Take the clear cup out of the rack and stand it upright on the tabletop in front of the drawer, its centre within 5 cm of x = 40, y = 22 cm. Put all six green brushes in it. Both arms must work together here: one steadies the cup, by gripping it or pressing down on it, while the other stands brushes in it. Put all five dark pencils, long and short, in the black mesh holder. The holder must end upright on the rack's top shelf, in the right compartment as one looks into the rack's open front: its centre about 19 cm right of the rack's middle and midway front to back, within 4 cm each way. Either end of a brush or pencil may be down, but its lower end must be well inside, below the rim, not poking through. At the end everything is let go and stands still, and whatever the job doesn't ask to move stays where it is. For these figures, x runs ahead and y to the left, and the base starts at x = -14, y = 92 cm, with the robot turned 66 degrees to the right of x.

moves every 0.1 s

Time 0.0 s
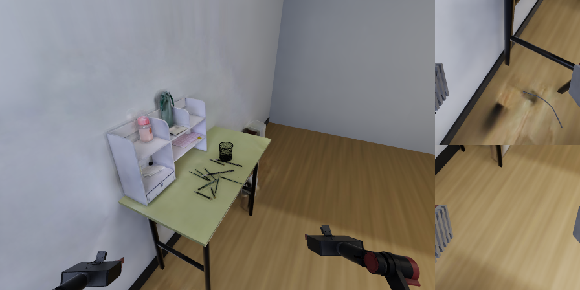C530 R595681379499568573600502500070e600640254 L400692364500568574600498502070e396642238 E500530

R500494500500500500460 L500494500500500500460
R501488501500500500460 L498487500500500501460
R501486501500500500462 L497485500500500501470
R501486500500501500474 L497485500501500501482
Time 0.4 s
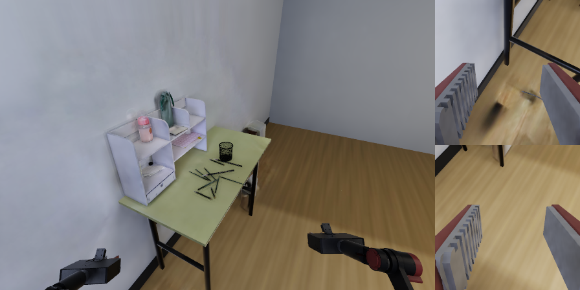C530 R594678379498569573600502501036e600640254 L400689364500568573600497502036e396642238 E500530

R501491500500501501486 L497490500501500501493
R501498501500500501495 L497496500
L498498500
L498499500
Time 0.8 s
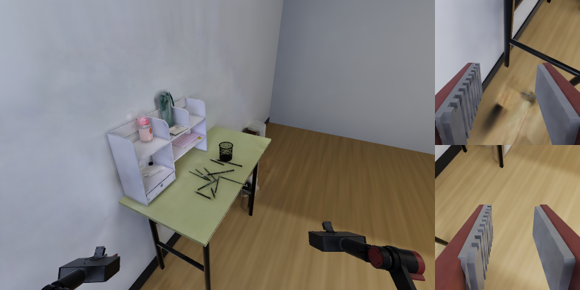C530 R594675379498569573600502500023e600639255 L400686364500568574600497502031e396642238 E500530

L497499500
L497498500
L498498499
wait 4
L505498499500502502500e501500499
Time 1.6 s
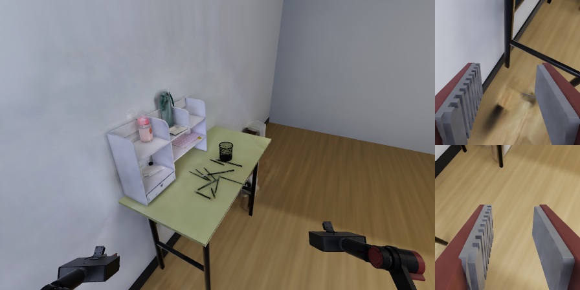C530 R595675379498569573600502500023e600639255 L400685364500567574600499501030e396642237 E500530

L518492494501508507500e505501495
L533483488502514513500e511501488
L544474483504518517500e517501483
L548464479506520520500e521501479
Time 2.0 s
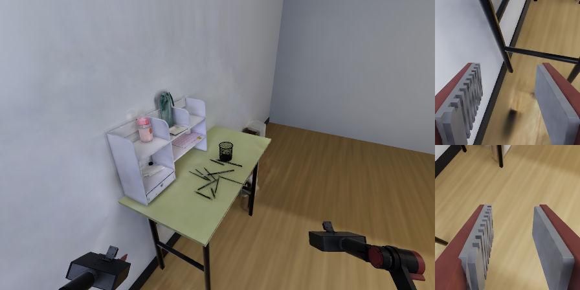C530 R595675379498569573600502500023e600639255 L415676359503564577595522478030e401642232 E500530

L546456476507519522500e523499477
L537450475509516521500e524498476
L526448475509513519500e524496476
L515451476507509516500e523495479
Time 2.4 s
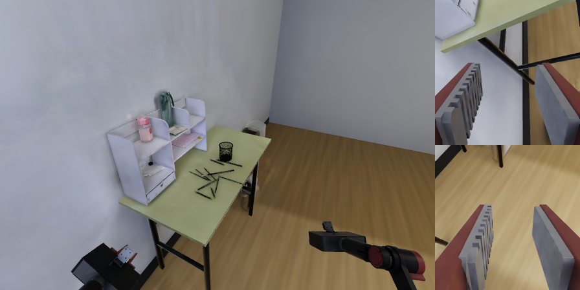C530 R595675379498569573600502500023e600639255 L430654348503554584576554463030e410641223 E500530

L505459479505505513500e520495483
L499470484504503510500e515496487
L498483490502501505500e509497492
L499494496e504499497
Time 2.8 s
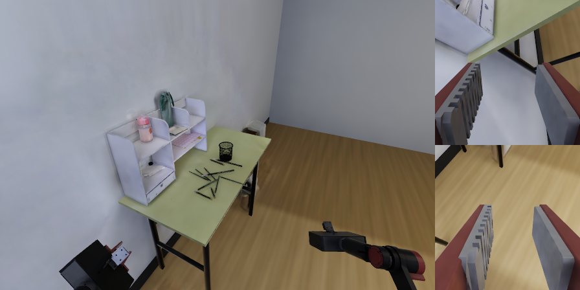C530 R595675379498569573600502500023e600639255 L430642343500550587567564463030e416640218 E500530

hold
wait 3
R500498500e500500500
R502494498499500500500e502499502
R504489497497500501500e505498505
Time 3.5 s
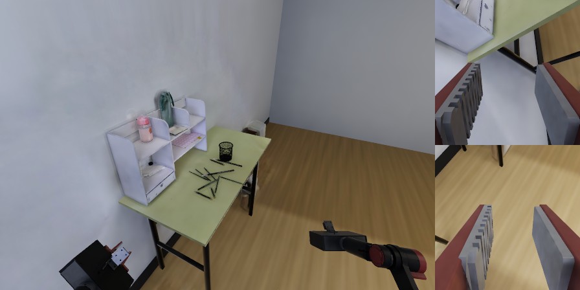C530 R595674378498570572600503500023e601639256 L430642343500550586567564463030e416640218 E500530

R506485495496500501500e508497508
R508480492495500501500e511496509
R509476489494500502500e513494511
R509473485494500502500e515493512
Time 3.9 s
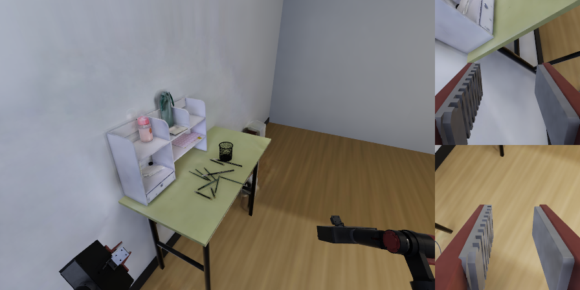C530 R598665374496575566600505500023e606637260 L430642343500550586567564463030e416640218 E500530

R509472481493499501500e516492512
R509472477492499500500e516491514
R510471474492499500500e516490514
R510472470492499500500e517490513
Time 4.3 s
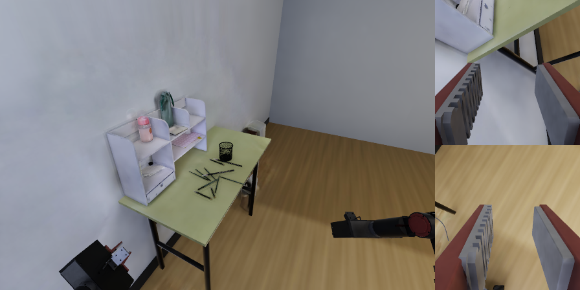C530 R602653363495583556600505502023e613633266 L430642343500550586567564463030e416640218 E500530

R510473468492500499500e516489513
R510475467492500498500e515489513
R510478467492499498500e515489511
R509481468492500497500e513490510
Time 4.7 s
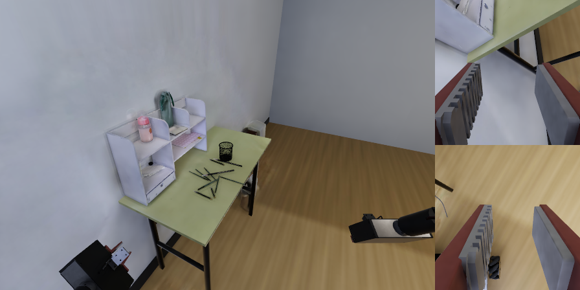C530 R606642348497589545600503502023e619629271 L430642343500550586567564463030e416640218 E500530

R509484471494500497500e511491508
R508488476495500498500e509493505
R506492482496501498500e507495504
R503495490e504497502
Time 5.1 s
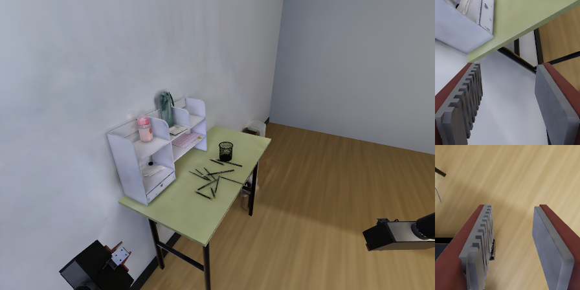C530 R609638339500592539600500501023e622626273 L430642343500550586567564463030e416640218 E500530

R501498497e501499500
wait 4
B503496504
B507493507
B511489510
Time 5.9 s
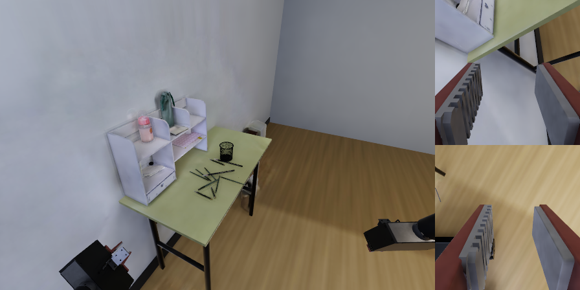C530 R609638339500592538600499501023e623626273 L430642343500550586567564463030e416640218 E500530

B513487512
B514487512
B514487513
B514487513
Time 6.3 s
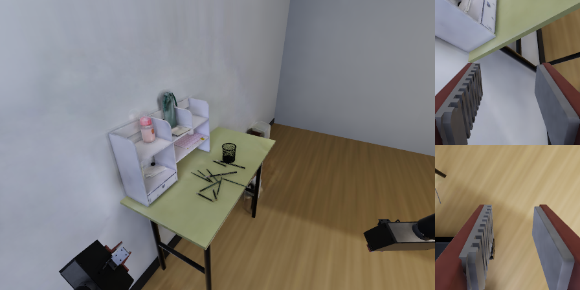C530 R611636340500592538600499502023e625625275 L432641343499550586567564463030e419638218 E500530

B513487513
B513486512
B513486512
B514486512
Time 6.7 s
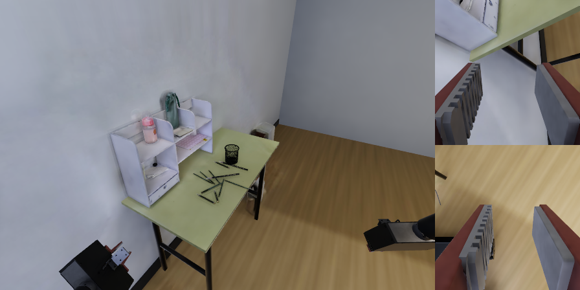C530 R614638341500592538600499502023e628626276 L434642343499550586567564463030e422640218 E500530

B514487512
B514487513
B514487513
B513487513
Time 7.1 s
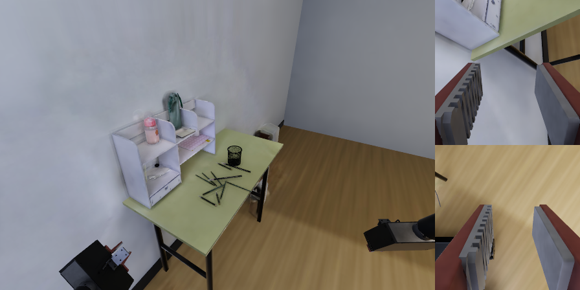C530 R609635341500592538600499502023e623623276 L429640342499550586567564464030e418637217 E500530

B513486513
B513486512
B514486512
B514486512
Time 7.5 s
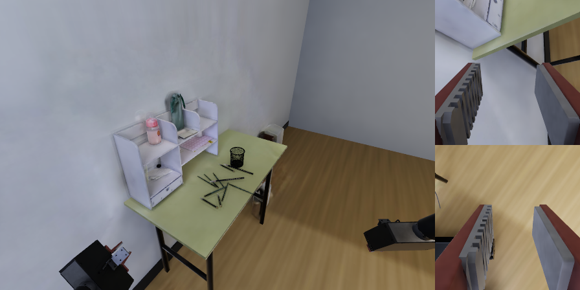C530 R608637342500592538600499502023e622625277 L429641345500550586567564463030e416639220 E500530

B514487513
B514487513
B513487513
B513487513
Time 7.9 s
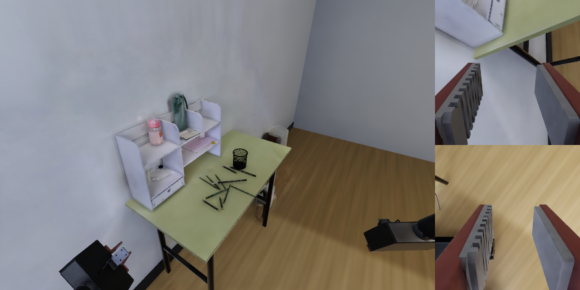C530 R612638340500592538600499501023e626627275 L433643343500550586567564463030e420640218 E500530

B513486512
B514486513
B514486512
B514486513
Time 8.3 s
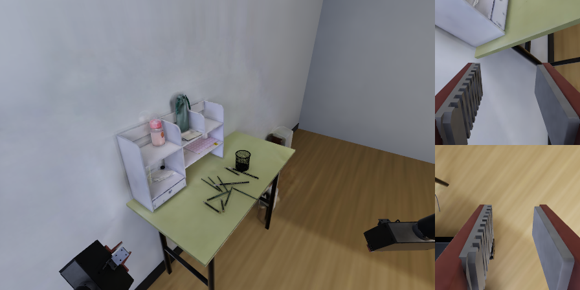C531 R610638340500592538600499502023e624626275 L431642342499550586567564463030e419640217 E500530

B514487513
B513487513
B513487513
B513486512
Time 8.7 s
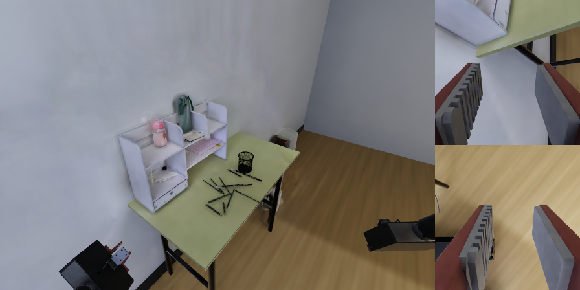C530 R612637342500592538600499501023e626626276 L433642345500550586567564463030e420640220 E500530

B513486512
B514486512
B514487513
B514487513
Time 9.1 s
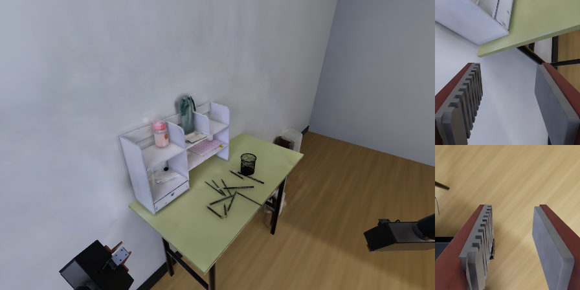C530 R611636340500592538600499501023e624625274 L431641343500550586567564463030e418639218 E500530

B513487513
B513486513
B513486512
B513486512
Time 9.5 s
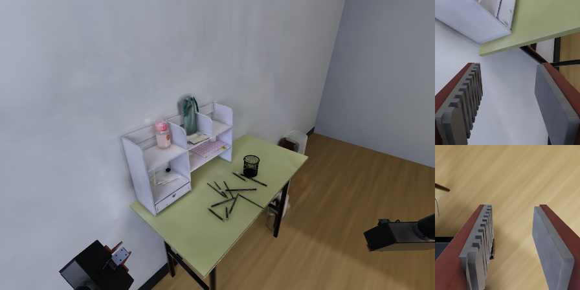C529 R614639340500592538600499502023e627628275 L434644343500550586567564463030e421642218 E500530

B514486512
B514487513
B514487513
B513487513
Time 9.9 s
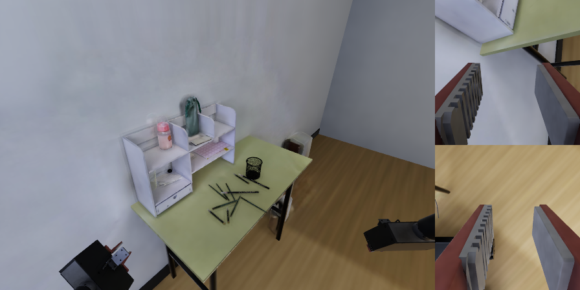C530 R611637340500592538600499501023e624625275 L432641345500550586567564462030e418639220 E500530

B513486513
B513486513
B513486512
B514486512
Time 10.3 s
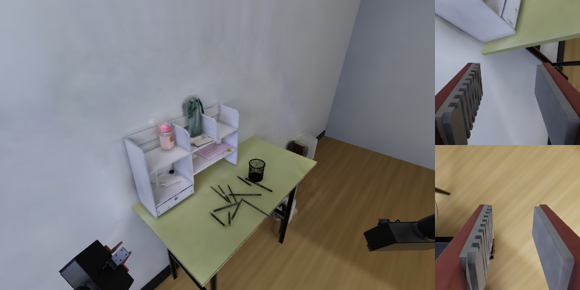C531 R606640339500592538600499500023e619629273 L427645344501550586566564462030e412643219 E500530

B514486512
B514486513
B513486513
B513487513
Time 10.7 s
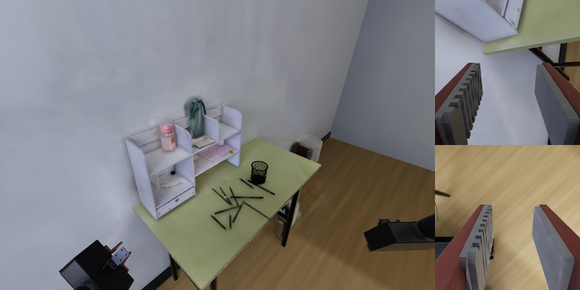C531 R610637339500592538600499501023e624626273 L431642342500550586567564463030e417639217 E500530

B513487513
B513487512
B513486512
B513486513
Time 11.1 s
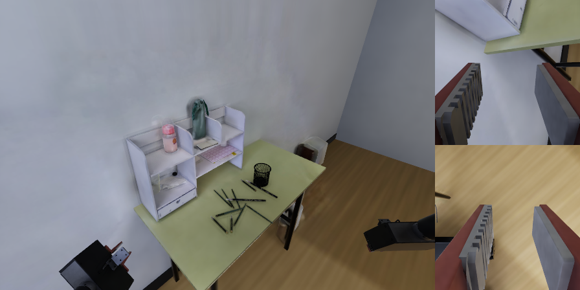C530 R612640334500592538600499501023e625628269 L432644338500550586567564463030e419642213 E500530

B513486513
B514486513
B514486512
B514486512
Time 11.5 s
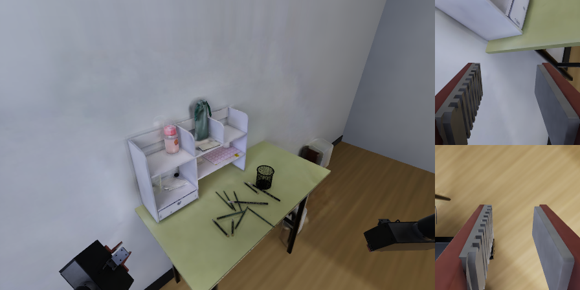C530 R611637342500592538600499502023e625625277 L432641344499550586567564463030e420639219 E500530

B513486512
B513487513
B513487513
B513487513
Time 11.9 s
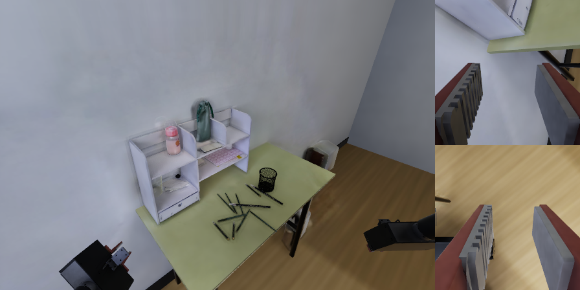C529 R610634341500592538600499501023e623623275 L431639345500550586567564462030e417636220 E500530

B513486513
B513486512
B513486512
B513486512
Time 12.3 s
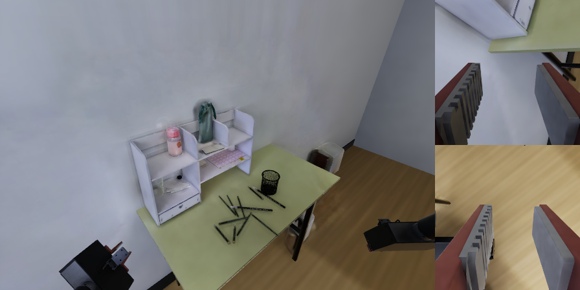C530 R612635342500592538600499502023e626624276 L433640343499550586567564463030e421638218 E500530

B513486513
B513486513
B513486513
B514487513
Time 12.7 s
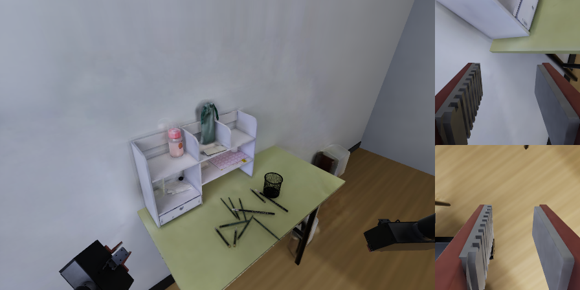C530 R609634343499592538600499503023e624623278 L430639343498550586567564464030e419636218 E500530

B514487513
B514487513
B513486512
B513486512
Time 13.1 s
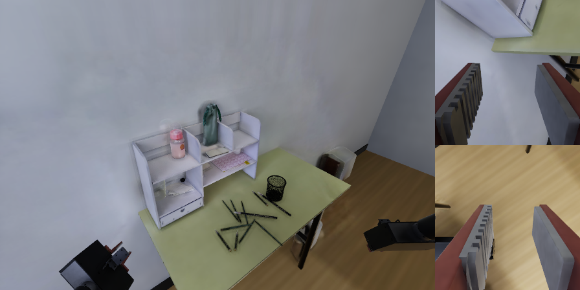C530 R611634341500592538600499501023e624622275 L432638344500550586567564463030e418636219 E500530

B513486512
B513486512
B513486513
B513486513
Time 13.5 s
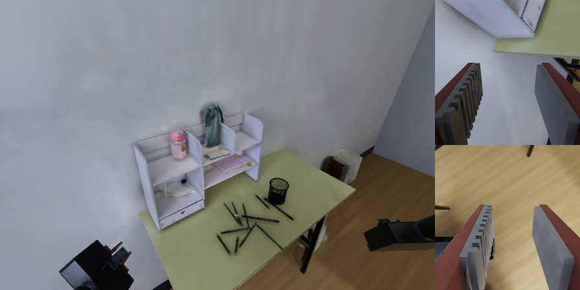C530 R606637343500592538600499501023e620625277 L427641346500550586567564463030e414639221 E500530

B513486513
B513486513
B513486512
B513486512
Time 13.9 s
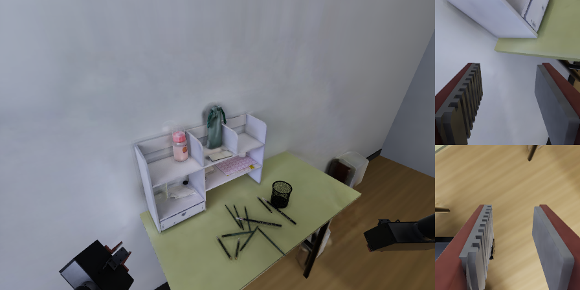C530 R611638340500592538600499501023e624627275 L432643343500550586567564463030e418640218 E500530

B513487512
B513487513
B513487513
B513486513
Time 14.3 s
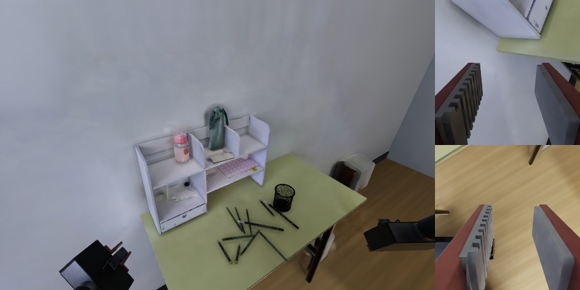C531 R609638339500592538600499501023e622626274 L429643343500550586567564463030e416640218 E500530

B513486513
B513486513
B513486513
B513486512
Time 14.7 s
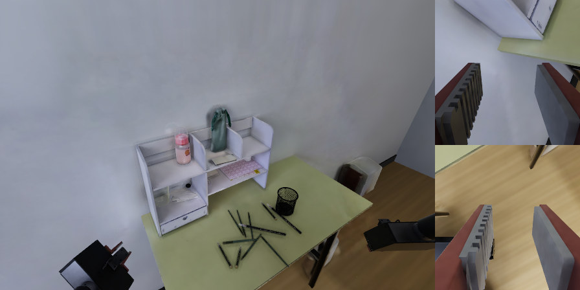C530 R610637340500592538600499502023e624625274 L431642343500550586567564463030e418639218 E500530

B513486512
B513486512
B513486512
B513486513
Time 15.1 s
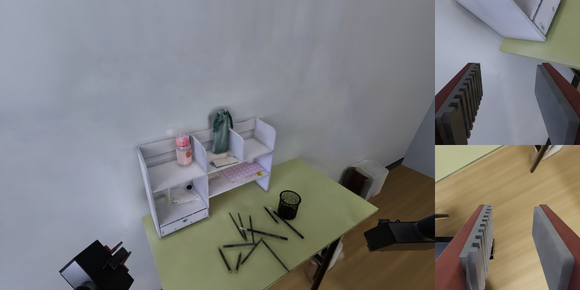C530 R612641338500592538600499502023e626629273 L433645341499550586567564463030e420643216 E500530

B513486513
B513486513
B513486513
B513486512
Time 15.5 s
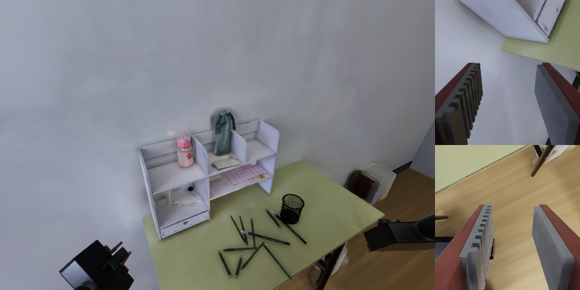C530 R606638338500592538600499501023e620626273 L427643341500550586567564463030e414640216 E500530

B513486512
B513487512
B513487513
B513487513
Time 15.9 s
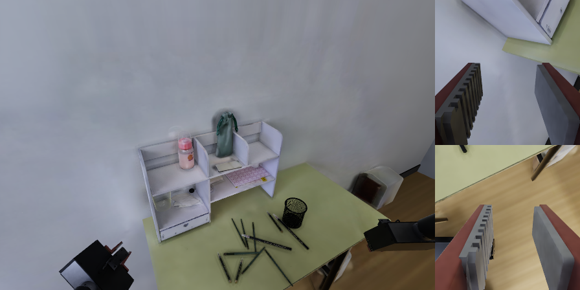C530 R611635337500592538600499501023e625623272 L432640341500550586567564463030e418637216 E500530

B512486513
B512486513
B513486513
B513486513
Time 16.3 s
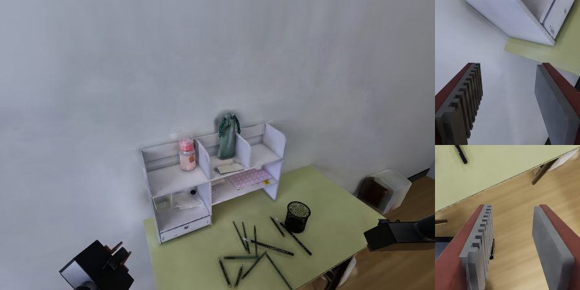C530 R610640341500592538600499502023e624628276 L431645344499550586567564463030e418642219 E500530

B513486512
B513486512
B513486512
B513486512
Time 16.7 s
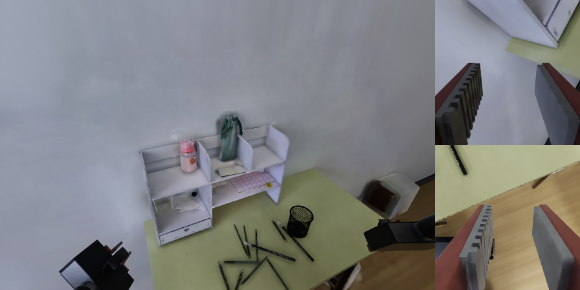C530 R615633343500592538600499502023e629621278 L435637345499550586567564463030e423635219 E500530

B513486513
B513486513
B513486513
B512486513
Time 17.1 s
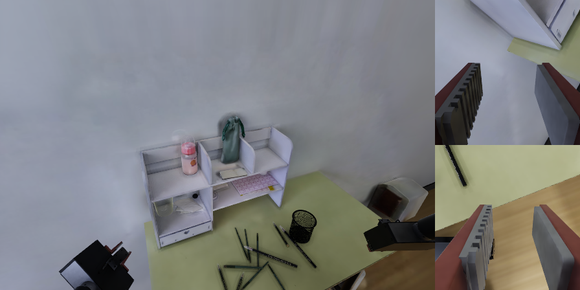C530 R612638346500592538600499502023e626627280 L432643348499550586567564463030e420640223 E500530

B512486512
B512486512
B513486512
B513486513
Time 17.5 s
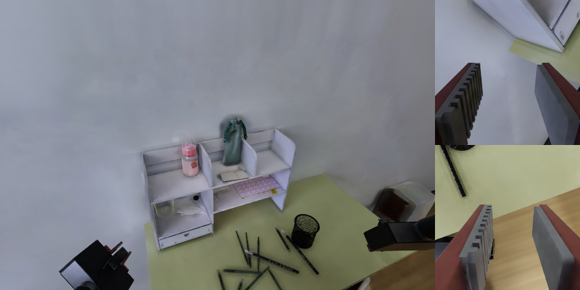C530 R612638341500592538600499501023e626626275 L433643344500550586567564463030e420640219 E500530

B513486513
B513486513
B513487513
B513487512
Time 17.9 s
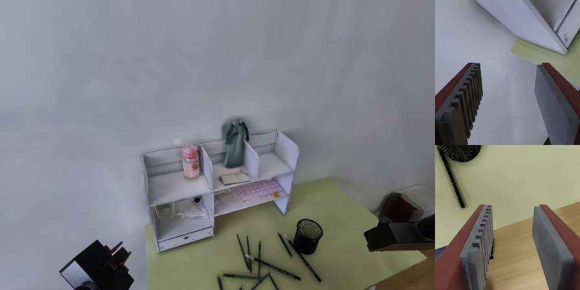C529 R610636340500592538600499501023e624624275 L431641343500550586567564463030e418638218 E500530

B509490509
B505493505
hold
hold
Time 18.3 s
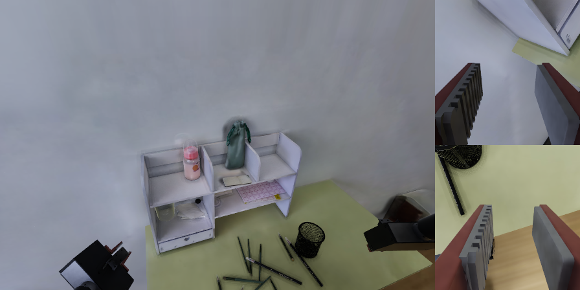C531 R607641338500592538600499502023e621629272 L427645340499550586567564463030e415643215 E499531

hold
hold
hold
E429593
E429593
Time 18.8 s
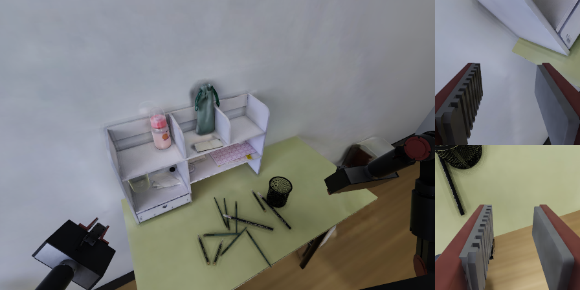C539 R593637358494592538599499517023e617625295 L415641333486550585572564474030e422639208 E491539

E475547
E498509
hold
hold
R496503500e498501500
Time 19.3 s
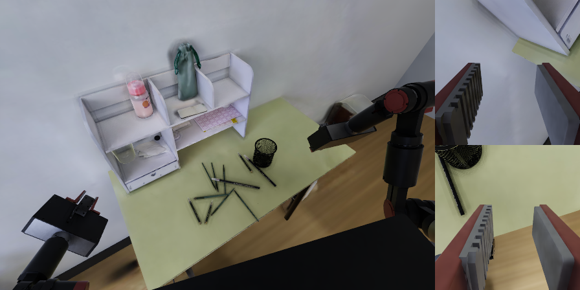C549 R581635361491592537597499526023e610623300 L406640320479550584574564480030e424637196 E486549

R483514501498500500500e490505497
R466528502496500501500e480510494
R449540499496500501500e471514489
R435548494496499500500e464516485
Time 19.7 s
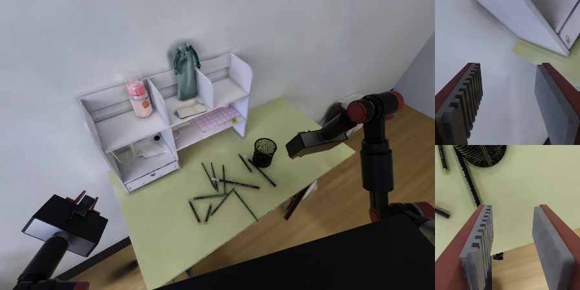C549 R564648361490594533597501525023e600628297 L406640320479550584574564480030e424637196 E486549

R423552487497498499500e458516481
R414553478499496499500e455515476
R408549470502494499500e454513472
R406541463504493500500e454509471
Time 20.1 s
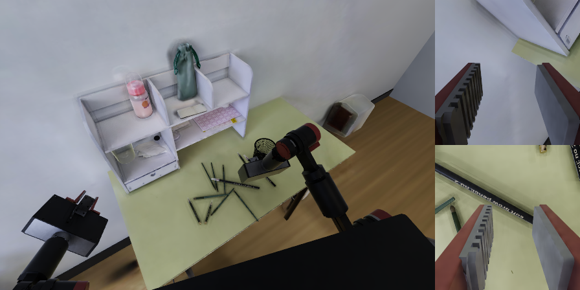C549 R527670351490594533595500531023e582634287 L406640320479550584574564480030e424637196 E486549

R406531457506491501500e456505470
R411521455507490502500e460502471
R419512456507491504500e465499474
R432504461507492504500e472498478
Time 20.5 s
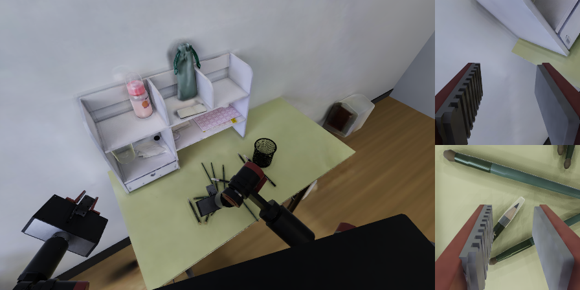C549 R490678332481589541590499543023e566635275 L406640320479550584574564480030e424637196 E486549

R450499469506493503500e479497483
R471498482504496502500e489498489
R489499493e496499496
R498499499
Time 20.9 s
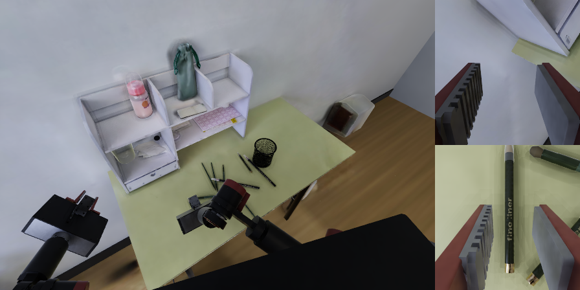C549 R480678325477587544588499547023e561634271 L406640320479550584574564480030e424637196 E486549

hold
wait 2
R500506499
R500512499
R500513500
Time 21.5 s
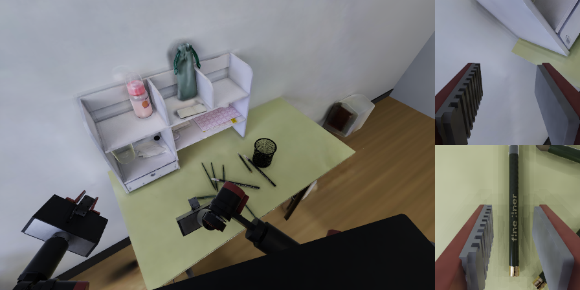C549 R479681325476587544588500547023e561634270 L406640320479550584574564480030e424637196 E486549

R500511500
R500510500
R500508500
R500504500
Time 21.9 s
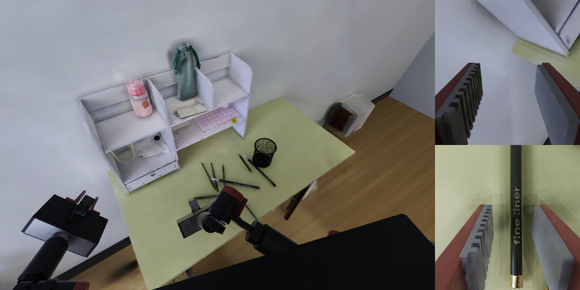C549 R479685325476587544588500547023e562635270 L406640320479550584574564480030e424637196 E486549

R501503500
R501502500500500500477
R500500500500500500477
R500500500500500500487
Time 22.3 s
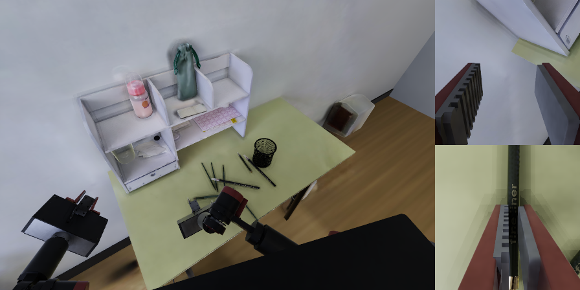C549 R479685325477587544588500547005e562635270 L406640320479550584574564480030e424637196 E486549

R500500500500500500495
R500500500500500500495
R500500500500500500495
R500494500
R500488500
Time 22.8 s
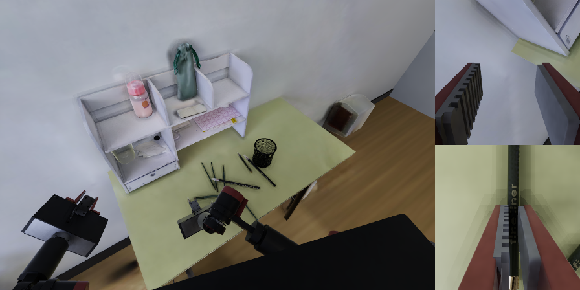C549 R480684324477587544588500547005e562635270 L406640320479550584574564480030e424637196 E486549

R500486500
R500486500
R499486500
R499487500
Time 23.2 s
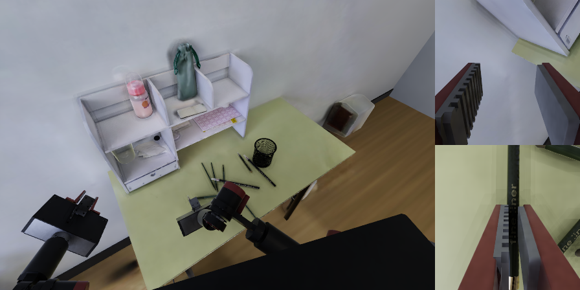C549 R480680324477587544588500547005e561634270 L406640320479550584574564480030e424637196 E486549

R500493500
R500498500
hold
hold
R500498503500501501495e500500501
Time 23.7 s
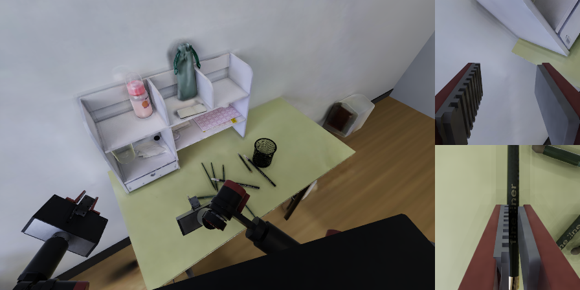C549 R480678324477587544588500547005e561634271 L406640320479550584574564480030e424637196 E486549

R501494508499505504495e499499502
R502489515497511507495e497498503
R504484523496516510495e495497505
R506479530495520513495e495496506
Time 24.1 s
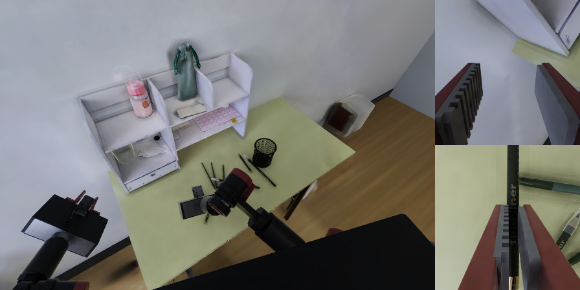C549 R481672333475586545595513528005e560633272 L406640320479550584574564480030e424637196 E486549

R508475535494524515495e493495508
R512472539493528517495e492494509
R516470543492531520495e492494509
R521469545492533522495e493493510
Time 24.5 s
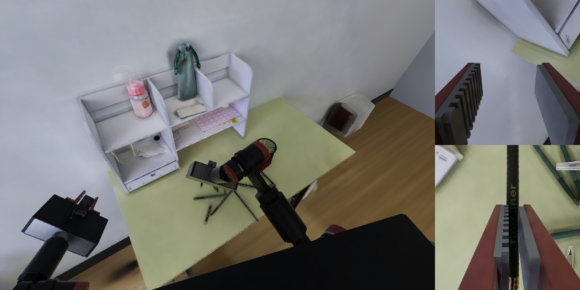C549 R487660351471584547590541482005e556631276 L406640320479550584574564480030e424637196 E486549

R526468545491535523495e493493511
R530469545490536525495e492491512
R534471543489536526495e492491512
R538473541488537527495e493491513
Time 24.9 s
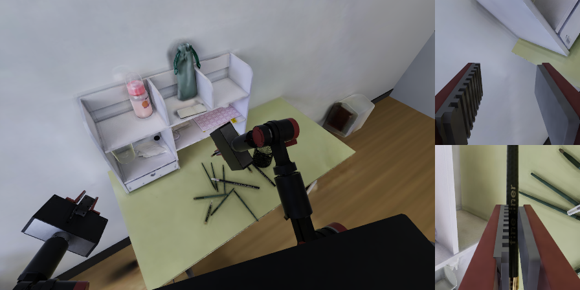C549 R501647370467580551544560433005e553627281 L406640320479550584574564480030e424637196 E486549

R541476538488537527495e493491513
R543480534488535527495e494491512
R544484529488534527495e494491511
R543487525488533526495e495491511
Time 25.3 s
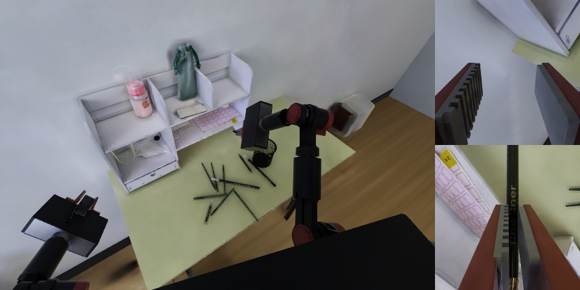C549 R518639383465576555484553416005e551624286 L406640320479550584574564480030e424637196 E486549

R542491521489531524495e496491511
R539495517489528523495e496492509
R535498513490525521495e497492509
R531499509491523519495e498494507
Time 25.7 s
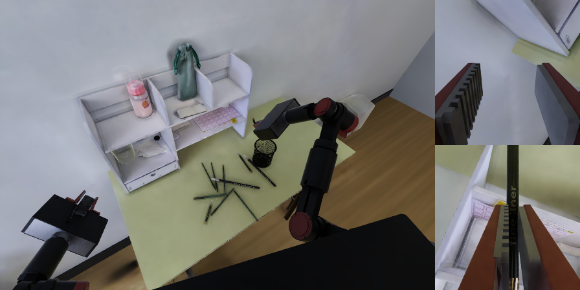C549 R535637391463573558434524429005e549620290 L406640320479550584574564480030e424637196 E486549

R527500506492519516495e498495506
R521501505494514513495e498495505
R514501503496510509495e499497503
R507501501497506505495e499498501
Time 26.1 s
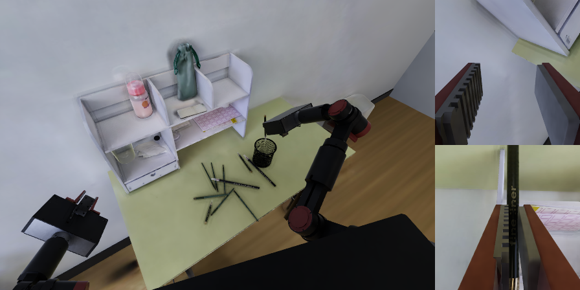C549 R545637394463571560416502446005e549618292 L406640320479550584574564480030e424637196 E486549

R503500501499502502495e499499501
hold
hold
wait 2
R501506498
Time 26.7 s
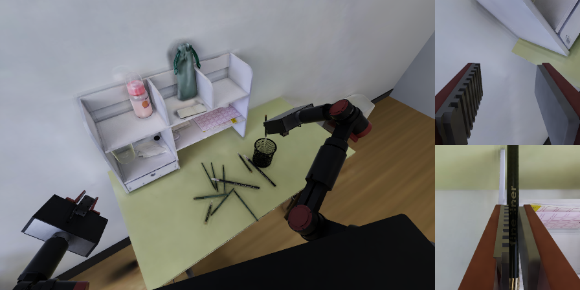C549 R546637394463571560415500447005e548618292 L406640320479550584574564480030e424637196 E486549

R501512497
R501513497
R502513497
R502514497
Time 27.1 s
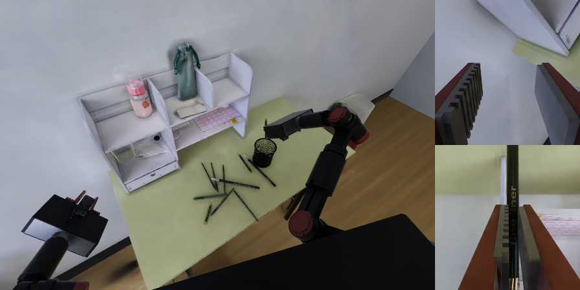C549 R546641393463571560415500447005e549620290 L406640320479550584574564480030e424637196 E486549

R502514497
R501509497
R501509497
R502512497
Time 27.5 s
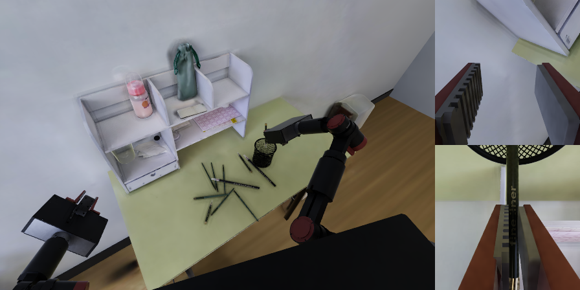C549 R547647392463571560415501447005e549622287 L406640320479550584574564480030e424637196 E486549

R502513497
R501513497
R502513497
R502513497
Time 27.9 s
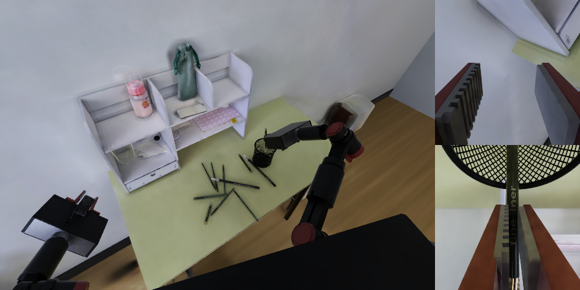C549 R548652391463571560415500447005e550623284 L406640320479550584574564480030e424637196 E486549

R501509498
R501509498
R502512497
R502514496
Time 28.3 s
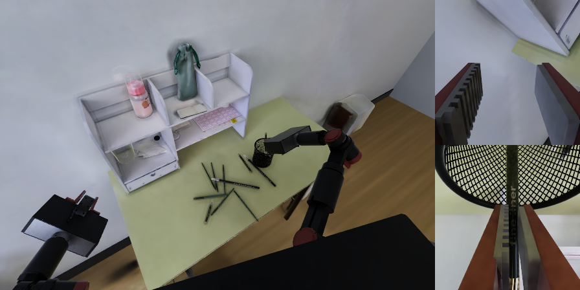C549 R549657389463571560415501447005e551624282 L406640320479550584574564480030e424637196 E486549

R501513497
R501512497
R502512497
R502510498
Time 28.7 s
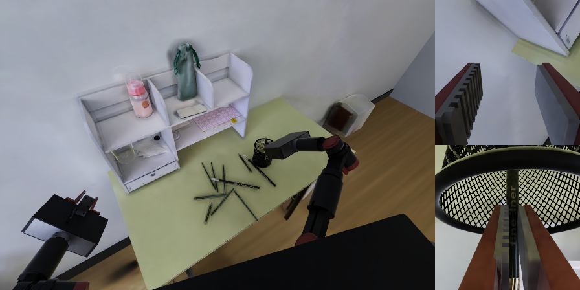C549 R549662388462571560415500447005e551626279 L406640320479550584574564480030e424637196 E486549

R501504499500500500517
R500501500500500500517
R500500500500500500511
hold
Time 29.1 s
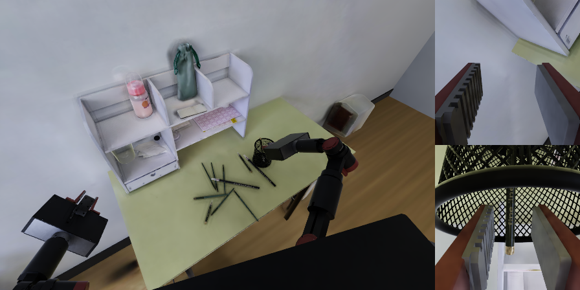C549 R549663388462571560415500447021e551626279 L406640320479550584574564480030e424637196 E486549

hold
hold
R500495497
R500490494
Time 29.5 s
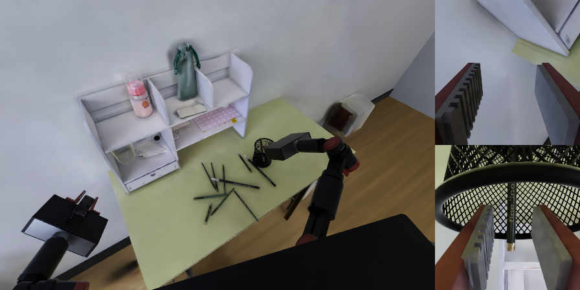C549 R549662388462570560415500447021e551626279 L406640320479550584574564480030e424637196 E486549

R500488493
R499488493
R499488493
R500488493
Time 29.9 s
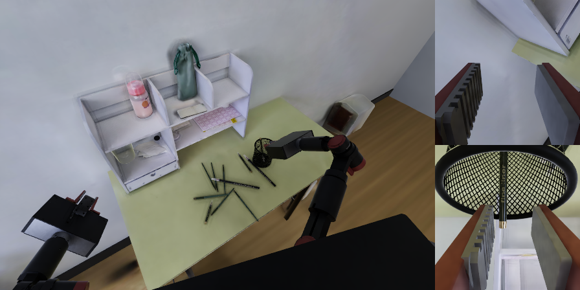C549 R549657385462570560415500447021e550625278 L406640320479550584574564480030e424637196 E486549

R500490495
R500495498
hold
hold
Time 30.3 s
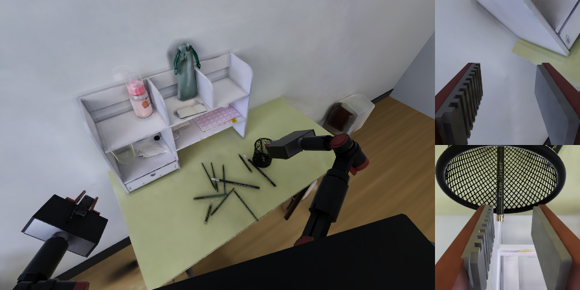C549 R549655383462570560416500446021e550625278 L406640320479550584574564480030e424637196 E486549

hold
R497500499500499499500e499500499
R488500497500495497500e498500498
R475500495501490495500e498500497
R465501491501486492500e497500496
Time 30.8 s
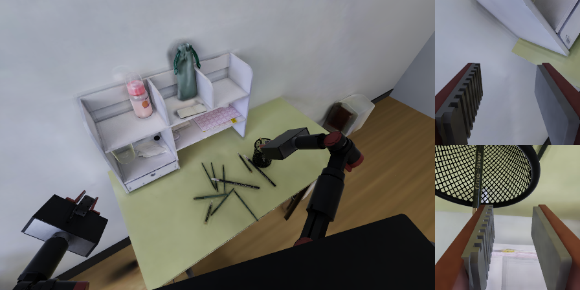C549 R542654382461572557422506438021e549625277 L406640320479550584574564480030e424637196 E486549

R456503487501481490500e497500496
R449504482502477488500e497500495
R446505476502475485500e496500494
R445507470503472483500e496500494
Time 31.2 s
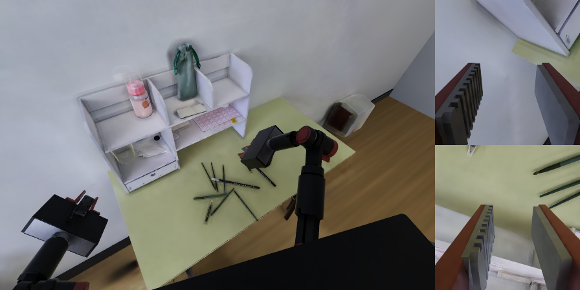C549 R519657372458579544452522415021e547625274 L406640320479550584574564480030e424637196 E486549

R446510465504470482500e496500493
R449513461504469480500e496500493
R454515458505468478500e497500493
R461516456506467477500e497501493
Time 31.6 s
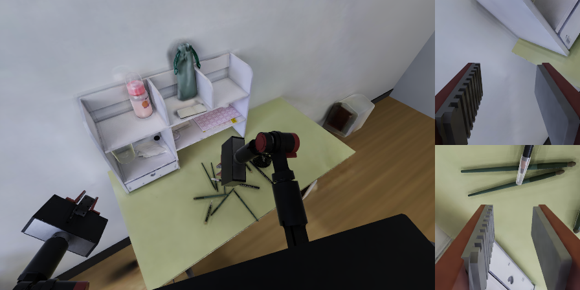C549 R498663355467589532506535407021e546626271 L406640320479550584574564480030e424637196 E486549

R468517456506467477500e498501493
R475517457507468476500e498501493
R483517460508470476500e499502493
R489516464508472477500e499502494
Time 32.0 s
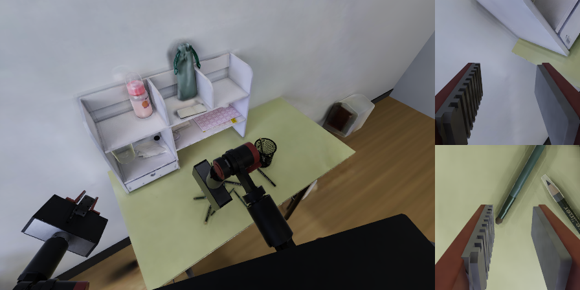C549 R488671336486594531560532427021e545626268 L406640320479550584574564480030e424637196 E486549

R494515469508473477500e499501495
R499513475508475478500e499501495
R502510480507478480500e499501496
R503507484507482482500e500501497
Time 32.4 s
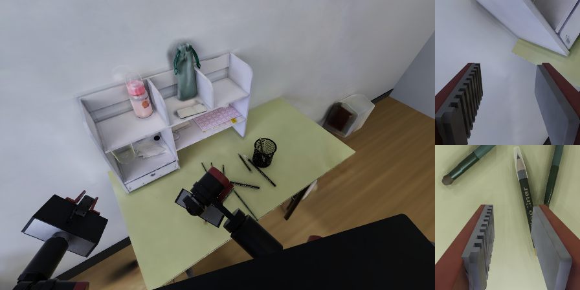C549 R488676326503592538588516455021e545627266 L406640320479550584574564480030e424637196 E486549

R503505488507485485500e500501498
R503504491506488488500e500501498
R503502494504491491500e500500499
R501501497502495495500e499500500
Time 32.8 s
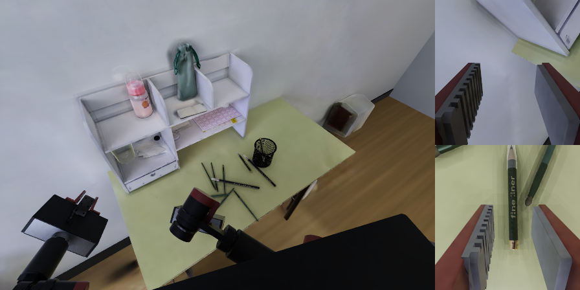C549 R489678322512587548596501473021e546628265 L406640320479550584574564480030e424637196 E486549

Re499499500
hold
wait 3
R500505500
R500511500
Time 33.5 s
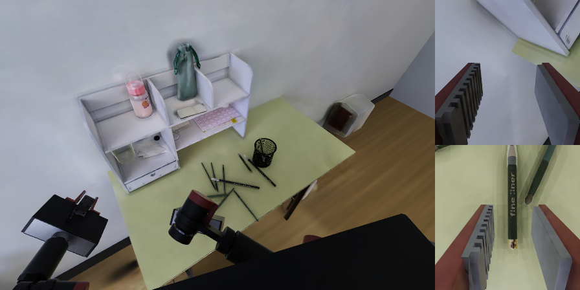C549 R489679322512587548597501475021e546628265 L406640320479550584574564480030e424637196 E486549

R500513500
R501512499
R501510499
R500507500
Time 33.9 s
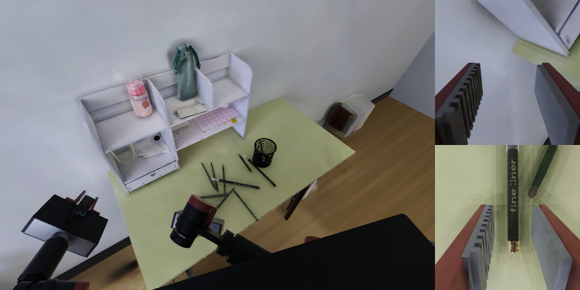C549 R489684322512586549597500474021e547628265 L406640320479550584574564480030e424637196 E486549

R500504500
R500502500
R500501500500500500478
R500501500500500499478
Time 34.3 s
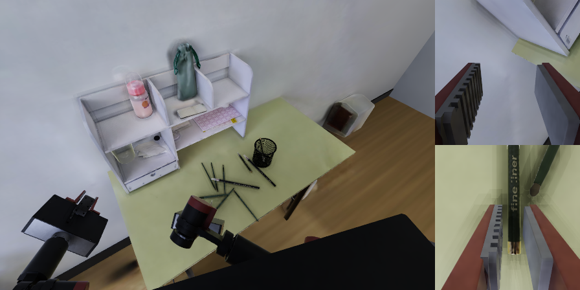C549 R489685322512586549597500475012e547628265 L406640320479550584574564480030e424637196 E486549

R500501500500500499488
hold
R500500500500500500495
R501500500500500500495
R500494499
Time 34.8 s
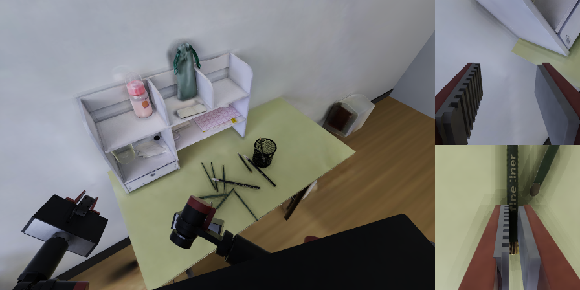C549 R489685322513586549597500475005e546628265 L406640320479550584574564480030e424637196 E486549

R500488500
R500486501
R500486500
R500486500
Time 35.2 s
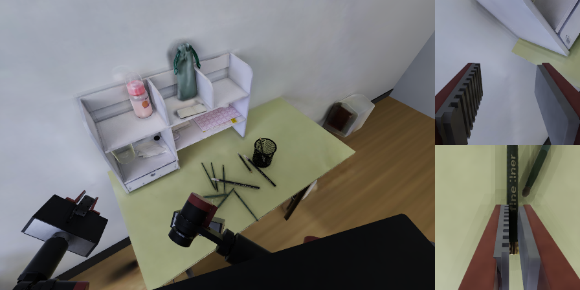C549 R490681321513587548597500474005e546628265 L406640320479550584574564480030e424637196 E486549

R500487500
R500493500
R500498501e501500505
Re501500505
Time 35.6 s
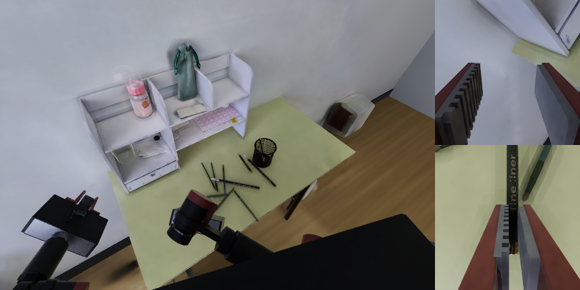C549 R489677321513587548597500475005e545627266 L406640320479550584574564480030e424637196 E486549

hold
hold
hold
R500500501499502501495e501500501
R502500506498507505495e502500504
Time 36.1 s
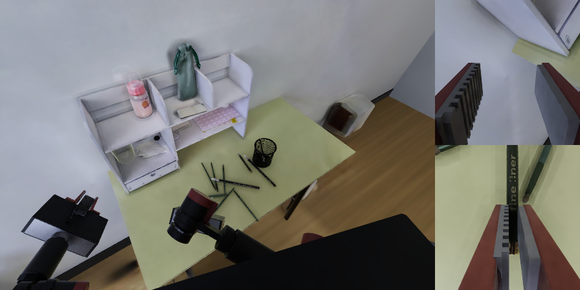C549 R489677321513587547596501472005e546627267 L406640320479550584574564480030e424637196 E486549

R505499513497513510495e505501507
R508498520495520515495e506502510
R510496527494526519495e507501513
R512493534494530521495e509501516
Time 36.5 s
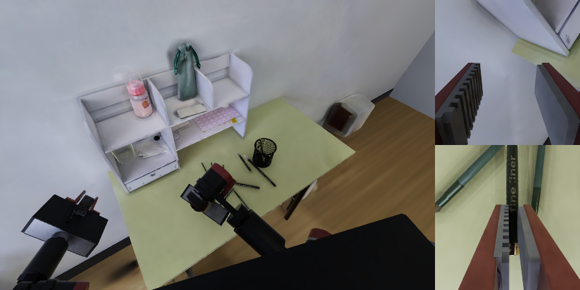C549 R493676331505593537579519441005e548628271 L406640320479550584574564480030e424637195 E486549

R516488540494534524495e510501519
R520482547495538527495e512501520
R525477553495540528496e513500521
R531471557495541529495e513498522
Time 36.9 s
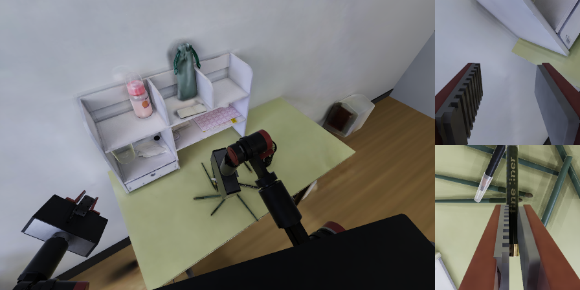C549 R502667352486594532520534408005e553628280 L406640320479550584574564480030e424637195 E486549

R537465560496541529496e514498523
R543462559498540529496e515497522
R547460556499538529496e515497520
R551459552499535527496e514496520
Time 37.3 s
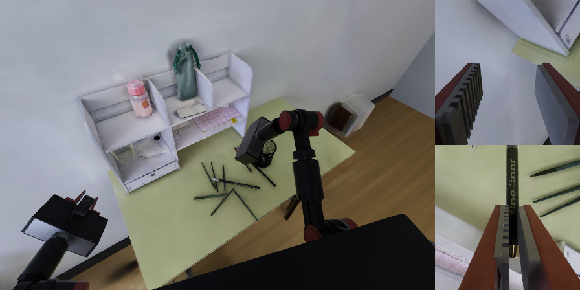C549 R521651377468584543451524416005e560627288 L406640320479550584574564480030e424637195 E486549

R551460545500532525496e514496518
R548463537501527522496e513497515
R542469528501521518496e510496512
R532477519501515514496e507497509
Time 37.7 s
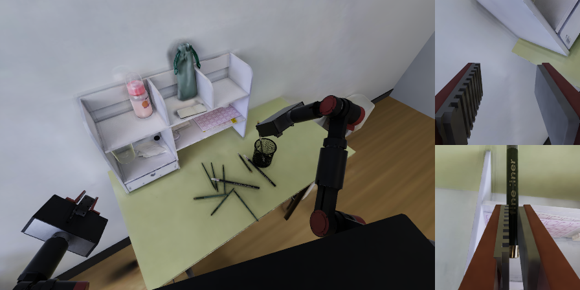C549 R540636392463573557419504442005e564626294 L406640320479550584574564480030e424637196 E486549

R518487511501509508495e504498505
R506495504500503503495e502499502
hold
hold
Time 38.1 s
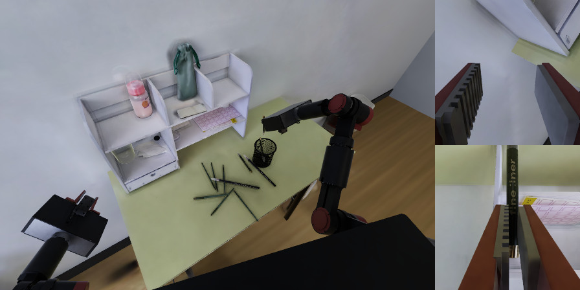C549 R543634394462571559416501446005e565625295 L406640320479550584574564480030e424637195 E486549

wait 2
R501506499
R502511498
R503513497
R502514497
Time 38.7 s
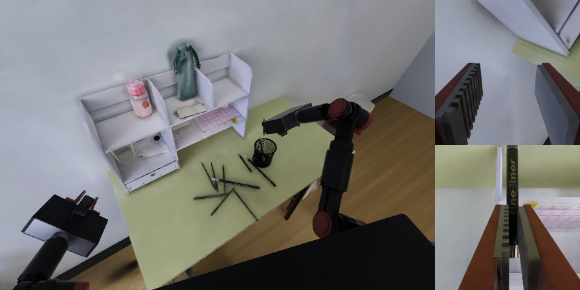C549 R544637394462571560416500446005e566627293 L406640320479550584574564480030e424637195 E486549

R502514497
R502513496
R502513496
R502513497
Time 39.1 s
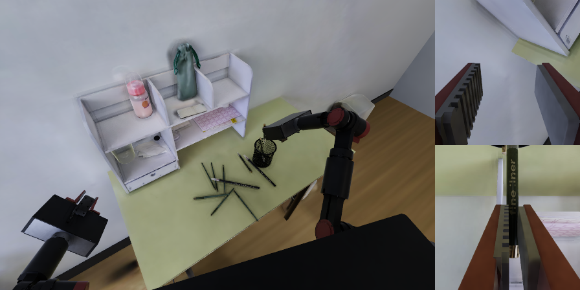C549 R545642392462571560416501446005e567629289 L406640320479550584574564480030e424637195 E486549

R503513497
R502514497
R502514497
R502513497
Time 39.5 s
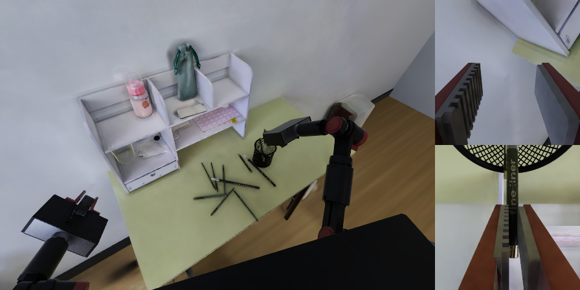C549 R546648391462571560416501446005e568631286 L406640320479550584574564480030e424637195 E486549

R502513497
R502513496
R502513496
R502514497
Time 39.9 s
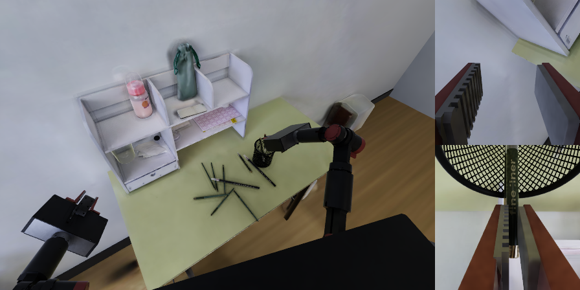C549 R548654390462571560416501446005e569632282 L406640320479550584574564480030e424637195 E486549

R502513497
R501512497
R501511497
R501509498
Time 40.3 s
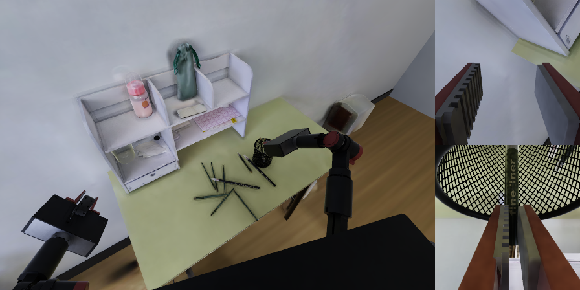C549 R548659389462571560416501446005e570633279 L406640320479550584574564480030e424637195 E486549

R501508498
R501508498
R501507498
R501505499
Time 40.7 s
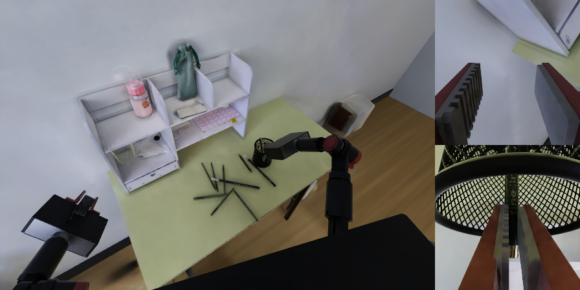C549 R549663388462571560416500446005e570634277 L406640320479550584574564480030e424637195 E486549

R500502499500500500517
R500500500500500500517
R500500500500500500511
hold
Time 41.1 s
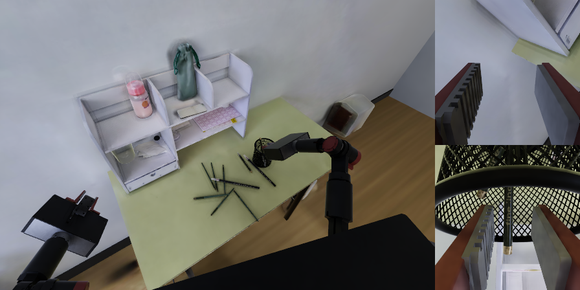C549 R549663388462571560416500446021e570634277 L406640320479550584574564480030e424637195 E486549

hold
hold
R502495497
R504490494
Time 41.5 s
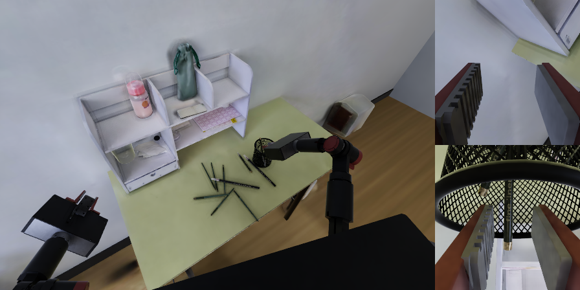C549 R549662387462571560416501446022e570634277 L406640320479550584574564480030e424637195 E486549

R504489493
R504490493
R503494496
R501498499
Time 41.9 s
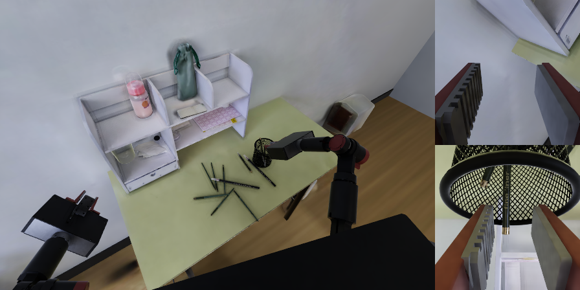C549 R550658385462571560416501446022e571634276 L406640320479550584574564480030e424637195 E486549

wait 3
R500499500501499499500e501500500
R498497502503497497500e502500501
R496494504505493494500e505500503
R494491506507490490500e507501505
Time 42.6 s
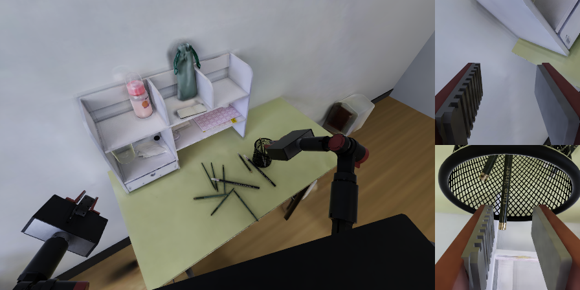C549 R549657385462570560420509440022e572635276 L406640320479550584574564480030e424637195 E486549

R492490508510487487500e509501505
R490488509512484484500e512501505
R488488508513482481500e514501507
R486488507515479479500e515501507
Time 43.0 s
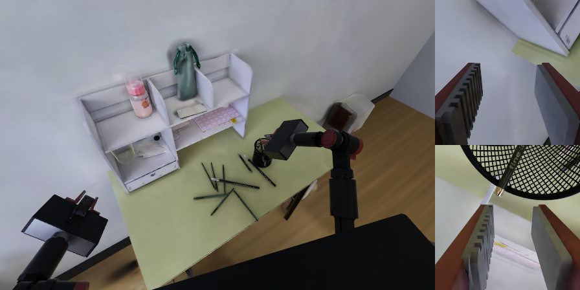C549 R544652389464568564445540427022e577635279 L406640320479550584574564480030e424637195 E486549

R484489506515478478500e517501507
R483492505516477476500e518500509
R483494503516475474500e520500508
R483498501516474472500e521499509
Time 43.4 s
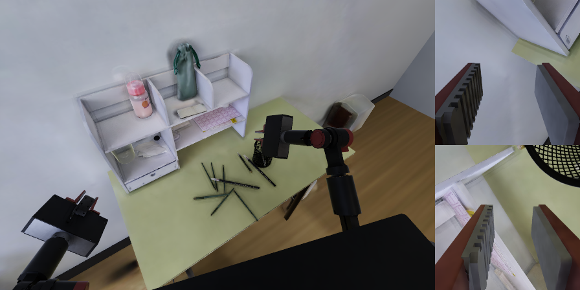C549 R538649390465566567487567427022e584635282 L406640320479550584574564480030e424637195 E486549

R484501499516474472500e522498508
R485506496516474472500e523498508
R486509495515473471500e523497507
R488513493514473471500e522496508
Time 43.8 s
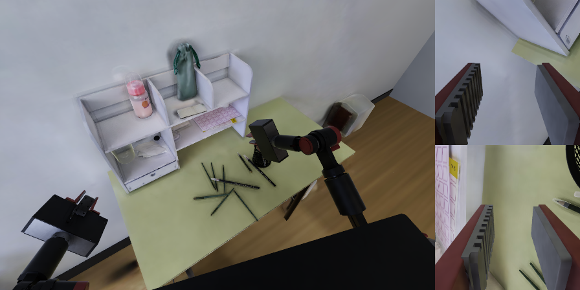C549 R530652388465564568552574457022e595634286 L406640320479550584574564480030e424637195 E486549

R491517491514474471500e523496507
R495520489513475472500e523495506
R497522489511476473500e522494506
R500524488510477475500e521494506
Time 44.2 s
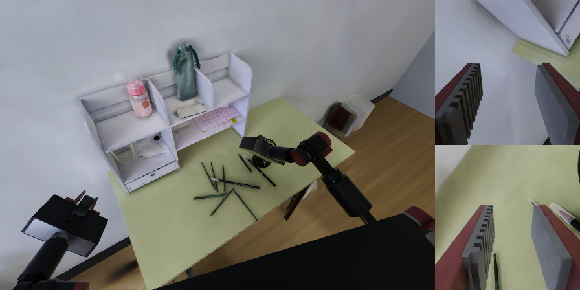C549 R528662383466566567588548498022e605632289 L406640320479550584574564480030e424637195 E486549

R503524488509478477500e520494504
R506525488507480478500e518494504
R507523489506482480500e516494504
R507521490506484483500e515494503
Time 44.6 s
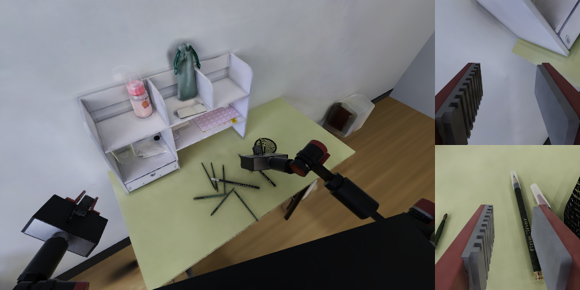C549 R530671379468569565595520526022e612630290 L406640320479550584574564480030e424637195 E486549

R507518491505486486500e513495502
R507515492503489489500e509496501
R505511494502493492500e506497501
R503506497501496495500e503498501
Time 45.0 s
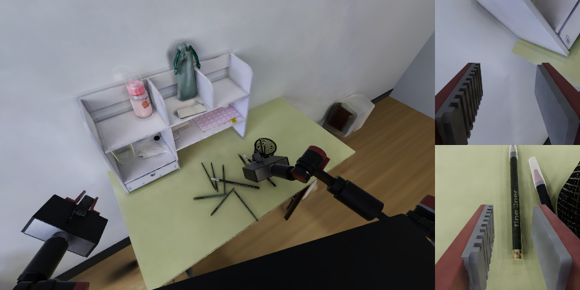C549 R532678375469571563590501543022e616628291 L406640320479550584574564480030e424637195 E486549

R501502499e501499501
hold
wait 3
R501506500
R502512501
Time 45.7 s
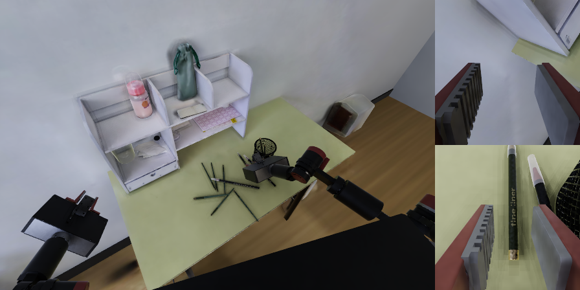C549 R533679376469571563590500544022e616628291 L406640320479550584574564480030e424637195 E486549

R502510501
R501510500
R500512500
R500508500
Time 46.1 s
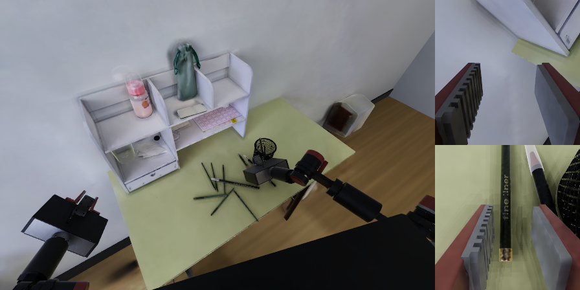C549 R534683377469571563590500543022e616628290 L406640320479550584574564480030e424637195 E486549

R499503499
R499502499
R499501500500500500478
R500500500500500500478
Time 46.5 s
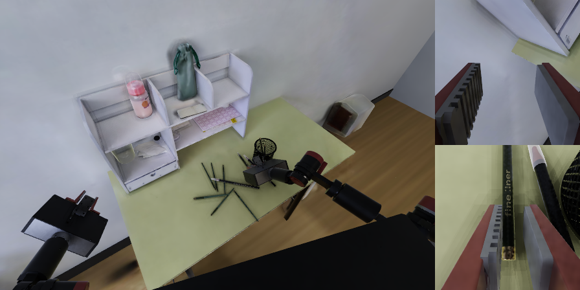C549 R534684376469571563590500544012e616628290 L406640320479550584574564480030e424637195 E486549

R499500500500500500488
R499500500500500500495
R500500500500500500495
R500500500500500500495
R500494500
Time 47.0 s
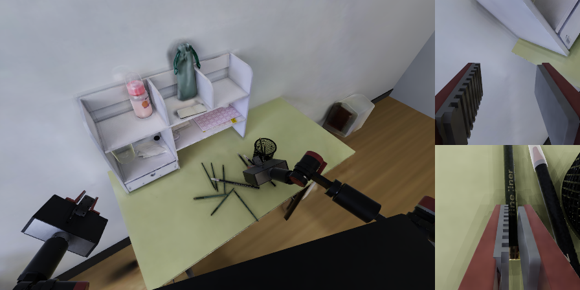C549 R534684376469571563590500544005e616628290 L406640320479550584574564480030e424637195 E486549

R500488500
R499486500
R500486500
R501486500
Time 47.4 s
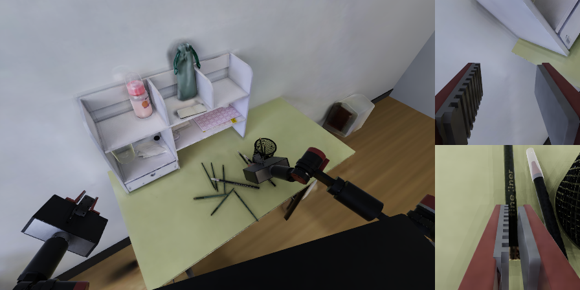C549 R533679375470571563590500544005e616628291 L406640320479550584574564480030e424637195 E486549

R501487500
R500492501
R500491501
R501488500
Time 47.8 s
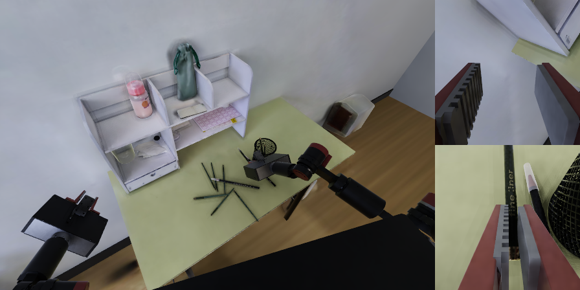C549 R533675376470571563590500543005e617627292 L406640320479550584574564480030e424637195 E486549

R500486500
R500486500
R500486500
R501486500
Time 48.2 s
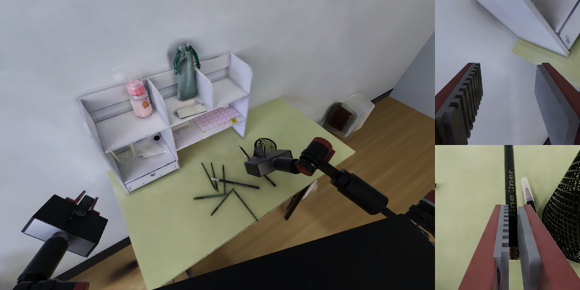C549 R533669376470571563590500543005e617626294 L406640320479550584574564480030e424637195 E486549

R500492501
R500492501
R500488500
R500486500
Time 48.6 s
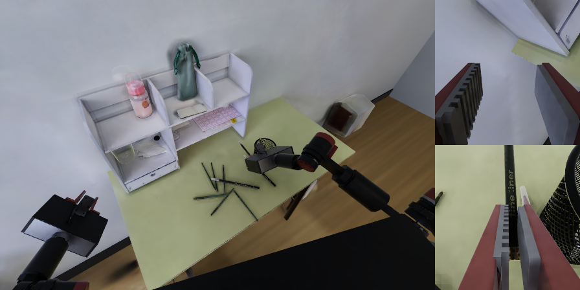C549 R533665376470571563590500543005e617625295 L406640320479550584574564480030e424637195 E486549

R500486500
R500486500
R501486500
R501491500
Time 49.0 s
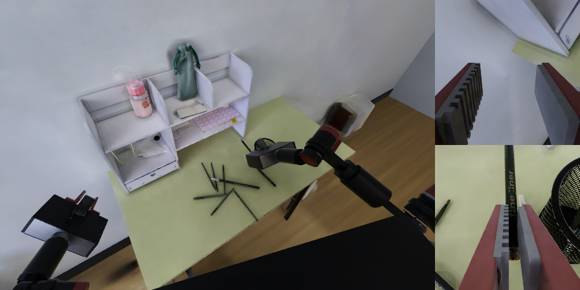C549 R534659376470571563590500543005e617624297 L406640320479550584574564480030e424637195 E486549

R500497501
hold
hold
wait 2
R502498503500501501495e500500500
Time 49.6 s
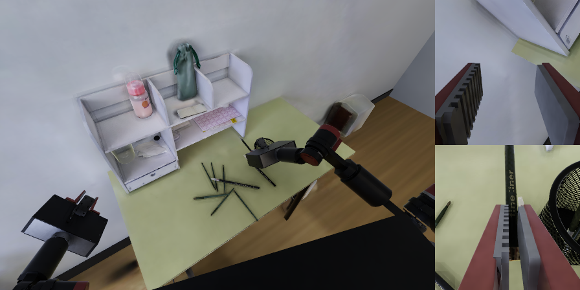C549 R534658376470571563590500543005e617624298 L406640320479550584574564480030e424637195 E486549

R506490514500507504495e496500503
R512480527500514507495e490499507
R519471538499520511495e485498511
R525465544498525515495e481497514
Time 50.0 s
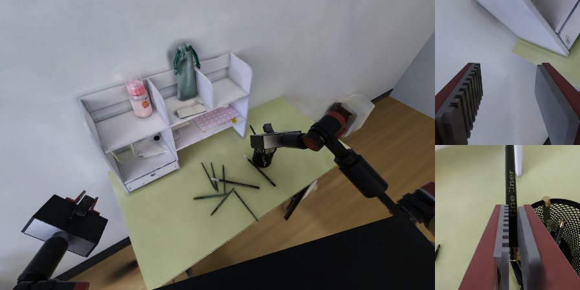C549 R539650387475569568596510525005e613623300 L406640320479550584574564480030e424637195 E486549

R531462546497529519495e478496516
R536462544495533523495e475494517
R539465539492535526495e472492519
R539470532490536529495e470489520
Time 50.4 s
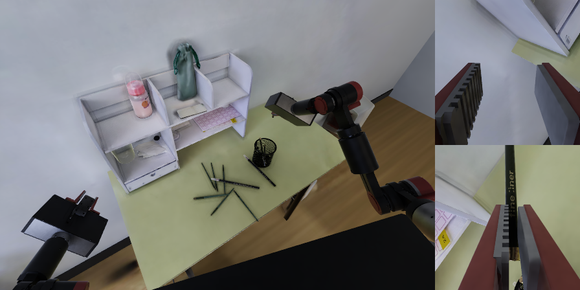C549 R555634406488569572587542475005e603621308 L406640320479550584574564480030e424637195 E486549

R535479523488537532495e470487519
R528488513485536533495e470485518
R518496505482533534495e470483518
R506503497480531534495e470482516
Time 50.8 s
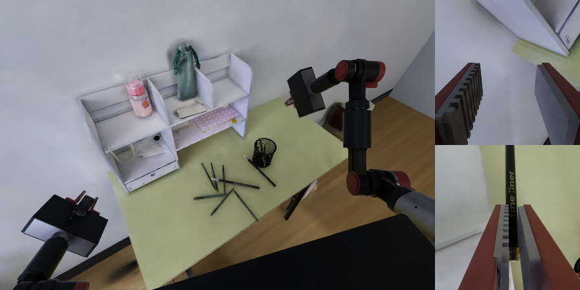C549 R568628413487580558521560423005e588614316 L406640320479550584574564480030e424637195 E486549

R494507490478529533495e472481514
R482508485477525531495e474481513
R473507481476520529495e476481511
R468505479476516526495e478481510
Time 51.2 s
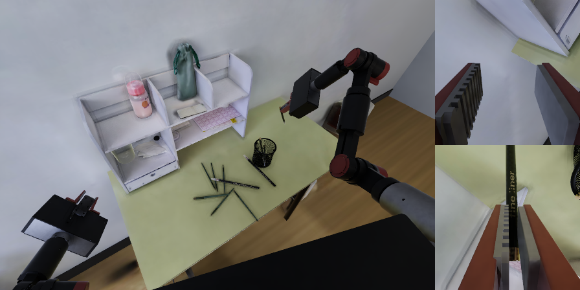C549 R562631407468587538472530409005e578607321 L406640320479550584574564480030e424637195 E486549

R466502479478513522495e481483508
R468499479480510517495e484486506
R472497482483507513495e488488505
R478497487488504510495e491491503
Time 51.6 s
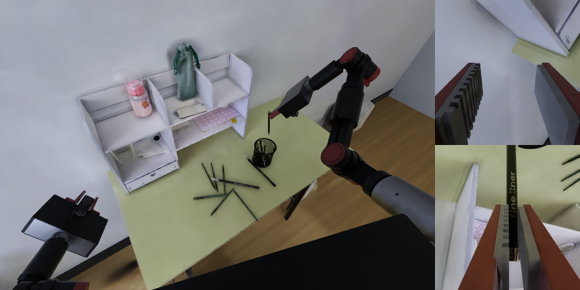C549 R548632398448584517453489412005e571600324 L406640320479550584574564480030e424637195 E486549

R487498492493502506495e495495501
R495499497498501502495e498498500
hold
hold
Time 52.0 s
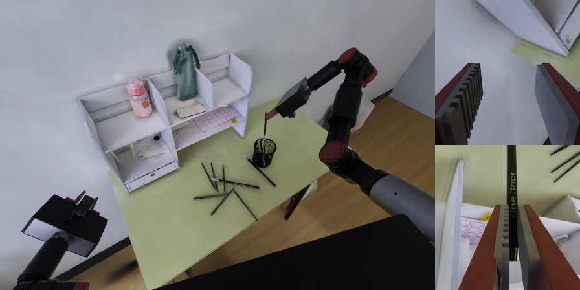C549 R546631396445582515452484413005e570599324 L406640320479550584574564480030e424637195 E486549

hold
hold
R501506498
R502512497
R501513496
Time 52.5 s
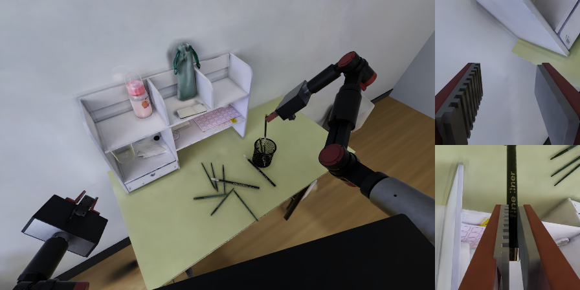C549 R546633396445582515452484414005e570601323 L406640320479550584574564480030e424637195 E486549

R501513496
R501513497
R501513497
R501513497
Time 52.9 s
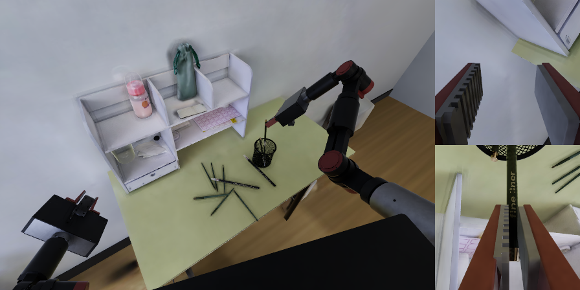C549 R547639394445582515452484414005e570604321 L406640320479550584574564480030e424637195 E486549

R501513497e507509495
R501513496e507509495
R503514497
R502514497
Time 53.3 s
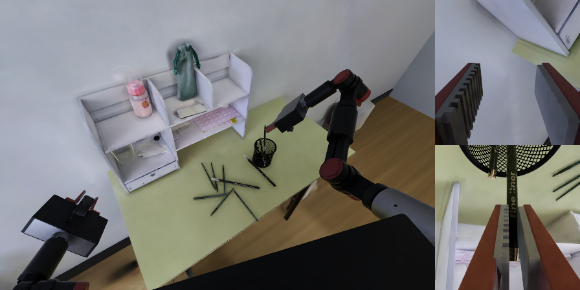C549 R547645393445582515452484414005e572608318 L406640320479550584574564480030e424637195 E486549

R502513497
R502512497
R501513496
R501514496
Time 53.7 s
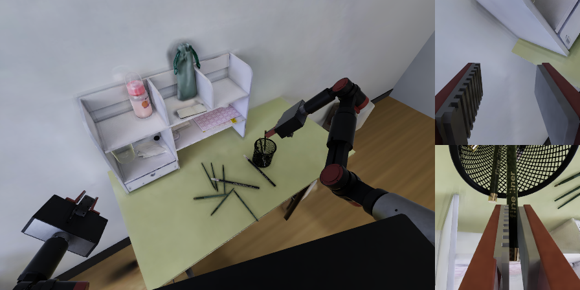C549 R548650392445582515452484414005e572611316 L406640320479550584574564480030e424637195 E486549

R501513497
R501513497
R501513497
R501507498500499500517
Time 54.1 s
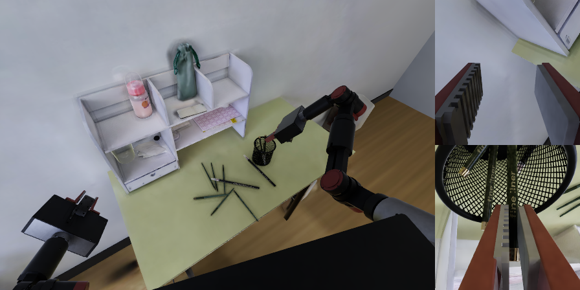C549 R549656390445582515452484414008e573613314 L406640320479550584574564480030e424637195 E486549

R501501499500499500517
R500500500500500500511
hold
hold
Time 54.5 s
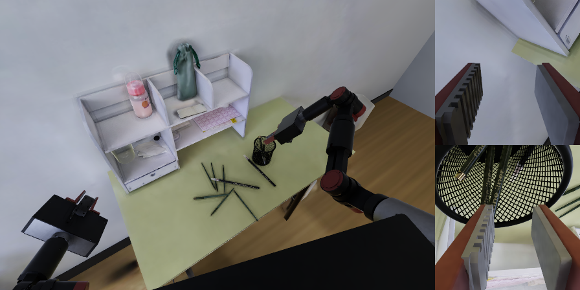C549 R549657390445582514453484413021e573614313 L406640320479550584574564480030e424637195 E486549

hold
R500494497
R500489494
R500488494
R499488494
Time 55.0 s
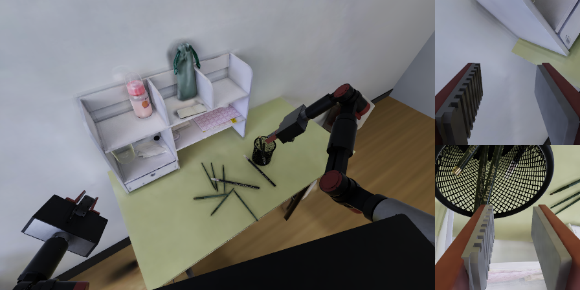C549 R549653388445582515453484413021e572614313 L406640320479550584574564480030e424637195 E486549

R499490494
R500490494
R500488493
R499488493
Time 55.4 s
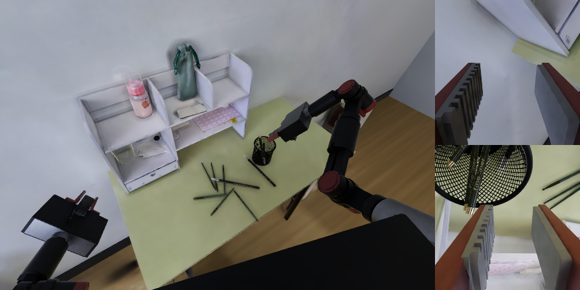C549 R549648385445582515453484413021e571614313 L406640320479550584574564480030e424637195 E486549

R499488493
R500489494
R500495497
hold
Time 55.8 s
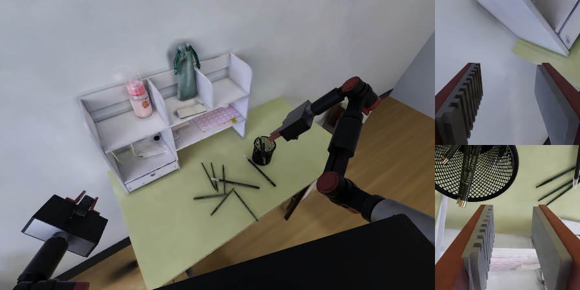C549 R549645383445583514453484413021e570614312 L406640320479550584574564480030e424637195 E486549

hold
hold
R496503498501499501500e497501498
R488513493503495502500e490507489
R479525485506492504500e483512479
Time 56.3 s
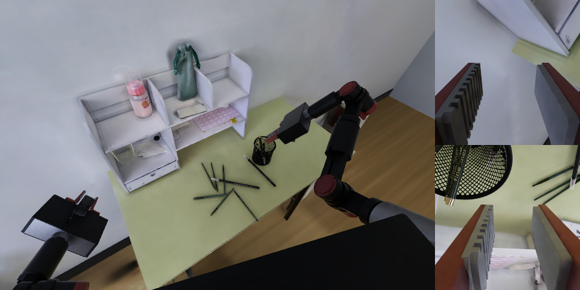C549 R547646382443581515456486411021e568615311 L406640320479550584574564480030e424637195 E486549

R472534476508490506500e476517468
R470542468508490506500e473517461
R473545463508491506500e472515457
R477544460507492505500e474511457
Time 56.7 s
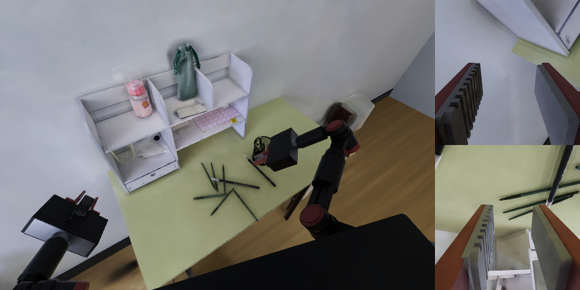C549 R534666367434573516473496404021e556622293 L406640320479550584574564480030e424637195 E486549

R482540460505495503500e477507461
R488532466503497502500e482504468
R493519479502498501500e490501481
R498507492e496500493
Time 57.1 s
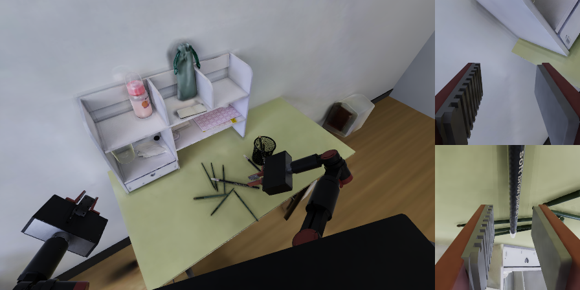C549 R530678355431571516478500403021e550624281 L406640320479550584574564480030e424637195 E486549

R500501498
hold
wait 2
R500507500
R500512500
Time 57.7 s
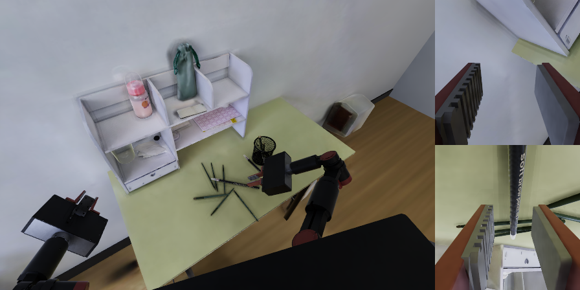C549 R530679355431571516478501402021e550624281 L406640320479550584574564480030e424637195 E486549

R500512500
R501512501
R501511501
R501507500
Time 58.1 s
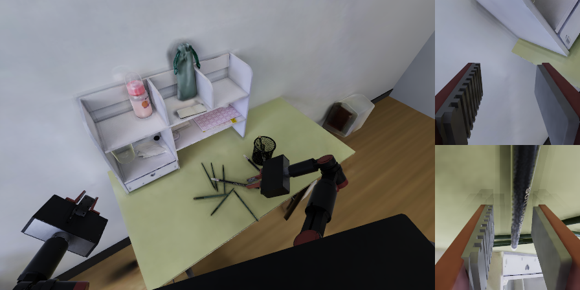C549 R529683356431571516478501402021e551625281 L406640320479550584574564480030e424637195 E486549

R500503500
R500502500
R501502500500500500478
R501501500500500500478
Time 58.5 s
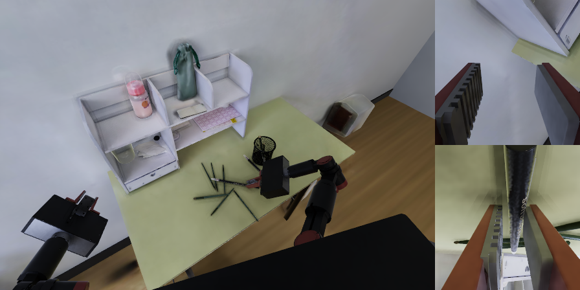C549 R529684356431571516478501402012e551625280 L406640320479550584574564480030e424637195 E486549

R500500500500500500488
R500500500500500500494
R501500500500500500494
R501500500500500500494
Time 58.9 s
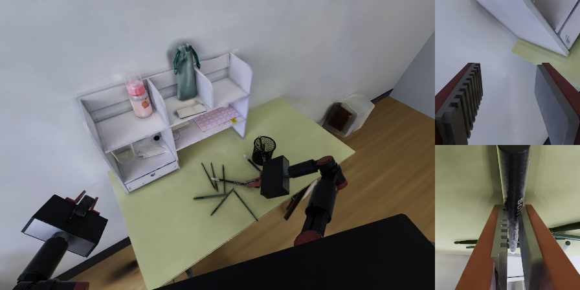C549 R529684356431571516478501402006e551625280 L406640320479550584574564480030e424637195 E486549

R500494500
R500488500
R500486500
R499486500
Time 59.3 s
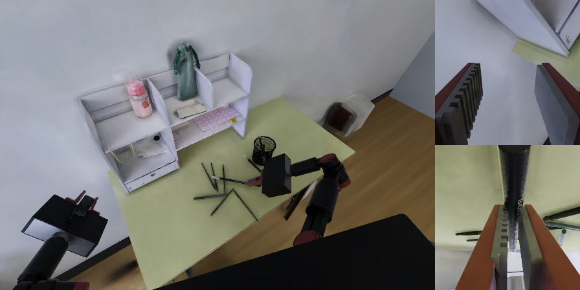C549 R530681355431571516478501403006e550625280 L406640320479550584574564480030e424637195 E486549

R499486500
R500487500
R500493500
hold
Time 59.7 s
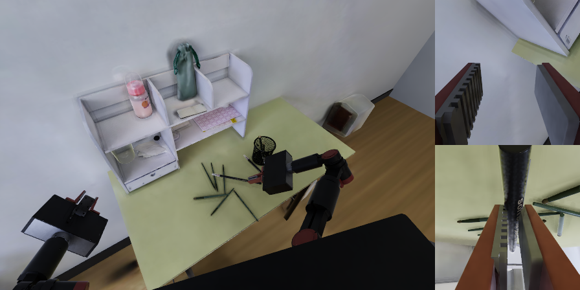C549 R530676355431570516478501402006e549624281 L406640320479550584574564480030e424637195 E486549

hold
hold
R498497503501497498494e500499503
R495489512507490493494e500496511
R493477524514480487494e500492521
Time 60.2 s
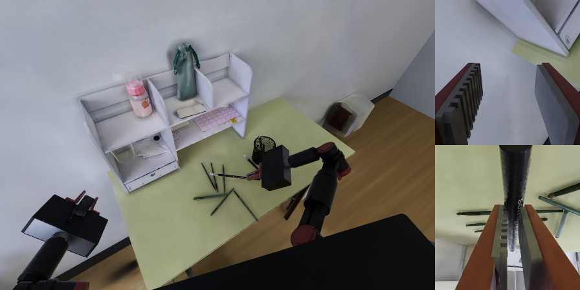C549 R528673359435575514490509401006e549622285 L406640320479550584574564480030e424637195 E486549

R496468534519473481494e502487531
R502460541523469475494e502483536
R512452546524467469494e503479539
R523445550524468464494e505475541
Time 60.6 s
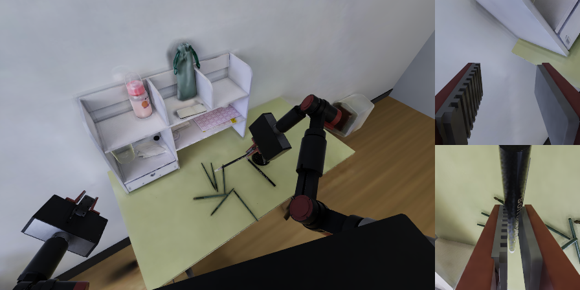C549 R530655377463591517546534418006e550614300 L406640320479550584574564480030e424637195 E486549

R534439551523471461494e506472540
R541434548519476460494e507471537
R543432543516483463494e507471533
R541436534513488468494e507474526
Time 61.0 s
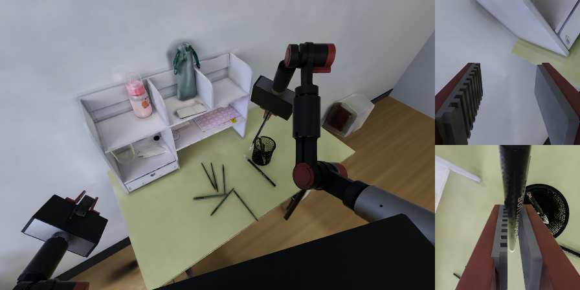C549 R545630395504593536583517446006e552603314 L406640320479550584574564480030e424637195 E486549

R532448523508493475494e505480519
R519468513505497485494e503487511
R508488505502499495494e502496504
R502498500
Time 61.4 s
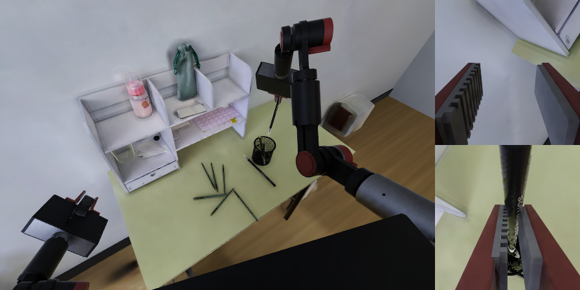C549 R554615401523587544588500453006e554598319 L406640320479550584574564480030e424637195 E486549

hold
hold
hold
R500506499
R499512498
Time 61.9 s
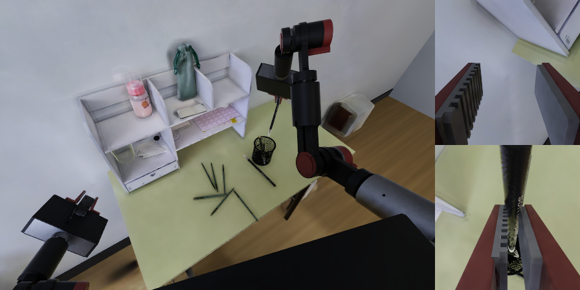C549 R554617401524587544588500453006e554599319 L406640320479550584574564480030e424637195 E486549

R498514497
R499513497
R498513497
R498514497
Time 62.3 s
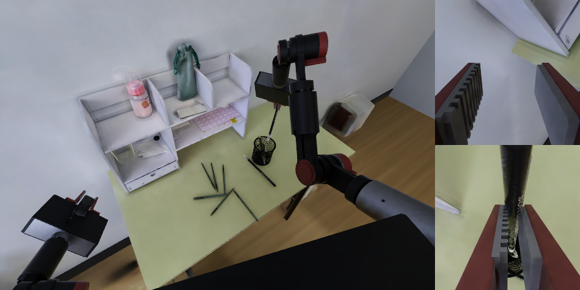C549 R554623399524587544588500453006e554603316 L406640320479550584574564480030e424637195 E486549

R498513497
R498513497
R498513497
R498513497
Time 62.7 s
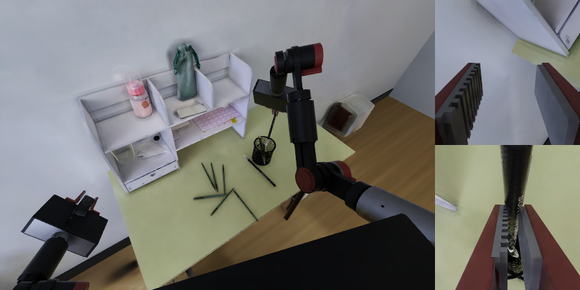C549 R553628398524587544588499453006e554606313 L406640320479550584574564480030e424637195 E486549

R498514497
R498514497
R498513497
R498512497
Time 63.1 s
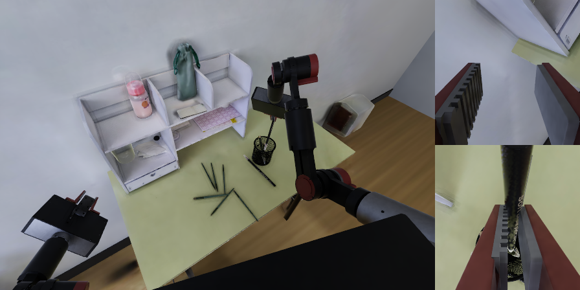C549 R553634397524587544588499453006e555609310 L406640320479550584574564480030e424637195 E486549

R498513497
R498514497
R498513497
R499512497
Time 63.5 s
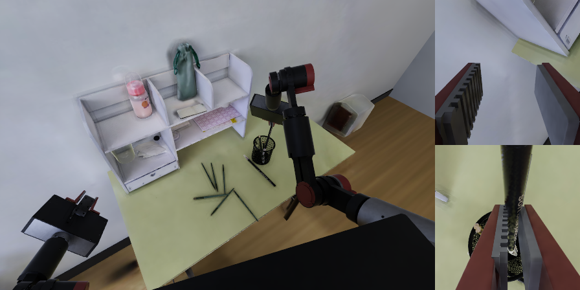C549 R552639396524587544588499453006e555612308 L406640320479550584574564480030e424637195 E486549

R499511497
R498509498
R498508498
R499508498
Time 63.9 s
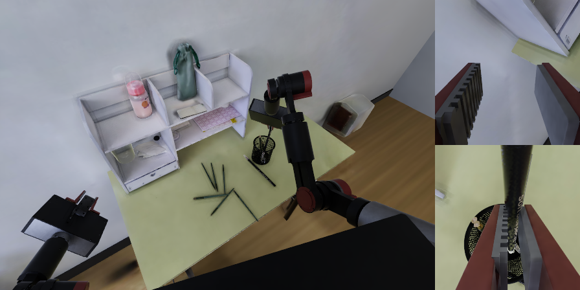C549 R552644395524587544588500453006e555614306 L406640320479550584574564480030e424637195 E486549

R499507498
R499504499
R499502500500500500516
R500500500500500500516
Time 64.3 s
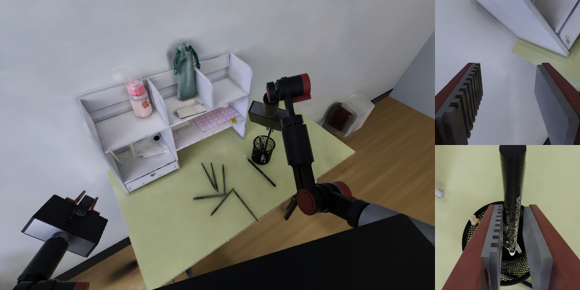C549 R551645395524586544588500453016e555615305 L406640320479550584574564480030e424637195 E486549

R500500500500500500510
hold
hold
hold
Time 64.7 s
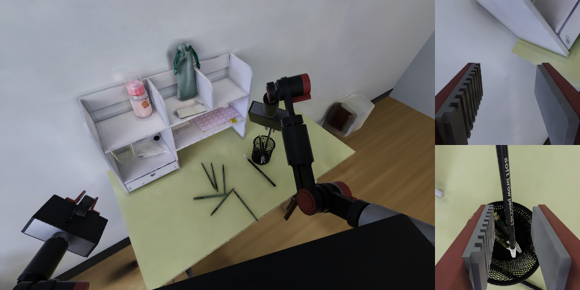C549 R551645395524586544588500453021e555615305 L406640320479550584574564480030e424637195 E486549

R498495497
R496490493
R496489493
R496489493
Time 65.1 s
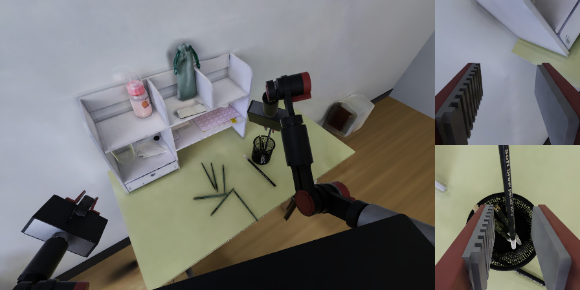C549 R550643392524587544588500453021e554615304 L406640320479550584574564480030e424637195 E486549

R497493495e493498497
R499498499
hold
hold
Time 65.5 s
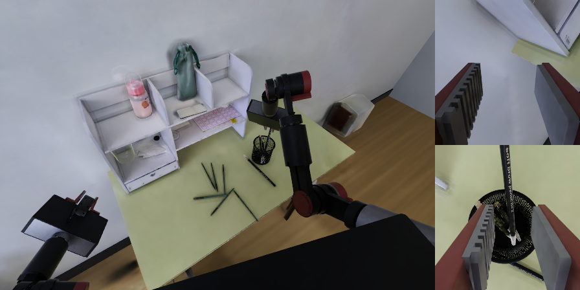C549 R549641391524587544588500453021e553615303 L406640320479550584574564480030e424637195 E486549

hold
R498502499500501502500e499501498
R491509496500503508500e498503494
R482517492500506516500e497506489
R475523487499510522500e495508483
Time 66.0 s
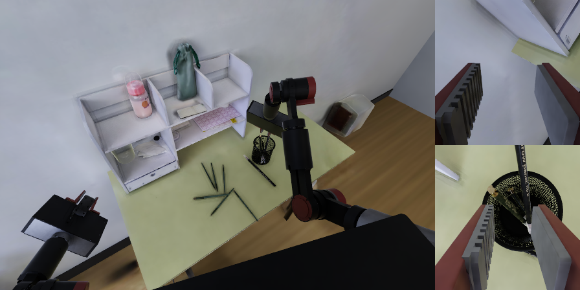C549 R544646389512590543583514446021e551616300 L406640320479550584574564480030e424637195 E486549

R471526484498515528500e493509479
R470527481496519532500e492510474
R473527480495523535500e492510471
R478525479494528536500e493511468
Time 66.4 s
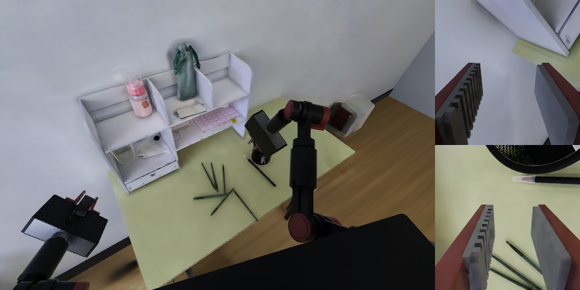C549 R532657381479590539545544423021e548620288 L406640320479550584574564480030e424637195 E486549

R488523479491532536500e493509467
R499522480490534535500e492507467
R509521481489536533500e493506466
R519521481488537530500e494504467
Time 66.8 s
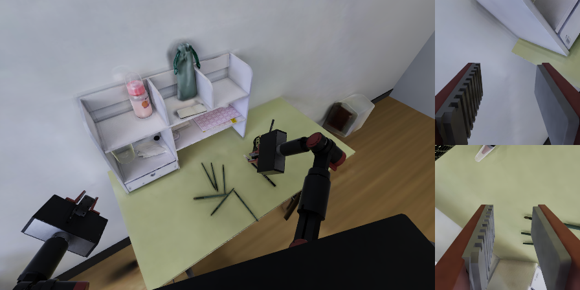C549 R532665374457580543483540410021e546623276 L406640320479550584574564480030e424637195 E486549

R528521481489536526500e494502469
R533521479490534522500e495501471
R534520479491530518500e496500475
R532517481493525514500e497499481
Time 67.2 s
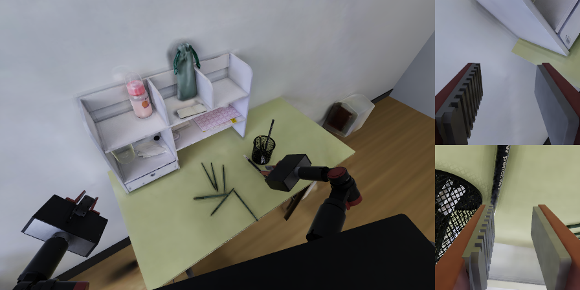C549 R547674365457571555427509432021e544624263 L406640320479550584574564480030e424637195 E486549

R525512484495518510500e498499486
R514507490497510506500e499500493
R505503497499504502500e500500498
hold
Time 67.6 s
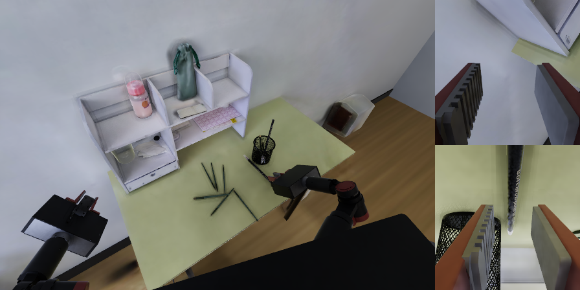C549 R553678361460571558418501443021e543624259 L406640320479550584574564480030e424637195 E486549

hold
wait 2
R500505500
R499511500
R499513499
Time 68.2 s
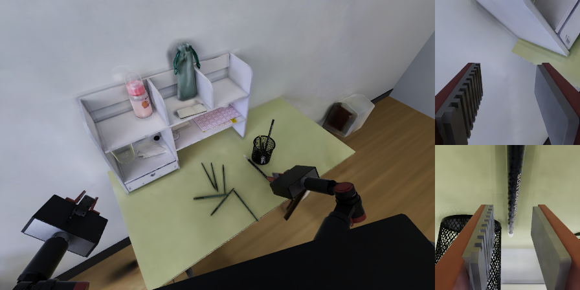C549 R552679362460570559418500443021e543624259 L406640320479550584574564480030e424637195 E486549

R500512499e509506495
R500510500e510507495
R501508500
R501504500
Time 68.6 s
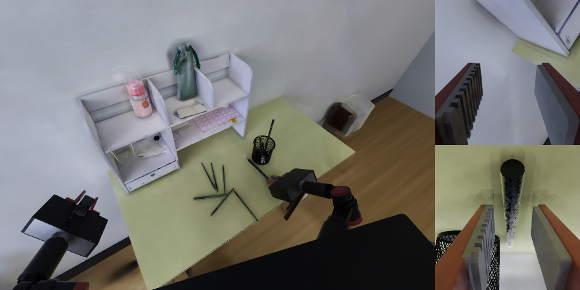C549 R552684361460570559418500443021e546626257 L406640320479550584574564480030e424637195 E486549

R501502500
R501501500500500500479
R501500500500500500479
R500500500500500500488
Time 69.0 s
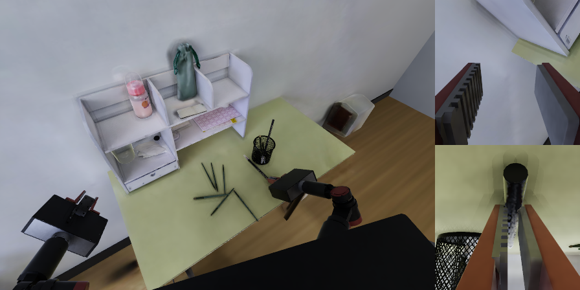C549 R552684361460570559418500443006e546626257 L406640320479550584574564480030e424637195 E486549

R500500500500500500495
R501500500500500500495
R500500500500500500495
R500494500
R500488500
R500486500e505503497
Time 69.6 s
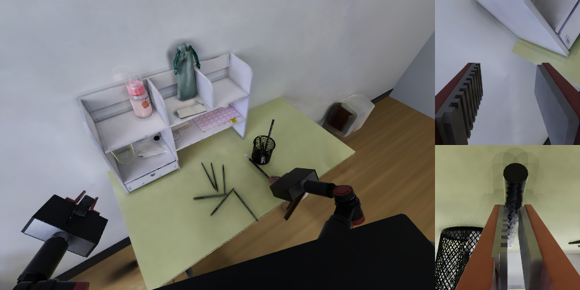C549 R553682361460570559418500443006e546626257 L406640320479550584574564480030e424637195 E486549

R499486500e506504497
R500487500
R500488500
R500493500
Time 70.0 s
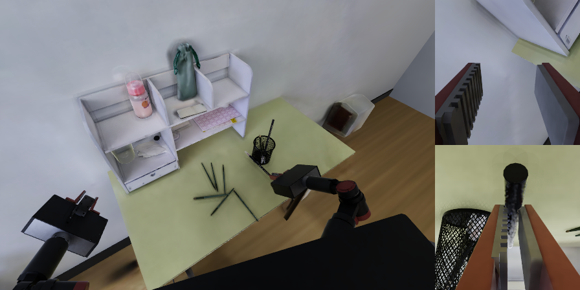C549 R553676361460570558418500443006e547626256 L406640320479550584574564480030e424637195 E486549

hold
hold
hold
R497498503501498499494e501500503
R489490510503493497494e502501508
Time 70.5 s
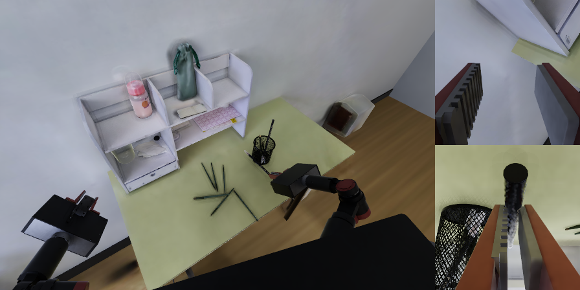C549 R551675362459570558419502441006e547626258 L406640320479550584574564480030e424637195 E486549

R479480519507486495494e504502516
R470472526511479492494e506502523
R464465530513475488494e507502529
R461460531516471484494e508500535
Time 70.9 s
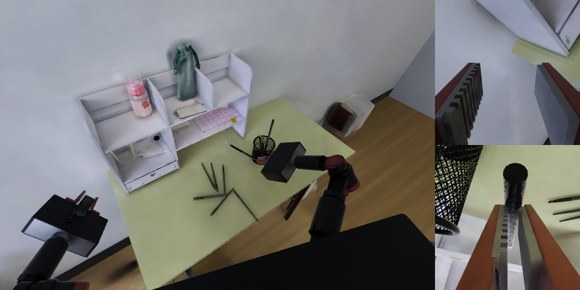C549 R539664371451567555440520422006e549627266 L406640320479550584574564480030e424637195 E486549

R461458529518467481494e510498540
R464457527519466478494e512495544
R472459525519466474494e513492547
R482463522519466471494e514487549
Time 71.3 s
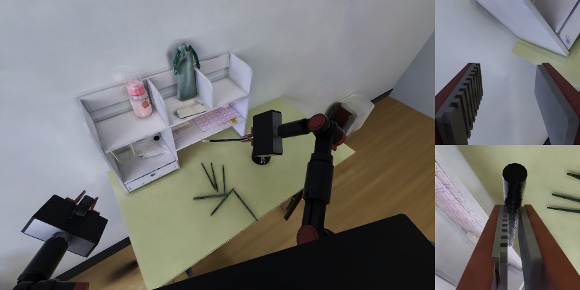C549 R522645383448572546507558419006e554624287 L406640320479550584574564480030e424637195 E486549

R492466522518467468494e515483549
R504469522516470466494e517480549
R516471523514473465494e518477546
R526473523511477465495e518474542
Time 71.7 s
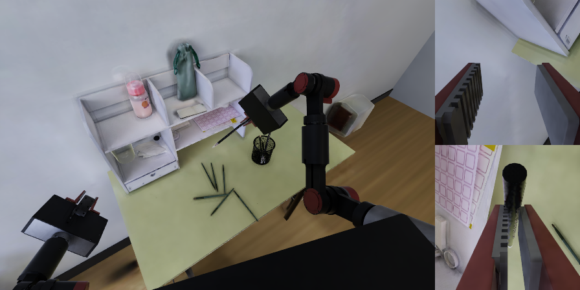C549 R523634391465583544564556447006e560617305 L406640320479550584574564480030e424637195 E486549

R534474522509481467495e518473538
R539474521506485469495e517474533
R541475519504489472495e516474528
R540476516503492476495e515477523
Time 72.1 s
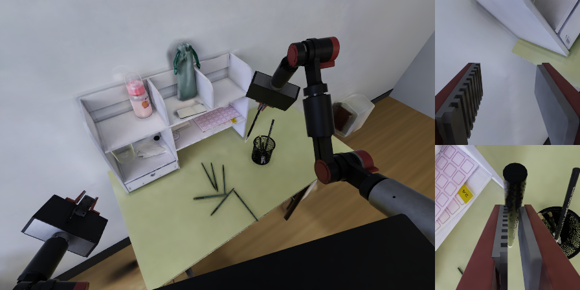C549 R541622401498588548595517473006e568605321 L406640320479550584574564480030e424637195 E486549

R535479512501494481495e512480518
R526484508500496486495e508485513
R515490504500499492495e505491507
R505496502e502496503
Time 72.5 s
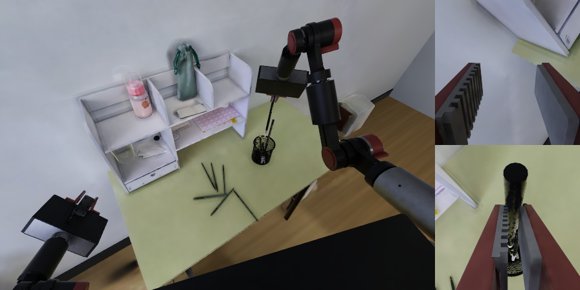C549 R550617404511587548597500477006e571600326 L406640320479550584574564480030e424637195 E486549

hold
hold
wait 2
R500506498
R500511497
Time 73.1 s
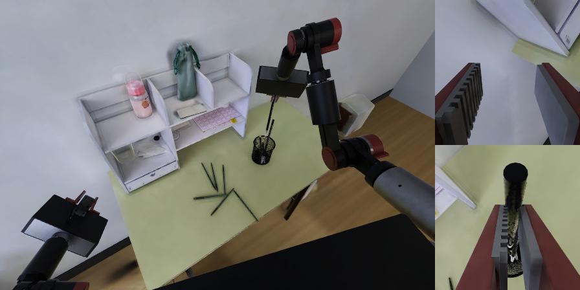C549 R550617404511587549597500477006e572600326 L406640320479550584574564480030e424637195 E486549

R500513497
R500514496
R499514496
R499513497e494511490
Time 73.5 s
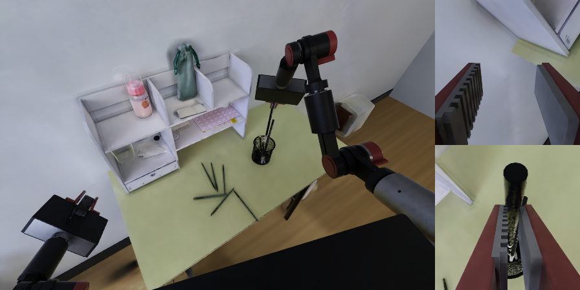C549 R551623402512587549597500477006e572604323 L406640320479550584574564480030e424637195 E486549

R499513497e493511490
R498514496
R499513496
R499513496
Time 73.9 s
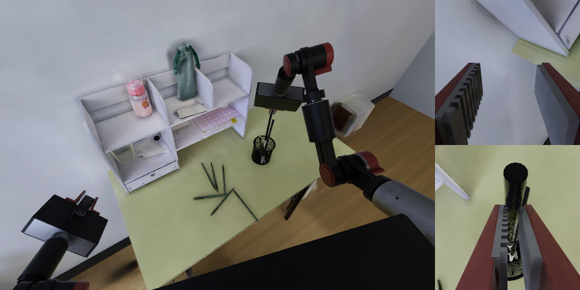C549 R550629401512587548597500477006e571609319 L406640320479550584574564480030e424637195 E486549

R499513496
R499513496
R499513497
R499513497
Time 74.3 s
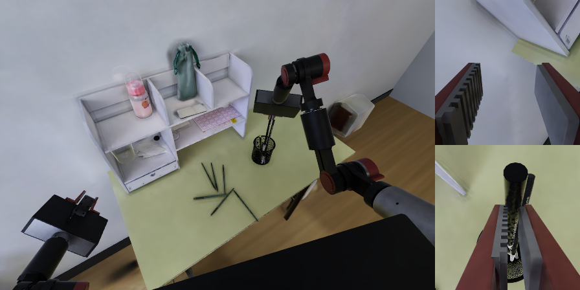C549 R550635399512587548597500477006e572612316 L406640320479550584574564480030e424637195 E486549

R499512496e496508491
R499511497e495507491
R499510497
R499508497
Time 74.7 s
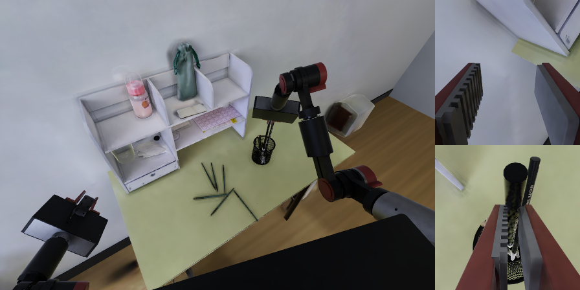C549 R550639398512587548597500477006e571615313 L406640320479550584574564480030e424637195 E486549

R499507498
R500507499
R500505499
R499502499500500500516
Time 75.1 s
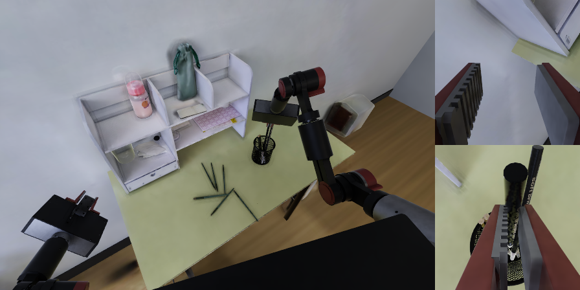C549 R550642397512587548597500477009e571616312 L406640320479550584574564480030e424637195 E486549

R499500500500500500516
R500500500500500500510
hold
hold
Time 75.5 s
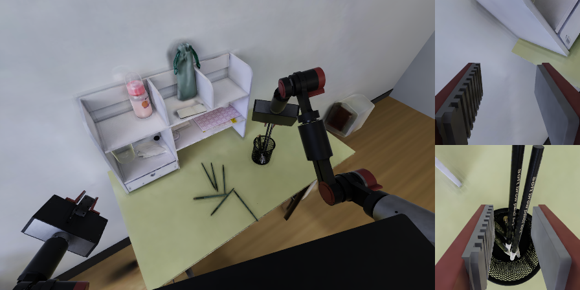C549 R550642397512587548597500477021e571616312 L406640320479550584574564480030e424637195 E486549

hold
R499495496
R498490493
R498489492
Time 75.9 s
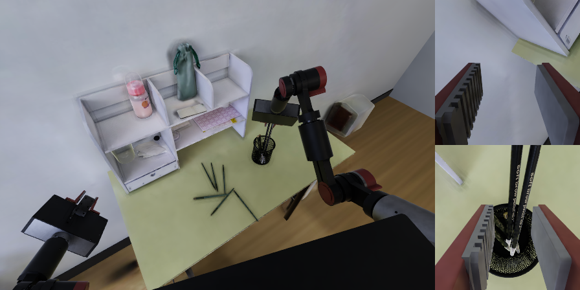C549 R549640396512587548597500477021e571616312 L406640320479550584574564480030e424637195 E486549

R498489492
R498493495
R499498499
hold
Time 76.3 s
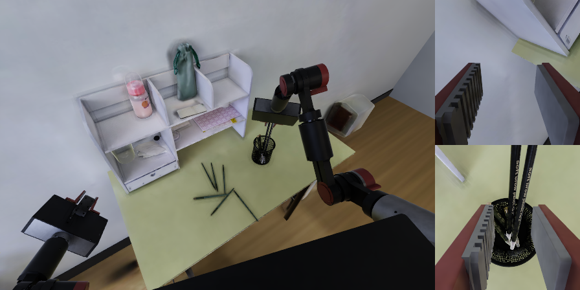C549 R549638393512587548597500477021e570616312 L406640320479550584574564480030e424637195 E486549

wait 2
R504503502502501499500e504503497
R513511506507503497500e513512491
R522520510512504495500e523521482
R525526509516504493500e531526475
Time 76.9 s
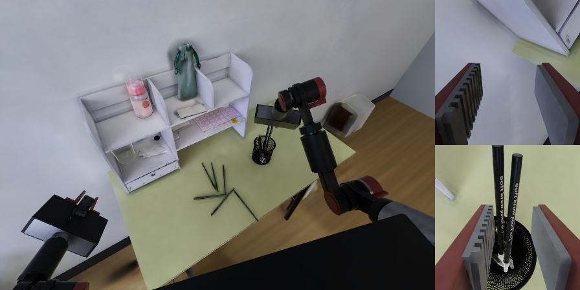C549 R553641396517581557596499474021e575621308 L406640320479550584574564480030e424637195 E486549

R522529504517502494500e537527469
R514530497516497495500e538524466
R505528491514495496500e536519467
R499523488510494498500e529512473
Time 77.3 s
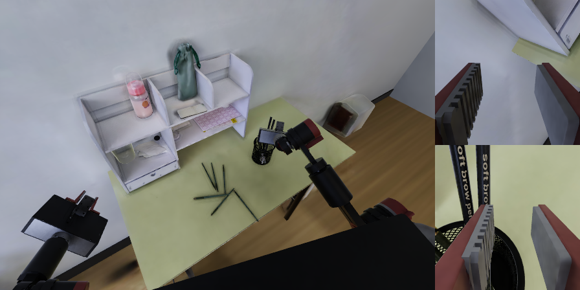C549 R558655395519562576597499476021e592631293 L406640320479550584574564480030e424637195 E486549

R498515490505495499500e518507483
R501507496e507502493
hold
hold
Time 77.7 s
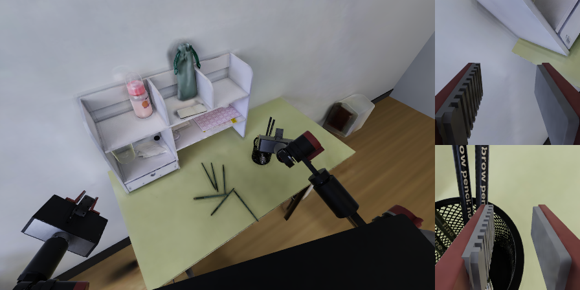C549 R558658393517559579598499479021e596633289 L406640320479550584574564480030e424637195 E486549

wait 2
R500506500
R500511500
R500513500
R500514499
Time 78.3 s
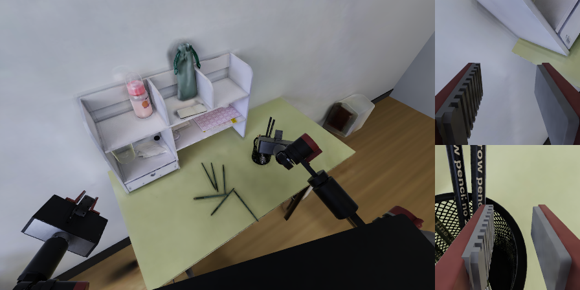C549 R558661394517559579598500479021e596633288 L406640320479550584574564480030e424637195 E486549

R500514499
R501514500
R501511500
R500504500500500500478
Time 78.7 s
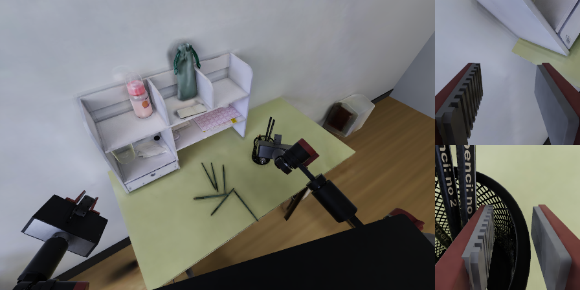C549 R559666394517559579598500479016e597634287 L406640320479550584574564480030e424637195 E486549

R499500500500500500478
R500500500500500500488
R500501500500500500493
R500500499500500500493
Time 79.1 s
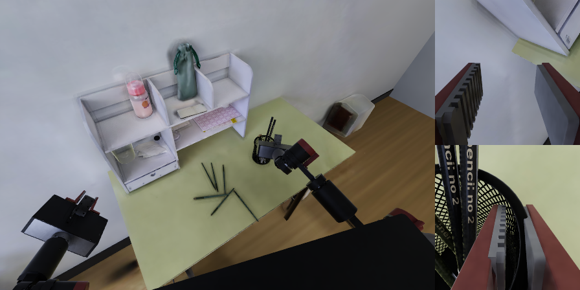C549 R559666394517559579598500478008e597634287 L406640320479550584574564480030e424637195 E486549

R500500500500500500493
R499494500
R500488500
R500487500
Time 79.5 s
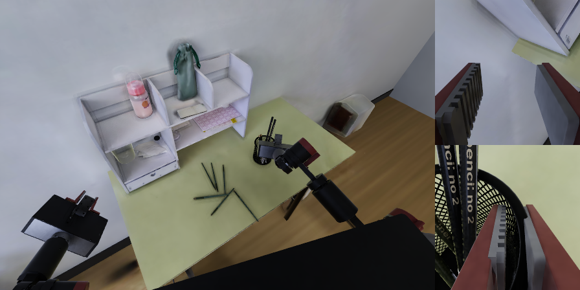C549 R559664393518559579598499479008e597634287 L406640320479550584574564480030e424637195 E486549

R500490500
R502494497
R504496493
R505496493
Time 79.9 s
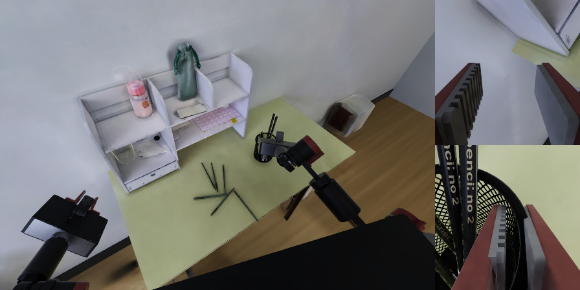C549 R559661392518559579598500479008e597634287 L406640320479550584574564480030e424637195 E486549

R505497494
R504497494
R503497495
R503498496
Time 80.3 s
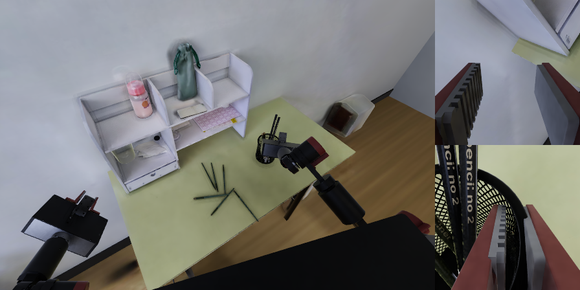C549 R561659390518559579598499478008e599634286 L406640320479550584574564480030e424637195 E486549

R503498496
R503498496
R503498497
R502498497
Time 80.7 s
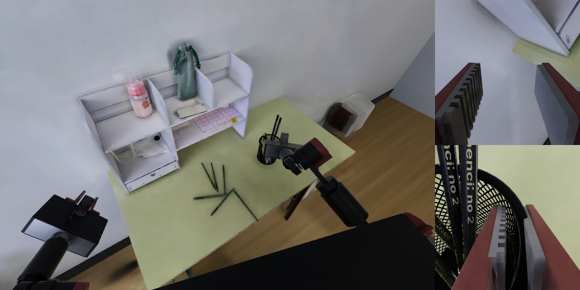C549 R562659388518559579598499478008e600634285 L406640320479550584574564480030e424637195 E486549

R502498497
R502498498
R502499497
R502499497
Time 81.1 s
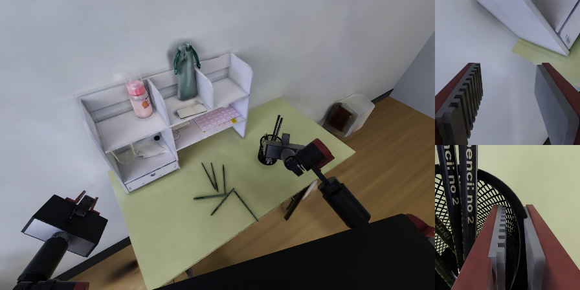C549 R563658387518559579598499478008e601634284 L406640320479550584574564480030e424637195 E486549

R502498497
R502498497
R502498498
R502498498
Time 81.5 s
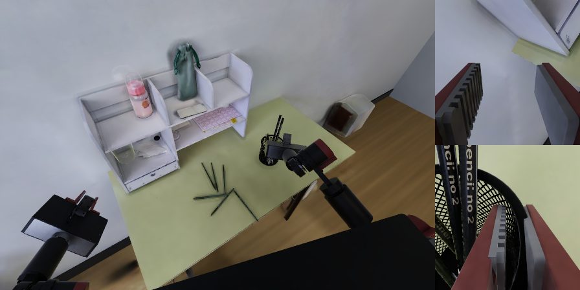C549 R563657386518559579598499478008e602634283 L406640320479550584574564480030e424637195 E486549

R502499497
R501500498
hold
hold
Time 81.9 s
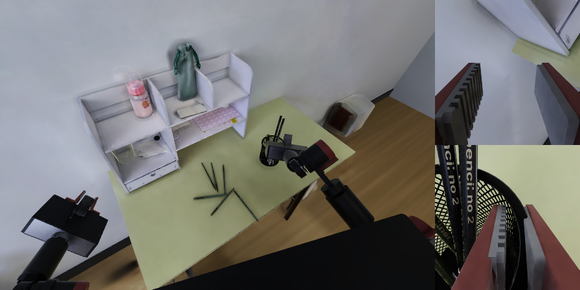C549 R564657385518559579598499478008e602634284 L406640320479550584574564480030e424637195 E486549

hold
R497495505500499501493e498498506
R486482516499497501493e493493522
R472464528499493502493e486486540
R460445535499489503493e482477553
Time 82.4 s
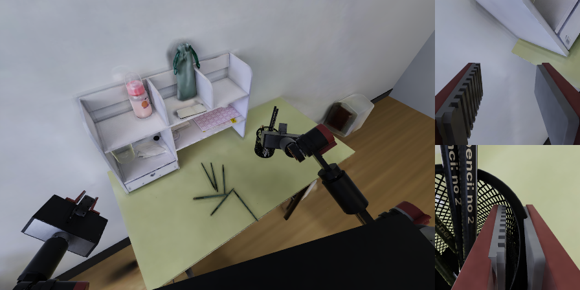C549 R556647393511561579599500486008e599629295 L406640320479550584574564480030e424637195 E486549

R452430535499486502493e479467560
R450418532501484501493e478458560
R453416523502483500493e480454553
R459421513502483499493e484454544
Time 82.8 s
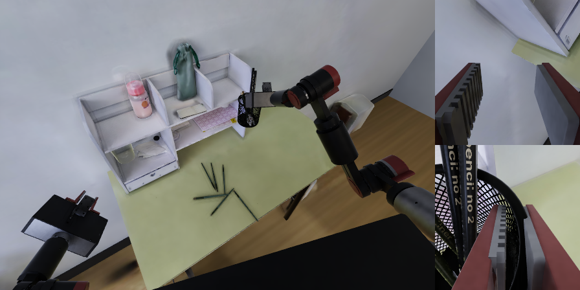C549 R538617404493561579600501508008e591615316 L406640320479550584574564480030e424637195 E486549

R469436506502486499493e488461532
R482461502502492500493e493476518
R493485500e497490507
R498497500
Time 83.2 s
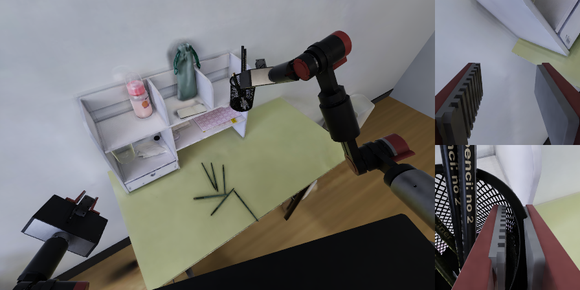C549 R529598406483558579598500522008e587604325 L406640320479550584574564480030e424637195 E486549

hold
hold
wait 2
R497500505
R494501510
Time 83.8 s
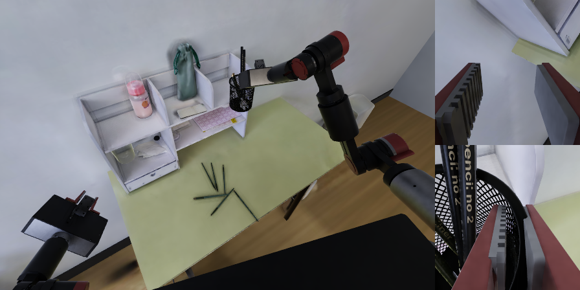C549 R528599407483559579598500522008e586604325 L406640320479550584574564480030e424637195 E486549

R492500511
R492500511e480502497
R493500511e478504495
R492501511
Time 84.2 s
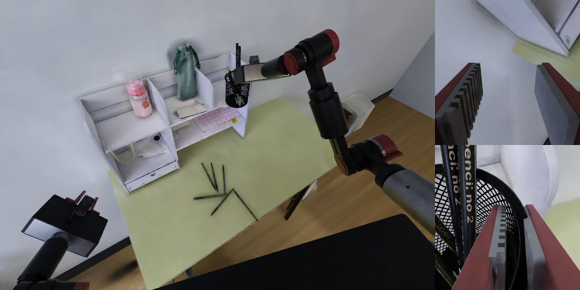C549 R525599411482559579598499522008e581604325 L406640320479550584574564480030e424637195 E486549

R493500509
R494500509
R493500510e483499497
R493500511e480500496
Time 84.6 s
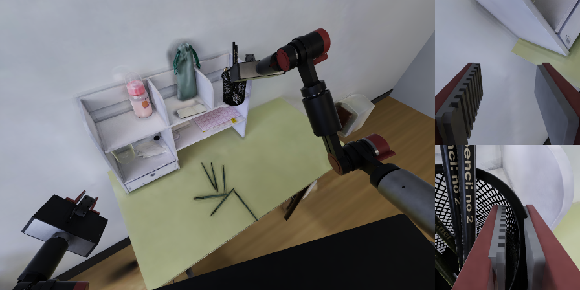C549 R522600416483559579598499522008e576603325 L406640320479550584574564480030e424637195 E486549

R492501511
R492501511
R492500512
R494500509e485497498
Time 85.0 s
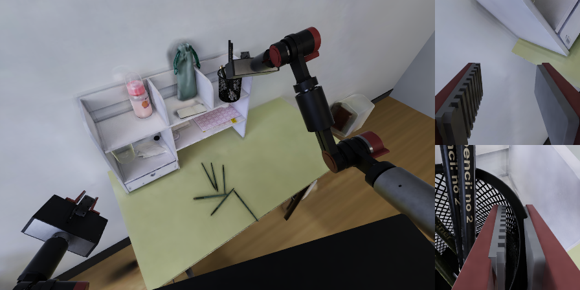C549 R519600421482559579598500522008e572601325 L406640320479550584574564480030e424637195 E486549

R495499508e483497497
R492500510
R492501511
R493500511
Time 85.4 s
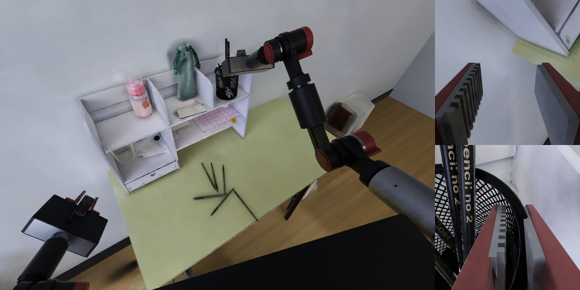C549 R516601425482559579598500522008e567599325 L406640320479550584574564480030e424637195 E486549

R493500512e486492500
R492499512e484492499
R493500508
R495504507
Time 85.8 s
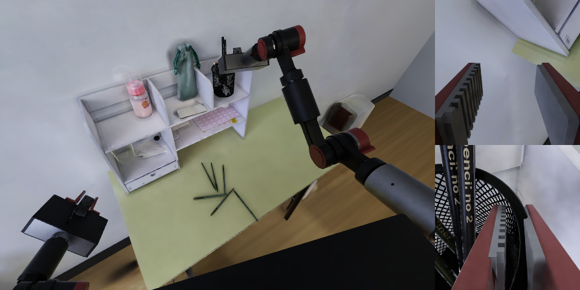C549 R513601430482559579598500522008e562596325 L406640320479550584574564480030e424637195 E486549

R495508508
R495509507e490498497
R497504504500500500515e491499497
R498501500500500500515
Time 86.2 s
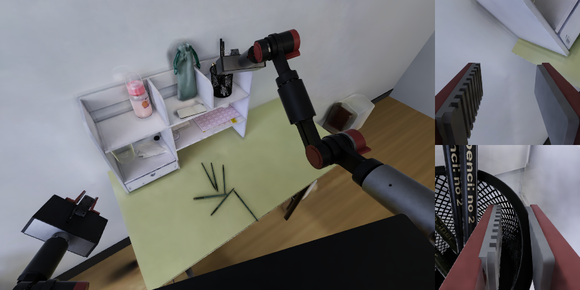C549 R511603433482559579598500522013e560595324 L406640320479550584574564480030e424637195 E486549

R500500500500500500509
hold
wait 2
R500494498
R500488497
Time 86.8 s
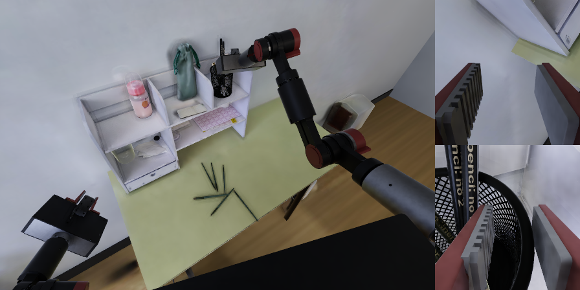C549 R511603432483559579598500522022e560595324 L406640320479550584574564480030e424637195 E486549

R501486497
R501486497
R500487498e490494498
R501489494e489498495
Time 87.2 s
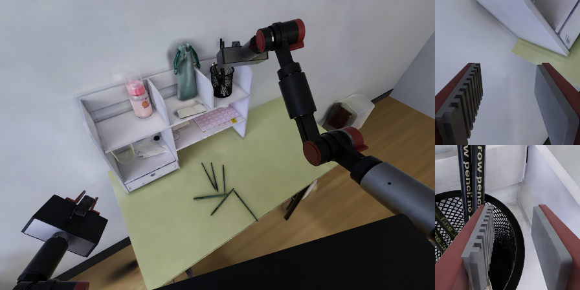C549 R512595431483559579598500522022e558593324 L406640320479550584574564480030e424637195 E486549

R501491489
R502492489
R502492490
R501494493
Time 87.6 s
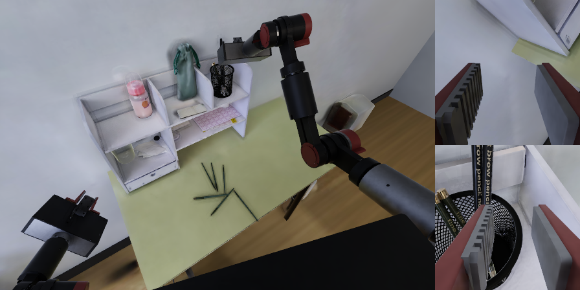C549 R513591427482558579598500522022e556594323 L406640320479550584574564480030e424637195 E486549

R502495492e492502495
R502493490e491502494
R501493489
R502492489
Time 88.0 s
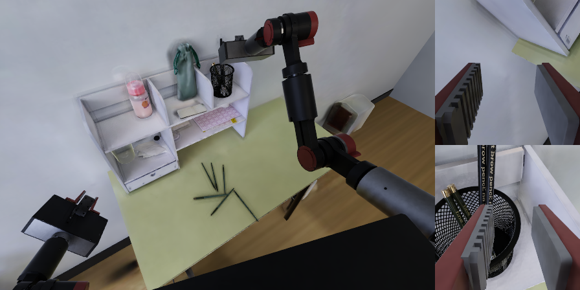C549 R513588422482558579598500522022e554595322 L406640320479550584574564480030e424637195 E486549

R502494492
R501498497
Re495499497
Re495499498
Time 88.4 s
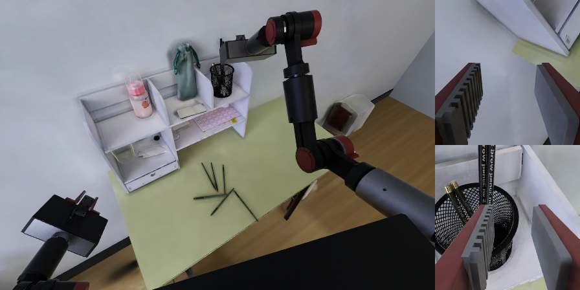C549 R514588421482559579598500522022e553595321 L406640320479550584574564480030e424637195 E486549

hold
hold
hold
L502501502499501502500e500500501
L507504507498504506500e500501507
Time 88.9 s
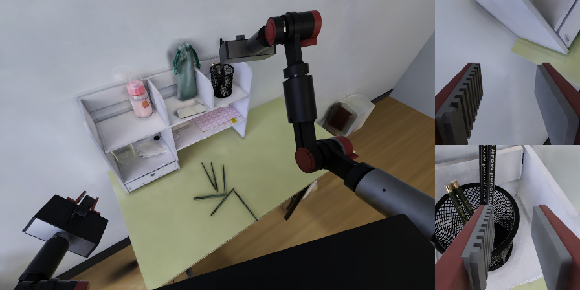C549 R514588421482559579598500522022e553595321 L406640320478551583573565479030e424637196 E486549

L512506513496507512500e499502513
L517508520494510518500e498503521
L521508525493513523500e497503527
L523508528492515527500e497503532
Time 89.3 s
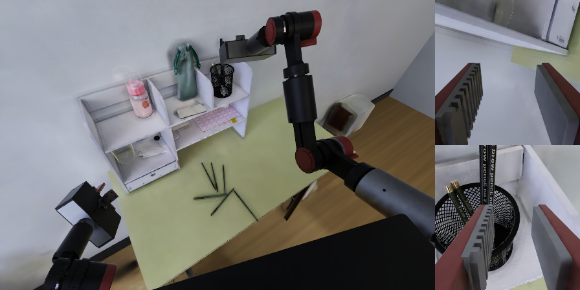C549 R514588421482559579598500522022e553595321 L415644329477553582543581460030e423638206 E486549

L523507531491517531500e497501536
L522505533491518535500e497499539
L520502534491517537500e497497542
L516499534490516539500e497494544
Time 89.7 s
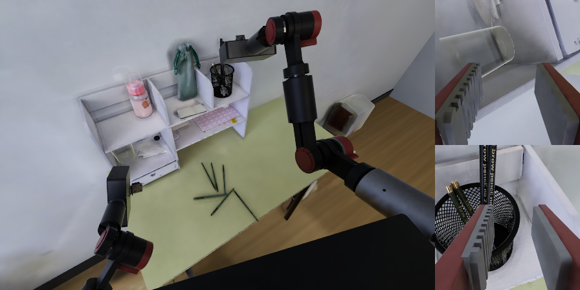C549 R514588421482559579598500522022e553595321 L424647343471551581483580443030e422638223 E486549

L512495534490516540500e497492543
L508492532491514540500e497490541
L504488530491512539500e497488539
L501485528491510537500e498487536
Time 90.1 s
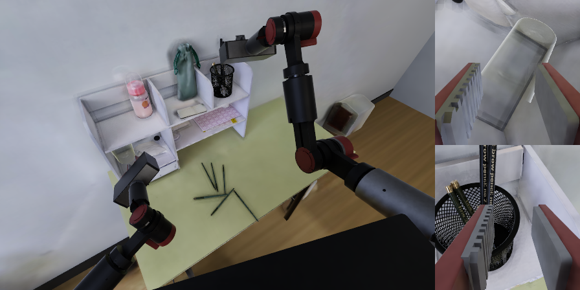C549 R514588421482559579598500522022e553595321 L427645357459543581431543442030e421633240 E486549

L499484525493507533500e498486532
L497484521494505529500e498487527
L497485517495504524500e499489521
L497488512496503517500e499492515
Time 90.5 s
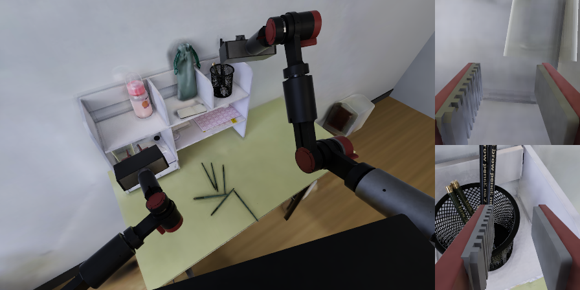C549 R514588421482559579598500522022e553595321 L426639365450532581416505446030e420629251 E486549

L498492507498501509500e499495509
L499497503500500503500e500498503
hold
hold
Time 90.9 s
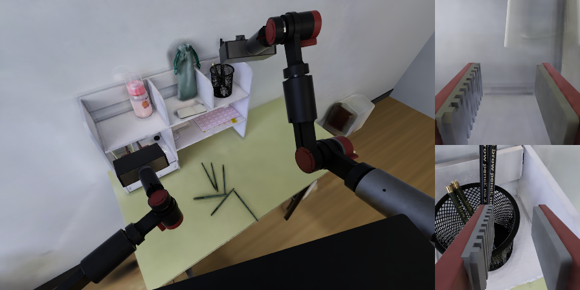C549 R514588421482559579598500522022e553595321 L426637366449529581416500446030e420628253 E486549

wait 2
L497501505
L494503509
L493503511
L493503511
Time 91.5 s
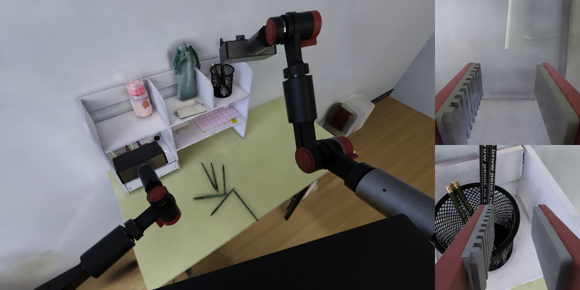C549 R514588421482559579598500522022e553595321 L424638370449529581416500446030e419626254 E486549

L493503511e503498502
L493504511e504498502
L496503507
L496502507
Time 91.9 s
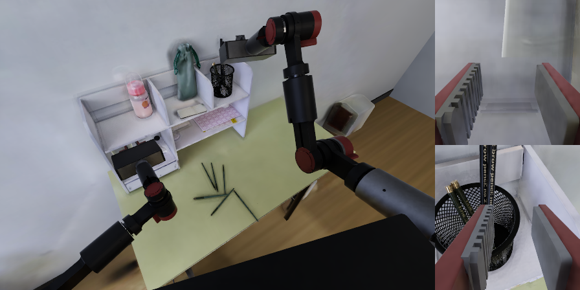C549 R514588421482559579598500522022e553595321 L421640374449529581416499446030e419625256 E486549

L494503510
L493503511
L493503511
L493503511
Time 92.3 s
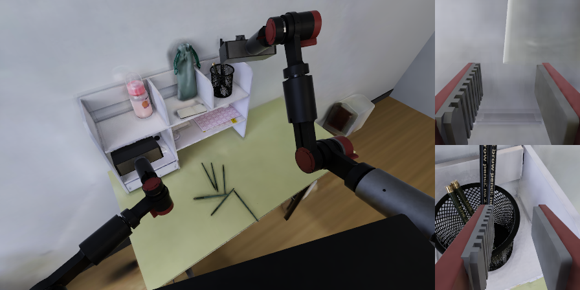C549 R514588421482559579598500522022e553595321 L418641378449529581416500446030e418624259 E486549

L493503512
L495502508
L495502507
L494503510
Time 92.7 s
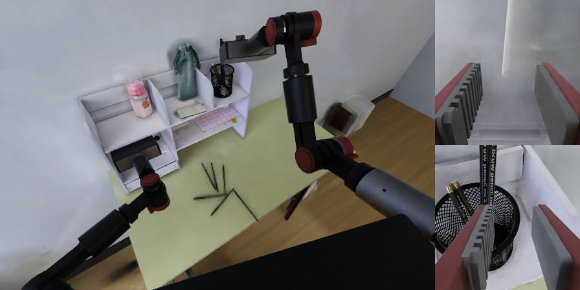C549 R514588421482559579598500522022e553595321 L416643382449529581416500446030e417622261 E486549

L493503511
L493503511
L493503511
L493503511
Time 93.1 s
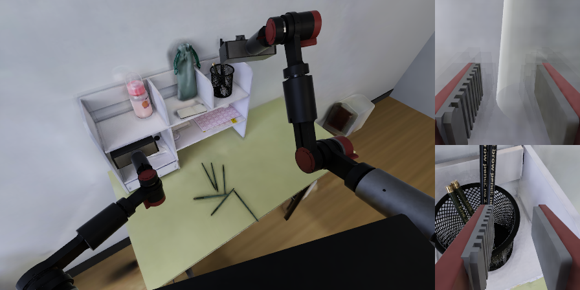C549 R514588421482559579598500522022e553595321 L412645387449529581416500446030e416619265 E486549

L496501507
L499500503500500500494
L500500501500500500494
L500500500500500500488
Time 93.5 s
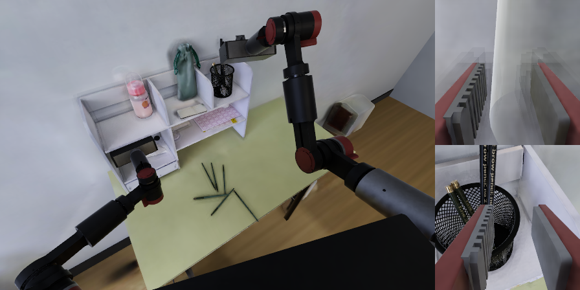C549 R514588421482559579598500522022e553595321 L411645388448529581416499446023e416618266 E486549

L500500500500500500488
L500500500500500500489
L500500500500500500491
L500500500500500500492
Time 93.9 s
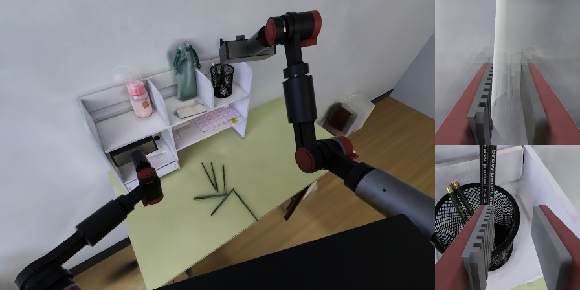C549 R514588421482559579598500522022e553595321 L411645388448529581416500446013e416618266 E486549

L500500500500500500492
L500500500500500500495
L500500500500500500495
L501498499500500500504
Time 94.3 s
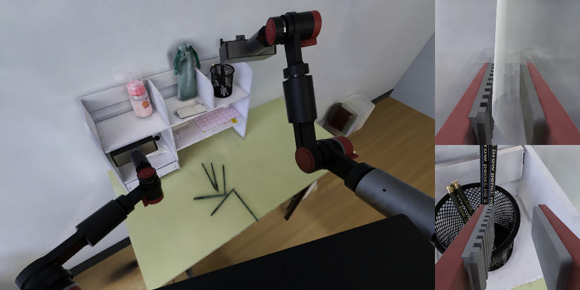C549 R514588421482559579598500522022e553595321 L411645388448529581416500446013e416618266 E486549

L501497498
L503497494
L506496490
L507496489
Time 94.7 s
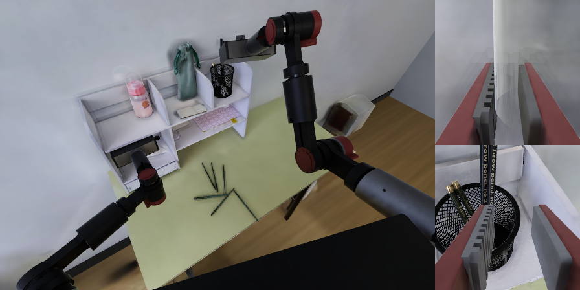C549 R514588421482559579598500522022e553595321 L413643386449529581416501446011e417619264 E486549

L507496489499500500504
L505497490
L505499489
L507500488
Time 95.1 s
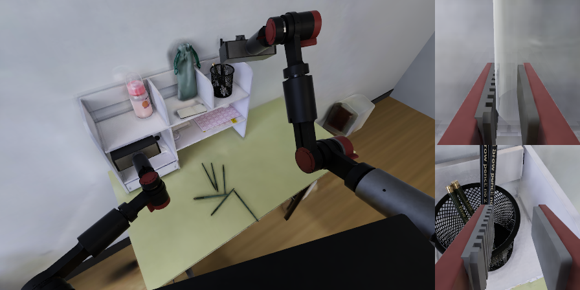C549 R514588421482559579598500522022e553595321 L416641382449530581415500447010e417622261 E486549

L507501488
L507501488
L507500488
L507500488
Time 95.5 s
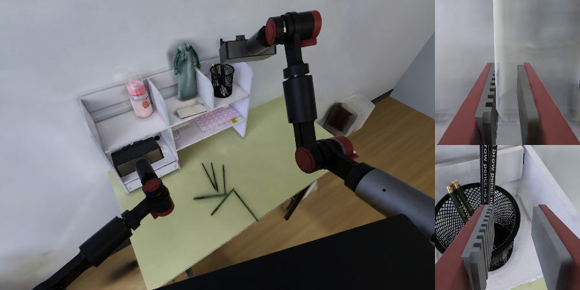C549 R514588421482559579598500522022e553595321 L419642377449530581416500446009e419624258 E486549

L507501488
L505501490
L505500490
L507500489
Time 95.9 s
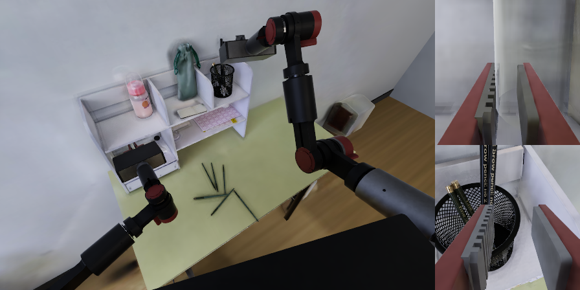C549 R514588421482559579598500522022e553595321 L422642372449530581416500446009e420626255 E486549

L507501488
L507501488
L507500488
L507500488
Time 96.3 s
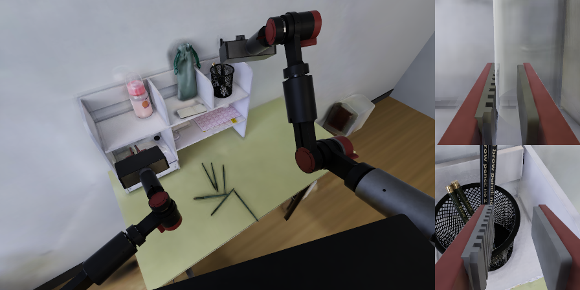C549 R514588421482559579598500522022e553595321 L425642367449530581416500446009e421628251 E486549

L507500489e510505487
L506500490e510504487
L505501491
L505501492
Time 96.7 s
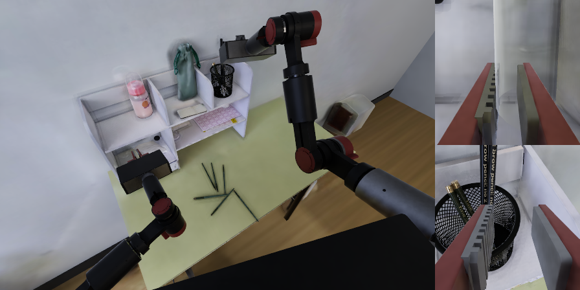C549 R514588421482559579598500522022e553595321 L428642363449530581416500446009e424630247 E486549

L505500492
L504500493
L503500493e508503490
L503500494e509502489
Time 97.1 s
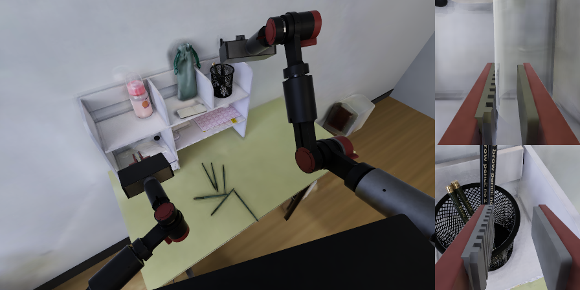C549 R514588421482559579598500522022e553595321 L430642360449530581416500446009e426631244 E486549

L504501494
L503500495
L502500496
L502500496
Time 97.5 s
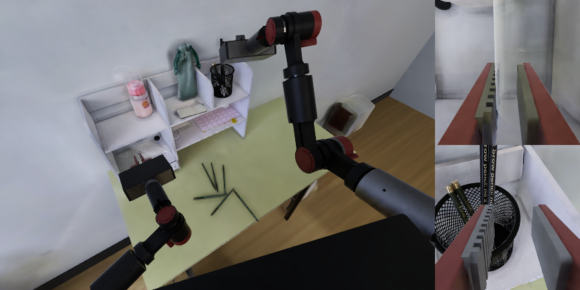C549 R514588421482559579598500522022e553595321 L431642358449530581415500447009e428631242 E486549

L502500496
L502500497e507501492
L501500497e508501492
L501500497
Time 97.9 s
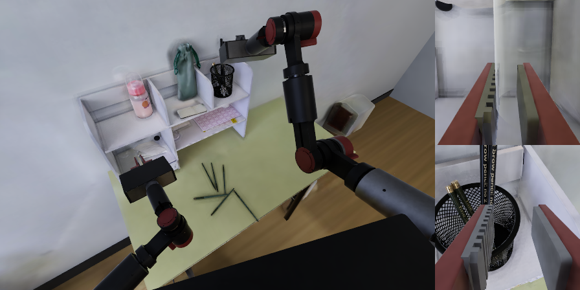C549 R514588421482559579598500522022e553595321 L432642356449530581416500446009e430632240 E486549

L502500497
L502500497
L502500497
L501500497
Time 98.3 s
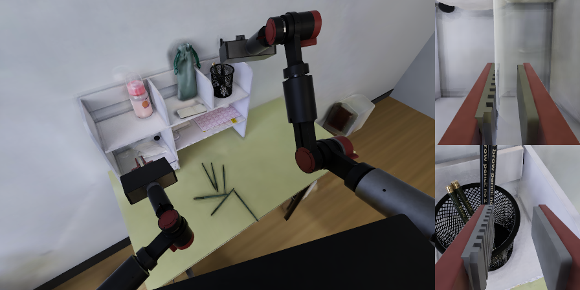C549 R514588421482559579598500522022e553595321 L433642355449530581415500447009e430632239 E486549

L501500496
L502500496
L502500498e506500494
L500499499e505500495
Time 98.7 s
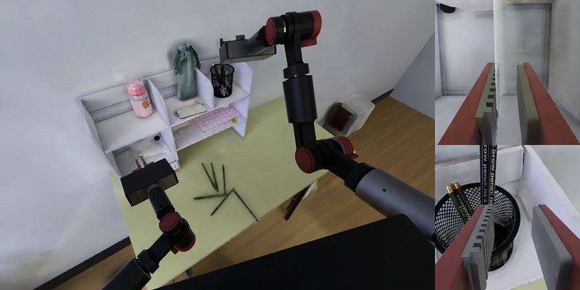C549 R514588421482559579598500522022e553595321 L434642354449530581416500446009e432632237 E486549

hold
hold
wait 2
L506502498499505501500
L511505496498509502500
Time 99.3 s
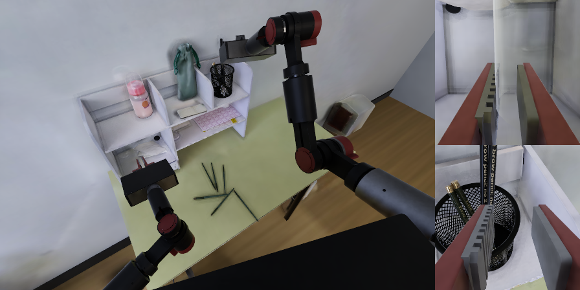C549 R514588421482559579598500522022e553595321 L434641354451530582414499449009e431632236 E486549

L509505497498507501500
L509504497498507501500
L512505496498509502500
L509505496498508502500e500504485
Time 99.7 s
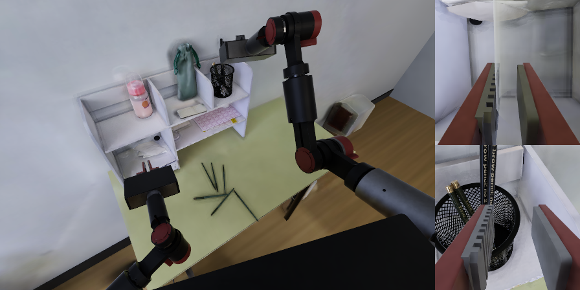C549 R514588421482559579598500522022e553595321 L439644352461531586408495460009e428635232 E486549

L509504497498508502500e502503484
L511505496498509501500
L509503497499507501500
L507507496499509501500
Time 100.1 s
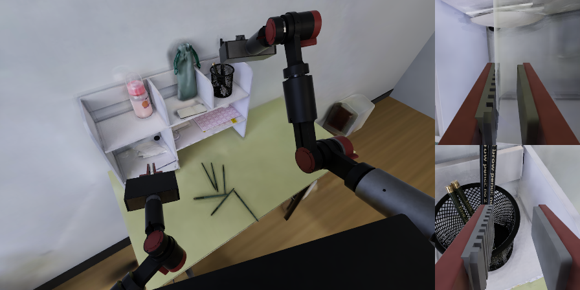C549 R514588421482559579598500522022e553595321 L444646351473533590404492474009e425637226 E486549

L507509494500512500500
L507510493500512500500e485506481
L507510493500512500500e486504481
L507511493500513500500
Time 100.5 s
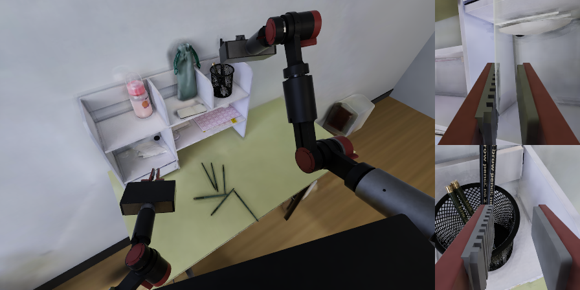C549 R514588421482559579598500522022e553595321 L447650348490533594401492492009e417639219 E486549

L506510494500512500500
L506510494500512500500
L507510494500512500500
L506509494499511500500e482500492
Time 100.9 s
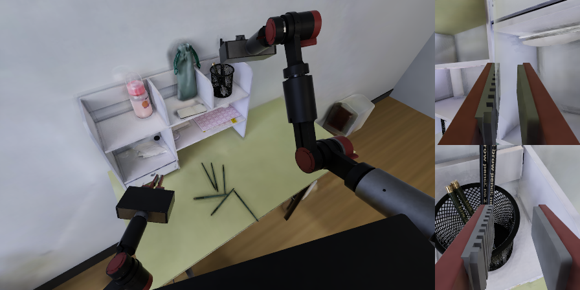C549 R514588421482559579598500522022e553595321 L450654346507533594401492511009e405640217 E486549

L503505496500507500500e493500493
L502506496500507500500
L503507495500511500500
L501505496500509500500
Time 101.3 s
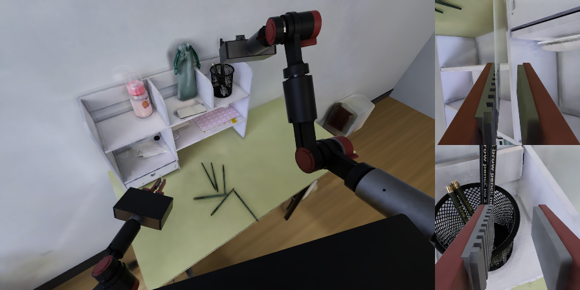C549 R514588421482559579598500522022e553595321 L452657344519533592403493523009e398639215 E486549

L501505497500508501500
L502505497500509500500
L501505497500508500500e482496501
L500503498500505500500e492498499
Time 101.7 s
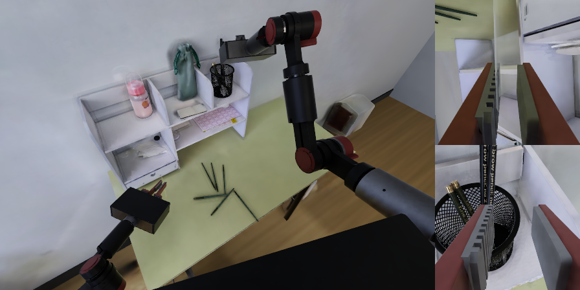C549 R514588421482559579598500522022e553595321 L452659342531533589407492535009e388638217 E486549

L500503497500505500500
L501504497500506500500
L501504498500506500500
L501503498500506500500
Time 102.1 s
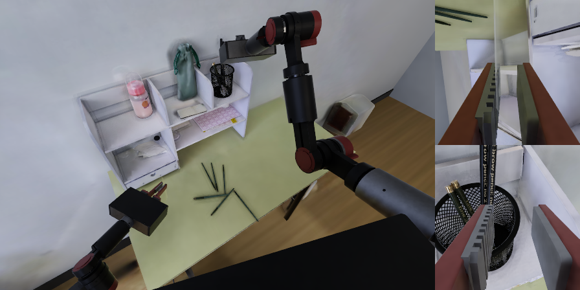C549 R514588421482559579598500522022e553595321 L453660341538533586410492543009e383636218 E486549

L501503498500505500500
hold
L500501499
L500502500
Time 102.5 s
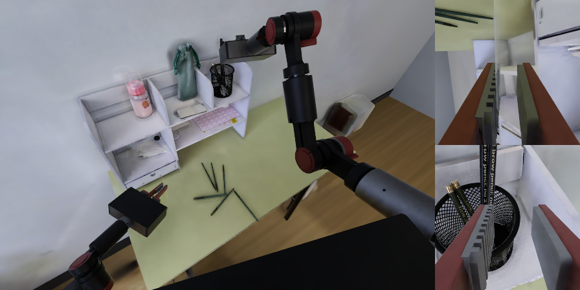C549 R514588421482559579598500522022e553595321 L453661341541533585412492546009e381635219 E486549

L500504500
L500503500
L500503500
L500503500e507502495
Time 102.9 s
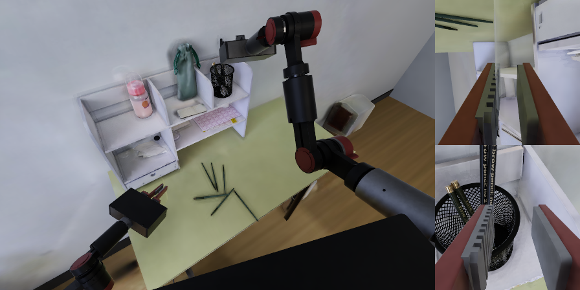C549 R514588421482559579598500522022e553595321 L453663341541533585412492546009e381635218 E486549

L500503500e507503495
L500504499
L500504499
hold
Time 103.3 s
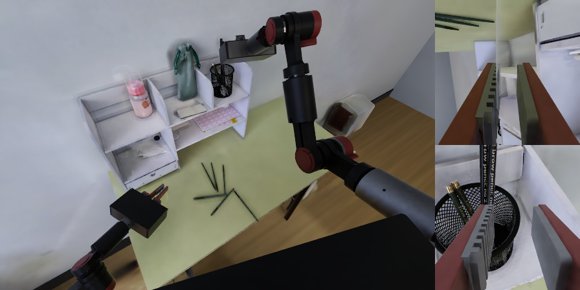C549 R514588421482559579598500522022e553595321 L453663341542532585412491547009e384636217 E486549

hold
hold
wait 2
R501505498e503503500
R505519491498500500500e513514498
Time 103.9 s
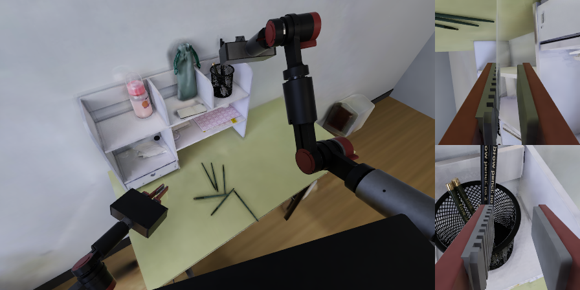C549 R514588420482558579598500522022e553596320 L453663341542532585412492546009e384636217 E486549

R509541480495499500500e526528495
R509563465493497498500e538540489
R507583446490494496500e549547481
R506602423486491493500e557548473
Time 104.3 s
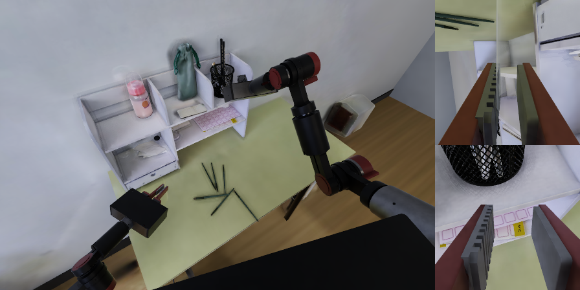C549 R516613405480567572596500527022e569612316 L453663341542532585412492546009e384636217 E486549

R508614400481488491500e561544466
R515616380477486489500e561537460
R525607369475486488500e557528459
R532587373476487489500e551518462
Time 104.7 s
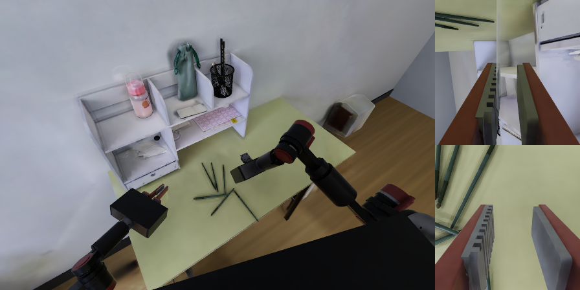C549 R524666348481591537588498548022e596628299 L453663341542532585412492546009e384636217 E486549

R531561395480490490500e539510470
R522534435487494494500e522505482
R509511477495498498500e509501493
R502502496
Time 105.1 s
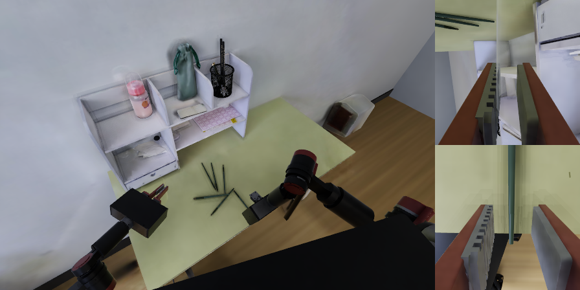C549 R532679324486597521584500555022e606631291 L453663341542532585412492546009e384636217 E486549

hold
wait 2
R500506500
R500512500
R500513500
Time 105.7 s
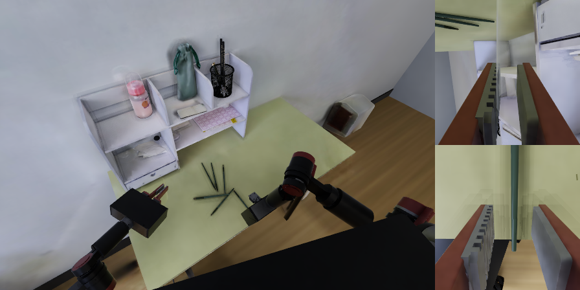C549 R531682325486597521584500555022e606631290 L453663341542532585412492546009e384636217 E486549

R500512500
R500510499
R501507500
R501504500
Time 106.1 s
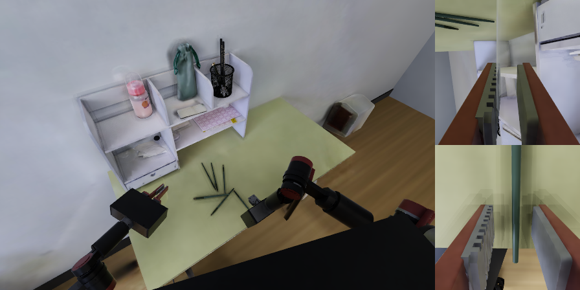C549 R531685324486597521584500554022e607632289 L453663341542532585412492546009e384636217 E486549

R500503500
R500502500500500500478
R500500500500499500478
R500500500500499500488
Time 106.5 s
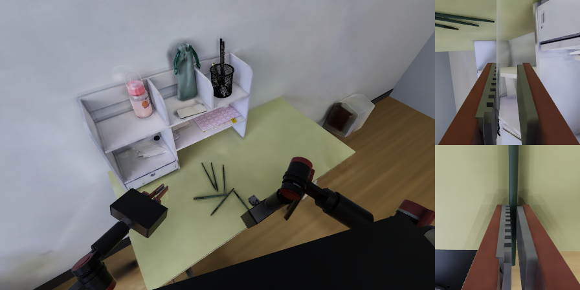C549 R531686325486597521584500555004e607632289 L453663341542532585412492546009e384636217 E486549

hold
hold
hold
R500494500 L500500500500500500504
R500488500 L500500500
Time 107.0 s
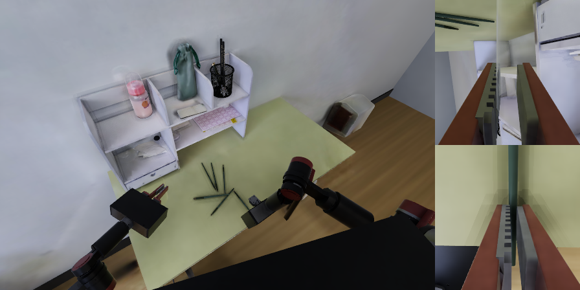C549 R532686324486597521584500555004e607632289 L453663341542532585412492546009e384636217 E486549

R500486500
R500486500
R500486500
R499487500
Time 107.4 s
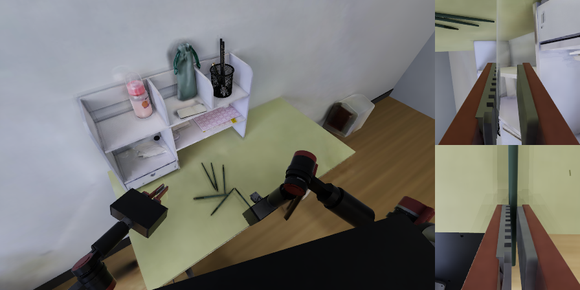C549 R532679324487597521583500555004e606631291 L453663341542532585412492546009e384636217 E486549

R499493500
hold
hold
hold
R497498503500502501497e498500500
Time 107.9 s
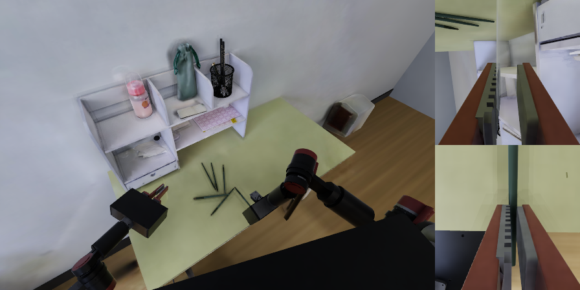C549 R532678324486597521584500555004e605631292 L453663341542532585412492546009e384636217 E486549

R489494511500507504497e492501502
R479488521500513508497e485501504
R470481530499518513497e478501505
R463475536497523517497e471500506
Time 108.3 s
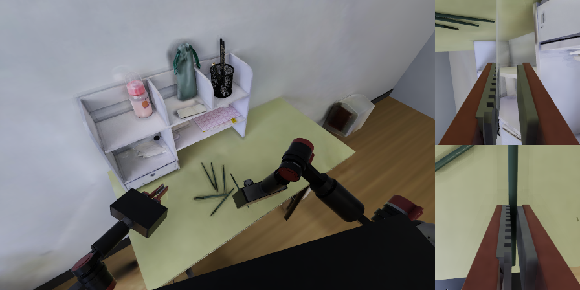C549 R521672334477594523593515534004e597631293 L453663341542532585412492546009e384636217 E486549

R457470540494527519497e464498508
R454465542491529522497e459496508
R452462542488531525497e456494506
R450462539485532526497e454491505
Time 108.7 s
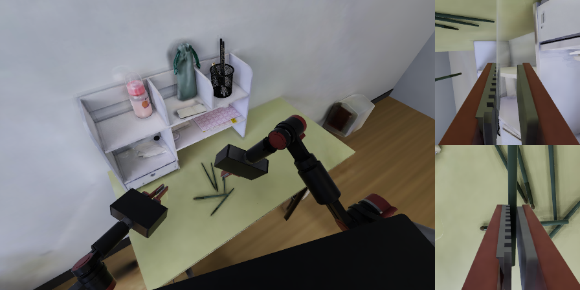C549 R501657353456587525586548484004e580629296 L453663341542532585412492546009e384636217 E486549

R449463534481532526497e452488504
R448465527477530527497e451485502
R447468519473527527497e453483500
R445472510470524525497e454480498
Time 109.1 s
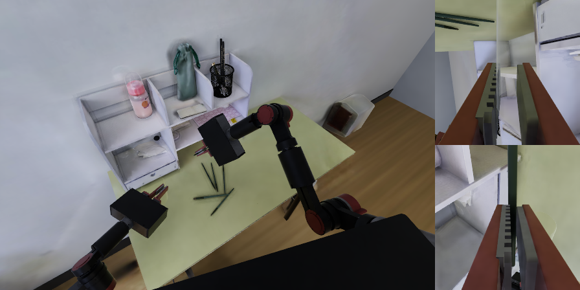C549 R479642364435573519544557430004e559623297 L453663341542532585412492546009e384636217 E486549

R443474501469521523497e457479495
R443477492468518521497e460479493
R444479484469514518497e464479492
R446480478470511515497e469480491
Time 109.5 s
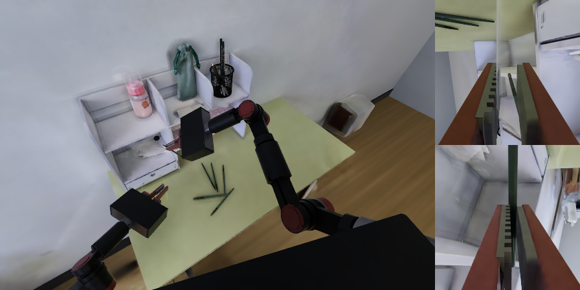C549 R457634361420559508511528404004e544615295 L453663341542532585412492546009e384636217 E486549

R450482474472508513497e473481491
R456484473476505511497e478483491
R464487475480503508497e483486493
R474490480486501505497e488489495
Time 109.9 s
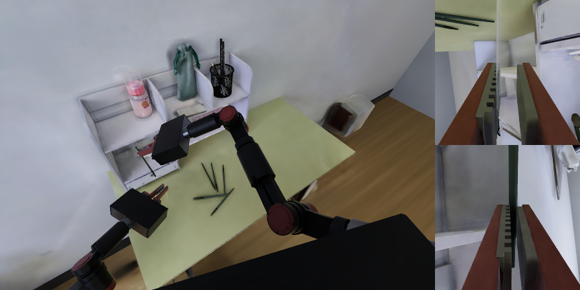C549 R439627350412547496499490400004e534608291 L453663341542532585412492546009e384636217 E486549

R485493488492500503497e493493497
R495497496e498497499
hold
hold
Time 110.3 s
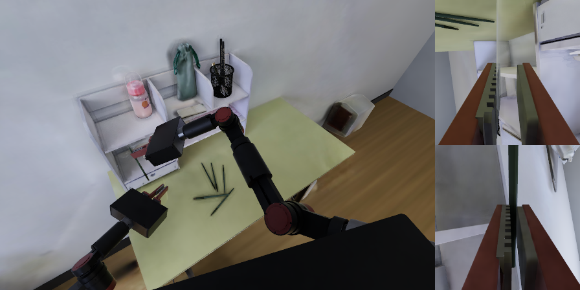C549 R435626347410544493500483401004e533606290 L453663341542532585412492546009e384636217 E486549

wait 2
R501506499
R502512498
R503513498
R503513498
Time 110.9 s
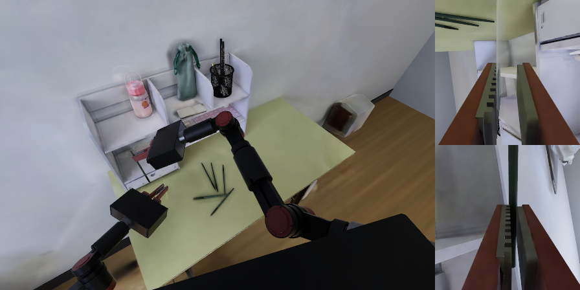C549 R435629347410544493500483401004e533607289 L453663341542532585412492546009e384636217 E486549

R503514498
R503514498
R502509499
R502509499e507508500
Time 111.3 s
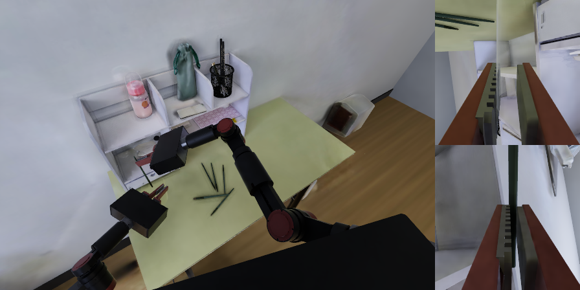C549 R436634346410544493500483401004e534609288 L453663341542532585412492546009e384636217 E486549

R503512498e508509500
R504514498
R503514498
R503514498
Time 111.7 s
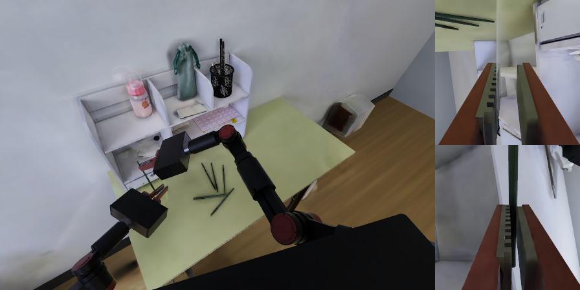C549 R438640345410544493500483401004e537612287 L453663341542532585412492546009e384636217 E486549

R503513498
R502509499
R502509499
R503512498
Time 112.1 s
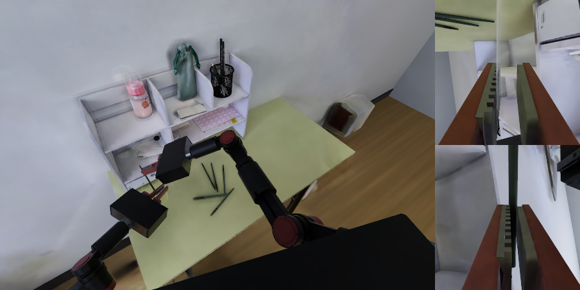C549 R439645344410544493500484401004e538614286 L453663341542532585412492546009e384636217 E486549

R504514498
R503513498
R503513498
R503512498
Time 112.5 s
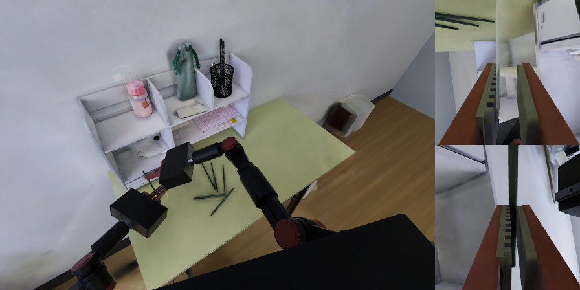C549 R440650343410544493500484401004e539615285 L453663341542532585412492546009e384636217 E486549

R502509499
R501504500500500500519
R500501500500500500519
R500500500501500500512
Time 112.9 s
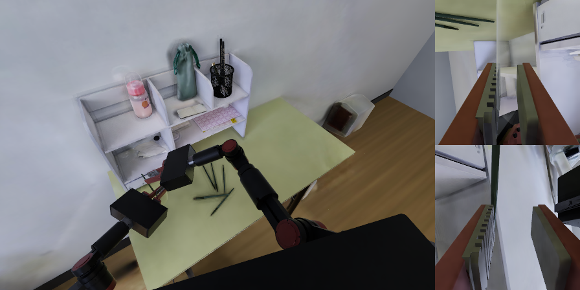C549 R440652343410544493500483401021e539616285 L453663341542532585412492546009e384636217 E486549

Re504503501
Re504503502
hold
R504496501
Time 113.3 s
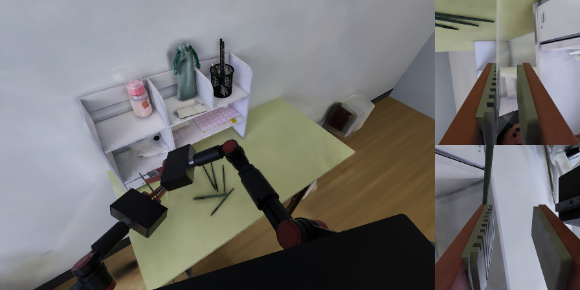C549 R440652343410544493500484401022e540616285 L453663341542532585412492546009e384636217 E486549

R507490501
R507489501
R507489501
R507489500
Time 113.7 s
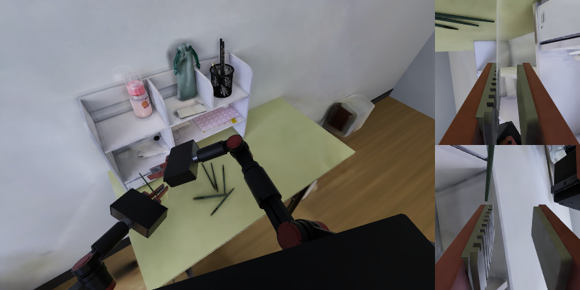C549 R444647344410543493500484401022e540617285 L453663341542532585412492546009e384636217 E486549

R508489500
R508488500
R504492500
R500498500
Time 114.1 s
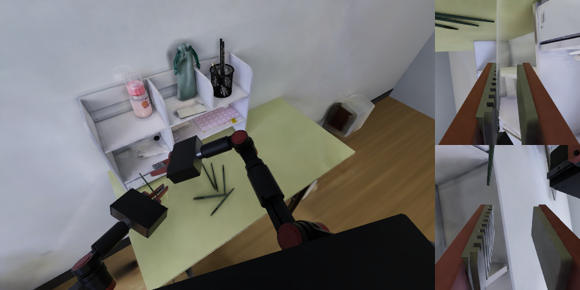C549 R446643344410543494499484401022e540617284 L453663341542532585412492546009e384636217 E486549

hold
hold
hold
hold
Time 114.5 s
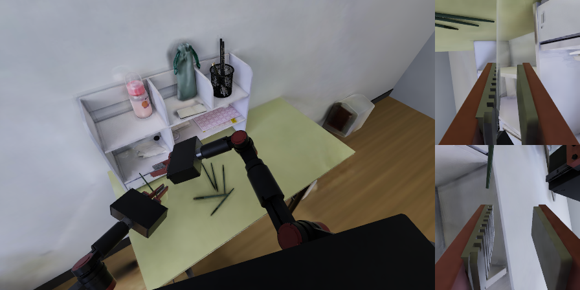C549 R446644344410544493500484401022e541617284 L453663341542532585412492546009e384636217 E486549

hold
hold
hold
R511510499502499495500e504503500
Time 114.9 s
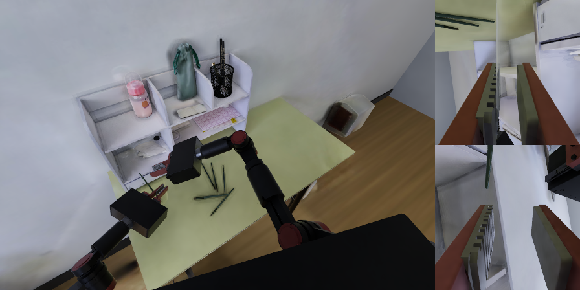C549 R446644344410544493500484401022e541617284 L453663341542532585412492546009e384636217 E486549

R540536498508494483500e513509501
R574562499512490471500e523515503
R595568500512489465500e529518503
R594556499509490467500e528516502
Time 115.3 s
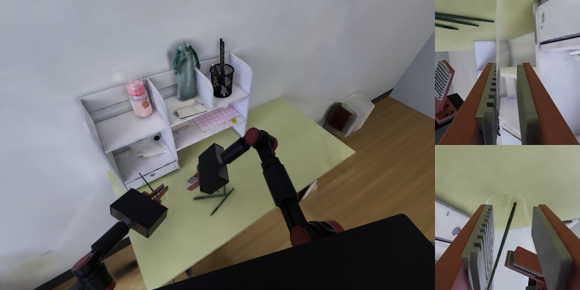C549 R474665344434575492509498400022e549623285 L453663341542532585412492546009e384636217 E486549

R566533499505494478500e519510500
R526512500502498492500e507504499
R504502500
hold
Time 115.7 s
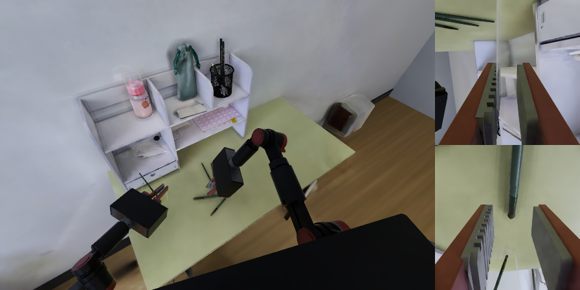C549 R491674343450587493514500401022e554626285 L453663341542532585412492546009e384636217 E486549

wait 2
R500506500
R500512499
R501514499
R500513500
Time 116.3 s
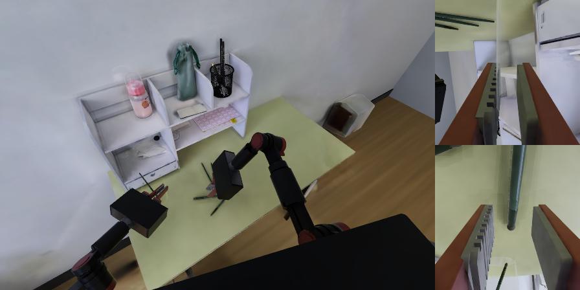C549 R491679343450587493514500401022e555627284 L453663341542532585412492546009e384636217 E486549

R500513500
R500514499
R501514499
R500509500
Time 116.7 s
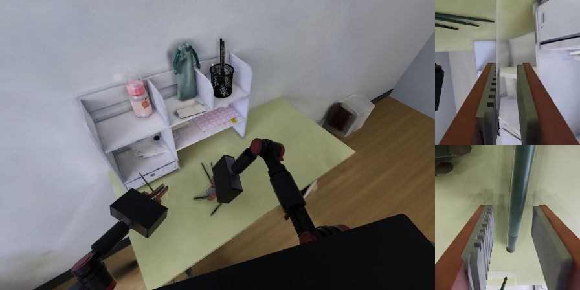C549 R491684343450587493514500401022e556627284 L453663341542532585412492546009e384636217 E486549

R502504500
R504501501
R509500501
R513500501
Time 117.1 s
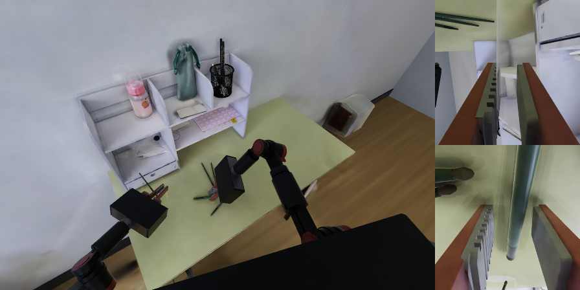C549 R493685343450587493514500401022e557628284 L453663341542532585412492546009e384636217 E486549

R514501502
R513500502
R513500502
R513500502
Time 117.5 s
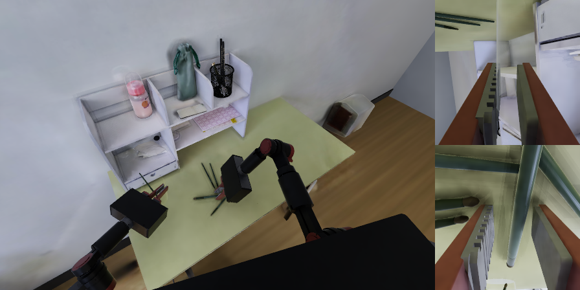C549 R499685344450587493514500401022e560629284 L453663341542532585412492546009e384636217 E486549

R512500501
R510500501
R506500501
R503501500
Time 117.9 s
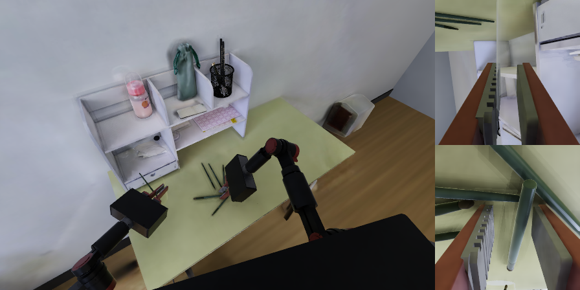C549 R503685345450587493514500401022e562630284 L453663341542532585412492546009e384636217 E486549

R502501500
R501500500500500500478
R500500500500500500478
R500500500500500500488
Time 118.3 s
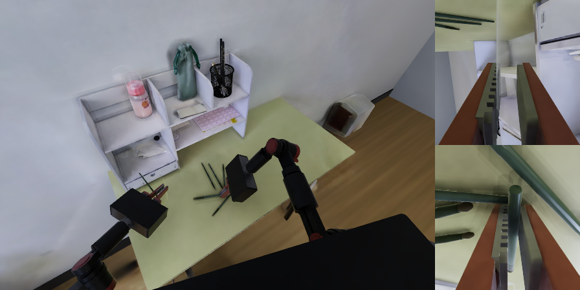C549 R503685345450587493514500401006e562630284 L453663341542532585412492546009e384636217 E486549

R500500500500500500494
R500500500500500500494
R500500500500500500494
R500494500
R500488500
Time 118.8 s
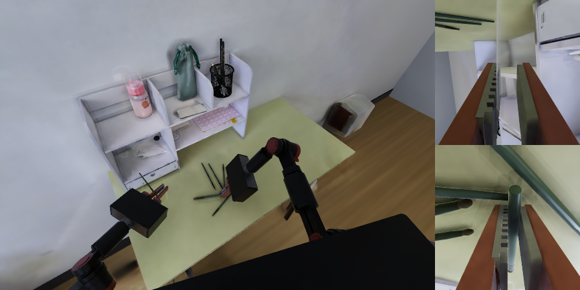C549 R504684344451587493515500401006e562630284 L453663341542532585412492546009e384636217 E486549

R500486501
R500486500
R500486500
R500487500
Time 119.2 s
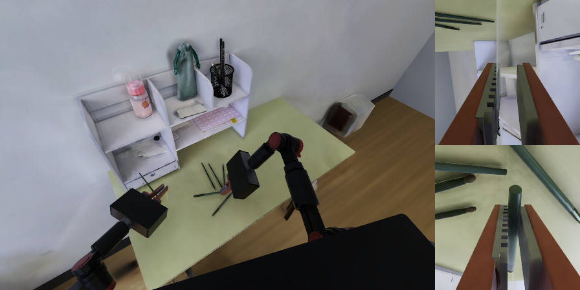C549 R504678344450586493514500401006e561629284 L453663341542532585412492546009e384636217 E486549

R500493500
hold
hold
hold
R498498502502499500495e499499501
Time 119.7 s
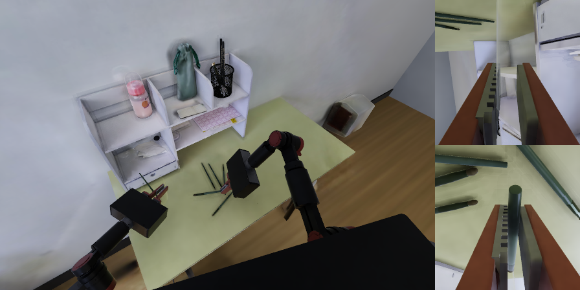C549 R504677344450586493515500401006e561629285 L453663341542532585412492546009e384636217 E486549

R494494508507495499495e499499502
R489488515514489499495e499498505
R484481522521484498495e500498507
R479474526526480497495e500497509
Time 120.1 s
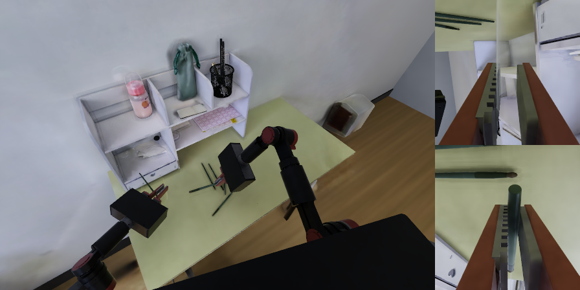C549 R498671351453588505534524409006e561628287 L453663341542532585412492546009e384636217 E486549

R473468527531476497495e500496510
R468462524534474496495e500496510
R463458520536472494495e500495512
R459455514537469493495e500494514
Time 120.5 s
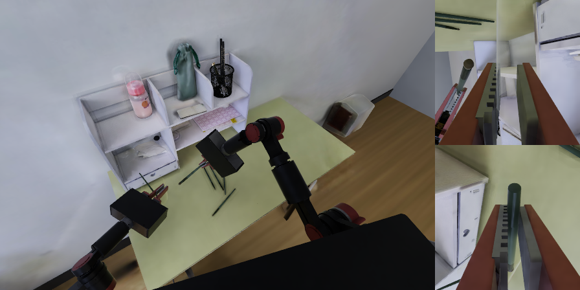C549 R485657360452583528564555446006e561627291 L453663341542532585412492546009e384636217 E486549

R457454507537469492495e501494514
R457456499537470492495e501494514
R457459491536470491495e502494513
R460464485533472491495e501493513
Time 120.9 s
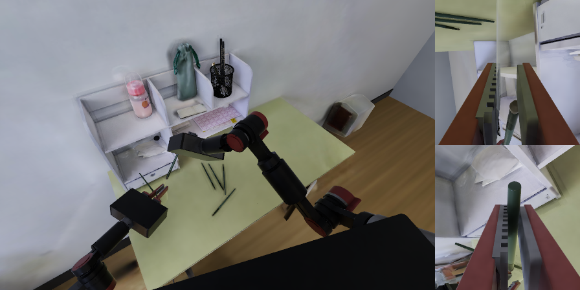C549 R464636359441566547580554525006e561624297 L453663341542532585412492546009e384636217 E486549

R464470480530475492495e502494512
R470477479526479493495e502495510
R476483481521483494495e501495508
R483488484515487496495e501496506
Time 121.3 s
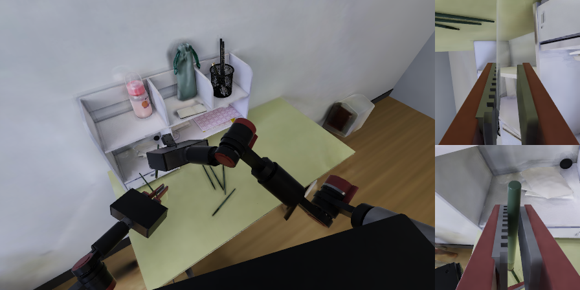C549 R451627350432554549571530564006e562622301 L453663341542532585412492546009e384636217 E486549

R491494490509493497495e501498504
R497498497503498499494e500499502
hold
hold
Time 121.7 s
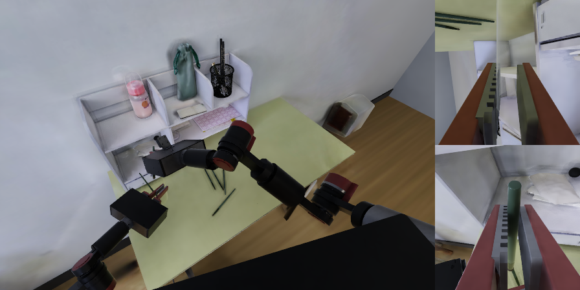C549 R450626348431553549568526568006e562622302 L453663341542532585412492546009e384636217 E486549

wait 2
R499505499
R498511498
R498514497
R499514497
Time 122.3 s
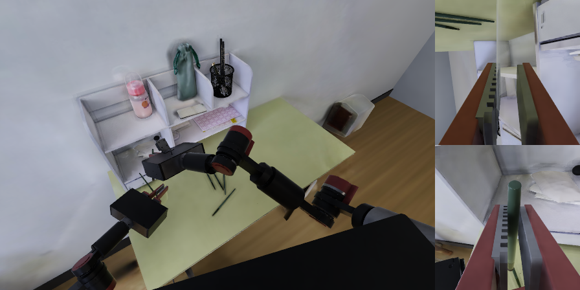C549 R449628348430552549568525569006e562623301 L453663341542532585412492546009e384636217 E486549

R498513497
R498513497
R499512497
R498512497
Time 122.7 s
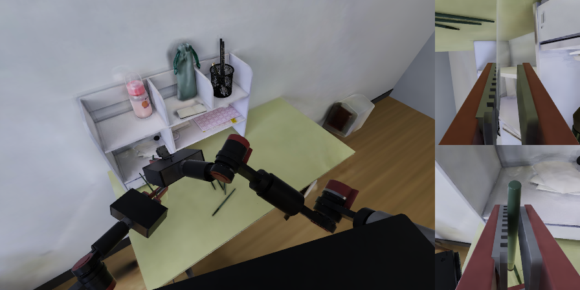C549 R448634346430552549568525569006e563625298 L453663341542532585412492546009e384636217 E486549

R498513498
R498513497
R498513497
R498514497
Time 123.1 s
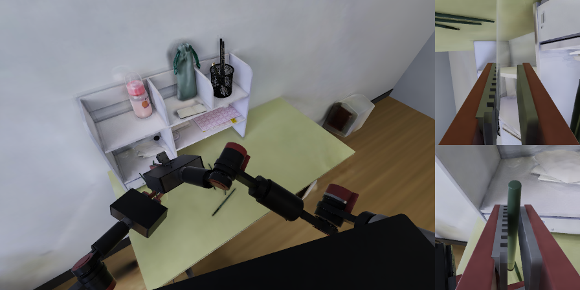C549 R447640345430552549568525569006e564626296 L453663341542532585412492546009e384636217 E486549

R498513497
R498511497
R498512497
R498513497
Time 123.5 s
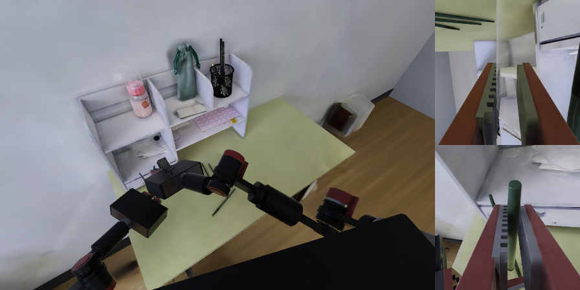C549 R446646344431552549568525569006e565628294 L453663341542532585412492546009e384636217 E486549

R498513497
R498513497
R498513497
R498512497
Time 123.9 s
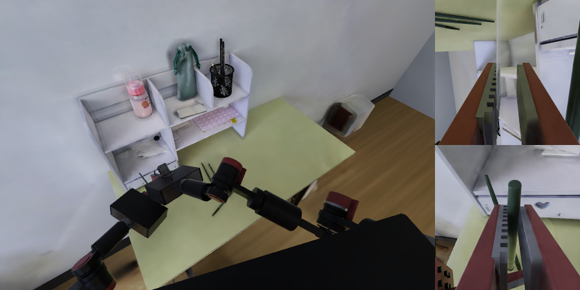C549 R446651343431552549568525569006e565629292 L453663341542532585412492546009e384636217 E486549

R498511497
R499506498
R500502499500500500516
R500500499500500500516
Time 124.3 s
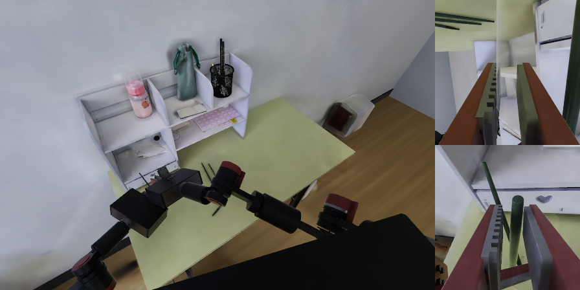C549 R445654343431552549568525569016e565630291 L453663341542532585412492546009e384636217 E486549

R500500500500500500510
hold
hold
hold
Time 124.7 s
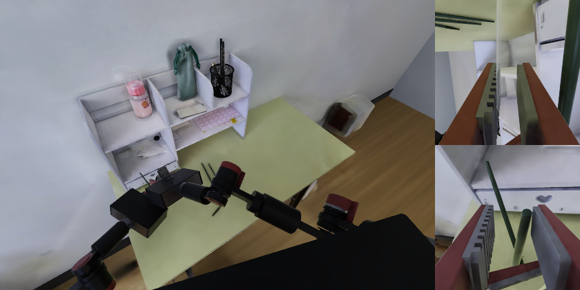C549 R445654343431552549568525569021e566630291 L453663341542532585412492546009e384636217 E486549

R503495499
R506490498
R507488498
R507489499
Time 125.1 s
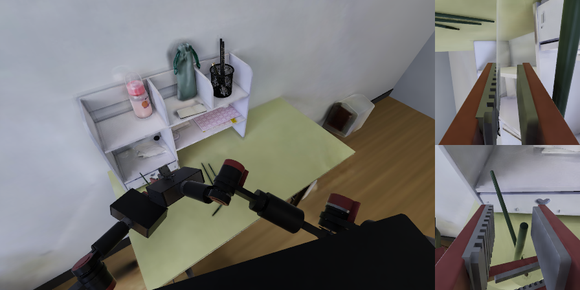C549 R447650342431552550568525569021e567630291 L453663341542532585412492546009e384636217 E486549

R507489498
R508489498
R508489499
R504494500
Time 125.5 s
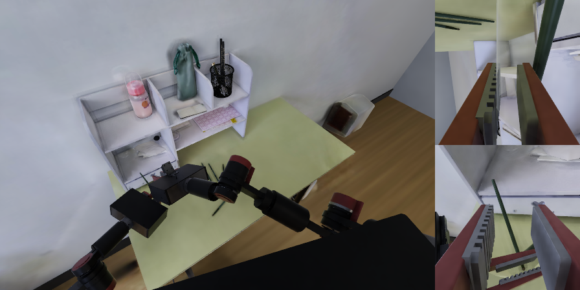C549 R450645341431552550568525569021e568630292 L453663341542532585412492546009e384636217 E486549

hold
hold
hold
R511510507500503497500e504502497
R540536521499510491500e512508489
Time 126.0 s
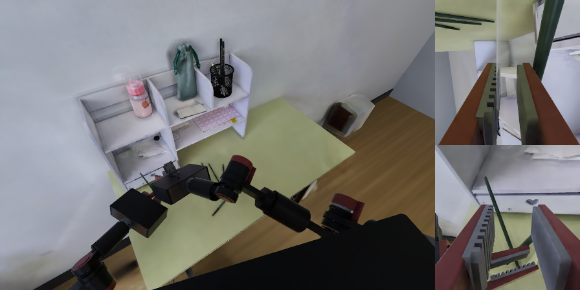C549 R455649343434555552572523566021e570631290 L453663341542532585412492546009e384636217 E486549

R573561533498517484500e522513480
R593571532498520479500e525514475
R591563523498518480500e523512476
R563540511498512487500e516507484
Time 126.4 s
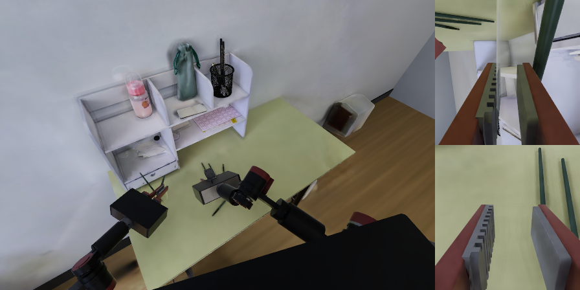C549 R487673355465569563589503546021e578636282 L453663341542532585412492546009e384636217 E486549

R525516503499505495500e507503494
R504503500
hold
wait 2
R500505501
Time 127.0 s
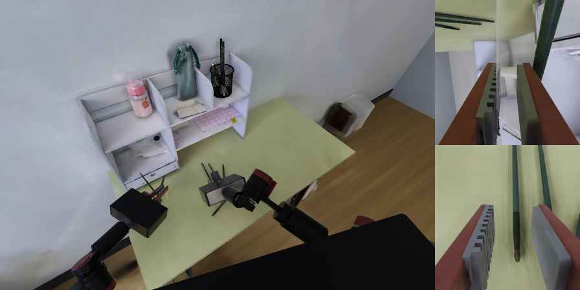C549 R494678355471572563591500542021e580636280 L453663341542532585412492546009e384636217 E486549

R500511501
R501513501
R501512501
R501510501
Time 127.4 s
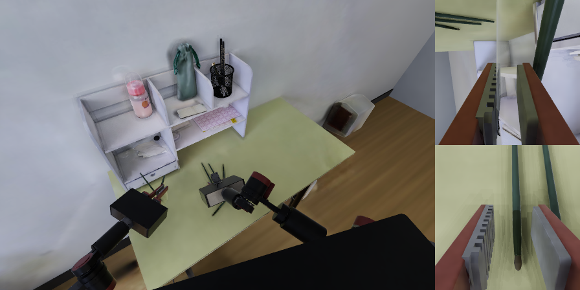C549 R494683356471571564591500542021e581637280 L453663341542532585412492546009e384636217 E486549

R501506501
R500503500
R500502500
R500501500500500500479
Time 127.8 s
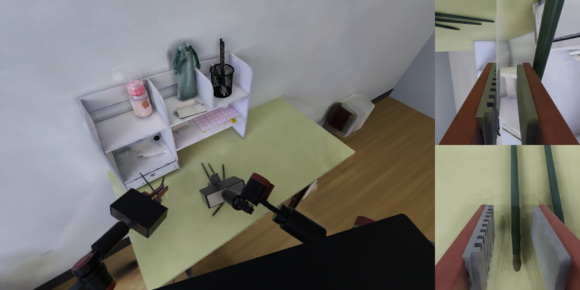C549 R494684356471571564591500542021e581637280 L453663341542532585412492546009e384636217 E486549

R500500500500500500479
R500500500500500500488
hold
hold
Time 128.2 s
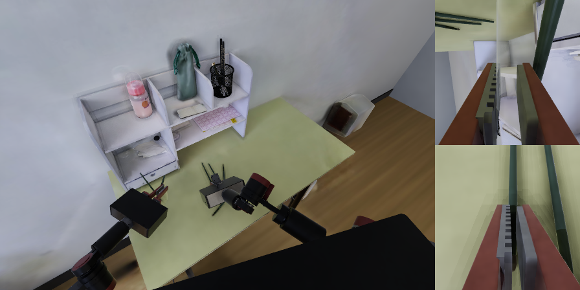C549 R494684356471571564591500542004e581637280 L453663341542532585412492546009e384636217 E486549

hold
R500494500
R500488500
R500486500
R500486500
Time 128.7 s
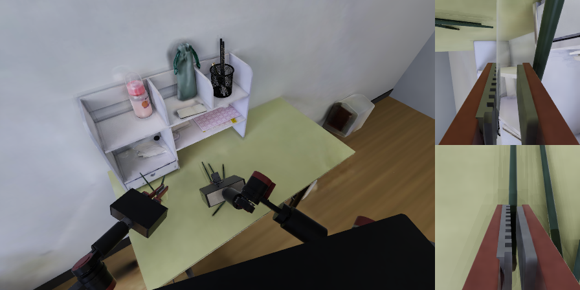C549 R494681356471571564591500542004e581637280 L453663341542532585412492546009e384636217 E486549

R500487500
R500488501
R500493500
hold
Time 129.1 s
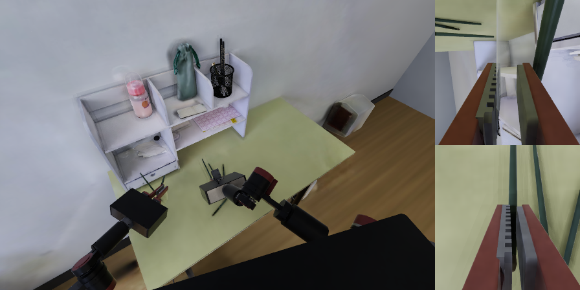C549 R494677356471571564591500541004e580636281 L453663341542532585412492546009e384636217 E486549

hold
hold
R500499501500500501497e500500501
R499498504499503503497e498499502
R499496508497507505497e494498505
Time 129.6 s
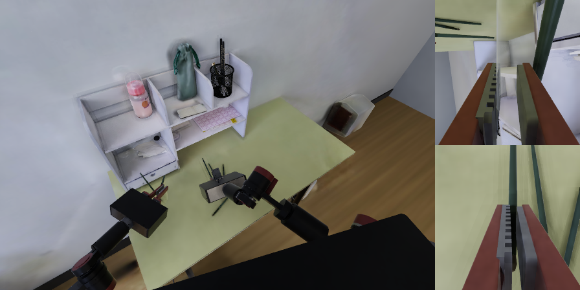C549 R494676357471571564592501540004e580636281 L453663341542532585412492546009e384636217 E486549

R498493512495509507497e491496507
R497490515494512510497e489495508
R495488517493515513497e487494510
R494486518491517514497e485493511
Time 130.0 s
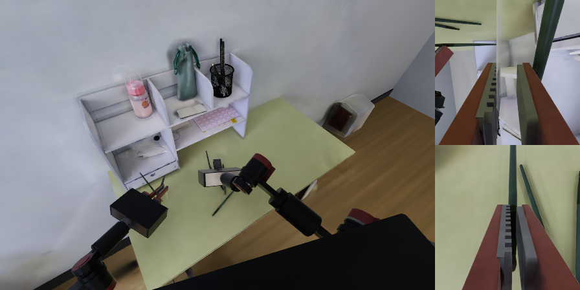C549 R493672364473573562596521517004e575634285 L453663341542532585412492546009e384636217 E486549

R493484518489518516497e483491512
R491483517488519518497e482490513
R489481516487521519500e481489514
R486480514486522520500e479487514
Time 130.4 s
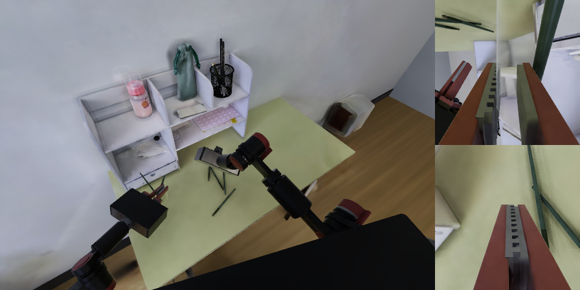C549 R489664371471577557586547481000e567630291 L453663341542532585412492546009e384636217 E486549

R483478512485522520500e479485514
R500500500500500500500
R500500500500500500500
R498497502494508506500
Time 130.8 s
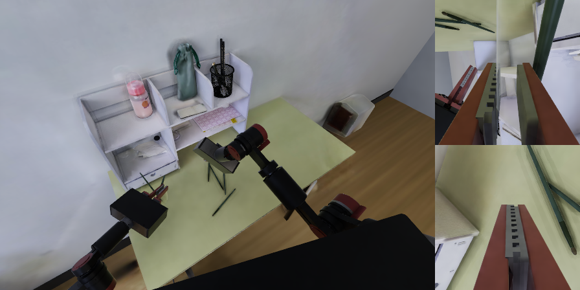C549 R487662373469579553577553466000e564627293 L453663341542532585412492546009e384636217 E486549

R496494502499502503500
hold
hold
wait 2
R500500501500500500522
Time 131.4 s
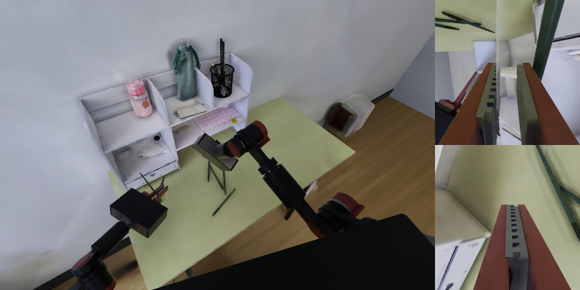C549 R486660374469578554576554465003e563627294 L453663341542532585412492546009e384636217 E486549

R500500501500500500522
R500500500500500500515
hold
hold
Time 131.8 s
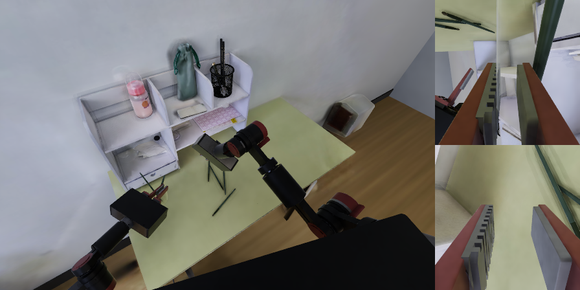C549 R486661374469579553576554465021e562626294 L453663341542532585412492546009e384636217 E486549

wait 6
R497507496500497495500e497498502
R494523486500488483500e489492506
R495536479500480471500e482487510
R504537483501479464500e478483513
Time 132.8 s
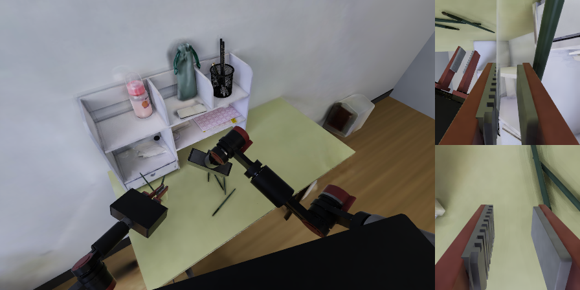C549 R486673367485586548595526483021e558623296 L453663341542532585412492546009e384636217 E486549

R513527491503481467500e480483511
R513513498503488478500e488490506
R506504501501496492500e494495503
hold
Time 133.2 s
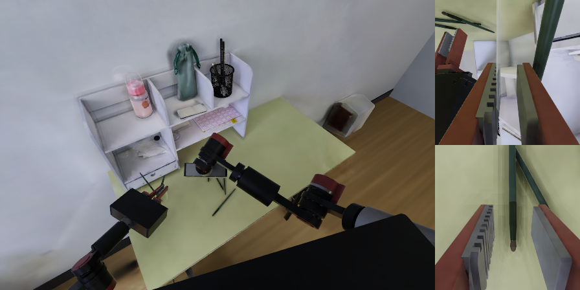C549 R490679366501587550600500498021e553619299 L453663341542532585412492546009e384636217 E486549

hold
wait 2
R499506500
R499512500
R500513500
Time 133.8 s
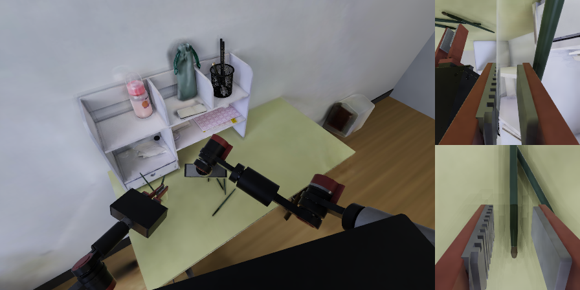C549 R489681366501587550600500498021e553619299 L453663341542532585412492546009e384636217 E486549

R500513500
R500512500
R499507500
R499503500
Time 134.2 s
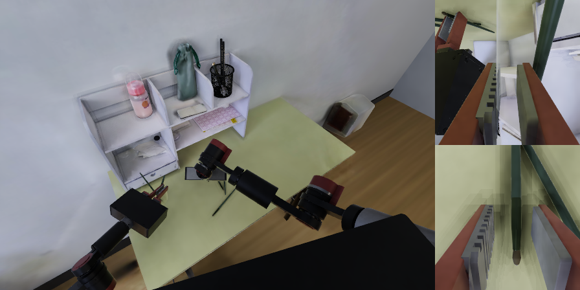C549 R489685366501587550600500498021e553620298 L453663341542532585412492546009e384636217 E486549

R500501500500500500478
R500500500500500500478
R500499500500500500488
hold
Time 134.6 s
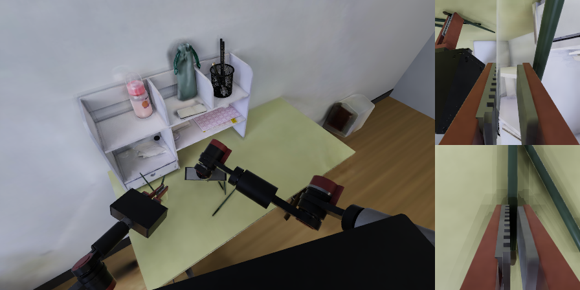C549 R489685366501587550600500498004e552620298 L453663341542532585412492546009e384636217 E486549

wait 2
R500494500
R500488500
R500486500
R500486500
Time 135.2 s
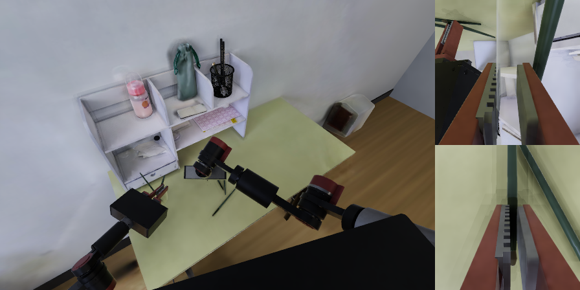C549 R489682365501587550600500498004e553620298 L453663341542532585412492546009e384636217 E486549

R501486500
R501493500
R500493501
R500488500
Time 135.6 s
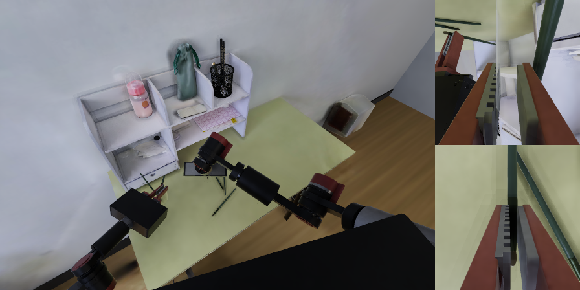C549 R489677365501587550600500498004e553619299 L453663341542532585412492546009e384636217 E486549

R501486500
R500486500
R500486501
R500492501
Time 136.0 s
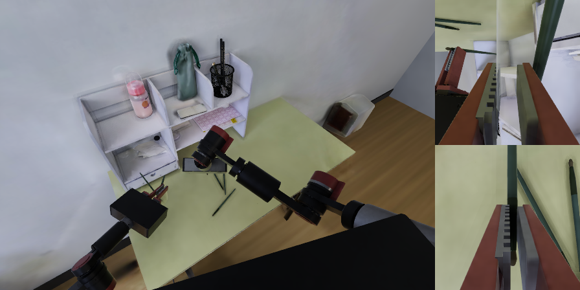C549 R489671366501587550600500498004e552618301 L453663341542532585412492546009e384636217 E486549

hold
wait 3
R499499499500501501496e499499500
R495497499499503503496e497498500
R490494498499506506496e495497500
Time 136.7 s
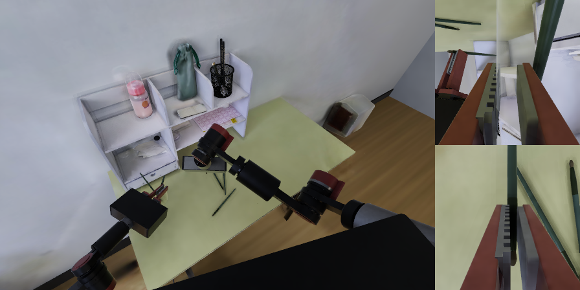C549 R489671366500587549600502496004e552617301 L453663341542532585412492546009e384636217 E486549

R485491497498509510496e494497499
R480489495497511513496e493496499
R476485494496514516496e492495499
R473482493495516518496e490494499
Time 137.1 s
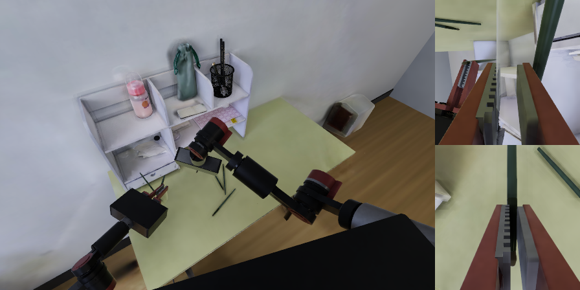C549 R479665363490589545594523474004e549615300 L453663341542532585412492546009e384636217 E486549

R470480492494517519496e489493499
R468478491493518520496e488492499
R467475491491519521496e488491498
R466473489489520522496e487491498
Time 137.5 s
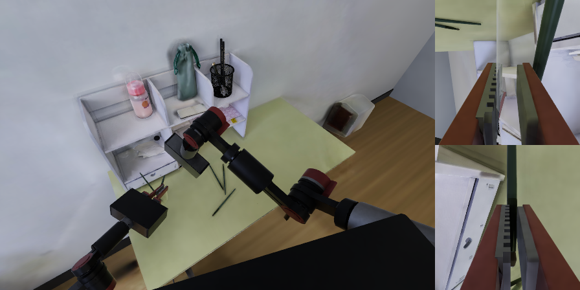C549 R467656360477589540575543449004e544612300 L453663341542532585412492546009e384636217 E486549

R466472488488520522496e488491497
R466470488487520521496e487490497
R467469487486520521496e487490497
R468468487485519520496e489491497
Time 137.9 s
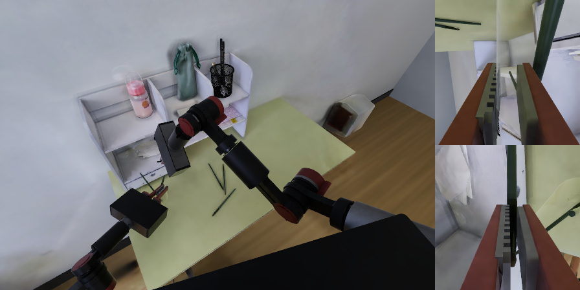C549 R453644355460585533537548421004e539608299 L453663341542532585412492546009e384636217 E486549

R471468487484518519496e489490497
R472468487484517518496e490491496
R475470487483516517496e490492496
R477471488484515515496e491492496
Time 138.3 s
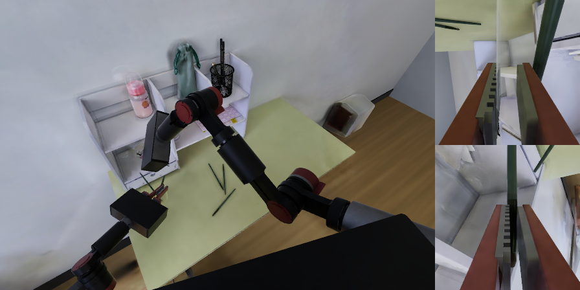C549 R441630349445579525501531405004e534604297 L453663341542532585412492546009e384636217 E486549

R480474489485513513496e492493497
R483476490486511512496e494494497
R486480491488509510496e495495497
R489484493491507507496e495496497
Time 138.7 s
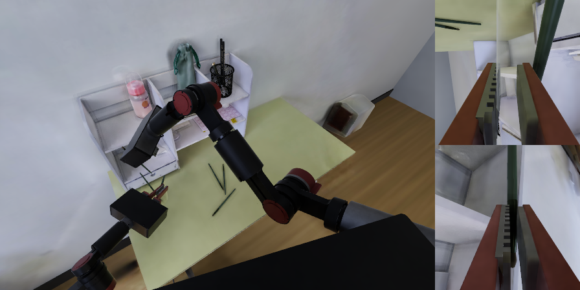C549 R433619345434573519479506403004e531602296 L453663341542532585412492546009e384636217 E486549

R492488495493505505496e496497498
R495493497496502503496e498498499
R498497498e500500500
hold
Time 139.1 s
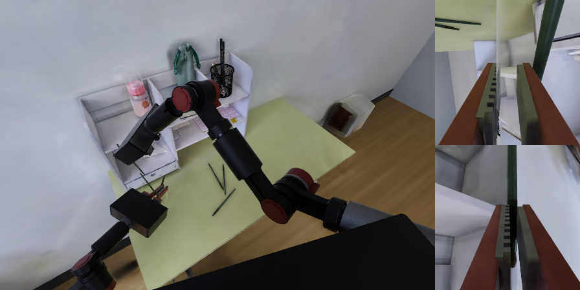C549 R431616344432571518475500403004e530601295 L453663341542532585412492546009e384636217 E486549

hold
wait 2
R502506500
R503512500
R504514499
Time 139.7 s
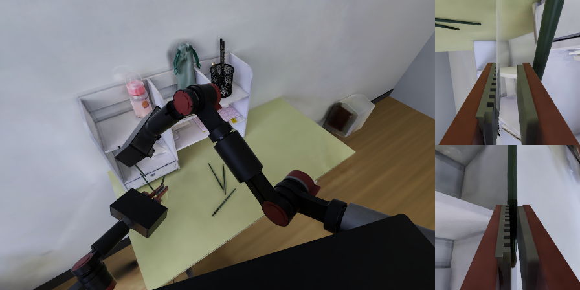C549 R432619344432571518475500403004e531602295 L453663341542532585412492546009e384636217 E486549

R504514499
R503514499e500508489
R503513499e500508488
R502508498
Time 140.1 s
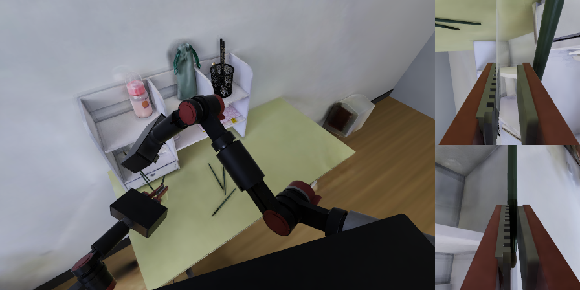C549 R433624343432571518475500403004e532606291 L453663341542532585412492546009e384636217 E486549

R502508499
R503512499
R504514499
R504514499
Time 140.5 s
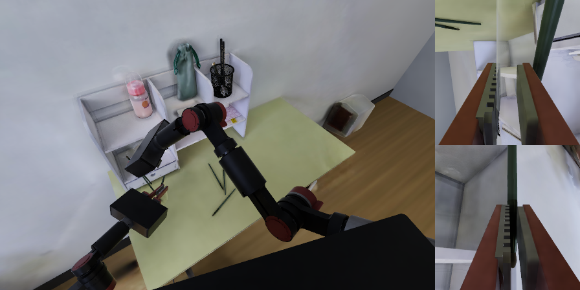C549 R434629343432571518475500403004e533609289 L453663341542532585412492546009e384636217 E486549

R504513499
R504513499
R502509500
R502509500
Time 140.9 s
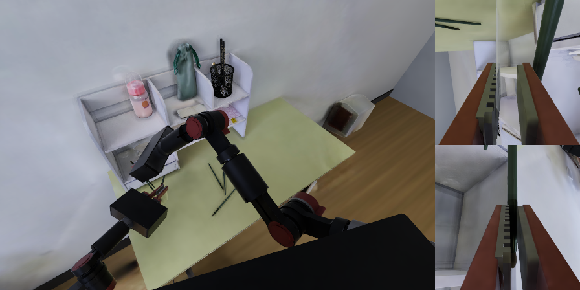C549 R435634342432571517475500403004e535611288 L453663341542532585412492546009e384636217 E486549

R503512499
R504514499
R504514499
R504513499
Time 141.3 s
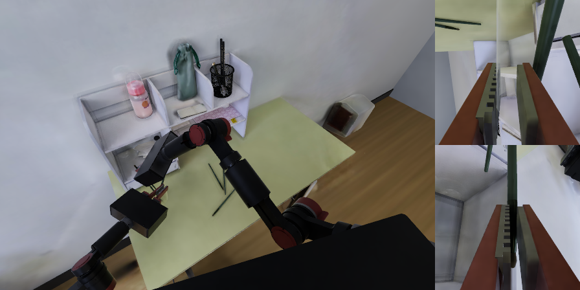C549 R437640342432571518475500403004e537614286 L453663341542532585412492546009e384636217 E486549

R504513499
R502509499
R502509499
R503512499
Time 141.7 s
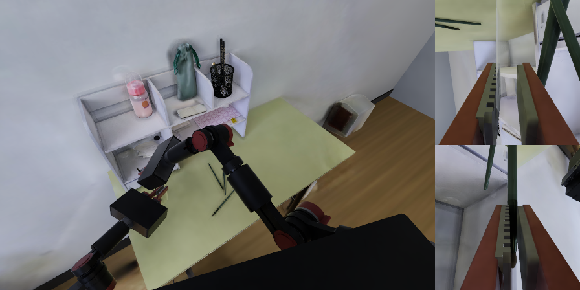C549 R438643342432571518475500403004e538616285 L453663341542532585412492546009e384636217 E486549

R504514499
R504514499e509507500
R504514499e509507501
R504513500
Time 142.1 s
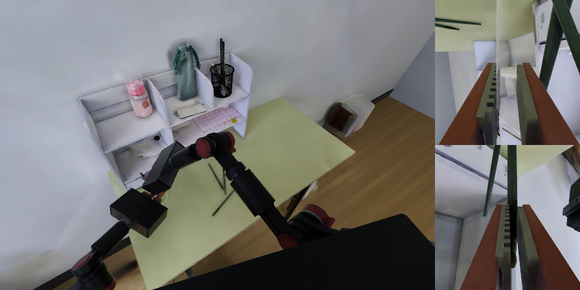C549 R439649342432571518475501403004e541619284 L453663341542532585412492546009e384636217 E486549

R502508499
R501503500500500500518
R500501500500500500518
R500500500500500500511
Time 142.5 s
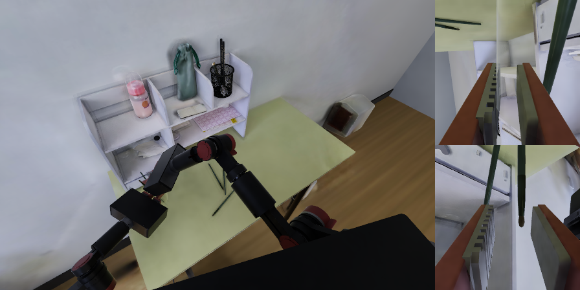C549 R440651342432571518475500403021e542619284 L453663341542532585412492546009e384636217 E486549

hold
hold
hold
R504496500
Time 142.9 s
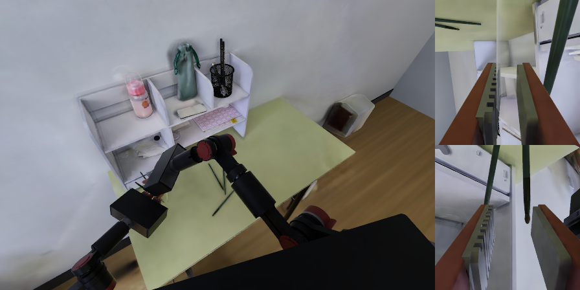C549 R440651341432571518475500403021e542620284 L453663341542532585412492546009e384636217 E486549

R508491500
R510490501
R510491500
R509490500
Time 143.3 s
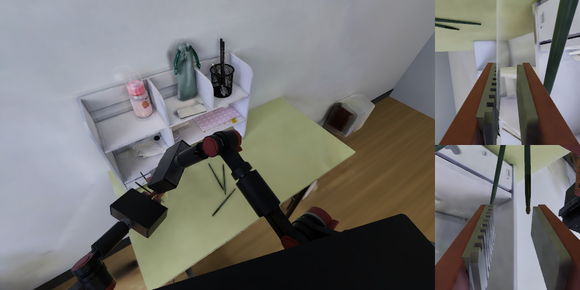C549 R444647341432571518476501403021e543621284 L453663341542532585412492546009e384636217 E486549

R509491501
R509491501
R509491500
R510491500
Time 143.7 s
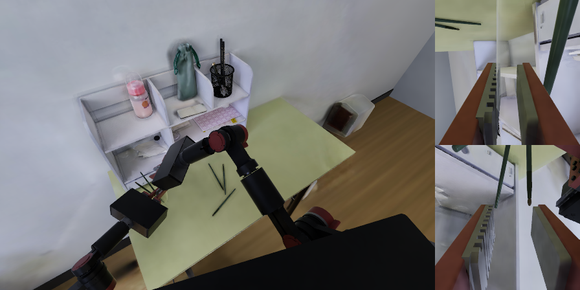C549 R448643342432571518476501403021e544621284 L453663341542532585412492546009e384636217 E486549

R510490501
R509490500
R509491500
R505495500
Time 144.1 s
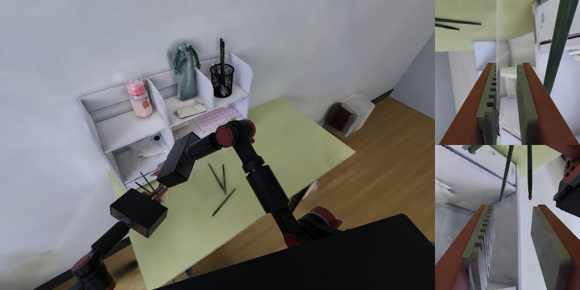C549 R452639342432571518476501403021e545622285 L453663341542532585412492546009e384636217 E486549

hold
hold
hold
R501504498501498498500e501500500
R505514492505493492500e502501501
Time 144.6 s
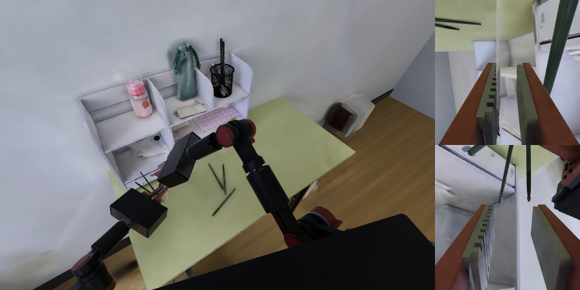C549 R452640341433572517478503402021e546622285 L453663341542532585412492546009e384636217 E486549

R511527485509486485500e503501503
R519538481511480479500e504501505
R528544480512475474500e505501507
R538547482513472471500e506501508
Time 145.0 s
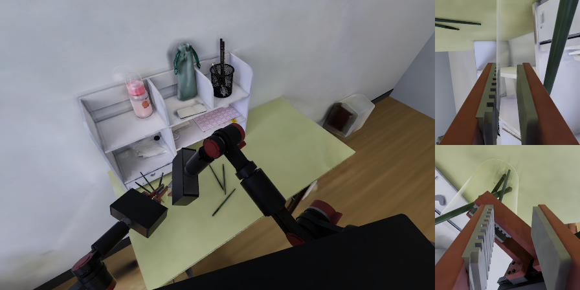C549 R462658332456589512517521404021e547622287 L453663341542532585412492546009e384636217 E486549

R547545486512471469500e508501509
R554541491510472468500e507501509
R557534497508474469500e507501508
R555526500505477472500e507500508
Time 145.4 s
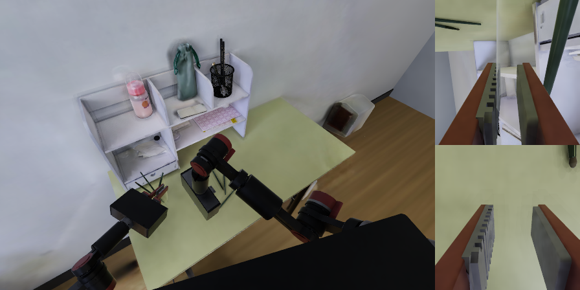C549 R486675328496599515564514424021e550622291 L453663341542532585412492546009e384636217 E486549

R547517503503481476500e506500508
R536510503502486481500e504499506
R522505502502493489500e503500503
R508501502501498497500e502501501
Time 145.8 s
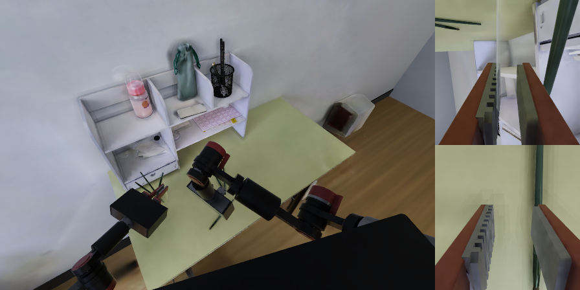C549 R499679329516597520578500437021e552622293 L453663341542532585412492546009e384636217 E486549

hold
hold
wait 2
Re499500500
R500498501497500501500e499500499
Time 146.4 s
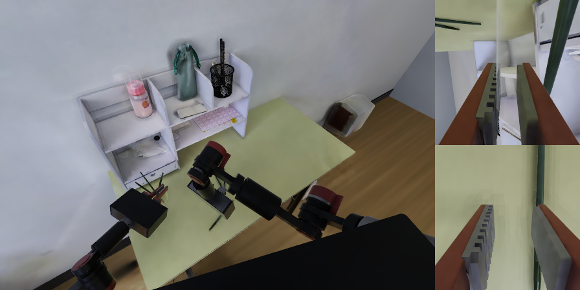C549 R499679330516597520578500437021e552622293 L453663341542532585412492546009e384636217 E486549

R500496503495499503500e498500497
R500495504493500505500e499501496
R502495504491500506500e498500496
R505496505491500507500e498501495
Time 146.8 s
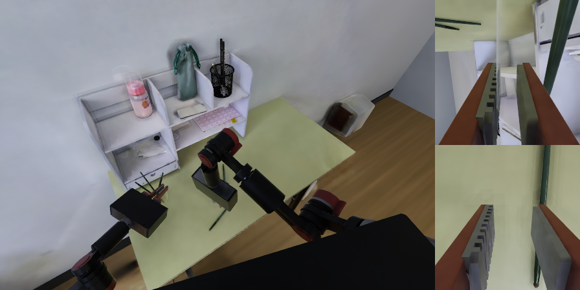C549 R500676332508599508579499438021e551622292 L453663341542532585412492546009e384636217 E486549

R507497506490500507500e499501495
R510499506489500508500e498500496
R512501505490501509500e499501495
R513503503490501508500e500501496
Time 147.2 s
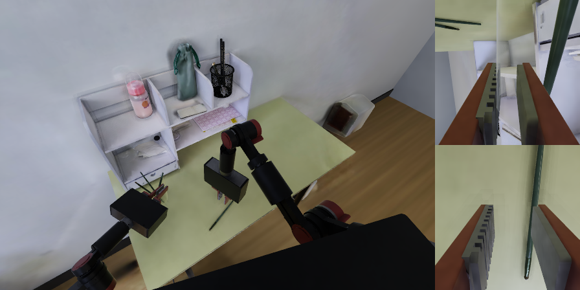C549 R504676335497600494579499438021e551623290 L453663341542532585412492546009e384636217 E486549

R514504502491501508500e500500498
R513504501492501508500e500500497
R512505500493501506500e500500498
R509505499495501504500e500500499
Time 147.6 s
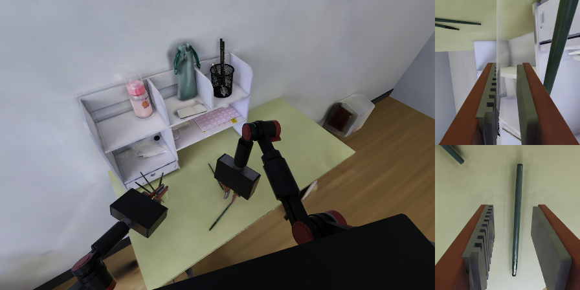C549 R510678336486597483578500438021e551623289 L453663341542532585412492546009e384636217 E486549

R505503499497500503500e500500499
Re500500499
hold
hold
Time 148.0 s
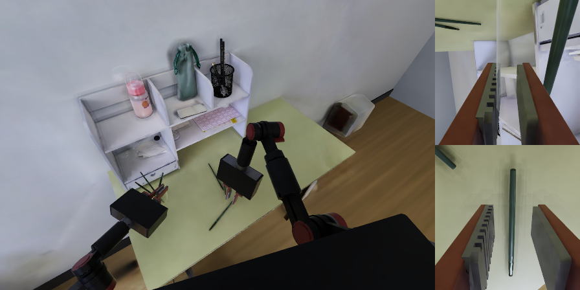C549 R511678336484597480578500438021e551623289 L453663341542532585412492546009e384636217 E486549

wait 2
R500506500
R500512500
R500513499
R500513499
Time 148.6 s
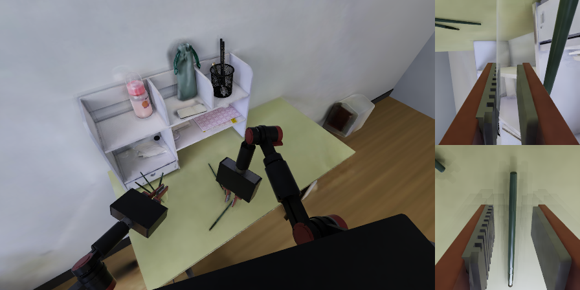C549 R511683335484597480578500438021e552623288 L453663341542532585412492546009e384636217 E486549

R501512500
R501507500
R500503500
R500501500500500500478
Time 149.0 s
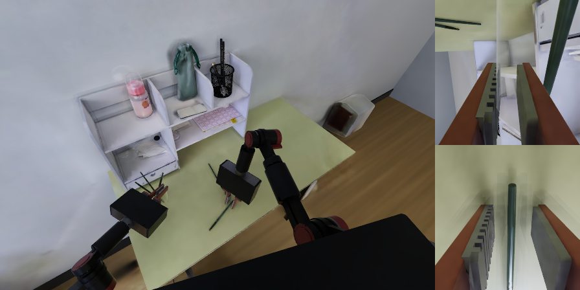C549 R511686335484597480578500438021e552624287 L453663341542532585412492546009e384636217 E486549

R500500500500500500478
R500500500500500500488
R501501500500500500496
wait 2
R500494500
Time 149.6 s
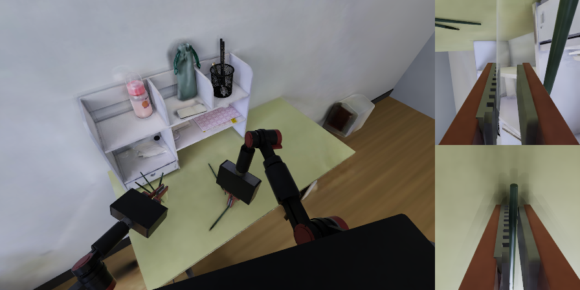C549 R511685335484597480578500438005e552624287 L453663341542532585412492546009e384636217 E486549

R500488500
R500486501
R500487500
R499486500
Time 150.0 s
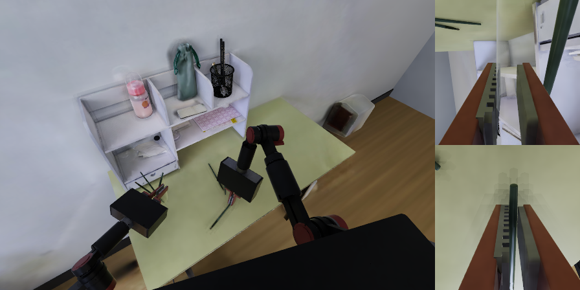C549 R511681335484596479578500438005e552623288 L453663341542532585412492546009e384636217 E486549

R499492500
R500492500
R500488499
R500487499
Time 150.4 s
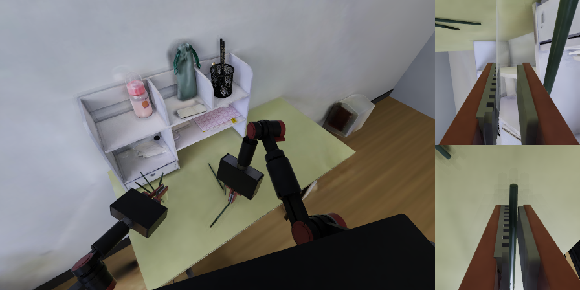C549 R511676334484596479579500438005e551623289 L453663341542532585412492546009e384636217 E486549

R500486500
R499486500
R499492500
hold
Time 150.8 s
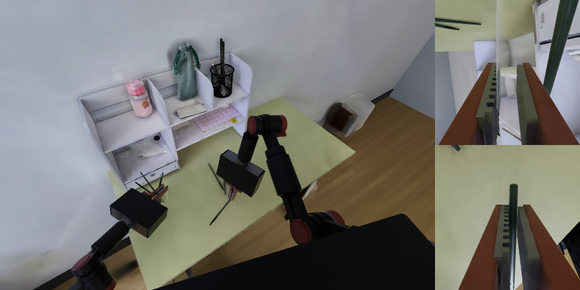C549 R511672335484596479579500438005e550622290 L453663341542532585412492546009e384636217 E486549

hold
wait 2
R497499504503498500496e500500500
R487494516509493503496e499499502
R474486531518486506496e499497505
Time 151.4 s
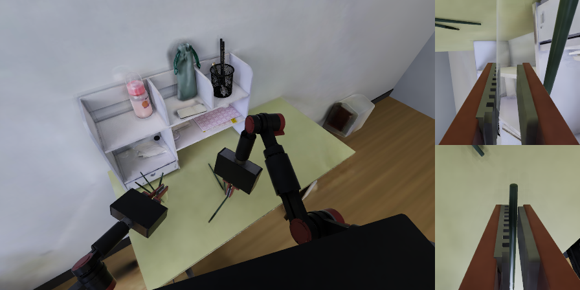C549 R507670339482598488583508445005e550621290 L453663341542532585412492546009e384636217 E486549

R461477541525478507496e499496508
R448466544531472507496e499494511
R437456542535469508496e500494512
R429448534537466508496e500493513
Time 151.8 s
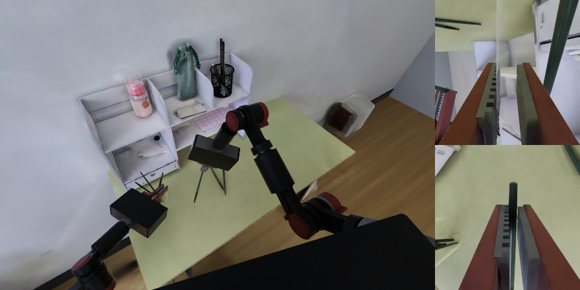C549 R482654357467591524594534497005e549619295 L453663341542532585412492546009e384636217 E486549

R424442522538464506496e500492514
R423441507538464505496e500491515
R426444492536466504496e501492514
R434452480533469503496e501492513
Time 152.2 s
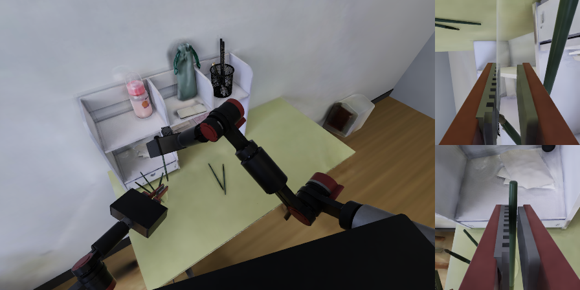C549 R449629358441567545574523563005e549615301 L453663341542532585412492546009e384636217 E486549

R445461474528472503496e502493512
R457471472523477502496e501494510
R470480477517484501496e501495508
R483490486509491500496e500496505
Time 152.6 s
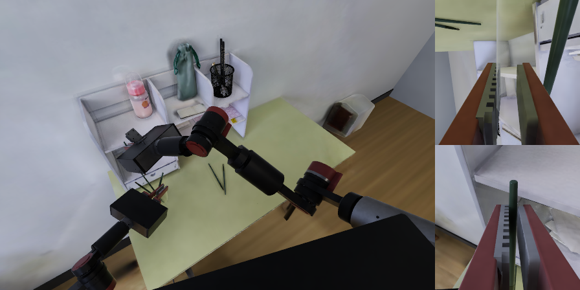C549 R433618347426552543551502586005e550613304 L453663341542532585412492546009e384636217 E486549

R494497495503497500496e500499502
hold
hold
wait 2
R502505500
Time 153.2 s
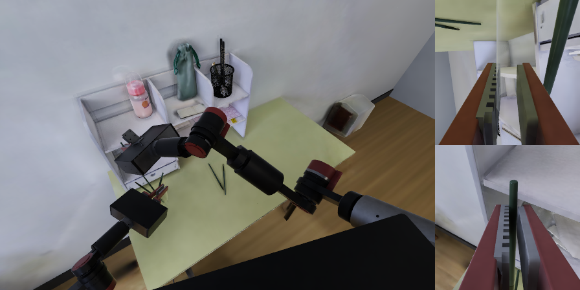C549 R432617347425551542549500587005e550613305 L453663341542532585412492546009e384636217 E486549

R503511499
R503513498
R503514498e504511489
R504514499e504511488
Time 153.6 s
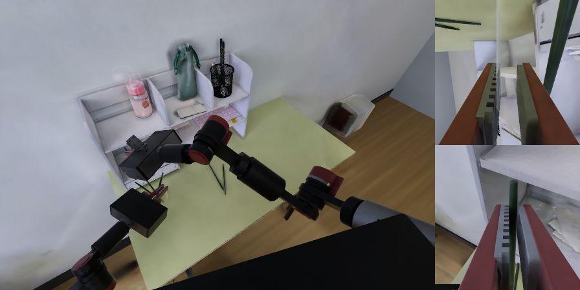C549 R433623346425551542549500587005e552616302 L453663341542532585412492546009e384636217 E486549

R504514498
R503513498
R503513499
R503513498
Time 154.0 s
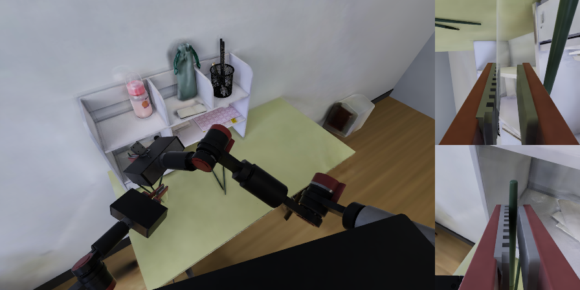C549 R434628345425551542549500587005e554619300 L453663341542532585412492546009e384636217 E486549

R503514498
R504514499
R504514499
R503514498
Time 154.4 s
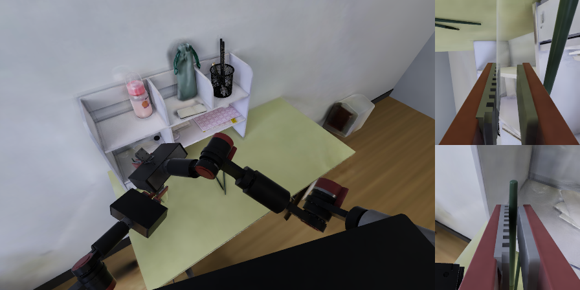C549 R435634344425550542549500587005e556622298 L453663341542532585412492546009e384636217 E486549

R503513498
R504513498
R504514499
R503514499
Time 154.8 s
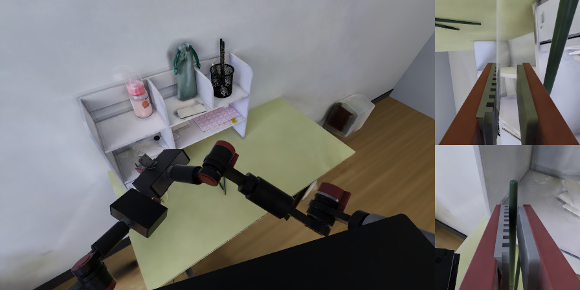C549 R437639343424550542549500587005e559624296 L453663341542532585412492546009e384636217 E486549

R503513498
R503513498
R504514499
R504514499
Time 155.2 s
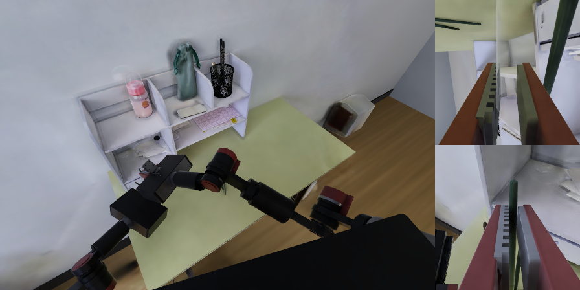C549 R438644343424550542549500587005e561626294 L453663341542532585412492546009e384636217 E486549

R503514498
R503513498
R504514498
R502508499500500500518
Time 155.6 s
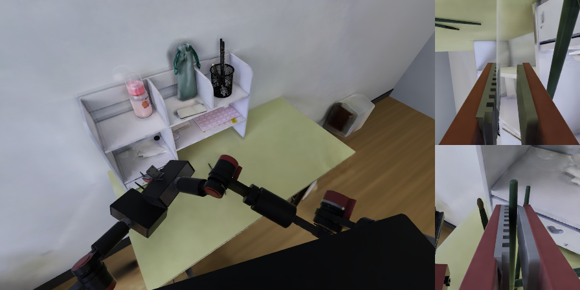C549 R439651342425550542549501587008e563628292 L453663341542532585412492546009e384636217 E486549

R501502500500500500518
R500500500500500500511
hold
hold
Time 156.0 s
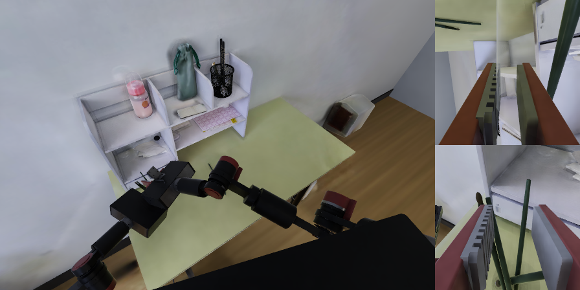C549 R439651342425551542549501587022e564628292 L453663341542532585412492546009e384636217 E486549

hold
R506498501
R511496501
R513496501
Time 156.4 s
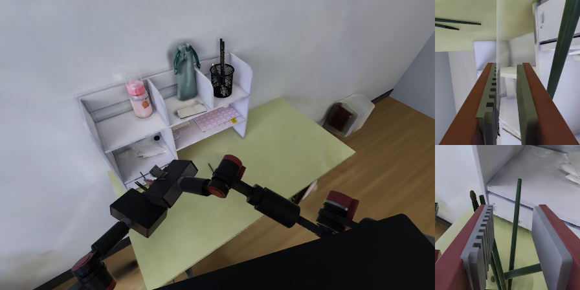C549 R442650342425550542549500587022e565629292 L453663341542532585412492546009e384636217 E486549

R513496501
R512496502
R511497502
R509497501
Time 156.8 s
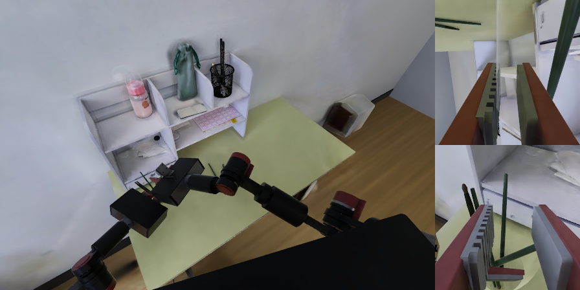C549 R447648343425550542549500587022e570630293 L453663341542532585412492546009e384636217 E486549

R508497500
R508498501
R507498501
R506498501
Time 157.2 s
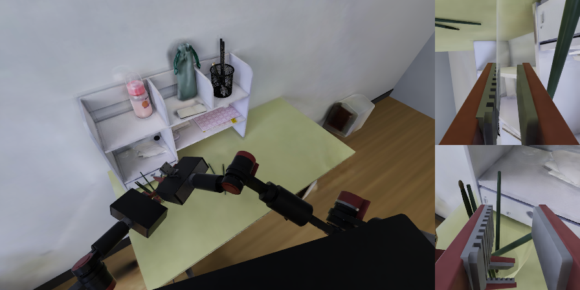C549 R450647343425550542549500587022e572630293 L453663341542532585412492546009e384636217 E486549

R506498501
R506499501
R505499500
R504499500
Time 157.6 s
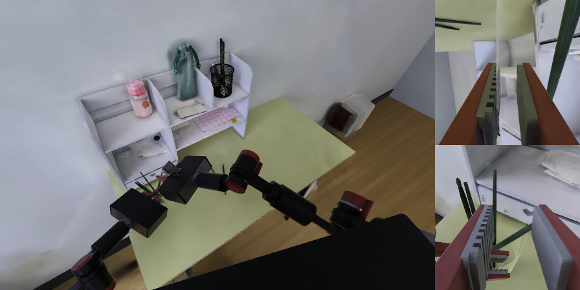C549 R452647343425550542549500587022e574630294 L453663341542532585412492546009e384636217 E486549

R504499500
R504499501
R504499501
R504499500
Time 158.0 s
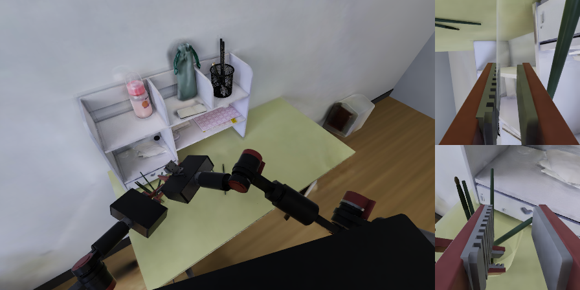C549 R454646343425550542549500587022e576631294 L453663341542532585412492546009e384636217 E486549

R504499500
R504499500
R503499501
R503499501
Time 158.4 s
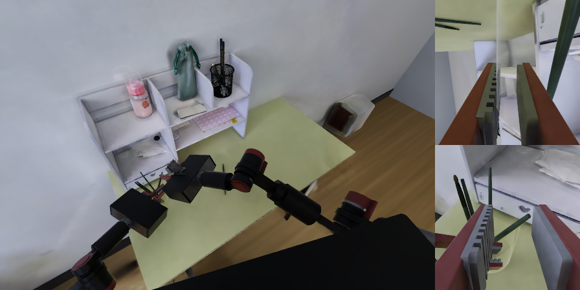C549 R455646343425550542549500587022e577631294 L453663341542532585412492546009e384636217 E486549

R504499500
R503499500
hold
hold
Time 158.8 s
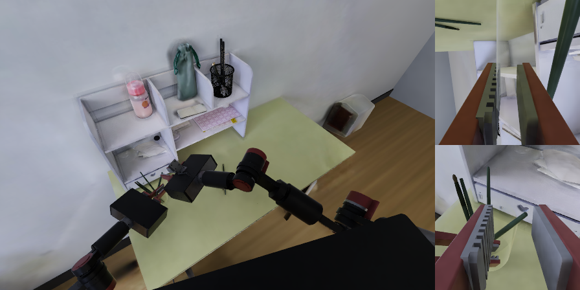C549 R456645344425550542549500587022e577631294 L453663341542532585412492546009e384636217 E486549

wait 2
R503505504498502499500e500499501
R510518514493506496500e497497505
R521532525487512492500e494493511
R531541533482518489500e490489517
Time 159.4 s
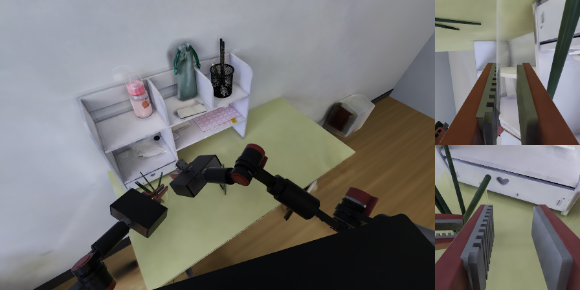C549 R464656351436564543561508579022e576629297 L453663341542532585412492546009e384636217 E486549

R542545536479523486500e488486520
R551543534478527485500e487484521
R556537528479530485500e487482521
R558529521481531486500e488482520
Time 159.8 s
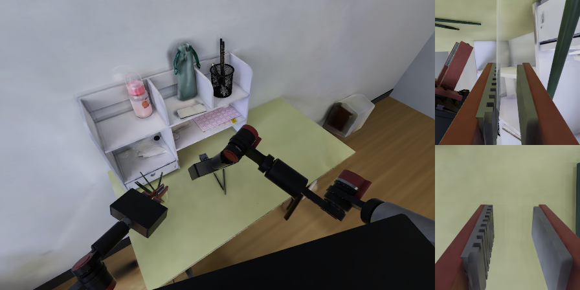C549 R483673363467586539587512547022e571623305 L453663341542532585412492546009e384636217 E486549

R556520514483530487500e489483517
R548511507486526489500e490484514
R535505502490520491500e493488511
R521502501495512495500e495492506
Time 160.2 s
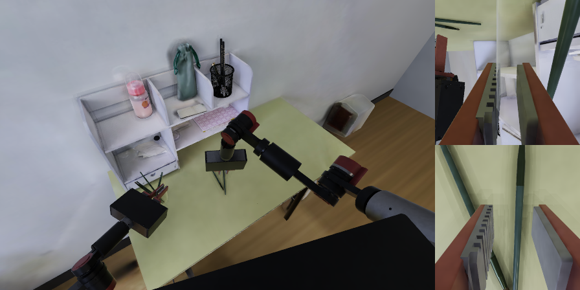C549 R505679368498596526600501506022e567616311 L453663341542532585412492546009e384636217 E486549

R507499500499504498500e499498502
hold
hold
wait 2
R499506500
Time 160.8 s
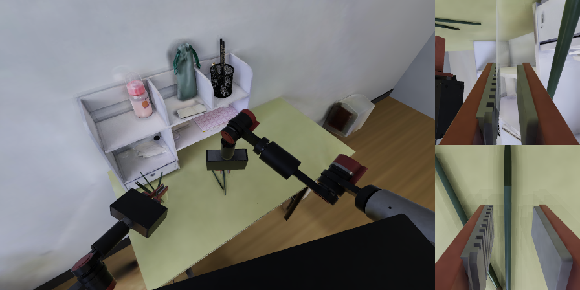C549 R506679368499597526600500504022e566616312 L453663341542532585412492546009e384636217 E486549

R499512500
R499514500
R499514500
R499512499
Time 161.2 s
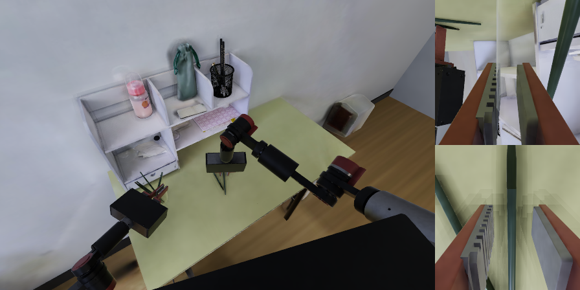C549 R506685368499597526600500503022e566616311 L453663341542532585412492546009e384636217 E486549

R499507497
R500502496
R500500491
R500500488
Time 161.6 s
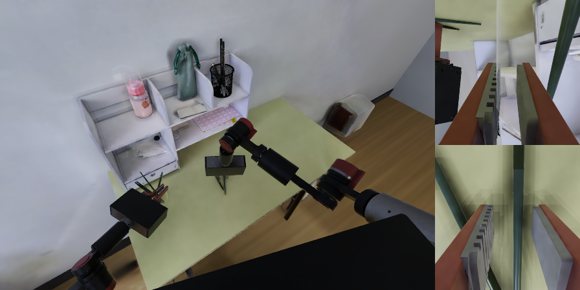C549 R505686366499597526600500504022e566618309 L453663341542532585412492546009e384636217 E486549

R501501486e502509489
R501501486e502510489
R501501489
R500500489
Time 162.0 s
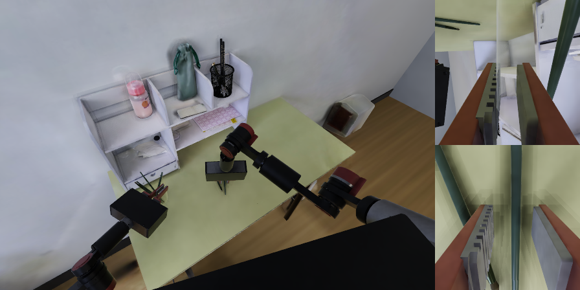C549 R506686360499597526600500504022e567621306 L453663341542532585412492546009e384636217 E486549

R501500487
R501500488
R501501489
R501501489
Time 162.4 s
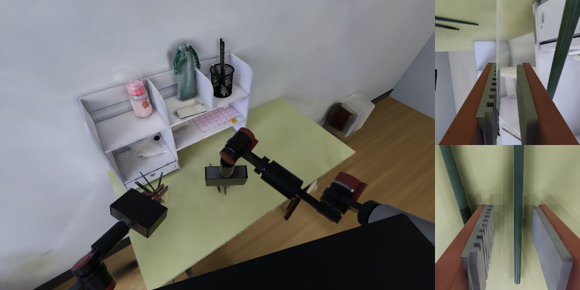C549 R506686355499597526600500504022e568623303 L453663341542532585412492546009e384636217 E486549

R501500493
R501500497
R500501498
R500501499500500500478
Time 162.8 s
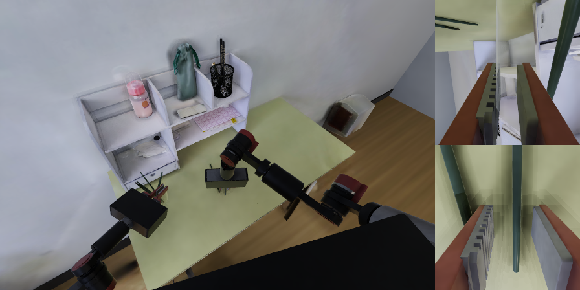C549 R506686353499597526600500504022e569624302 L453663341542532585412492546009e384636217 E486549

R500500500500500500478
R501500500500500500488
hold
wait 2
R500494500
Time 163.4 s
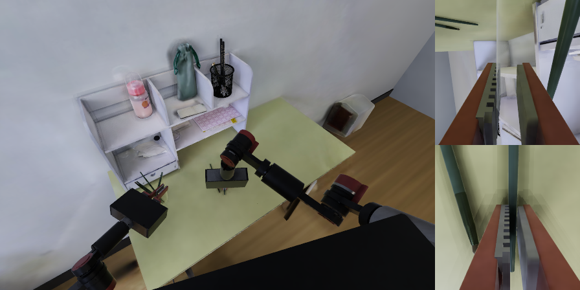C549 R506686353499597526600500504005e569624302 L453663341542532585412492546009e384636217 E486549

R500488500
R500486500
R500486500
R500486501
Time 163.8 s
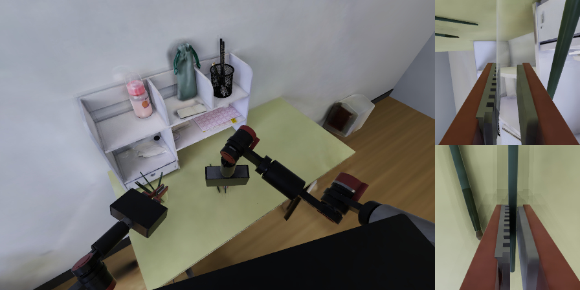C549 R506681352500597526600499504005e569623303 L453663341542532585412492546009e384636217 E486549

R500487501
R500493500
hold
hold
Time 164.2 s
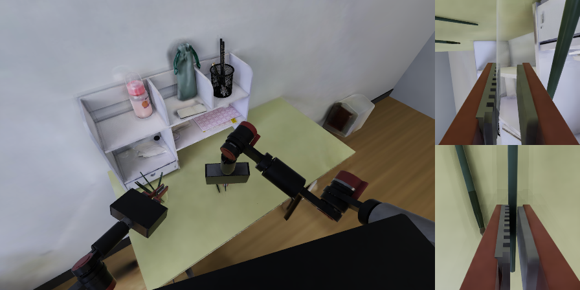C549 R506678353500597526600499504005e569622304 L453663341542532585412492546009e384636217 E486549

hold
R496498501499501502496e499499500
R486492502498506506496e494498500
R474485503497512512496e488496498
R462477504495516518496e483495497
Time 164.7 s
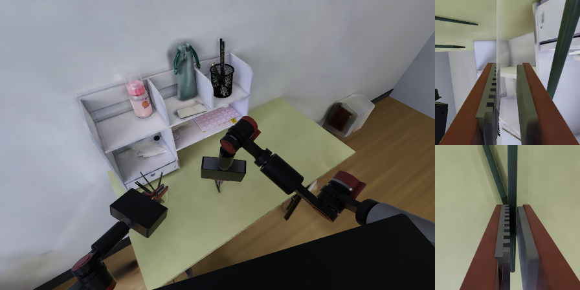C549 R499673354490597523599513490005e565621304 L453663341542532585412492546009e384636217 E486549

R453470504492521522496e477493496
R446464504489524525496e473490495
R443459503486526526496e471488495
R442456500482527527496e470486493
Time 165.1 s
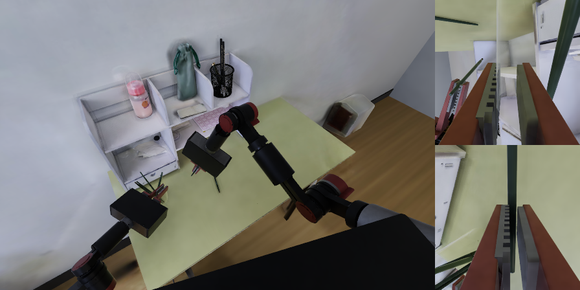C549 R479660356465592516581538455005e555618302 L453663341542532585412492546009e384636217 E486549

R443453498478527528496e471486492
R445452496474526528496e471485491
R448453495472525526496e472484490
R452456492470522524496e475484489
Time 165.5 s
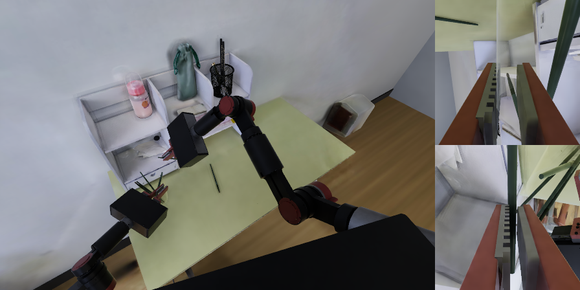C549 R452637354431572503530532410005e541610298 L453663341542532585412492546009e384636217 E486549

R457459490470519522496e477485489
R462463490472516519496e480486490
R468469490474512515496e484487492
R475475491478509512496e487489494
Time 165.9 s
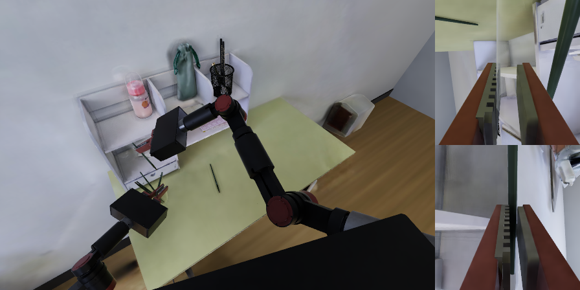C549 R437622350414551495503496400005e534605294 L453663341542532585412492546009e384636217 E486549

R482482493484506509496e491493494
R490490495491503505496e495495497
R496496498497501502496e498498499
hold
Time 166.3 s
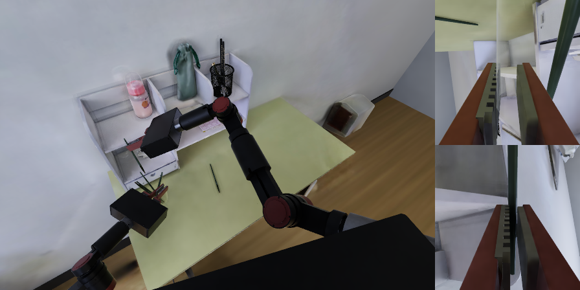C549 R434619349411544494499484401005e531603293 L453663341542532585412492546009e384636217 E486549

hold
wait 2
R501505499
R502511498
R503513498
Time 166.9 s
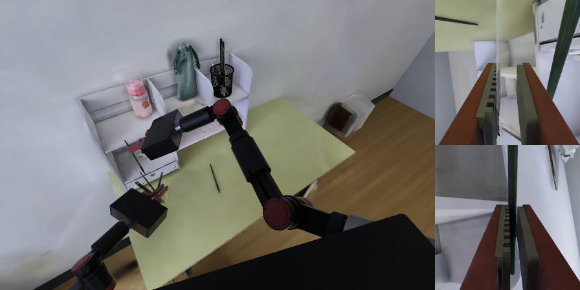C549 R434620349410544494499484401005e532604292 L453663341542532585412492546009e384636217 E486549

R503514498
R503514498
R503513498
R502509499e507507501
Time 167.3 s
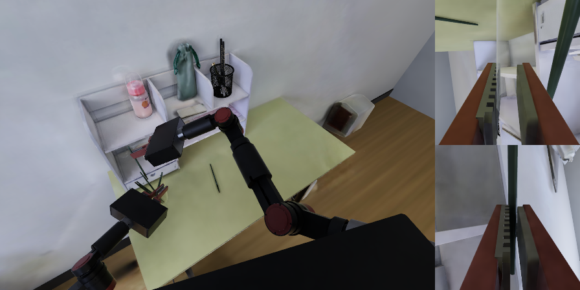C549 R435626347410544493500484401005e533607290 L453663341542532585412492546009e384636217 E486549

R502509499e508508502
R504513499
R504514498
R503513498
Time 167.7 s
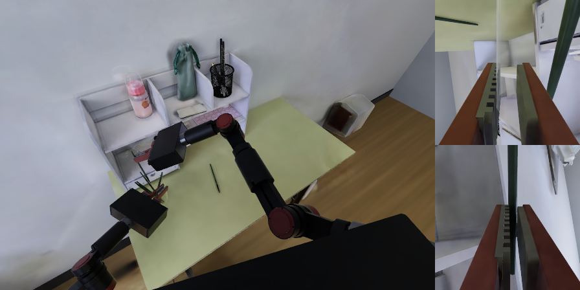C549 R436631347410544493499484401005e535609290 L453663341542532585412492546009e384636217 E486549

R503514498
R503514498
R502509499
R502509499
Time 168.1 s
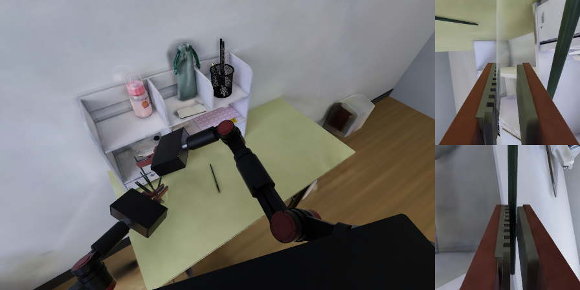C549 R437635346410544493499484401005e536611288 L453663341542532585412492546009e384636217 E486549

R503512498
R503513498
R503513498
R503514498
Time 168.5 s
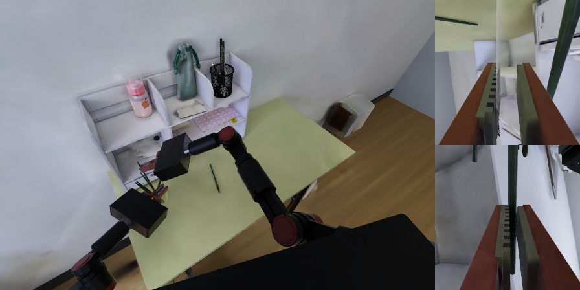C549 R438641345410544493500484401005e537613287 L453663341542532585412492546009e384636217 E486549

R503514498e508507500
R502509499e507506501
R503509499
R503512498
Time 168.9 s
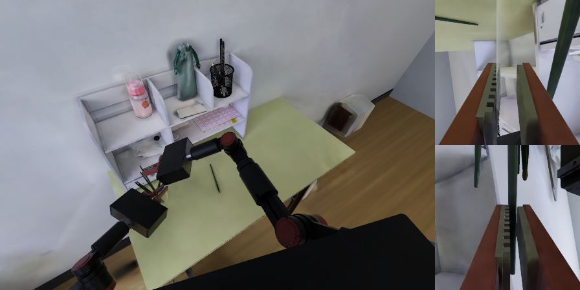C549 R439646344410544493500484401005e539615287 L453663341542532585412492546009e384636217 E486549

R503514498
R503513498
R503513498
R503513498
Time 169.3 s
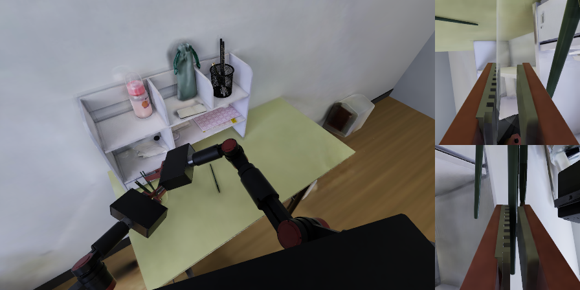C549 R440651343410544493500484401005e541617286 L453663341542532585412492546009e384636217 E486549

R503509499
R502504500500500499518
R501501501500500500518
R500500500500500500511
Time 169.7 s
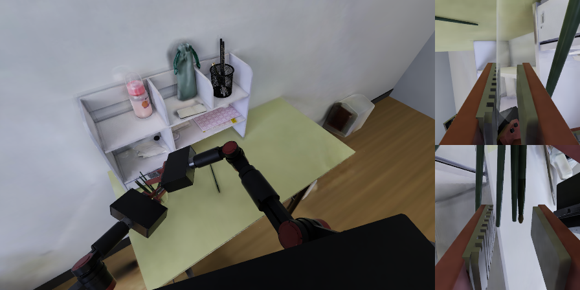C549 R440653343410544493500484401021e541617285 L453663341542532585412492546009e384636217 E486549

hold
hold
hold
R504496501
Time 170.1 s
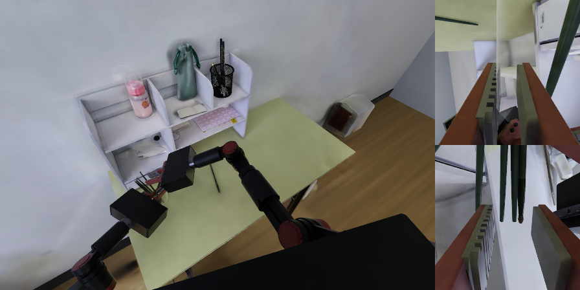C549 R441653343410544493500484401021e541617285 L453663341542532585412492546009e384636217 E486549

R507490502
R507489501
R508489501
R508489502
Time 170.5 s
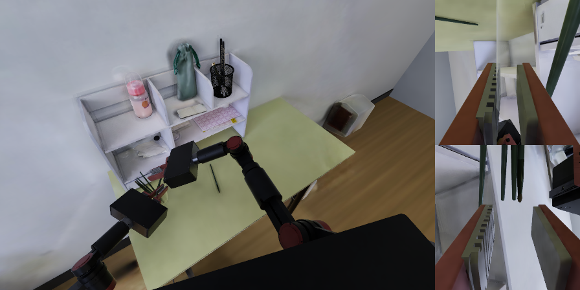C549 R444648344410544493500484401021e541618285 L453663341542532585412492546009e384636217 E486549

R508490502
R508490502
R505494501
R501498500
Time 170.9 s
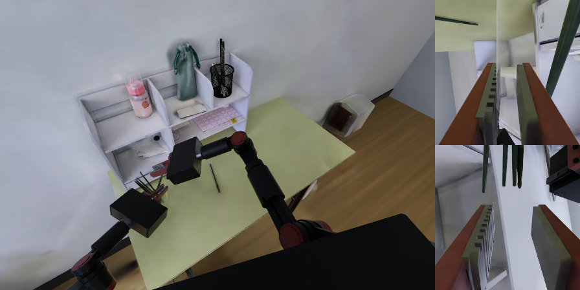C549 R446644344410544493500484401021e542618285 L453663341542532585412492546009e384636217 E486549

hold
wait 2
R501500500502499499500e501500500
R503501500507496497500e503501503
R506502500514492495500e506502506
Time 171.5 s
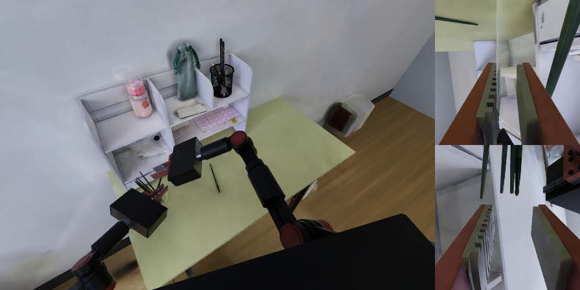C549 R447646343412547493503491400021e543619286 L453663341542532585412492546009e384636217 E486549

R509504500521488492500e508502509
R512506500526484489500e510502513
R516509500529480487500e513502516
R520513501531477485500e515502518
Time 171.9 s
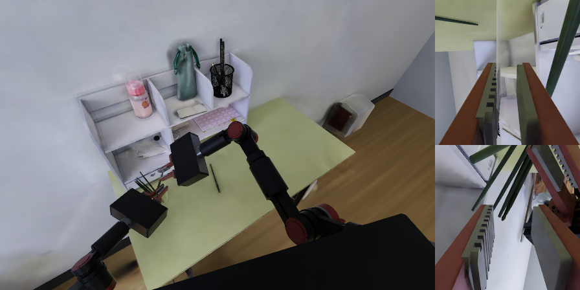C549 R453649343424564493532528409021e548619291 L453663341542532585412492546009e384636217 E486549

R525516502533475483500e517502519
R530520504533473481500e519502519
R534524505531471479500e520500521
R539526507529471478500e522499521
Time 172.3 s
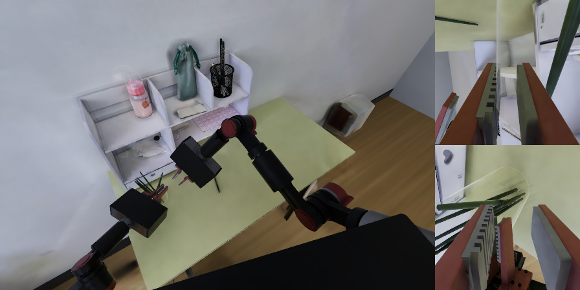C549 R466659344447585502574547453021e556620300 L453663341542532585412492546009e384636217 E486549

R543527508526471477500e522498520
R545526509522472476500e521497519
R546524511519474477500e520496518
R545522511516477478500e520496515
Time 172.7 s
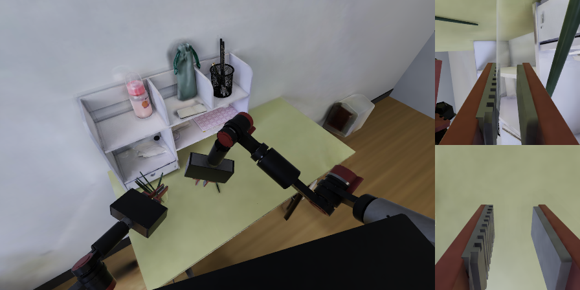C549 R486670348475596515597525503021e565619307 L453663341542532585412492546009e384636217 E486549

R542518511513480480500e517496513
R535514509509484484500e514496510
R527510507506488488500e511497508
R516505504503493493500e506498505
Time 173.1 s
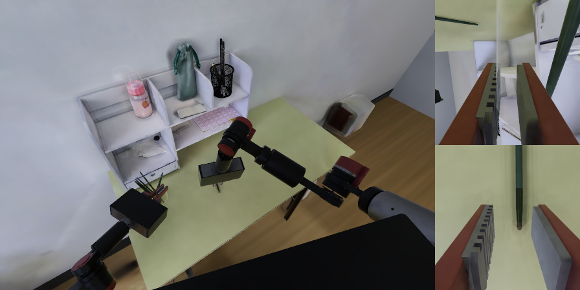C549 R498675351491597523597503525021e570618311 L453663341542532585412492546009e384636217 E486549

R506502502501498497500e501499502
hold
hold
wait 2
R500506500
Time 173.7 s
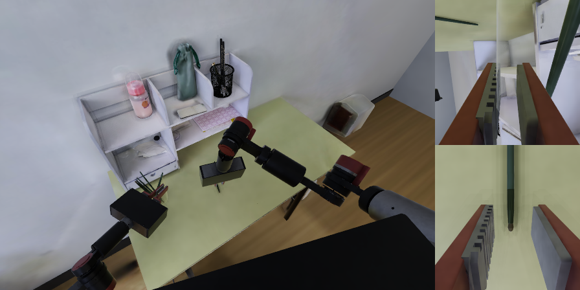C549 R500676352493597524596500527021e571617312 L453663341542532585412492546009e384636217 E486549

R500512500
R500513500
R500513500
R500513500
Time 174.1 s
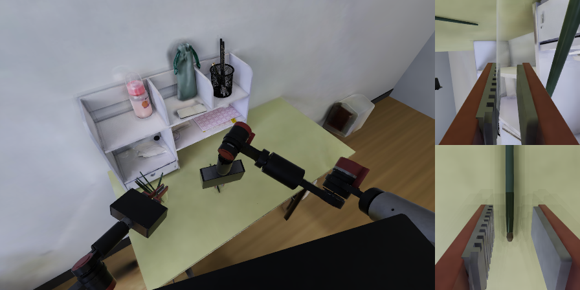C549 R500681353493597525596500527021e571619310 L453663341542532585412492546009e384636217 E486549

R500513500
R500512500e498506492
R500510500e498505492
R499506499
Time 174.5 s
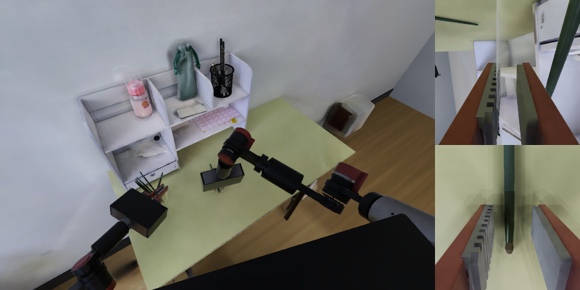C549 R500686353493597525596500527021e570620308 L453663341542532585412492546009e384636217 E486549

R500503500
R500501500500500500478
R500500500500500500478
R500500500500500500488
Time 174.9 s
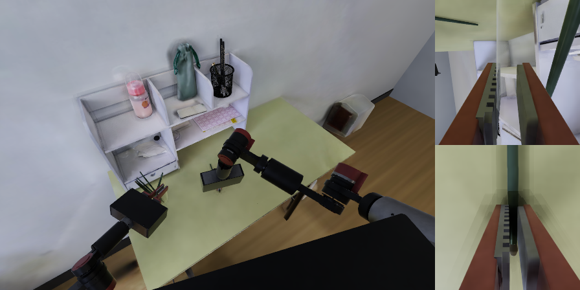C549 R500686353493597524596500527005e570620308 L453663341542532585412492546009e384636217 E486549

hold
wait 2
R500494500
R500488500
R500486500
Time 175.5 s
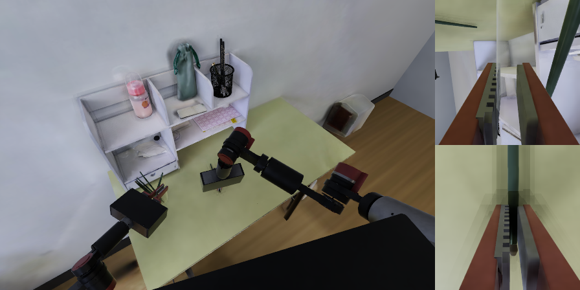C549 R500684352493597524596500528005e570620308 L453663341542532585412492546009e384636217 E486549

R500486501
R500487501
R500487500
R500493500
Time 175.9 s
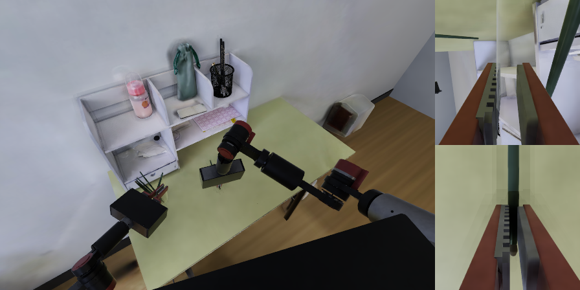C549 R500678352493597524596499528005e570619310 L453663341542532585412492546009e384636217 E486549

hold
hold
hold
R497498500500501501496e499500500
R490492502499505505496e496499499
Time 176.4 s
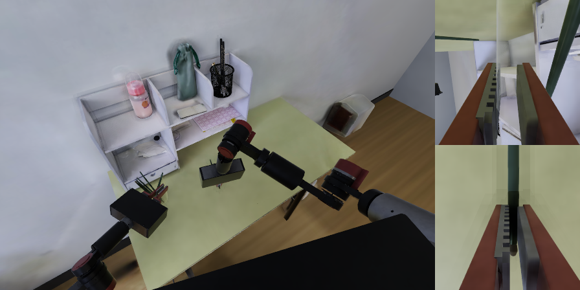C549 R499677352492597524597501526005e569619310 L453663341542532585412492546009e384636217 E486549

R479485503498510510496e491498498
R469478503496514514496e485497497
R462471504494518517496e480495496
R457466504491522520496e477494494
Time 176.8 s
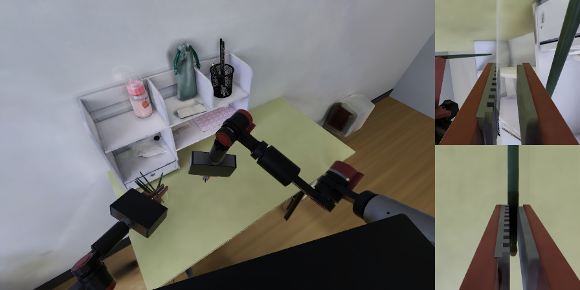C549 R485667354476595520597525500005e563617308 L453663341542532585412492546009e384636217 E486549

R453461503488524522496e475493493
R453458503486525523496e473491492
R454457502483526524496e473491491
R455457500479526524496e473489490
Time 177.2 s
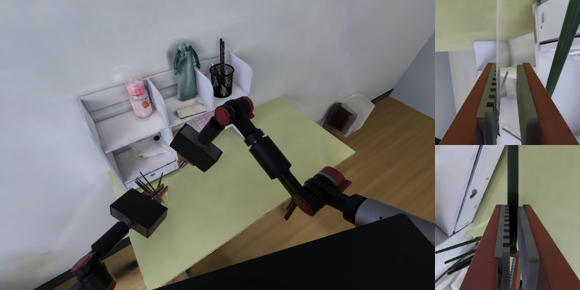C549 R465648356450586513573550454005e552614305 L453663341542532585412492546009e384636217 E486549

R457457498475526523496e473488490
R460459497473525522496e474487489
R463462495472522521496e476488488
R466465493471520520496e478488488
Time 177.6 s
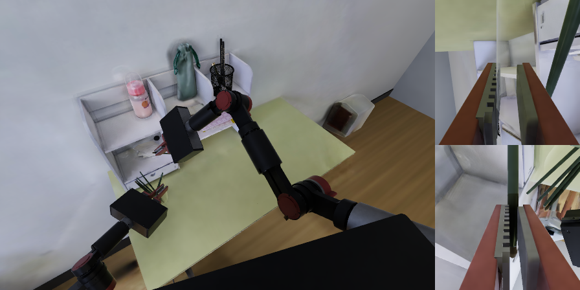C549 R448631355427569504532538413005e541608300 L453663341542532585412492546009e384636217 E486549

R469469492471518517496e480489488
R473474491471515515496e482489489
R476477490473513513496e485490490
R479481491477510510496e488492491
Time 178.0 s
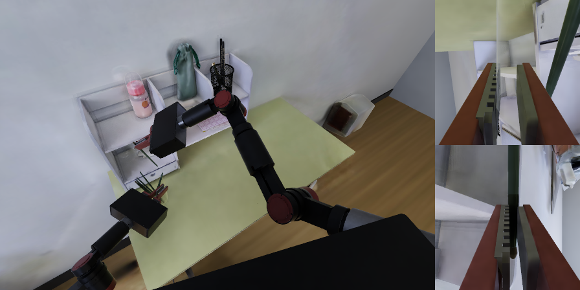C549 R437620351414552496505501400005e534604295 L453663341542532585412492546009e384636217 E486549

R484486492481507508496e490493493
R489490494486505506496e493495494
R493494496492502503496e496497497
R497498498e498499499
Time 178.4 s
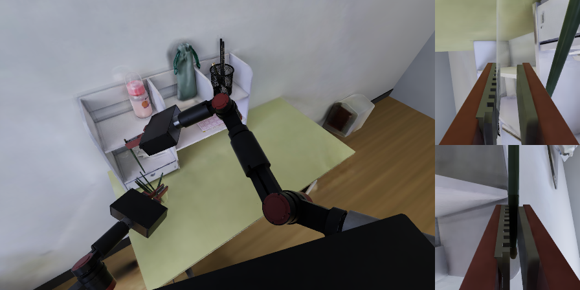C549 R433616349411544493500483401005e531602294 L453663341542532585412492546009e384636217 E486549

hold
hold
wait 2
R501506499
R502512498
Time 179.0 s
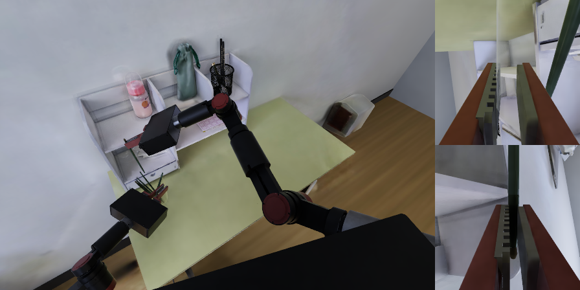C549 R433617349411544493500483401005e531602293 L453663341542532585412492546009e384636217 E486549

R503513498
R503513497
R503513498
R503514498
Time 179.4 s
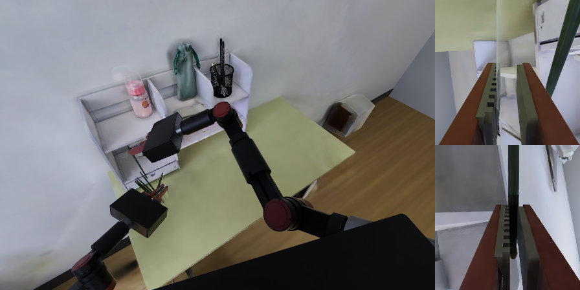C549 R434622348411544493500483401005e532604292 L453663341542532585412492546009e384636217 E486549

R502509499e507509499
R502509499e508509500
R503513499
R503513498
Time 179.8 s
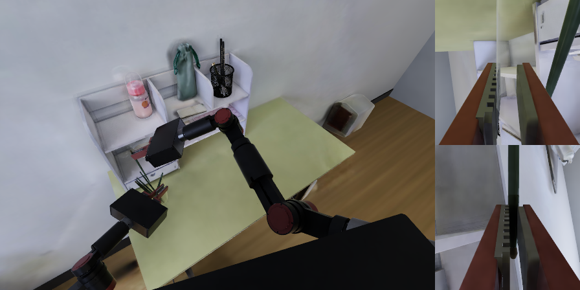C549 R435628347411544493500483401005e534608291 L453663341542532585412492546009e384636217 E486549

R503513498
R503513498
R503514498
R502509499
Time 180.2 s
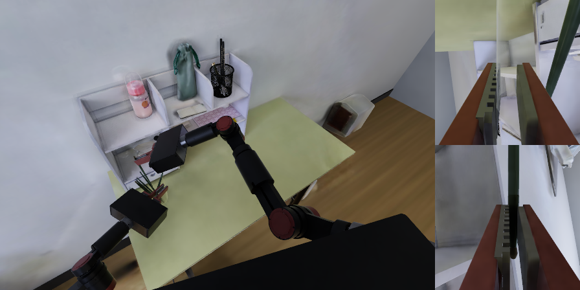C549 R436633346411544493500483401005e535610289 L453663341542532585412492546009e384636217 E486549

R503509499
R503512499
R503513498
R503513498e508509498
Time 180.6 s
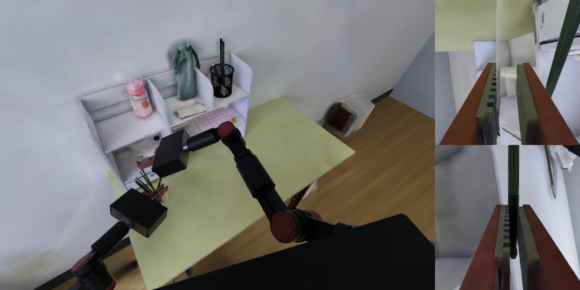C549 R437638345411544493500484401005e536612288 L453663341542532585412492546009e384636217 E486549

R503514498e508509498
R504514498
R502509499
R502509499
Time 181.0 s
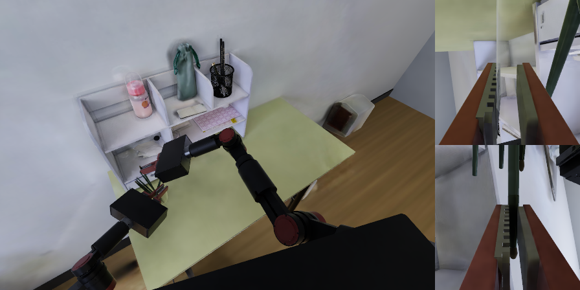C549 R438643344411545493500483401005e538614288 L453663341542532585412492546009e384636217 E486549

R503511498
R503512498
R502511499
R502510499
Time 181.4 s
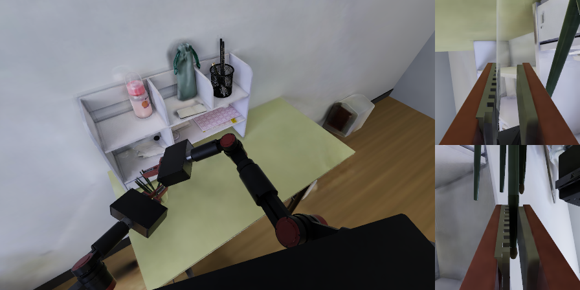C549 R439647344411544493500484401005e539615287 L453663341542532585412492546009e384636217 E486549

R502509499
R503508499
R502507499
R501505500
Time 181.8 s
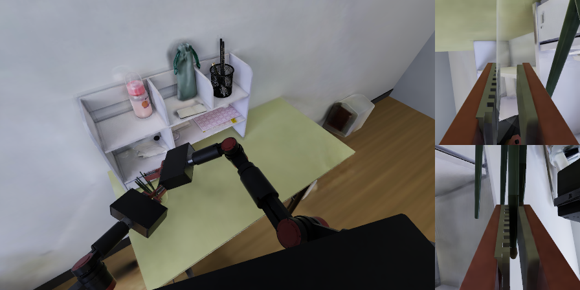C549 R440651343411544493500484401005e540616286 L453663341542532585412492546009e384636217 E486549

R501503500500501500518
R501501500500501500518
R500500500500500500511
hold
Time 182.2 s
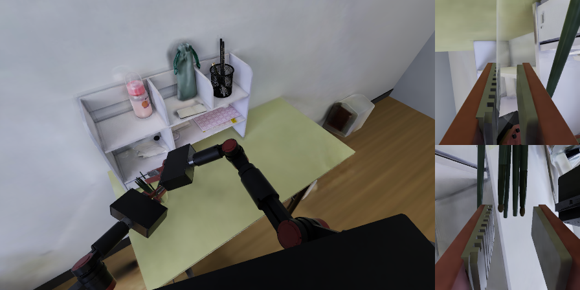C549 R440652343411545493499483401022e541617286 L453663341542532585412492546009e384636217 E486549

hold
hold
R504495500
R507490501
R508490501
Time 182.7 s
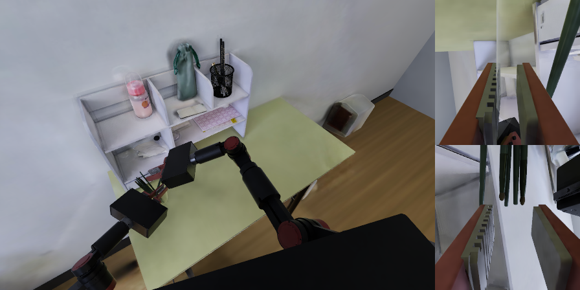C549 R442649344410544494499484401022e541617285 L453663341542532585412492546009e384636217 E486549

R508490500
R505493500
R502498500
hold
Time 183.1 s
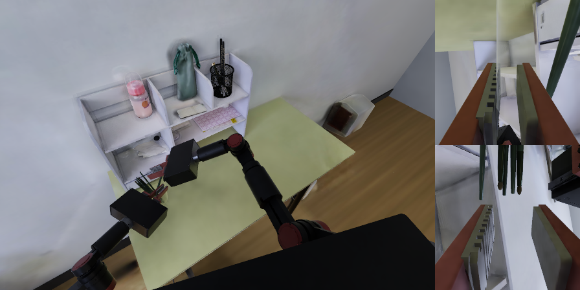C549 R444646344410544493499484401022e541617284 L453663341542532585412492546009e384636217 E486549

hold
hold
R504496500 L500500500500500500517
R508492501 L500500500500500500517
R510490501 L500500500500500500510
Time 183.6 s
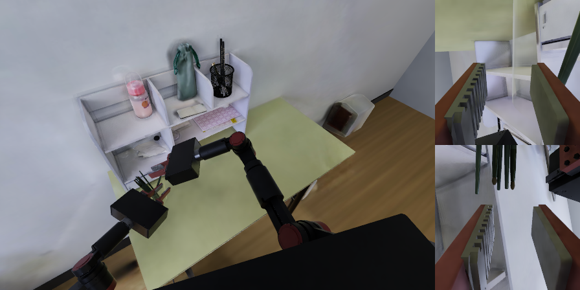C549 R445644344410544493499484401022e541618284 L454663341542532585412492547025e384636217 E486549

R508492500
R507494500 L499494498
R508494501 L497490495
R508493501 L496489494
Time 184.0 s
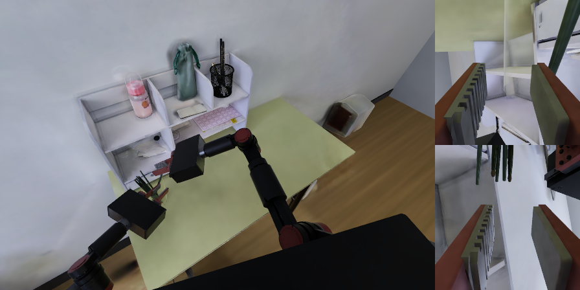C549 R449641344410544493499484401022e542618284 L452661339541533585412492546025e382636216 E486549

R508492501 L497488493
R506494501 L498491495
R502498500 L497493493
L496493490
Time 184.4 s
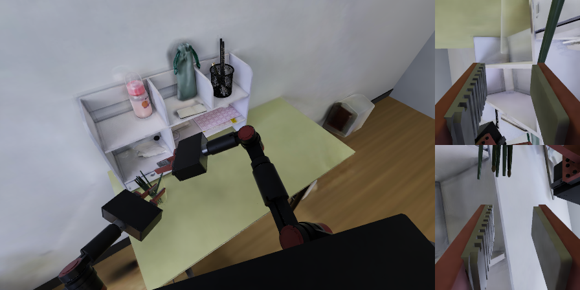C549 R451639344410544493499484401022e542619284 L451657337541532585411492546025e378634215 E486549

L495494490
L496495491
L497496491
L497496492e500500490
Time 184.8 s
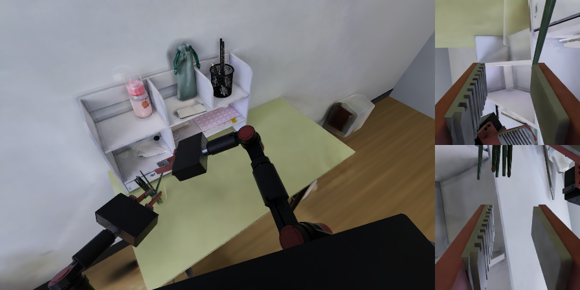C549 R451639344410544493499484401022e542619284 L449656333541533585412492546025e375633212 E486549

L498496494
L498497495
L498497495
L498497495
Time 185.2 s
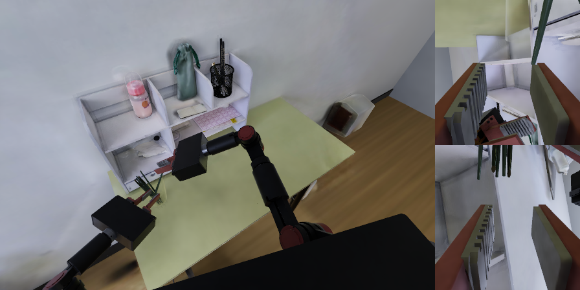C549 R451639344410544493499484401022e542619284 L448655330542533585412492546025e375633209 E486549

L498496495
L499497495
L499498496
L499497497
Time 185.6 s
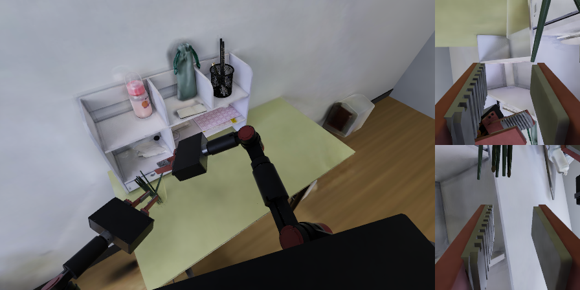C549 R451639344410544493499484401022e542619284 L447654328542533585412493546025e374633207 E486549

L499497497
L499498497
L499498497e503501494
L499497497e504501494
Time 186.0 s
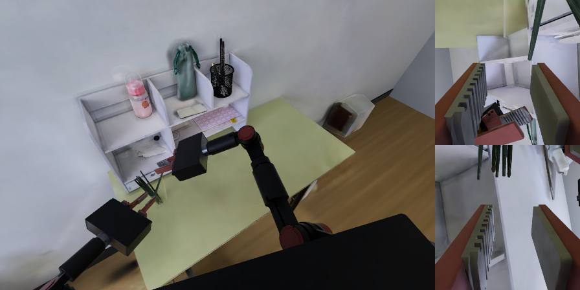C549 R451639344410544493499484401022e542619284 L446653327541533585412492546025e373632205 E486549

L499498497
L500498498
L500498498
L499497497
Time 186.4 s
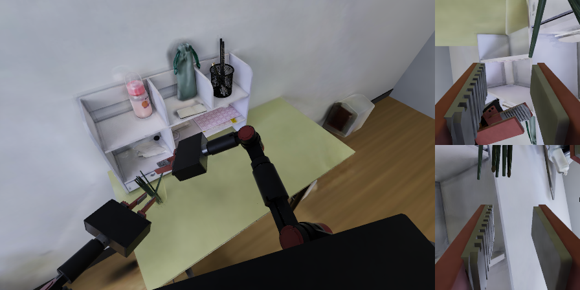C549 R451639344410544493499484401022e542619284 L446652326542533585412493546025e374632204 E486549

L499497497
L499498497
L499499498
hold
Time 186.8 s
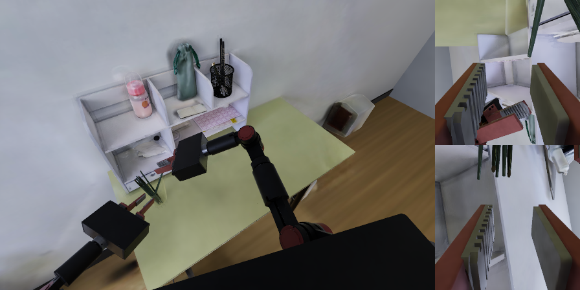C549 R451639344410544493499484401022e542619284 L445652325541533585412493546025e373632203 E486549

hold
hold
hold
hold
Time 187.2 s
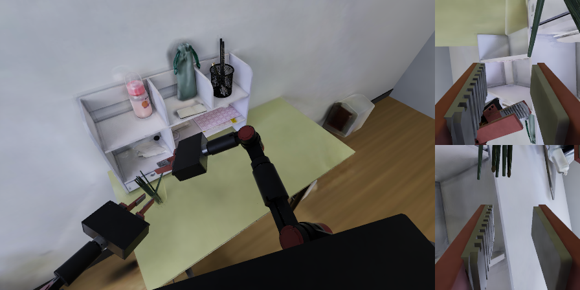C549 R451639344410544493499484401022e542619284 L445652325541533585412493546025e373632203 E486549

hold
hold
hold
hold
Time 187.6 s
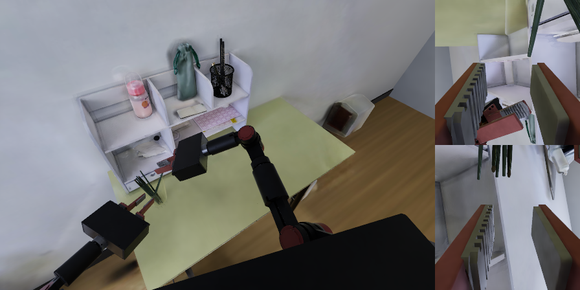C549 R451639344410544493499484401022e542619284 L445652325541533585412493546025e373632203 E486549

hold
hold
hold
hold
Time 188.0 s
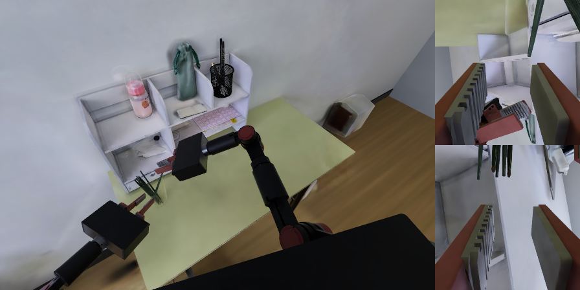C549 R451639344410544493499484401022e542619284 L445652325541533585412493546025e373632203 E486549

done
